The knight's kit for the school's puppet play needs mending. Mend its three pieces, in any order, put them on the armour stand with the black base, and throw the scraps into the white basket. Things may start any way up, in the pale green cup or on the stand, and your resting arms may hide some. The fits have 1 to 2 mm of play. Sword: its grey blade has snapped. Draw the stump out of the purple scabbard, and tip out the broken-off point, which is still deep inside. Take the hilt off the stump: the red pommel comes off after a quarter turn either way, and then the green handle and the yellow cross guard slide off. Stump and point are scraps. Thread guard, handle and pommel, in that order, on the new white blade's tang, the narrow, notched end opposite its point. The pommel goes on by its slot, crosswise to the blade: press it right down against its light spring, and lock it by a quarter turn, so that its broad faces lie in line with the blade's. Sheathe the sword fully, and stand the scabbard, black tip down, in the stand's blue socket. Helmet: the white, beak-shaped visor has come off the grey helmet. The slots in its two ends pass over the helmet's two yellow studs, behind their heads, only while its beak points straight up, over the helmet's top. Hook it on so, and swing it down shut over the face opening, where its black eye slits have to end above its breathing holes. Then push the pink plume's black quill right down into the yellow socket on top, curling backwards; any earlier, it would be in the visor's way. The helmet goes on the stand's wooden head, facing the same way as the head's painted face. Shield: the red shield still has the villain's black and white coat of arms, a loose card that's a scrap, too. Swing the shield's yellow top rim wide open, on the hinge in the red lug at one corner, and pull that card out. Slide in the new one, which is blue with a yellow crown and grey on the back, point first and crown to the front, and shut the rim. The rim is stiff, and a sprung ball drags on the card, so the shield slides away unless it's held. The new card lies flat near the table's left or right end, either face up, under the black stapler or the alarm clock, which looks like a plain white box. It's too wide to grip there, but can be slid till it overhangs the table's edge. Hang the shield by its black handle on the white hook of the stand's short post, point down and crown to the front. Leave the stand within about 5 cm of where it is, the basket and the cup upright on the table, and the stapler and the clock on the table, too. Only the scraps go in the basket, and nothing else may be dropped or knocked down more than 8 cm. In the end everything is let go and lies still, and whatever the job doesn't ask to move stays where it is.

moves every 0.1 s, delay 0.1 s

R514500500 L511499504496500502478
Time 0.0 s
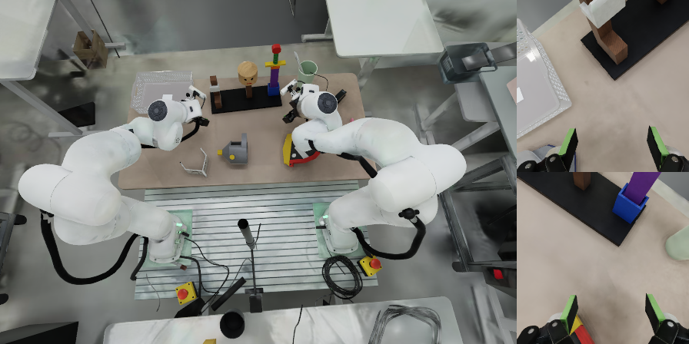C570 R535757417477584548573482566083e592646298 L428761412515587548587511452083e387648290

R528500501500500499500 L522497507493499504478
R549499500 L540493515491496509481
R558499499 L548493520492494513490
R558499499 L554493522497492516500
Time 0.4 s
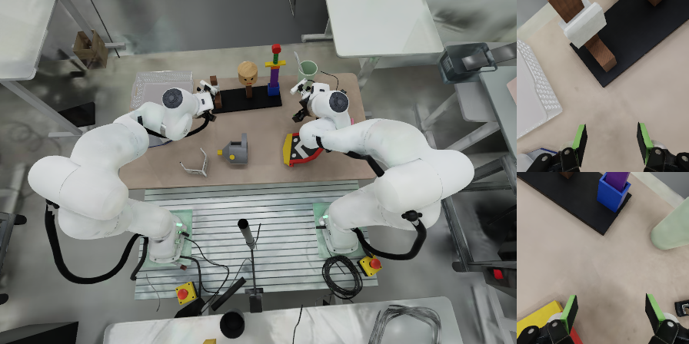C570 R550758418478585549573481566083e596647295 L439759415507592539587513453061e392648296

R551499500 L554492524502491516500
R533499500 L553492523509489515500
R525500500 L554491523513489514500
R509500499 L554491523520489511500
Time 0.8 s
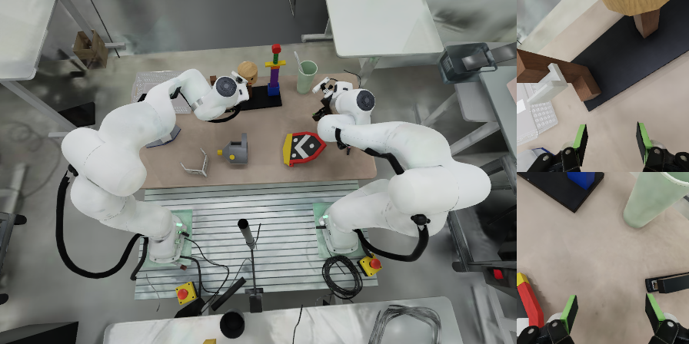C570 R569757419478585549573481566083e604648291 L461756425482589542588534466060e401652314

R502500499 L553491523524489508500
R498500499 L550492522527492503500
L547492521527493500500
L541492520527496496500
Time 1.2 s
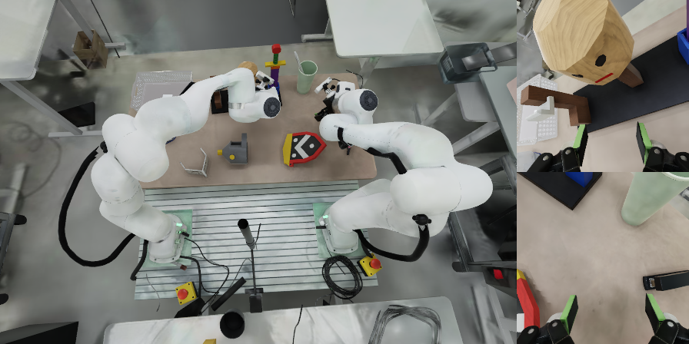C570 R571758419478585548573481566083e605648291 L483753434467568565587549493060e414661327

L539492518527497494500
L537494516527499491500
L536494515526500490500
L534494514525502488500
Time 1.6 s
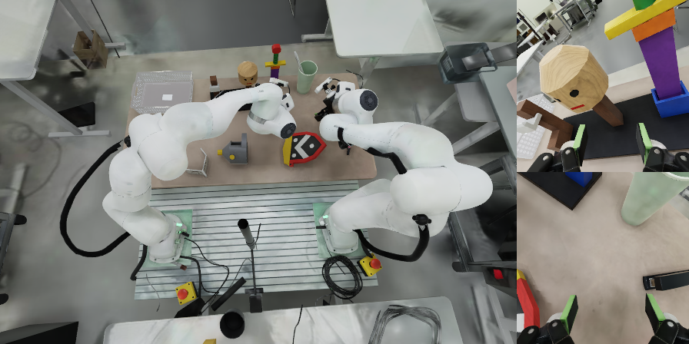C570 R571758419478585548573481566083e605648291 L499751441469541586591540514060e426669331

L531493513524503486500
L527494511521505486500
L524495510519505487500
L519495509516505489500
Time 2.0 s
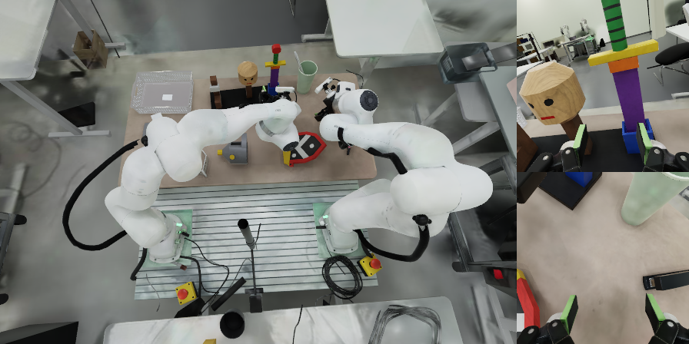C570 R571758419478585549573482566083e605648291 L511748446479516596597517518060e434676333

L516497507513504490500
L511497504508503493500
L507496503506502496500
L504497502503501498500
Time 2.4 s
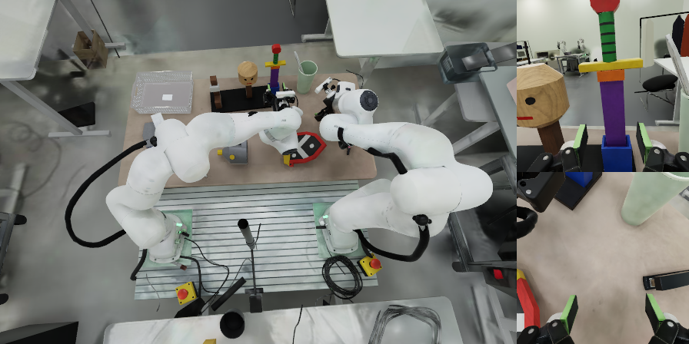C570 R571758419478585549573482566083e605648291 L517747448485502599599502515060e438681334

hold
hold
hold
hold
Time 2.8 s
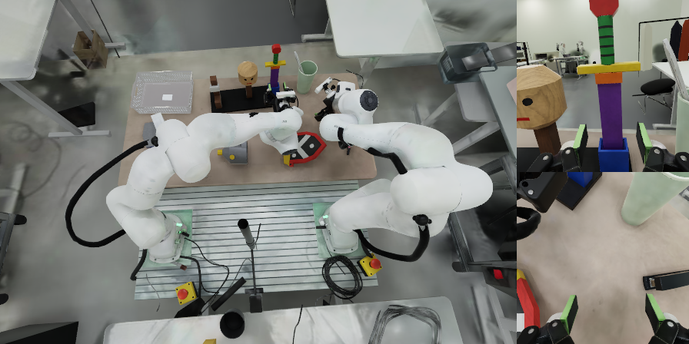C570 R571758419478584549573482566083e605648291 L518747449486500599599501514060e439682334

hold
L499499509
L498499517
L498500526
L498500527499501499500
L500499521
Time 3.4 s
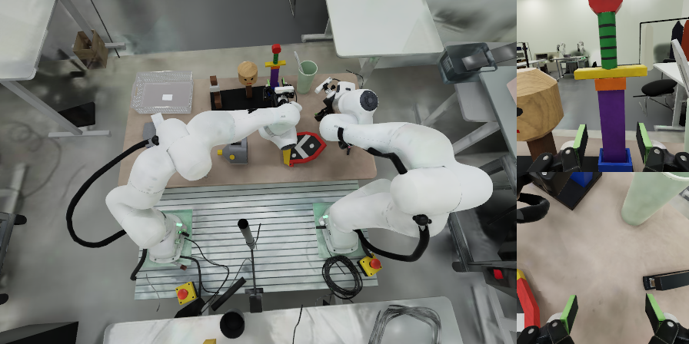C570 R571758419478584549573482566083e605648291 L516747456485500599599501515060e438684336

L500499515
L501500510
L500501509
L500500506500501500460
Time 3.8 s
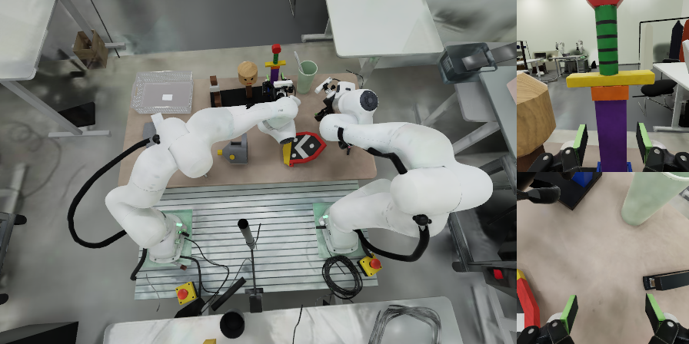C570 R571758419478584549573482566083e605648291 L516746462486501599599500514060e438686338

L501500502500501500460
L501500500500500500460
L500500500500500500460
L499500501500500500460
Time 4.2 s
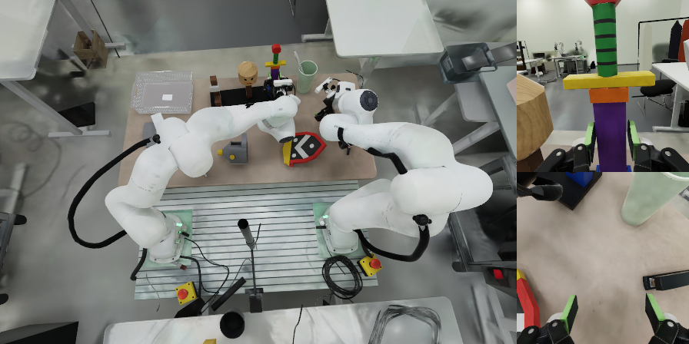C570 R571758419478584549573482566083e605648291 L516746463486501599599500514038e438686339

L500500501500500500464
L500487501500500500464
L500473500500500500464
L499458500
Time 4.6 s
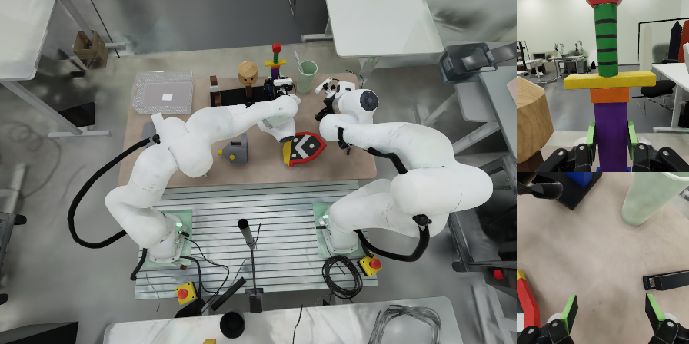C570 R571758419478584549573482566083e605648291 L516744463486500599599500514036e438685338

L499454500
L499465500
L499476499
L499491499
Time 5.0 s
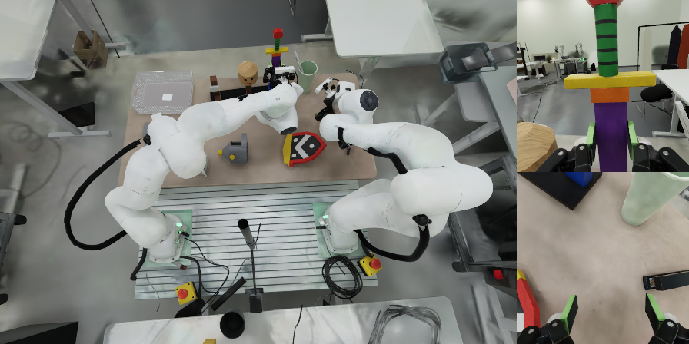C570 R571758419478585549573482566083e605648291 L516727463486500599599500514036e434679336

L499497500
hold
hold
hold
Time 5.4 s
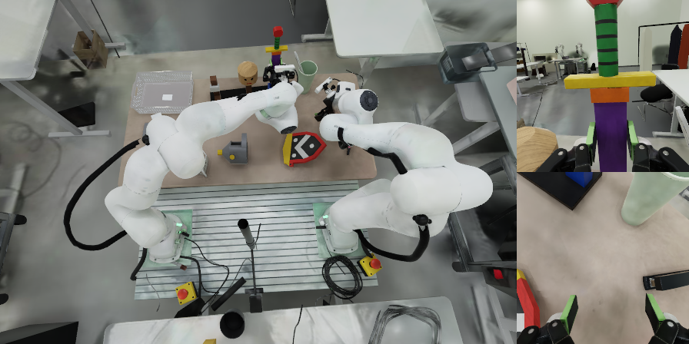C570 R571758419478585549573482566083e605648291 L516726463486501599599500514037e433678335

hold
L500497494498501504490
L500495487497502507490
L498491475494503513490
L497489468493504518490
L494489460491506522490
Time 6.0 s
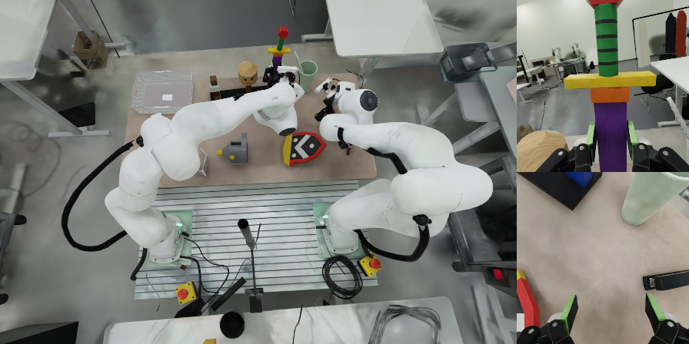C570 R571758419478584549573482566083e605648291 L516723456490505599598516510037e430673331

L492490456491507524490
L488494454491508524490
L487494455492508524490
L485496455493509524490
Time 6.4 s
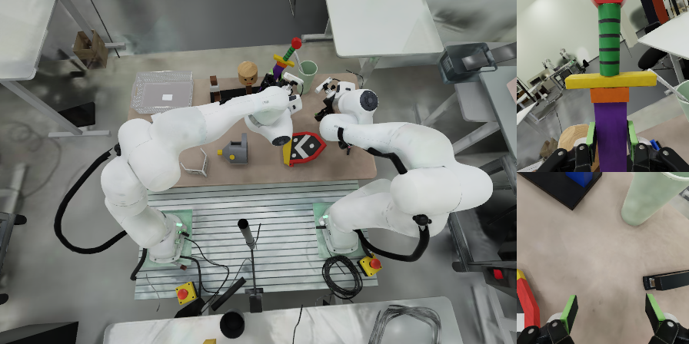C570 R571758419478584549573482566083e605648291 L514719438497516599587549495037e421661320

L484497455493510523490
L482499455493511523490
L480500456493511523490
R495489496496498500462 L479501458494511523490
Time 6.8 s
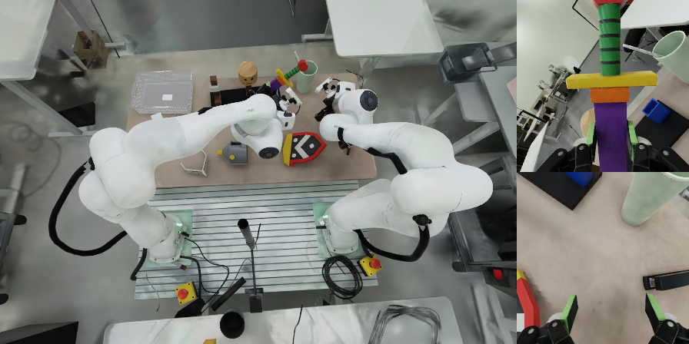C570 R571758419478584549573482566083e605648290 L509718419505528596563574476037e409652307

R490478492492496499462 L479503458495512523490
R479460485485492499464 L477505459495513522490
R474453480481491498475 L476506460495514522490
R464452477479489499484 L475507465496514520490
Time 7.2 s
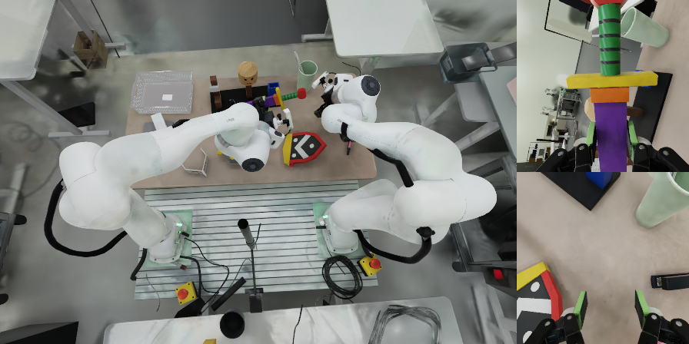C570 R565747414475591534567491574056e606649285 L502720402512538592529587460037e397648295

R460455478480489499494 L477508469497513518490
R455462478480488499500 L480509476497511515490
R454462480480487499500 L484507480497509512490
R451465480480486499500 L488505488498506508490
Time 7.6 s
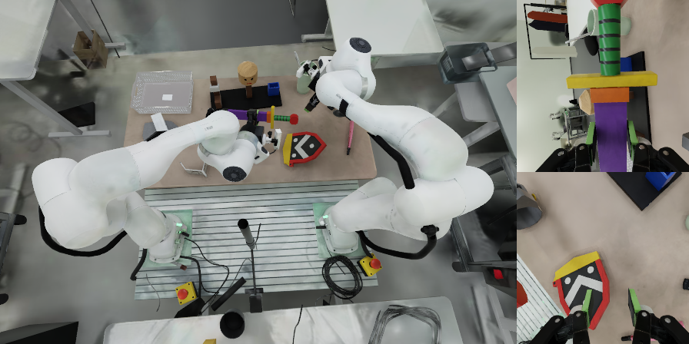C570 R547729403474596503552512584045e605648290 L494723390518546587498588453037e387648285

R451467480480485499500 L491504491499504505490
R449472481481484498500 L496502496500502503490
R448475482482483498500 L499501498
R455482486484485497500
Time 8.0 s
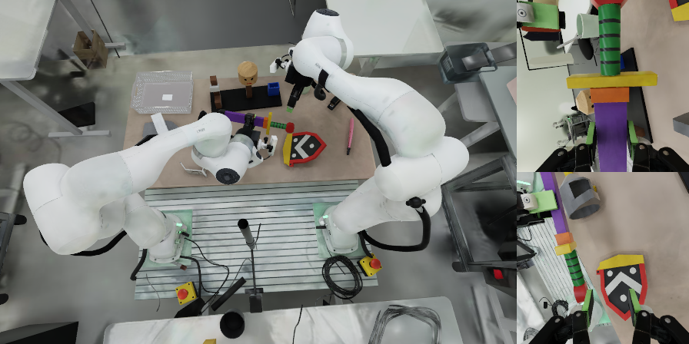C570 R526717392479593470532535588045e594647306 L491724386519549585490587452037e383648282

R462487488487488497500
R476492493491492498500
R483494495494494499500
R494497499497497499500
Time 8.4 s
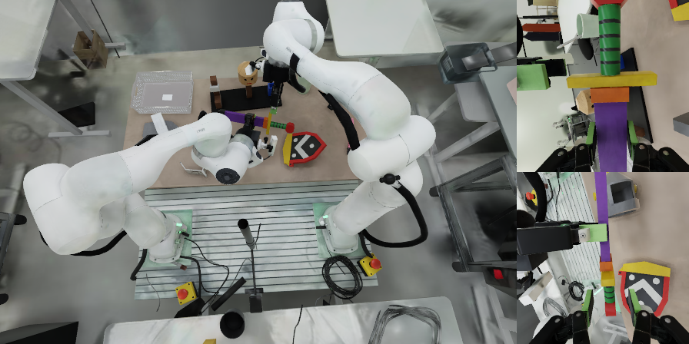C570 R512712387488587453519549585045e581649319 L491724386519549585490587452037e383648282

R498499501
hold
hold
hold
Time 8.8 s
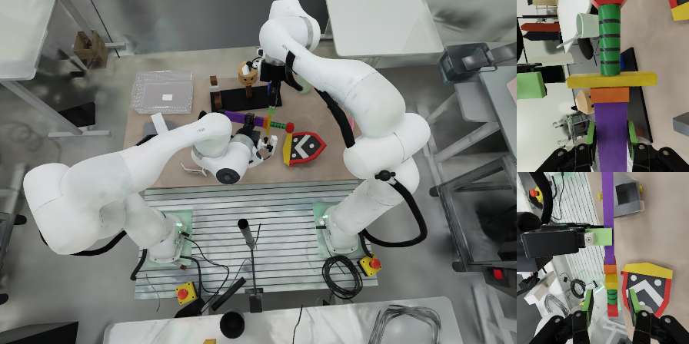C570 R511712387489587451518550585045e579650320 L491724386519549585490587452037e383648282

hold
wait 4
R499510495501500501500
R498519490
R497528486
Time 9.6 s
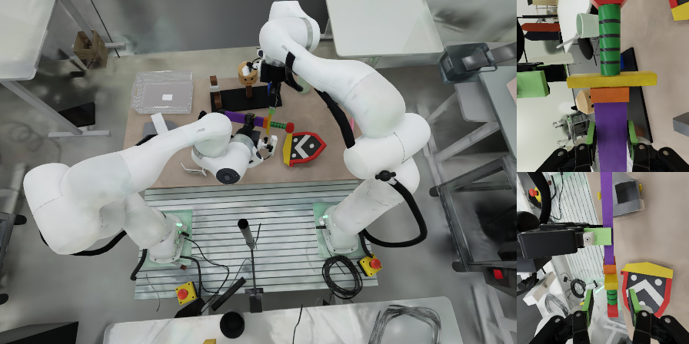C570 R511714386490587451518550585045e580650320 L491724386519549585490587452037e383648282

R497528485502500501500
R497523488
R498518489502500501500
R499512493
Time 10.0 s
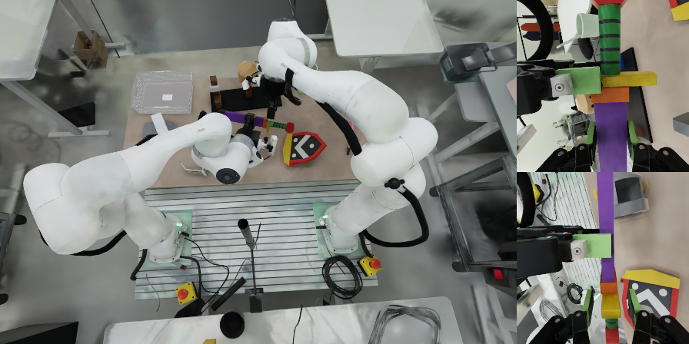C570 R510724380489587453518549586045e583648316 L491724386519549585490587452037e383648282

R499511495
R500506497501500501460
R500502499501500501460
R500499499500500501460
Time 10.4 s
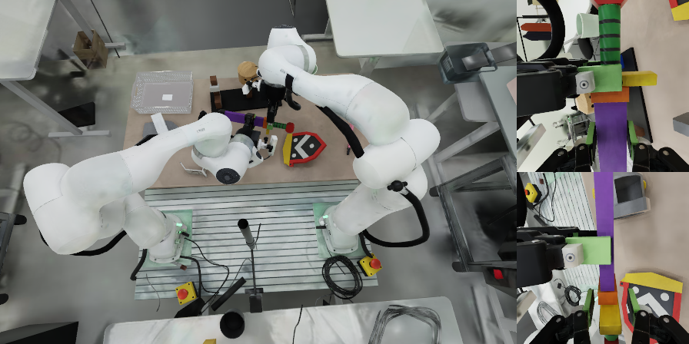C570 R510727379488588453517548586038e583648314 L491724386519549585490587452037e383648282

R500500499500500500468
R500501499500500500477
R500501500500500500480
R500501500500500500480
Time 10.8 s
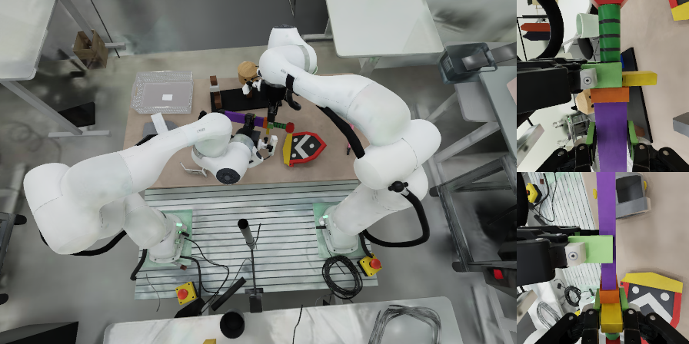C570 R510727379488588453517548586021e584648314 L491724386519549585490587452037e383648282

R500501500500500500480
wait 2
L491500502
L483500504
L471500507
L465499509
L461500510
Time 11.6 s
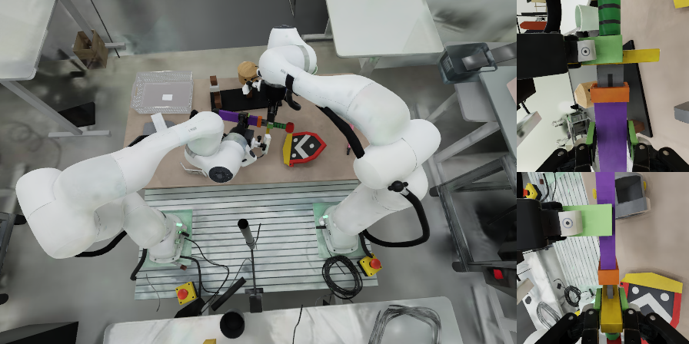C570 R509727379488588453517548586021e584648314 L483724388518549585490587452037e379649279

L462500509
L461502510499500501490
L458504513497500501490
L452509522491498503490
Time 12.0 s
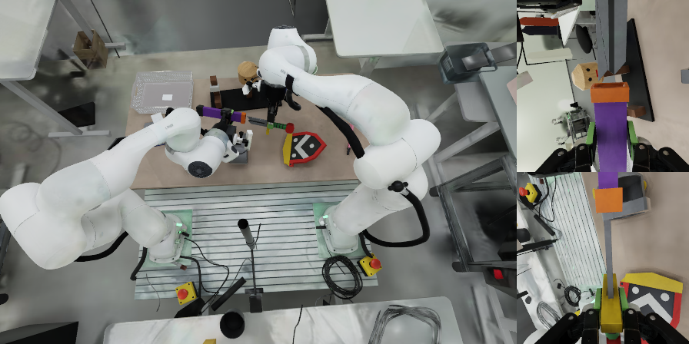C570 R510727379488588453517548586021e584648314 L467724392517550585490587451036e371651273

L448513528486497504490
L448515532484496505490
L450515530485497504490
L451515530486496504490
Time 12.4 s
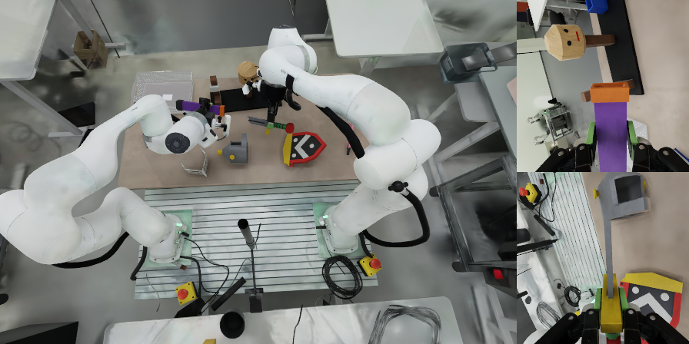C570 R510727379488588453517548586021e584648314 L444729404510565575489576436036e366652273

L450514531486496503490
L450514532486497503490
L450514532486497503490
L450513532486497503490
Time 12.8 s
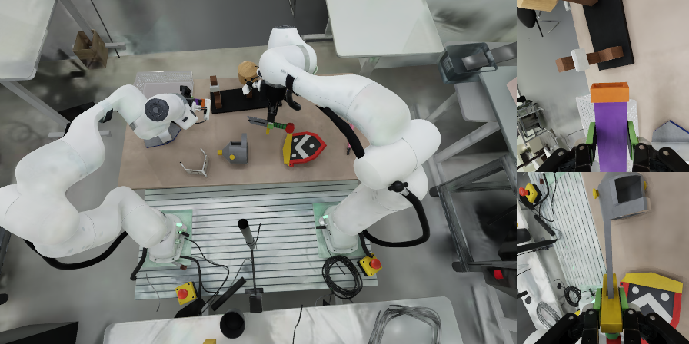C570 R510727379488588453517548586021e584648314 L422735416503579561491561421036e364652281

L451512532487497502490
L451513533487496502490
L450514534487496502490
L451513534486497502490
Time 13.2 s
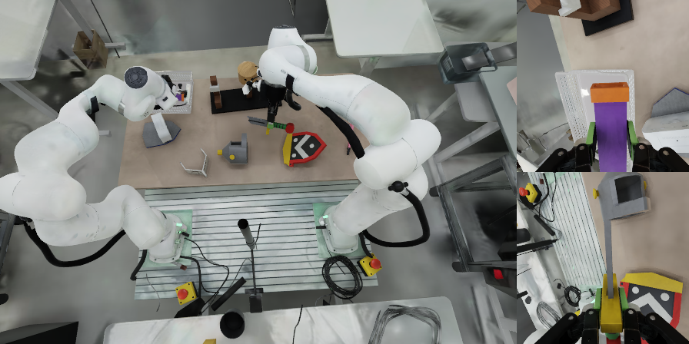C570 R510727379488588453517548586021e584648314 L399741428497590544495544410036e367651292

L450513534486497501490
L449513534486496501490
L452513532486496502490
L473507522492498501490
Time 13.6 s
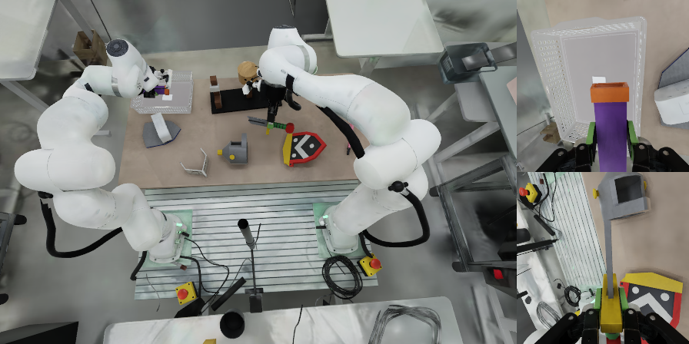C570 R510727379488588453517548586021e584648314 L377747440494597525500525403036e381651309

L472507523491498500490
L457511524487496499490
L445511531485495505490
L466508530487496510490
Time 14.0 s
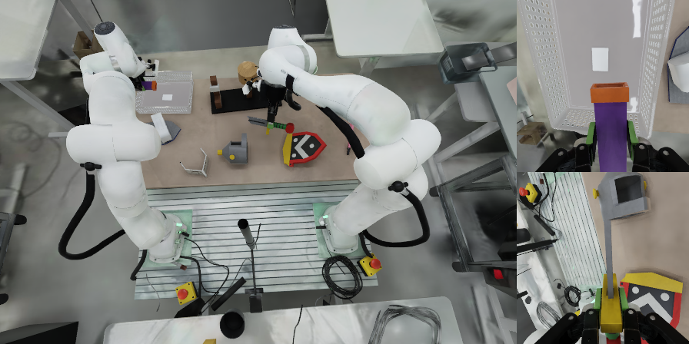C570 R510727379488588453517548586021e584648314 L359751449491599509505509401036e402659330

L489493515494498519490
L494488502497499527490
L506490497500499530490
L504492497499499530490
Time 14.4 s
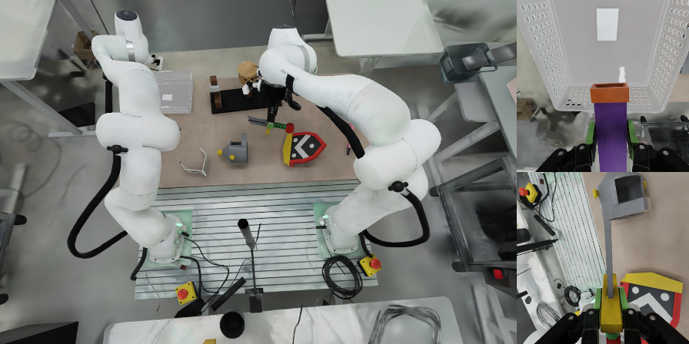C570 R510727379488588453517548586021e584648314 L355749455463593499506501400036e412671342

L499493500499499530490
L503492500500499530490
L508491500500500529490
L507491499499499528490
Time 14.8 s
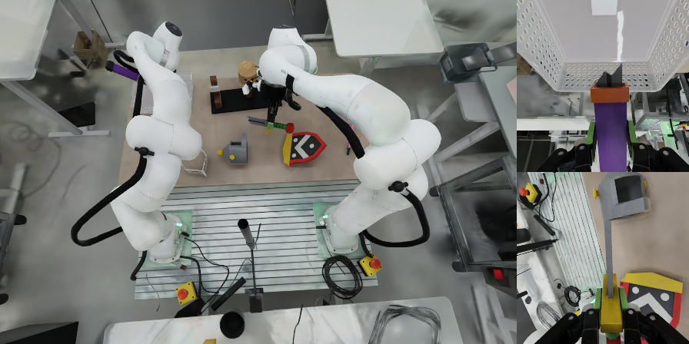C570 R510727379488588453517548586021e584648314 L358746455427569496506501400036e428679341

L503493500500499522490
L503494500500499518490
L500495499500500512490
L499496499500500510490
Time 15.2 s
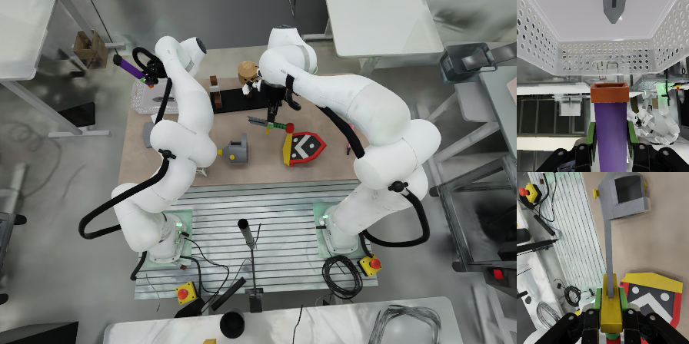C570 R510727379488588453517548586021e584648314 L361743455410544495506501400036e438690342

L498499500500500505490
L497499499
L497499499
L497500499
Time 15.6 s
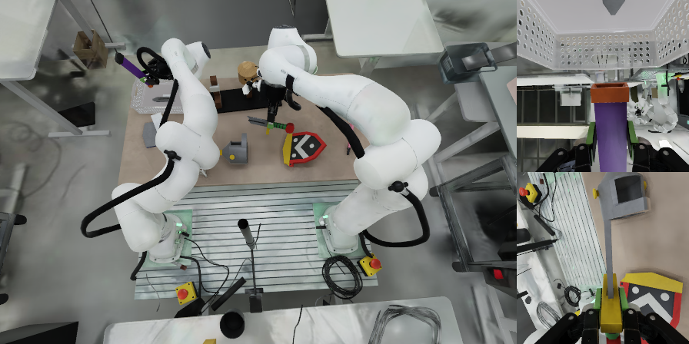C570 R510727379488588453517548586021e584648314 L361742455408538496505501400036e440693342

L498501499
L498501499
L498501500
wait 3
R510494495 L501491509502500500490
R520489489 L503482519505500500490
R536479481 L508467533509500500490
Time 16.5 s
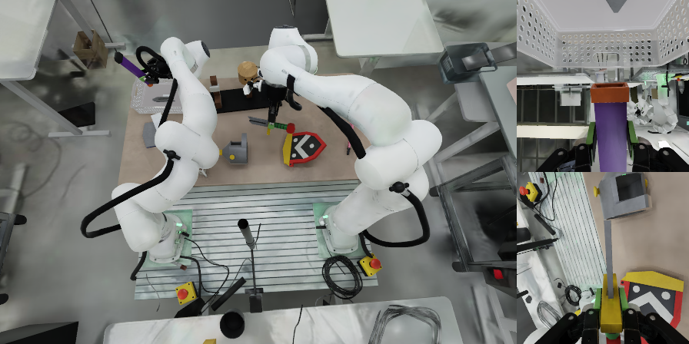C570 R512726377488588453517548586021e586648312 L361740457408539496505503400036e439693343

R544475476 L511461539511500500490
R549473474 L520459542515501500490
R548474474 L526461539517501499490
R543478477 L533464535520502498490
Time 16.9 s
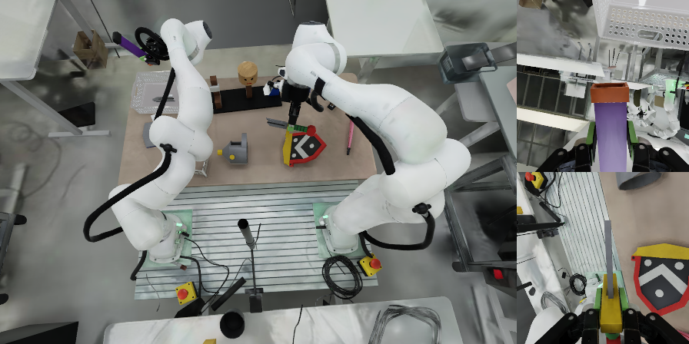C570 R530715368488588453517548586021e598647300 L367724473408538505504523403036e433695349

R537481480 L537465533522502497490
R526487486 L541468530524502496490
R518491491 L545471528525502496490
R508497497 L549474524526503494490
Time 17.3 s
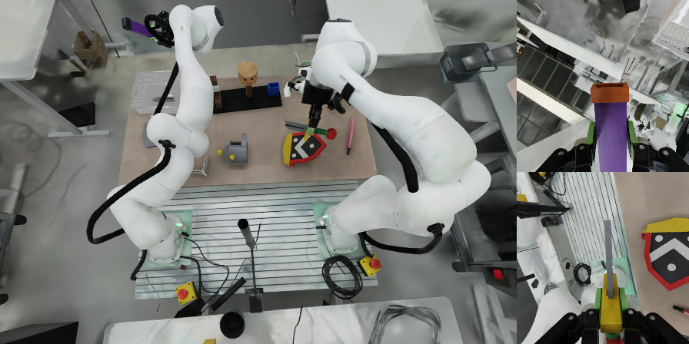C570 R544707361488588453517548586021e607648290 L383709487410537522502554416036e430698354

R503499500 L550476521526503493490
L551479517526504491490
L551482516526504491490
L551487512525504490490
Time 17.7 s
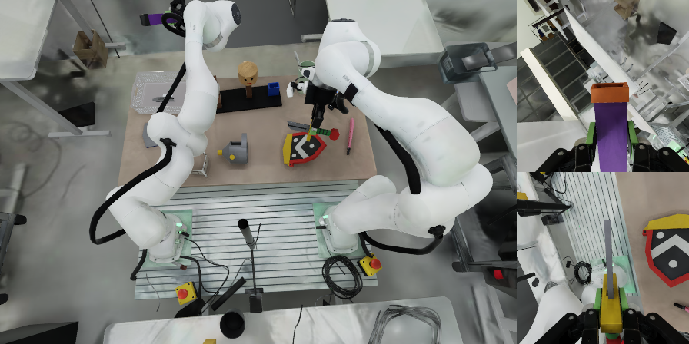C570 R546707361488588453517548586021e607649289 L404700496415534540506582443036e428701356

L552487509525504489490
L553489507524505487490
L553491506524505486490
L553494503523505485490
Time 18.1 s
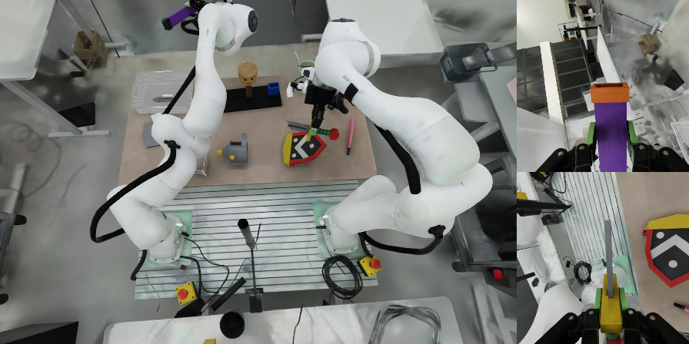C570 R546707361488588453517548586021e607649289 L427694500423529557519595477036e432703354

L552496502522506485490
L552498499521506484490
L551499496521506483490
L552502494520507482490
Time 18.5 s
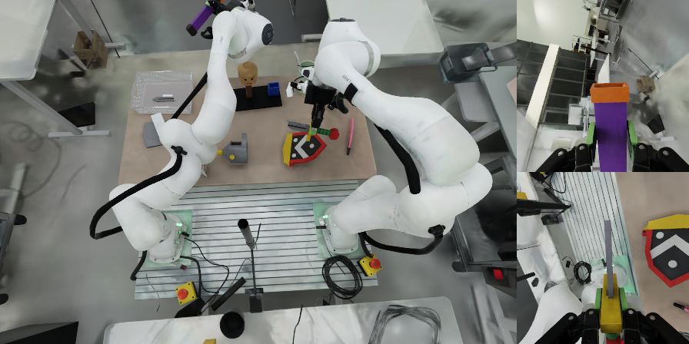C570 R546707361488588453517548586021e607649289 L450693501435523572540592506036e439703349

L551504493520507481490
L550506489518507480490
L551508487518508480490
L550512484517509479490
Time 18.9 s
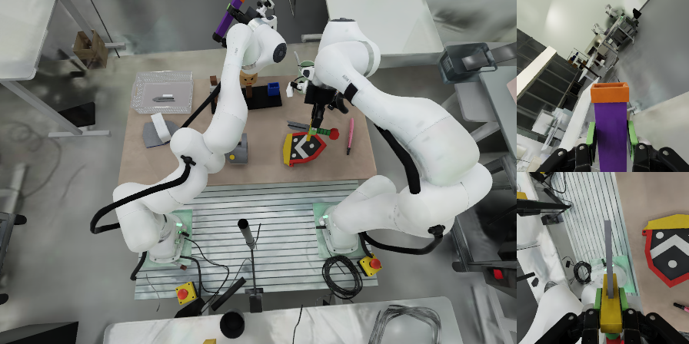C570 R546707361488588453517548586021e607649289 L473695499449517584565572525036e447704340

L549515481516509479490
L547519476514509479490
L546521473513510478490
L540527468512510479490
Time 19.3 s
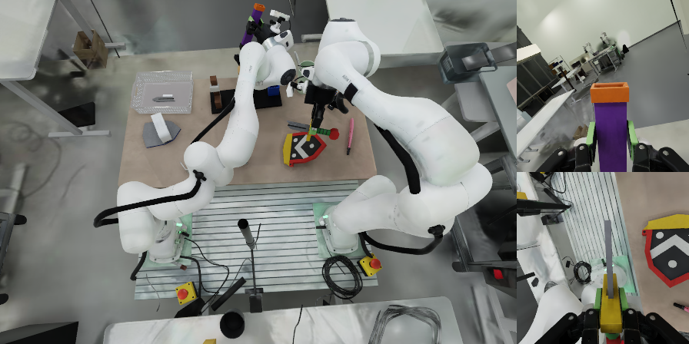C570 R546707361488588453517548586021e607649289 L495702491465509593587541528036e457709329

L535530465511509481490
L527535461508508483490
L523536459507507485490
L512532461505505488490
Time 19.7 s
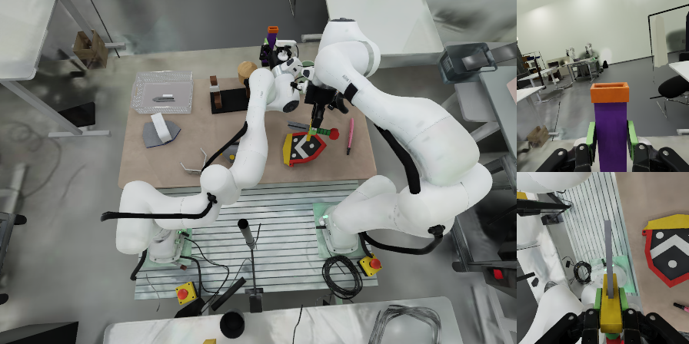C570 R546707361488588453517548586021e607649289 L511716477480503598597513520036e465719313

L507530465504504491490
L502522476502503494490
L501513484502502496490e502506482
L500504493e500498493
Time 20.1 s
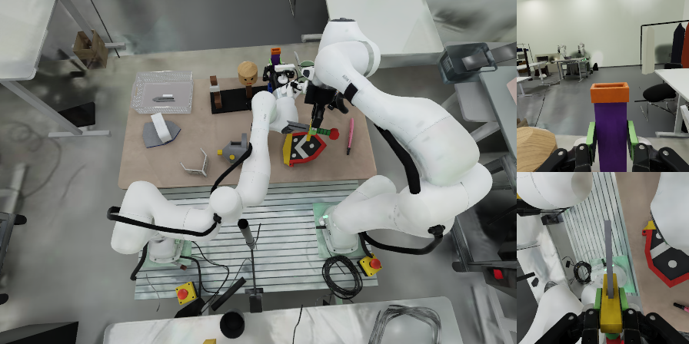C570 R546707361488588453517548586021e607649289 L515728464485500599599501515036e469729300

L500500498
L498498500
L499500501
hold
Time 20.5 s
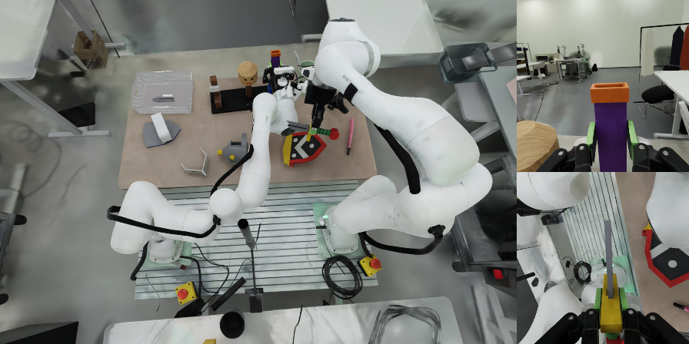C570 R546707361488588453517548586021e607649289 L515728463485500599599499515036e469728298

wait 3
L501504500500501500490
L502509499501502500490
L501513499
L499513499
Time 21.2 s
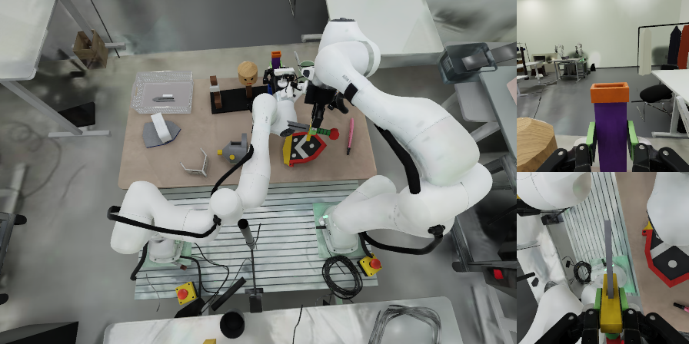C570 R546707361488588453517548586021e607649289 L516731463487499599599500513036e469729298

L499516499e500500499
L499521499e500501500
L499528500
L500527500
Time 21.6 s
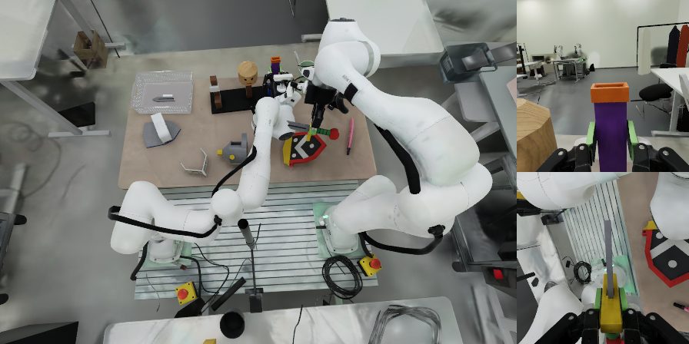C570 R546707361488588453517548586021e607649289 L516739463487499599599500513036e469732298

L500521500
L500513500e500499501
L500503500e500493501
hold
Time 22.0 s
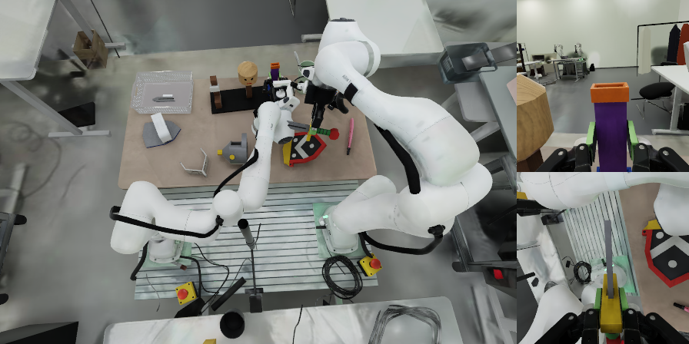C570 R546707361488588453517548586021e607649289 L516746463487499599599500513036e469736298

hold
hold
hold
hold
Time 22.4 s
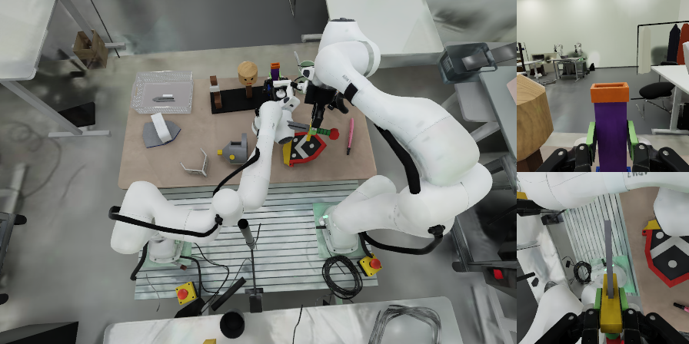C570 R546707361488588453517548586021e607649289 L516746463487499599599499513036e469734299

R499501504501504499490 L500501500500500500525
R499501509501508498490 L500501500500500500525
R498502518503516497490 L500501500500500500525
R498503523503521496490 L500500500500500500518e500490501
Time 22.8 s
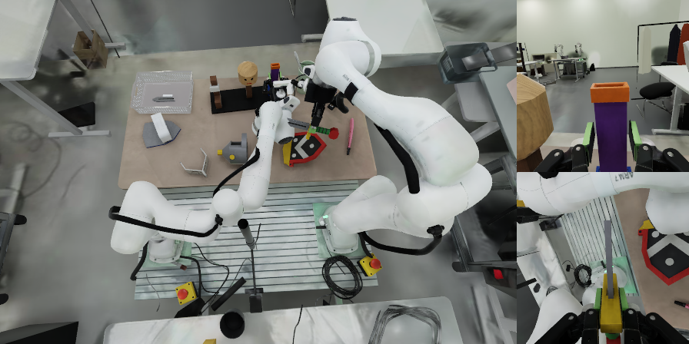C570 R546707364486589456526546585021e607648289 L516746463487499599599500513047e469734298

R497503528504525496490 L501499488500500500510e501486490
R497504530503527496490 L502499476
R496505533503527497490 L500499466497503503484
R497505532502527497490 L495501465495507507484
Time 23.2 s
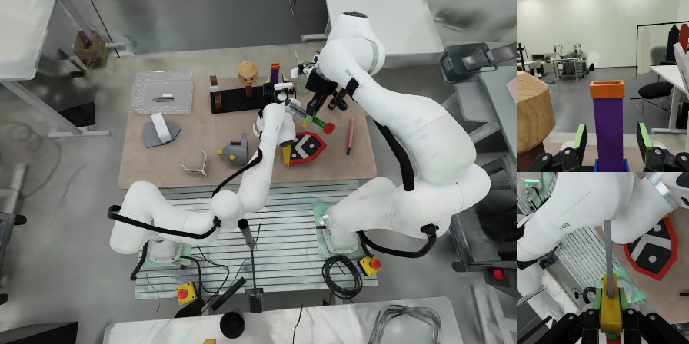C570 R544708376477592467558540571021e604648289 L517746457488499599599500512060e469730295

R496505533502528498490 L489497481491514511487
R496504533502528498490 L486493495489518515500
R497504533502528499490 L485491501488520516500
R497504534501527500490 L487488498489520516500
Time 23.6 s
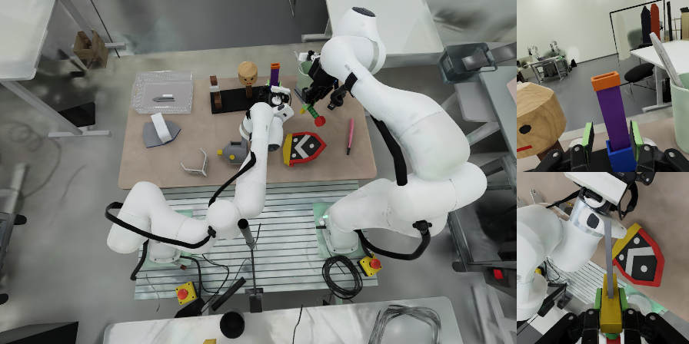C570 R543710390469593481584536542021e601647290 L514745450507511599598518491045e469723287

R497504534500528501490 L490484490491521516500
R497505534500528501490 L489482487492521515500
R496504534500528501490 L488476485493522514500
R496503534500528502490 L489472484494523514500
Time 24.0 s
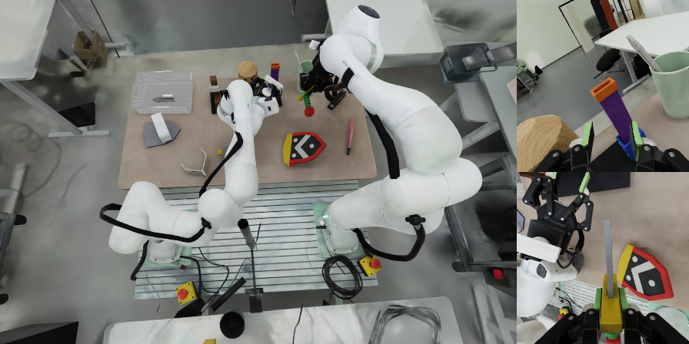C570 R542711404464593495593537504021e598647293 L510737447531527591584536460045e465708294

R497504534499527503490 L492462476495527515500e417362534
R497504534499527504490 L493450468495531516500e392368543
R497503533499528505490 L497438462496534515500e371385548
R497502533500528505490 L502429457497534514500e375415548
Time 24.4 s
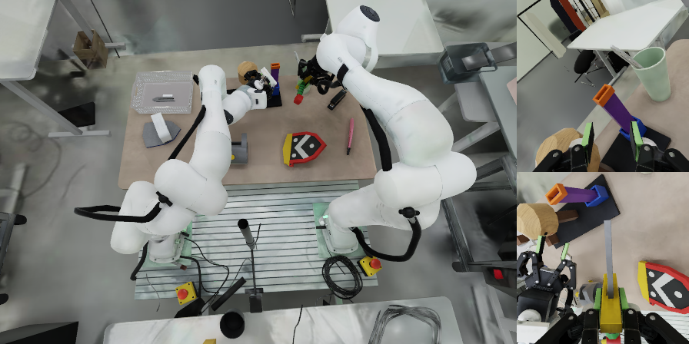C570 R540713419460591509585540466021e595646297 L507727441548540578566543438045e447676303

R497503531499527505490 L510428458500529511500e410450536
R497504531499527506490 L513429461502525510500e448476523
R498503529499525507490 L513439470504518507500e471488514
R498502526499524507490 L509452480503512505500e484494509
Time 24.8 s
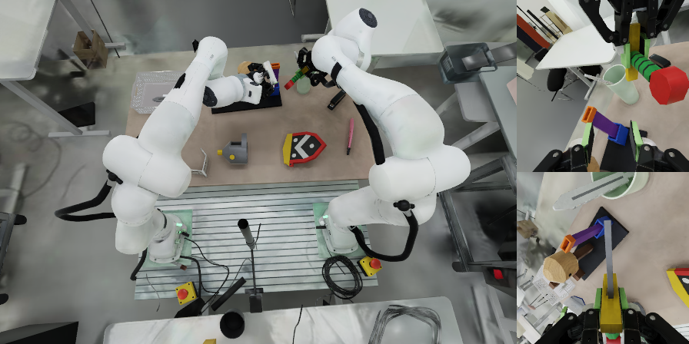C570 R539714432459588523561545435021e593646301 L513712429564547561541546421045e424659312

R498501520499519506490 L504477491501504503500
R498501517500516505490 L504504496
R499501511500511503490 L501510498
R499501507500508502490 L498500498e491497505
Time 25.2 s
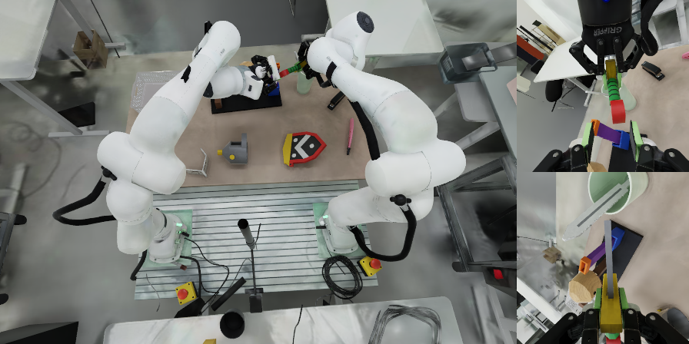C570 R538715440460585532538548421021e591646304 L515703426565549558534549420045e421658313

R499500503500504501490 L498499498e491497505
hold
L501502498
L501502498
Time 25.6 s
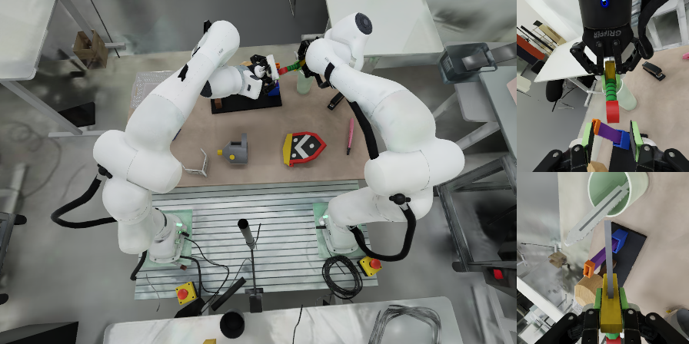C570 R538715442460585534533548419021e591646304 L514702426566548558534549420045e419657314

L500501498
L500501498
L500502498
L500502498
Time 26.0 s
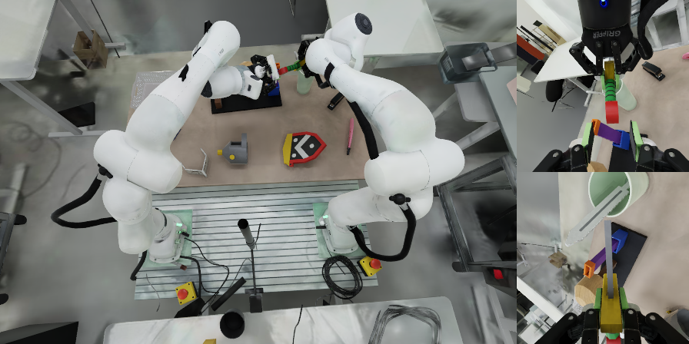C570 R538715442460585534533548419021e591646304 L515702426566548558534549420045e419657314

L500502498
L500502498
L500502498
L500501498
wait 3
L496496498498498497500
L492491497496496495500
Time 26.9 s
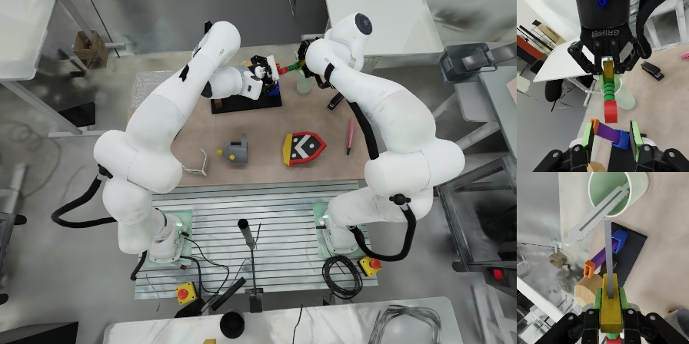C570 R538715442460585535533548419021e591646304 L515703425566549558535548420045e418657314

R495496497499496499490 L484483494494493490500
R490492493498492499490 L479478491493490487500
R478483487496485498490 L473474483493487483500
R471478484495480496490 L471472476492485482500
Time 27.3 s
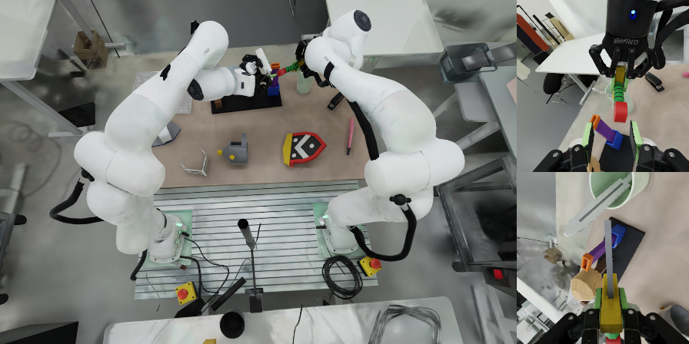C570 R534712439459586530541547421021e590646305 L508695422566543561551534421045e408653311

R462472480494477495490 L472468466496482482500
R459469479494476494490 L475467469498484484500e471490443
R476481488496486497490 L473464466501482485500e478491428
R494494499499496499490 L473464462503482488500e486493419
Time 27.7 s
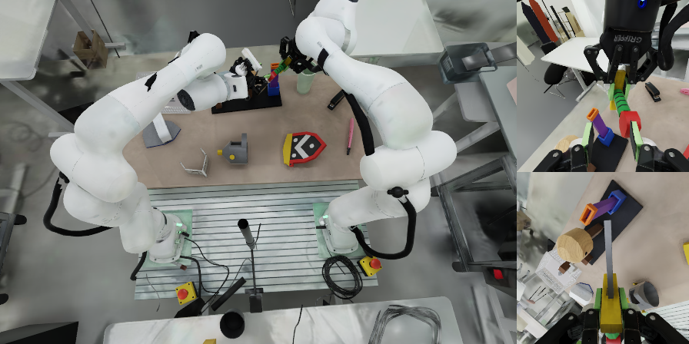C570 R520702430459591511566538435021e588647310 L503691418565538565563520425045e394649306

R488492492498491499490 L477470454508479492500e506499394
R485489491498491499490 L483487458508479498500e521504397
R474479487496487497490 L483493449512475501500e548519369
R480485490497485496490 L486507450513473506500e588544352
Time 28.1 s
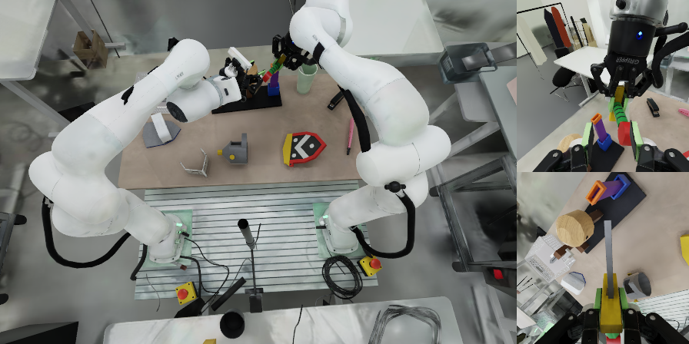C570 R515697426460592504574535443021e586648313 L498678409563529572572512432045e390648290

R474482486496485496490 L490522454514472510500e635579349
R484486493498490497490 L496540467512474513500e644589373
R491492495498493498490 L502559481509476516500e645594402
R496496499499496499490 L505570500505480515500e623581440
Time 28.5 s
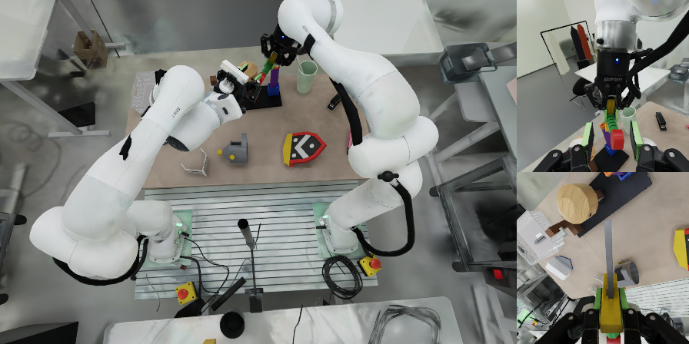C570 R507692421465593494585529456021e582649320 L494665393552518583582518445045e403656261

L504564511501485512500e590560472
L500538512499492506500e547532493
hold
L498489496
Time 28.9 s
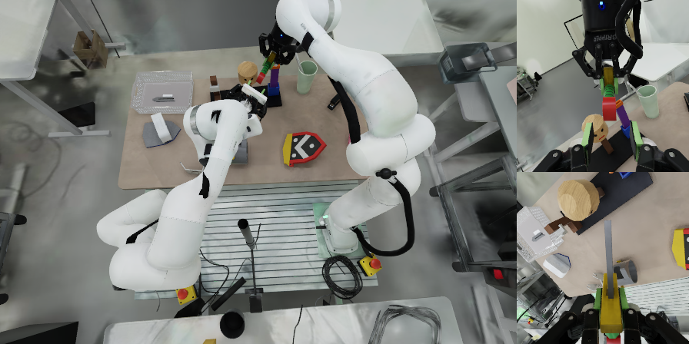C570 R506691421466594493586528457021e582650321 L496683395535522591586530459045e433676249

L498503501
L501504502
hold
hold
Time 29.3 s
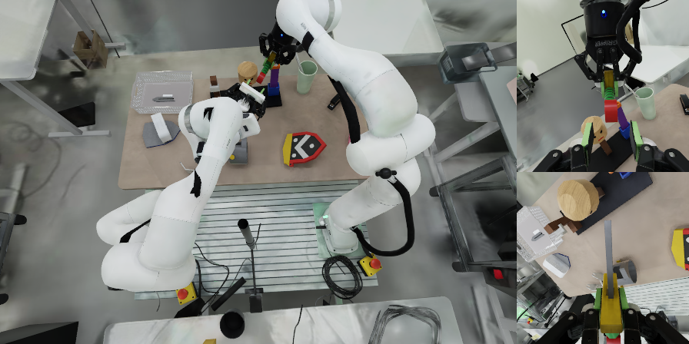C570 R506691421466594493586528458021e582650321 L495682394537522590586529458045e430673249

hold
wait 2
L505504511502500499500
L510508522504500498500
L511513527504501498500
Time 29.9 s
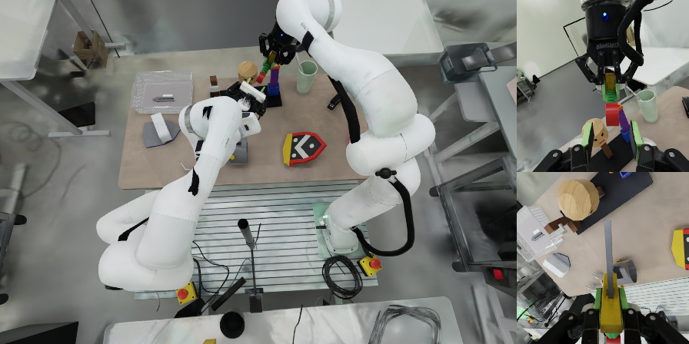C570 R506691421466594493586528458021e582650321 L497682397536519591587529460045e426670252

L510512524503502499500e451456550
L507499517503501499500
L508497509
L504500503501500500460
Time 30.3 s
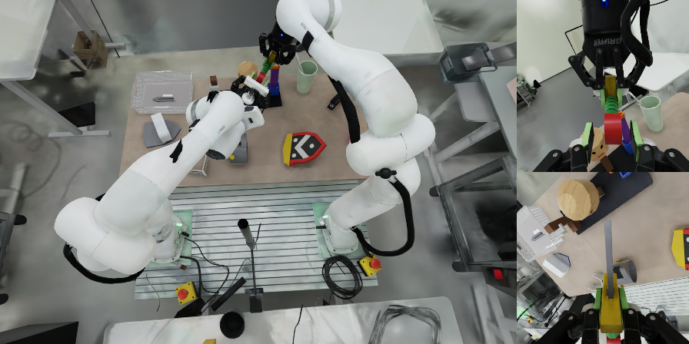C570 R506691421466594493586528458021e582650321 L500686406537515592587530460045e409655266

L501500502500500500460
L500498500500500500460
L501498500500500500467
L500499500500500500476
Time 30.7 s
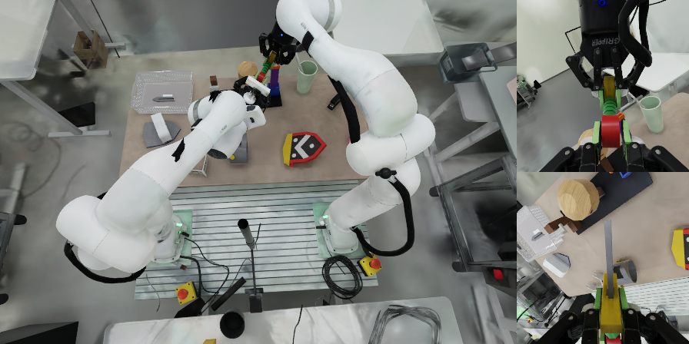C570 R506691421466594493586528458021e582650321 L500686407537515592587530460022e410654267

L500499500500500500480
L500499500502501503480
L500499500504502507480
L500499500506502514490
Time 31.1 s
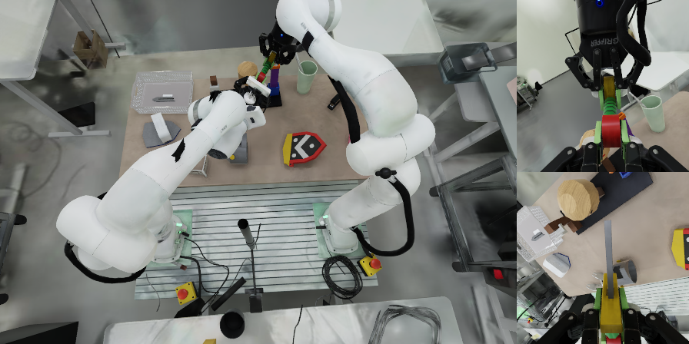C570 R506691421466594493586528458021e582650321 L500686407537515592585533460020e411655267

L500499500508503518490
L501499500510503521490e510505495
L501499500511504523490
L501499500511504524490
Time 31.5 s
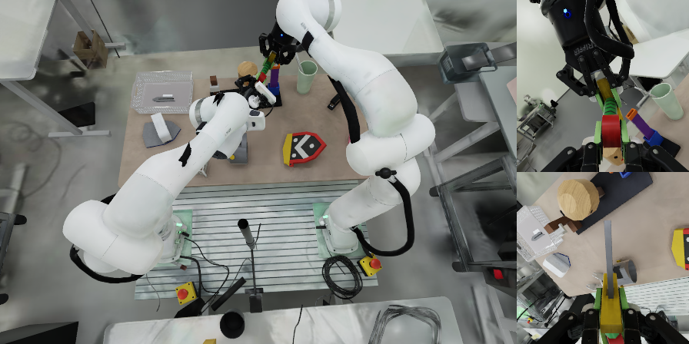C570 R506691421466594493586528458021e582650321 L500686407537514592570561462020e414657265

L500499500510504524490
L501499500510504524490
L501499500511504524490
L501500500511504524490e509505497
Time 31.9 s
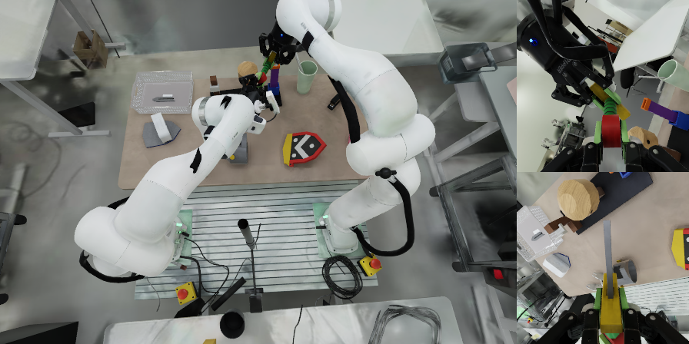C570 R506691421466594493586528458021e582650321 L500686407537515592540587470020e419660263

L501500500511504524490
L501500500510504524490
L501500500511504524490
L501501500510504522490
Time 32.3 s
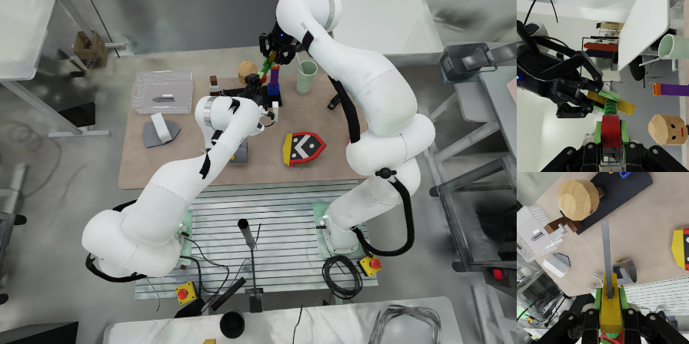C570 R506691421466594493586528458021e582650321 L500686407537514592504599483020e423662262

L502501499509504521490
L502500500507503517490
L502500500506502514490
L502500499504501510490
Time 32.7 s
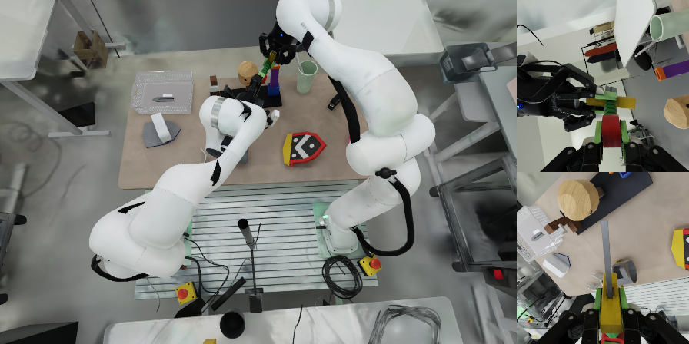C570 R506691421466594493586528458021e582650321 L500686407537514592476597495020e426663261

L501500499503501507490
L501500499501501503490e499499500
hold
L500500496
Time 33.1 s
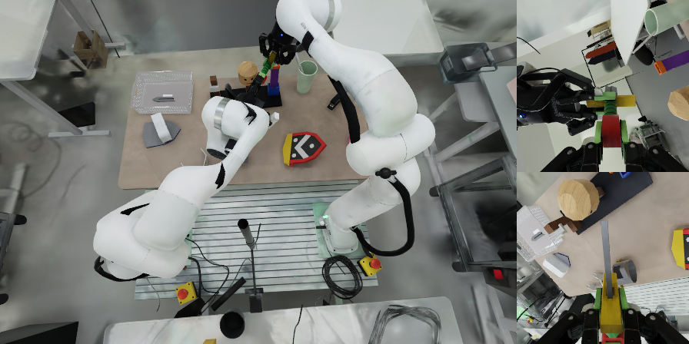C570 R506691421466594493586528458021e582650321 L500686407537514592468595499020e427665261

L499499492
L497499489
R502501502 L497499488
R503502505 L499500491
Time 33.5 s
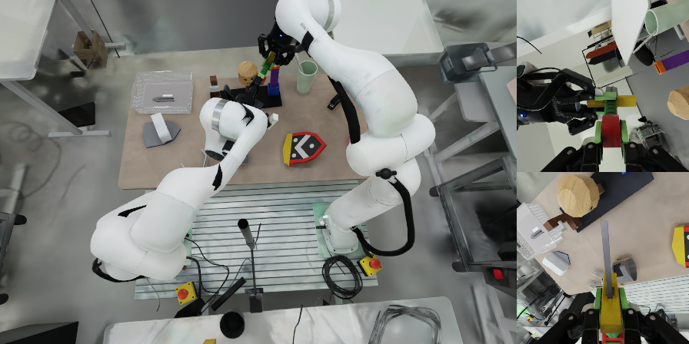C570 R505691419465593492586528458021e582650321 L499685406537514592468595499020e426664259

R505502508 L500500494
R506502509 L501500495
R506502509 L501500495
R506502509 L501500495
R506502509 L501500495
R506502509 L501500495
R506502509 L501500495
R506502509 L501500495
R506502509 L501500495
R506502509 L501500495
R506502509 L501500495
R506502509 L501500495
R506502509 L502501498
R506502509 L504502502
R506502509 L505502504
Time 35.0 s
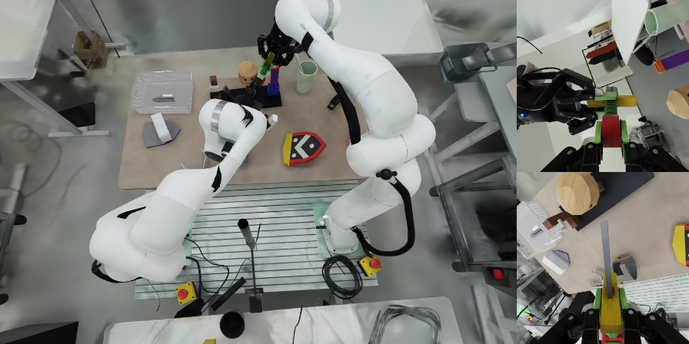C570 R505691419465593492586528458021e582650321 L499685405537513592468595499020e425665259

R505501507 L505502505
R503501504 L504500502
R501500502 L503498500
L502497498
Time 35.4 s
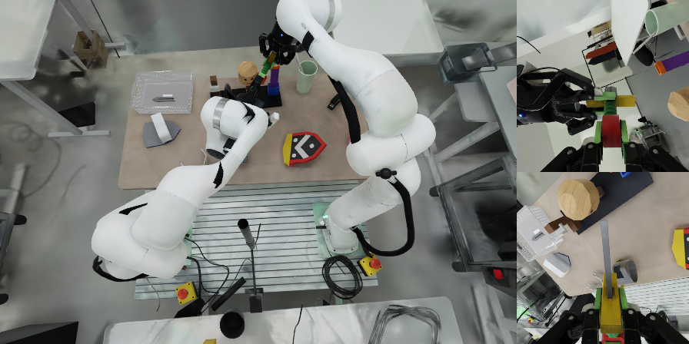C570 R506691421465594493586529458021e582650321 L500686407537514592468595499020e426664261

L502497498
L502497498
L502496498
L501497495
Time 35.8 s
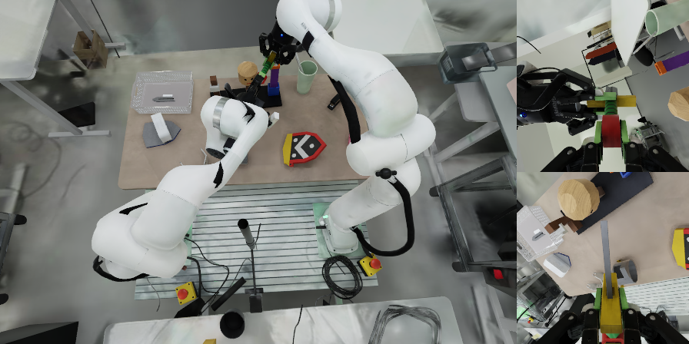C570 R506691421465594493586529458021e582650321 L500685407537514592468595498020e426664261

L499499493
L498499490
L497499489
L497499494
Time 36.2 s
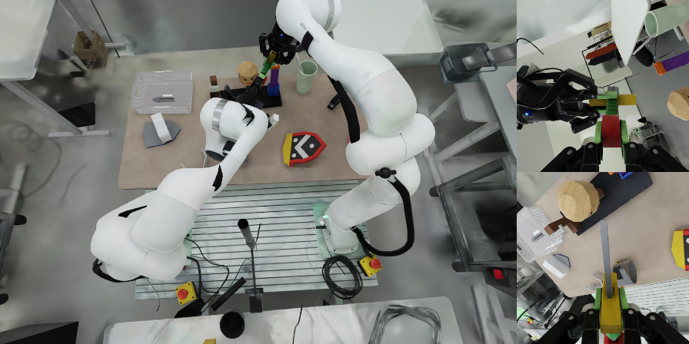C570 R506691422466594493586528458021e581650322 L500685405538514592468595499020e426665259

R500500497 L497499499
R501500498
hold
hold
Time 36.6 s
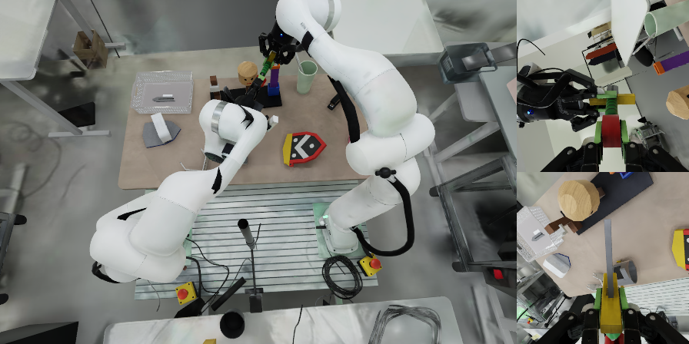C570 R506691421466594493586528458021e581650322 L499685404538514592468595499020e425665257

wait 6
L494500492
L488500483501500499490
L472514486501501490490
L460529495501501483490
L451546505499499481490
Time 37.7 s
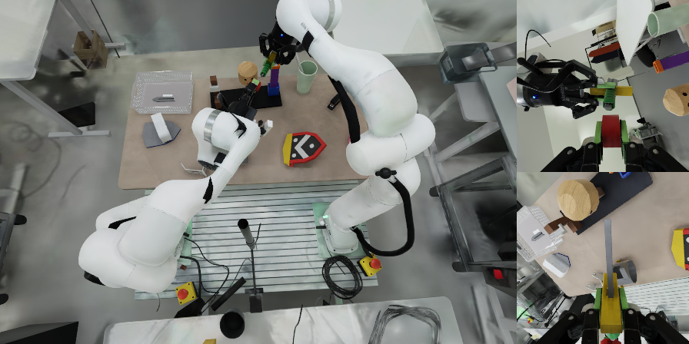C570 R506691421466594493586528458021e582650321 L492687399538510592477597499020e418664252

L454544504497496481490e454486505
L460541502494492483490e478496500
L462549503491489486490
L466552507485486490490
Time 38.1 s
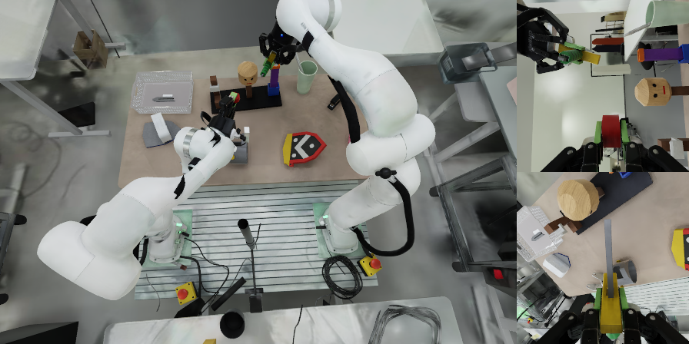C570 R506691421466594493586528458021e582650321 L473706400533506594504600492020e401658253

L471553506481485493490
L477552505477486498490
L480550506475487501490e524497518
L488542504477491503490e528501514
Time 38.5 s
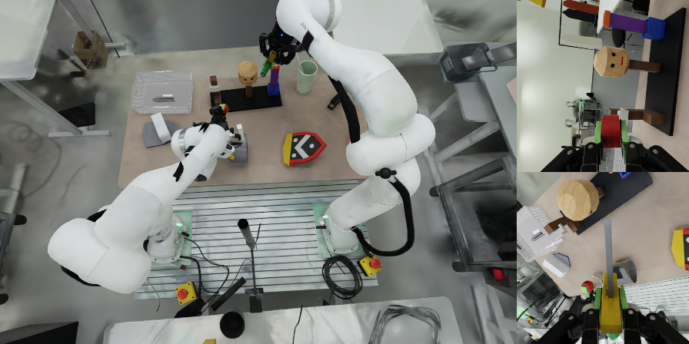C570 R506691421466594493586528458021e582650321 L461728402515531594518593467020e407658256

L495526505484495503490
L495530503482495504490
L496537501476496505490
L492551501467496507490e435463575
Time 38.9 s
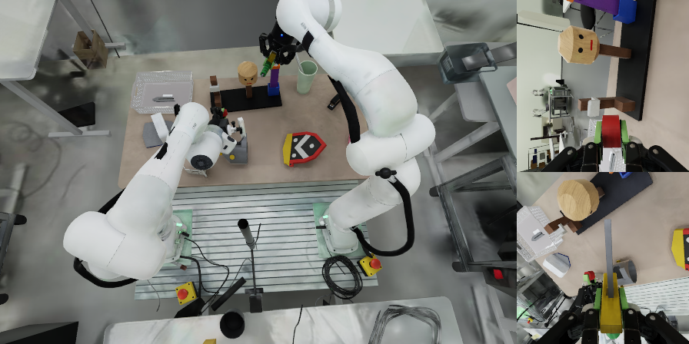C570 R506691421466594493586528458021e582650321 L459738404508551585519583448020e412657264

L491561502460497510490e446470588
L496562501458500511490e469483584
L503560497458502510490e489493576
L507557496458504508490e505501572
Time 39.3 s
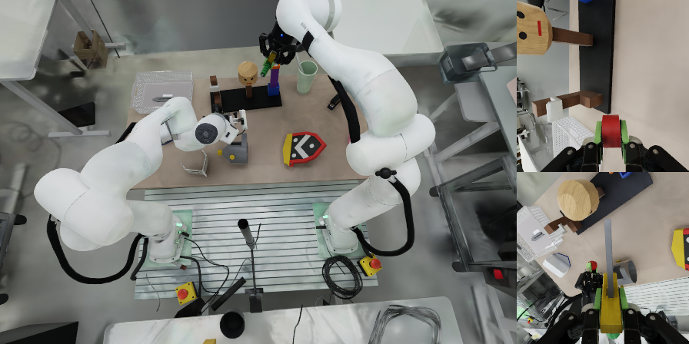C570 R506691421466594493586528458021e582650321 L457753405500580560517559421020e397649286

L513549498462506506490e515507567
L517536499468506503490
L516525499475505502490
L514521498479504501490
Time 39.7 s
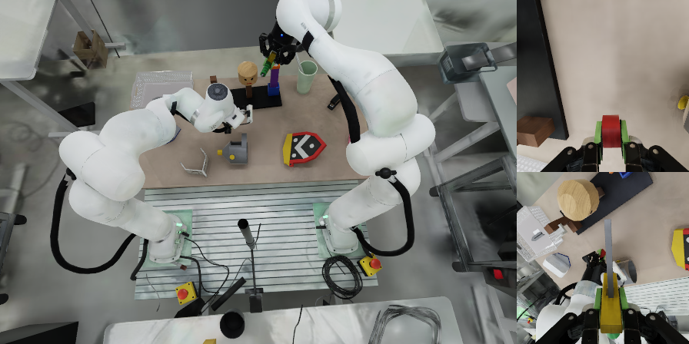C570 R506691421466594493586528458021e582650321 L462771406498599516509516402020e400651311

L509525499487503500490
L506529497493502500490
L501525495
L500517496
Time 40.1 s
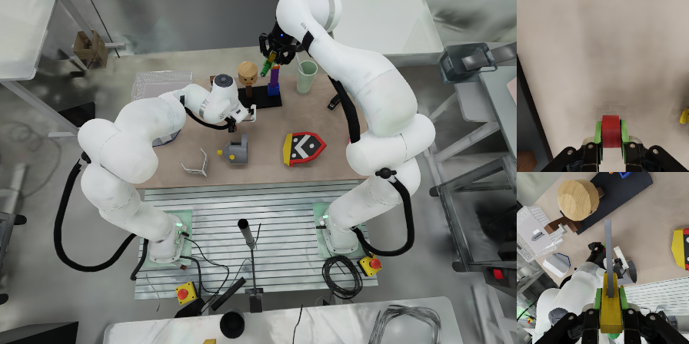C570 R506691421466594493586528458021e582650321 L465780406499600501507501400020e405655322

L500508497499501500525
L499504497499501500525
L500503497499501500525
L500503496499500500517
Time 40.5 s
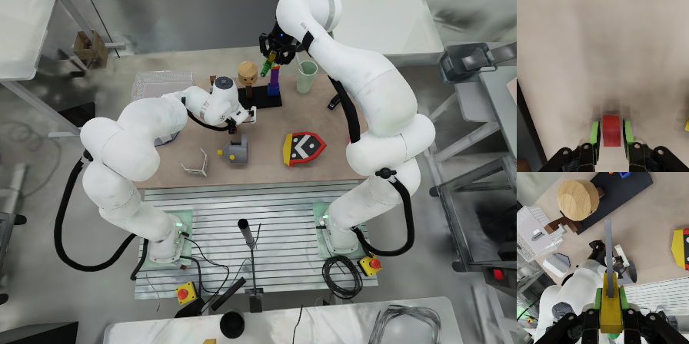C570 R506691421466594493586528458021e582650321 L465782406499600501507501400032e405656323

L500504496499500500509
L500504496
L500504496
L500503496
L500503496
L500502497
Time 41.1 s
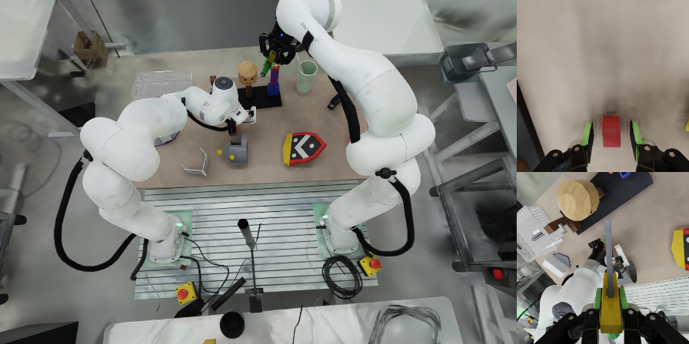C570 R506691421466594493586528458021e582650321 L465782406499600501507501400045e405656323

L500502497
L500502497
L500502498
hold
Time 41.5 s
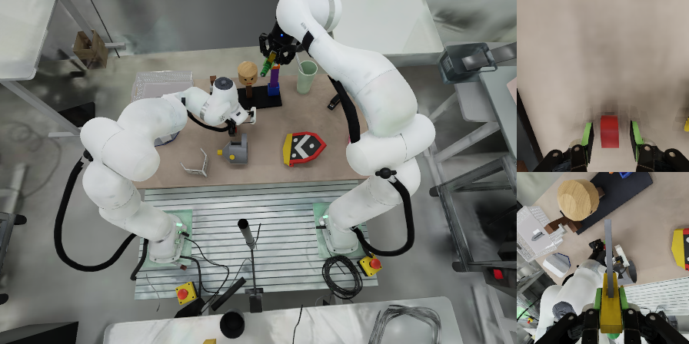C570 R506691421466594493586528458021e582650321 L465783406499600500507500400045e405656323

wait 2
R496504498500496502490 L500487499
R492509497500491504490 L500473500
R484518494499485507490 L491460499502508497507
R479523493499480509490 L482459499504516493507
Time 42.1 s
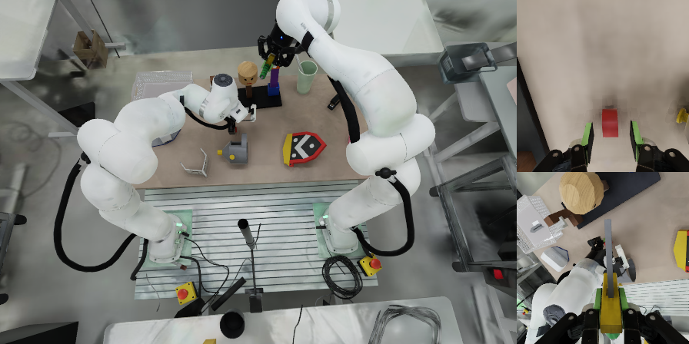C570 R504694419463592489589532466021e581650322 L465776406500600501504501400046e403654319

R474529492500477511490 L470461498507521489505
R472530491501476512490 L467460499509524488500
R471532489502476514490 L466455499510524489500
R470533489502476515490 L466451501510523490500
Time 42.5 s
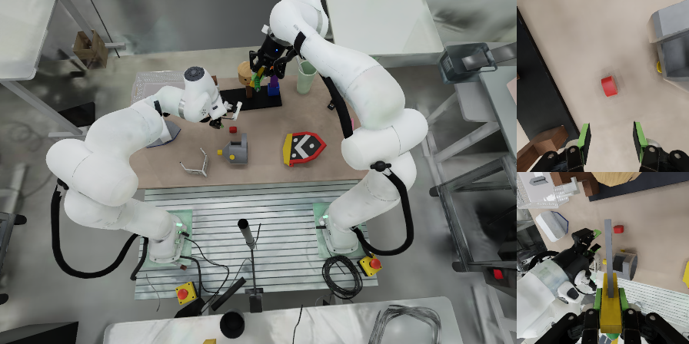C570 R493705415454585475588547497021e579652327 L454758406515598510473514405053e395649302

R470534490503477516490 L467447502510522491500
R469533490503478517490 L468447501510520491500
R469532489504479518490 L473445503511519492500
R470532489504479518490 L476445504511518493500
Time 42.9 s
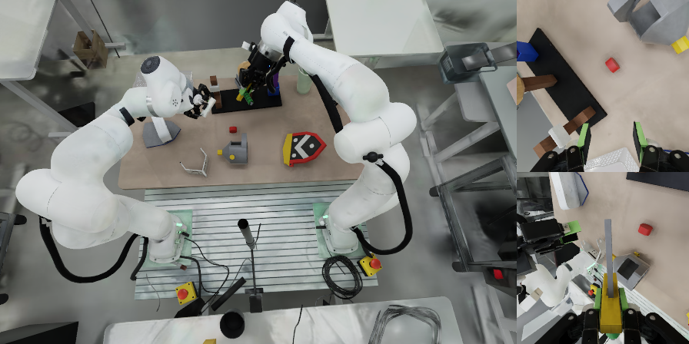C570 R481720409446574460570566527021e575655333 L440735407532593519448533421053e386648285

R470532489505480519490 L495463505509515495500
R470532490505481520490 L510481506508512496500
R473529492505483520490 L521505504504506498500
R475526492505484519490 L517512503
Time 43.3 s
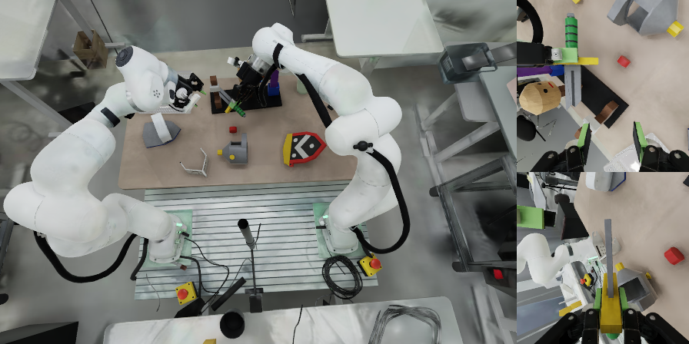C570 R469733404440561448538579548021e571661342 L440722409542588523437546438053e381649280

R480519494504488516490 L507509501
R484515495503490514490 L503502501
R490509497502493510490
R492506498501495506490
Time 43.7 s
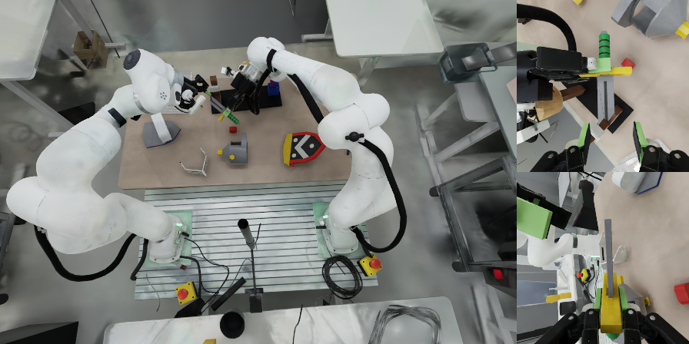C570 R461741400437550440510582557021e568666349 L443725410542588523437547438053e382648282

R496506500500498503490
R500500500500500500490 L500500500
R500500500
hold
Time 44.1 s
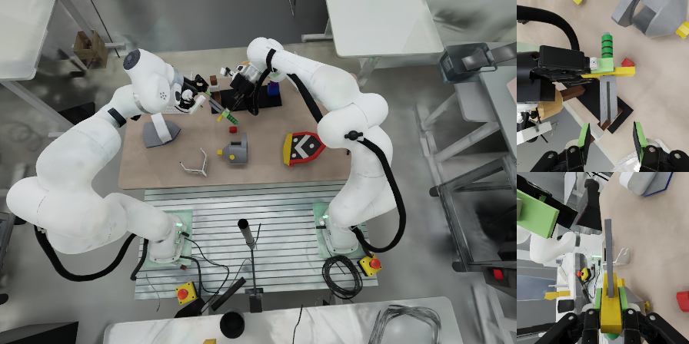C570 R461741400437548439506581558021e568667349 L443725410542588523437547438053e382648282

hold
hold
L506510503
L512519506501501500500
L515525509
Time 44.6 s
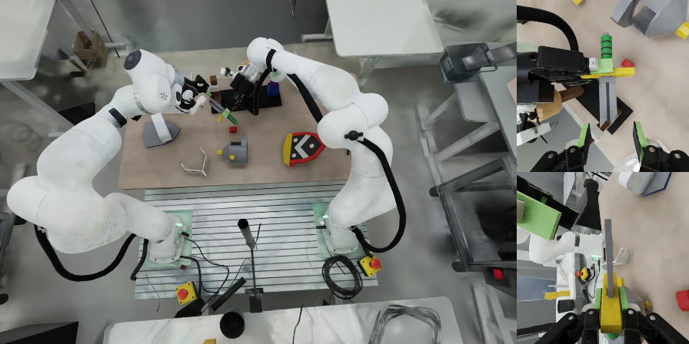C570 R461741400437548439506581558021e568667349 L444727411542588523436547439053e382648283

L513522509502501499500
L508514506
L506510504
L503505502500500500460
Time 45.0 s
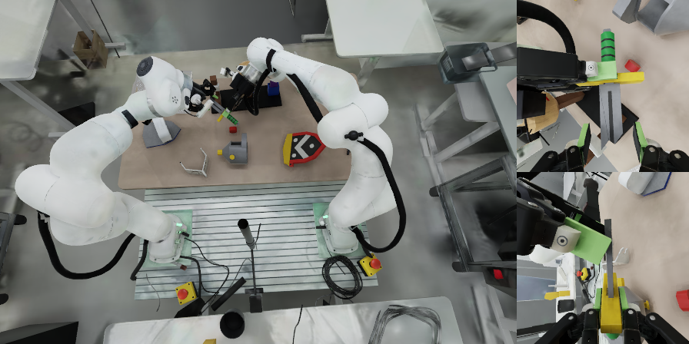C570 R461741400437548439507581558021e568667349 L448735413543587524436548440053e385648289

L501501501500500500460
L500500501500500500460
L500500501500500500460
L500500501500500500468
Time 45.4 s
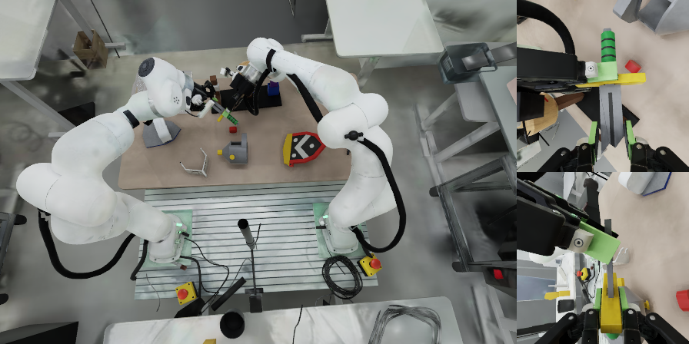C570 R461741400437548439507581558021e568667349 L449736414543587524436548440030e385648290

L500500501500500500472
L496499503500500500472
L492497506500500500472
L485494512
L482492515
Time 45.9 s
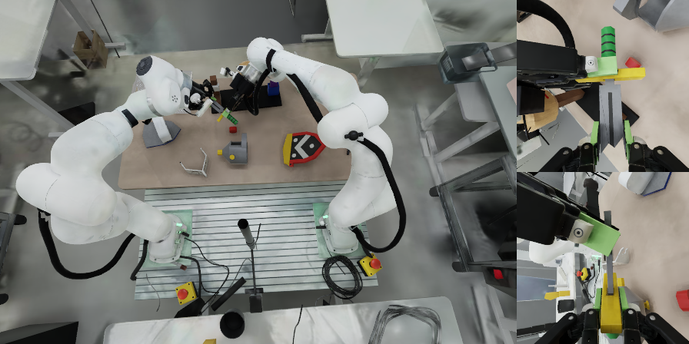C570 R461741400437548439507581558021e568667349 L447735415543587524436548440028e385648290

L477490518
L475489519
L475488519
L477489519
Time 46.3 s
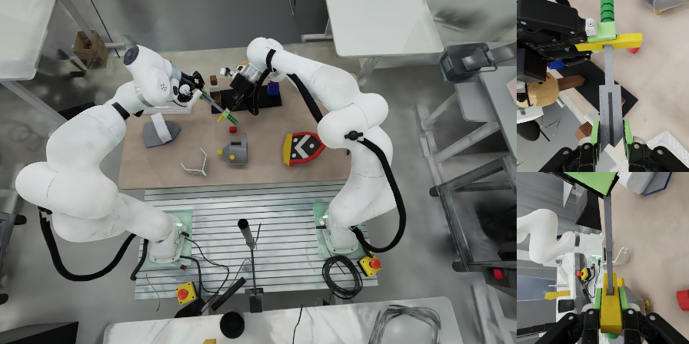C570 R461741400437548439507581558021e568667349 L437730422543587524436548440028e385648293

L483492514
L486495510
L494497504
L498499502
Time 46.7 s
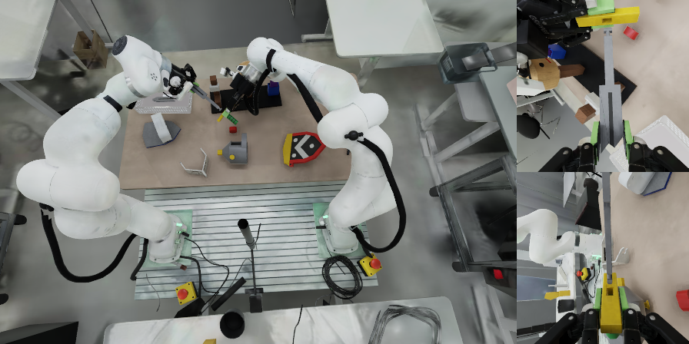C570 R461741400437548439507581558021e568667349 L430727427543587524436548440028e385648296

hold
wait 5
L493491503497498499490
L485483506494496498490
L465486514488494497490
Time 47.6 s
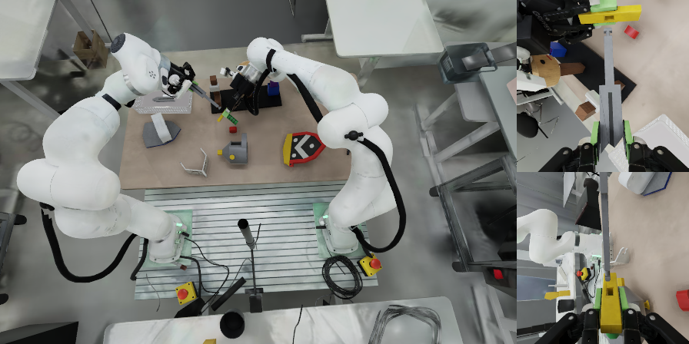C570 R461741400437548439506581558021e568667349 L428725428543587523438547437028e385648298

L451498520484491497490
L446512525483491497490
L450516525484492497490
L453522522485492498490
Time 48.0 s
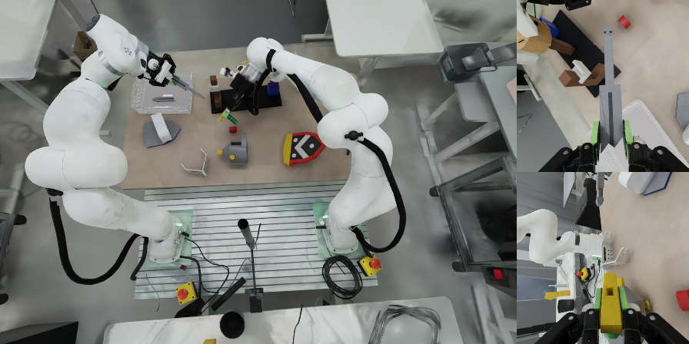C570 R461741400437548439506581558021e568667349 L408726435545589509449534421028e386650311

L452525522486492499490
L456530521487492499490
L459534520487493499490
L463541518488493499490
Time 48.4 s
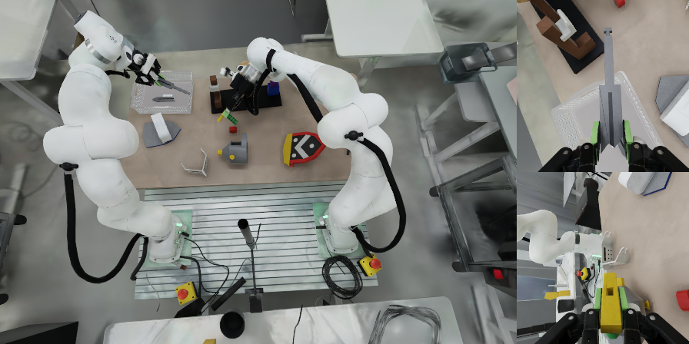C570 R461741400437548439506581558021e568667349 L387739443546589497460517410028e386658331

L467544517489494499490
L477549512491495500490
L483553509493496500490
L492550506496497500490
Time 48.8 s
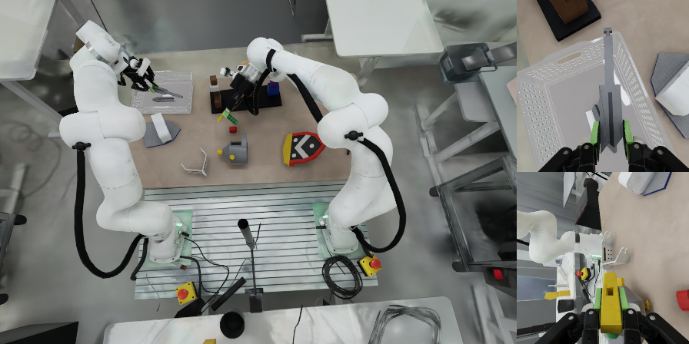C570 R461741400437548439506581558020e568667349 L374760447547587487468503405028e383670348

L495545505
L498530503
L500522501
L501508501500500499534
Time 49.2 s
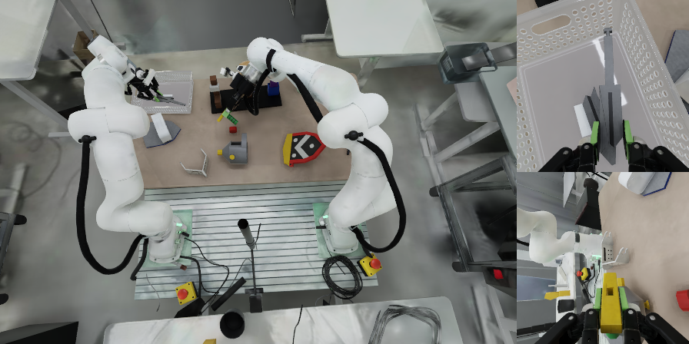C570 R461741400437548439506581558020e568667349 L372777449547587485470500405028e382677354

L501502501500500499534
L500498501500500499534
L500498500500499499526
L500499500500499499518
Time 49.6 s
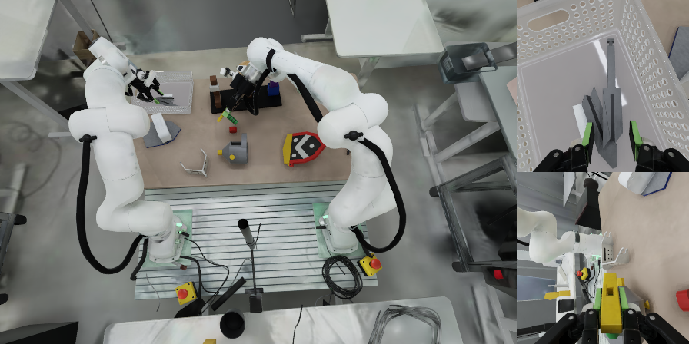C570 R461741400437548439506581558020e568667349 L372778449547587485470500405048e382678355

L501499500500500499510
hold
hold
hold
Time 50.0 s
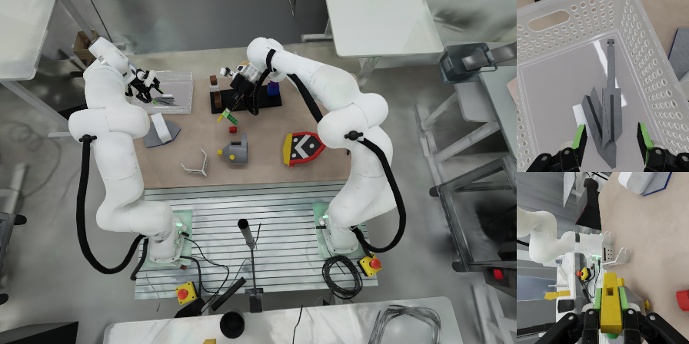C570 R461741400437548439506581558020e568667349 L372778449547587485470500405062e382678354

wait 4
R500490493 L503487500500500503469
R500481486 L507474500500501506469
R517477480500503499490 L517456499499502511472
R533482480500506499490 L524449498499502514481
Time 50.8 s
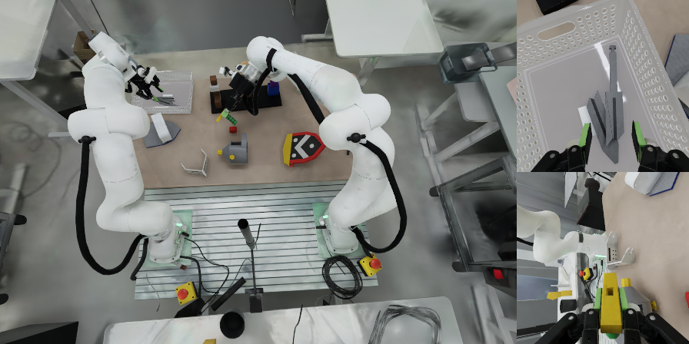C570 R461737397437548439507581558020e569664346 L375771449543589485469498405046e384675352

R553495486500510500490 L534450498501503517490
R560503490501511500490 L539454498502504518500
R564508491501511499490 L544461498503504518500
R563506490500511499490 L545465500504503518500
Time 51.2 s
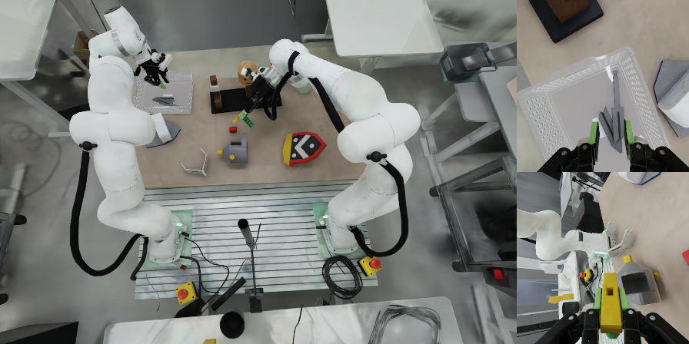C570 R482734393430549449515581557020e579653330 L390750450520597484465492407031e393667344

R561505491500510500490 L548468500506504517500
R562506491501510501490 L550469500508505517500
R562505491500510501490 L551472500509505517500
R563504490500510500490 L552473501510505516500
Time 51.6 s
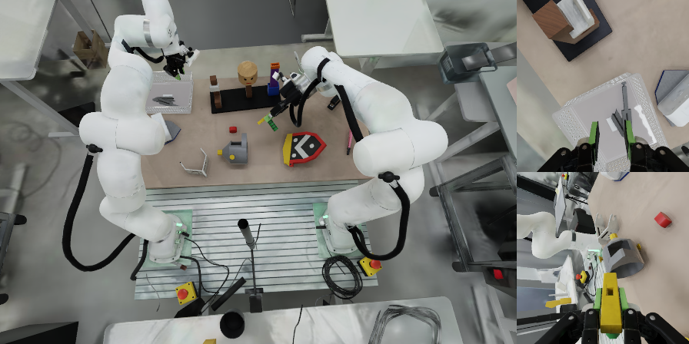C570 R508737392423550460524581554020e587648316 L411736451495600492461490408031e402664338

R563504489500509500490 L554475501511506514500
R562505490500510500490 L553477502512506514500
R562506490500510501490 L554479502513507513500
R562506490500510501490 L556480503514508512500
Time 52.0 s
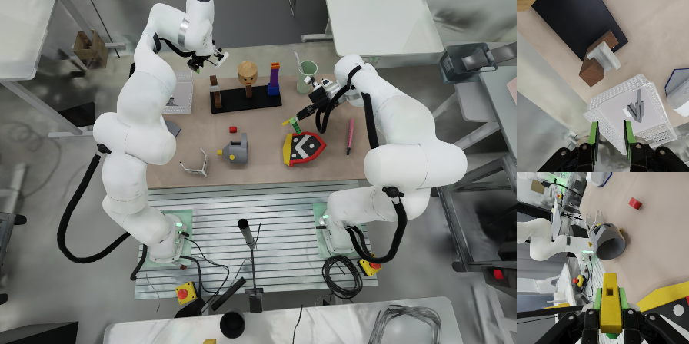C570 R534739390418550473532581550020e592646305 L435726452474596509454496411031e412664334

R556504491500509501490 L557482503515509510500
R549504492500508501490 L557483503516509509500
R534502493500506501490 L558485503516510508500
R524502494499504501490 L559486503516511507500
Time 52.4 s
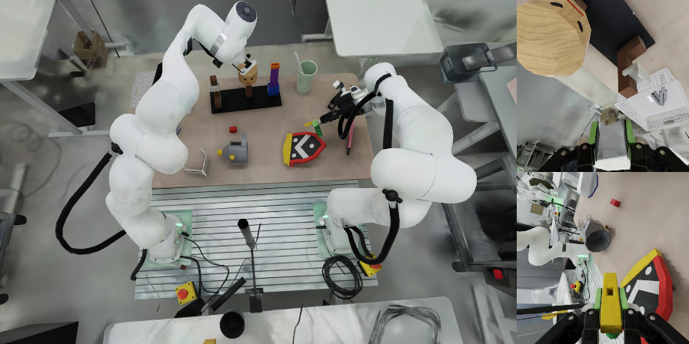C570 R557741389414549484538581545020e595646299 L459718454463587532442506419031e421666331

R510501496 L560489503516512505500
R503500497 L560490503516512504500
R499500498 L561492503516513503500
L562493503516515503500
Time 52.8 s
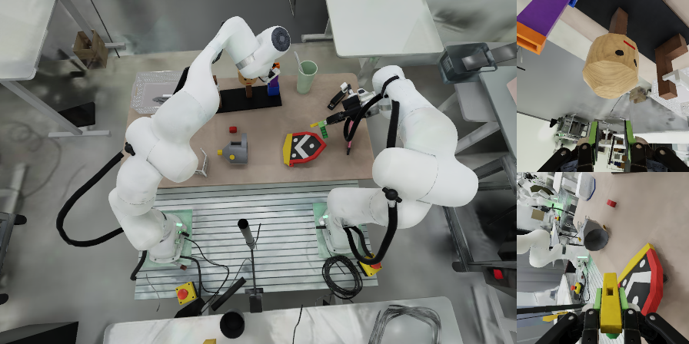C570 R561741388413548486538582544020e595646298 L485714455465574557428518433031e429669328

L562498503516516501500
L561500502515516500500
L561506502514518499500
L562509502514519498500
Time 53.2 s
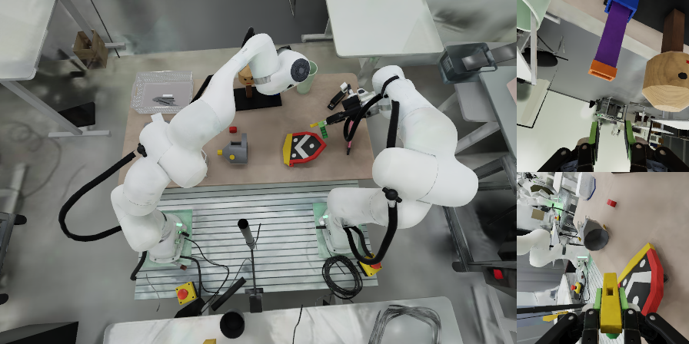C570 R561741388413548486538582544020e595646298 L512714457480559578414528457031e436674327

L558519502513520497500
L555527502512520497500
L541535501509517497500
L529537501506514498500
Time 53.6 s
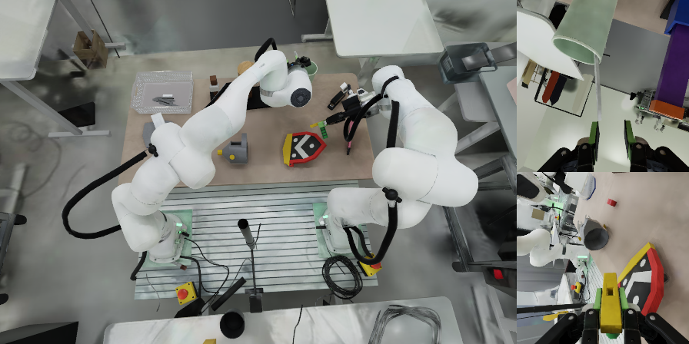C570 R561741388413548486538582543020e595646298 L535723459505545589407535488031e441680328

L515529500504509499500
L509520499503506499500
L504508498502502499500
L503501497
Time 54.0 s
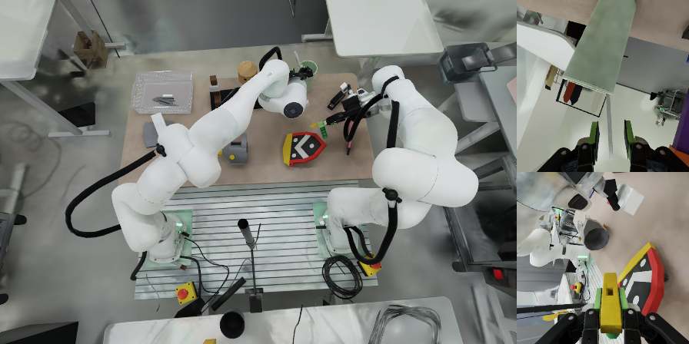C570 R561741387413548486538582543020e595646298 L542734459516540590407537500031e444685330

L500497499
hold
hold
hold
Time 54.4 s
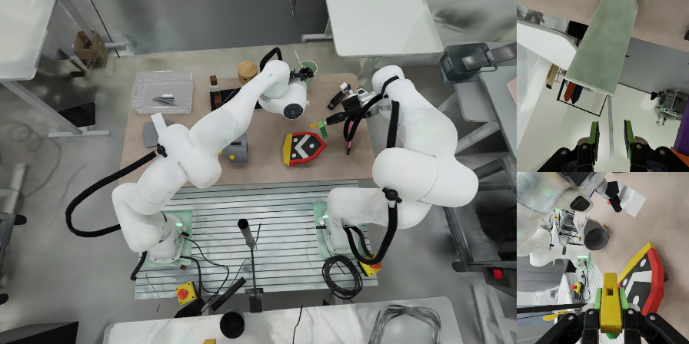C570 R561741387413548486538582543020e595646298 L542734459516539590407538500031e444685330

hold
hold
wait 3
L503505511
L506509522
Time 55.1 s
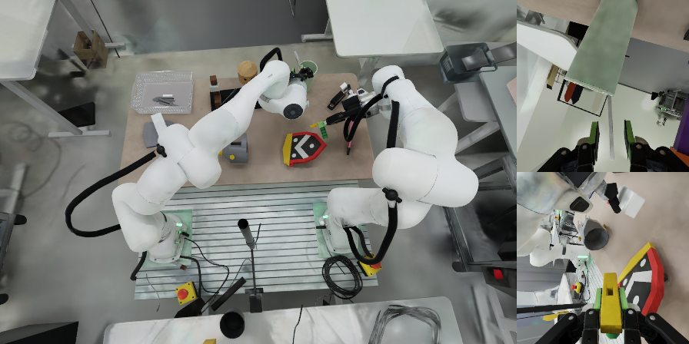C570 R561741387413548486538582543020e595646298 L542734459516539590407537501031e444686331

L508513529
L509511527
L507505517
L505504512
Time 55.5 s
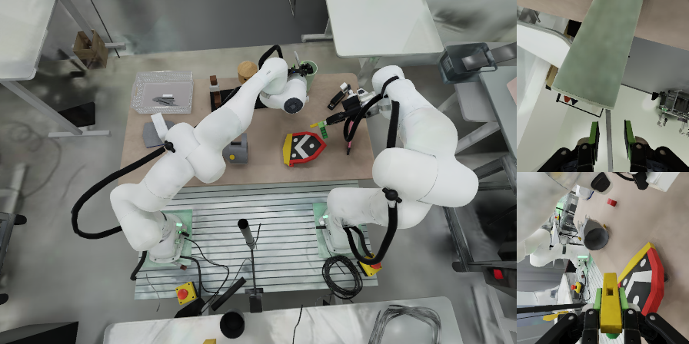C570 R561741387413548486538582543020e595646298 L543739469517539590407537501031e446695337

L502503505499500500469
L502501502499500500469
L501500501500500500472
L500500501500500500481
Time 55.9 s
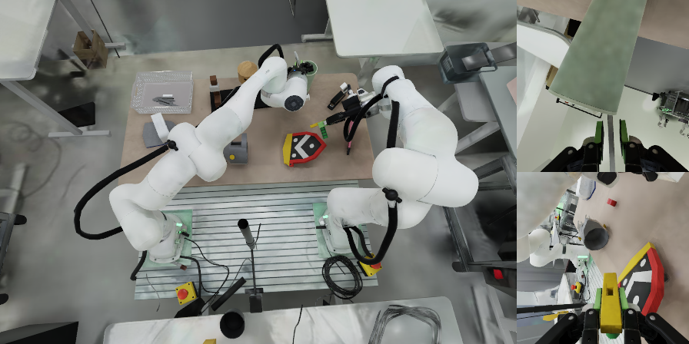C570 R561741387413548486538582543020e595646298 L544739471517539590407538501015e446699339

L500501501500500500490
L500501501500500500494
L500489501500500500494
L500477501500500500494
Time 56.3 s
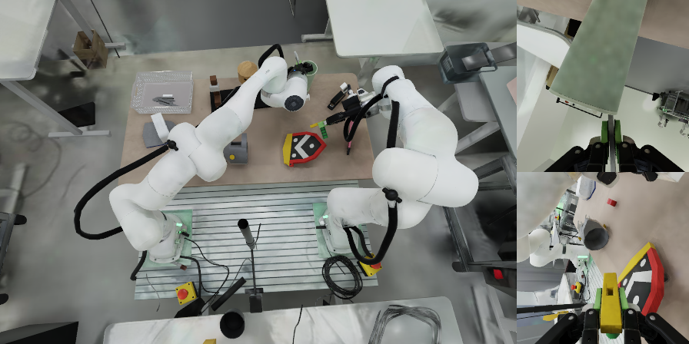C570 R561741387413548486538582543020e595646298 L544739471517539590407537501006e446698339

L500462501
L499459500
L500459500
L500459500
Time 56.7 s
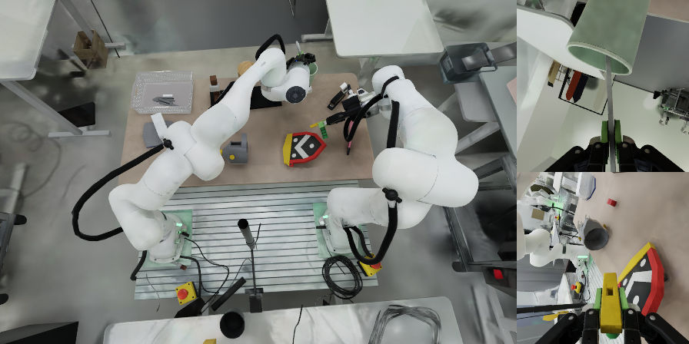C570 R561741387413548486538582543020e595646298 L544724471517539591407538502006e444695339

L500459501
L500458501
L500460501
L500462500
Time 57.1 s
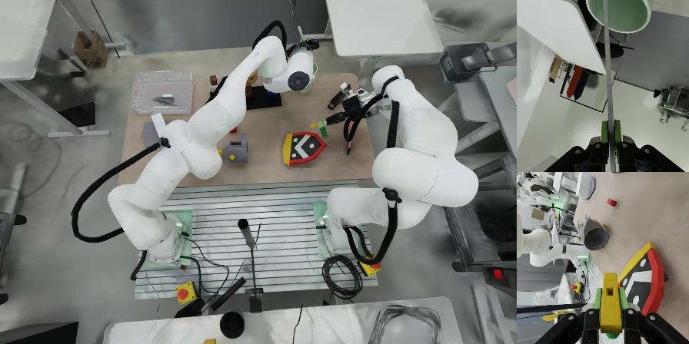C570 R561741387413548486538582543020e595646298 L544706471517539591407538502006e443694340

L501473501
L501481501
L501492501
L500498501
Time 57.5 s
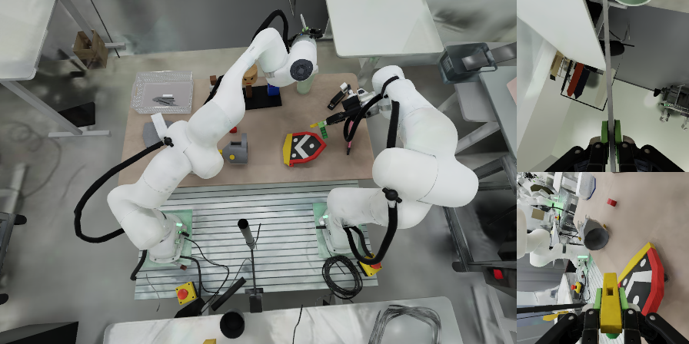C570 R561741387413548486538582543020e595646298 L545695471517539591407537501006e443697341

hold
L499502501
hold
hold
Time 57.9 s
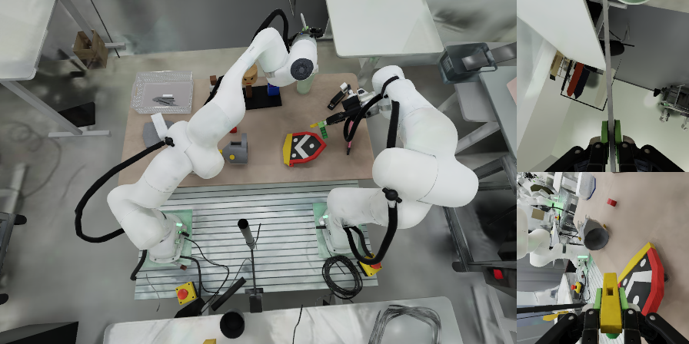C570 R561741387413548486538582543020e595646298 L545694471517539590407537501006e443697341

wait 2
L492500496495497500494
L483498492492495501494
L467495483485490501494
L458496478480488500494
L449498473475487499494
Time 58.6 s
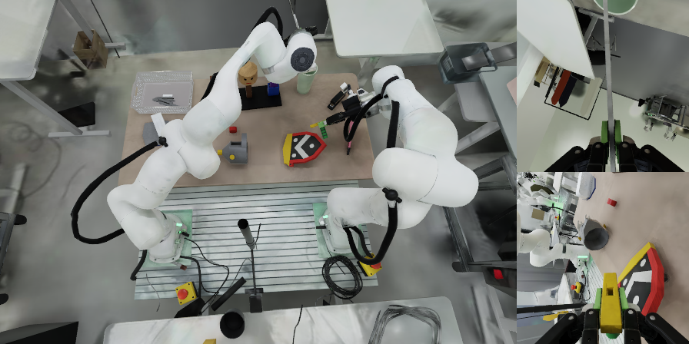C570 R561741387413548486538582543020e595646298 L535694467508553585408537486006e441690339

L447499473474487497494
R492495498496501502490 L444501472474487495494
R483489495492502504490 L446501471475488492494
R467480492486503507490 L445503470475489489494
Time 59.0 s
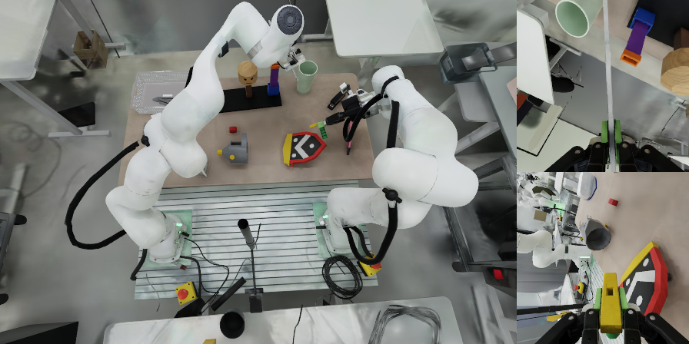C570 R559740387412546485537584539020e595646298 L513693454499580560417533455006e432677335

R458474491482505509490 L443504470475489488494
R449469491479504511490 L443505470476490486494
R447467493477504511490 L446506469478490484494
R446466496476502511490 L446508470480490481494
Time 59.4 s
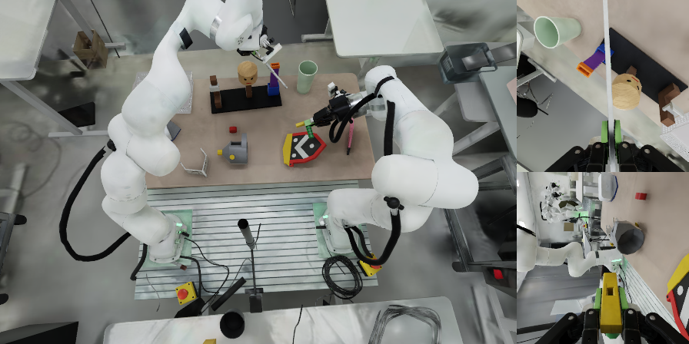C570 R541728382407529479527596511020e594646296 L490694441509595530433528432006e414662329

R446467499477501510490 L446509470481491479494
R446467501477499510490 L447511471483492477494
R446467503477499509490 L448511471485491476494
R446466505478498509490 L451512471488491474494
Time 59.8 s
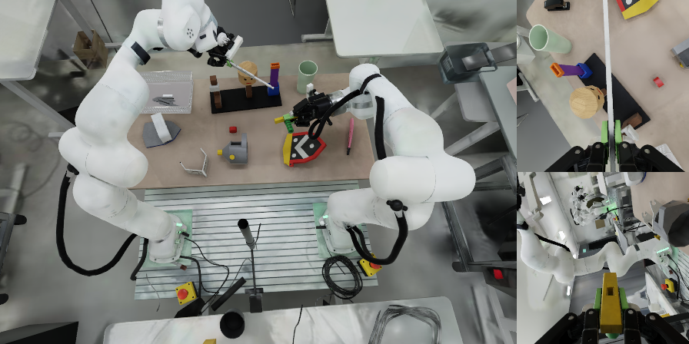C570 R519714379404508472515596476020e593646298 L468697428537593509453526416006e397652313

R447465505478497509490 L452513472490491473494
R446465508477495509490 L452515474493491473494
R446467510477495508490 L453516475494491473494
R447466512478494508490 L457517475496491472494
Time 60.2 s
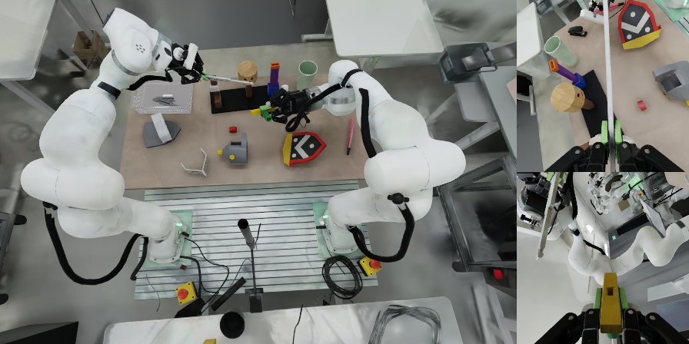C570 R496700379406487468507584446020e590647305 L447702416568573505476529407006e386648295

R448465511478493508490 L457519476498490472494
R448466515478491509490 L460520478500490473494
R447467517478490509490 L463519480501490475494
R449468519479489508490 L472516485502492479494
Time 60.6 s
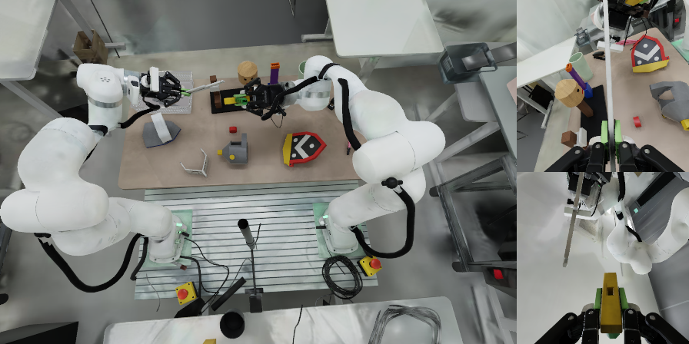C570 R475685382413466465508562422020e583649317 L429711406589541517503531405006e379649282

R452468519480488507490 L477514488502493483494
R462473518483490506490 L485508493502495488494
R469480517486491506490 L489505495502497492494
R480487513490494504490 L496500498501499496494
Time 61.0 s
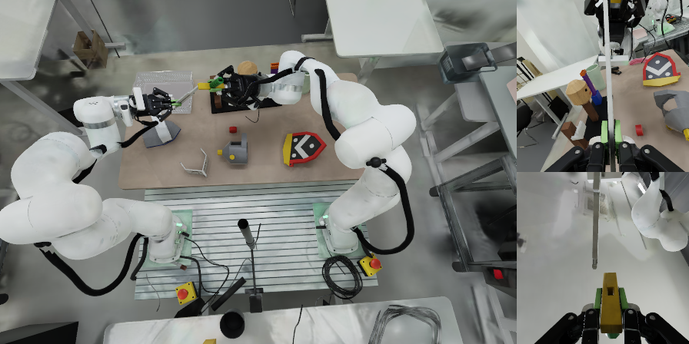C570 R456673388422449463517539410020e575654330 L421717401594521526519532407006e376649278

R486489510494496503490 L499498500
R494495506497498501490 L500498501
R498498503 L500498501
R499501502 L500498501
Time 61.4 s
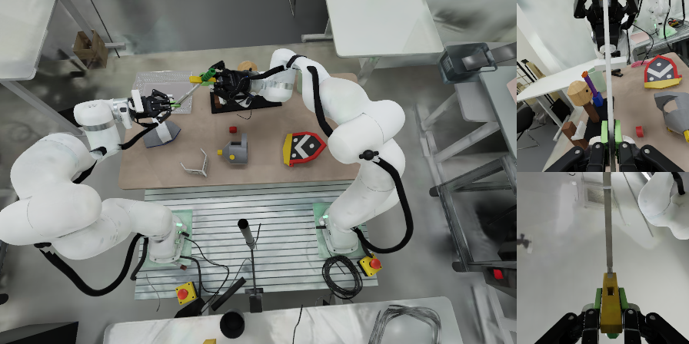C570 R452670391426444463522532408020e571657334 L420717400594519527520532407006e376649278

R499501502 L500498501
L500498501
L500498501
hold
hold
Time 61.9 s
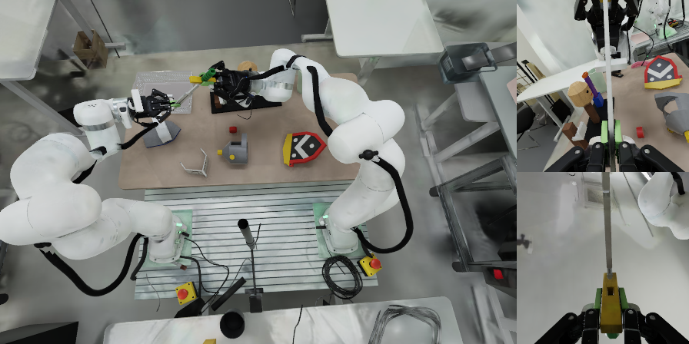C570 R452670391426444463522532408020e571657335 L420717401595518527520532407006e376649278

hold
hold
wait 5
R497504500500501501490
R495508501
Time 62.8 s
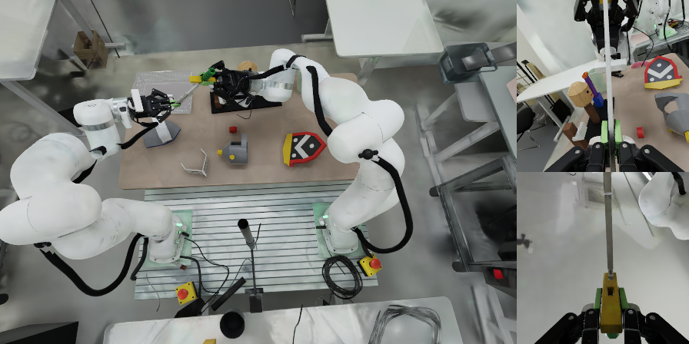C570 R451670391426444463521532408021e571657335 L420717401595518527520532407006e376649278

R494510501
R494507502
R495504501
R495506500
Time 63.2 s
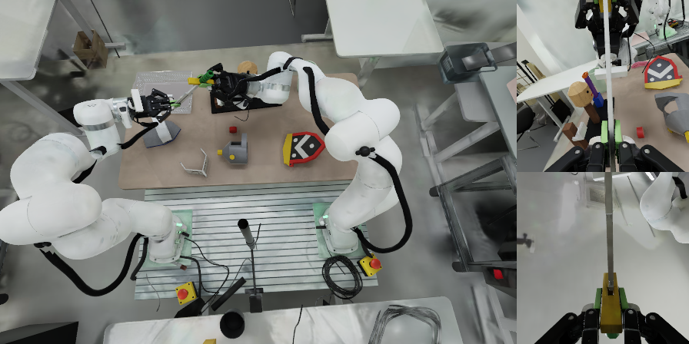C570 R449673392426443464520532407021e569659337 L420717401595518527520532407006e376649278

R495507500
R495507500
R494506501
R494506501
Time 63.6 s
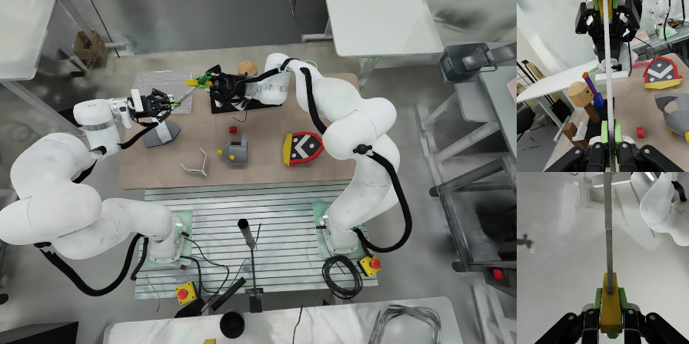C570 R447676392426443464520532407021e568660339 L420717401595518527520532407006e376649278

R492510501
R489513502
R487516502
R487515503
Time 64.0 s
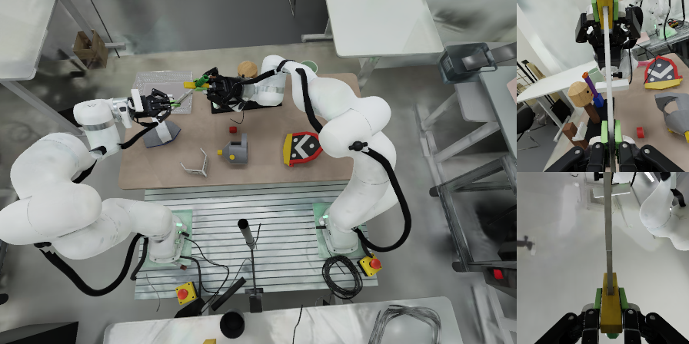C570 R443680393426443464520532407021e566662342 L420717401595518527520532407006e376649278

R488515503
R487515503
R486518502 L502499499
R486517502
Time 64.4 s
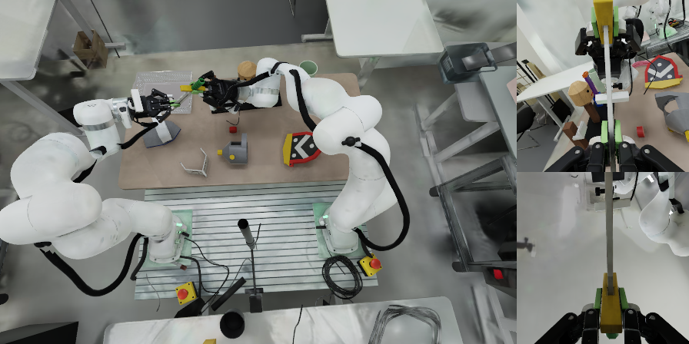C570 R439686394426443464520532407021e563667346 L420717401595518527520532407006e376649279

R492510502
R494506501
R496503500
R497503499
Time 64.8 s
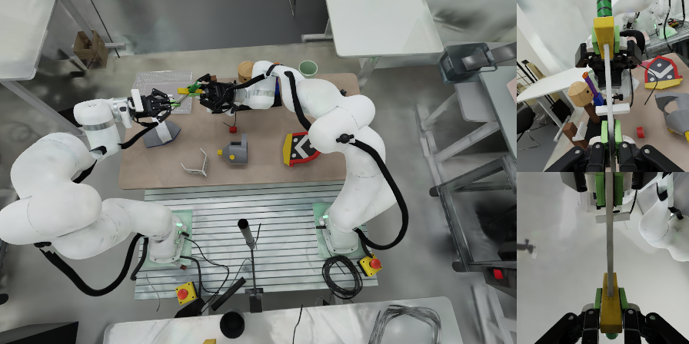C570 R436690395426443464520532407021e560670348 L420717401595518527520532407006e376649278

R498502499
R499502499
R499502499
R499502499
R499502499
R499502499
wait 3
R499501500499500500525
R499501500499500500525
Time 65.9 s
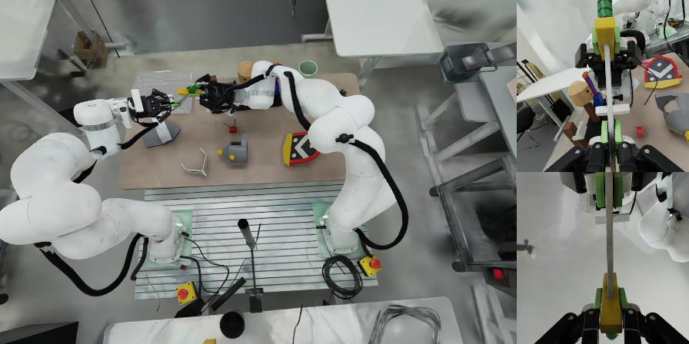C570 R435690394426443464520532408021e560670349 L420717401594518527520532407006e376649278

R499501500499500500525
R502497500500500501517 L498502502
R514503506500500501508 L497503501
R523513510 L498502501
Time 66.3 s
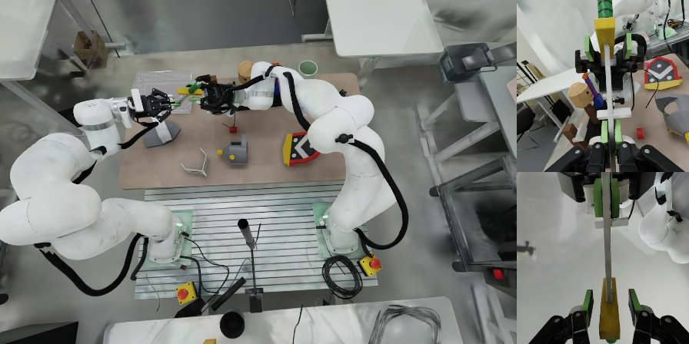C570 R435691395426443464520532407046e560670349 L421716401595518527520532407006e376649278

R536524514 L499502500
R541528516 L499502500
R531528510501498491500 L499502500
R518526504502496480500 L499502500
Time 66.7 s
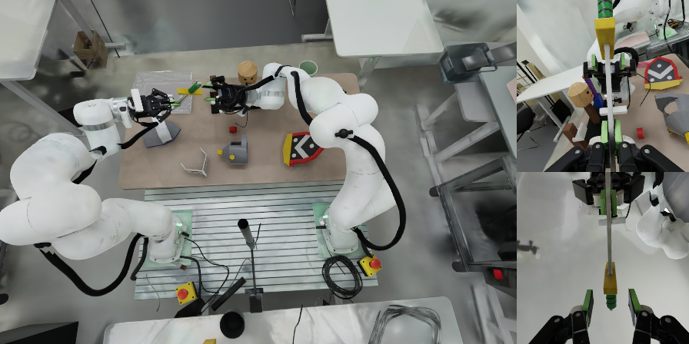C570 R448702401424445464521531407046e563671352 L420716401595518527520532407006e376649278

R507522499503496472500 L499502500
R506522498503496471500 L499502501
R507530499502498471500
R507530500502498472500
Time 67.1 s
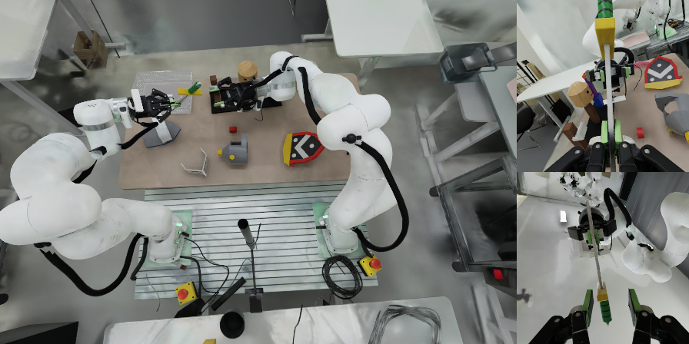C570 R452714402411480458537524410046e568665346 L420717401595518527520532407006e376649278

R507529499502499471500
R506529499502500471500
R506530501502502471500
R507531500502502471500
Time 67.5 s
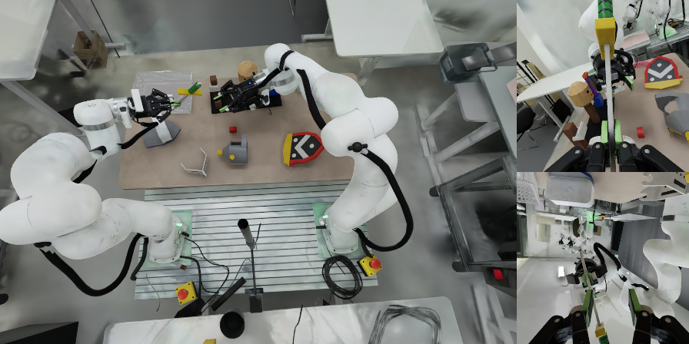C570 R454727402411520458545511411046e569660340 L420717401595518527520532407006e376649278

R508531500502503470500
R508530501502504470500
R508531501503506471500
R509532501504506472500
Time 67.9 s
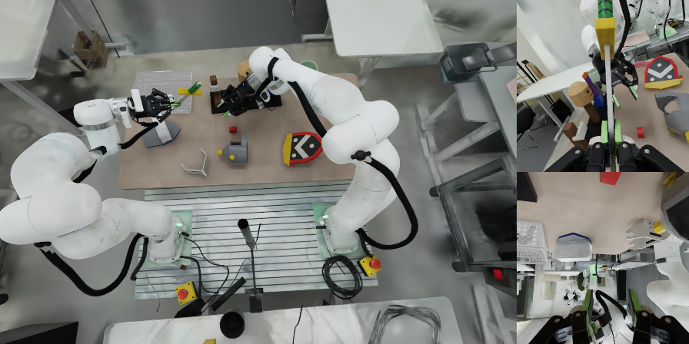C570 R457741403426558465541497409046e567658334 L420717401595518527520532407006e376649279

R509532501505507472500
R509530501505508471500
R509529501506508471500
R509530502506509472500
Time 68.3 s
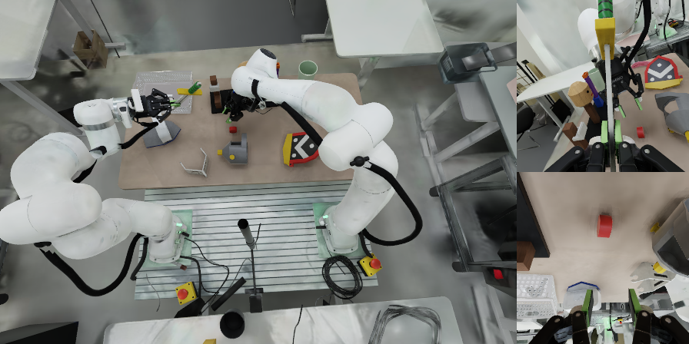C570 R461754404453586478529491405046e563658331 L420717401595518527520532407006e376649279

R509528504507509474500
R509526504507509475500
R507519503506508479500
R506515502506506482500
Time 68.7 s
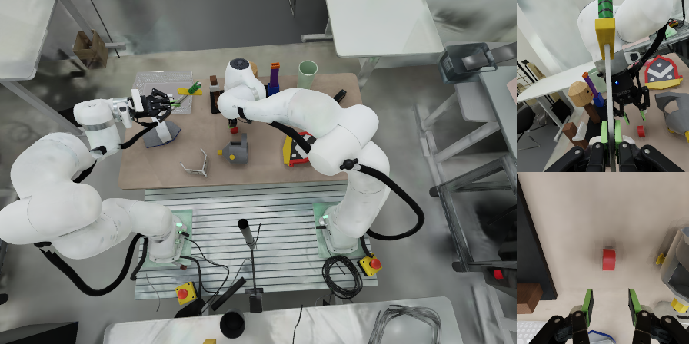C570 R464766405485599493514495401046e556661330 L420717401595518527520532407006e376649279

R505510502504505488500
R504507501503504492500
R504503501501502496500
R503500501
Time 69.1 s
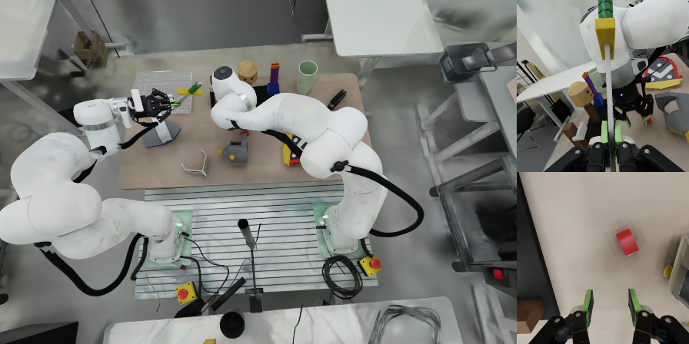C570 R465770405500600500508500400046e551664330 L420717401595518527520532407006e376649279

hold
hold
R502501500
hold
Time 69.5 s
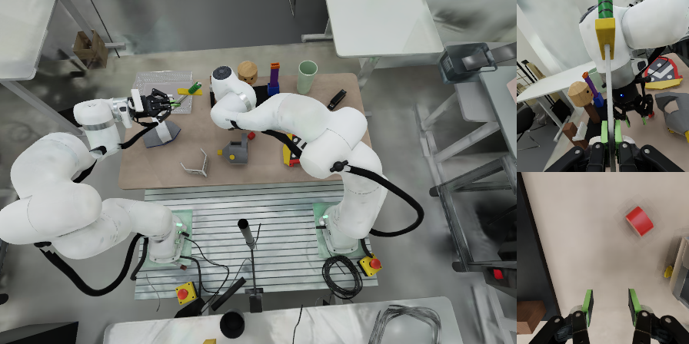C570 R466770406501600500508500400046e551664330 L420717401595518527520532407006e376649279

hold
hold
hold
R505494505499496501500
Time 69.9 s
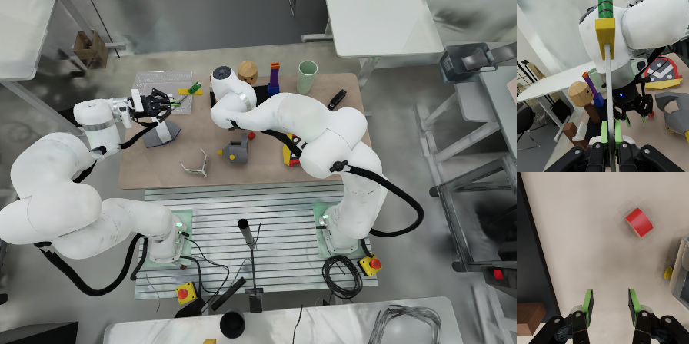C570 R466770406501600500508500400046e551664330 L420717401595518527520532407006e376649279

R510487510498493502500
R521483510496487505500
R527484504495482507500
R533491495495479508500
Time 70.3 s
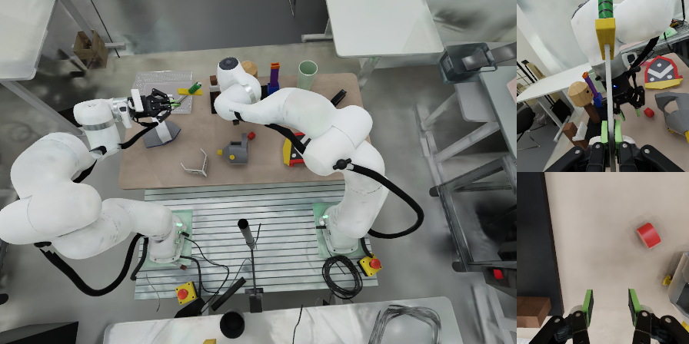C570 R471765410497600496522497403046e555662331 L420717401595518527520532407006e376649279

R535496490495476509500
R531502485496477510500
R528505484497480510500
R520510482499484508500
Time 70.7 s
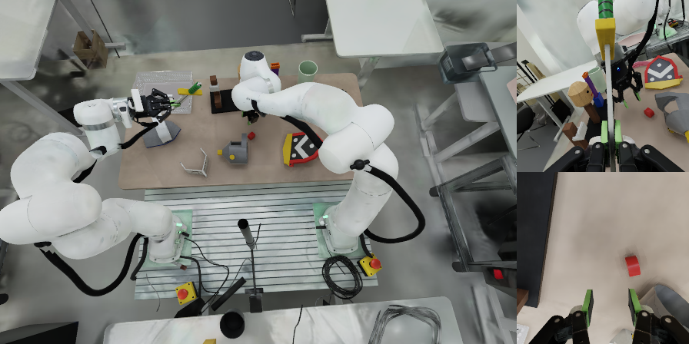C570 R485764407488598487553495416046e564656329 L420717401595518527520532407006e376649279

R513512481499487507500
R505512483500491505500
R502512486499494503500
R500506492500497502500
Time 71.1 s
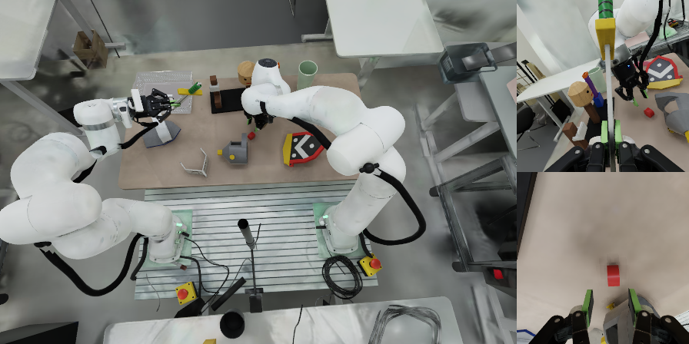C570 R490768400483597482567498426046e569654326 L420717401595518527520532407006e376649279

R500502497
hold
hold
hold
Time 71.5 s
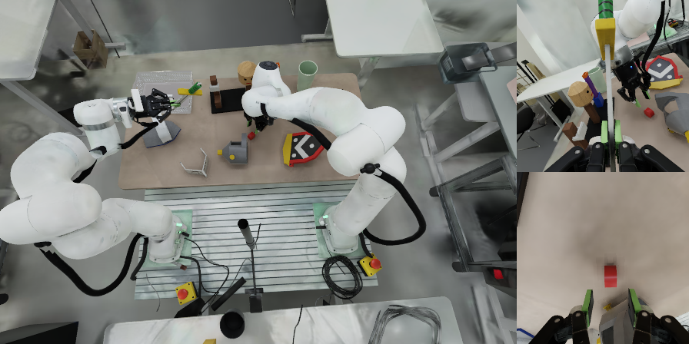C570 R490769399482597482569499427046e569654326 L420717401595518527520532407006e376649279

hold
hold
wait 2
R498512499
R495524497
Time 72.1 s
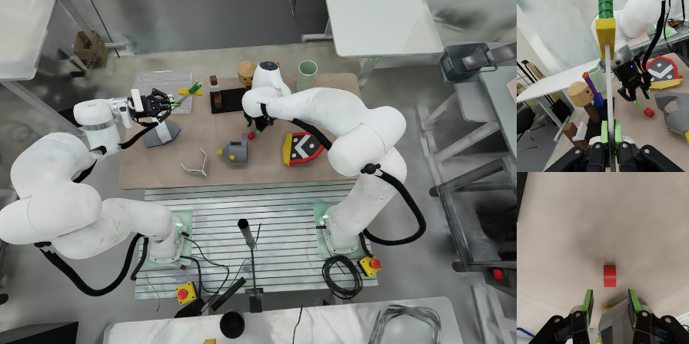C570 R490770398482597482569499427046e569654326 L420717401595518527520532407006e376649279

R493531497
R493528498
R496517499
R497512499
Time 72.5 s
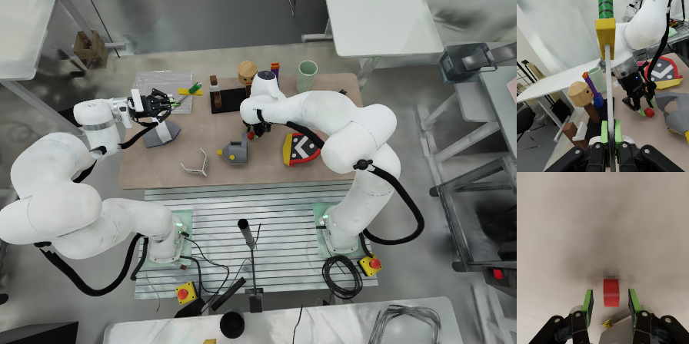C570 R488781397482597482569499427046e565656329 L420717401595518527520532407006e376649279

R498505499500501500460
R498502500500501500460
R500500500500500500460
R500500500500500500467
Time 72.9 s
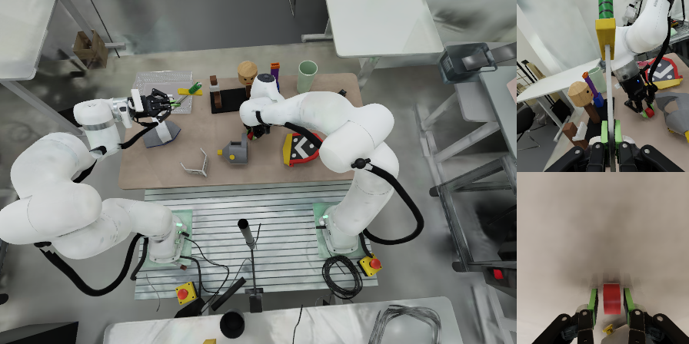C570 R488783397482597482568499427028e564657330 L420717401595518527520532407006e376649279

R500500500500500500477
R500500500500500499480
R501493501500500499480
R503485503500500499480
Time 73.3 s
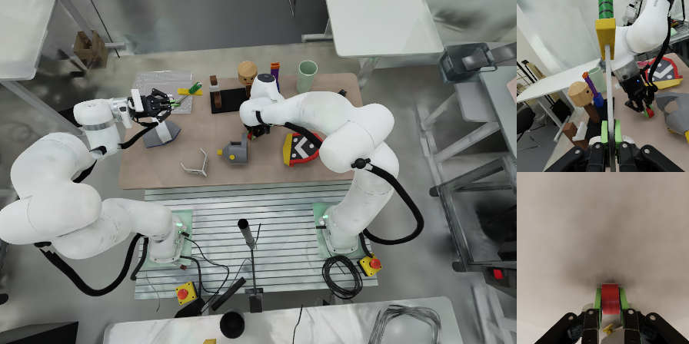C570 R488782397482597482568499427021e565657330 L420717401595518527520532407006e376649279

R505477504
R506476504
R505482503
R503487502
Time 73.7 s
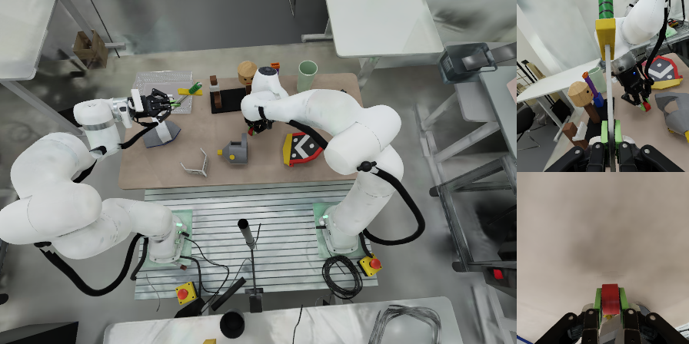C570 R489774398482597482568499427021e567655327 L420717401595518527520532407006e376649279

R502494502
R501498501
hold
hold
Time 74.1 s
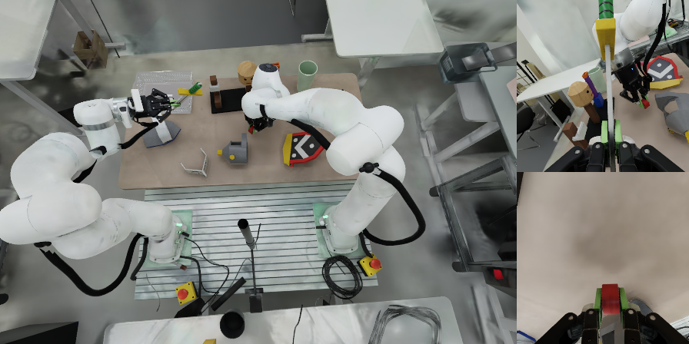C570 R490772398482597482568499427021e569654326 L420717401595518527520532407006e376649279

R505495500501496502490 L501506498500499500494
R510488500502492503490 L501513496501498500494
R507468499504488507490 L502516496
R500452496506484510490 L502513496500498500494
R491442494507482511490 L501506499
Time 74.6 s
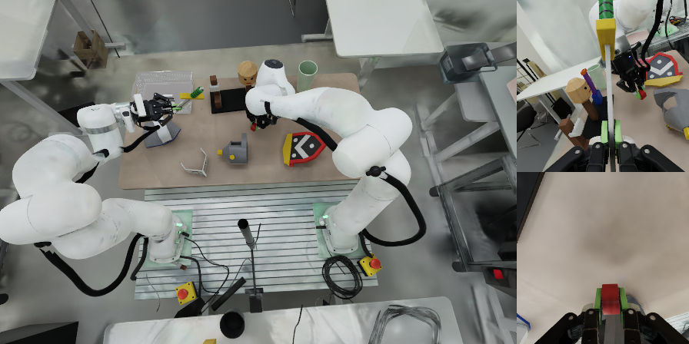C570 R492763399477596484578508438021e573652323 L421722399594518528522532408006e376649279

R489443494507482510490 L501502500
R484444496507483509490
R482443497507483509490
R480443496507483509490
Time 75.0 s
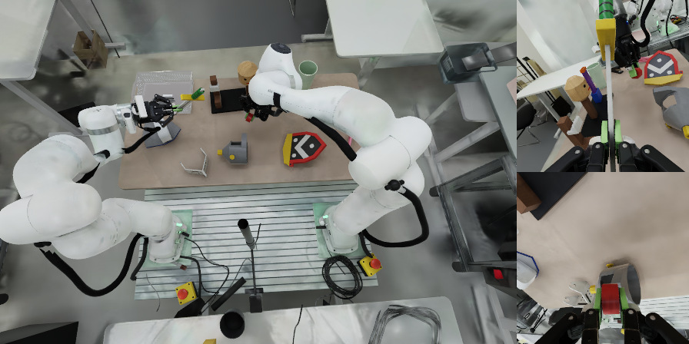C570 R486739397467593487589526462021e580648315 L421723399594519529522532408006e376649279

R479444496507483509490
R477445496508483508490
R477445496509483508490
R475445496509483508490
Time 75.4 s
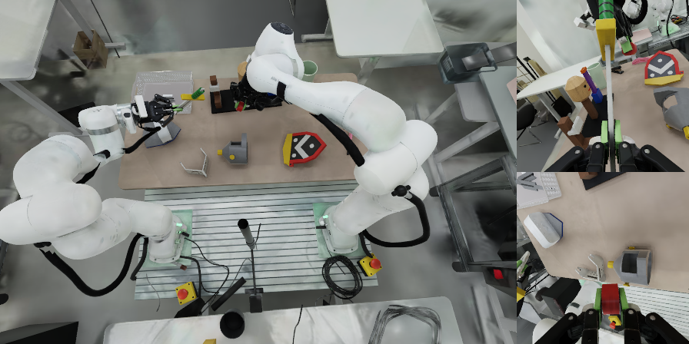C570 R477715395458590488590541489021e582648312 L421723399594519529522532408006e376649278

R475446496509483508490
R472448497509483508490
R470449497509483508490
R471459498508485507490 Le494501499
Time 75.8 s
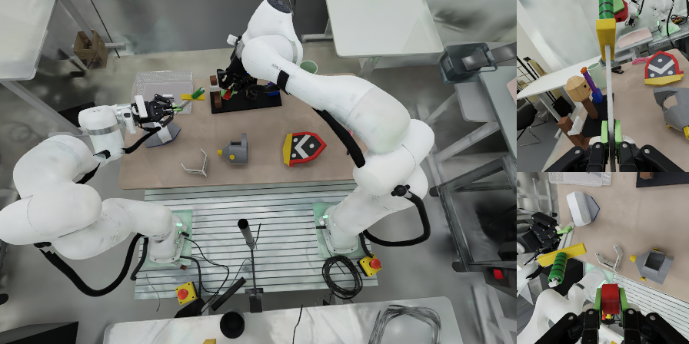C570 R466692393449585489583552518021e581648313 L421723399594519529522532408006e376649278

R473468499507487506490 Le494501499
R479482500505491504490
R483489500503494503490
R492496499502497501490
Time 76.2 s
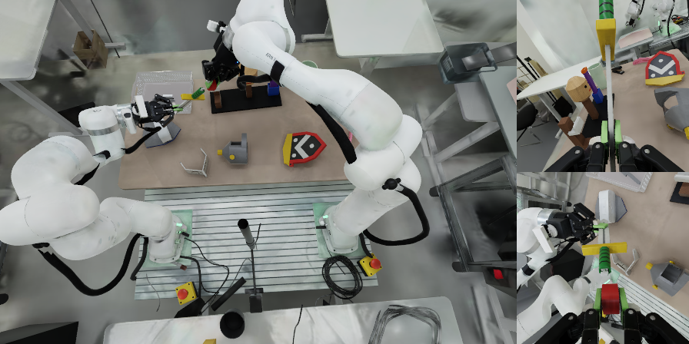C570 R457681392444582488574556536021e576649316 L421722399594518530523532408006e375650278

R497498500
hold
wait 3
R496504501500501500490
R493509502499501501490
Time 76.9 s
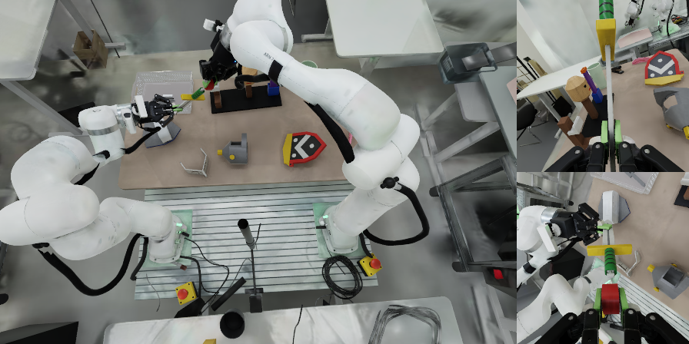C570 R455680391444582488573556538021e575650317 L421723399594519529522532408006e375650278

R491511502
R493510502500501502490
R494505501
R495505499
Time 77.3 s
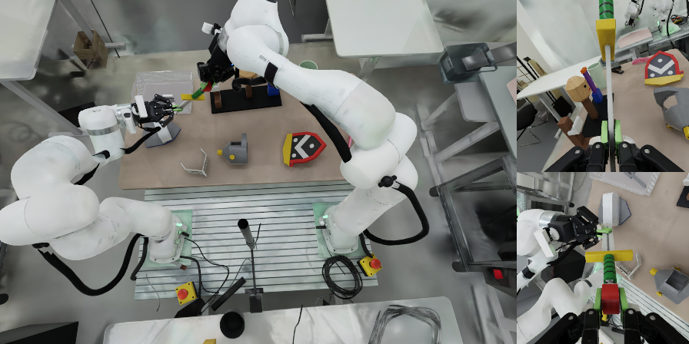C570 R452684393443581489573557537021e574650318 L421723399594519529522532408006e375650278

R495505499
R495506501
R495506501
R495505501
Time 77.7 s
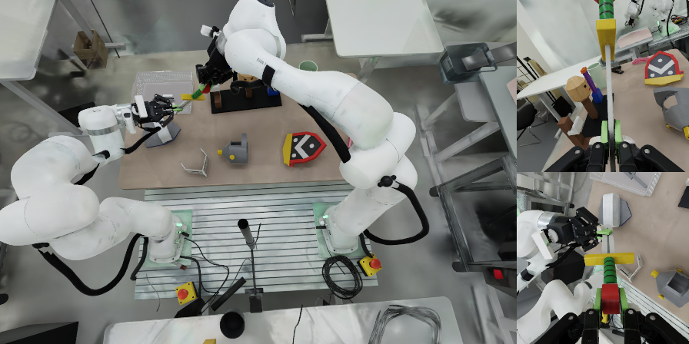C570 R451686393442581489573557537021e574650318 L421723399594519529522532408006e375650278

R496503500
R497502500
R498501500
R498501500
R498501500
R498501500
R498501500
R498502500
R498502500
R498501500
R498501500
R498501500
R498502500
R499502500
R498502500497503500490
R498502500494506501490
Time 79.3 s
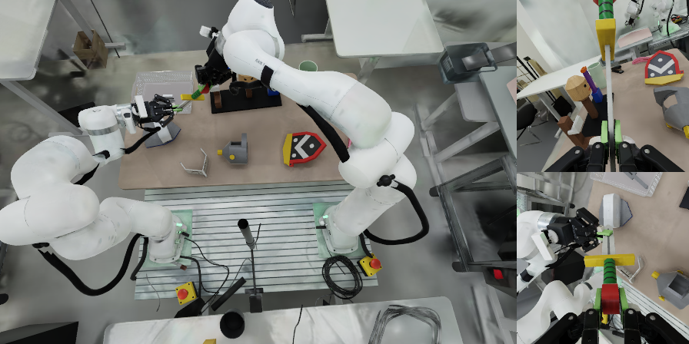C570 R450687393442581489573558536021e573650318 L421723399594519529522532408006e375650278

R498502499490511502490
R498502499487516503490
R498502499484519503490
R499502499483520504490
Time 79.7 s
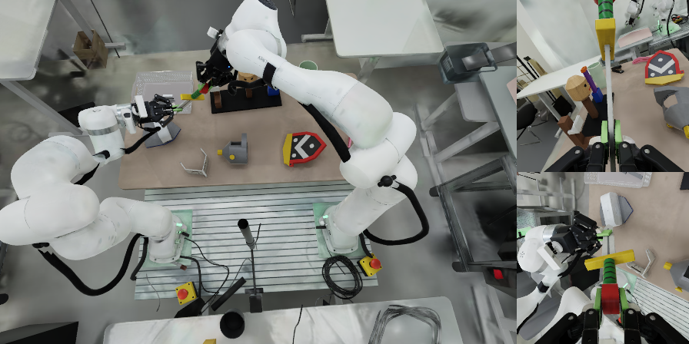C570 R449686393438577487577563511021e574650318 L421723400594519530523532408006e375650278

R499502499483520504490
R499503499483520504490
R499503499483520503490
R498503499482520503490
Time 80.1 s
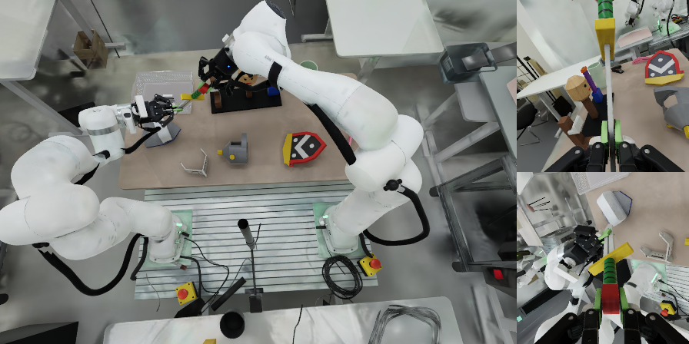C570 R449686393431571487571564472021e577649315 L421723400594519530522532408006e375650278

R498502499483521503490
R498502499483521504490
R499503499483520504490
R499503498483520504490
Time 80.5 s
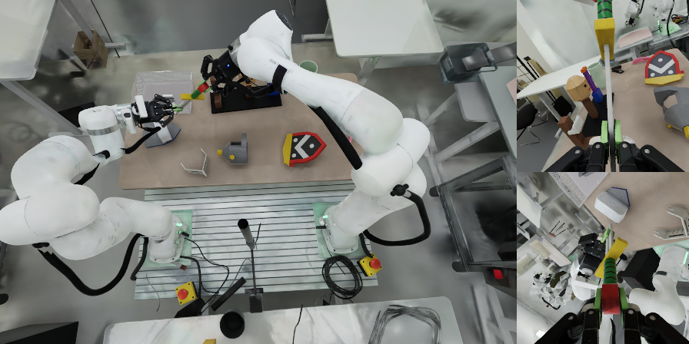C570 R449686393424565491554554436021e580648312 L421723400594519530523532408006e375650278

R499504498484519503490
R499504498485518502490
R499504498488514502490
R499504498490511502490
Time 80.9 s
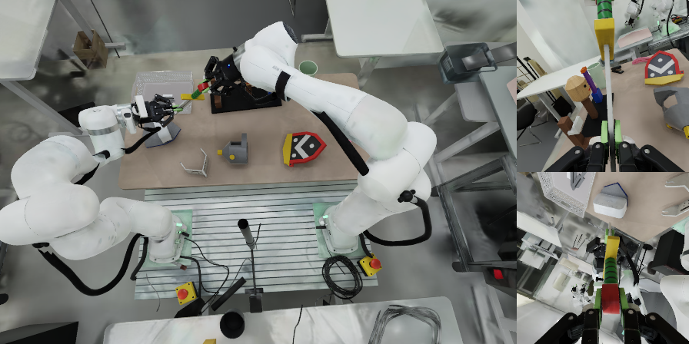C570 R449686393421561498531538413021e583647309 L421723399594519529522532408006e375650278

R499504498493508501490
R499504497495505500490
R500502497
R502500497500500499490
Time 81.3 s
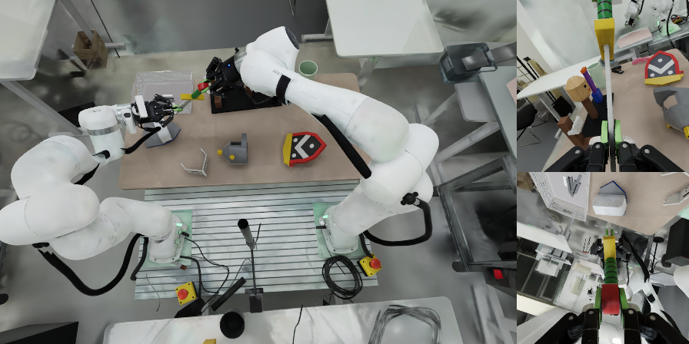C570 R449685393419559501521530407021e584647307 L421723399594519529522532408006e375650278

R503499497
R504499498501498499490
R503500498 L498502501
R503500499 L498502501
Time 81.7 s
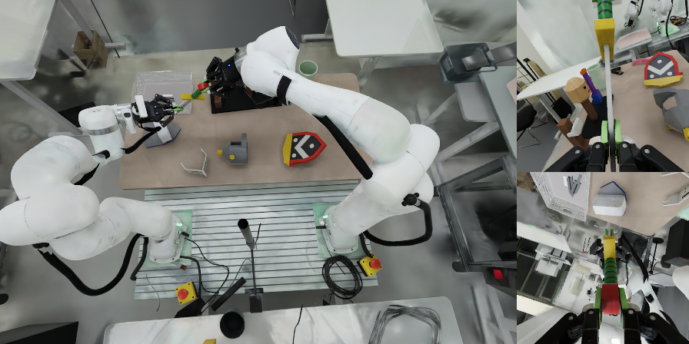C570 R449685393420560501522531408021e584647307 L421722399594518529522532408006e375650278

R502499499 L498502501
R502499499 L498502501
R502499499 L498503501
R502499499 L498503501
L498502501
L498502501
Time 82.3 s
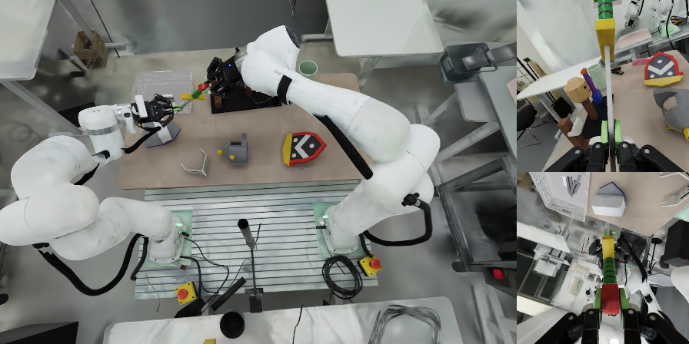C570 R450685393420560500523531408021e584647307 L421722399594518529522532408006e375650278

L498503501
L498503500
L498503500
L498503501
L498503501
R500500500500501500516 L498504501
R500500500500500500516 L498504501
R500500500500500500516 L498504501
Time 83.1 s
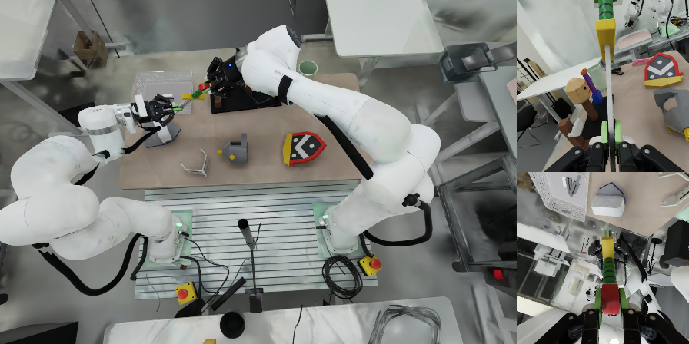C570 R450685392420560500523531408024e584647307 L421722399594518529522532408006e375650278

R499501500500500500509 L499503500
R496504500499499505500 L499503500
R493505501498497509500 L499502500
R489509502497494517500 L499502500
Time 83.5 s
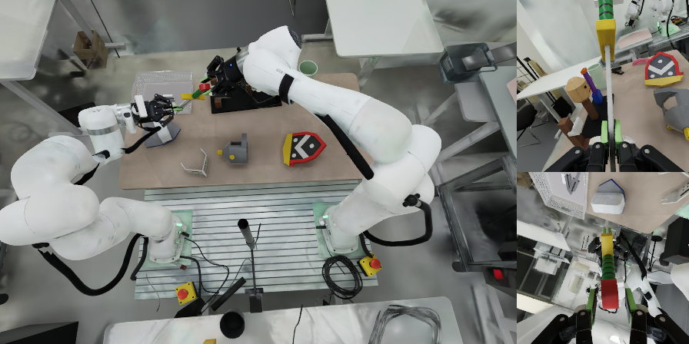C570 R450685392418557499523530407037e584647307 L421722399594518529522532408006e375650278

R486511502497492521500 L499502500
R485513503496492525500 L499502500
R486512503496492525500 L499502500
R488508502497493521500
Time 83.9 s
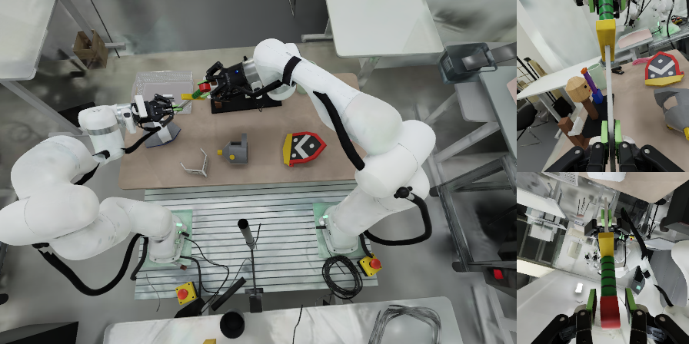C570 R445688392405529486523531408037e581648312 L421722399594518529523532408006e375650278

R490508503497494517500
R492505501498496512500
R493505502499497509500
R496503502500499504464
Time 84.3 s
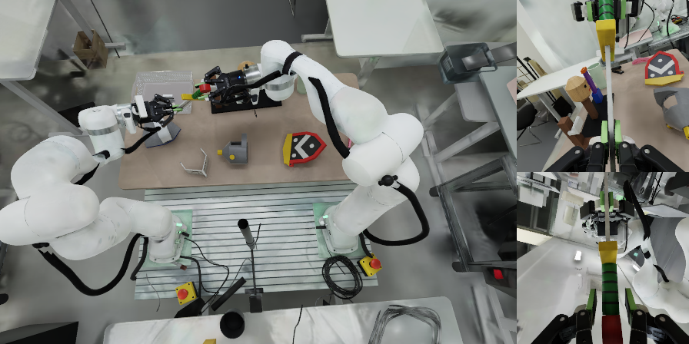C570 R442691393403507477524532408037e576650318 L421723399594519529522532408006e375650278

R498501502500500501464
R499501501500501500466
R498502500500500500476
R498503500500500500480
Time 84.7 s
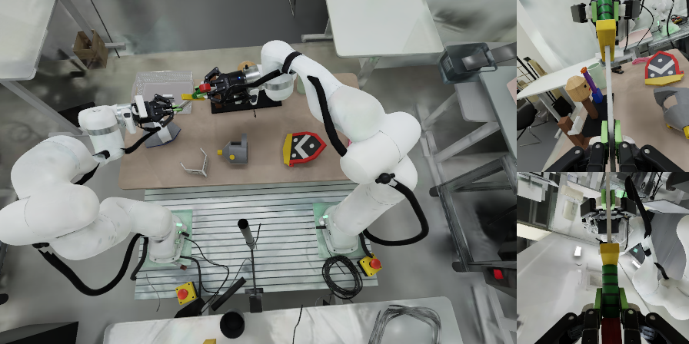C570 R442691393403505477524533408021e576650319 L421723399594519529522532408006e375650278

R498502500500500500480
R498503501500501500480
R498503501
R498502500
R498502500
R498502500
R498502500
R498502500
R498502500
R498502500
R498502500
R498502500
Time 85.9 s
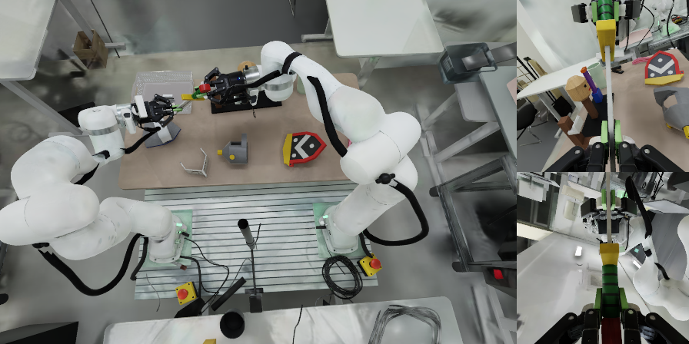C570 R442691393403504477523533408020e575650319 L421723399594519529522532408006e375650278

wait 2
L501499500500500499525
L501499500500500499525
L501499500500500499524
R502496502 L498502501500499501515
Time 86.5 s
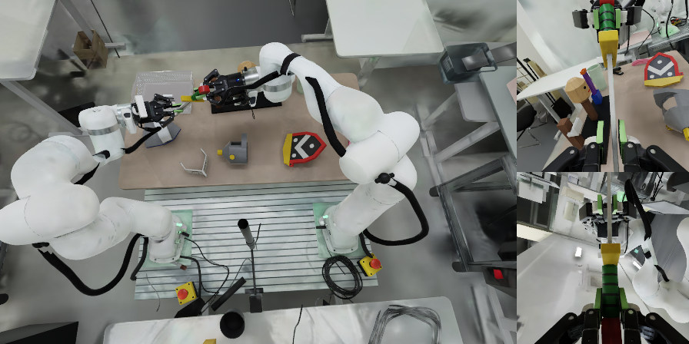C570 R441692393403505477523533408020e575650320 L421722399594518529522532408020e375650278

R503495501 L486499498500499501507
R502499499 L475496494
L480495494497500502500
L495496497493501505500
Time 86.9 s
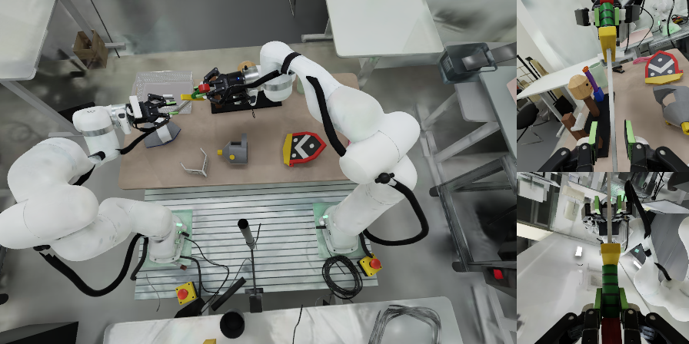C570 R441691393403505477523533408020e575650320 L415721398594519530523532408032e375650277

L529500508490501509500
L548503515489500511500
R510493504499500497490 L560506518489500511500
R520487508498500495490 L556505520489499509500
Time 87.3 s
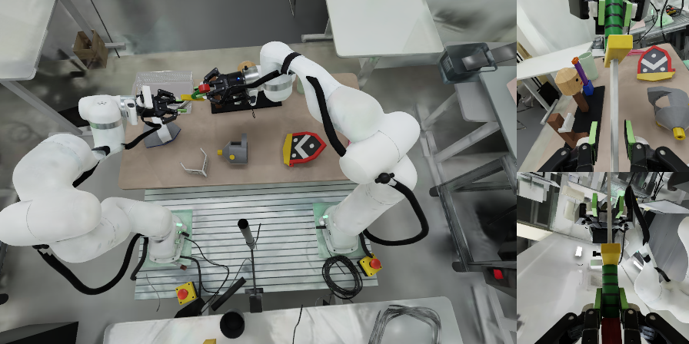C570 R442691393403505477523532408020e576650319 L428721401591534524518520404032e377650277

R535479519498501492490 L553504520490499509500
R541479525497501491490 L555504520490498510500
R544481531497502490490 L555504519490497510500
R543481532497502490490 L554505519490498511500
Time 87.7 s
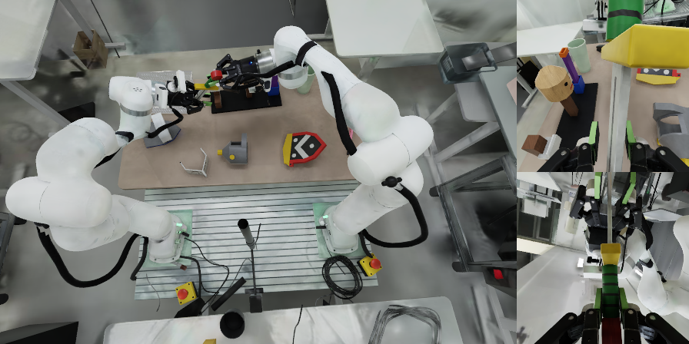C570 R456684402403515479524527407020e581649317 L452723409586548519518507402032e383648287

R542482533497502489490 L547505517491498510500
R542481535497502490490 L542505516491498509500
R543482538497503490490 L528506510493499507500
R543484540497503490490 L519505507495499506500
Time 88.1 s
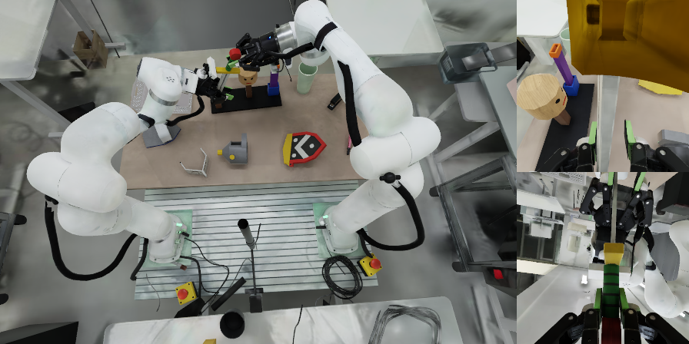C570 R473677416406529481525518405021e583649319 L472723416579560514520496402032e389648298

R544482544499504489490 L505506501497500504500
R546483546499505489490 L498505497
R546485548499505489478 L495505495
R545486548500505489476 L496505495
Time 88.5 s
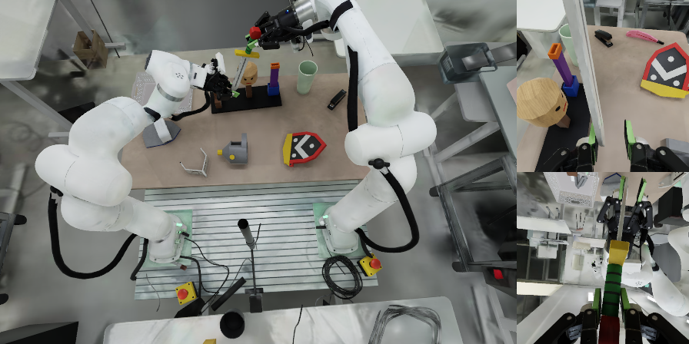C570 R491671431411542483523509403025e582652328 L475724419577563513521494402032e392648302

R544488550500505487475 L497504495
R540489540496504487480 L497500500
R533493537497504488480 L498500501
R529496535497504489480 L498501501
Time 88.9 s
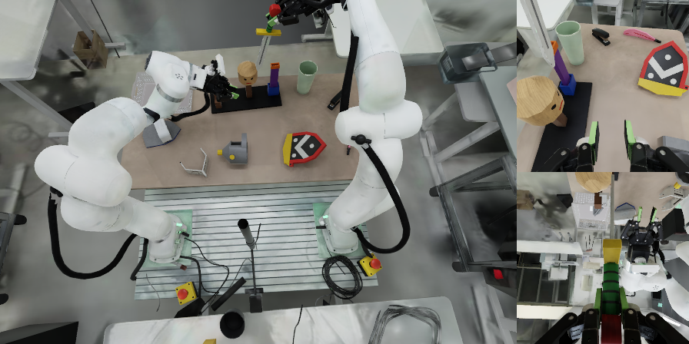C570 R508666450418556489517505402021e581660344 L475724417577563511520493402032e391648302

R515502523498503492490 L498501501
R504505516499503493490 L498501501
R498503507499502497490 L498501501
R499500502 L498501501
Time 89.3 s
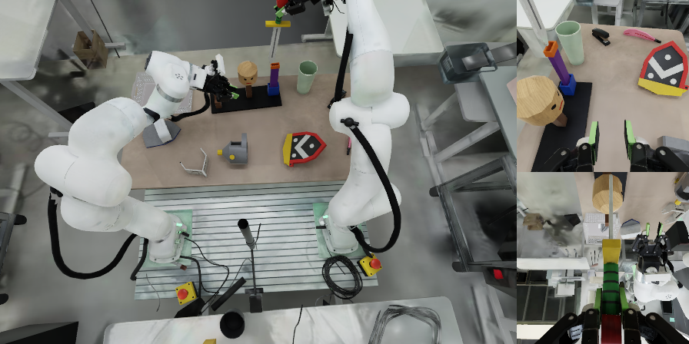C570 R513667459424565491513501401021e581671357 L475725417577563511520493402032e391648302

L498501501
hold
hold
hold
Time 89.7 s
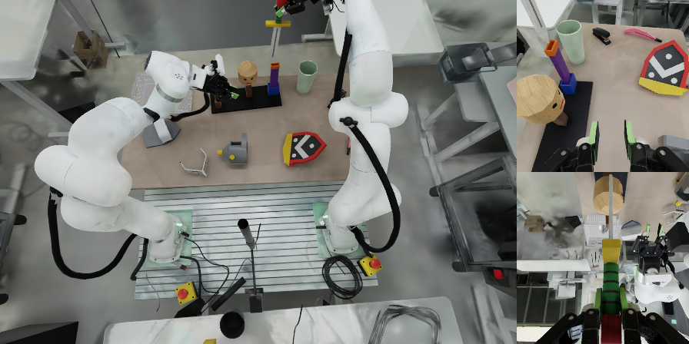C570 R514667459425565491512500401021e581672359 L475725418576564512520494402032e391648302

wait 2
R499503501501500497490
R499507502502499495490
R499509502503499494490
R500510502502499494490
R501509501501500496490
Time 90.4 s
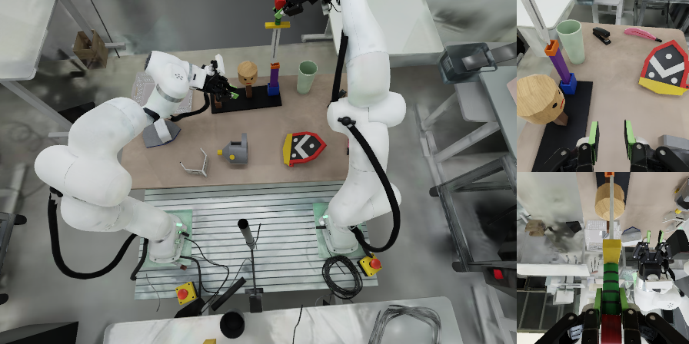C570 R513670459429569492514502401021e580673359 L475725418576564512520494402032e391648302

R500508501
R500509501
R501509500
R500509500
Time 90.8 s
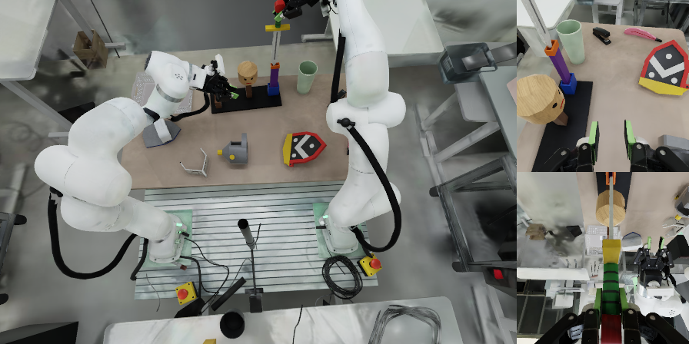C570 R513673460430571492514502401021e579671358 L475725418576564512520494402032e391648302

R500509500
R500508501
R500508500
R501505500
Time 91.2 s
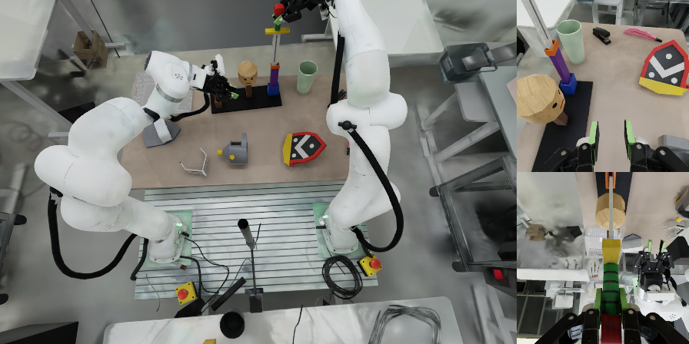C570 R513677460430571492514502401021e578669355 L475725418576564512520494402032e391648302

R501502500
hold
hold
hold
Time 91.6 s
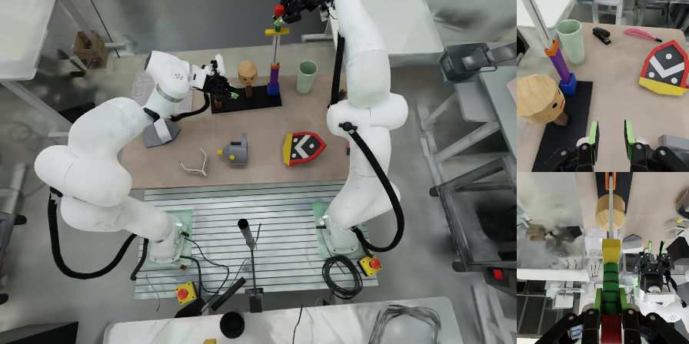C570 R513677459430571492514503401021e578668354 L475725418576564512520494402032e391648302

hold
R500511500
R500522500
R499531500
R499531500
R500531499
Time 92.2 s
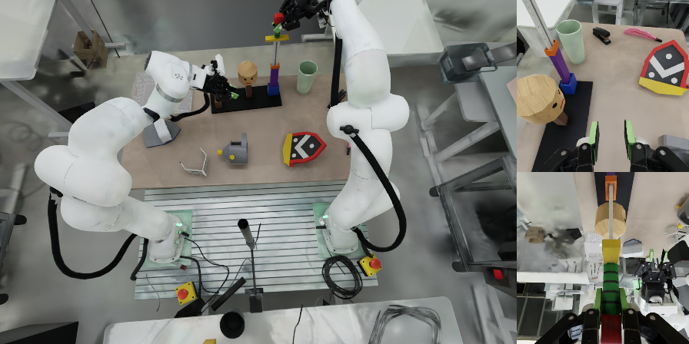C570 R513686460430571492514502401021e577665351 L475725418576564512520494402032e391648302

R500532499
R499532499
R499531499
R499532499
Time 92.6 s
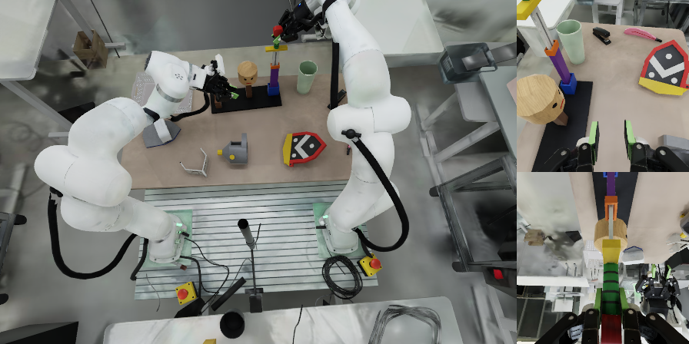C570 R513700460430571492514502401021e577663348 L475725418576564512520494402032e391648302

R500532499
R499530499
R499528499
R499520499
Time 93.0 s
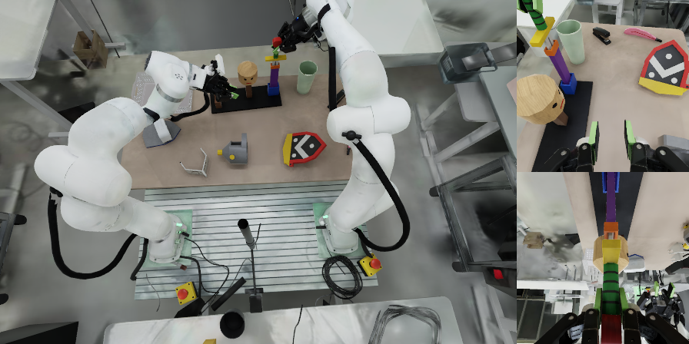C570 R513713460431572492514502401021e576663347 L475725418576564512520494402032e391648302

R499514499
R499508499
R499509499
R499505500
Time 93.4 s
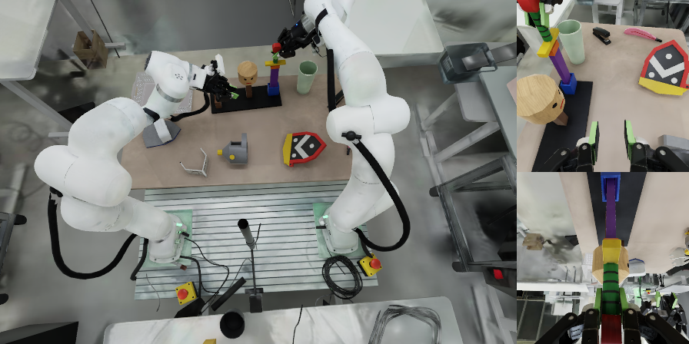C570 R513719460431572492514502401021e576663347 L475725418576564512520494402032e391648302

hold
hold
hold
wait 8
R500501500500500500525 L495507493497501499518
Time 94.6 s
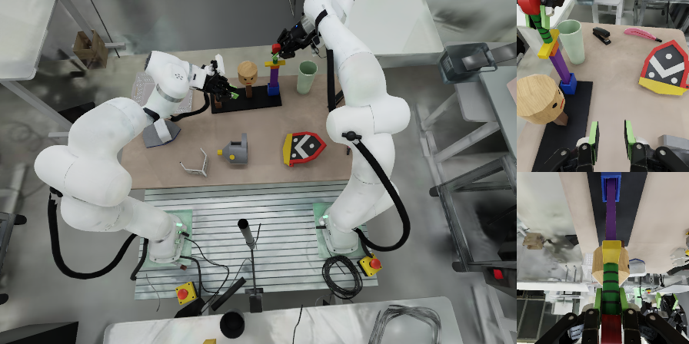C570 R513719460430571492514503401021e576662346 L475725418576564512520494402031e391648302

R500501500500500500525 L490513487493502498518
R500501500500500500525 L480524476486503497515
R500498501501500500517 L475530470483504496506
R507489500500500500508 L471536466482506497500
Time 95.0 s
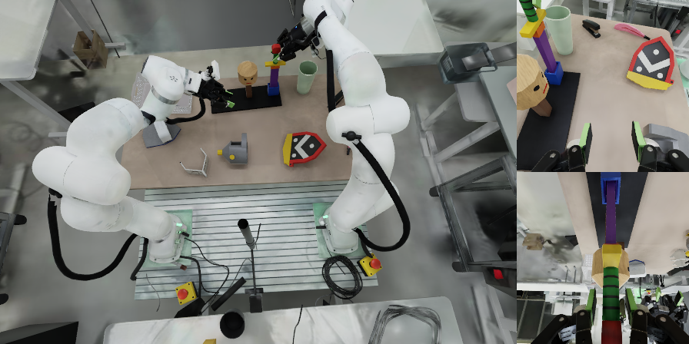C570 R513720460430571492514503401042e576662346 L469732410578562501517479404050e390648302

R514484500 L471537467482506497500
R522477500 L472536467482506498500
R524475500 L471536467482506498500
R518481500 L471535467482506499500
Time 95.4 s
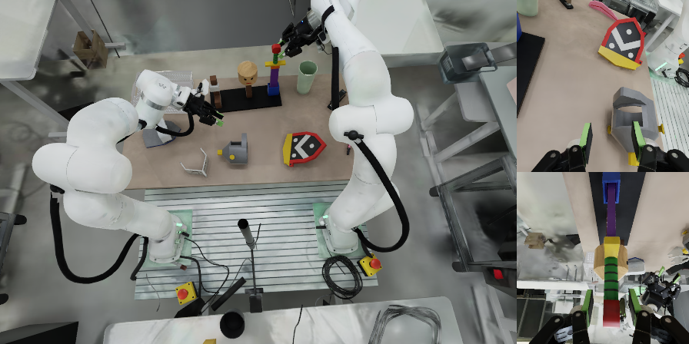C570 R519713460430571493514503401045e578662346 L457748395580556478509453412049e390649308

R513486500 L471535467482506500500
R505494500 L475531472485506501500
R502497500 L480526477487506501500
L486516485491504500500
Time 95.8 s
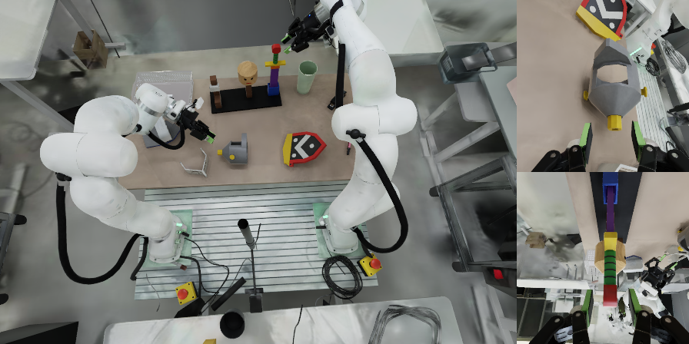C570 R523709460430571492514503401045e580662346 L447762381577548459502433426049e390652318

L490511491493503500500
L496504497497501500500
L500500500
L501499501
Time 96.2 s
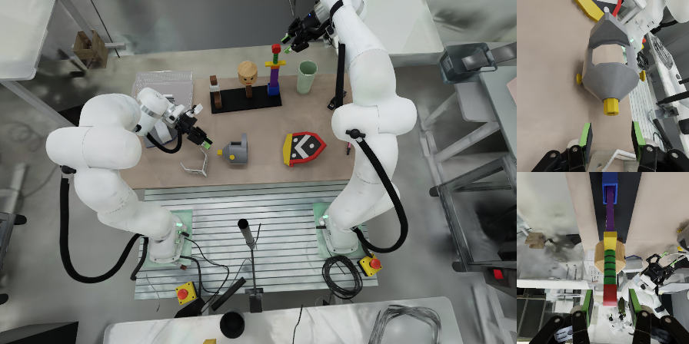C570 R523709460430571492514503401045e579662347 L443766377576545452500427432049e391654323

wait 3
L510505495
L519510488
L524515485
L521513487
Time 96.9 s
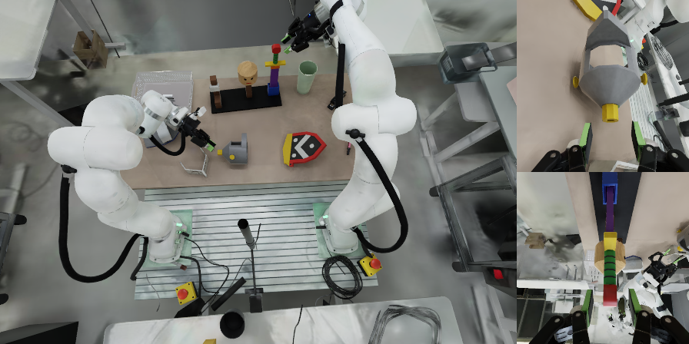C570 R523709460430571492514503401045e579662347 L448769374576544452500427432049e392654322

L513508492
L510506494
L505503498500501500460
L502501500500501500460
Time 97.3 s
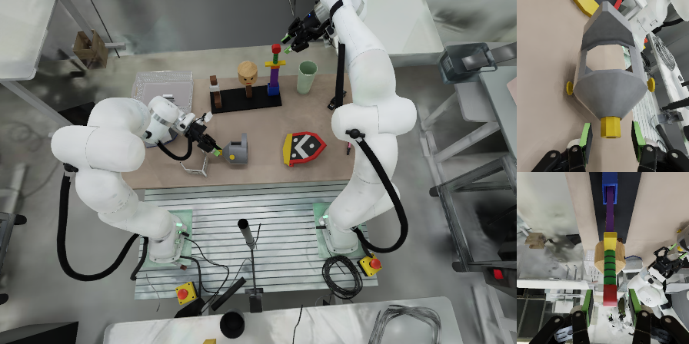C570 R523709460430571492514503401045e579662347 L454772370576545452500427432047e393654322

L500501502500500500460
L499501501500500500463
L500501500500500500472
L500501500500500500475
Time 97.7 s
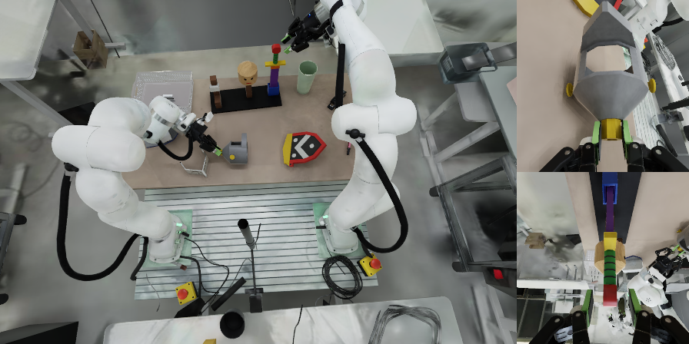C570 R523709460430571492514503401045e579662347 L454772370576545452500427432025e394654322

L500493500500500500475
L500486500500500500475
L500476500
L499474499
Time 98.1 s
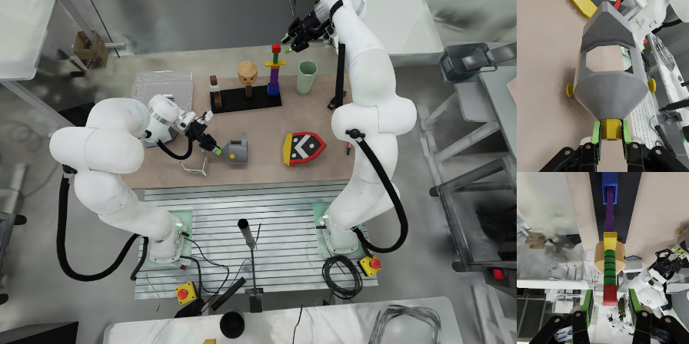C570 R523709460430571492514503401045e579662347 L454768371576545452500427432025e393653320

L499480499
L499485499
L500493500
L499496500
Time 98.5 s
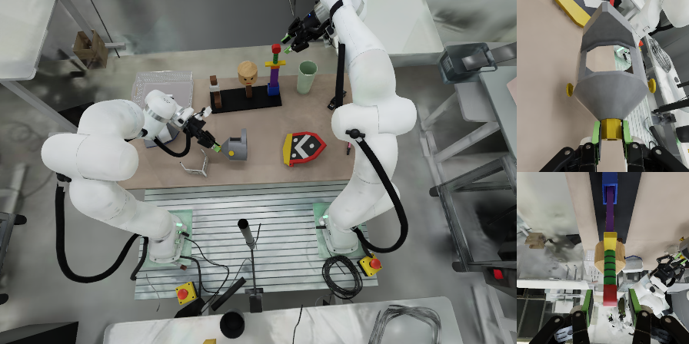C570 R523709460430571492514503401045e579662347 L454761370575545452500427432025e391651315

hold
hold
hold
hold
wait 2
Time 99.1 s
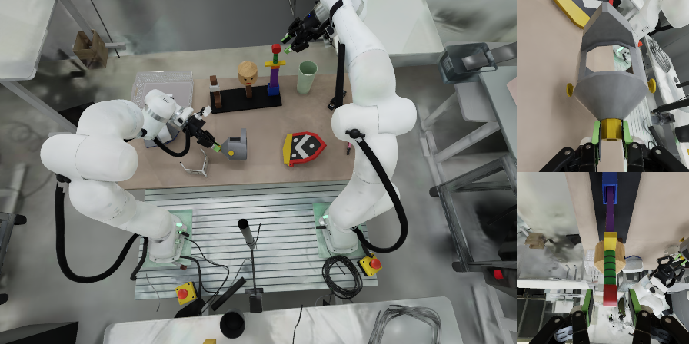C570 R523709460430571492514503401045e579662347 L454761370576545452500427432025e391651314

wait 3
L501489503503503501490
L502477506507506503490
L506460514512511506490
L509454519515515507490
L512453527516518508490
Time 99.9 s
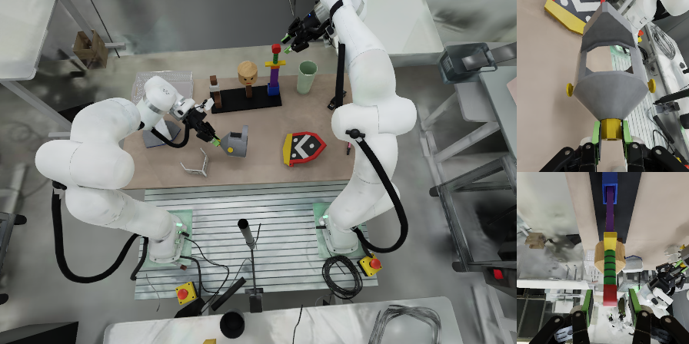C570 R523709460430571492514503401045e579662347 L455749374567555450495437423025e391650310

L513456532517519509490
L513459535518520509490
L514461535518520508490
L514463536518520508490
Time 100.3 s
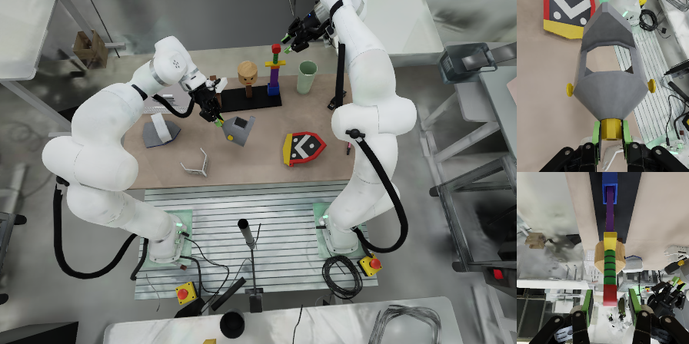C570 R523709460430571492514503401045e579662347 L459731388544576452478457413025e394650311

L515464538519520508490
L516465538519520508490
L516467538519520507490
L515469538519519507490
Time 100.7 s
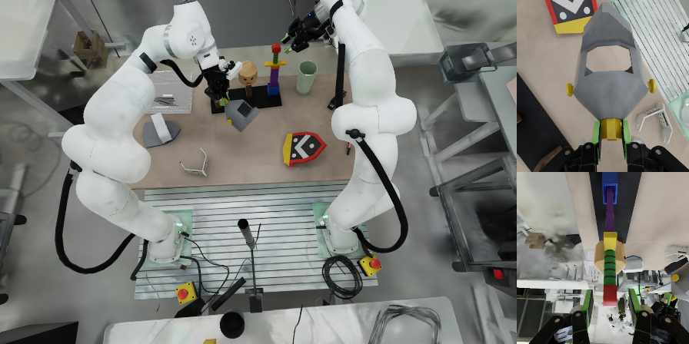C570 R523709460430571492514503401045e579662347 L464716403521591465455478414025e400654319

L516469539519519507490
L517470538519520508490
L517471539519520508490
L517473539520519507490
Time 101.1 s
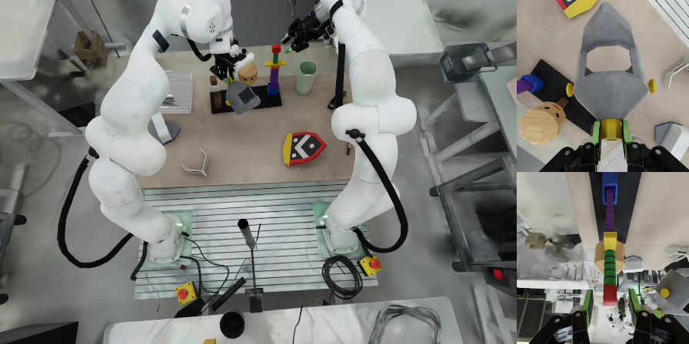C570 R523709460430571492514503401045e579662347 L470704419503599489433494426025e409659327

L517474539520519507490
L518477539520519507490
L519479539520519507490
L518482539521519507490
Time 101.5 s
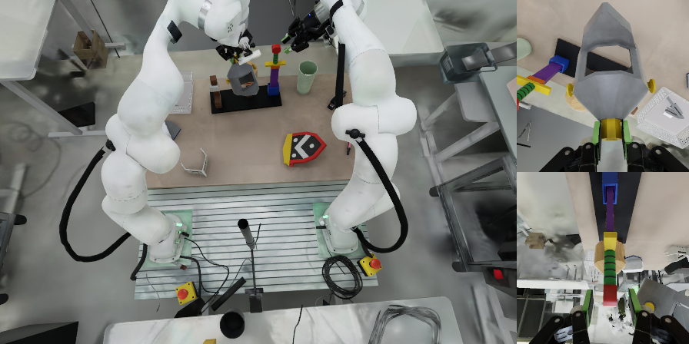C570 R523709460430571492514503401045e579662347 L476693436492598518415503448025e416664332

L516484538521518507490
L516492534520517507490
L514498531520516507490
L511507523517513506490
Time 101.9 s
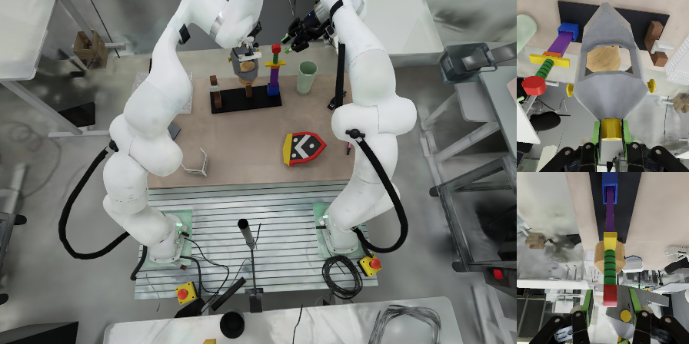C570 R523709460430571492514503401045e579662347 L481688452489587547404503473025e418664330

L509512516514511504490
L506513509509508503490
L504512505507505502490
L503506500504502501490
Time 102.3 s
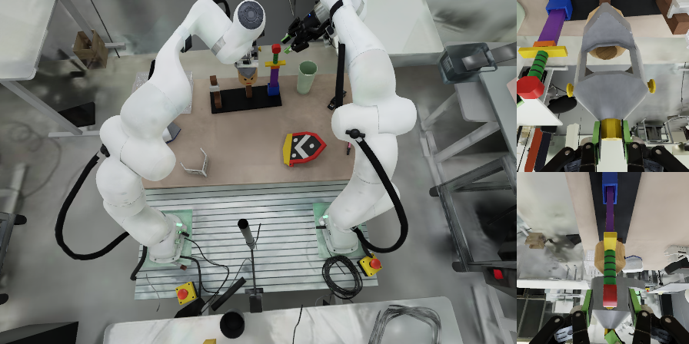C570 R523709460430571492514503401045e579662347 L483693458490577563401499486025e415660326

L504501499
L503498499
L503498500
L504499499
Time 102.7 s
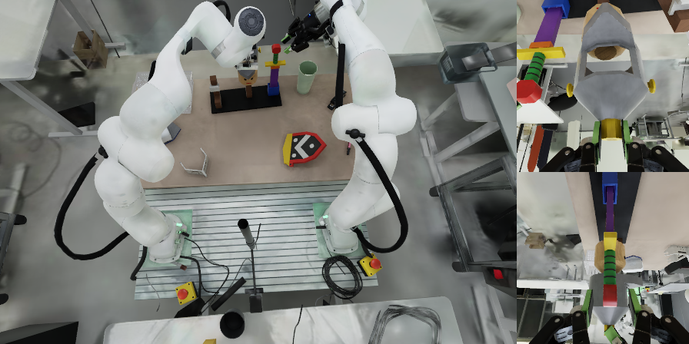C570 R523709460430571492514503401045e579662347 L484694459490576564401499487025e414660325

L503499499
L503499499
L503499499
L503499499
L503499499
L502499500
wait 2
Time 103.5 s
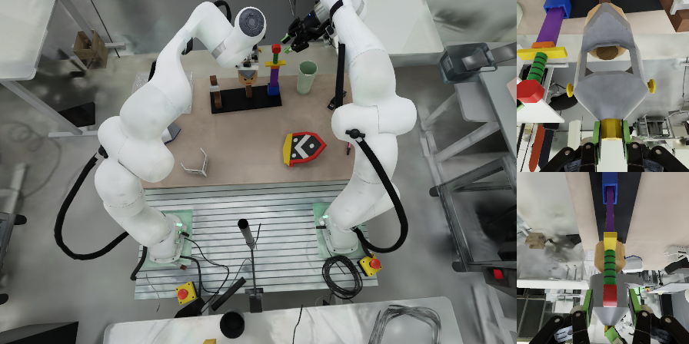C570 R523709460430571492514503401045e579662347 L484694458491576565401499487025e414660325

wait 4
L501508499499501499490
L501515499
L501525500
L500527500499500499490
L500532500
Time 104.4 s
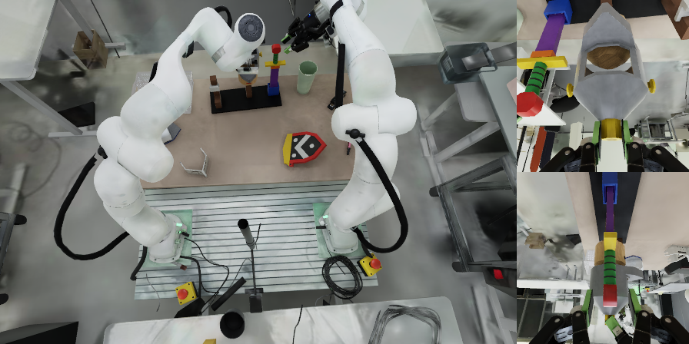C570 R523709460430571492514503401045e579662347 L485701458492577564401500488025e414659325

L499534500
L499534501
L500531500
L501521501
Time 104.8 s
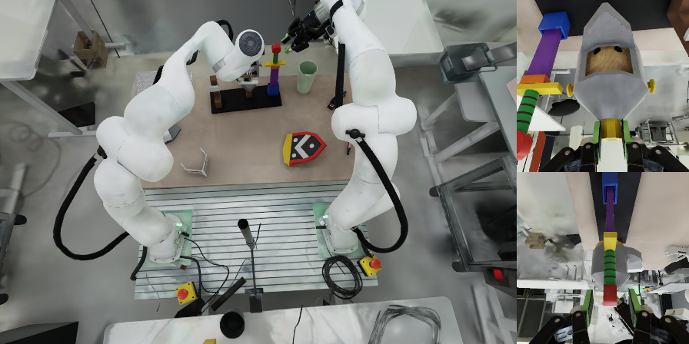C570 R523709460430571492514503401045e579662347 L484715458493577563401500489025e414659325

L501515501
L500509501
L500509501
L500505500500500500525
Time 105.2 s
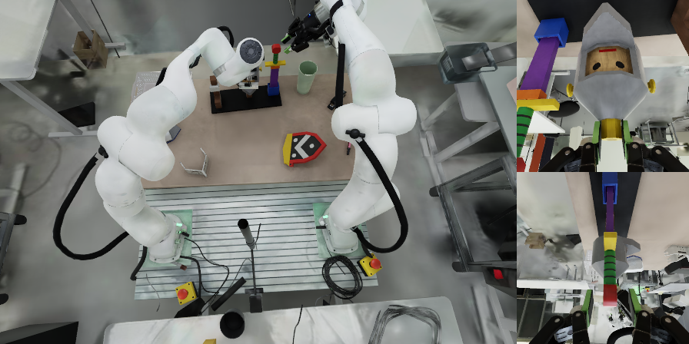C570 R523709460430571492514503401045e579662347 L484721458493577563401500489025e414660325

L500501501500500500525
L500500501500500500525
L500501500500500500517
L500501500500500500509
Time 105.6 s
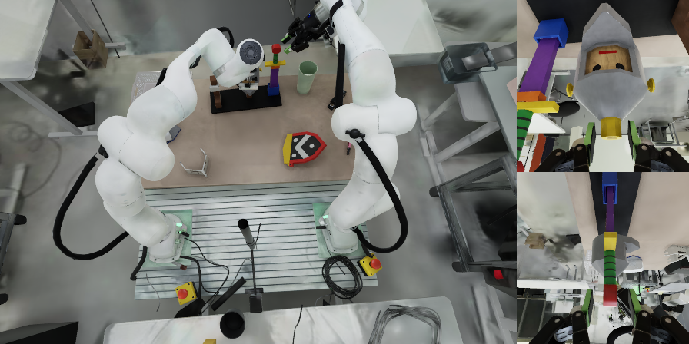C570 R523709460430571492514503401045e579662347 L484722458493577564401500489044e414660325

hold
hold
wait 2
R509490498501498499484 L501491492
R518480495502496498484 L502481484
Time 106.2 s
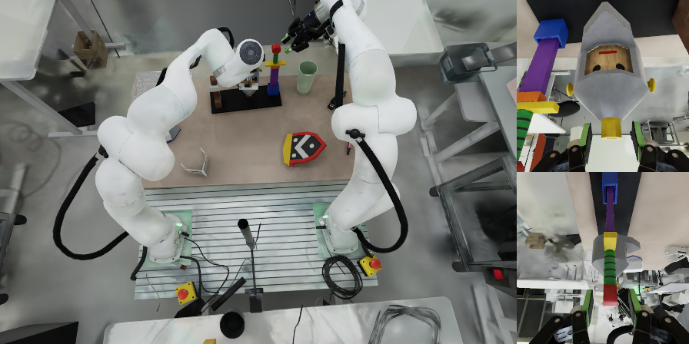C570 R524708460430571492514503401044e580661346 L485721458493577564401500489050e414659325

R520472476504489494486 L492467479499496500500
R514471458506483492500 L483461480498493500500
R491486446507481490500 L467462495498489500500
R476502444506481491500 L457466508498486499500
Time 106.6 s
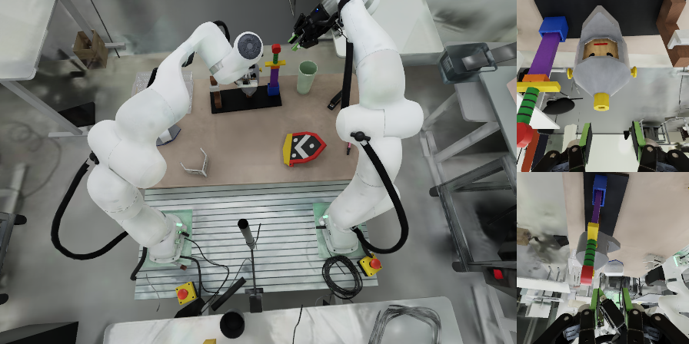C570 R530698449438578486533508406029e582658342 L480707451489577563402501482050e410656320

R464520446505482492500 L451468516498485500500
R464521451505483493500 L453467514498486500500
R465521453504484494500 L455465511499486500500
R463522454504485495500 L454466513499486500500
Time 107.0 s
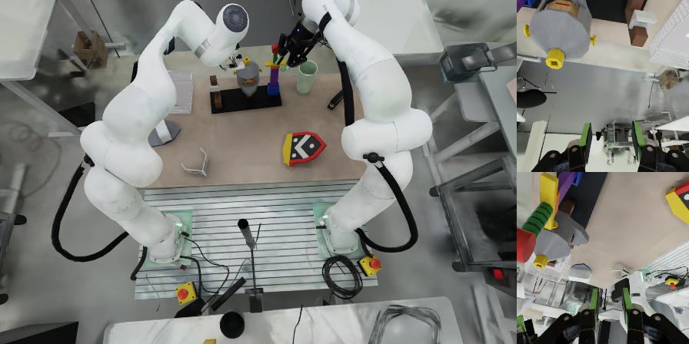C570 R516703426452585477558510419029e581652329 L459693456476578558408501461050e408655320

R461525458503486496500 L453467514500486500500
R461526458503486495500 L455467514500486500500
R461526460502486495500 L460470512500487500500
R460527461502486496500 L465474511500488501500
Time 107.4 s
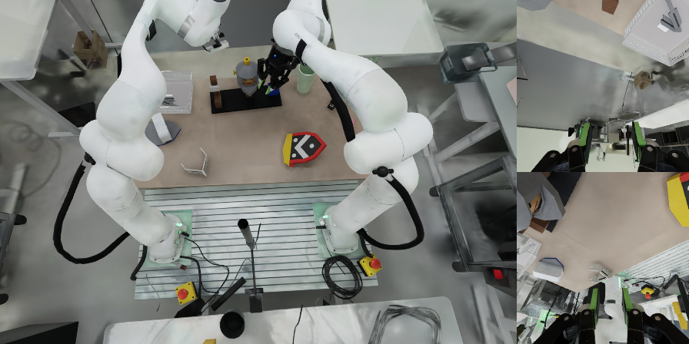C570 R500713407464588470575509434029e580650322 L439679460464577553418501443050e407657323

R459529463502486497500 L477482508500491501500
R458530465502487497500 L484487505500494500500
R457531465501487497500 L493494502
R457531467500488497500 L498499500
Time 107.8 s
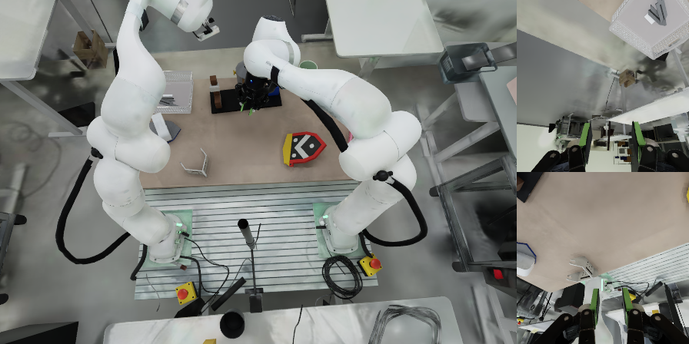C570 R483725390474590466587506451029e574651321 L429671463458576549425501434050e409660328

R457531470500488497500 L502502500
R455532471501488498500 L501502500
R455533473500489498500
R455534475500489498500
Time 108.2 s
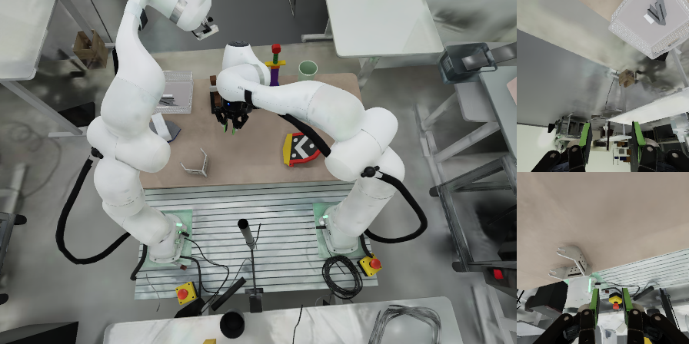C570 R465739376484591462595503468029e564655325 L428671463458576549425501434050e409660329

R454535479499489498500
R453537481500490498500
R458535487500493499500
R462531492500494499500
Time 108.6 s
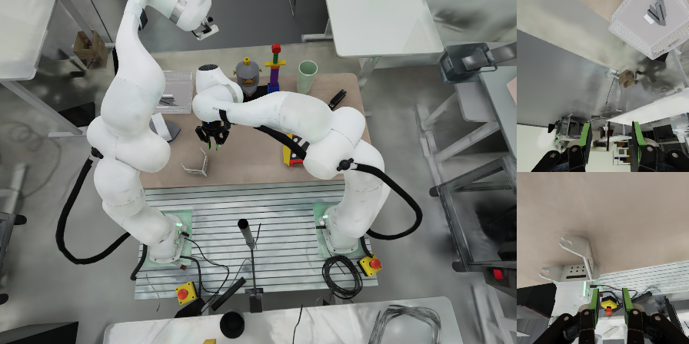C570 R447755365492591459598500482029e550665330 L429671463458577549425501434050e409660329

R473521496499496499500
R480515498499497499500
R492505499
hold
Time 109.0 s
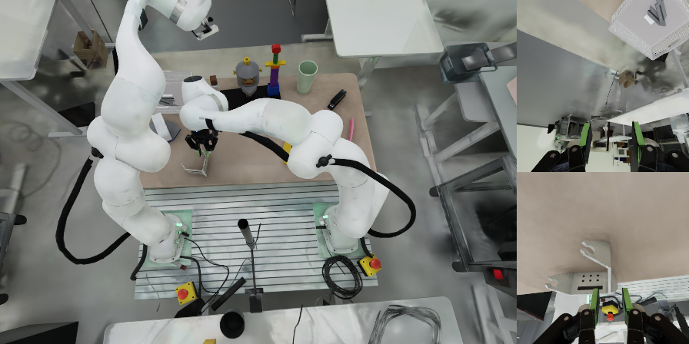C570 R437764363495590457599499487029e540674334 L429671463458577548425501434050e409660329

R501497500
hold
hold
hold
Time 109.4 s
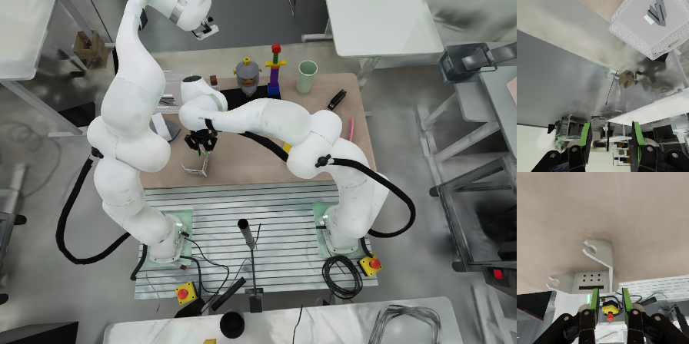C570 R436764363496590457599499488029e540674334 L429671463458577548425501434050e409660329

R500510494
R499521488
R497528485
R496526487
R497516491
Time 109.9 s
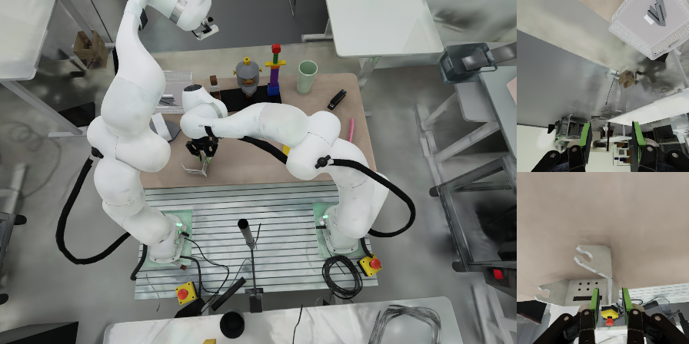C570 R436772359496591458599498488029e539675333 L429671463458577548425501434050e409660329

R499511494
R499504497501500501471
R499501499501500501471
R500500500500500501473
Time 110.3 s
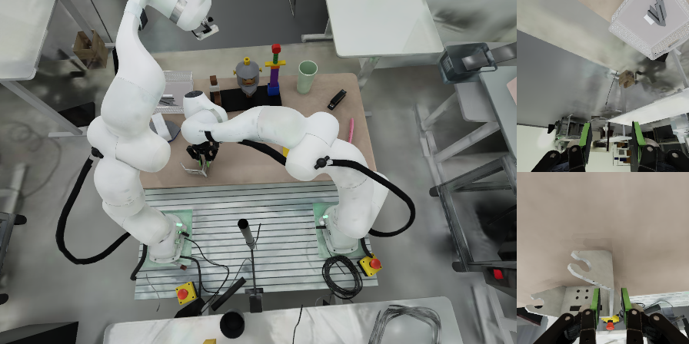C570 R436776357496591458599499488022e539675333 L429671463458577548425501434050e409660329

R501500500500500500483
R501501500500500500493
R500501499500500500495
R500493499500500500495
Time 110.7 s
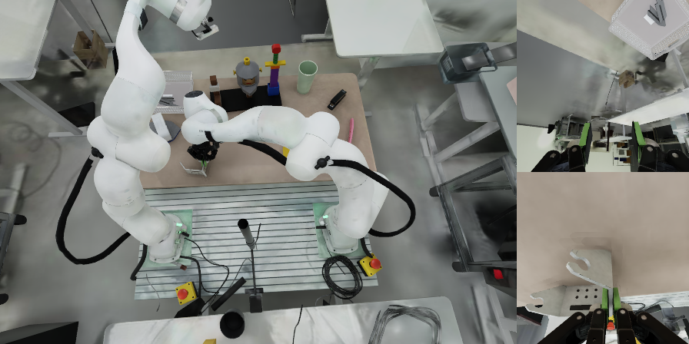C570 R436776357495591458599499487005e539675333 L429671463458577548425501434050e409660329

R500485499500500500495
R500476500
R501474500
R501481500
R501487500
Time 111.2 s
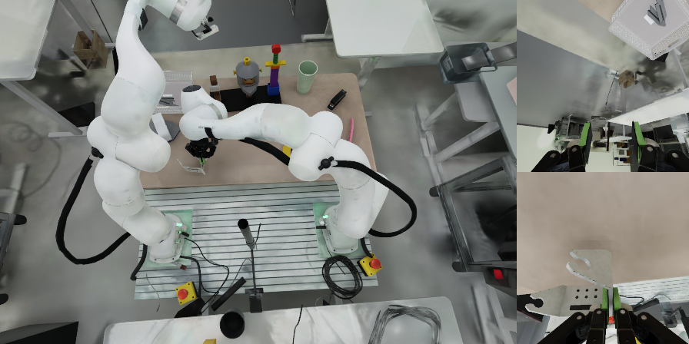C570 R436767357495591458599499487005e540673332 L429671463458577548425501434050e409660329

R500494500
R500498500
hold
hold
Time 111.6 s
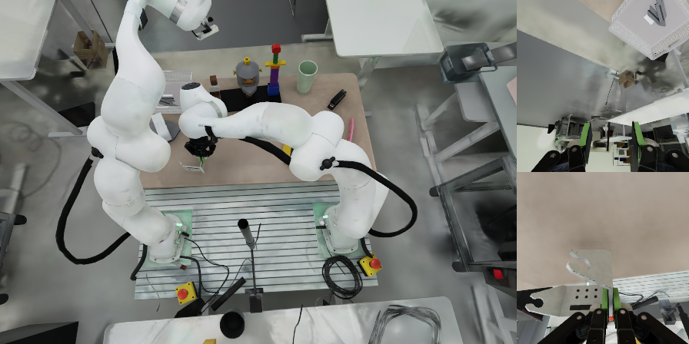C570 R436765357495591458599499487005e541672332 L429671463458577548425501434050e409660329

R504495503498504499495
R508490506496508499495
R516480512492514499495
R522474515490518498495
R527468518488521498495
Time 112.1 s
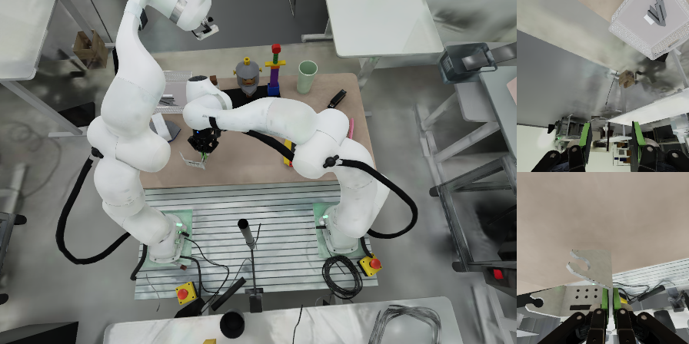C570 R440759360491587452596495472005e545669333 L429671463458577548425501434050e409660329

R527465519487523498495
R529464520485524498495 L504502492501504501484
R530463521485523499495 L507505483503508501484
R530463522485523500495 L511509469506514502487
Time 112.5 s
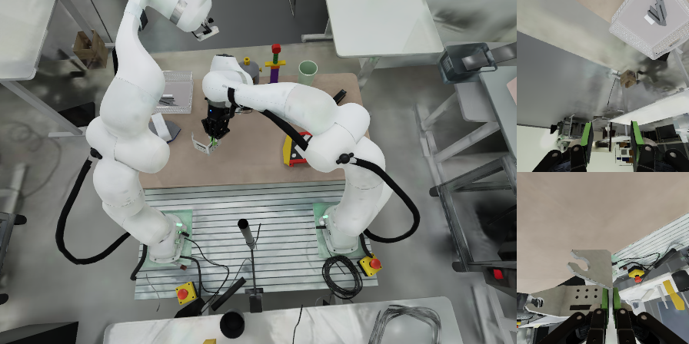C570 R451745370476578442581482444005e555663334 L430672462459576550423501437042e407658326

R518477512492513501495 L507509474505512501500
R518477511491513501495 L510513468507515501500
R520471516486519500495 L517515460508521502500
R534459527483523503495 L524521441510527501500
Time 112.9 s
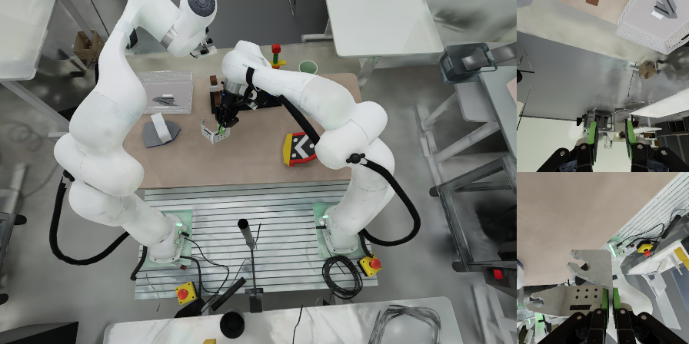C570 R459733377462568438564471429005e563659333 L436675450470571564411503455033e395650307

R538456526483522504495 L519520437510527500500
R528461521483521504495 L519520444510527500500
R525465520484519505495 L522522445509528500500
R527466520485518506495 L522520443509528499500
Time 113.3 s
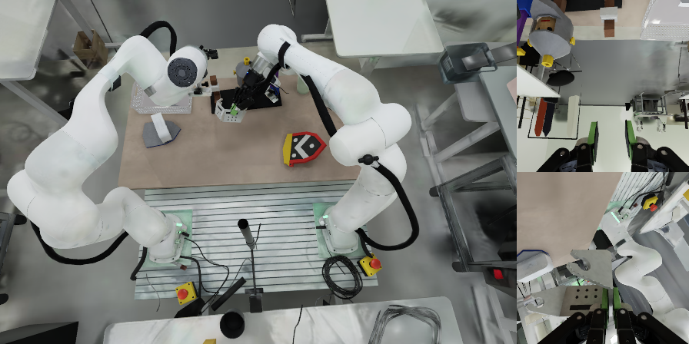C570 R472716389439550439540453421005e573654331 L447682426498561579400505494033e375649283

R522472516487515506495 L520519445510528497500
R516477511490512505495 L521519446510528496500
R509485508493508504495 L519519451509526496500
R507489506495506503495 L517515455508524496500
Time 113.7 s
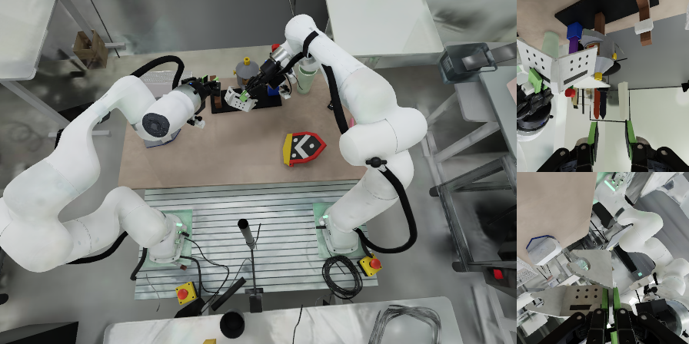C570 R481705396424536445528442424005e579652328 L458689404532548581406505534033e361656269

R503495502497503502495 L514512464506521496500
R501498500 L511511470505518496500
L507507480504512497500
L505505485503508498500
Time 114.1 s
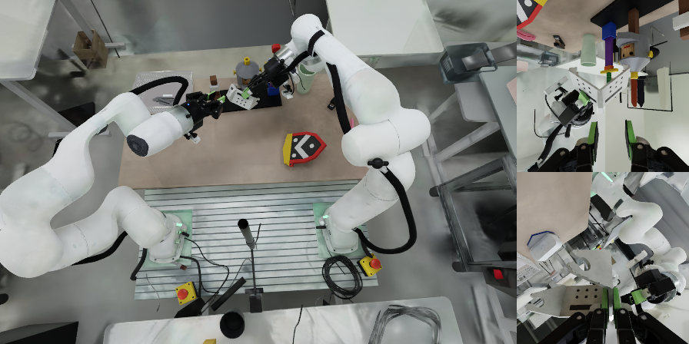C570 R482704398422532447526439425005e580652327 L464692391556539573420505559033e354659265

L502503492501504499500e497501501
L502503495
L501502497
L501501497
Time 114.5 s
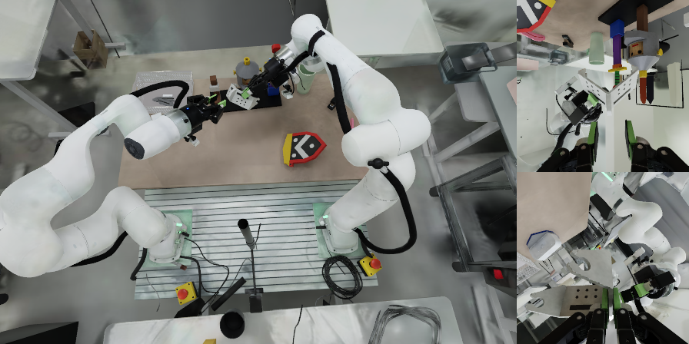C570 R482703397422532447526440425005e580652327 L464693389560537571423504563033e355659265

L501501498
L501501498
L501502498
L501502497
L501502497
L501502498
L500502498
L500502498
L501502497
L508506506
L516511514
L521514520
L520512517
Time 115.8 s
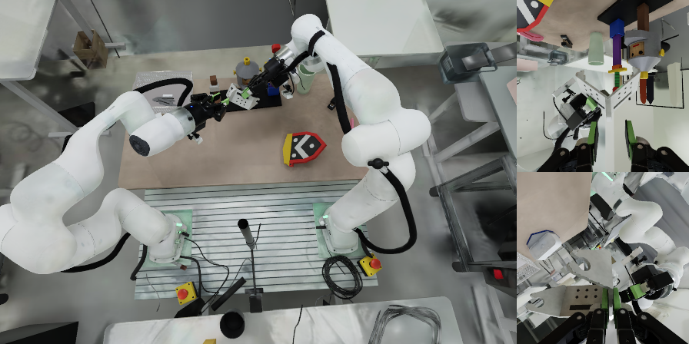C570 R482703397422532447526440425005e580652327 L468696393560537571423504563034e365655266

L512506510
L508505506
L504503502500500499466
L502501500500500499466
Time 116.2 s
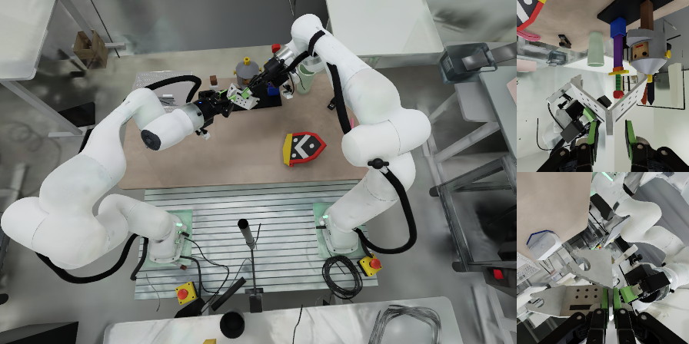C570 R482703397422532447526440425005e580652327 L473699398560537571423505563032e381651269

L500501497500500500469
L500501497500500500478
L500501497500500500487
L499501498500500500491
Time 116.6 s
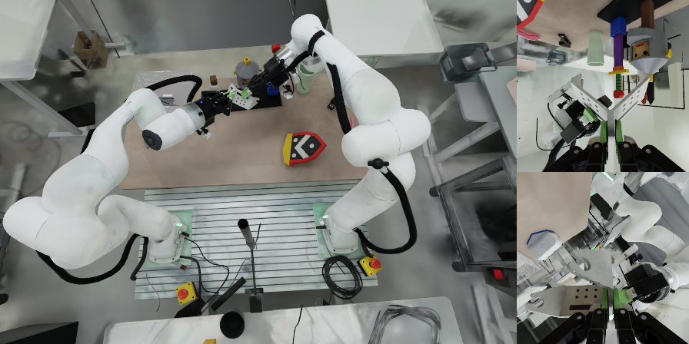C570 R482703398421532447526440425005e580652327 L473699398560537571422505563009e382651269

L499501498500500500492
L499501498500500500492
L499501498
L499501498e495500500
L499501498e495500500
L499501498
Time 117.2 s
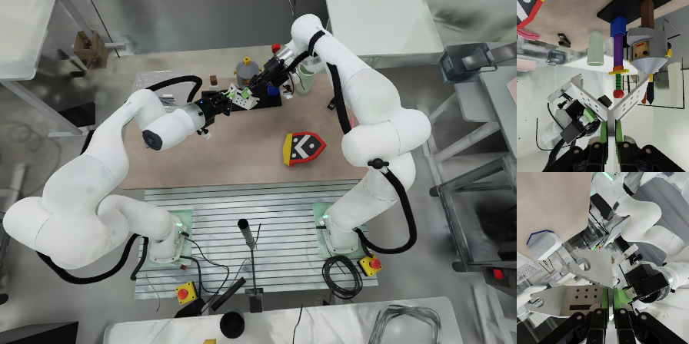C570 R482703397421532447526440425005e580652327 L473699398560537571422504563008e382651269

L499501499
L499501499
L499501499
L499501499
L499501499
L499501499
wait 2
R500499501500500500525
R501499501500500500526
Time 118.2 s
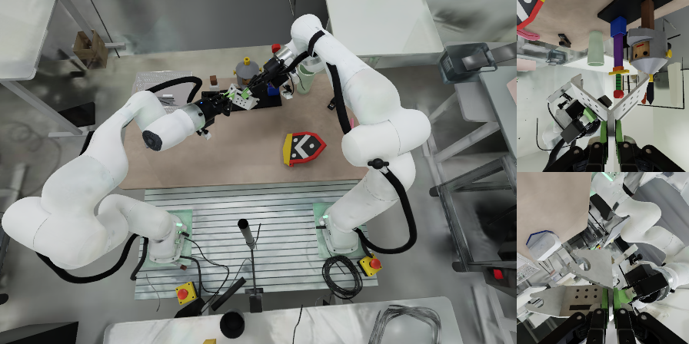C570 R482704397422532447526440425005e580652327 L473699398560537571422505563008e381651269

R500500501500500500524
R498501499500499500515 L502497500
R504499503500499500505 L502498500
R512495508
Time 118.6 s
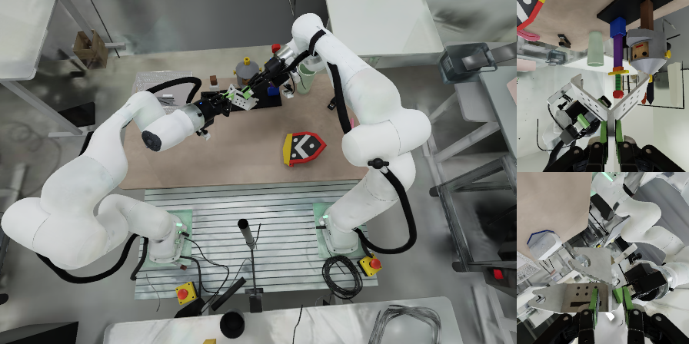C570 R483703398422532447526440425030e581652327 L473699398560537571422504563008e381651269

R521492513
R523491514
R516494510
R510496507
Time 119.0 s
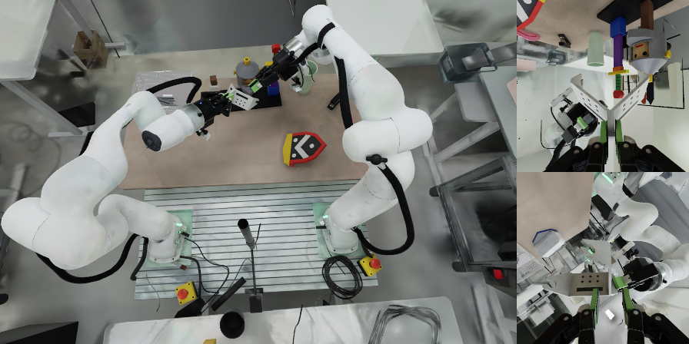C570 R491700403422532447526440424030e582652329 L473699398560537571422504563008e381651269

R502499502
hold
R498501499
R497501500
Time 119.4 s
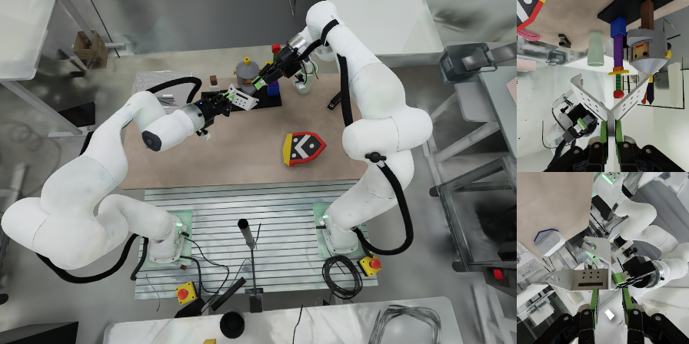C570 R493699405422532447526440425030e582653330 L473699398560537571422504563008e381651269

R497501500
R498501500
hold
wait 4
R503499503504499502511
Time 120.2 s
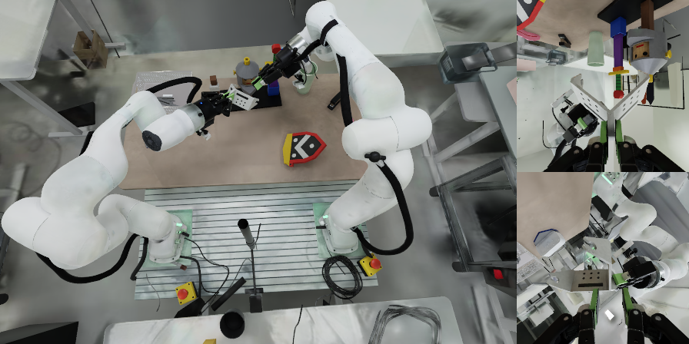C570 R493699405422532446527440425030e582653331 L473699398560537571422504563008e381651269

R508498506508497505511
R520505507513494508509 L501497506499496501492
R529514505517490511500 L503493511499491502492
R537524502520489513500 L508490527496484504492
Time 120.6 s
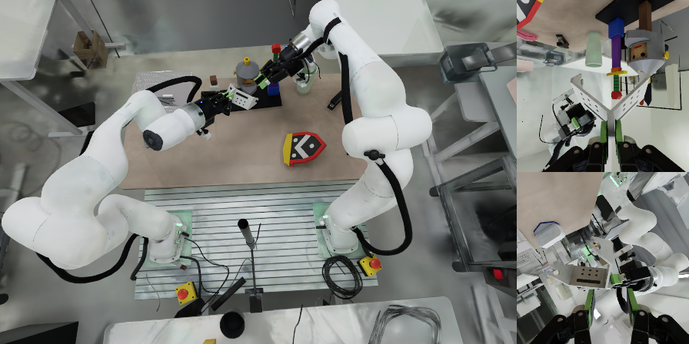C570 R498700407422533446537455419041e582653332 L473698400557538573420504560008e382651270

R540527499522489514500 L511492539493479505492
R542531495522489514500 L515495554488476505492
R541533493522489514500 L519497559486476504492
R541536492522488515500 L518501562483477505492
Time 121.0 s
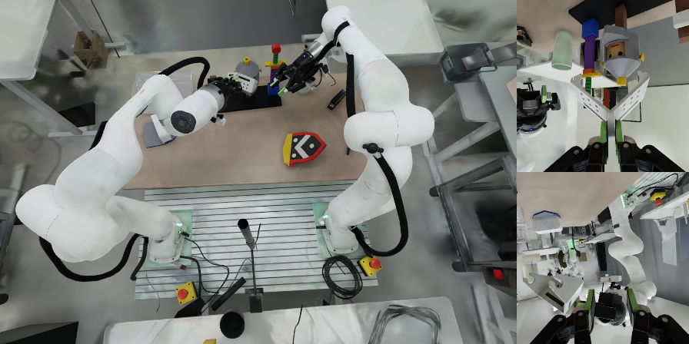C570 R515711407424533444557491418041e585654335 L476696417530551581405505532008e390649278

R541538491522488515500 L518500561482478505492
R542538490521489515500 L518503557480482505492
R542538490522489515500 L518504551480485504492
R525522493512493508500 L511502529487492503492
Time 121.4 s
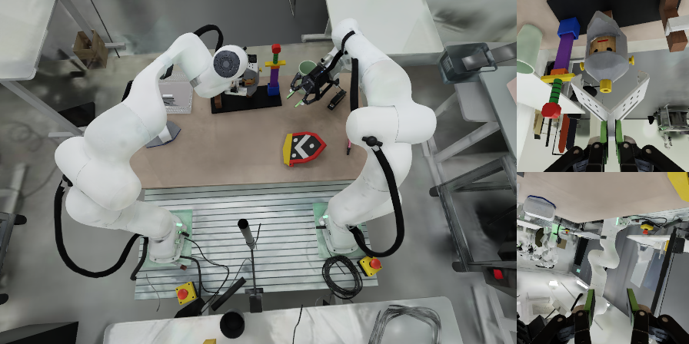C570 R532727404426533442567531432041e587656339 L481698442504572569400504501008e400650306

R524523493512493508500 L509502520489495503492
R530530490519490513500 L507505517487495503492
R543544487521489516500 L508508519487495502492
R543545486520489517500 L508509515491497501492
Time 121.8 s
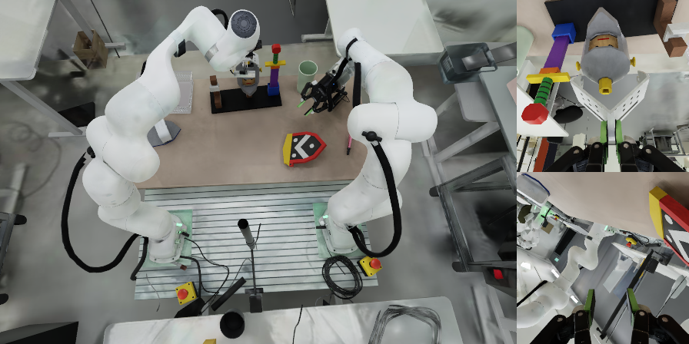C570 R545739401427534440566557451041e589658342 L483700452495583555401500490008e407657325

R534540486520488515500 L504503499496500501492
R530538485520489514500 L501498496
R524532485516492512500 L501500498
R519528486512494510500 L501502498
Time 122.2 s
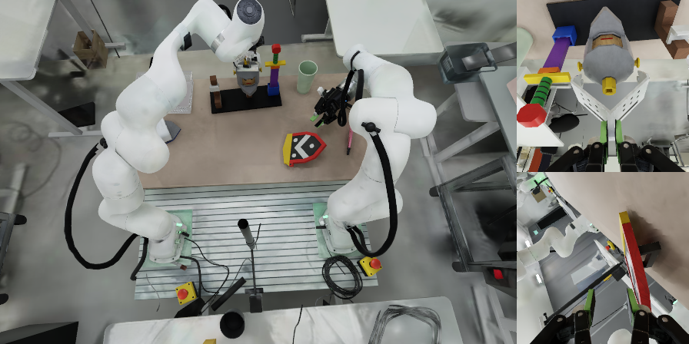C570 R560756396429534438555581480041e592661347 L485701455493586551401499488008e411662332

R509519489509495506500 L502501498
R504514492507496504500 L502501498
R501506495503498502500 L501501498
R501502498 L501501498
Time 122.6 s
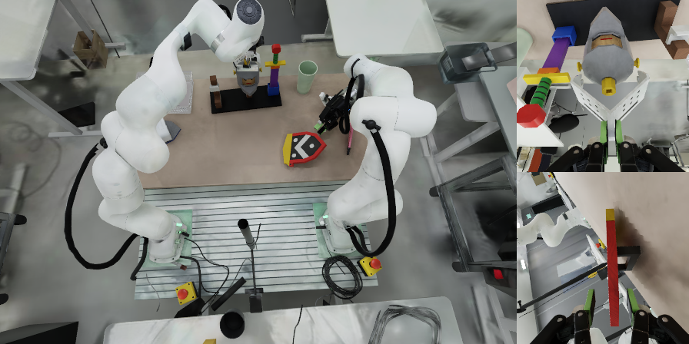C570 R563763392430534438548588493041e593662349 L485702455493586551401499488008e411662332

L501501498
L501501498
L501501498
hold
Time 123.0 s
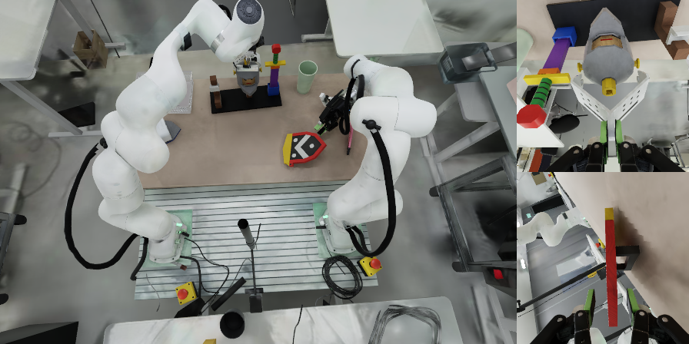C570 R564763391429534438548588493041e594662349 L485702454493586550401499489008e411662332

hold
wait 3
L501506500
L501512500500499500492
L501514500
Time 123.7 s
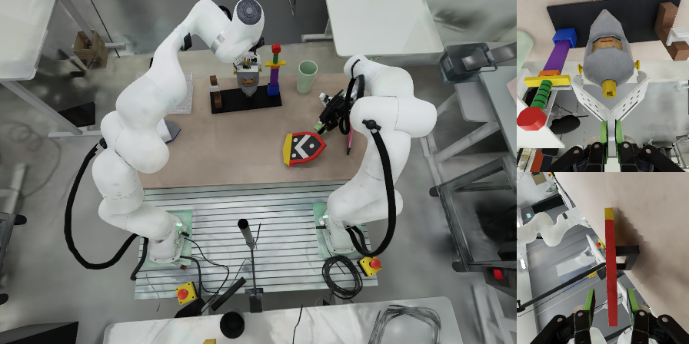C570 R564763391430534438548588493041e594662349 L485703454493586550401499489008e411662332

L501511500
L500508500
L499509500
L499509501
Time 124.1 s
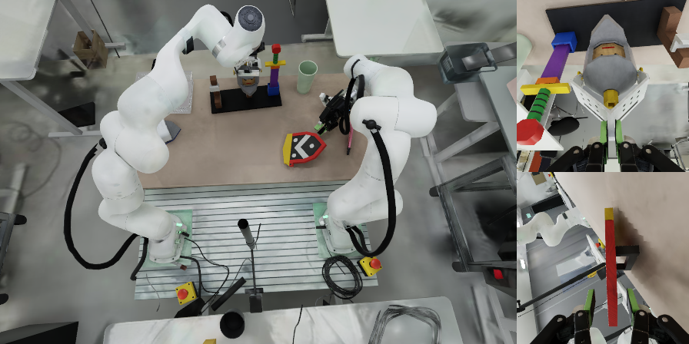C570 R564763391430534438548588493041e594662349 L485708454493586550401499488008e410662332

L499510500
L500509500
L500508500
L500504501
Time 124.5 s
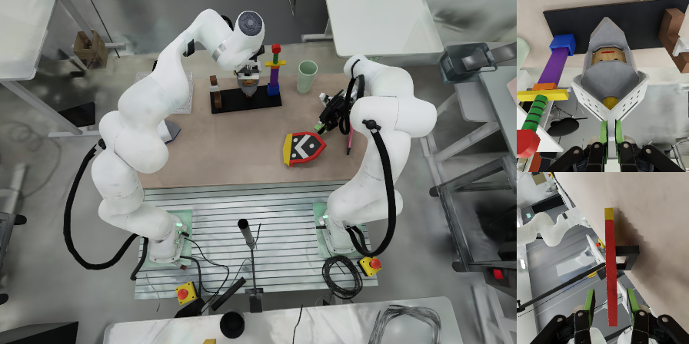C570 R564763391430534438548588493041e594662349 L485712454493586550401499488008e410662332

hold
hold
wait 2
L500501497505499500492
L500501493509499500492
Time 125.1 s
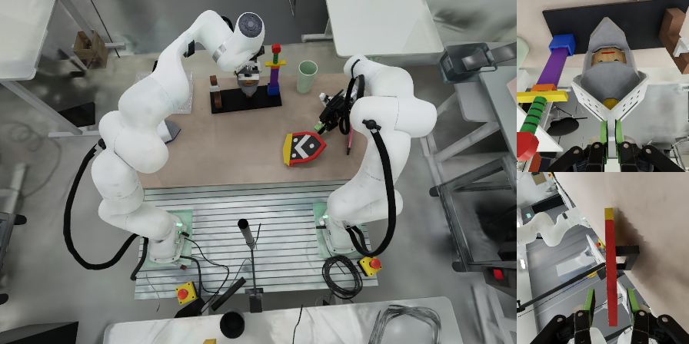C570 R564763391430534438548588493041e594662349 L485712454493586551401499488008e410661330

L500504485515500501492
L500505482519500502492
L500508482522500502492
L500509482523500502492
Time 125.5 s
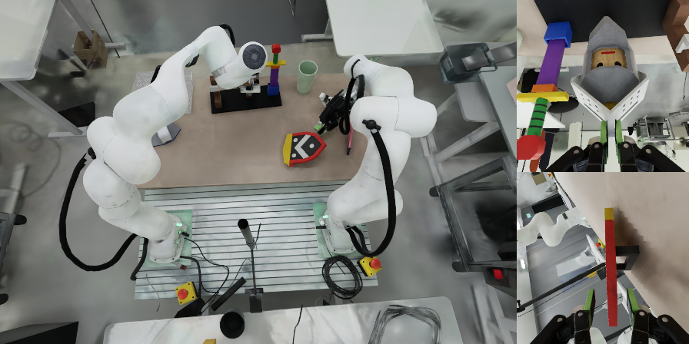C570 R564763391430534438548588493041e594662349 L486714448491572568401499487008e407656322

L500510484523500502492
L501511484523500502492
L501512486523500502492
L500513487523499501492
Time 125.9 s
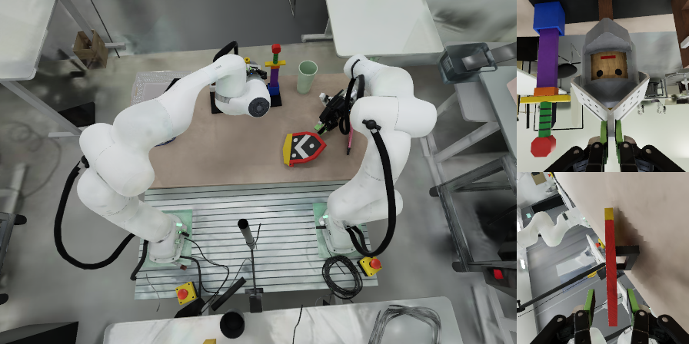C570 R564763391430534438548588493041e594662349 L487718442488546588401499487008e407653314

L500515488523499501492
L500515489523500502492
L501516491523500502492
L501517492523500502492
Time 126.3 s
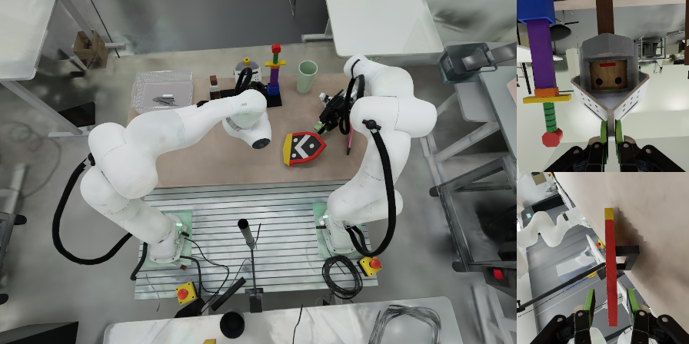C570 R564763391430534438548588493041e594662349 L487724436487515598401499487008e411655315

L501518494523499502492
L501518494522499502492
L501515497518500501492
L500513499516500501492
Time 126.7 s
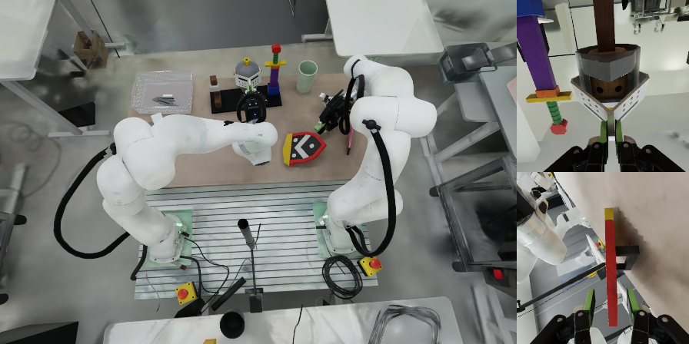C570 R564763391430534438548588493041e594662349 L488731433486483598401499486008e420662323

L500508500511500501492
L501506500508500501492
L501502500503500500492
hold
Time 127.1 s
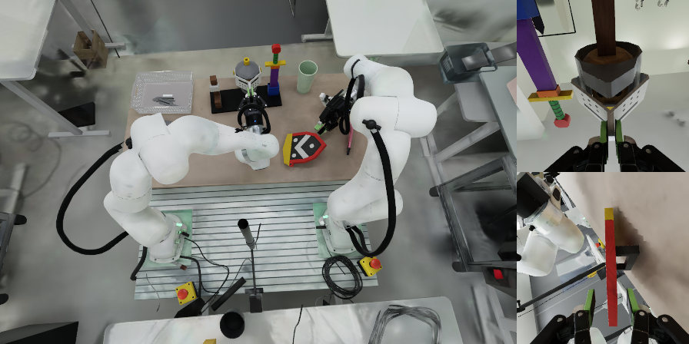C570 R564763391430534438548588493041e594662349 L488735433487469594401499486008e426668328

L500499500500499500525
L500499500500499500525
L500499500500499500524
L500500500500500500515
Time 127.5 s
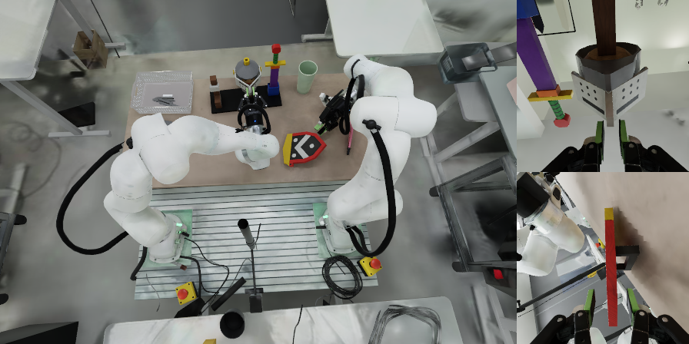C570 R564763391430534438548588493041e594662349 L488734433487469594401499486022e427668328

L500500500500500500507
hold
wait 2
R490505499 L501502493
R480511497 L502505485
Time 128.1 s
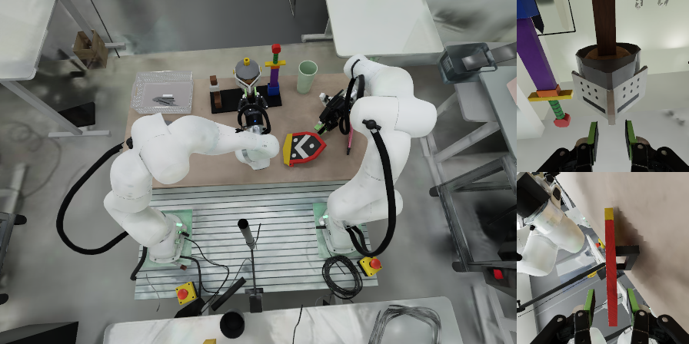C570 R563763391430534437548588493041e593663349 L488735433487469594401499486034e427668328

R474515496 L502507476
R477514497 L501507473
R485508500 L501506479
R489505500 L500504485
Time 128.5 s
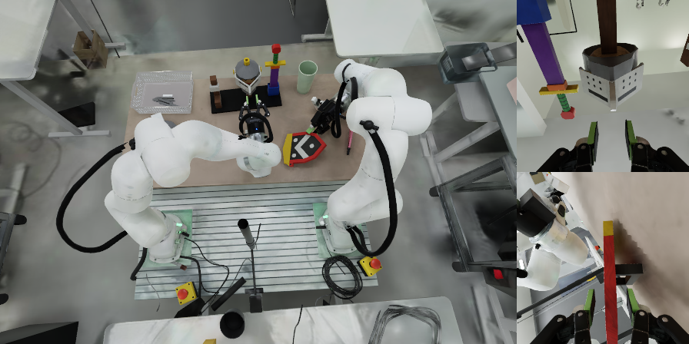C570 R555769390430534437548588493041e591663350 L490737424488469594401499487034e428668326

R495502500500500501460 L499502494
R498501500500500501460 L499501498
R500500500500501501462
R500499500500501500472
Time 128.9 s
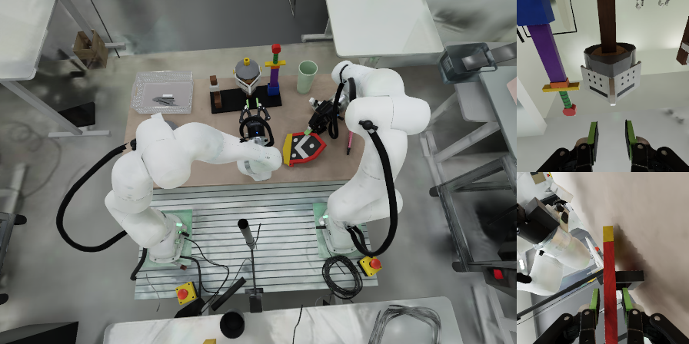C570 R553770390430533437547588493024e590663350 L490738421488469594401499487034e429668325

R499499500500500500481
R499499499500500500484
R500491497500500500484
R500483495500500500484
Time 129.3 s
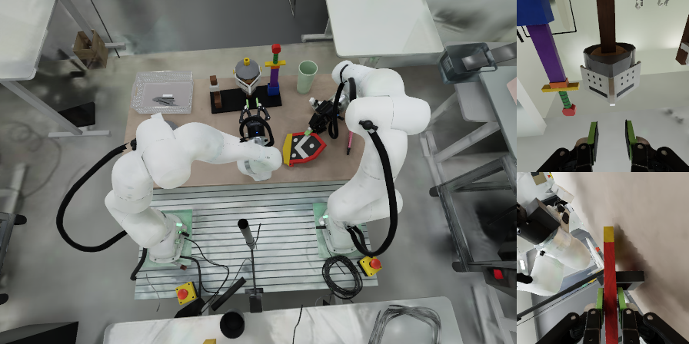C570 R553770390429533437547588493016e591663350 L490738421487469594401499486034e429668326

R500473493
R500470492
R501476493
R501483495
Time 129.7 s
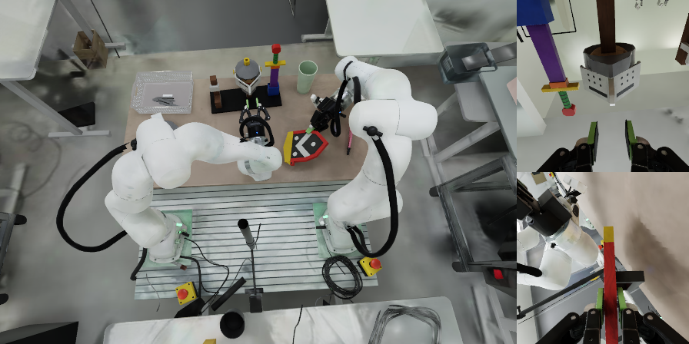C570 R553760388430534438548588494016e591659344 L490738421487469594401499486034e429668326

R500492497
R499497498
R500499498
R500498499
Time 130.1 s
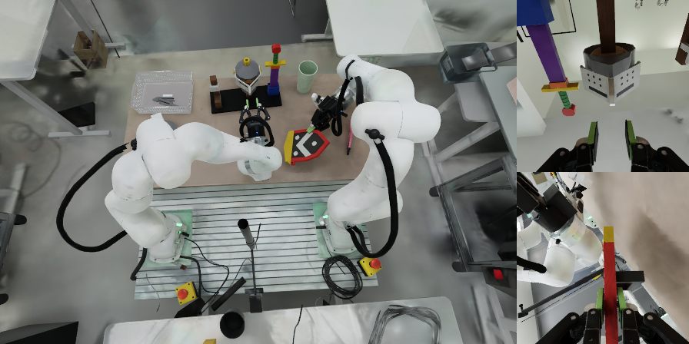C570 R553758387430534437548588493016e592658342 L490738421487469594401499486034e429668326

hold
hold
hold
hold
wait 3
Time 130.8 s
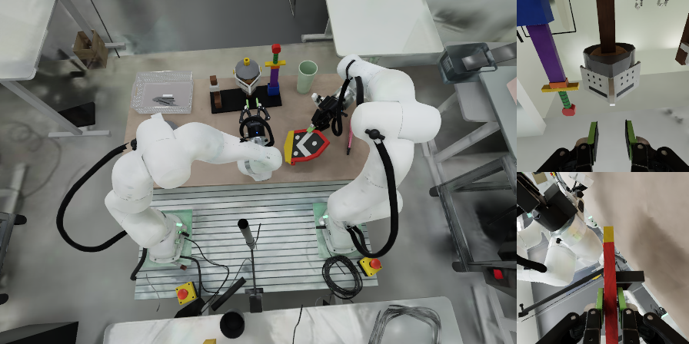C570 R553757387429533437547588493016e592657342 L490738421487469594401499486034e429668325

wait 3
L497497497497498497506
L494494495494497494506
R492497500503500504490 L491487489488496490505
R485494500506500507490 L487484486484495487500
R471490498511501513490 L483481482481493484500
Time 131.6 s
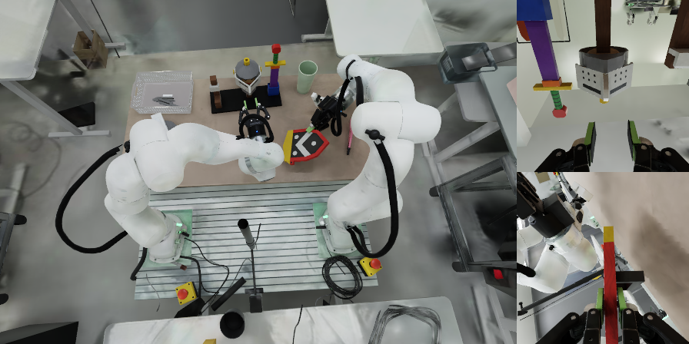C570 R551756387428532438544590496016e591657341 L487735418479481596402509480040e424663321

R462489498516501517490 L481480481481492483500
R453489497519502519490 L480482480480491483500
R450491497520502519490 L479483479480490484500
R447492497521503519490 L478484478481488484500
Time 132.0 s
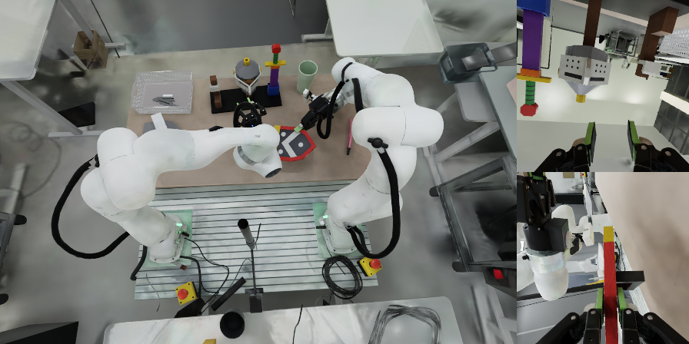C570 R535751385420525446519597517016e590654335 L480727410466514593411526463040e411653307

R447494497521504519490 L477484478481487484500
R446496498522505518490 L477485477481487484500
R445497498522505518490 L476484476482486484500
R445499498523506516490 L475485475482485485500
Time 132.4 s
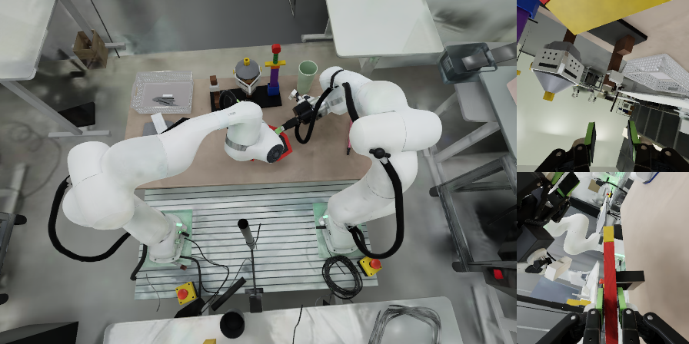C570 R512748383411515457492588547016e587652331 L471720400457546577428534439040e401649295

R445500498523507516490 L475487474482484486500
R446502497524508515490 L473487475482483487500
R446502498524508514490 L471488474483483488500
R447505499524509513490 L471490474483482488500
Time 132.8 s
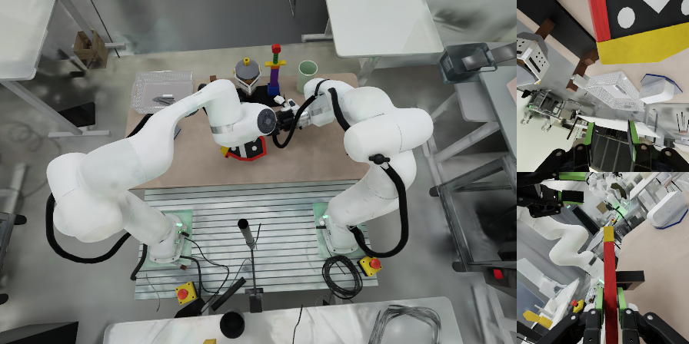C570 R490747381405505469479563575016e582652330 L460715389453572551453529417040e394648288

R448505499524509513490 L470491473483481489500
R455507499521509511490 L470495474482481490500
R461507500519509509490 L470499476482481491500
R472509502515507506490 L471507480483480492500
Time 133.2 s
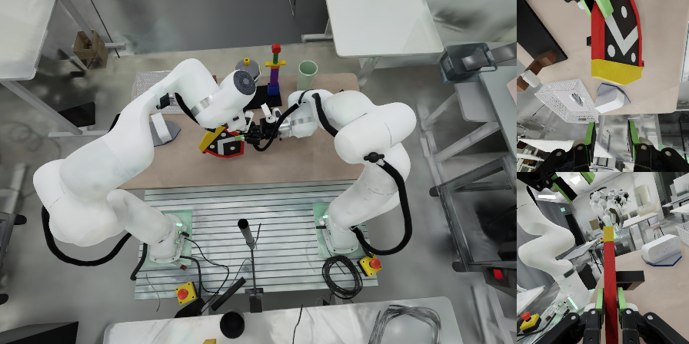C570 R470749379402495481480531593016e575655333 L448713377456588518482511402040e390648286

R479513500511505504490 L473513483483480493500
R491516502505502502490 L485530496485483495500
R497516502 L495543509487486497500
R500512501 L508546519493491499500
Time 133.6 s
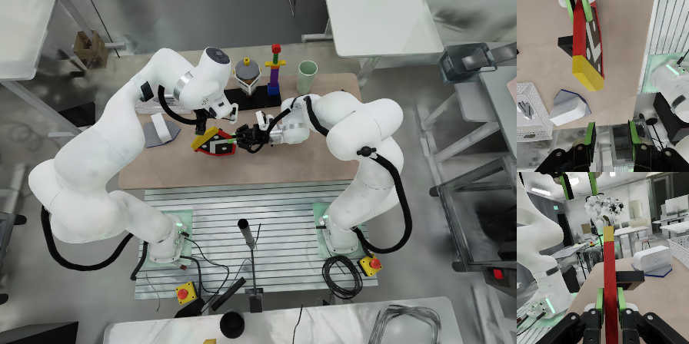C570 R463754379401492486485519597016e571658337 L439721372464592486509488401040e390648289

R500509500 L514538523497495499500
R499504500 L514521517
R499503500 L509515512
R499503500 L504507507
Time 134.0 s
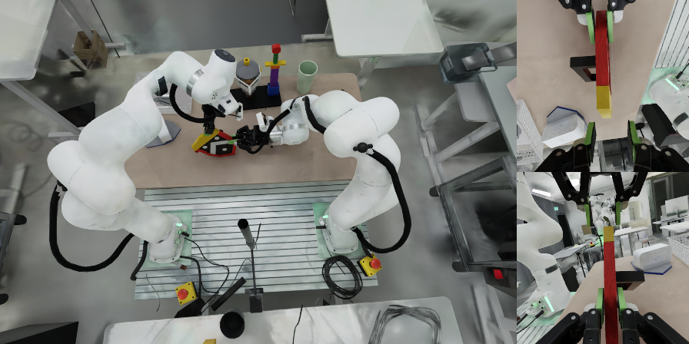C570 R463757379401491486485519597016e570660340 L443735380466592478515482403040e396649301

R499503500 L501501503
R499503500 L499498501
R500503500 L499499501
R500503500
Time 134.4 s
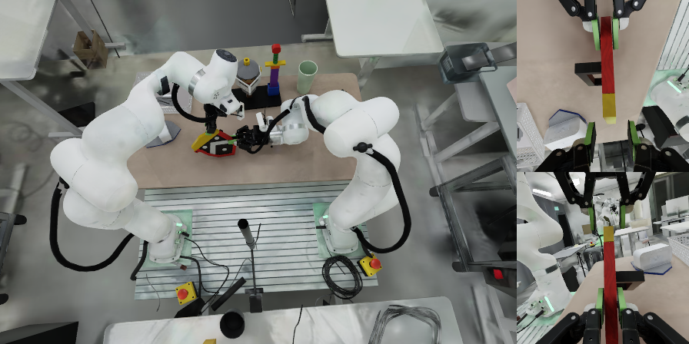C570 R463757379401491486484518597016e570660340 L444736381467592478515482403040e397649303

R500503500
R500503500
R500503500
R500503500
R500503500
R500502499
R500502499
R500502499
R500502499
R500502499
R500502499 L496511497
R500502499 L493522495499500500500
R500502499 L492528494499499501500
R500502499 L493525496
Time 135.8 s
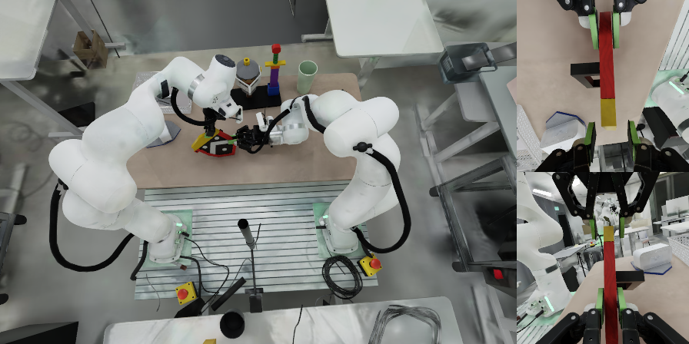C570 R463757380401491486484518597016e570660340 L442742379466591478516482403040e397649302

R500502499 L496517497
R500502499 L496513498
R500502499 L498504499500500500460
R500502499 L499500500500500500460
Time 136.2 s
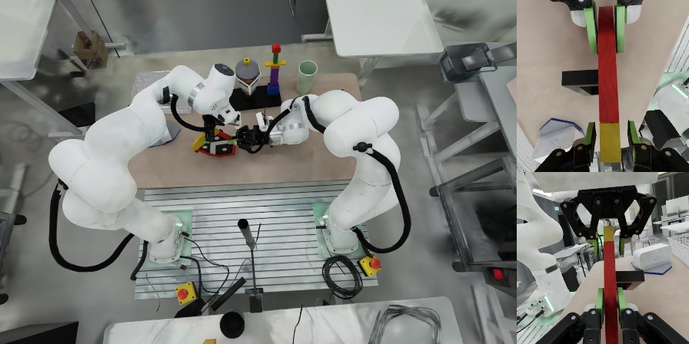C570 R463757380401491486484518597016e570660340 L440749378466591477516482403038e396649302

R500502499 L500499500500500500463
R500502499 L500500500499500500472
R500502499 L500500500499500500481
R500502500 L500500500499500500485
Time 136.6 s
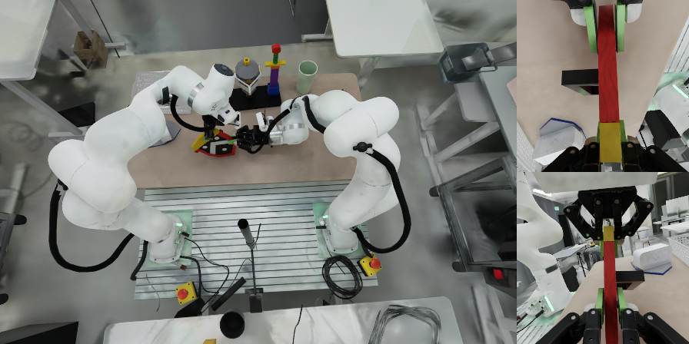C570 R463757380401491486484518597016e570660340 L440749378466591478516482403016e396649302

R500502500 L497498500500499495485
R500502500 L494496500501498491485
R500502499 L487492500502497483490
R500502499 L484490499503496478490
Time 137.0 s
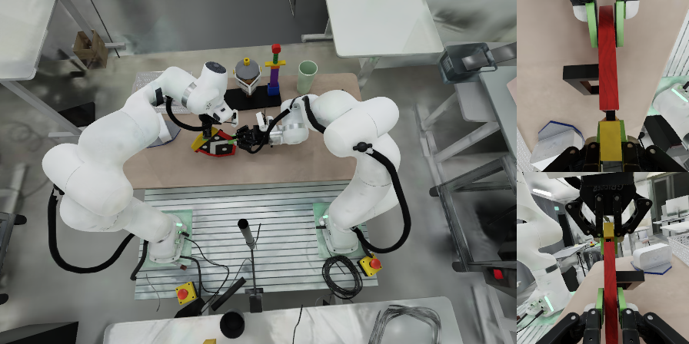C570 R463757380401491486484518597016e570660340 L438748378475594478516482403016e393648297

R500502499 L481491498504496474490
R500502499 L480492497504495474490
R500502499 L480496497504496474490
R500502499 L480497497503496473490
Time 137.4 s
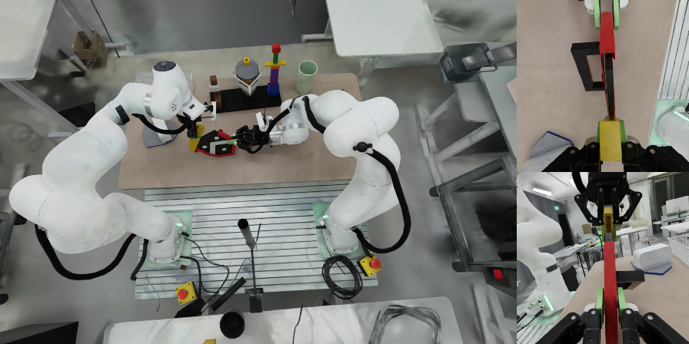C570 R463757380401491486484518597016e570660340 L430744377511598484517482403016e382649280

R500502499 L480500497504496473490
R501502499 L480501496504495473490
R501502499 L481504495504495474490
R501502499 L481505496504495474490
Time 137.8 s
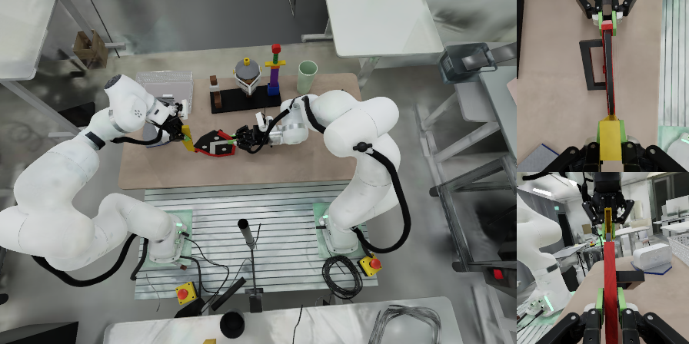C570 R463757380401491486484518597016e570660340 L422744376548587492516482403016e372652268

R501502499 L482507496504496474490
R501502500 L482509496504496473490
R501502500 L484511496504496473490
R501502500 L485513496504496473490
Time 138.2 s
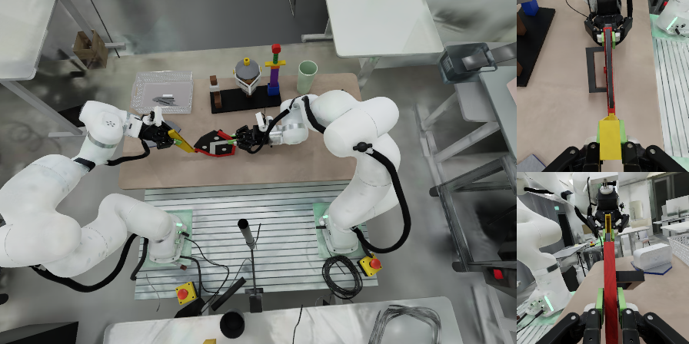C570 R462757379401491486484518597016e570660340 L414748374577563502517482403016e364656265

R501502500 L488514496503496474490
R501502500 L489516496503496475490
R501502500 L492514497503497479490
R501502500 L495513498502498483490
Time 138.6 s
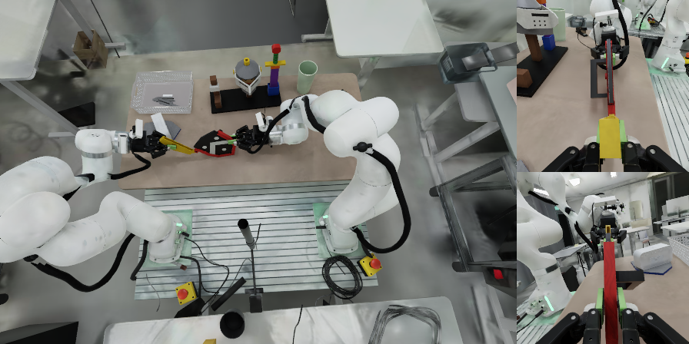C570 R462757379401491486484518597016e570660340 L408753372594531511517483403016e358655273

R501502500 L498510499501499488490
R501502500 L499508499501499492490
R501502499 L501504499501500497490
R501502499 L502502500
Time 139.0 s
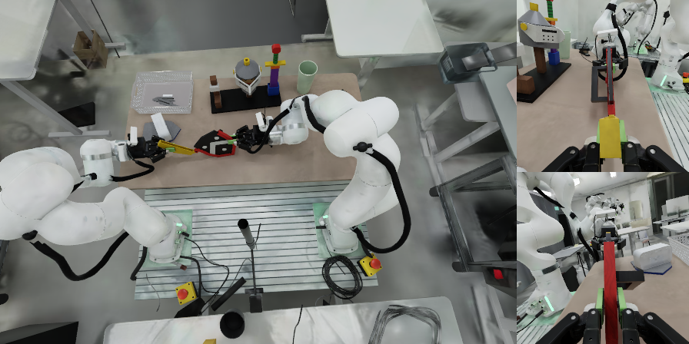C570 R463757380401491486484518597016e570660340 L406756371598515514517482403015e357653287

R501502499 L502501500500500500525
R501502499 L502502500500500500525
R501502499 L502502500500500500524
R501502499 L500501501500500500516
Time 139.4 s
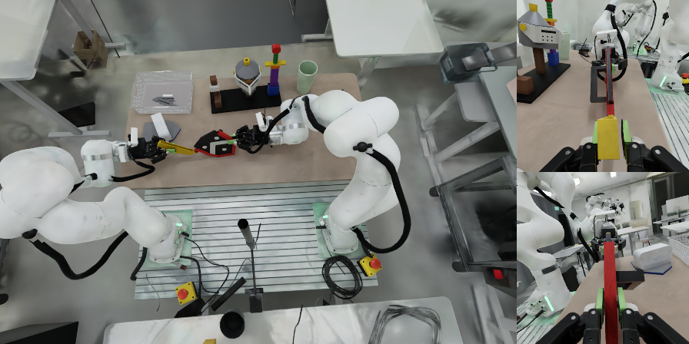C570 R463757380401491486484518597016e570660340 L407757371598515514516482403028e357653288

R501502499 L493498501500500501508
R501502499 L486495500
R501502499 L478493499500501503500
R501502499 L477491498
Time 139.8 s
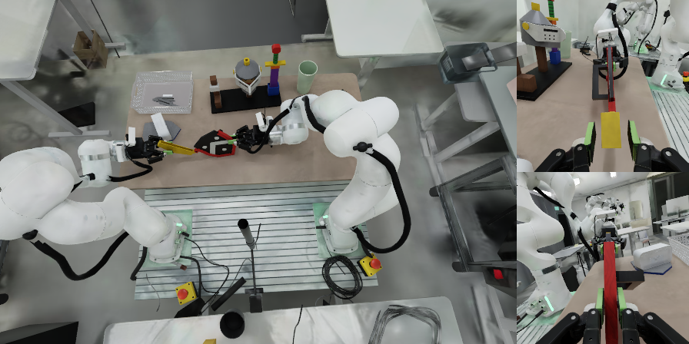C570 R463757380401491486484518597016e570660340 L403756371598517514517483403040e357653287

R501502499 L482493499499501502500
R501502499 L488495498
R501502499 L495498499
R501502499 L498498499
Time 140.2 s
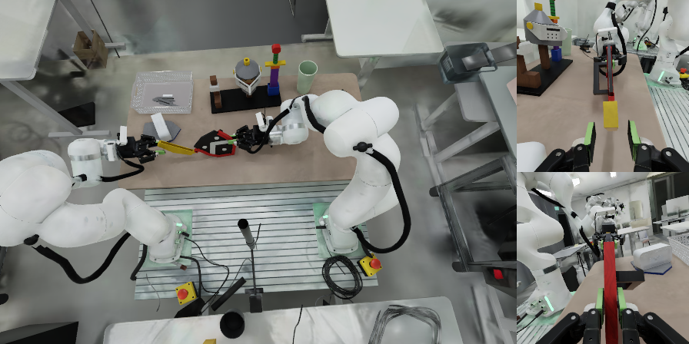C570 R463757380401491486484518597016e570660340 L396754370597519513517482403040e357654284

R501502499
R501502499
R501502499
R501502499
R501502499
R501502499
R501502499
R501502499
R501502499
R501502499
R501502499
R501502499 L492491500500500503492
R501502499 L484483500500501505492
R501502499 L472468501499501508495
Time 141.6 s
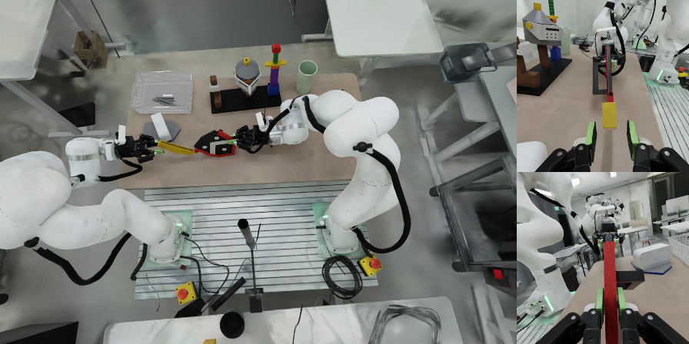C570 R463757380401491486484518597016e570660340 L394752370597521512516482403035e358654281

R501502499 L469461499498502510500
R501502499 L473451501498502513500
R501502499 L480448501498503514500
R501502499 L506454506497503515500
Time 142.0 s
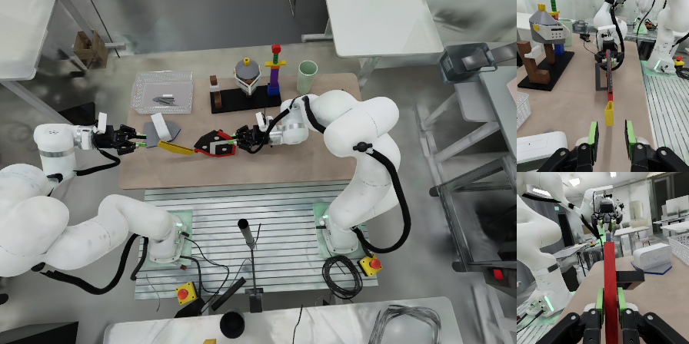C570 R463757380401491486484518597016e570660340 L382734369593536510517483403033e360657265

R501502499 L526460509497503516500
R501502499 L548483510498502513500
R501502499 L553501509499501509500
R501502499 L556519507499500504500
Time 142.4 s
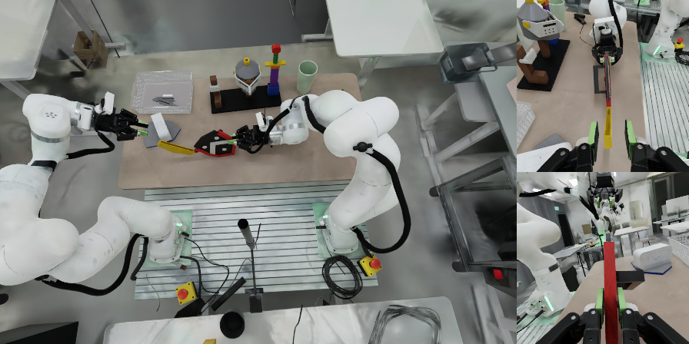C570 R463757380401491486484518597016e570660340 L394721373583555504516482403033e365658258

R501502499 L556522507500500503500
R501502499 L552527506
R501502499 L549531505500500501500
R501502499 L541532504
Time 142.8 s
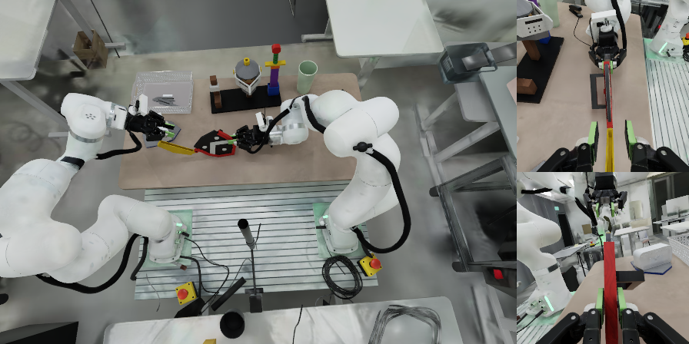C570 R463757380401491486484518597016e570660340 L415731376581559503516482403033e365657259

R501502499 L535529504
R501502499 L524521503
R501502499 L517516502
R501502499 L508507502
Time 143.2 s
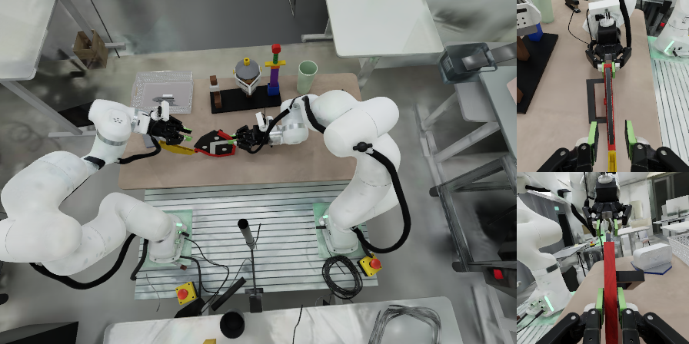C570 R463757380401491486484518597016e570660340 L428741377581559503516482403033e365655266

R501502499 L503503501
R501502499
R501502499
R501502499
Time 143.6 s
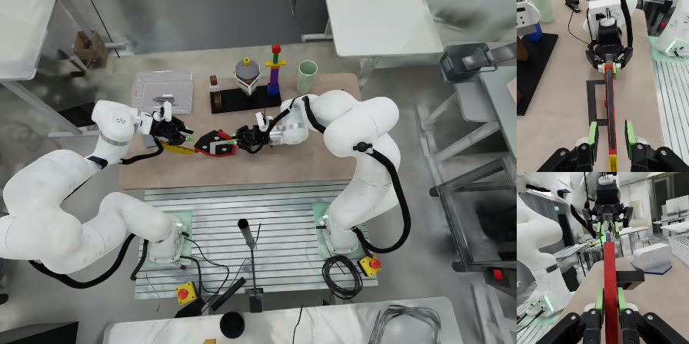C570 R463757380401491486484518597016e570660340 L429742377581559503516482403033e365654267

R501502499
R501502499
R501502499
R501502499
R501502499
R501502499
R501502499
R501502499
R501502499 L511507500
R501502499 L521514500499500501500
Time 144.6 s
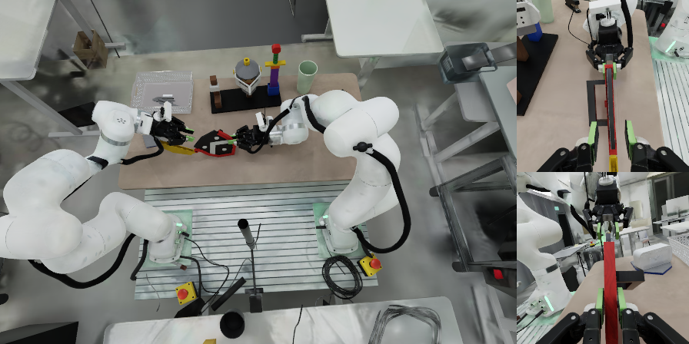C570 R463757380401491486484518597016e570660340 L430742377581559503516482403033e365654268

R501502499 L526518500
R500502499 L523515502
R501502499 L515510501
R501502499 L511508500
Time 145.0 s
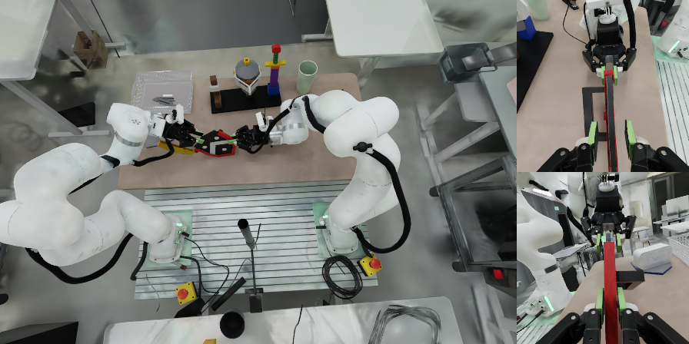C570 R463757380401491486484518597016e570660340 L439749378580560502516481403033e366652274

R501502499 L504502500500499500467
R501502499 L501500500500500500467
R501502499 L500500499500500500470
R501502499 L500500499500500500479
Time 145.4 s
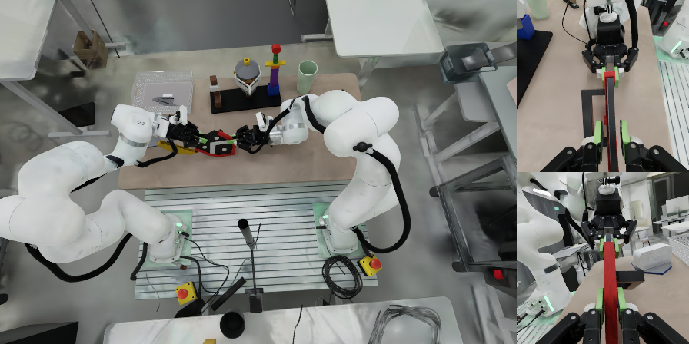C570 R463757380401491486484518597016e570660340 L441750378580560503517481403017e367652276

R501502499 L500500499500500500488
R501502499 L500499499500500500493
R501502499 L495493500500500500493
R501502499 L490487500500500500493
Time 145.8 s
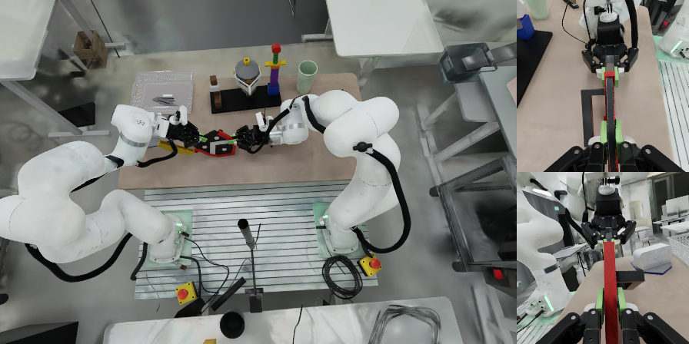C570 R463757380401491486484518597016e570660340 L441750378580560503517481403008e367652275

R501502499 L480475501
R501502499 L474469502
R500502499 L471465502
R501502499 L472466502
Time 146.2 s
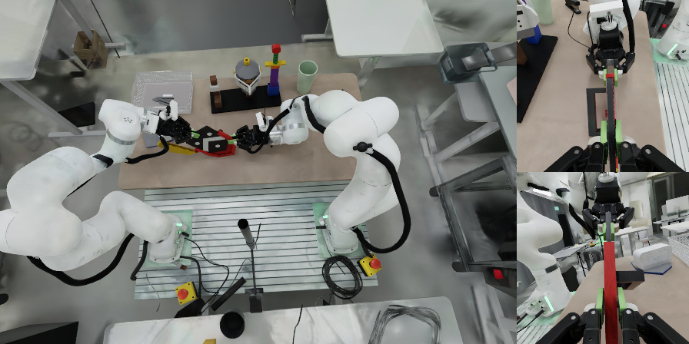C570 R463757380401491486484518597016e570660340 L433740379581559503517482403008e365654268

R501502499 L472466502
R501502499 L471466501
R501502499 L471466501
R501502499 L472466500
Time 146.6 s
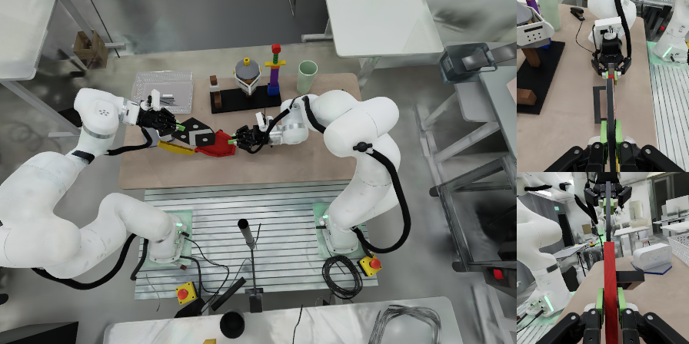C570 R463757380401491486484518597016e570660340 L421726380581559503517482403008e364656262

R501502499 L473467500
R501502499 L472467500
R501502499 L477474500
R501502499 L483480499
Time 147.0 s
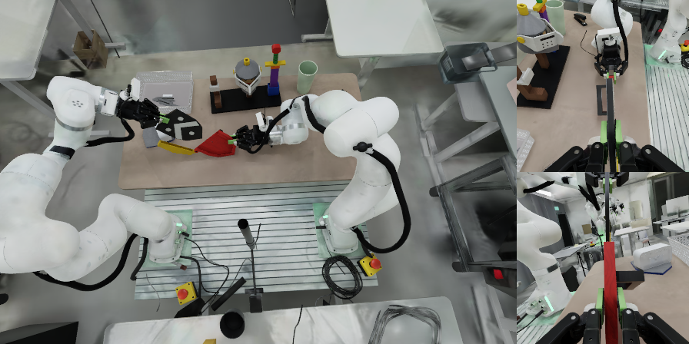C570 R463757380401491486484518597016e570660340 L411713380581559503517482403008e364657260

R501502499 L492492499
R501502499 L497498499
R501502499 L499501498
R501502499
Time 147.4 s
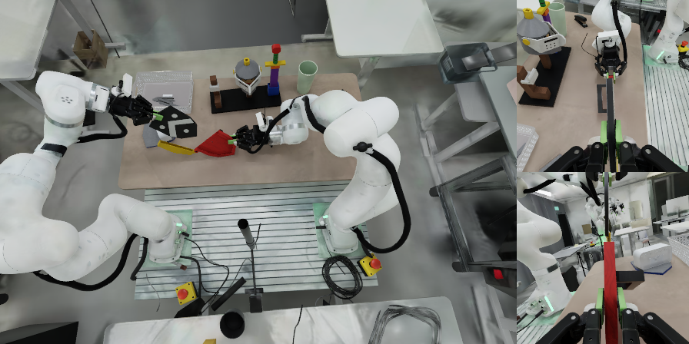C570 R463757380401491486484518597016e570660340 L408709380581559503517481403008e364658260

R501502499
R501502499
R501502499
R501502499
R501502499
R501502499
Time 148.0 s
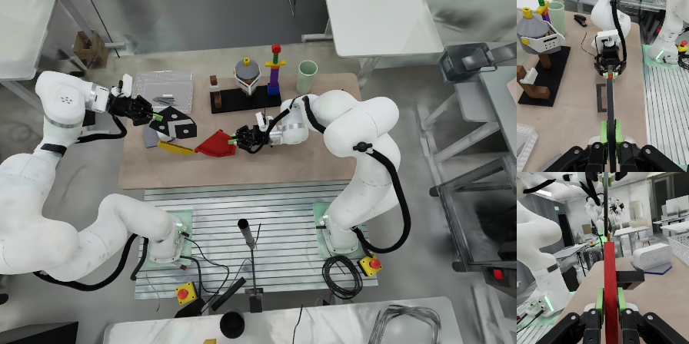C570 R463757380401491486484518597016e570660340 L407709380580559503517481403008e364657260

R501502499
R501502499
R501502499
R501502499 L495501507497496500493
R501502499 L489501514494493499493
R501502499 L479504529490487499493
R501502499 L474506538487484498493
R501502499 L471511548486481497493
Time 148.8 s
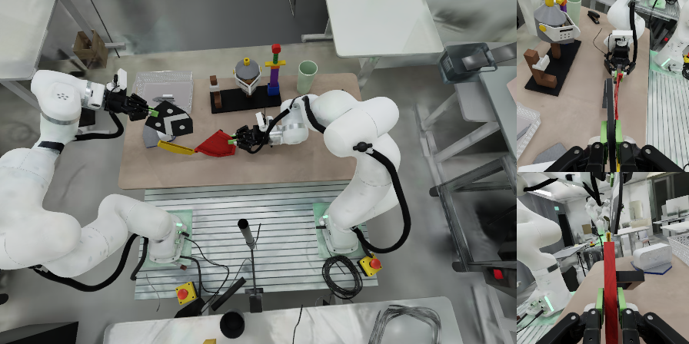C570 R463757380401491486484518597016e570660340 L401711387580559507530470410008e365655266

R501502499 L471514551484479496493
R501502499 L473518554484478496493
R501502499 L475518555484479495493
R501502499 L477521555484480494493
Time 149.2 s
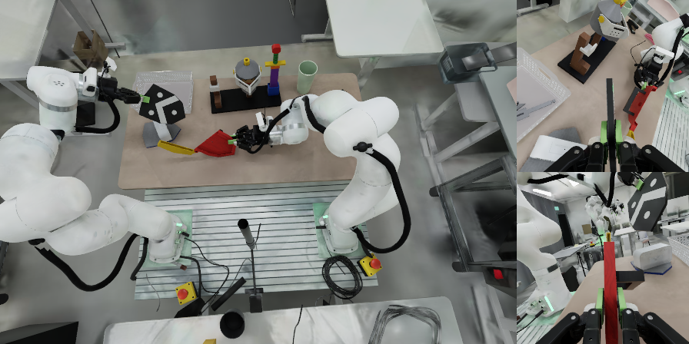C570 R463757380401491486484518597016e570660340 L388717407580557519553448433008e370650284

R501502499 L478524555484480494493
R501502499 L482526554485480493493
R501502499 L483526554485480492493
R501502499 L484530553485480491493
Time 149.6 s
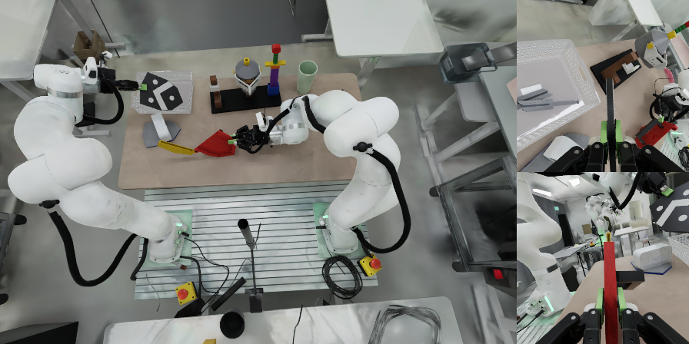C570 R463757380401491486484518597016e570660340 L378727428578555530562430466008e377651309

R501502499 L486531554485481491493
R501502499 L491531549486482491493
R500502499 L495530545486483491493
R500502499 L497532531490487493493
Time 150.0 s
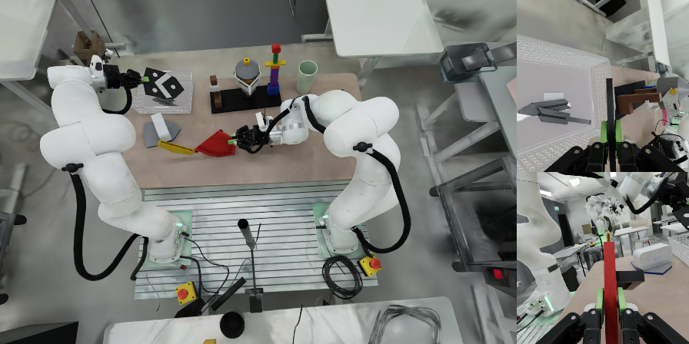C570 R463757380401491486484518597016e570660340 L373741449576552539556417500008e384658331

R501502499 L497537521495492496493
R501502499 L498532509498496498493
R501502499 L499523505
R501502499 L500509502501500500535
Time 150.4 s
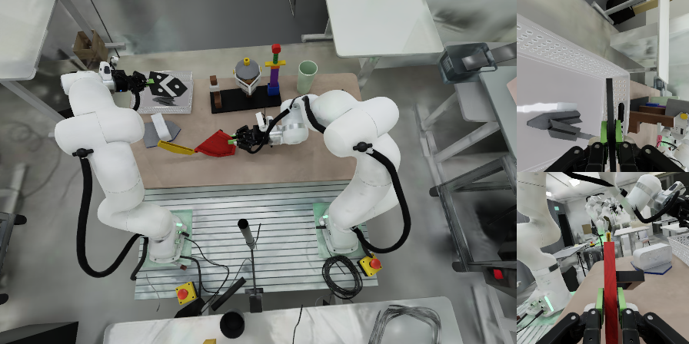C570 R463757380401491486484518597016e570660340 L372754455575551543551415512008e385665341

R501502499 L499503501501500500535
R500502499 L499501501501499500533
R501502499 L499501501500499500525
R501502499 L500501501500500500516
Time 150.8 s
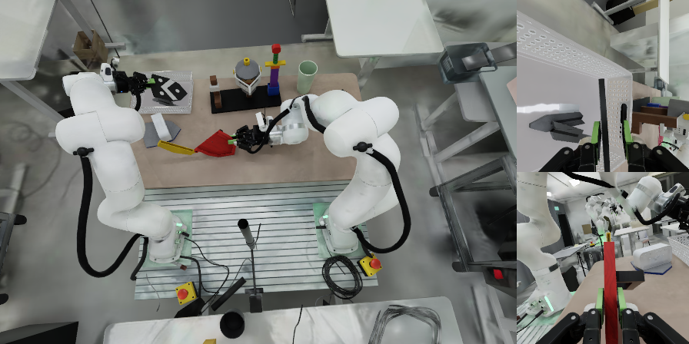C570 R463757380401491486484518597016e570660340 L372755456575550543551415511030e385665342

R501502499 L500501501500500501508
R501502499
R501502499
R501502499
R501502499
R501502499
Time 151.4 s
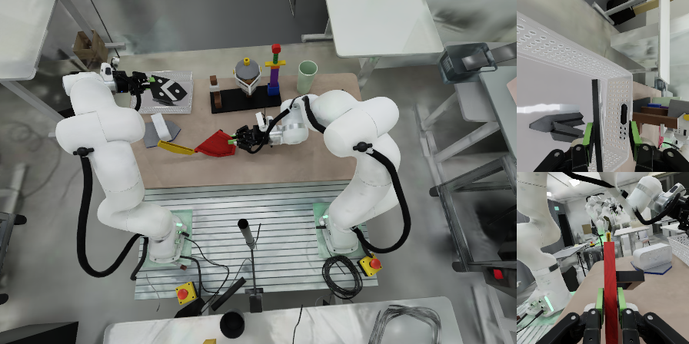C570 R463757380401491486484518597016e570660340 L372756456575551543551415512043e385665342

R501502499
R501502499
R501502499
R501502499
R501502499
R501502499
R501502499 L490493495
R500502499 L481487490
R500502499 L483481477496500506529
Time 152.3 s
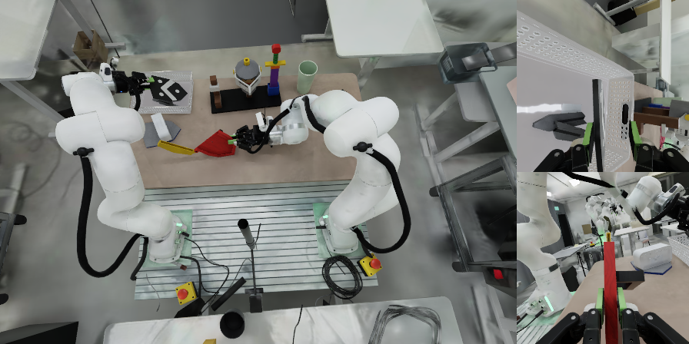C570 R463757380401491486484518597016e570660340 L370755455574551543552415512043e385664340

R501502499 L492482468492499513529
R501502499 L508487462488498520527
R500502499 L515493458486498522518
R501502499 L516500455485498524510
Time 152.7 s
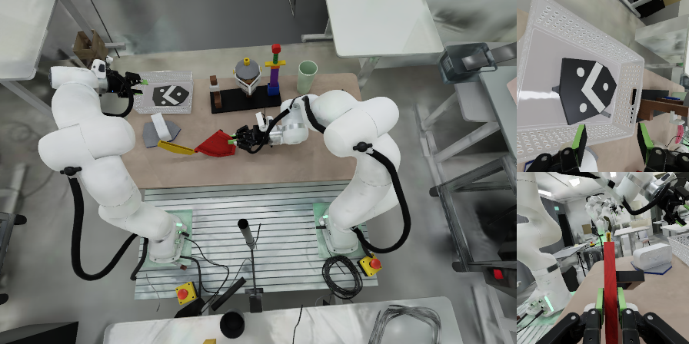C570 R463757380401491486484518597016e570660340 L368749442561571536567430523066e384655324

R501502499 L515501455486498524500
R500502499 L513505454486498524500
R501502499 L513509454486497525500
R501502499 L511512460488497524500
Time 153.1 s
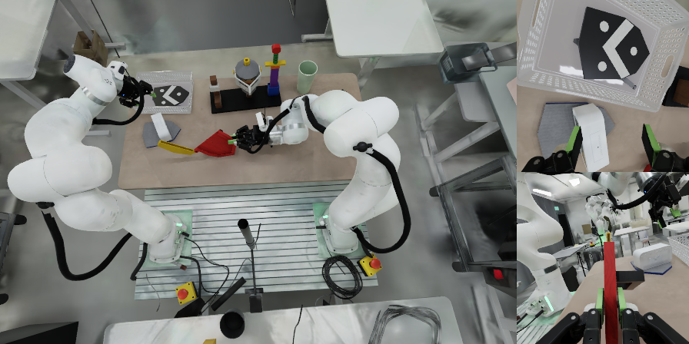C570 R463757380401491486484518597016e570660340 L375750423533593518585463537072e377649302

R500502499 L511514463489498522500
R501502499 L506516471491498518500
R501502499 L505514476492498515500
R501502499 L504510485495498510500
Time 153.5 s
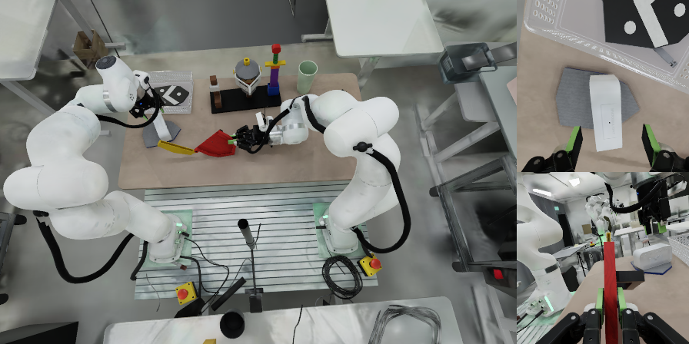C570 R463757380401491486484518597016e570660340 L380757410505600503590495543072e377648296

R501502499 L501508489496499507500
R500502499 L499504496499499504500
R501502499 L499501499
R501502499 L499498501
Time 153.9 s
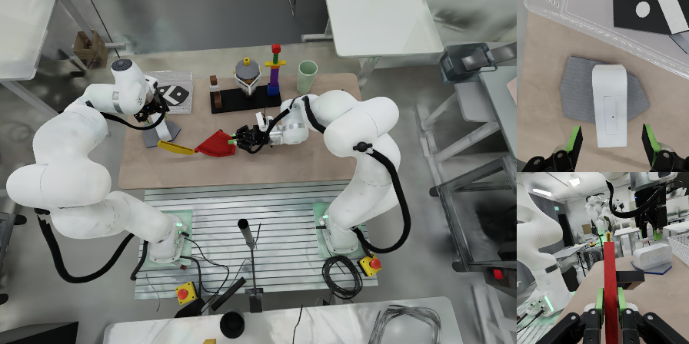C570 R463757380401491486484518597016e570660340 L382760406496600498590504544072e379648296

R501502499
R501502499
R501502499
R500502499
R501502499
R501502499
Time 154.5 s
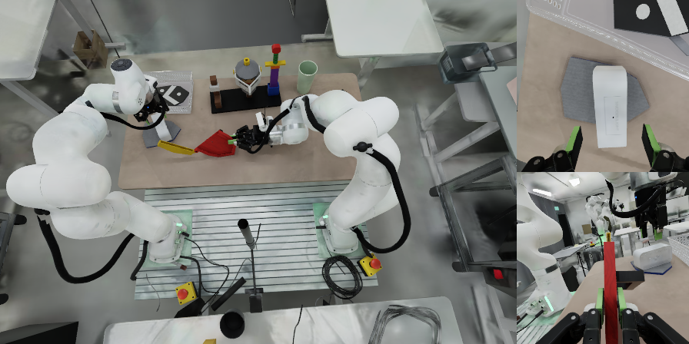C570 R463757380401491486484518597016e570660340 L381759406496600498590504544072e379648296

R501502499
R500502499
R500502499
R501502499
R501502499 L499513500
R500502499 L499525499500501500500
R501502499 L499533500
R501502499 L500530502
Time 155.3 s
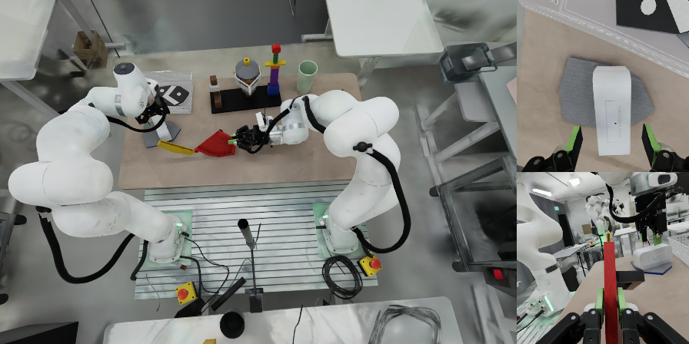C570 R463757380401491486484518597016e570660340 L381765405495600498590505544072e380648298

R501502499 L500520502
R501502499 L500515501
R501502499 L501507501500501499460
R501502499 L500502501500501499460
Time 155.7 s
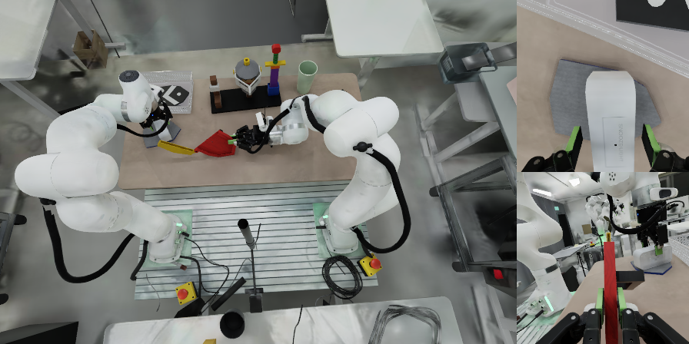C570 R463757380401491486484518597016e570660340 L381773405495600498590505543071e382649303

R500502499 L500500502500500499460
R501502499 L500501501500500500460
R501502499 L501501500500500500460
R500502499 L500502500500500500460
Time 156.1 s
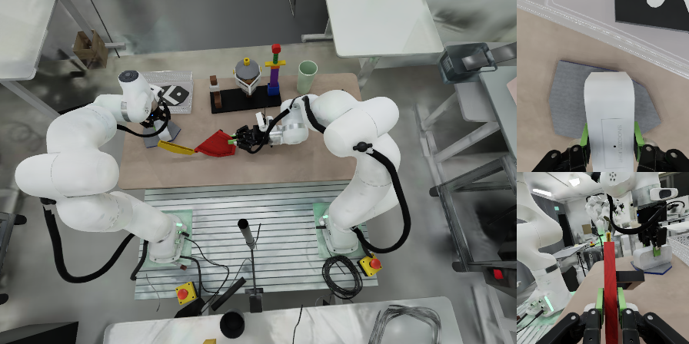C570 R463757380401491486484518597016e570660340 L381773406496600498590505543048e382649303

R501502499 L500494500500500500460
R501502499 L500487500500500500460
R500502499 L500483500
R501502499 L500485500
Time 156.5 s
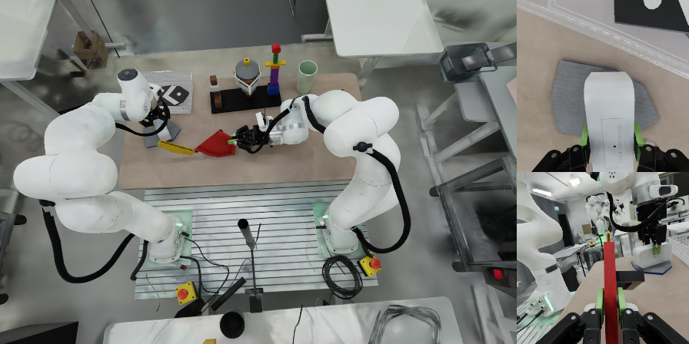C570 R463757380401491486484518597016e570660340 L381770406496600498590505543048e381648301

R501502499 L500494500
R501502499 L500498501
R500502499
R500502499
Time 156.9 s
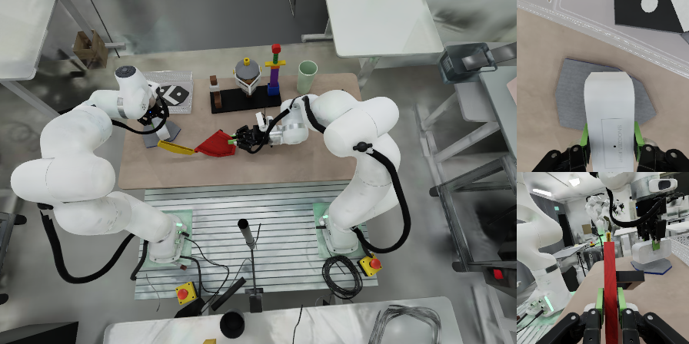C570 R463757380401491486484518597016e570660340 L381767406496600498590505543048e380648299

R501502499
R501502499
R500502499
R500502499
R501502499
R501502499
R500502499
R500502499
R501502499
R501492499 L505494498500504500490
R501481499 L509488495500508500490
R518473499 L526483489500513500490
R535469500502500501490 L537484486500517500490
R553477501 L551493485500518500490
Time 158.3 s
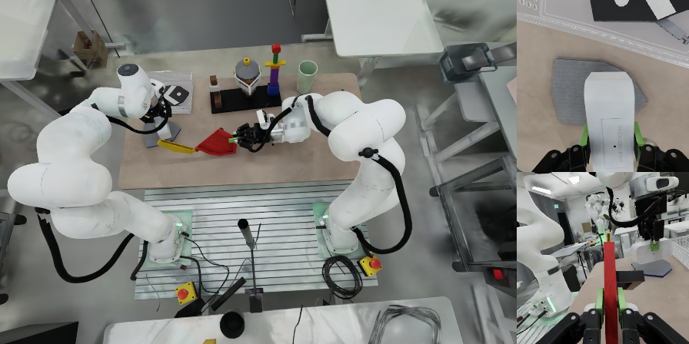C570 R466751380401493486485518597016e573656335 L388762404496600499596505528048e379648296

R557480501 L553500487499517500490
R556482500 L555507488499515500490
R556480500 L555511491500513499490
R556480499 L549516493500512500490
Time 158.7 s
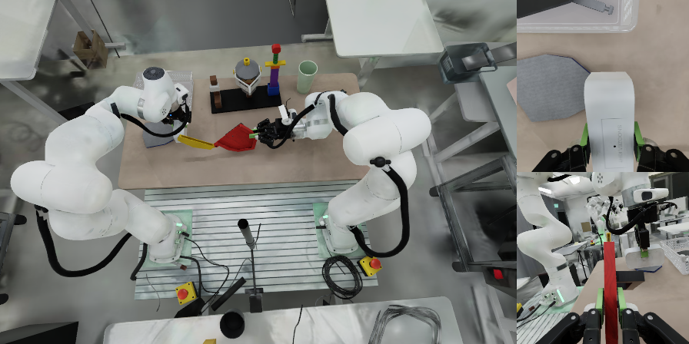C570 R489746382401493486485517598016e582651327 L410763400495600500600505504048e381648295

R556480499 L545517494500510500490
R548482499 L527519497500506500490
R541483499499499501490 L513520499
R528487498 L500518500
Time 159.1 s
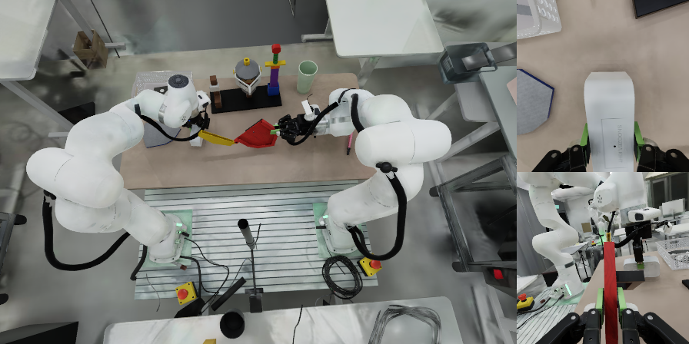C570 R511741383401493486485517597016e589649321 L425770398494600500599506491048e387648301

R521489498499500502490 L501512499
R509492498 L501505499500500499524
R503493498 L501501499500500499524
R499493498 L501500499500500499524
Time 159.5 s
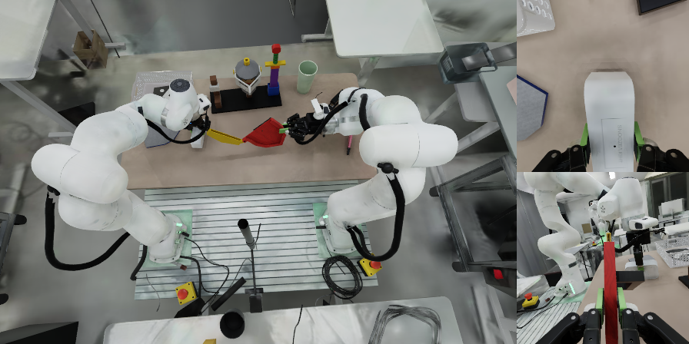C570 R518739383401493487486518597016e591649320 L425775398495600501600505492051e389648303

R499493499 L500500499500500500517
R499494499 L500500499500500500509
R500494499
R500494499
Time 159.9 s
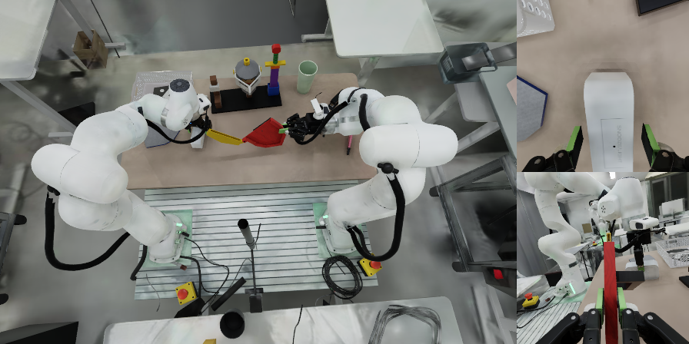C570 R518739383401493486485518597016e591649319 L426775399495600501600505491071e389648303

R500494499
R500494499
R500494499
R500495500
R500497500
hold
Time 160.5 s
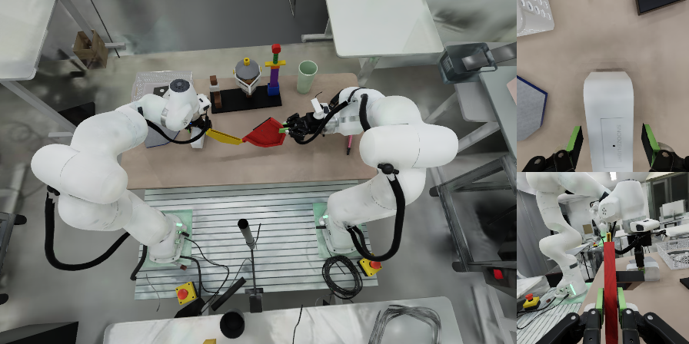C570 R518738383401492486485518597016e591648319 L426774398495600501600505491071e389648303

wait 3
L500488500
L501475500
L500459499499497499482
L498455499499494499482
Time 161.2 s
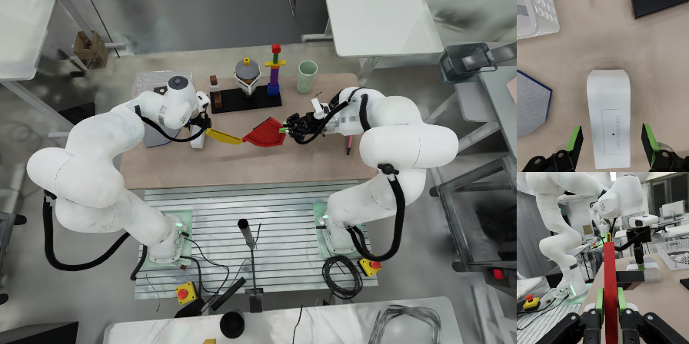C570 R518738383401491486485518597016e591648319 L426768398496600501600504492070e386648300

L494469501500485499485
L491483503500477500494
L487497504500474500500
L486498505500474499500
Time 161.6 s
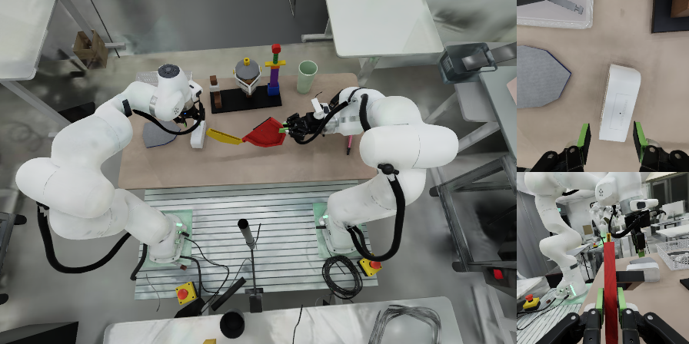C570 R518738383401491486485518597016e591648319 L422756399496600501598503518053e383648294

L485501505500474499500
L486503505500473499500
L486505505500473499500
L486507506500474498500
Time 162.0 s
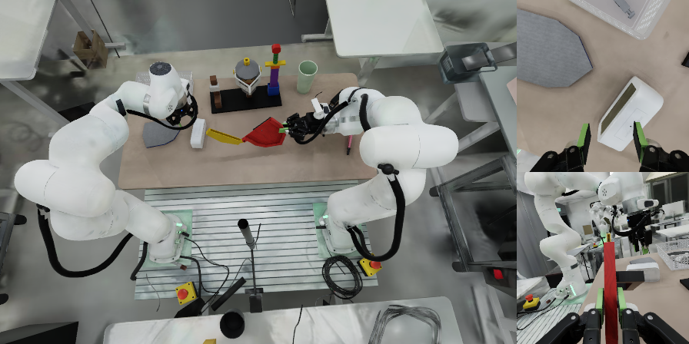C570 R518738383401491486485518597016e591648319 L416757401497600500583502556053e383648294

L485509507500474499500
L486510507500473499500
L487513506500473499500
L486514506501473499500
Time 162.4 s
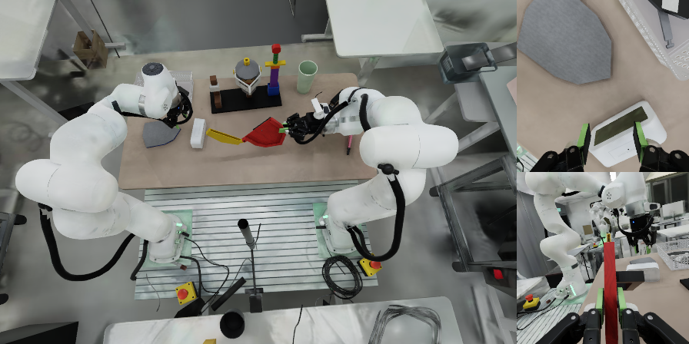C570 R518738383401491486485518597016e591648319 L409760403499600499554501584053e384648296

L487517505501475499500
L489518505500477499500
L493520504500482499500
L494519505500485499500
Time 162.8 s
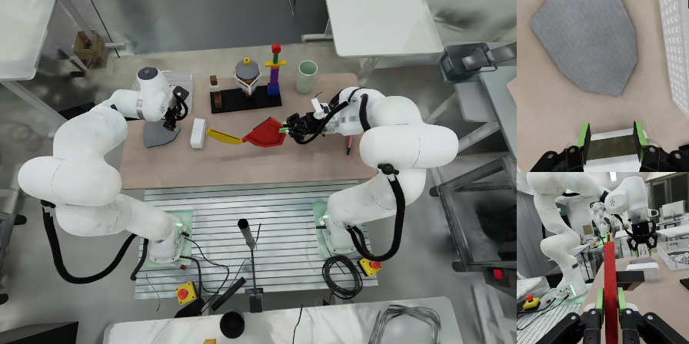C570 R518738383401491486485518597016e591648319 L403767405500600500521500598053e385648299

L498517503500489499500
L498514502500493500500
L501508501500496500500
L501503501
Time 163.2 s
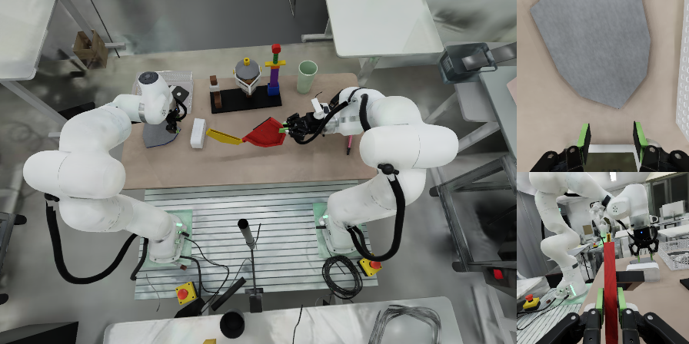C570 R518738383401491486485518597016e591648319 L401773406500600500507500600053e386648303

hold
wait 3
L501511500
L500522500499501499500
L500527500
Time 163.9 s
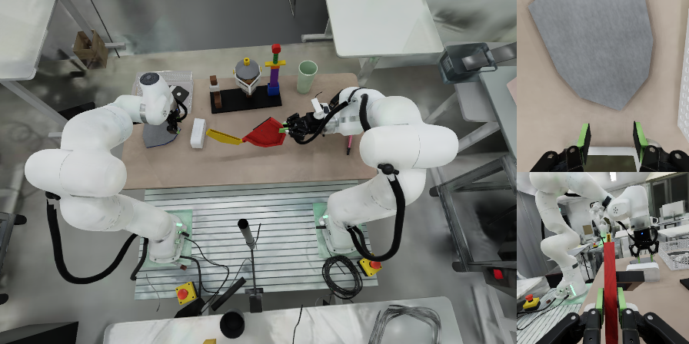C570 R518738383401491486485518597016e591648319 L402776406500600499506501600053e387649304

L500522501
L499513501
L498510500
L494506501
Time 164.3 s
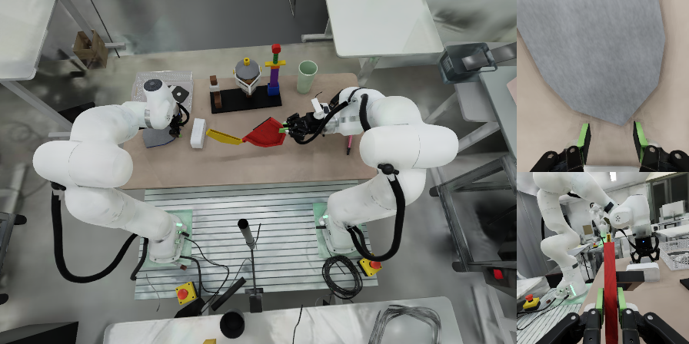C570 R518738383401491486485518597016e591648319 L401784406500600499507501600053e389650310

L491502501
L484499501
L480499500
L476499499
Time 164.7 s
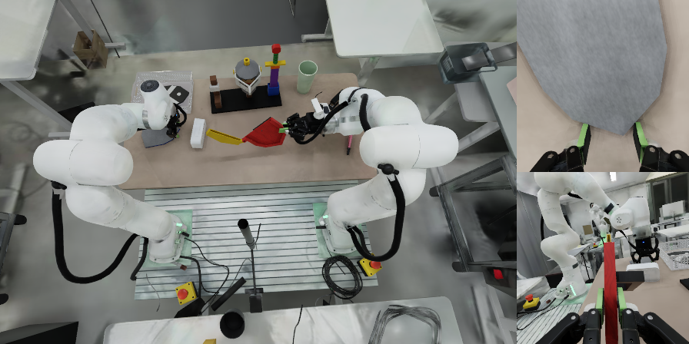C570 R518738383401491486485518597016e591648319 L396785406500600499507501600053e389650311

L477500499
L478500499
L477500500
L477500499
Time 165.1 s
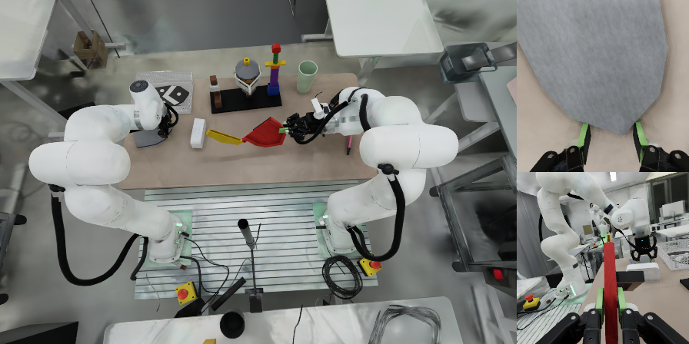C570 R518738383401491486485518597016e591648319 L387785406501600499507501600053e387650310

L477499500
L477499500
L477499500
L477500499
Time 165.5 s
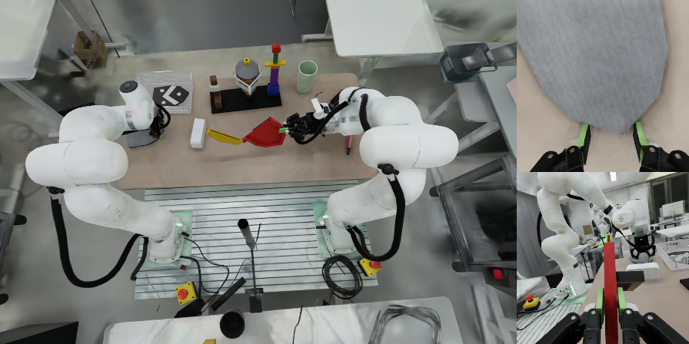C570 R518738383401491486485518597016e591648319 L377785406501600499507501600053e385650310

L477500500
L479500500
L481500501
L491500500
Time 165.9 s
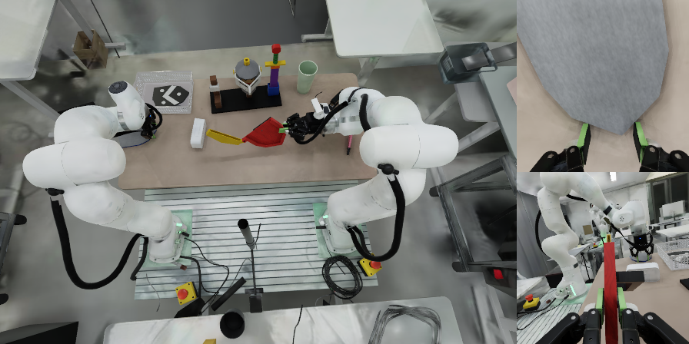C570 R518738383401491486485518597016e591648319 L368785405501600499507501600053e384650310

L497500500
L503493499
L505487499
L504477499
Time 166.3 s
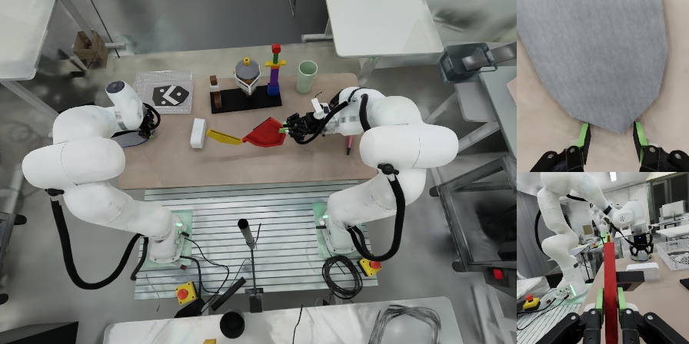C570 R518738383401491486485518597016e591648319 L367784405501600499507501600053e383650310

L501474498
L499478498
L499485498
L499494499
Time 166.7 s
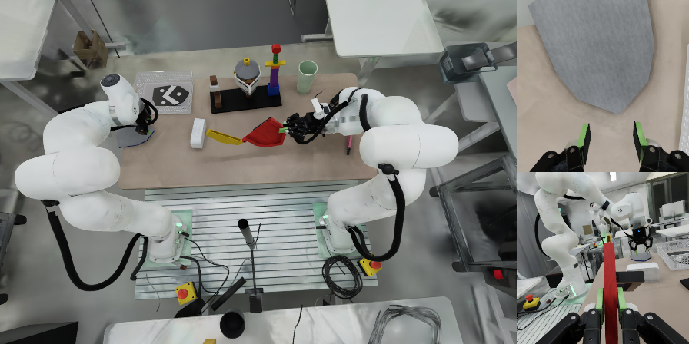C570 R518738383401491486485518597016e591648319 L368774405501600499507500600053e382649303

L500498499
hold
hold
hold
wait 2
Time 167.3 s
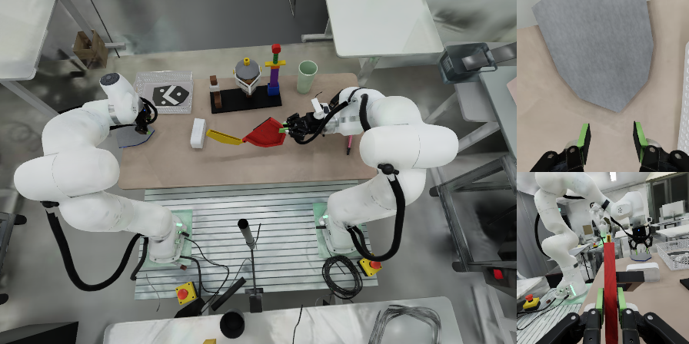C570 R518738383401491486485518597016e591648319 L368774405501600499507501600053e382648302

hold
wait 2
L491496500502502497480
L483492499503504493480
L467486498507509486482
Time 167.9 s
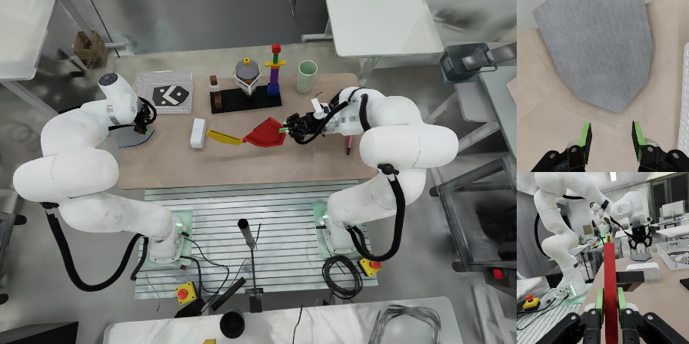C570 R518738383401491486485518597016e591648319 L366772405503600501509499600046e381648301

L460484497509513482492
L455484497511515480500
L458487498512515480500
L476494502508509487500
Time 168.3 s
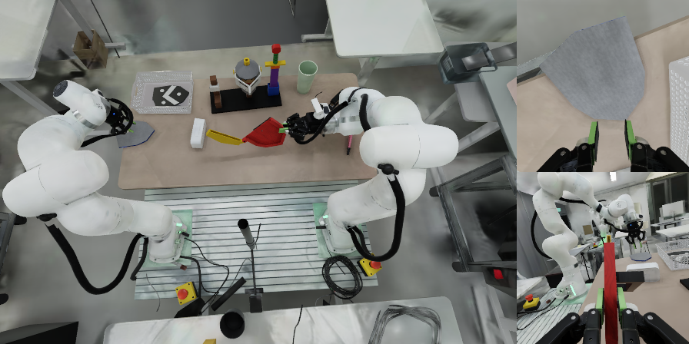C570 R518738383401491486485518597016e591648319 L349766402528595512525481595033e376649298

L475498502510509488500
L472496502514513484500
L457497498518514479500
L459500499518514481500
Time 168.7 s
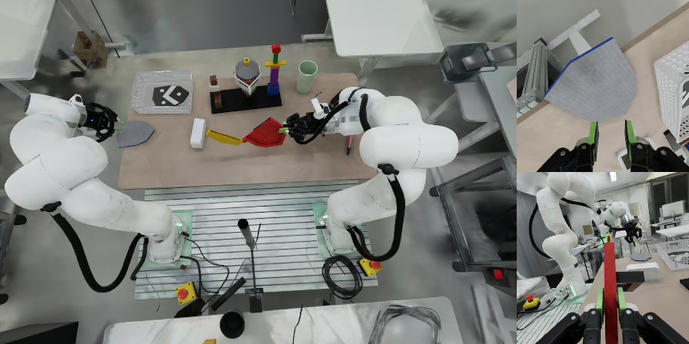C570 R518738383401491486485518597016e591648319 L337764400550584522533458585033e374651308

L470505504519513483500
L471507502521512482500
L472508499522510482500
L474512500522509483500
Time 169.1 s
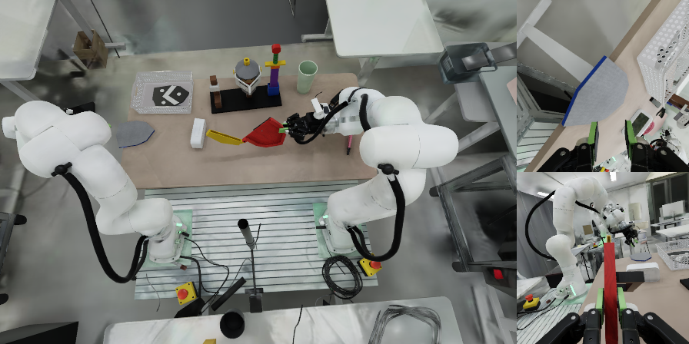C570 R518738383401491486485518597016e591648319 L324766398574560532532428561033e364662331

L481517502523508484500
L483519502524507484500
L487522500523505485500
L491523501521504486500
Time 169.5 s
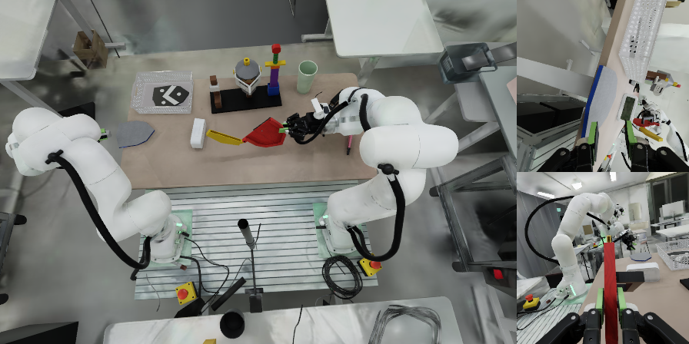C570 R518738383401491486485518597016e591648319 L317773397588528539517406529033e344681341

L497522502518502488500
L499521502515501490500
L500514501510500494500
L500510502507501496500
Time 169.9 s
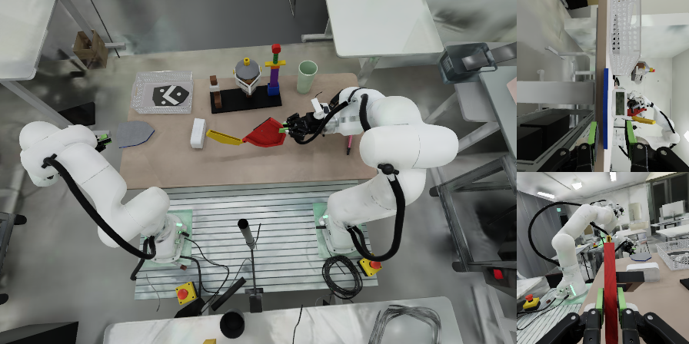C570 R518738383401491486485518597016e591648319 L316782396591504541502400505033e331698342

L499504502504500499500
L499503502
hold
hold
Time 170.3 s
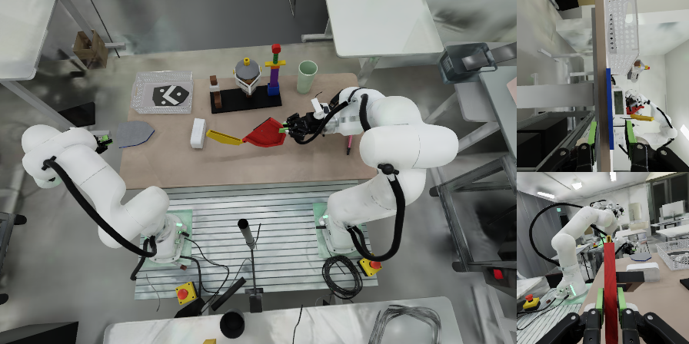C570 R518738383401491486485518597016e591648319 L316783396591500541500400500033e329702341

hold
hold
hold
hold
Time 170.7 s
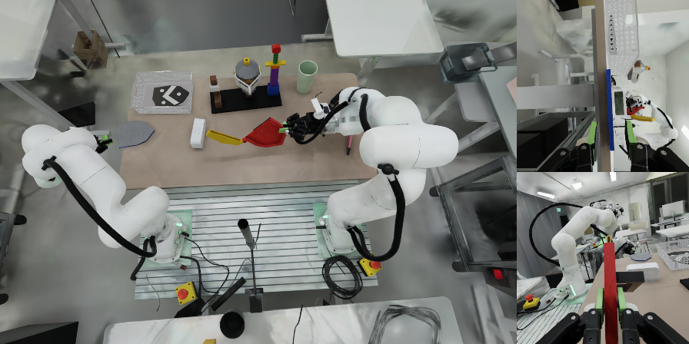C570 R518738383401491486485518597016e591648319 L316783396591500541500400500033e330702342

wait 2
L511500504
L522500508
L529499511
L526499510
L516499505
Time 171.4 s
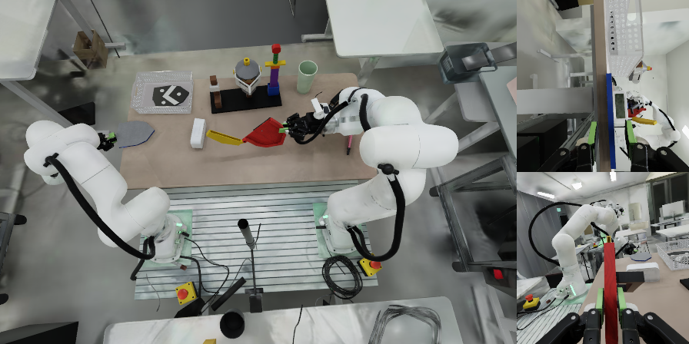C570 R518738383401491486485518597016e591648319 L324783400591500540500400500033e333698344

L511500503
L504499502500500500467
L501499502500500500467
L499499501500500500470
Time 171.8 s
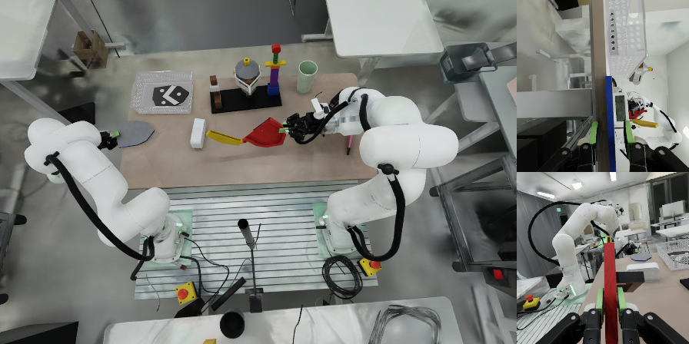C570 R518738383401491486485518597016e591648319 L328783401591500541500400500026e335696344

L500499500500500500479
L500499500500500500488
L500499500500500500493
L500491500500500500493
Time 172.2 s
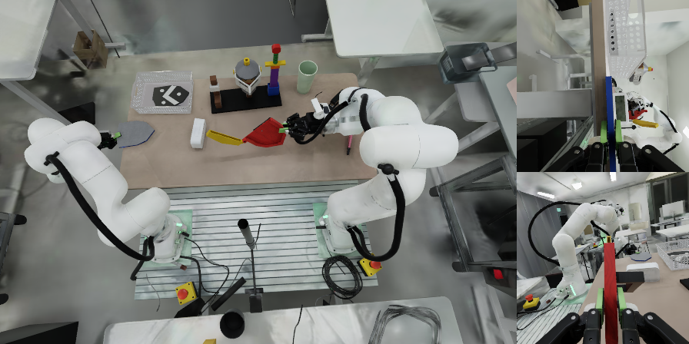C570 R518738383401491486485518597016e591648319 L328783402591500541500400500008e335695344

L500483500500500500493
L500474500
L501472499
L501478498
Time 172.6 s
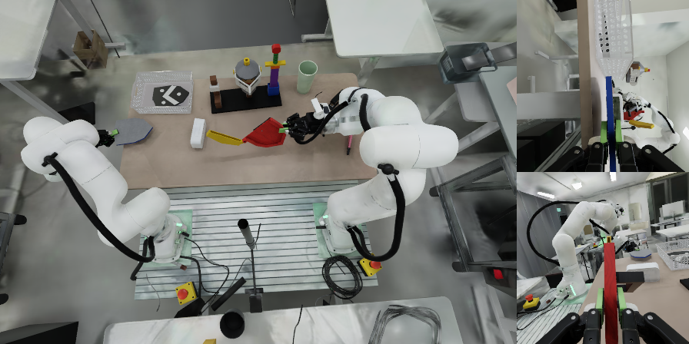C570 R518738383401491486485518597016e591648319 L328776402591501541501400500008e337691343

L501484498
L501494498
L501497499
hold
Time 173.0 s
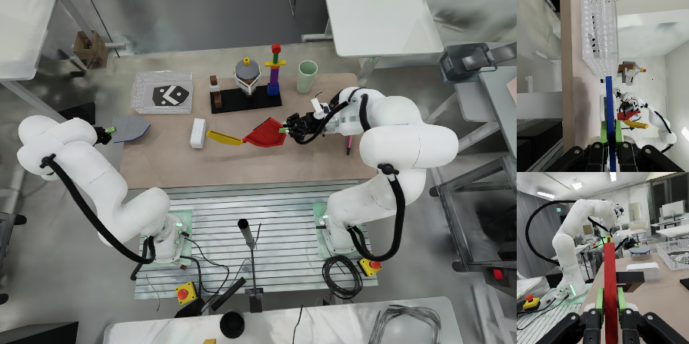C570 R518738383401491486485518597016e591648319 L328771402591500541501400500008e338687341

hold
R489504506 L505498488495503499493
R478509511501502501490 L509496477491504500493
R459517520501503501490 L519489470485507501493
R450523525501503502490 L527485469480509501493
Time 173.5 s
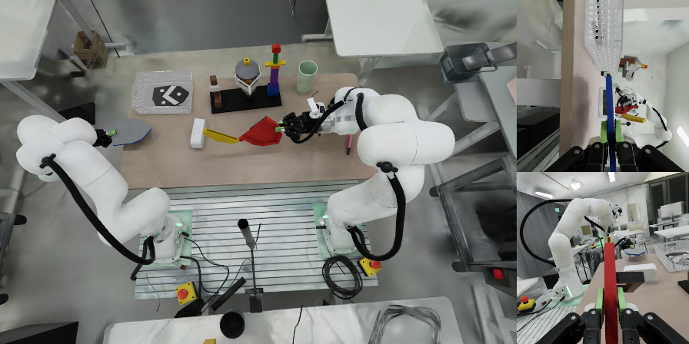C570 R512740386401491488487517598016e589650323 L331770396593503537499400510008e340684340

R446522528501503502490 L538482475477511502493
R448522528500504502490 L541483477475510503493
R463521521499503501490 L544480480474509505493
R473520515500502501490 L545478482474509507493
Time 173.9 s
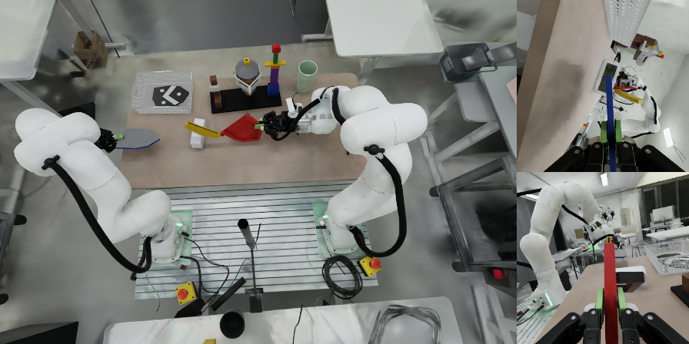C570 R490749395401489493491517598016e581656337 L346762386597514519505410543008e352671335

R489518509 L547477486474508510493
R497516504 L548478488474507511493
R500512500 L549477490475504513493
R500508500 L549477490476503514493
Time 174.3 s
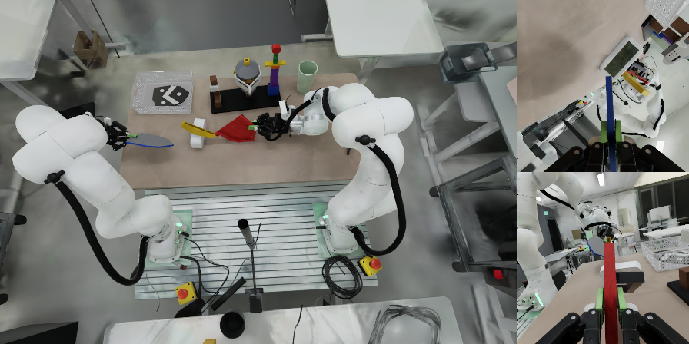C570 R486756397401488494492517598016e578660344 L366753381595530499521435573008e367657322

R500505500 L550476493478502517493
R500505500 L552475495478501518493
R500505500 L552475498480498520493
R500505500 L553475498481496521493
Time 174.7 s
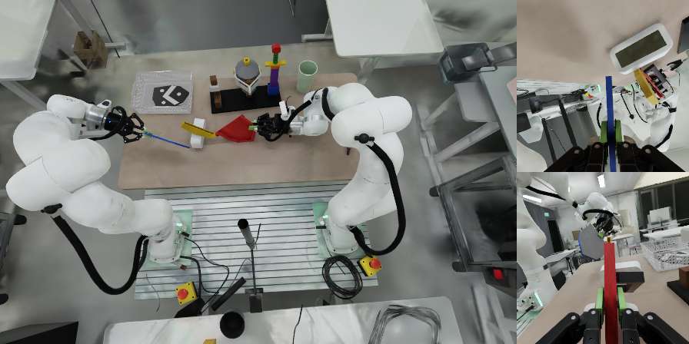C570 R486757397401487494492517598016e578661345 L388742380586548484533470589008e377649301

R500505500 L553474501484494523493
R500505500 L553474504485493523493
R500505500 L552474509488490524493
R500504500 L551474512491488523493
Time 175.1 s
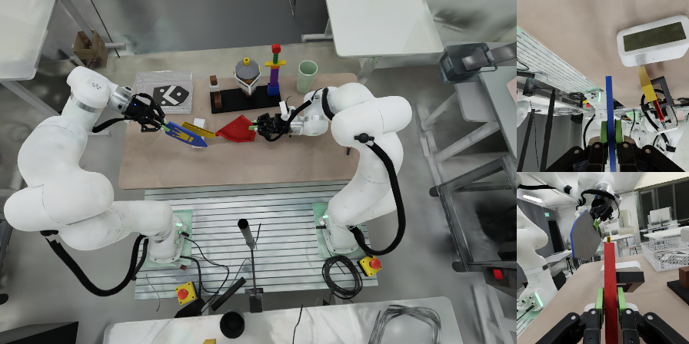C570 R486757397401487494492517598016e578661345 L410731381570568477529504596008e383648285

R499504500 L549474517495486522493
R499504500 L545477521497485520493
R499504500 L534483527499486516493
R499504500 L526486529500488513493
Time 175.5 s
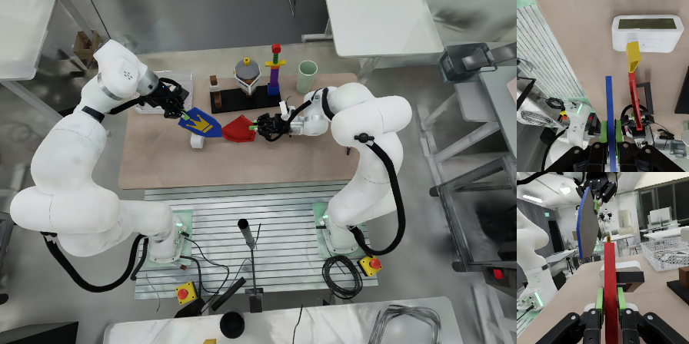C570 R486757397401487494492516598016e578661345 L430721389551584483505517598008e387648282

R499504500 L512493527500492508493
R499504500 L507495523501495506493
R499504500 L501499513500497503493
R499504500 L500499504
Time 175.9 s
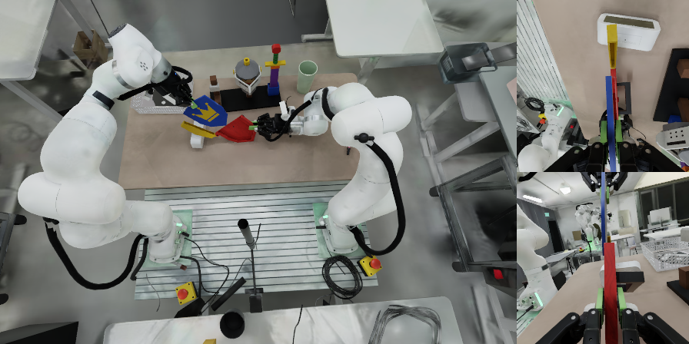C570 R486757397401487494492516598016e578661345 L435718399543589488492517598008e389648288

R499504500
R499504500
R499504500
R499504500
R499504500
R499504500
R499504500
R499504500
R499504500
R499504500
R499504500
R499504500 L505503501
R499504500 L510506502500500501493
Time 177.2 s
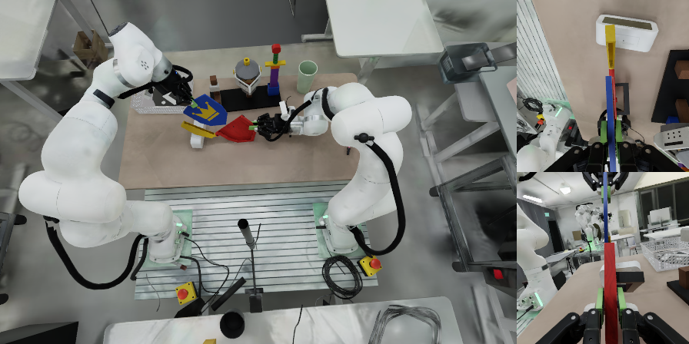C570 R486757397401487494492516598016e578661345 L435718399543590488492517598008e389648289

R499504500 L515512501
R499504500 L515516500
R499504500 L514518499
R499504500 L515517500
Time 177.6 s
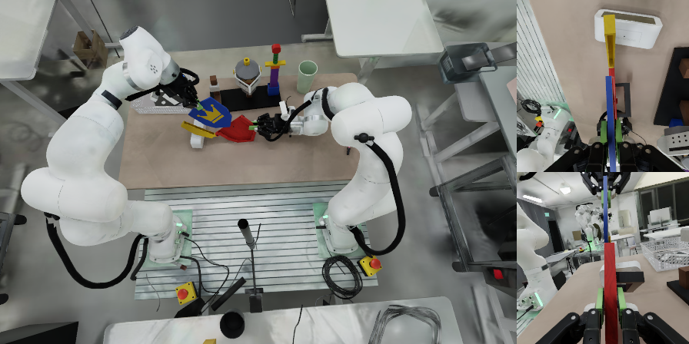C570 R486757397401487494492516598016e578661345 L440723399541590487492517598008e390648290

R499504500 L515516500
R499504500 L513515500
R499504500 L510512500
R499504500 L509510501
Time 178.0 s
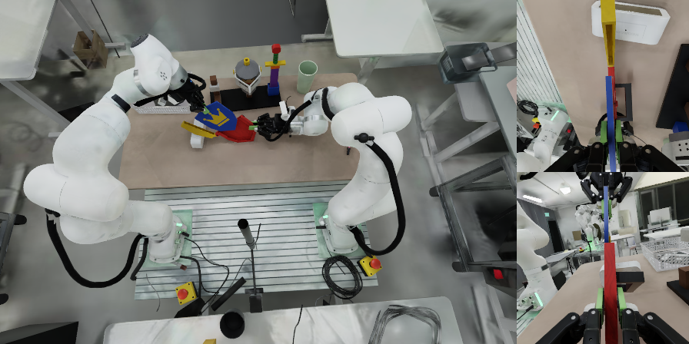C570 R486757397401487494492516598016e578661345 L445729399541590487492517598008e391648291

R499504500 L510510501
R499504500 L511511501
R499504500 L511512500
R499504499 L511512500
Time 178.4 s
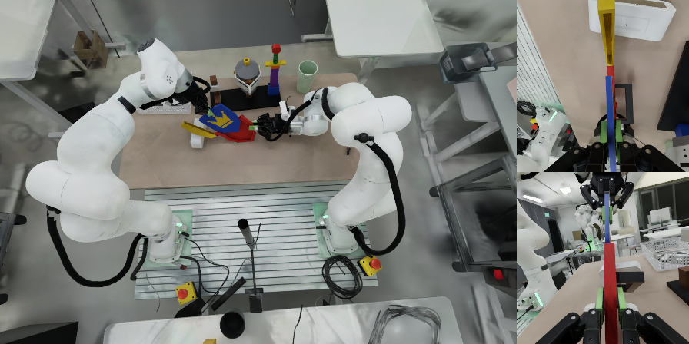C570 R486757398401487494492516598016e578661345 L449733399541590487492517598008e391648292

R499504499 L510512500
R499504499 L511513499
R499504500 L512512499
R499504500 L511511499
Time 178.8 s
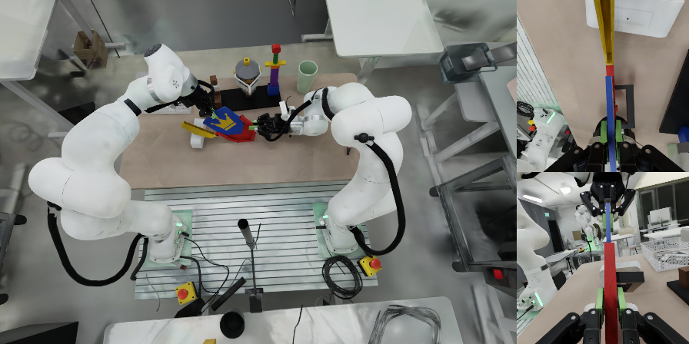C570 R486757397401487494492516598016e578661345 L452738398541590488492517598008e392648294

R499504500 L507507500
R499504500 L503503501
R499504500 L501501501
R499504500
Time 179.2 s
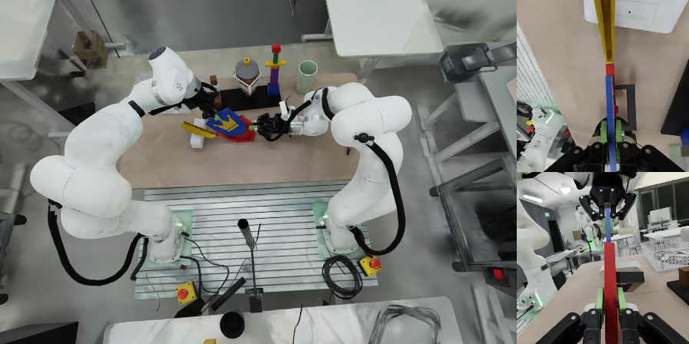C570 R486757398401487494492516598016e578661345 L454740398542590488492517598008e392648295

R499504500
R499504500
R499504500
R499504500
R499504500
R499504499
R499504499
R499504499
R499504499
R499504499 L505505500
R499504499 L509510499
R499504499 L512515498
R499504499 L511514498
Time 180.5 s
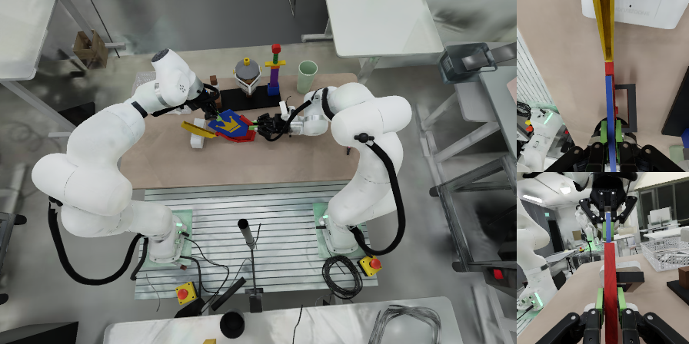C570 R486757398401487494492516598016e578661345 L457743398542590488492517598008e393648296

R499504499 L511513498
R499504499 L511513498
R499504499 L510512498
R499504499 L507509499
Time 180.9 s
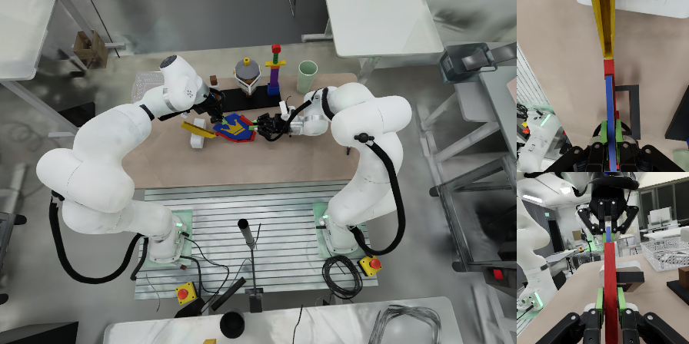C570 R486757398401487494492516598016e578661345 L461748398542590488492517598008e394648299

R499504499 L505506499
R499504499 L505506499
R499504499 L503504499
R499504499 L501502500
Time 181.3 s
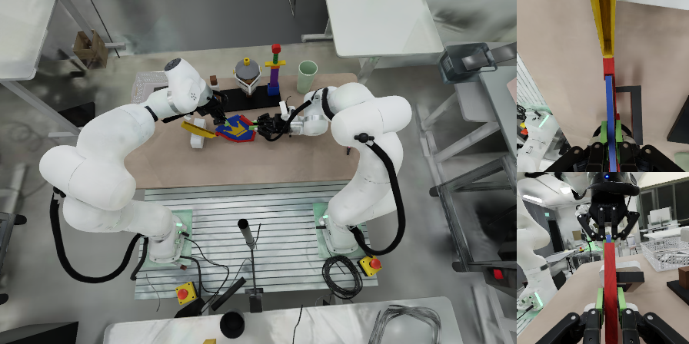C570 R486757398401487494492516598016e578661345 L463751397542590488492517598008e394648300

R499504499
R499504499
R499504499
R499504499
R499504499
R499504499
R499504499
R499504499
R499504499
R499504499
R499504499
R499504499 L501501499500501500525
R499504499 L501501499500501500525
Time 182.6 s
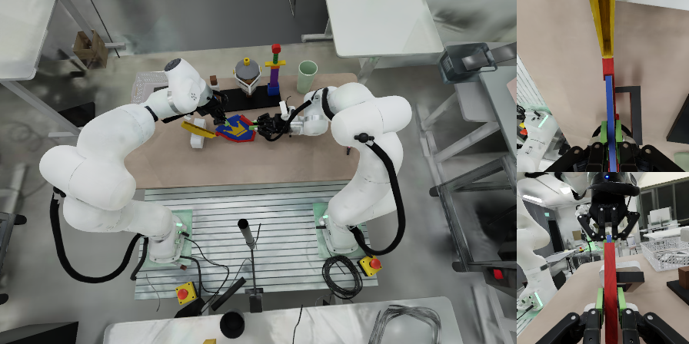C570 R486757398401487494492516598016e578661345 L463751398542590488491517598008e394648301

R499504499 L501501499500500500524
R499504499 L499498500500500500515
R499504499 L493485501500500500507
R499504499 L488473502
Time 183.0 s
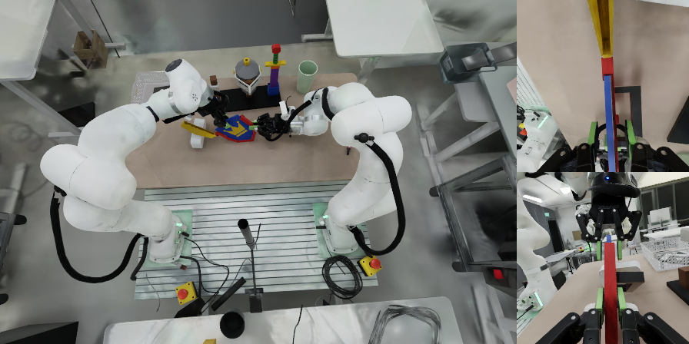C570 R486757398401487494492516598016e578661345 L464751398542590488492517598033e394648300

R499504499 L473458501500501500507
R499504499 L464455500500502501507
R499504499 L454454498500502500505
R499504499 L452456496500503499500
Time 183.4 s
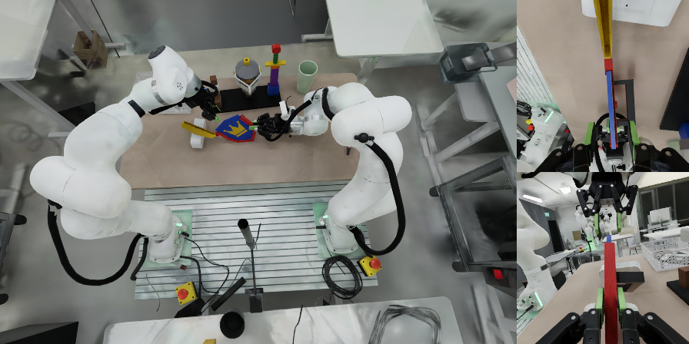C570 R486757398401487494492516598016e578661345 L453736399542590489493516598040e392648293

R499504499 L449459495501505498500
R499504499 L448460495502506498500
R499504499 L447463495504508497500
R499504499 L445465494505510496500
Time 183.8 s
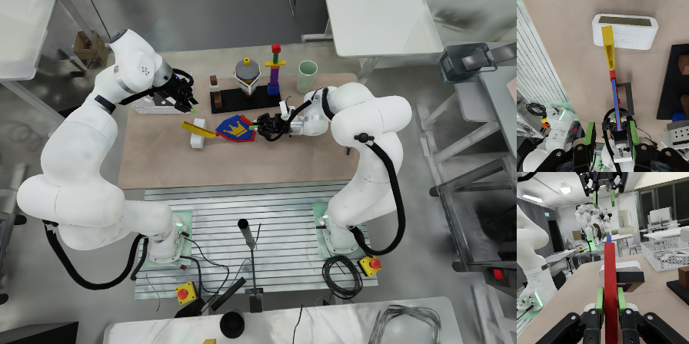C570 R486757398401487494492516598016e578661345 L433719397545589489500512599040e388648286

R499504499 L443470493507513494500
R499504499 L442472493509517492500
R499504499 L446480493511520490500
R499504499 L451486493513522489500
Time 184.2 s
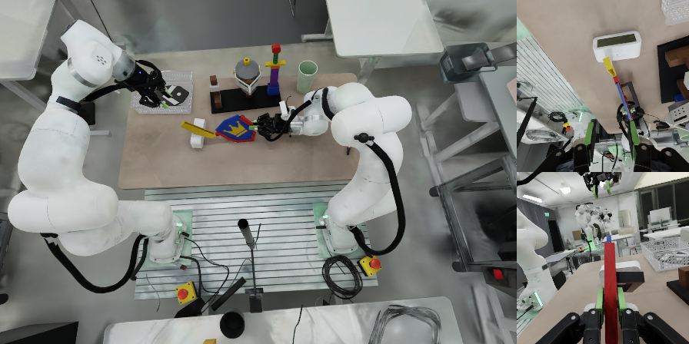C570 R486757398401487494492516598016e578661345 L410707395551585491522498598040e385648282

R499504499 L463495494514521489500
R499504499 L470499495515521489500
R499504499 L478504495516521489500
R499504499 L481507495517520488500
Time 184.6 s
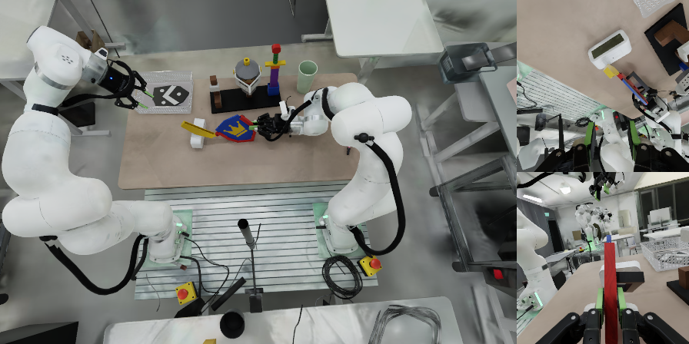C570 R486757398401487494492516598016e578661345 L395706393561579492548471583040e381648282

R499504499 L486510495518519488500
R499504499 L490511495518519489500
R499504499 L494512496519518489500
R499504499 L496514497519518489500
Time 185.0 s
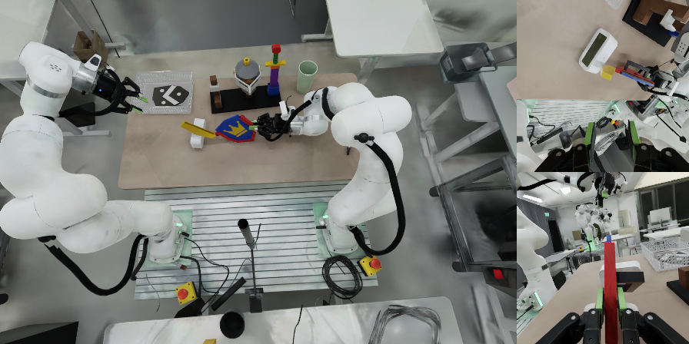C570 R486757398401487494492516598016e578661345 L390710392570571494562443555040e378648283

R499504499 L499516496521517489500
R499504499 L501516497521516490500
R499504499 L504517498522515490500
R499504499 L505518497522515490500
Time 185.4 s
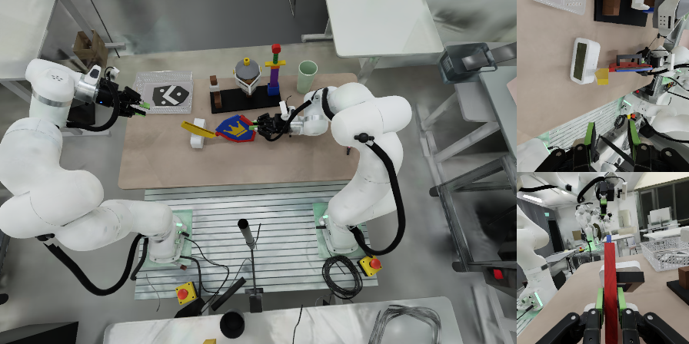C570 R486757398401487494492516598016e578661345 L390718392578562497562423517040e376649285

R499504499 L508519498522514489500
R499504499 L509519498523514489500
R499504499 L511520499524513490500
R499504499 L512520498524512491500
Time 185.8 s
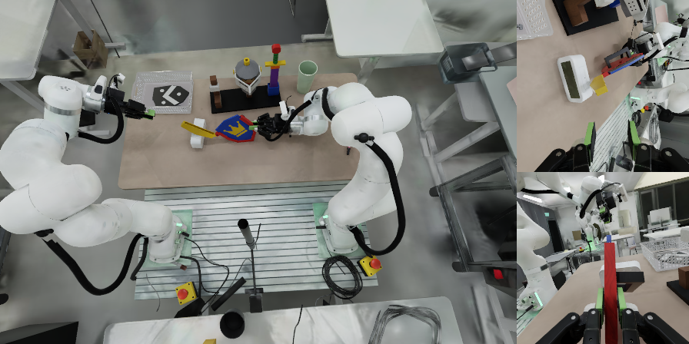C570 R486757398401487494492516598016e578661345 L393726391585552499551417477040e375649288

R499504499 L514520498525511491500
R499504499 L515520499525511490500
R499504499 L517522499525510490500
R499504499 L519522500525509490500
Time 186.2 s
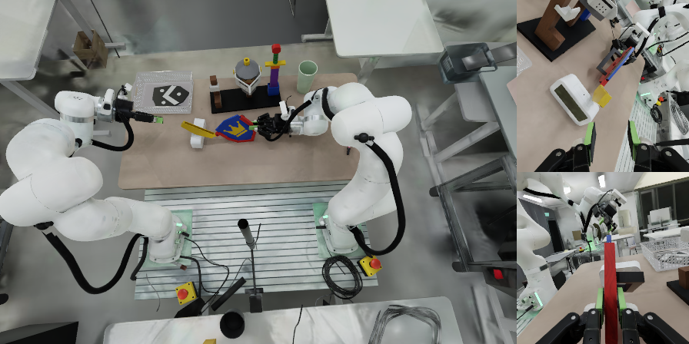C570 R486757398401487494492516598016e578661345 L399736391591542502535428440040e375649293

R499504499 L520521499526508491500
R499504499 L520521500527508491500
R499504499 L520520500525507492500
R499504499 L520519500524506491500
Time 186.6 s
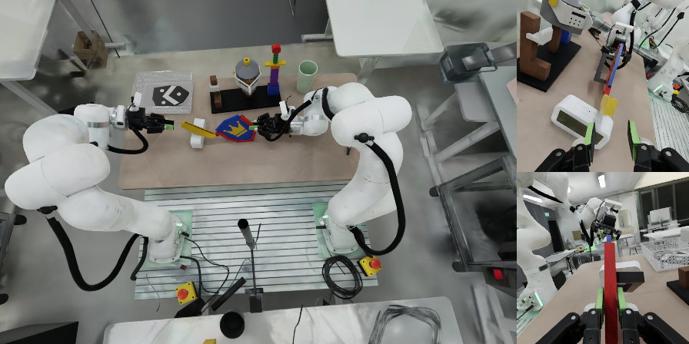C570 R486757398401487494492516598016e578661345 L408746392595531505519454413040e377649303

R499504499 L517514500520504493500
R499504499 L514511499516503494500
R499504499 L509504500512503495500
R499504499 L507502499508502496500
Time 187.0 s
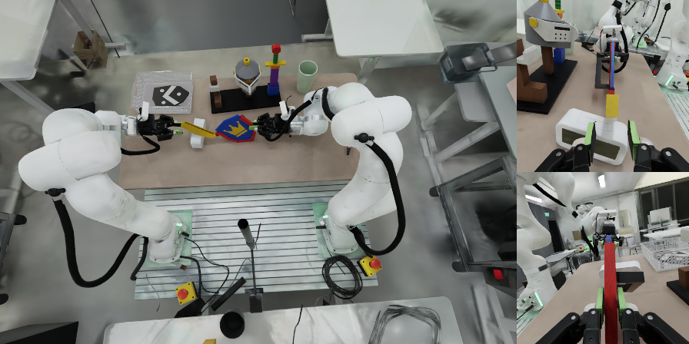C570 R486757398401487494492516598016e578661345 L414753392597522507512478403040e380651313

R499504499 L503500500504501498500
R499504499 L501496500
R499504499 L500495500
R499504499 L500495500
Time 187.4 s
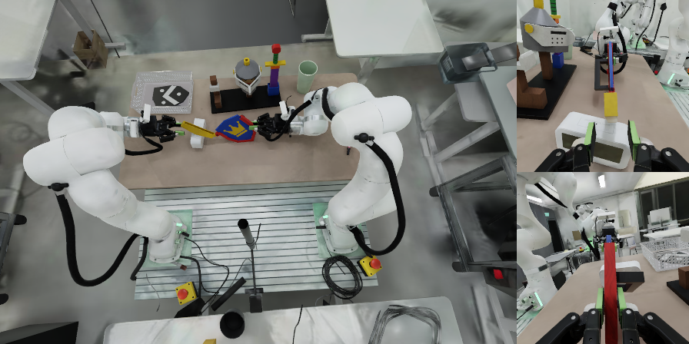C570 R486757398401487494492516598016e578661345 L415755393598520507510483402040e381652316

R499504499 L500496499
R499504499 L500496499
R499504499 L500496499
R499504499 L500496499
R499504499 L500496499
R499504499 L500496499
R499504499 L500497500
R499504499 L500499499
R499504499
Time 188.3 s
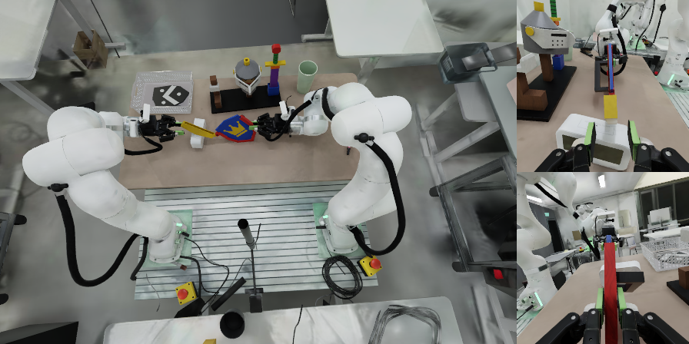C570 R486757398401487494492516598016e578661345 L415754393598520507510483402040e381652316

R499504499
R499504499 L512501500
R499504499 L524504500500501499500
R499504499 L531506501
R499504499 L527507502
R499504499 L518504501
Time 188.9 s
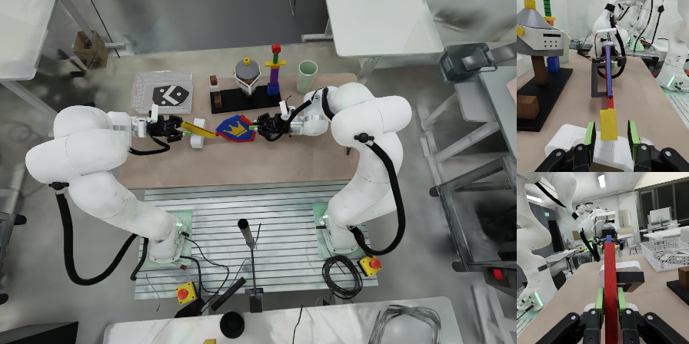C570 R486757398401487494492516598016e578661345 L424755393598519505509483402040e383652316

R499504499 L513503501
R499504499 L506501501500500500460
R499504499 L502500501500500500460
R499504499 L500500500500500500463
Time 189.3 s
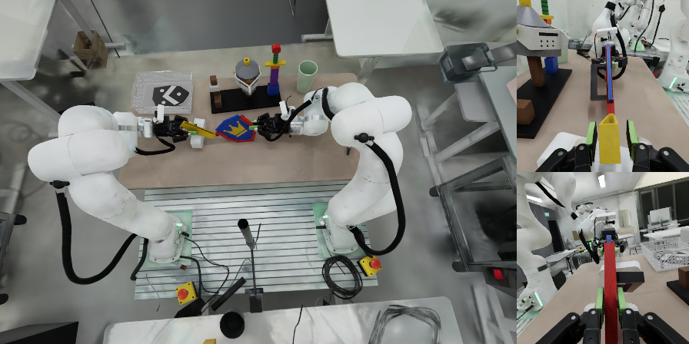C570 R486757398401487494492516598016e578661345 L429756393598519505509483402032e384652316

R499504499 L500500500500500500472
R499504499 L500500500500500500481
R499504499 L500500500499500500484
R499504499 L502497501499500504485
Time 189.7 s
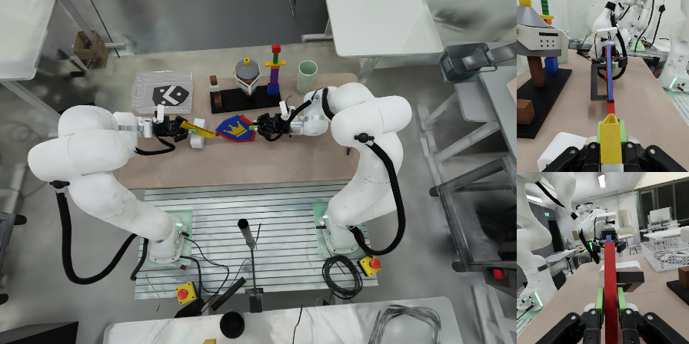C570 R486757398401487494492516598016e578661345 L429756393598519505509483402016e384651315

R499504499 L504494502499501509485
R499504499 L509487503499503518490
R499504499 L511484503499504523490
R499504499 L515483503499505526490
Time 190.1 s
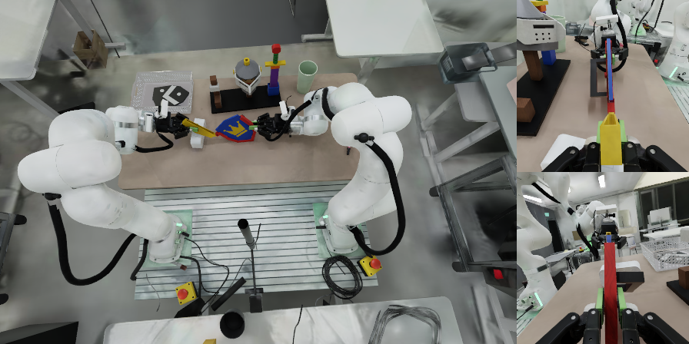C570 R486757398401487494492516598016e578661345 L431753394593536502509482402016e381649306

R499504499 L516484503499505525490
R500504499 L518487504499505526490
R500504499 L519488503499505527490
R500504499 L520490503499505527490
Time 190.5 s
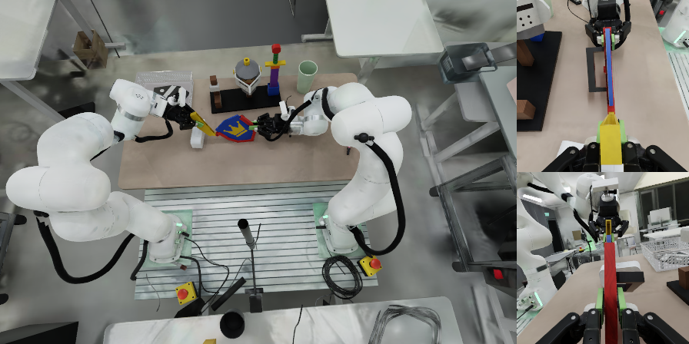C570 R486757398401487494492516598016e578661345 L437747395574567495509483402016e380648294

R500504499 L520492503498505527490
R500504499 L521494503498505527490
R500504499 L522496503498505527490
R500504499 L522499502498505527490
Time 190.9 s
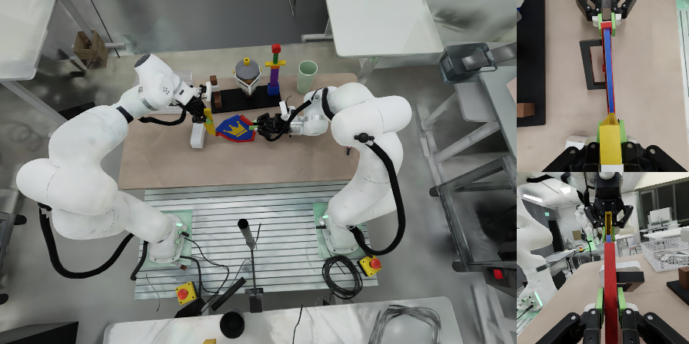C570 R486757398401487494492516598016e578661345 L445744397542590488509483402016e385648296

R500504499 L521500502498505527490
R500504499 L521503501498505527490
R500504499 L521504501498505527490
R500504499 L520507501498505526490
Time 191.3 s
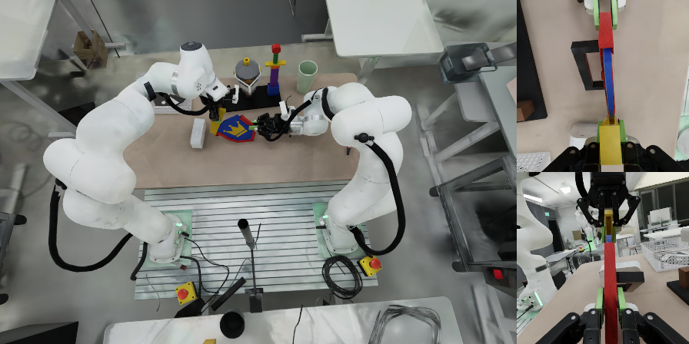C570 R486757397401487494492516598016e578661345 L454745397504598483508483402016e396650307

R500504499 L519509500498505526490
R500504500 L515509500499504522490
R500504500 L512508500499503518490
R500504500 L508506500499502512490
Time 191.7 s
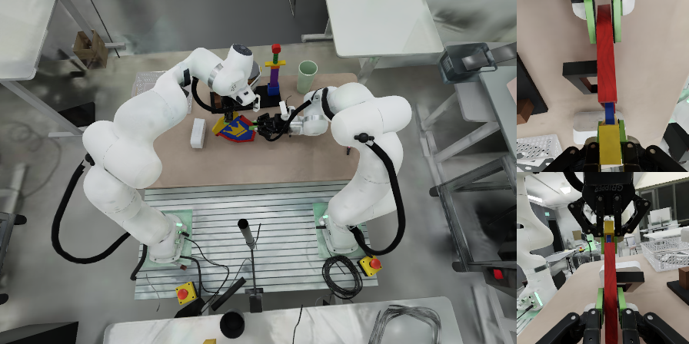C570 R486757397401487494492516598016e578661345 L461748397470594481508483402016e409656319

R500504500 L505504500499501509490
R500504499 L502502500500500505490
R500504499 L502502500
R500504499 L502502500500500500525
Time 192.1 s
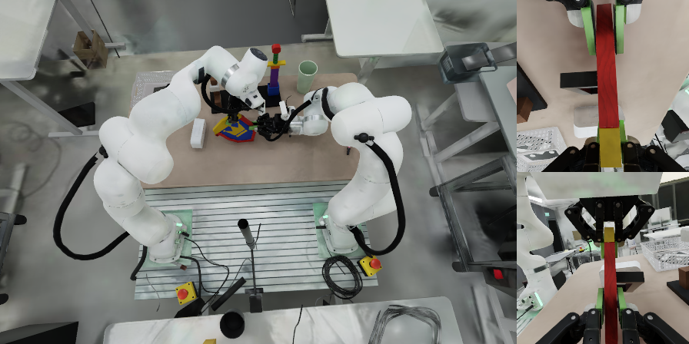C570 R486757398401487494492516598016e578661345 L463749398460590480508482402016e414659324

R500504499 L502502500500500499525
R500504499 L502502500500500499524
R500504499 L501501500500500500516
R500504499 L503493501500500499508
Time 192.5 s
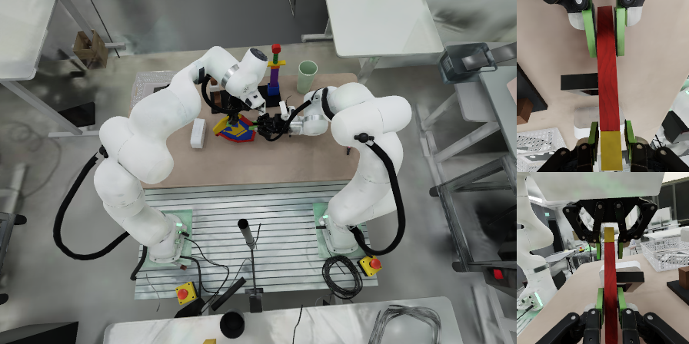C570 R486757398401487494492516598016e578661345 L463749398460590480508482402036e415659324

R500504499 L505485503
R500504499 L507477504500500498500
R500504499 L507476503500500497500
R500504499 L506482502
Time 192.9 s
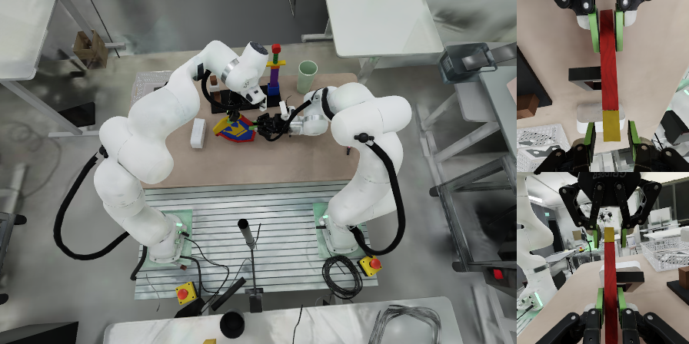C570 R486757398401487494492516598016e578661345 L465743399462591481508483402040e415659324

R500504499 L504487502499499499500
R500504499 L503494501
R500504499 L502499501
R500504499
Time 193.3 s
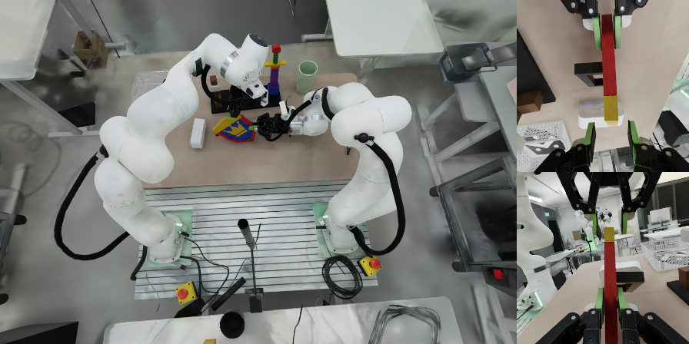C570 R486757398401487494492516598016e578661345 L466738400464591481508482402040e414659324

R500504499
R500504499
R500504499
R500504499
R500504499
R500504499
R500504499
R500504499
R500504499
R500504499
R500504499 L499500499501499496500
R500504499 L498501498502497491500
R500504499 L493501496503494484500
R500504499 L490502494503492480500
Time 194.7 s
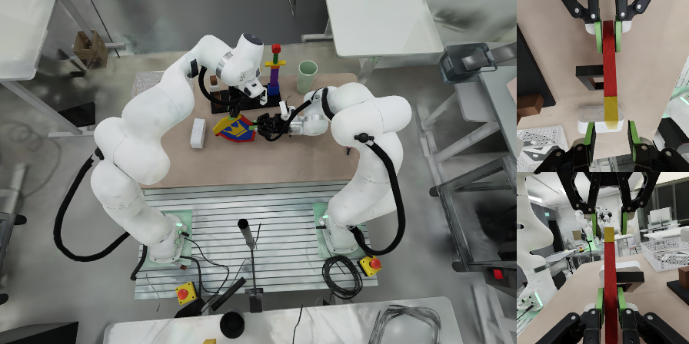C570 R486757398401487494492516598016e578661345 L466738400473594481510483402040e411657321

R500504499 L489504493503491476500
R500504499 L490506492503491474500
R500504499 L490506491503490473500
R500504499 L489505491502490473500
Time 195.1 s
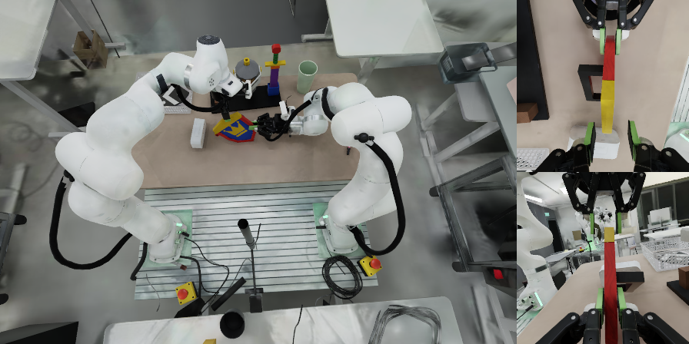C570 R486757398401487494492516598016e578661345 L463739397509598485518483403040e397650307

R500504499 L489504491502490473500
R500504499 L489504492501490473500
R500504499 L490504491501490473500
R500504499 L490503492500491473500
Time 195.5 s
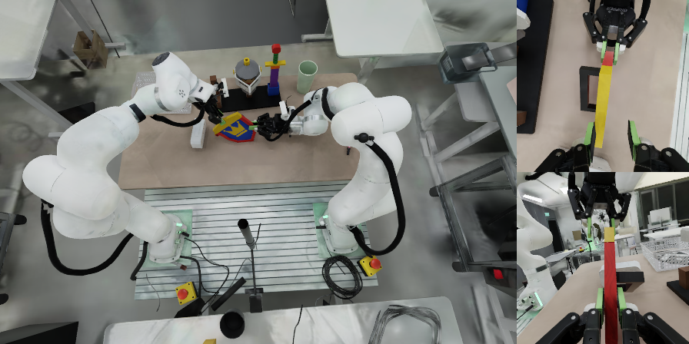C570 R486757398401487494492516598016e578661345 L458740394548588492526477406040e386648294

R500504499 L490503492500491473500
R500504499 L490502493499492473500
R500494499 L492502493499492474500
R500484499 L493501493499493475500
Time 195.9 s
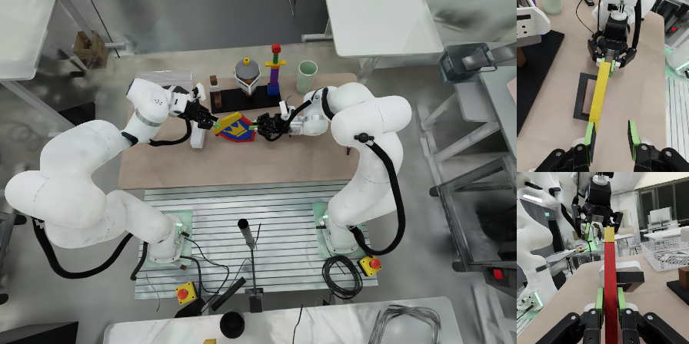C570 R486757398401487494492516598016e578661345 L454741392578563500528466410040e378648287

R513473501496499501490 L494500494499495480500
R526465503492497503490 L494500495499496483500
R533466506489495504490 L497499498499498488500
R529466506486494504490 L498502498500498492500
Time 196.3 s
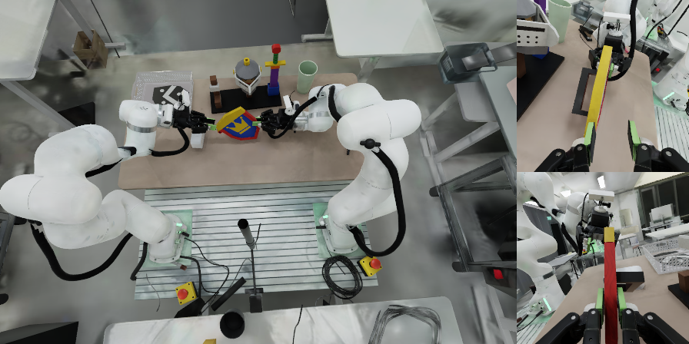C570 R492748399401487493490524597016e581657340 L452741389592539506524458412040e375649288

R503469505487493504490 L500501499500499497500
R486472504489494503490
R478481502493496503490
R483488502496498502490
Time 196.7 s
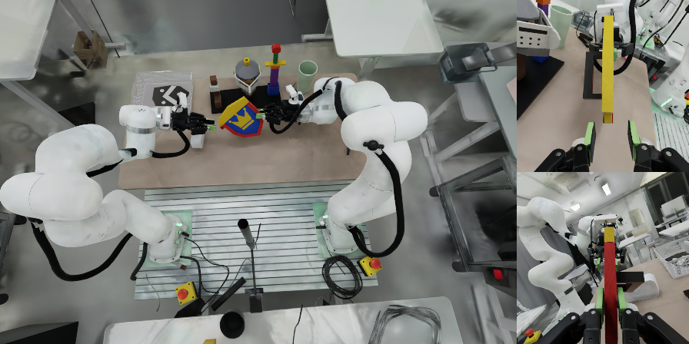C570 R492738401403482487481540590016e583656338 L452741389593535508523457413040e375648289

R494493502
R499494502
R501495501
R501495500
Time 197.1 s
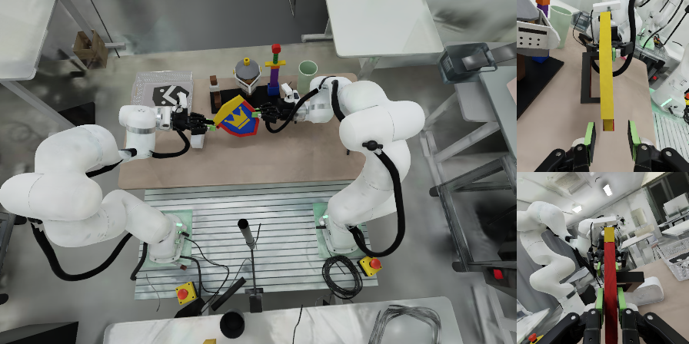C570 R489737401403481486479542589016e582656338 L452741389593535508523457413040e375649289

R501495500
R501495500
R501495500
R501495500
R501495500
R500497500
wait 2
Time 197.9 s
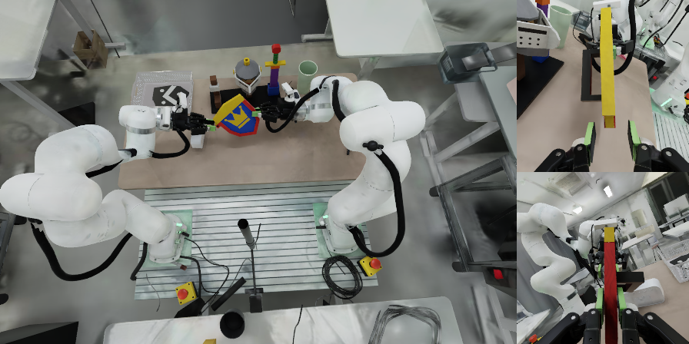C570 R490736401403480486479542588016e582656338 L452741389593535508523457413040e375648289

hold
L512505501
L523510501
L529513503
L526511505501500499500
L518506504
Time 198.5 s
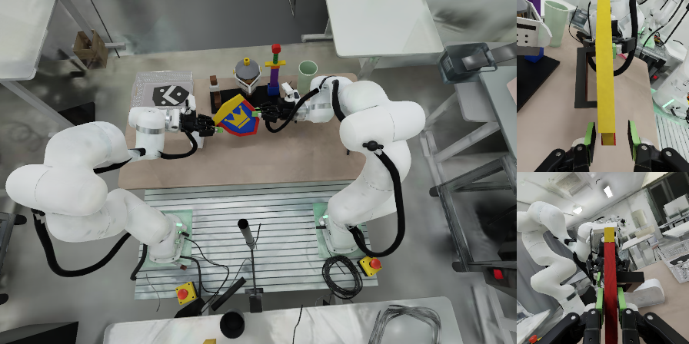C570 R489735401403480486479542588016e582656338 L460745389593535507523457412040e378648293

L513505502
L506502502500500500460
L502500503500500500460
L501501502500500500463
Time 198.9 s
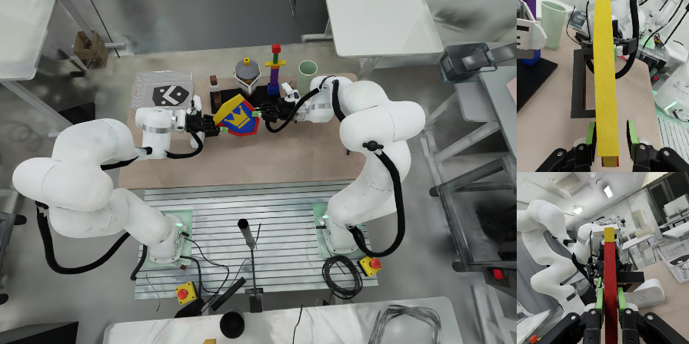C570 R489735401403480486479542588016e582656338 L464746390594534507522458412033e381648296

L501501501500500500472
L501500501500500500481
L501500501500500500484
L501500501500500500484
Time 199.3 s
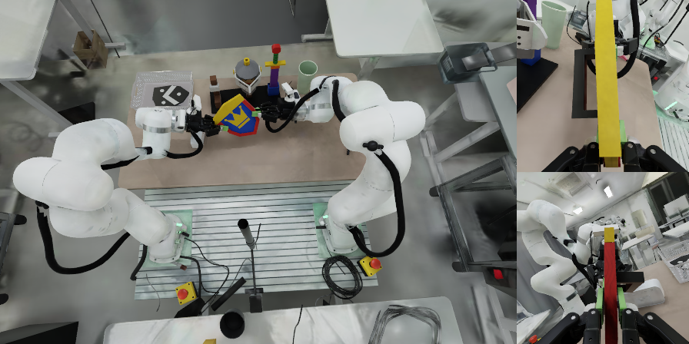C570 R489735401403480486479542588016e582656338 L464746390594534507522458412016e381648297

L501500501500500500484
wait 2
R500500500500500500525
R500500500500500500525
R500500500500500500525
R500502500500500500517
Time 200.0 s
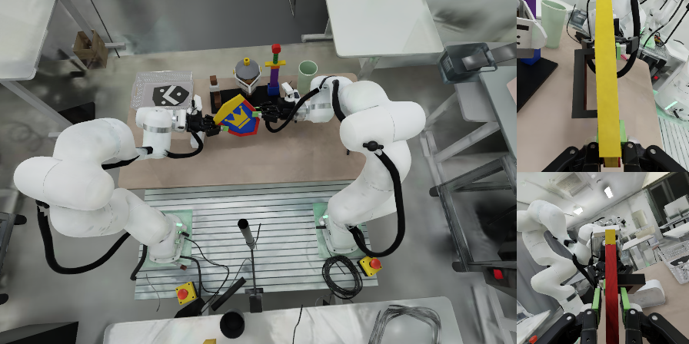C570 R489735401403480486479542588029e582656338 L464747390594535507522458412016e381648297

R509504501500500500508
R518505502
R528506503
R531507503
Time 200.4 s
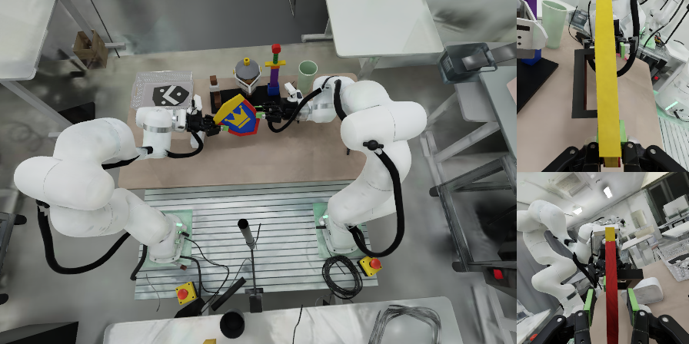C570 R494736402403480487479542588041e583656339 L464747390594535507522458412016e381648297

R523506502
R517504501
R506502499
R502502500
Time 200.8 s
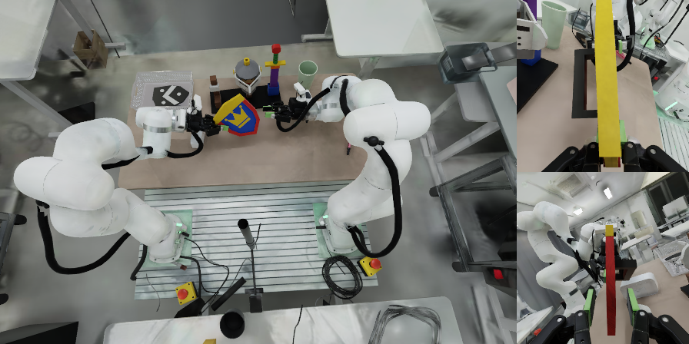C570 R502738403403480487479542588041e585657340 L464746390594534507522458412016e381648297

R500501500
hold
L495499505502501503490
L490499511504501507490
L479496523507503514490
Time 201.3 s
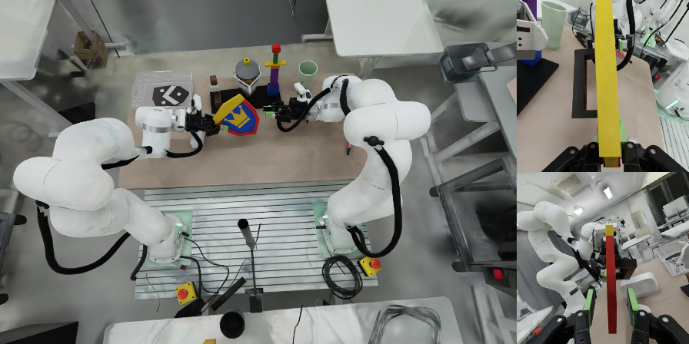C570 R503738403403480487479542588041e586657340 L463746391593537507523460411016e381648297

L473494530510505518490
L465492539511507522490
L462493541511508523490
L463495540510508523490
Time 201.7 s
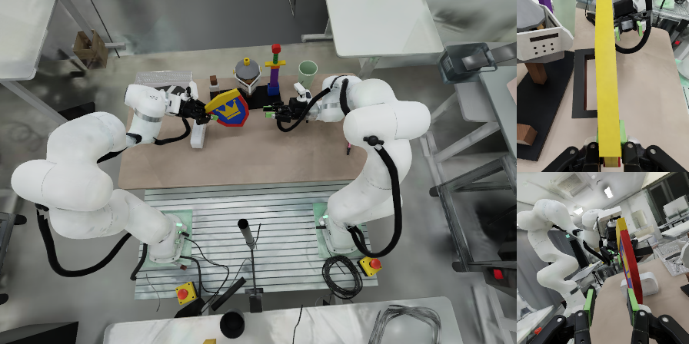C570 R503738403403480486479542588041e585657340 L450744404581559508523480405016e381648296

L467495537509508521490
L474497528506507517490
L479496524505506514490
L486498516503505510490
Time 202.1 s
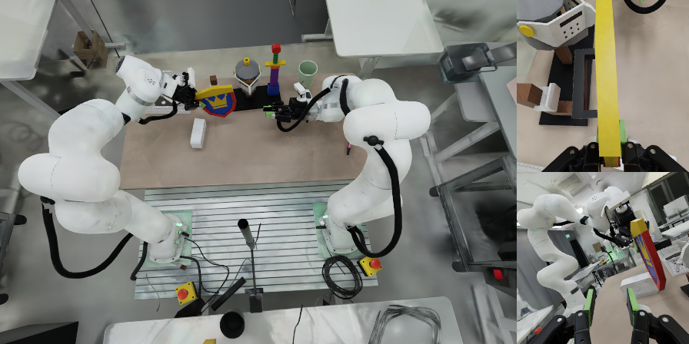C570 R503738403403480486479542588041e585657340 L436741417562578508516497401016e384648301

L491498511502503507490
L496500505501502503490
L499501503
hold
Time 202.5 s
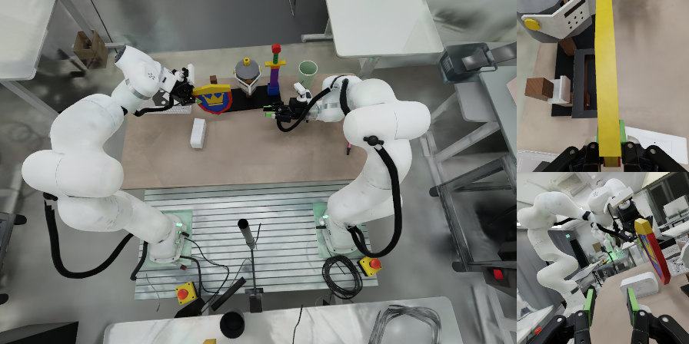C570 R503738403403480486479542588041e586657340 L433741421556582507512501401016e385648303

L501501502
hold
hold
L501500502
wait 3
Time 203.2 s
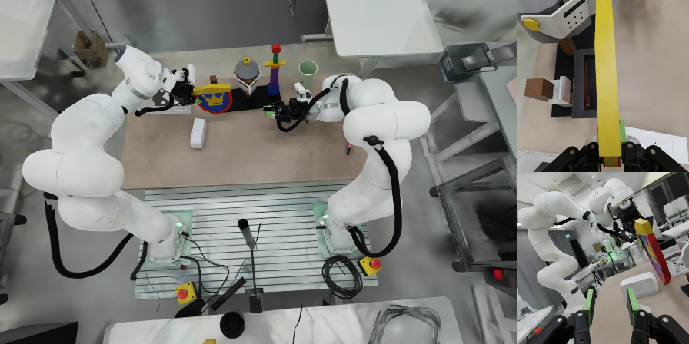C570 R503738403403480486479542588041e586657340 L433741421556582507512501401016e385649304

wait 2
L499500509
L498500518
L498500524
L499500524
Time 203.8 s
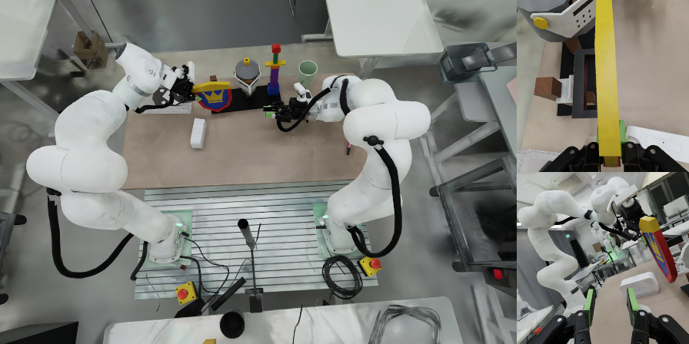C570 R503738403403480486479542588041e586657340 L432741426556583508512501401016e387649307

L499501520
L498503516
L499507508
L499509502
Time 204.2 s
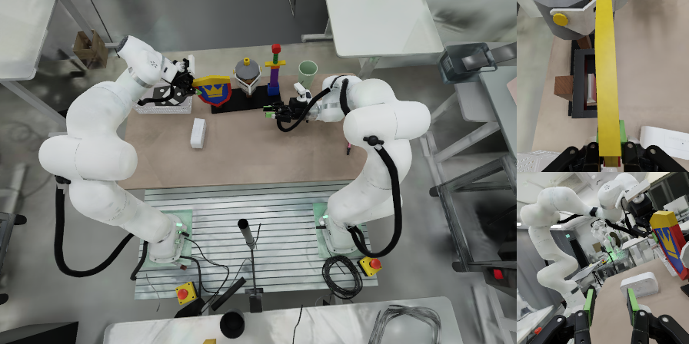C570 R503738403403480486479542588041e586657340 L432742433556583508512501401016e391651315

L500512499
L499514499
L500514500
L500512500
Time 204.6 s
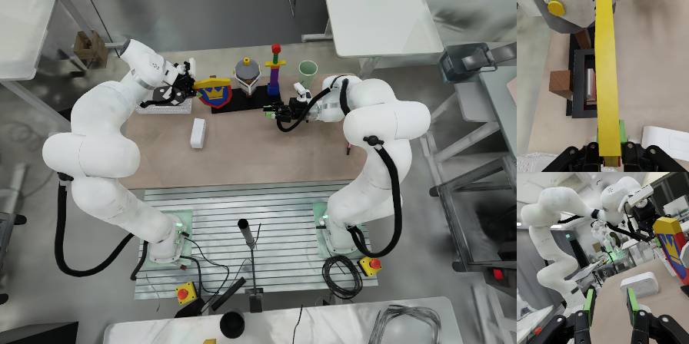C570 R503738403403480486479542588041e586657340 L431747434556583507512501401016e392652317

L500506500
hold
hold
hold
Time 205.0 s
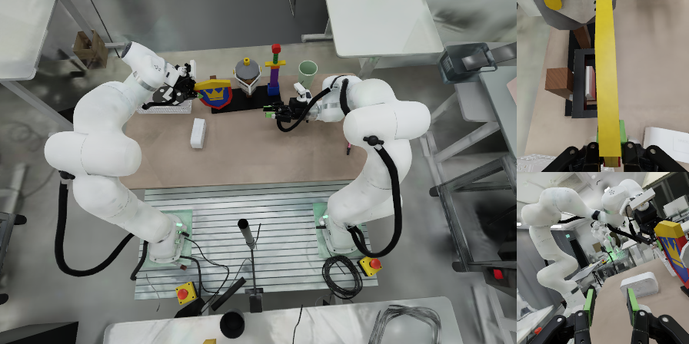C570 R503738403403480486479542588041e586657340 L432749434556582507512501401016e392652318

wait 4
R504497499497498497492 L500501499499500500525
R507493499494496494492 L500501499499500500525
R518489498489494488493 L500501499499500500525
R525489496485492484500 L501498501500500500517
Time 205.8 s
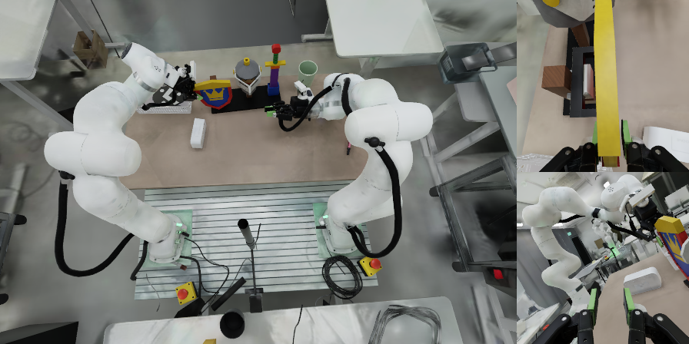C570 R505737403403485483478549584033e587656338 L431750433556582507512500401028e392652318

R535494495482492481500 L496490501501500500508
R539498495481492480500 L491485500
R541502494481493479500 L486478499
R542501493482493479500 L485476498
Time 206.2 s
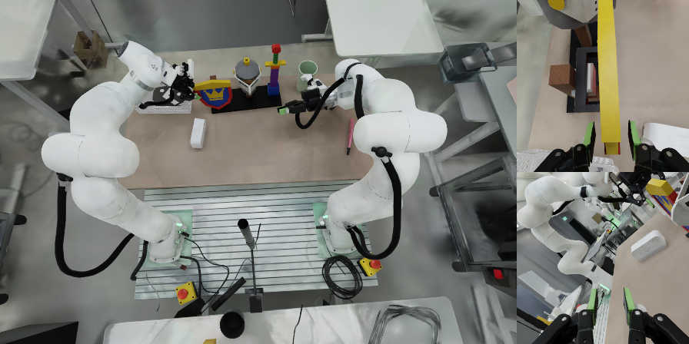C570 R520735401404507473487574566033e590652330 L429747433556582508512501401041e391651316

R543502493482495478500 L489481499
R544504494482497477500 L492486499
R544506493483498477500 L497494499
R544506493484499477500 L499497500
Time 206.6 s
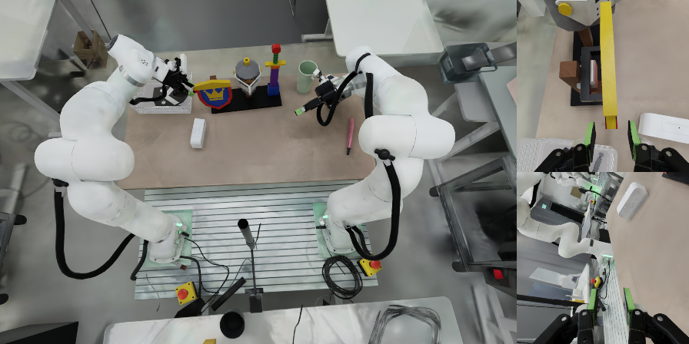C570 R539737399412530462511589545033e593651327 L424740433556582508512501401041e389651313

R545508494485500476500
R545508494485501475500
R544509493486503475500
R544510494487504475500
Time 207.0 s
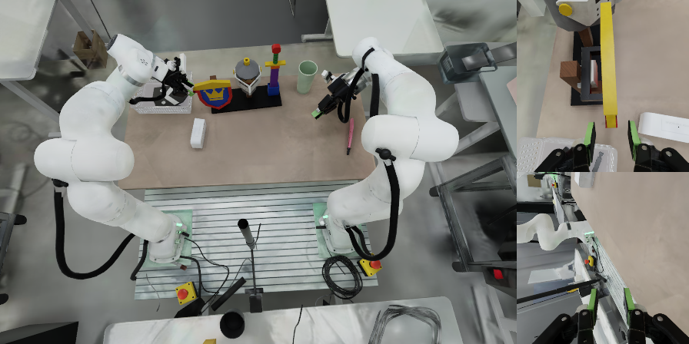C570 R558741397427551454545586525033e594650326 L424740433556582508512501401041e389651313

R544513494489505474500
R543514495489505474500
R542516494491506474500
R543517494492507474500
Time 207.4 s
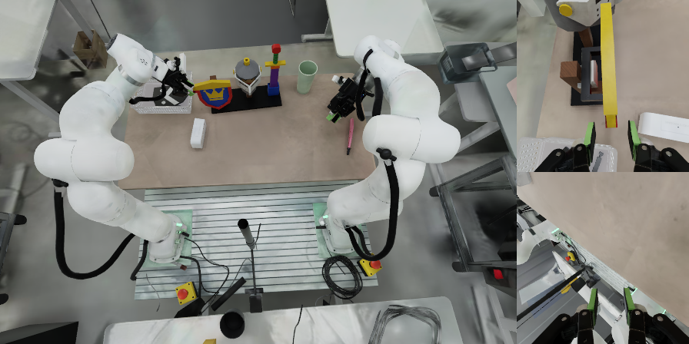C570 R577747395447568449576565508033e595650325 L424740433556582508512501401041e389651313

R542520495494509473500
R541522494494509473500
R537526495496509474500
R533528496498509476500
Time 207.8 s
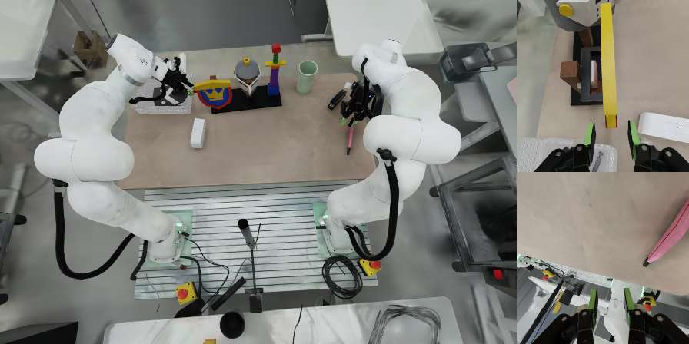C570 R596756394470580448595530492033e595650325 L424740433556582507512501401041e389651313

R524530497500507480500
R518529497500506484500
R510524499500505489500
R505519501500503492500
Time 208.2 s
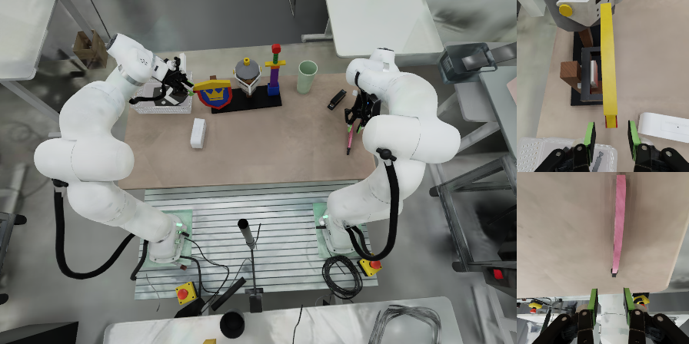C570 R606767392488585449598503482033e595650325 L424740433556582507512501401041e389651313

R501509501501501496500
R499503501
hold
hold
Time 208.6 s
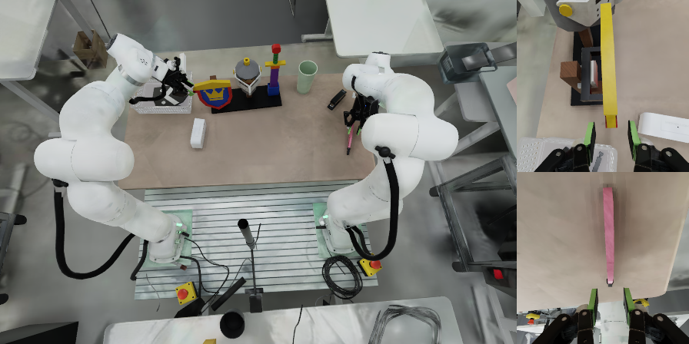C570 R607771393492586450598498480033e594651327 L424740433556582507512501401041e389651313

hold
hold
hold
hold
hold
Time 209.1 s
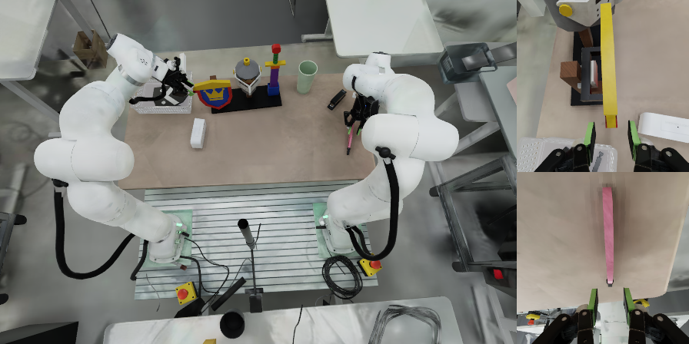C570 R607771393492586450598498480033e595651327 L424740433556582507512501401041e389651313

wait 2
R498511494
R498521488
R498527485500500501500
R498524488
R499517492
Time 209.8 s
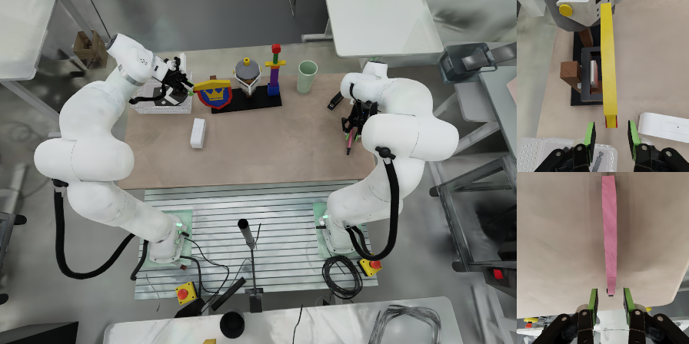C570 R606779388491586450598499480033e595651327 L424740433556582507512501401041e389651313

R500512494
R500505498500500500467
R500501500500500500467
R500500501499500500469
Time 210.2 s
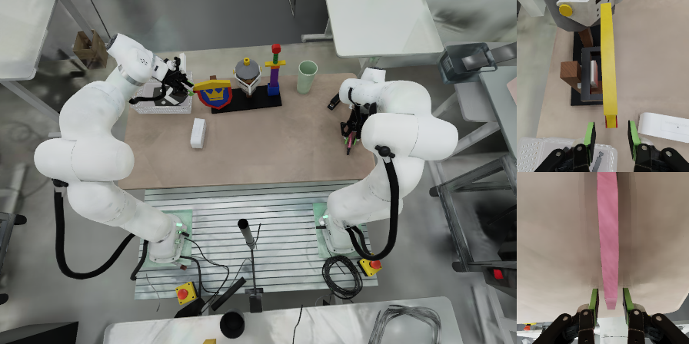C570 R606783386491586450598499480026e595651327 L424740433556582507512501401041e389651313

R500500501499500500479
R500500501500500500489
R501500501500500500492
R500493500500500500492
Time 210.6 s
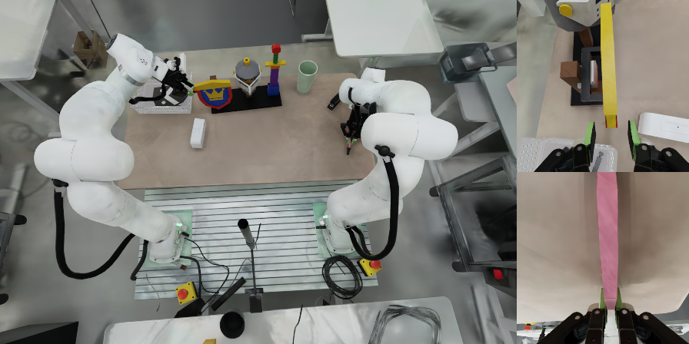C570 R606783386491586450598499480009e595651327 L424740433556582507512501401041e389651313

R500485500500500500492
R501476500
R502474500
R502480499
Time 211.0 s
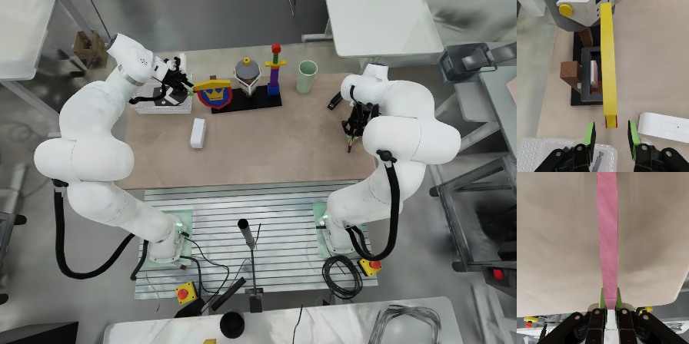C570 R606776386491586450598499480009e595650324 L424740433556582507512501401041e389651313

R501486500
R501494500
R501498500
hold
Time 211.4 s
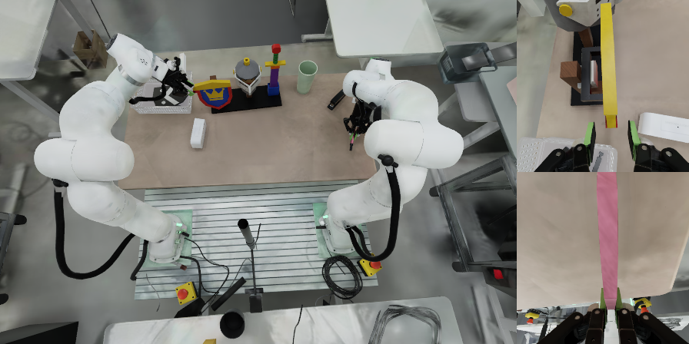C570 R606772386491586450598499480009e595649321 L424740433556582507512501401041e388651313

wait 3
R492491501504500501492 L494493498500501497500
R483483501508499501492 L488487497501502494500
R466472506514498501492 L490473494503503487500
R456469511516498501492 L497465492504503483500
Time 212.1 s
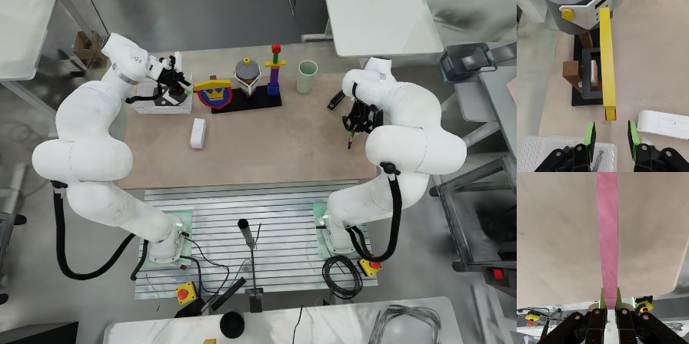C570 R601767387490590457598502481009e595648314 L421736432561579507510501401041e387650312

R451469519517498501492 L516462492504504482500
R453470521516498501492 L528464493504504484500
R453472523516498501492 L536472496503503487500
R452472522515498501492 L532479497503501490500
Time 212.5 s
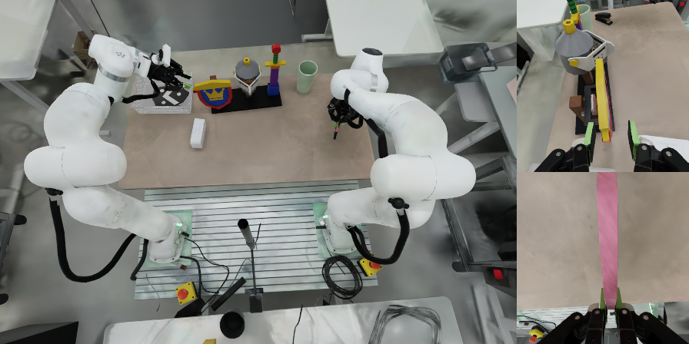C570 R582753395490597479599508486009e594646298 L429721429578562508505505400041e385649309

R453472524515499501492 L522488498502501493500
R454472525515499500492 L517492498501500496500
R454472526516498500492 L508497500
R453473526516498500492 L503499500
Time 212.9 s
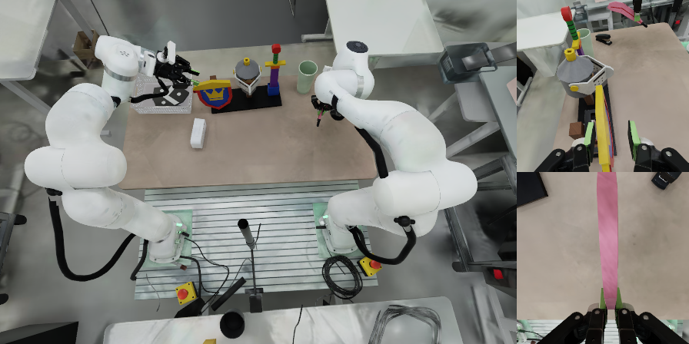C570 R561741405489599501599511491009e594647291 L437716429583555508504507400041e385649308

R454473527515498500492
R455473527515498499492
R454473529515498498492
R454474529515498498492
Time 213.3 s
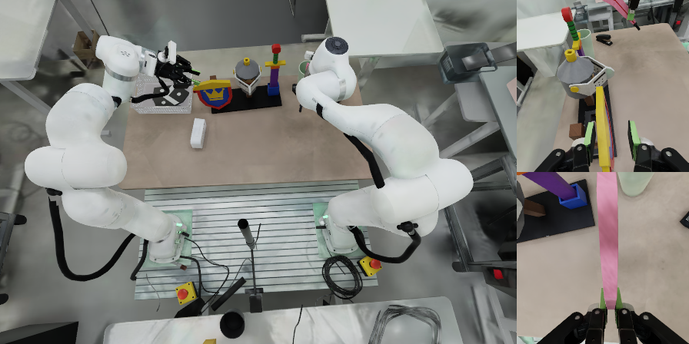C570 R541729415488597523599513498009e592647291 L438716429583555508505507400041e385649308

R455474530515499498492
R456474531516499498492
R455474531516498498492
R455475532516498497492
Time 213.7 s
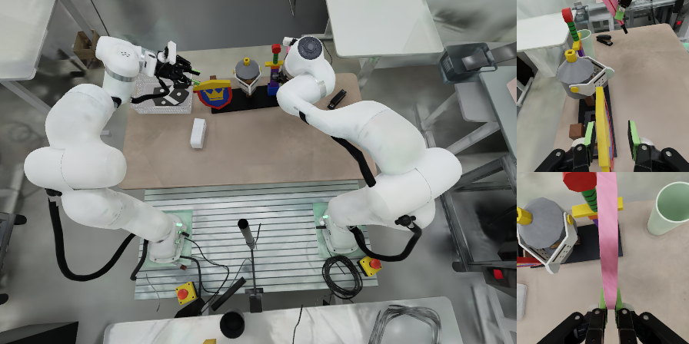C570 R521718426488589544599511504009e587647296 L438716429583555508505507400041e385649308

R456475534516499497492
R455475534516500497492
R456476535517499497492
R456476537518499496492
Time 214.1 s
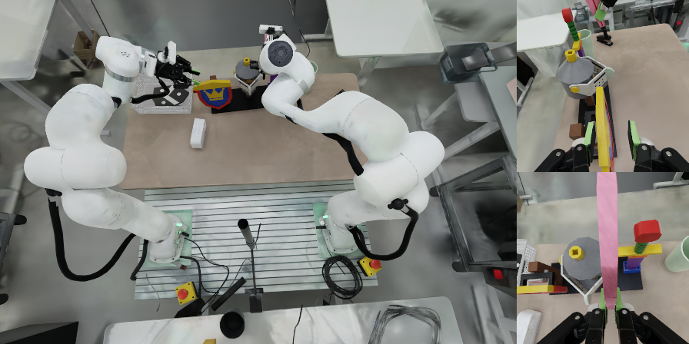C570 R502708439489577563599507509009e582647306 L438716429583555508505507400041e385649308

R462483535517499497492
R468486533515500497492
R482493524511500497492
R490498516508501498492
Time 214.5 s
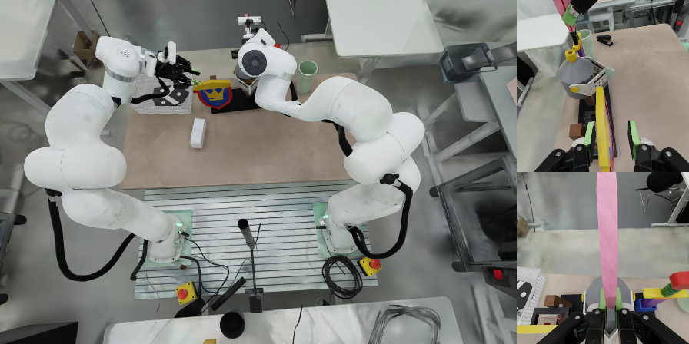C570 R487701452491561578599500511009e577650319 L438716429583555508505507400041e385649308

R498500506504500499492
R500499502
hold
hold
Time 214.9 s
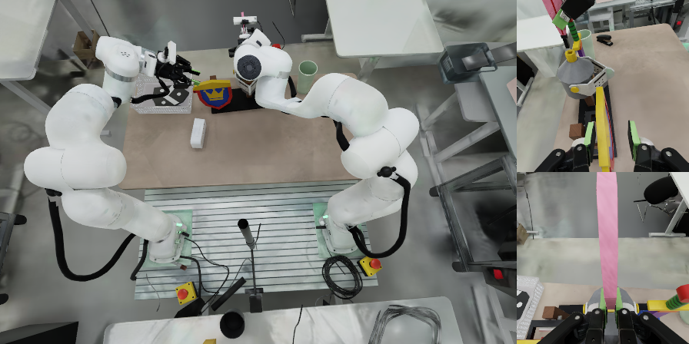C570 R485701455492557582599499511009e576651323 L438716429583555508505507400041e385649308

hold
hold
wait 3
R500504500501500501492
R500509500
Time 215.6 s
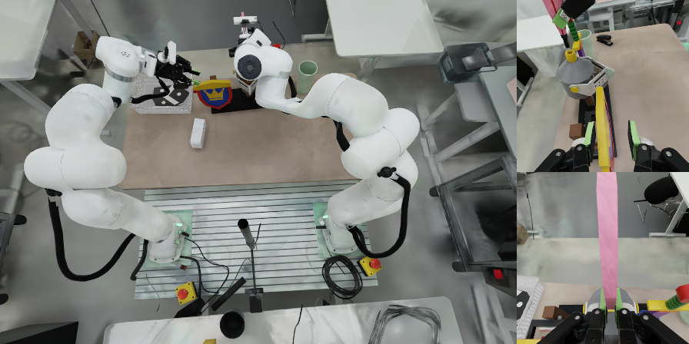C570 R485701454492557582599499511009e576651323 L438716429583555508505507400041e385649308

R500510501
R500507501
R499506502
R499507502
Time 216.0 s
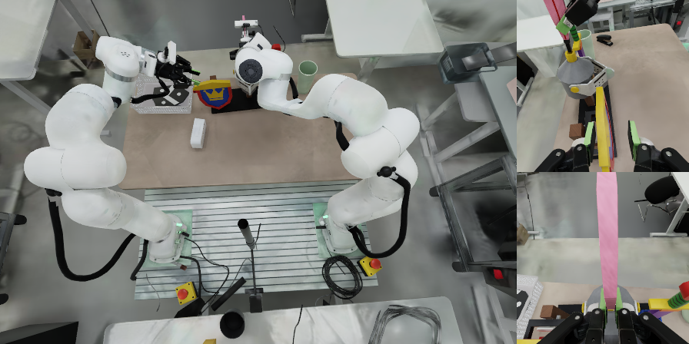C570 R486704454491557582599499511009e577651323 L438716429583555508505507400041e385649308

R499509502
R499509502
R499510501
R499510502
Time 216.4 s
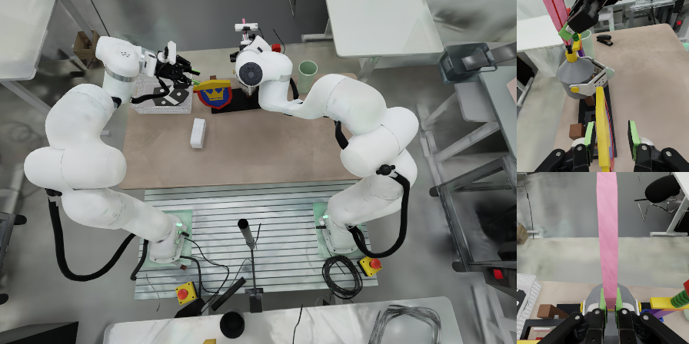C570 R486708455491557582599499511009e576651325 L438716429583555508505507400041e385649308

R499510502
R499510502
R499506502
R499504501
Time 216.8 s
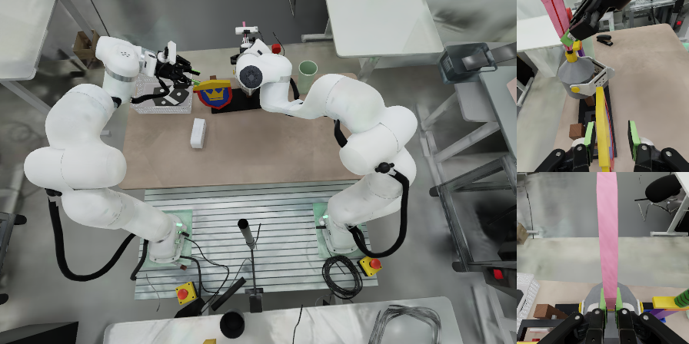C570 R486711455491556582599499511009e576652326 L438716429583555508505507400041e385649308

R499504500
R499504500
R499504500
R499504500
R499504500
R499504500
R499504500
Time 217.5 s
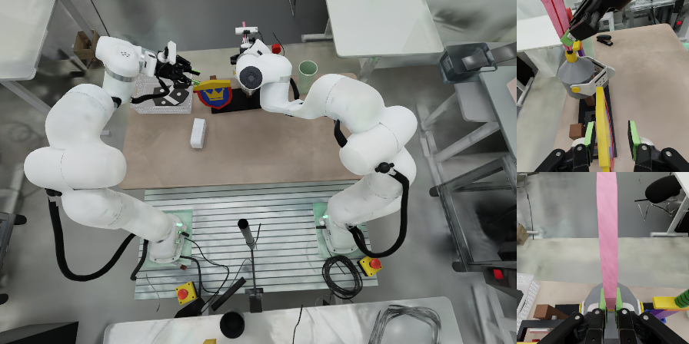C570 R485711455491556582599499511009e576652326 L438716429583555508505507400041e385649308

R499504500
R499504500
R499504500
R499504500
R499504500500501501525
R499504500500501501525
R499504500499500500524
R501497502500500500515
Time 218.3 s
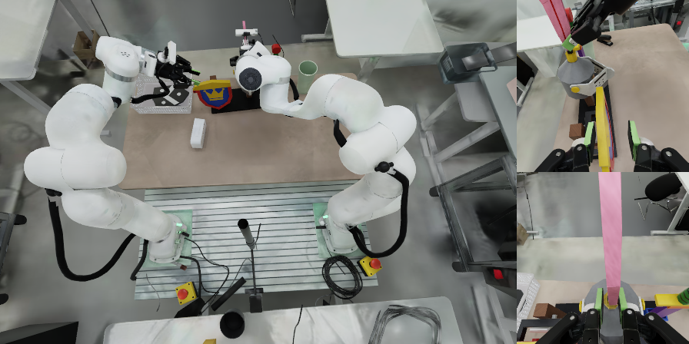C570 R485713455491557582599500510023e576652326 L438716429583555508505507400041e385649308

R501489494501500500506
R502486486
R503479474
R503476468
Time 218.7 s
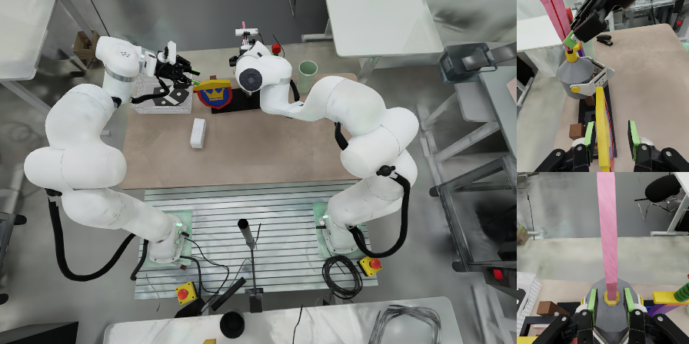C570 R485709452491556582599500511033e577651322 L438716429583555508505507400041e385649308

R503477469500500499500
R503480473
R503486482
R502489487
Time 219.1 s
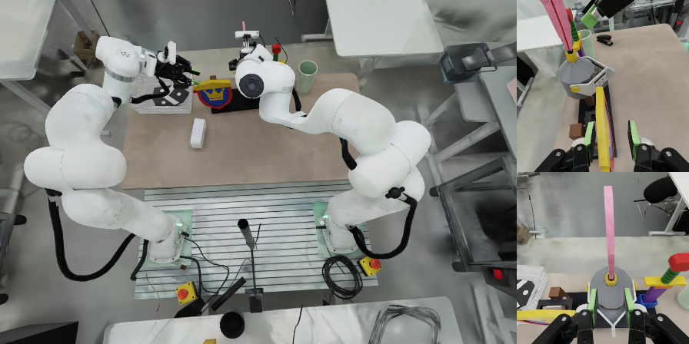C570 R487701440491556583599500511033e579648310 L438716429583555508505507400041e385649308

R501494494
R501497498
hold
hold
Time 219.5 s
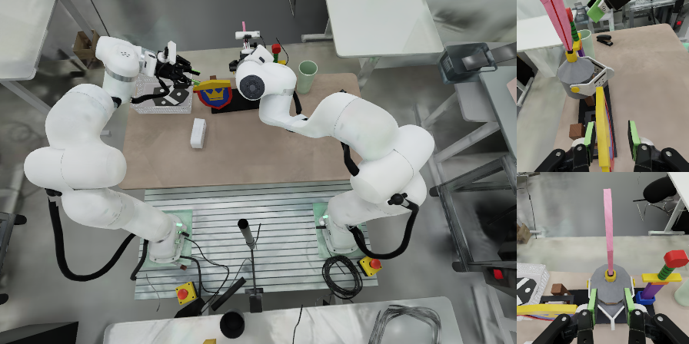C570 R487699438491556582599500511033e579648307 L438716429583555508505507400041e385649308

hold
hold
hold
hold
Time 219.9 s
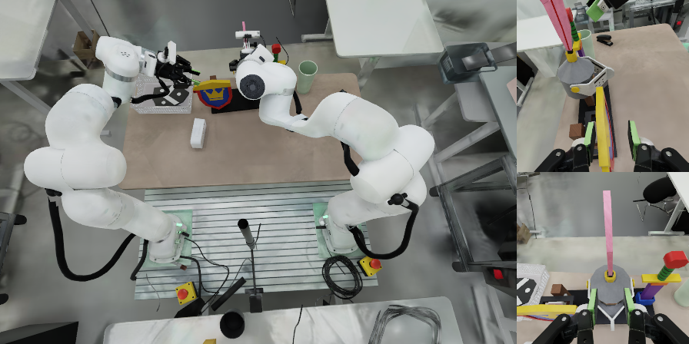C570 R487699438491556582599500511033e579648307 L438716429583555508505507400041e385649308

hold
hold
hold
hold
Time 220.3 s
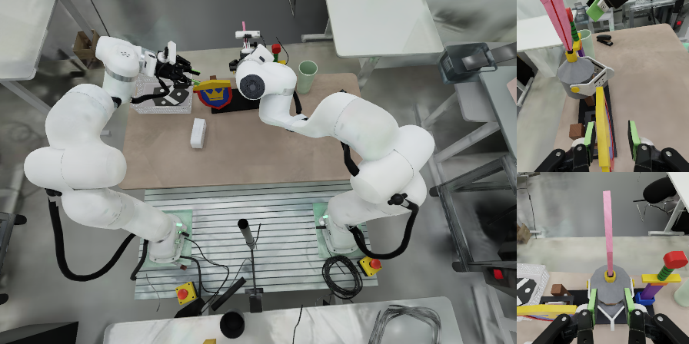C570 R487699438491556583599500511033e579647307 L438716429583555508505507400041e385649308

hold
hold
hold
hold
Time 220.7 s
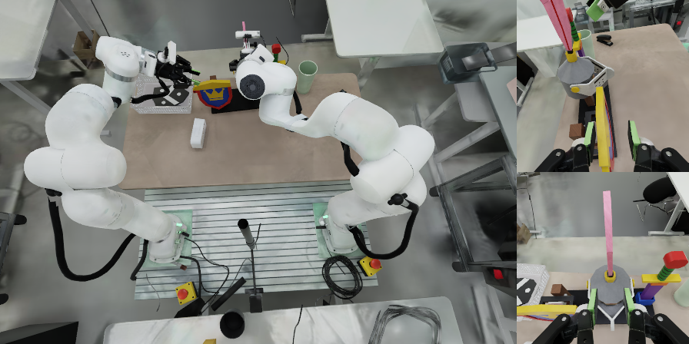C570 R487699438491556583599500511033e579647307 L438716429583555508505507400041e385649308

hold
hold
hold
hold
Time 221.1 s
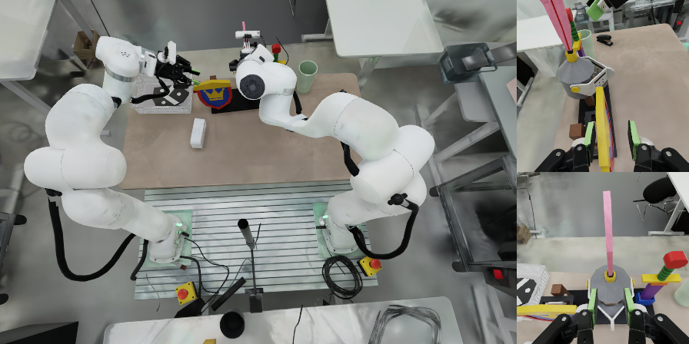C570 R487699438491556583599500511033e579647307 L438716429583555508505507400041e385649308

done
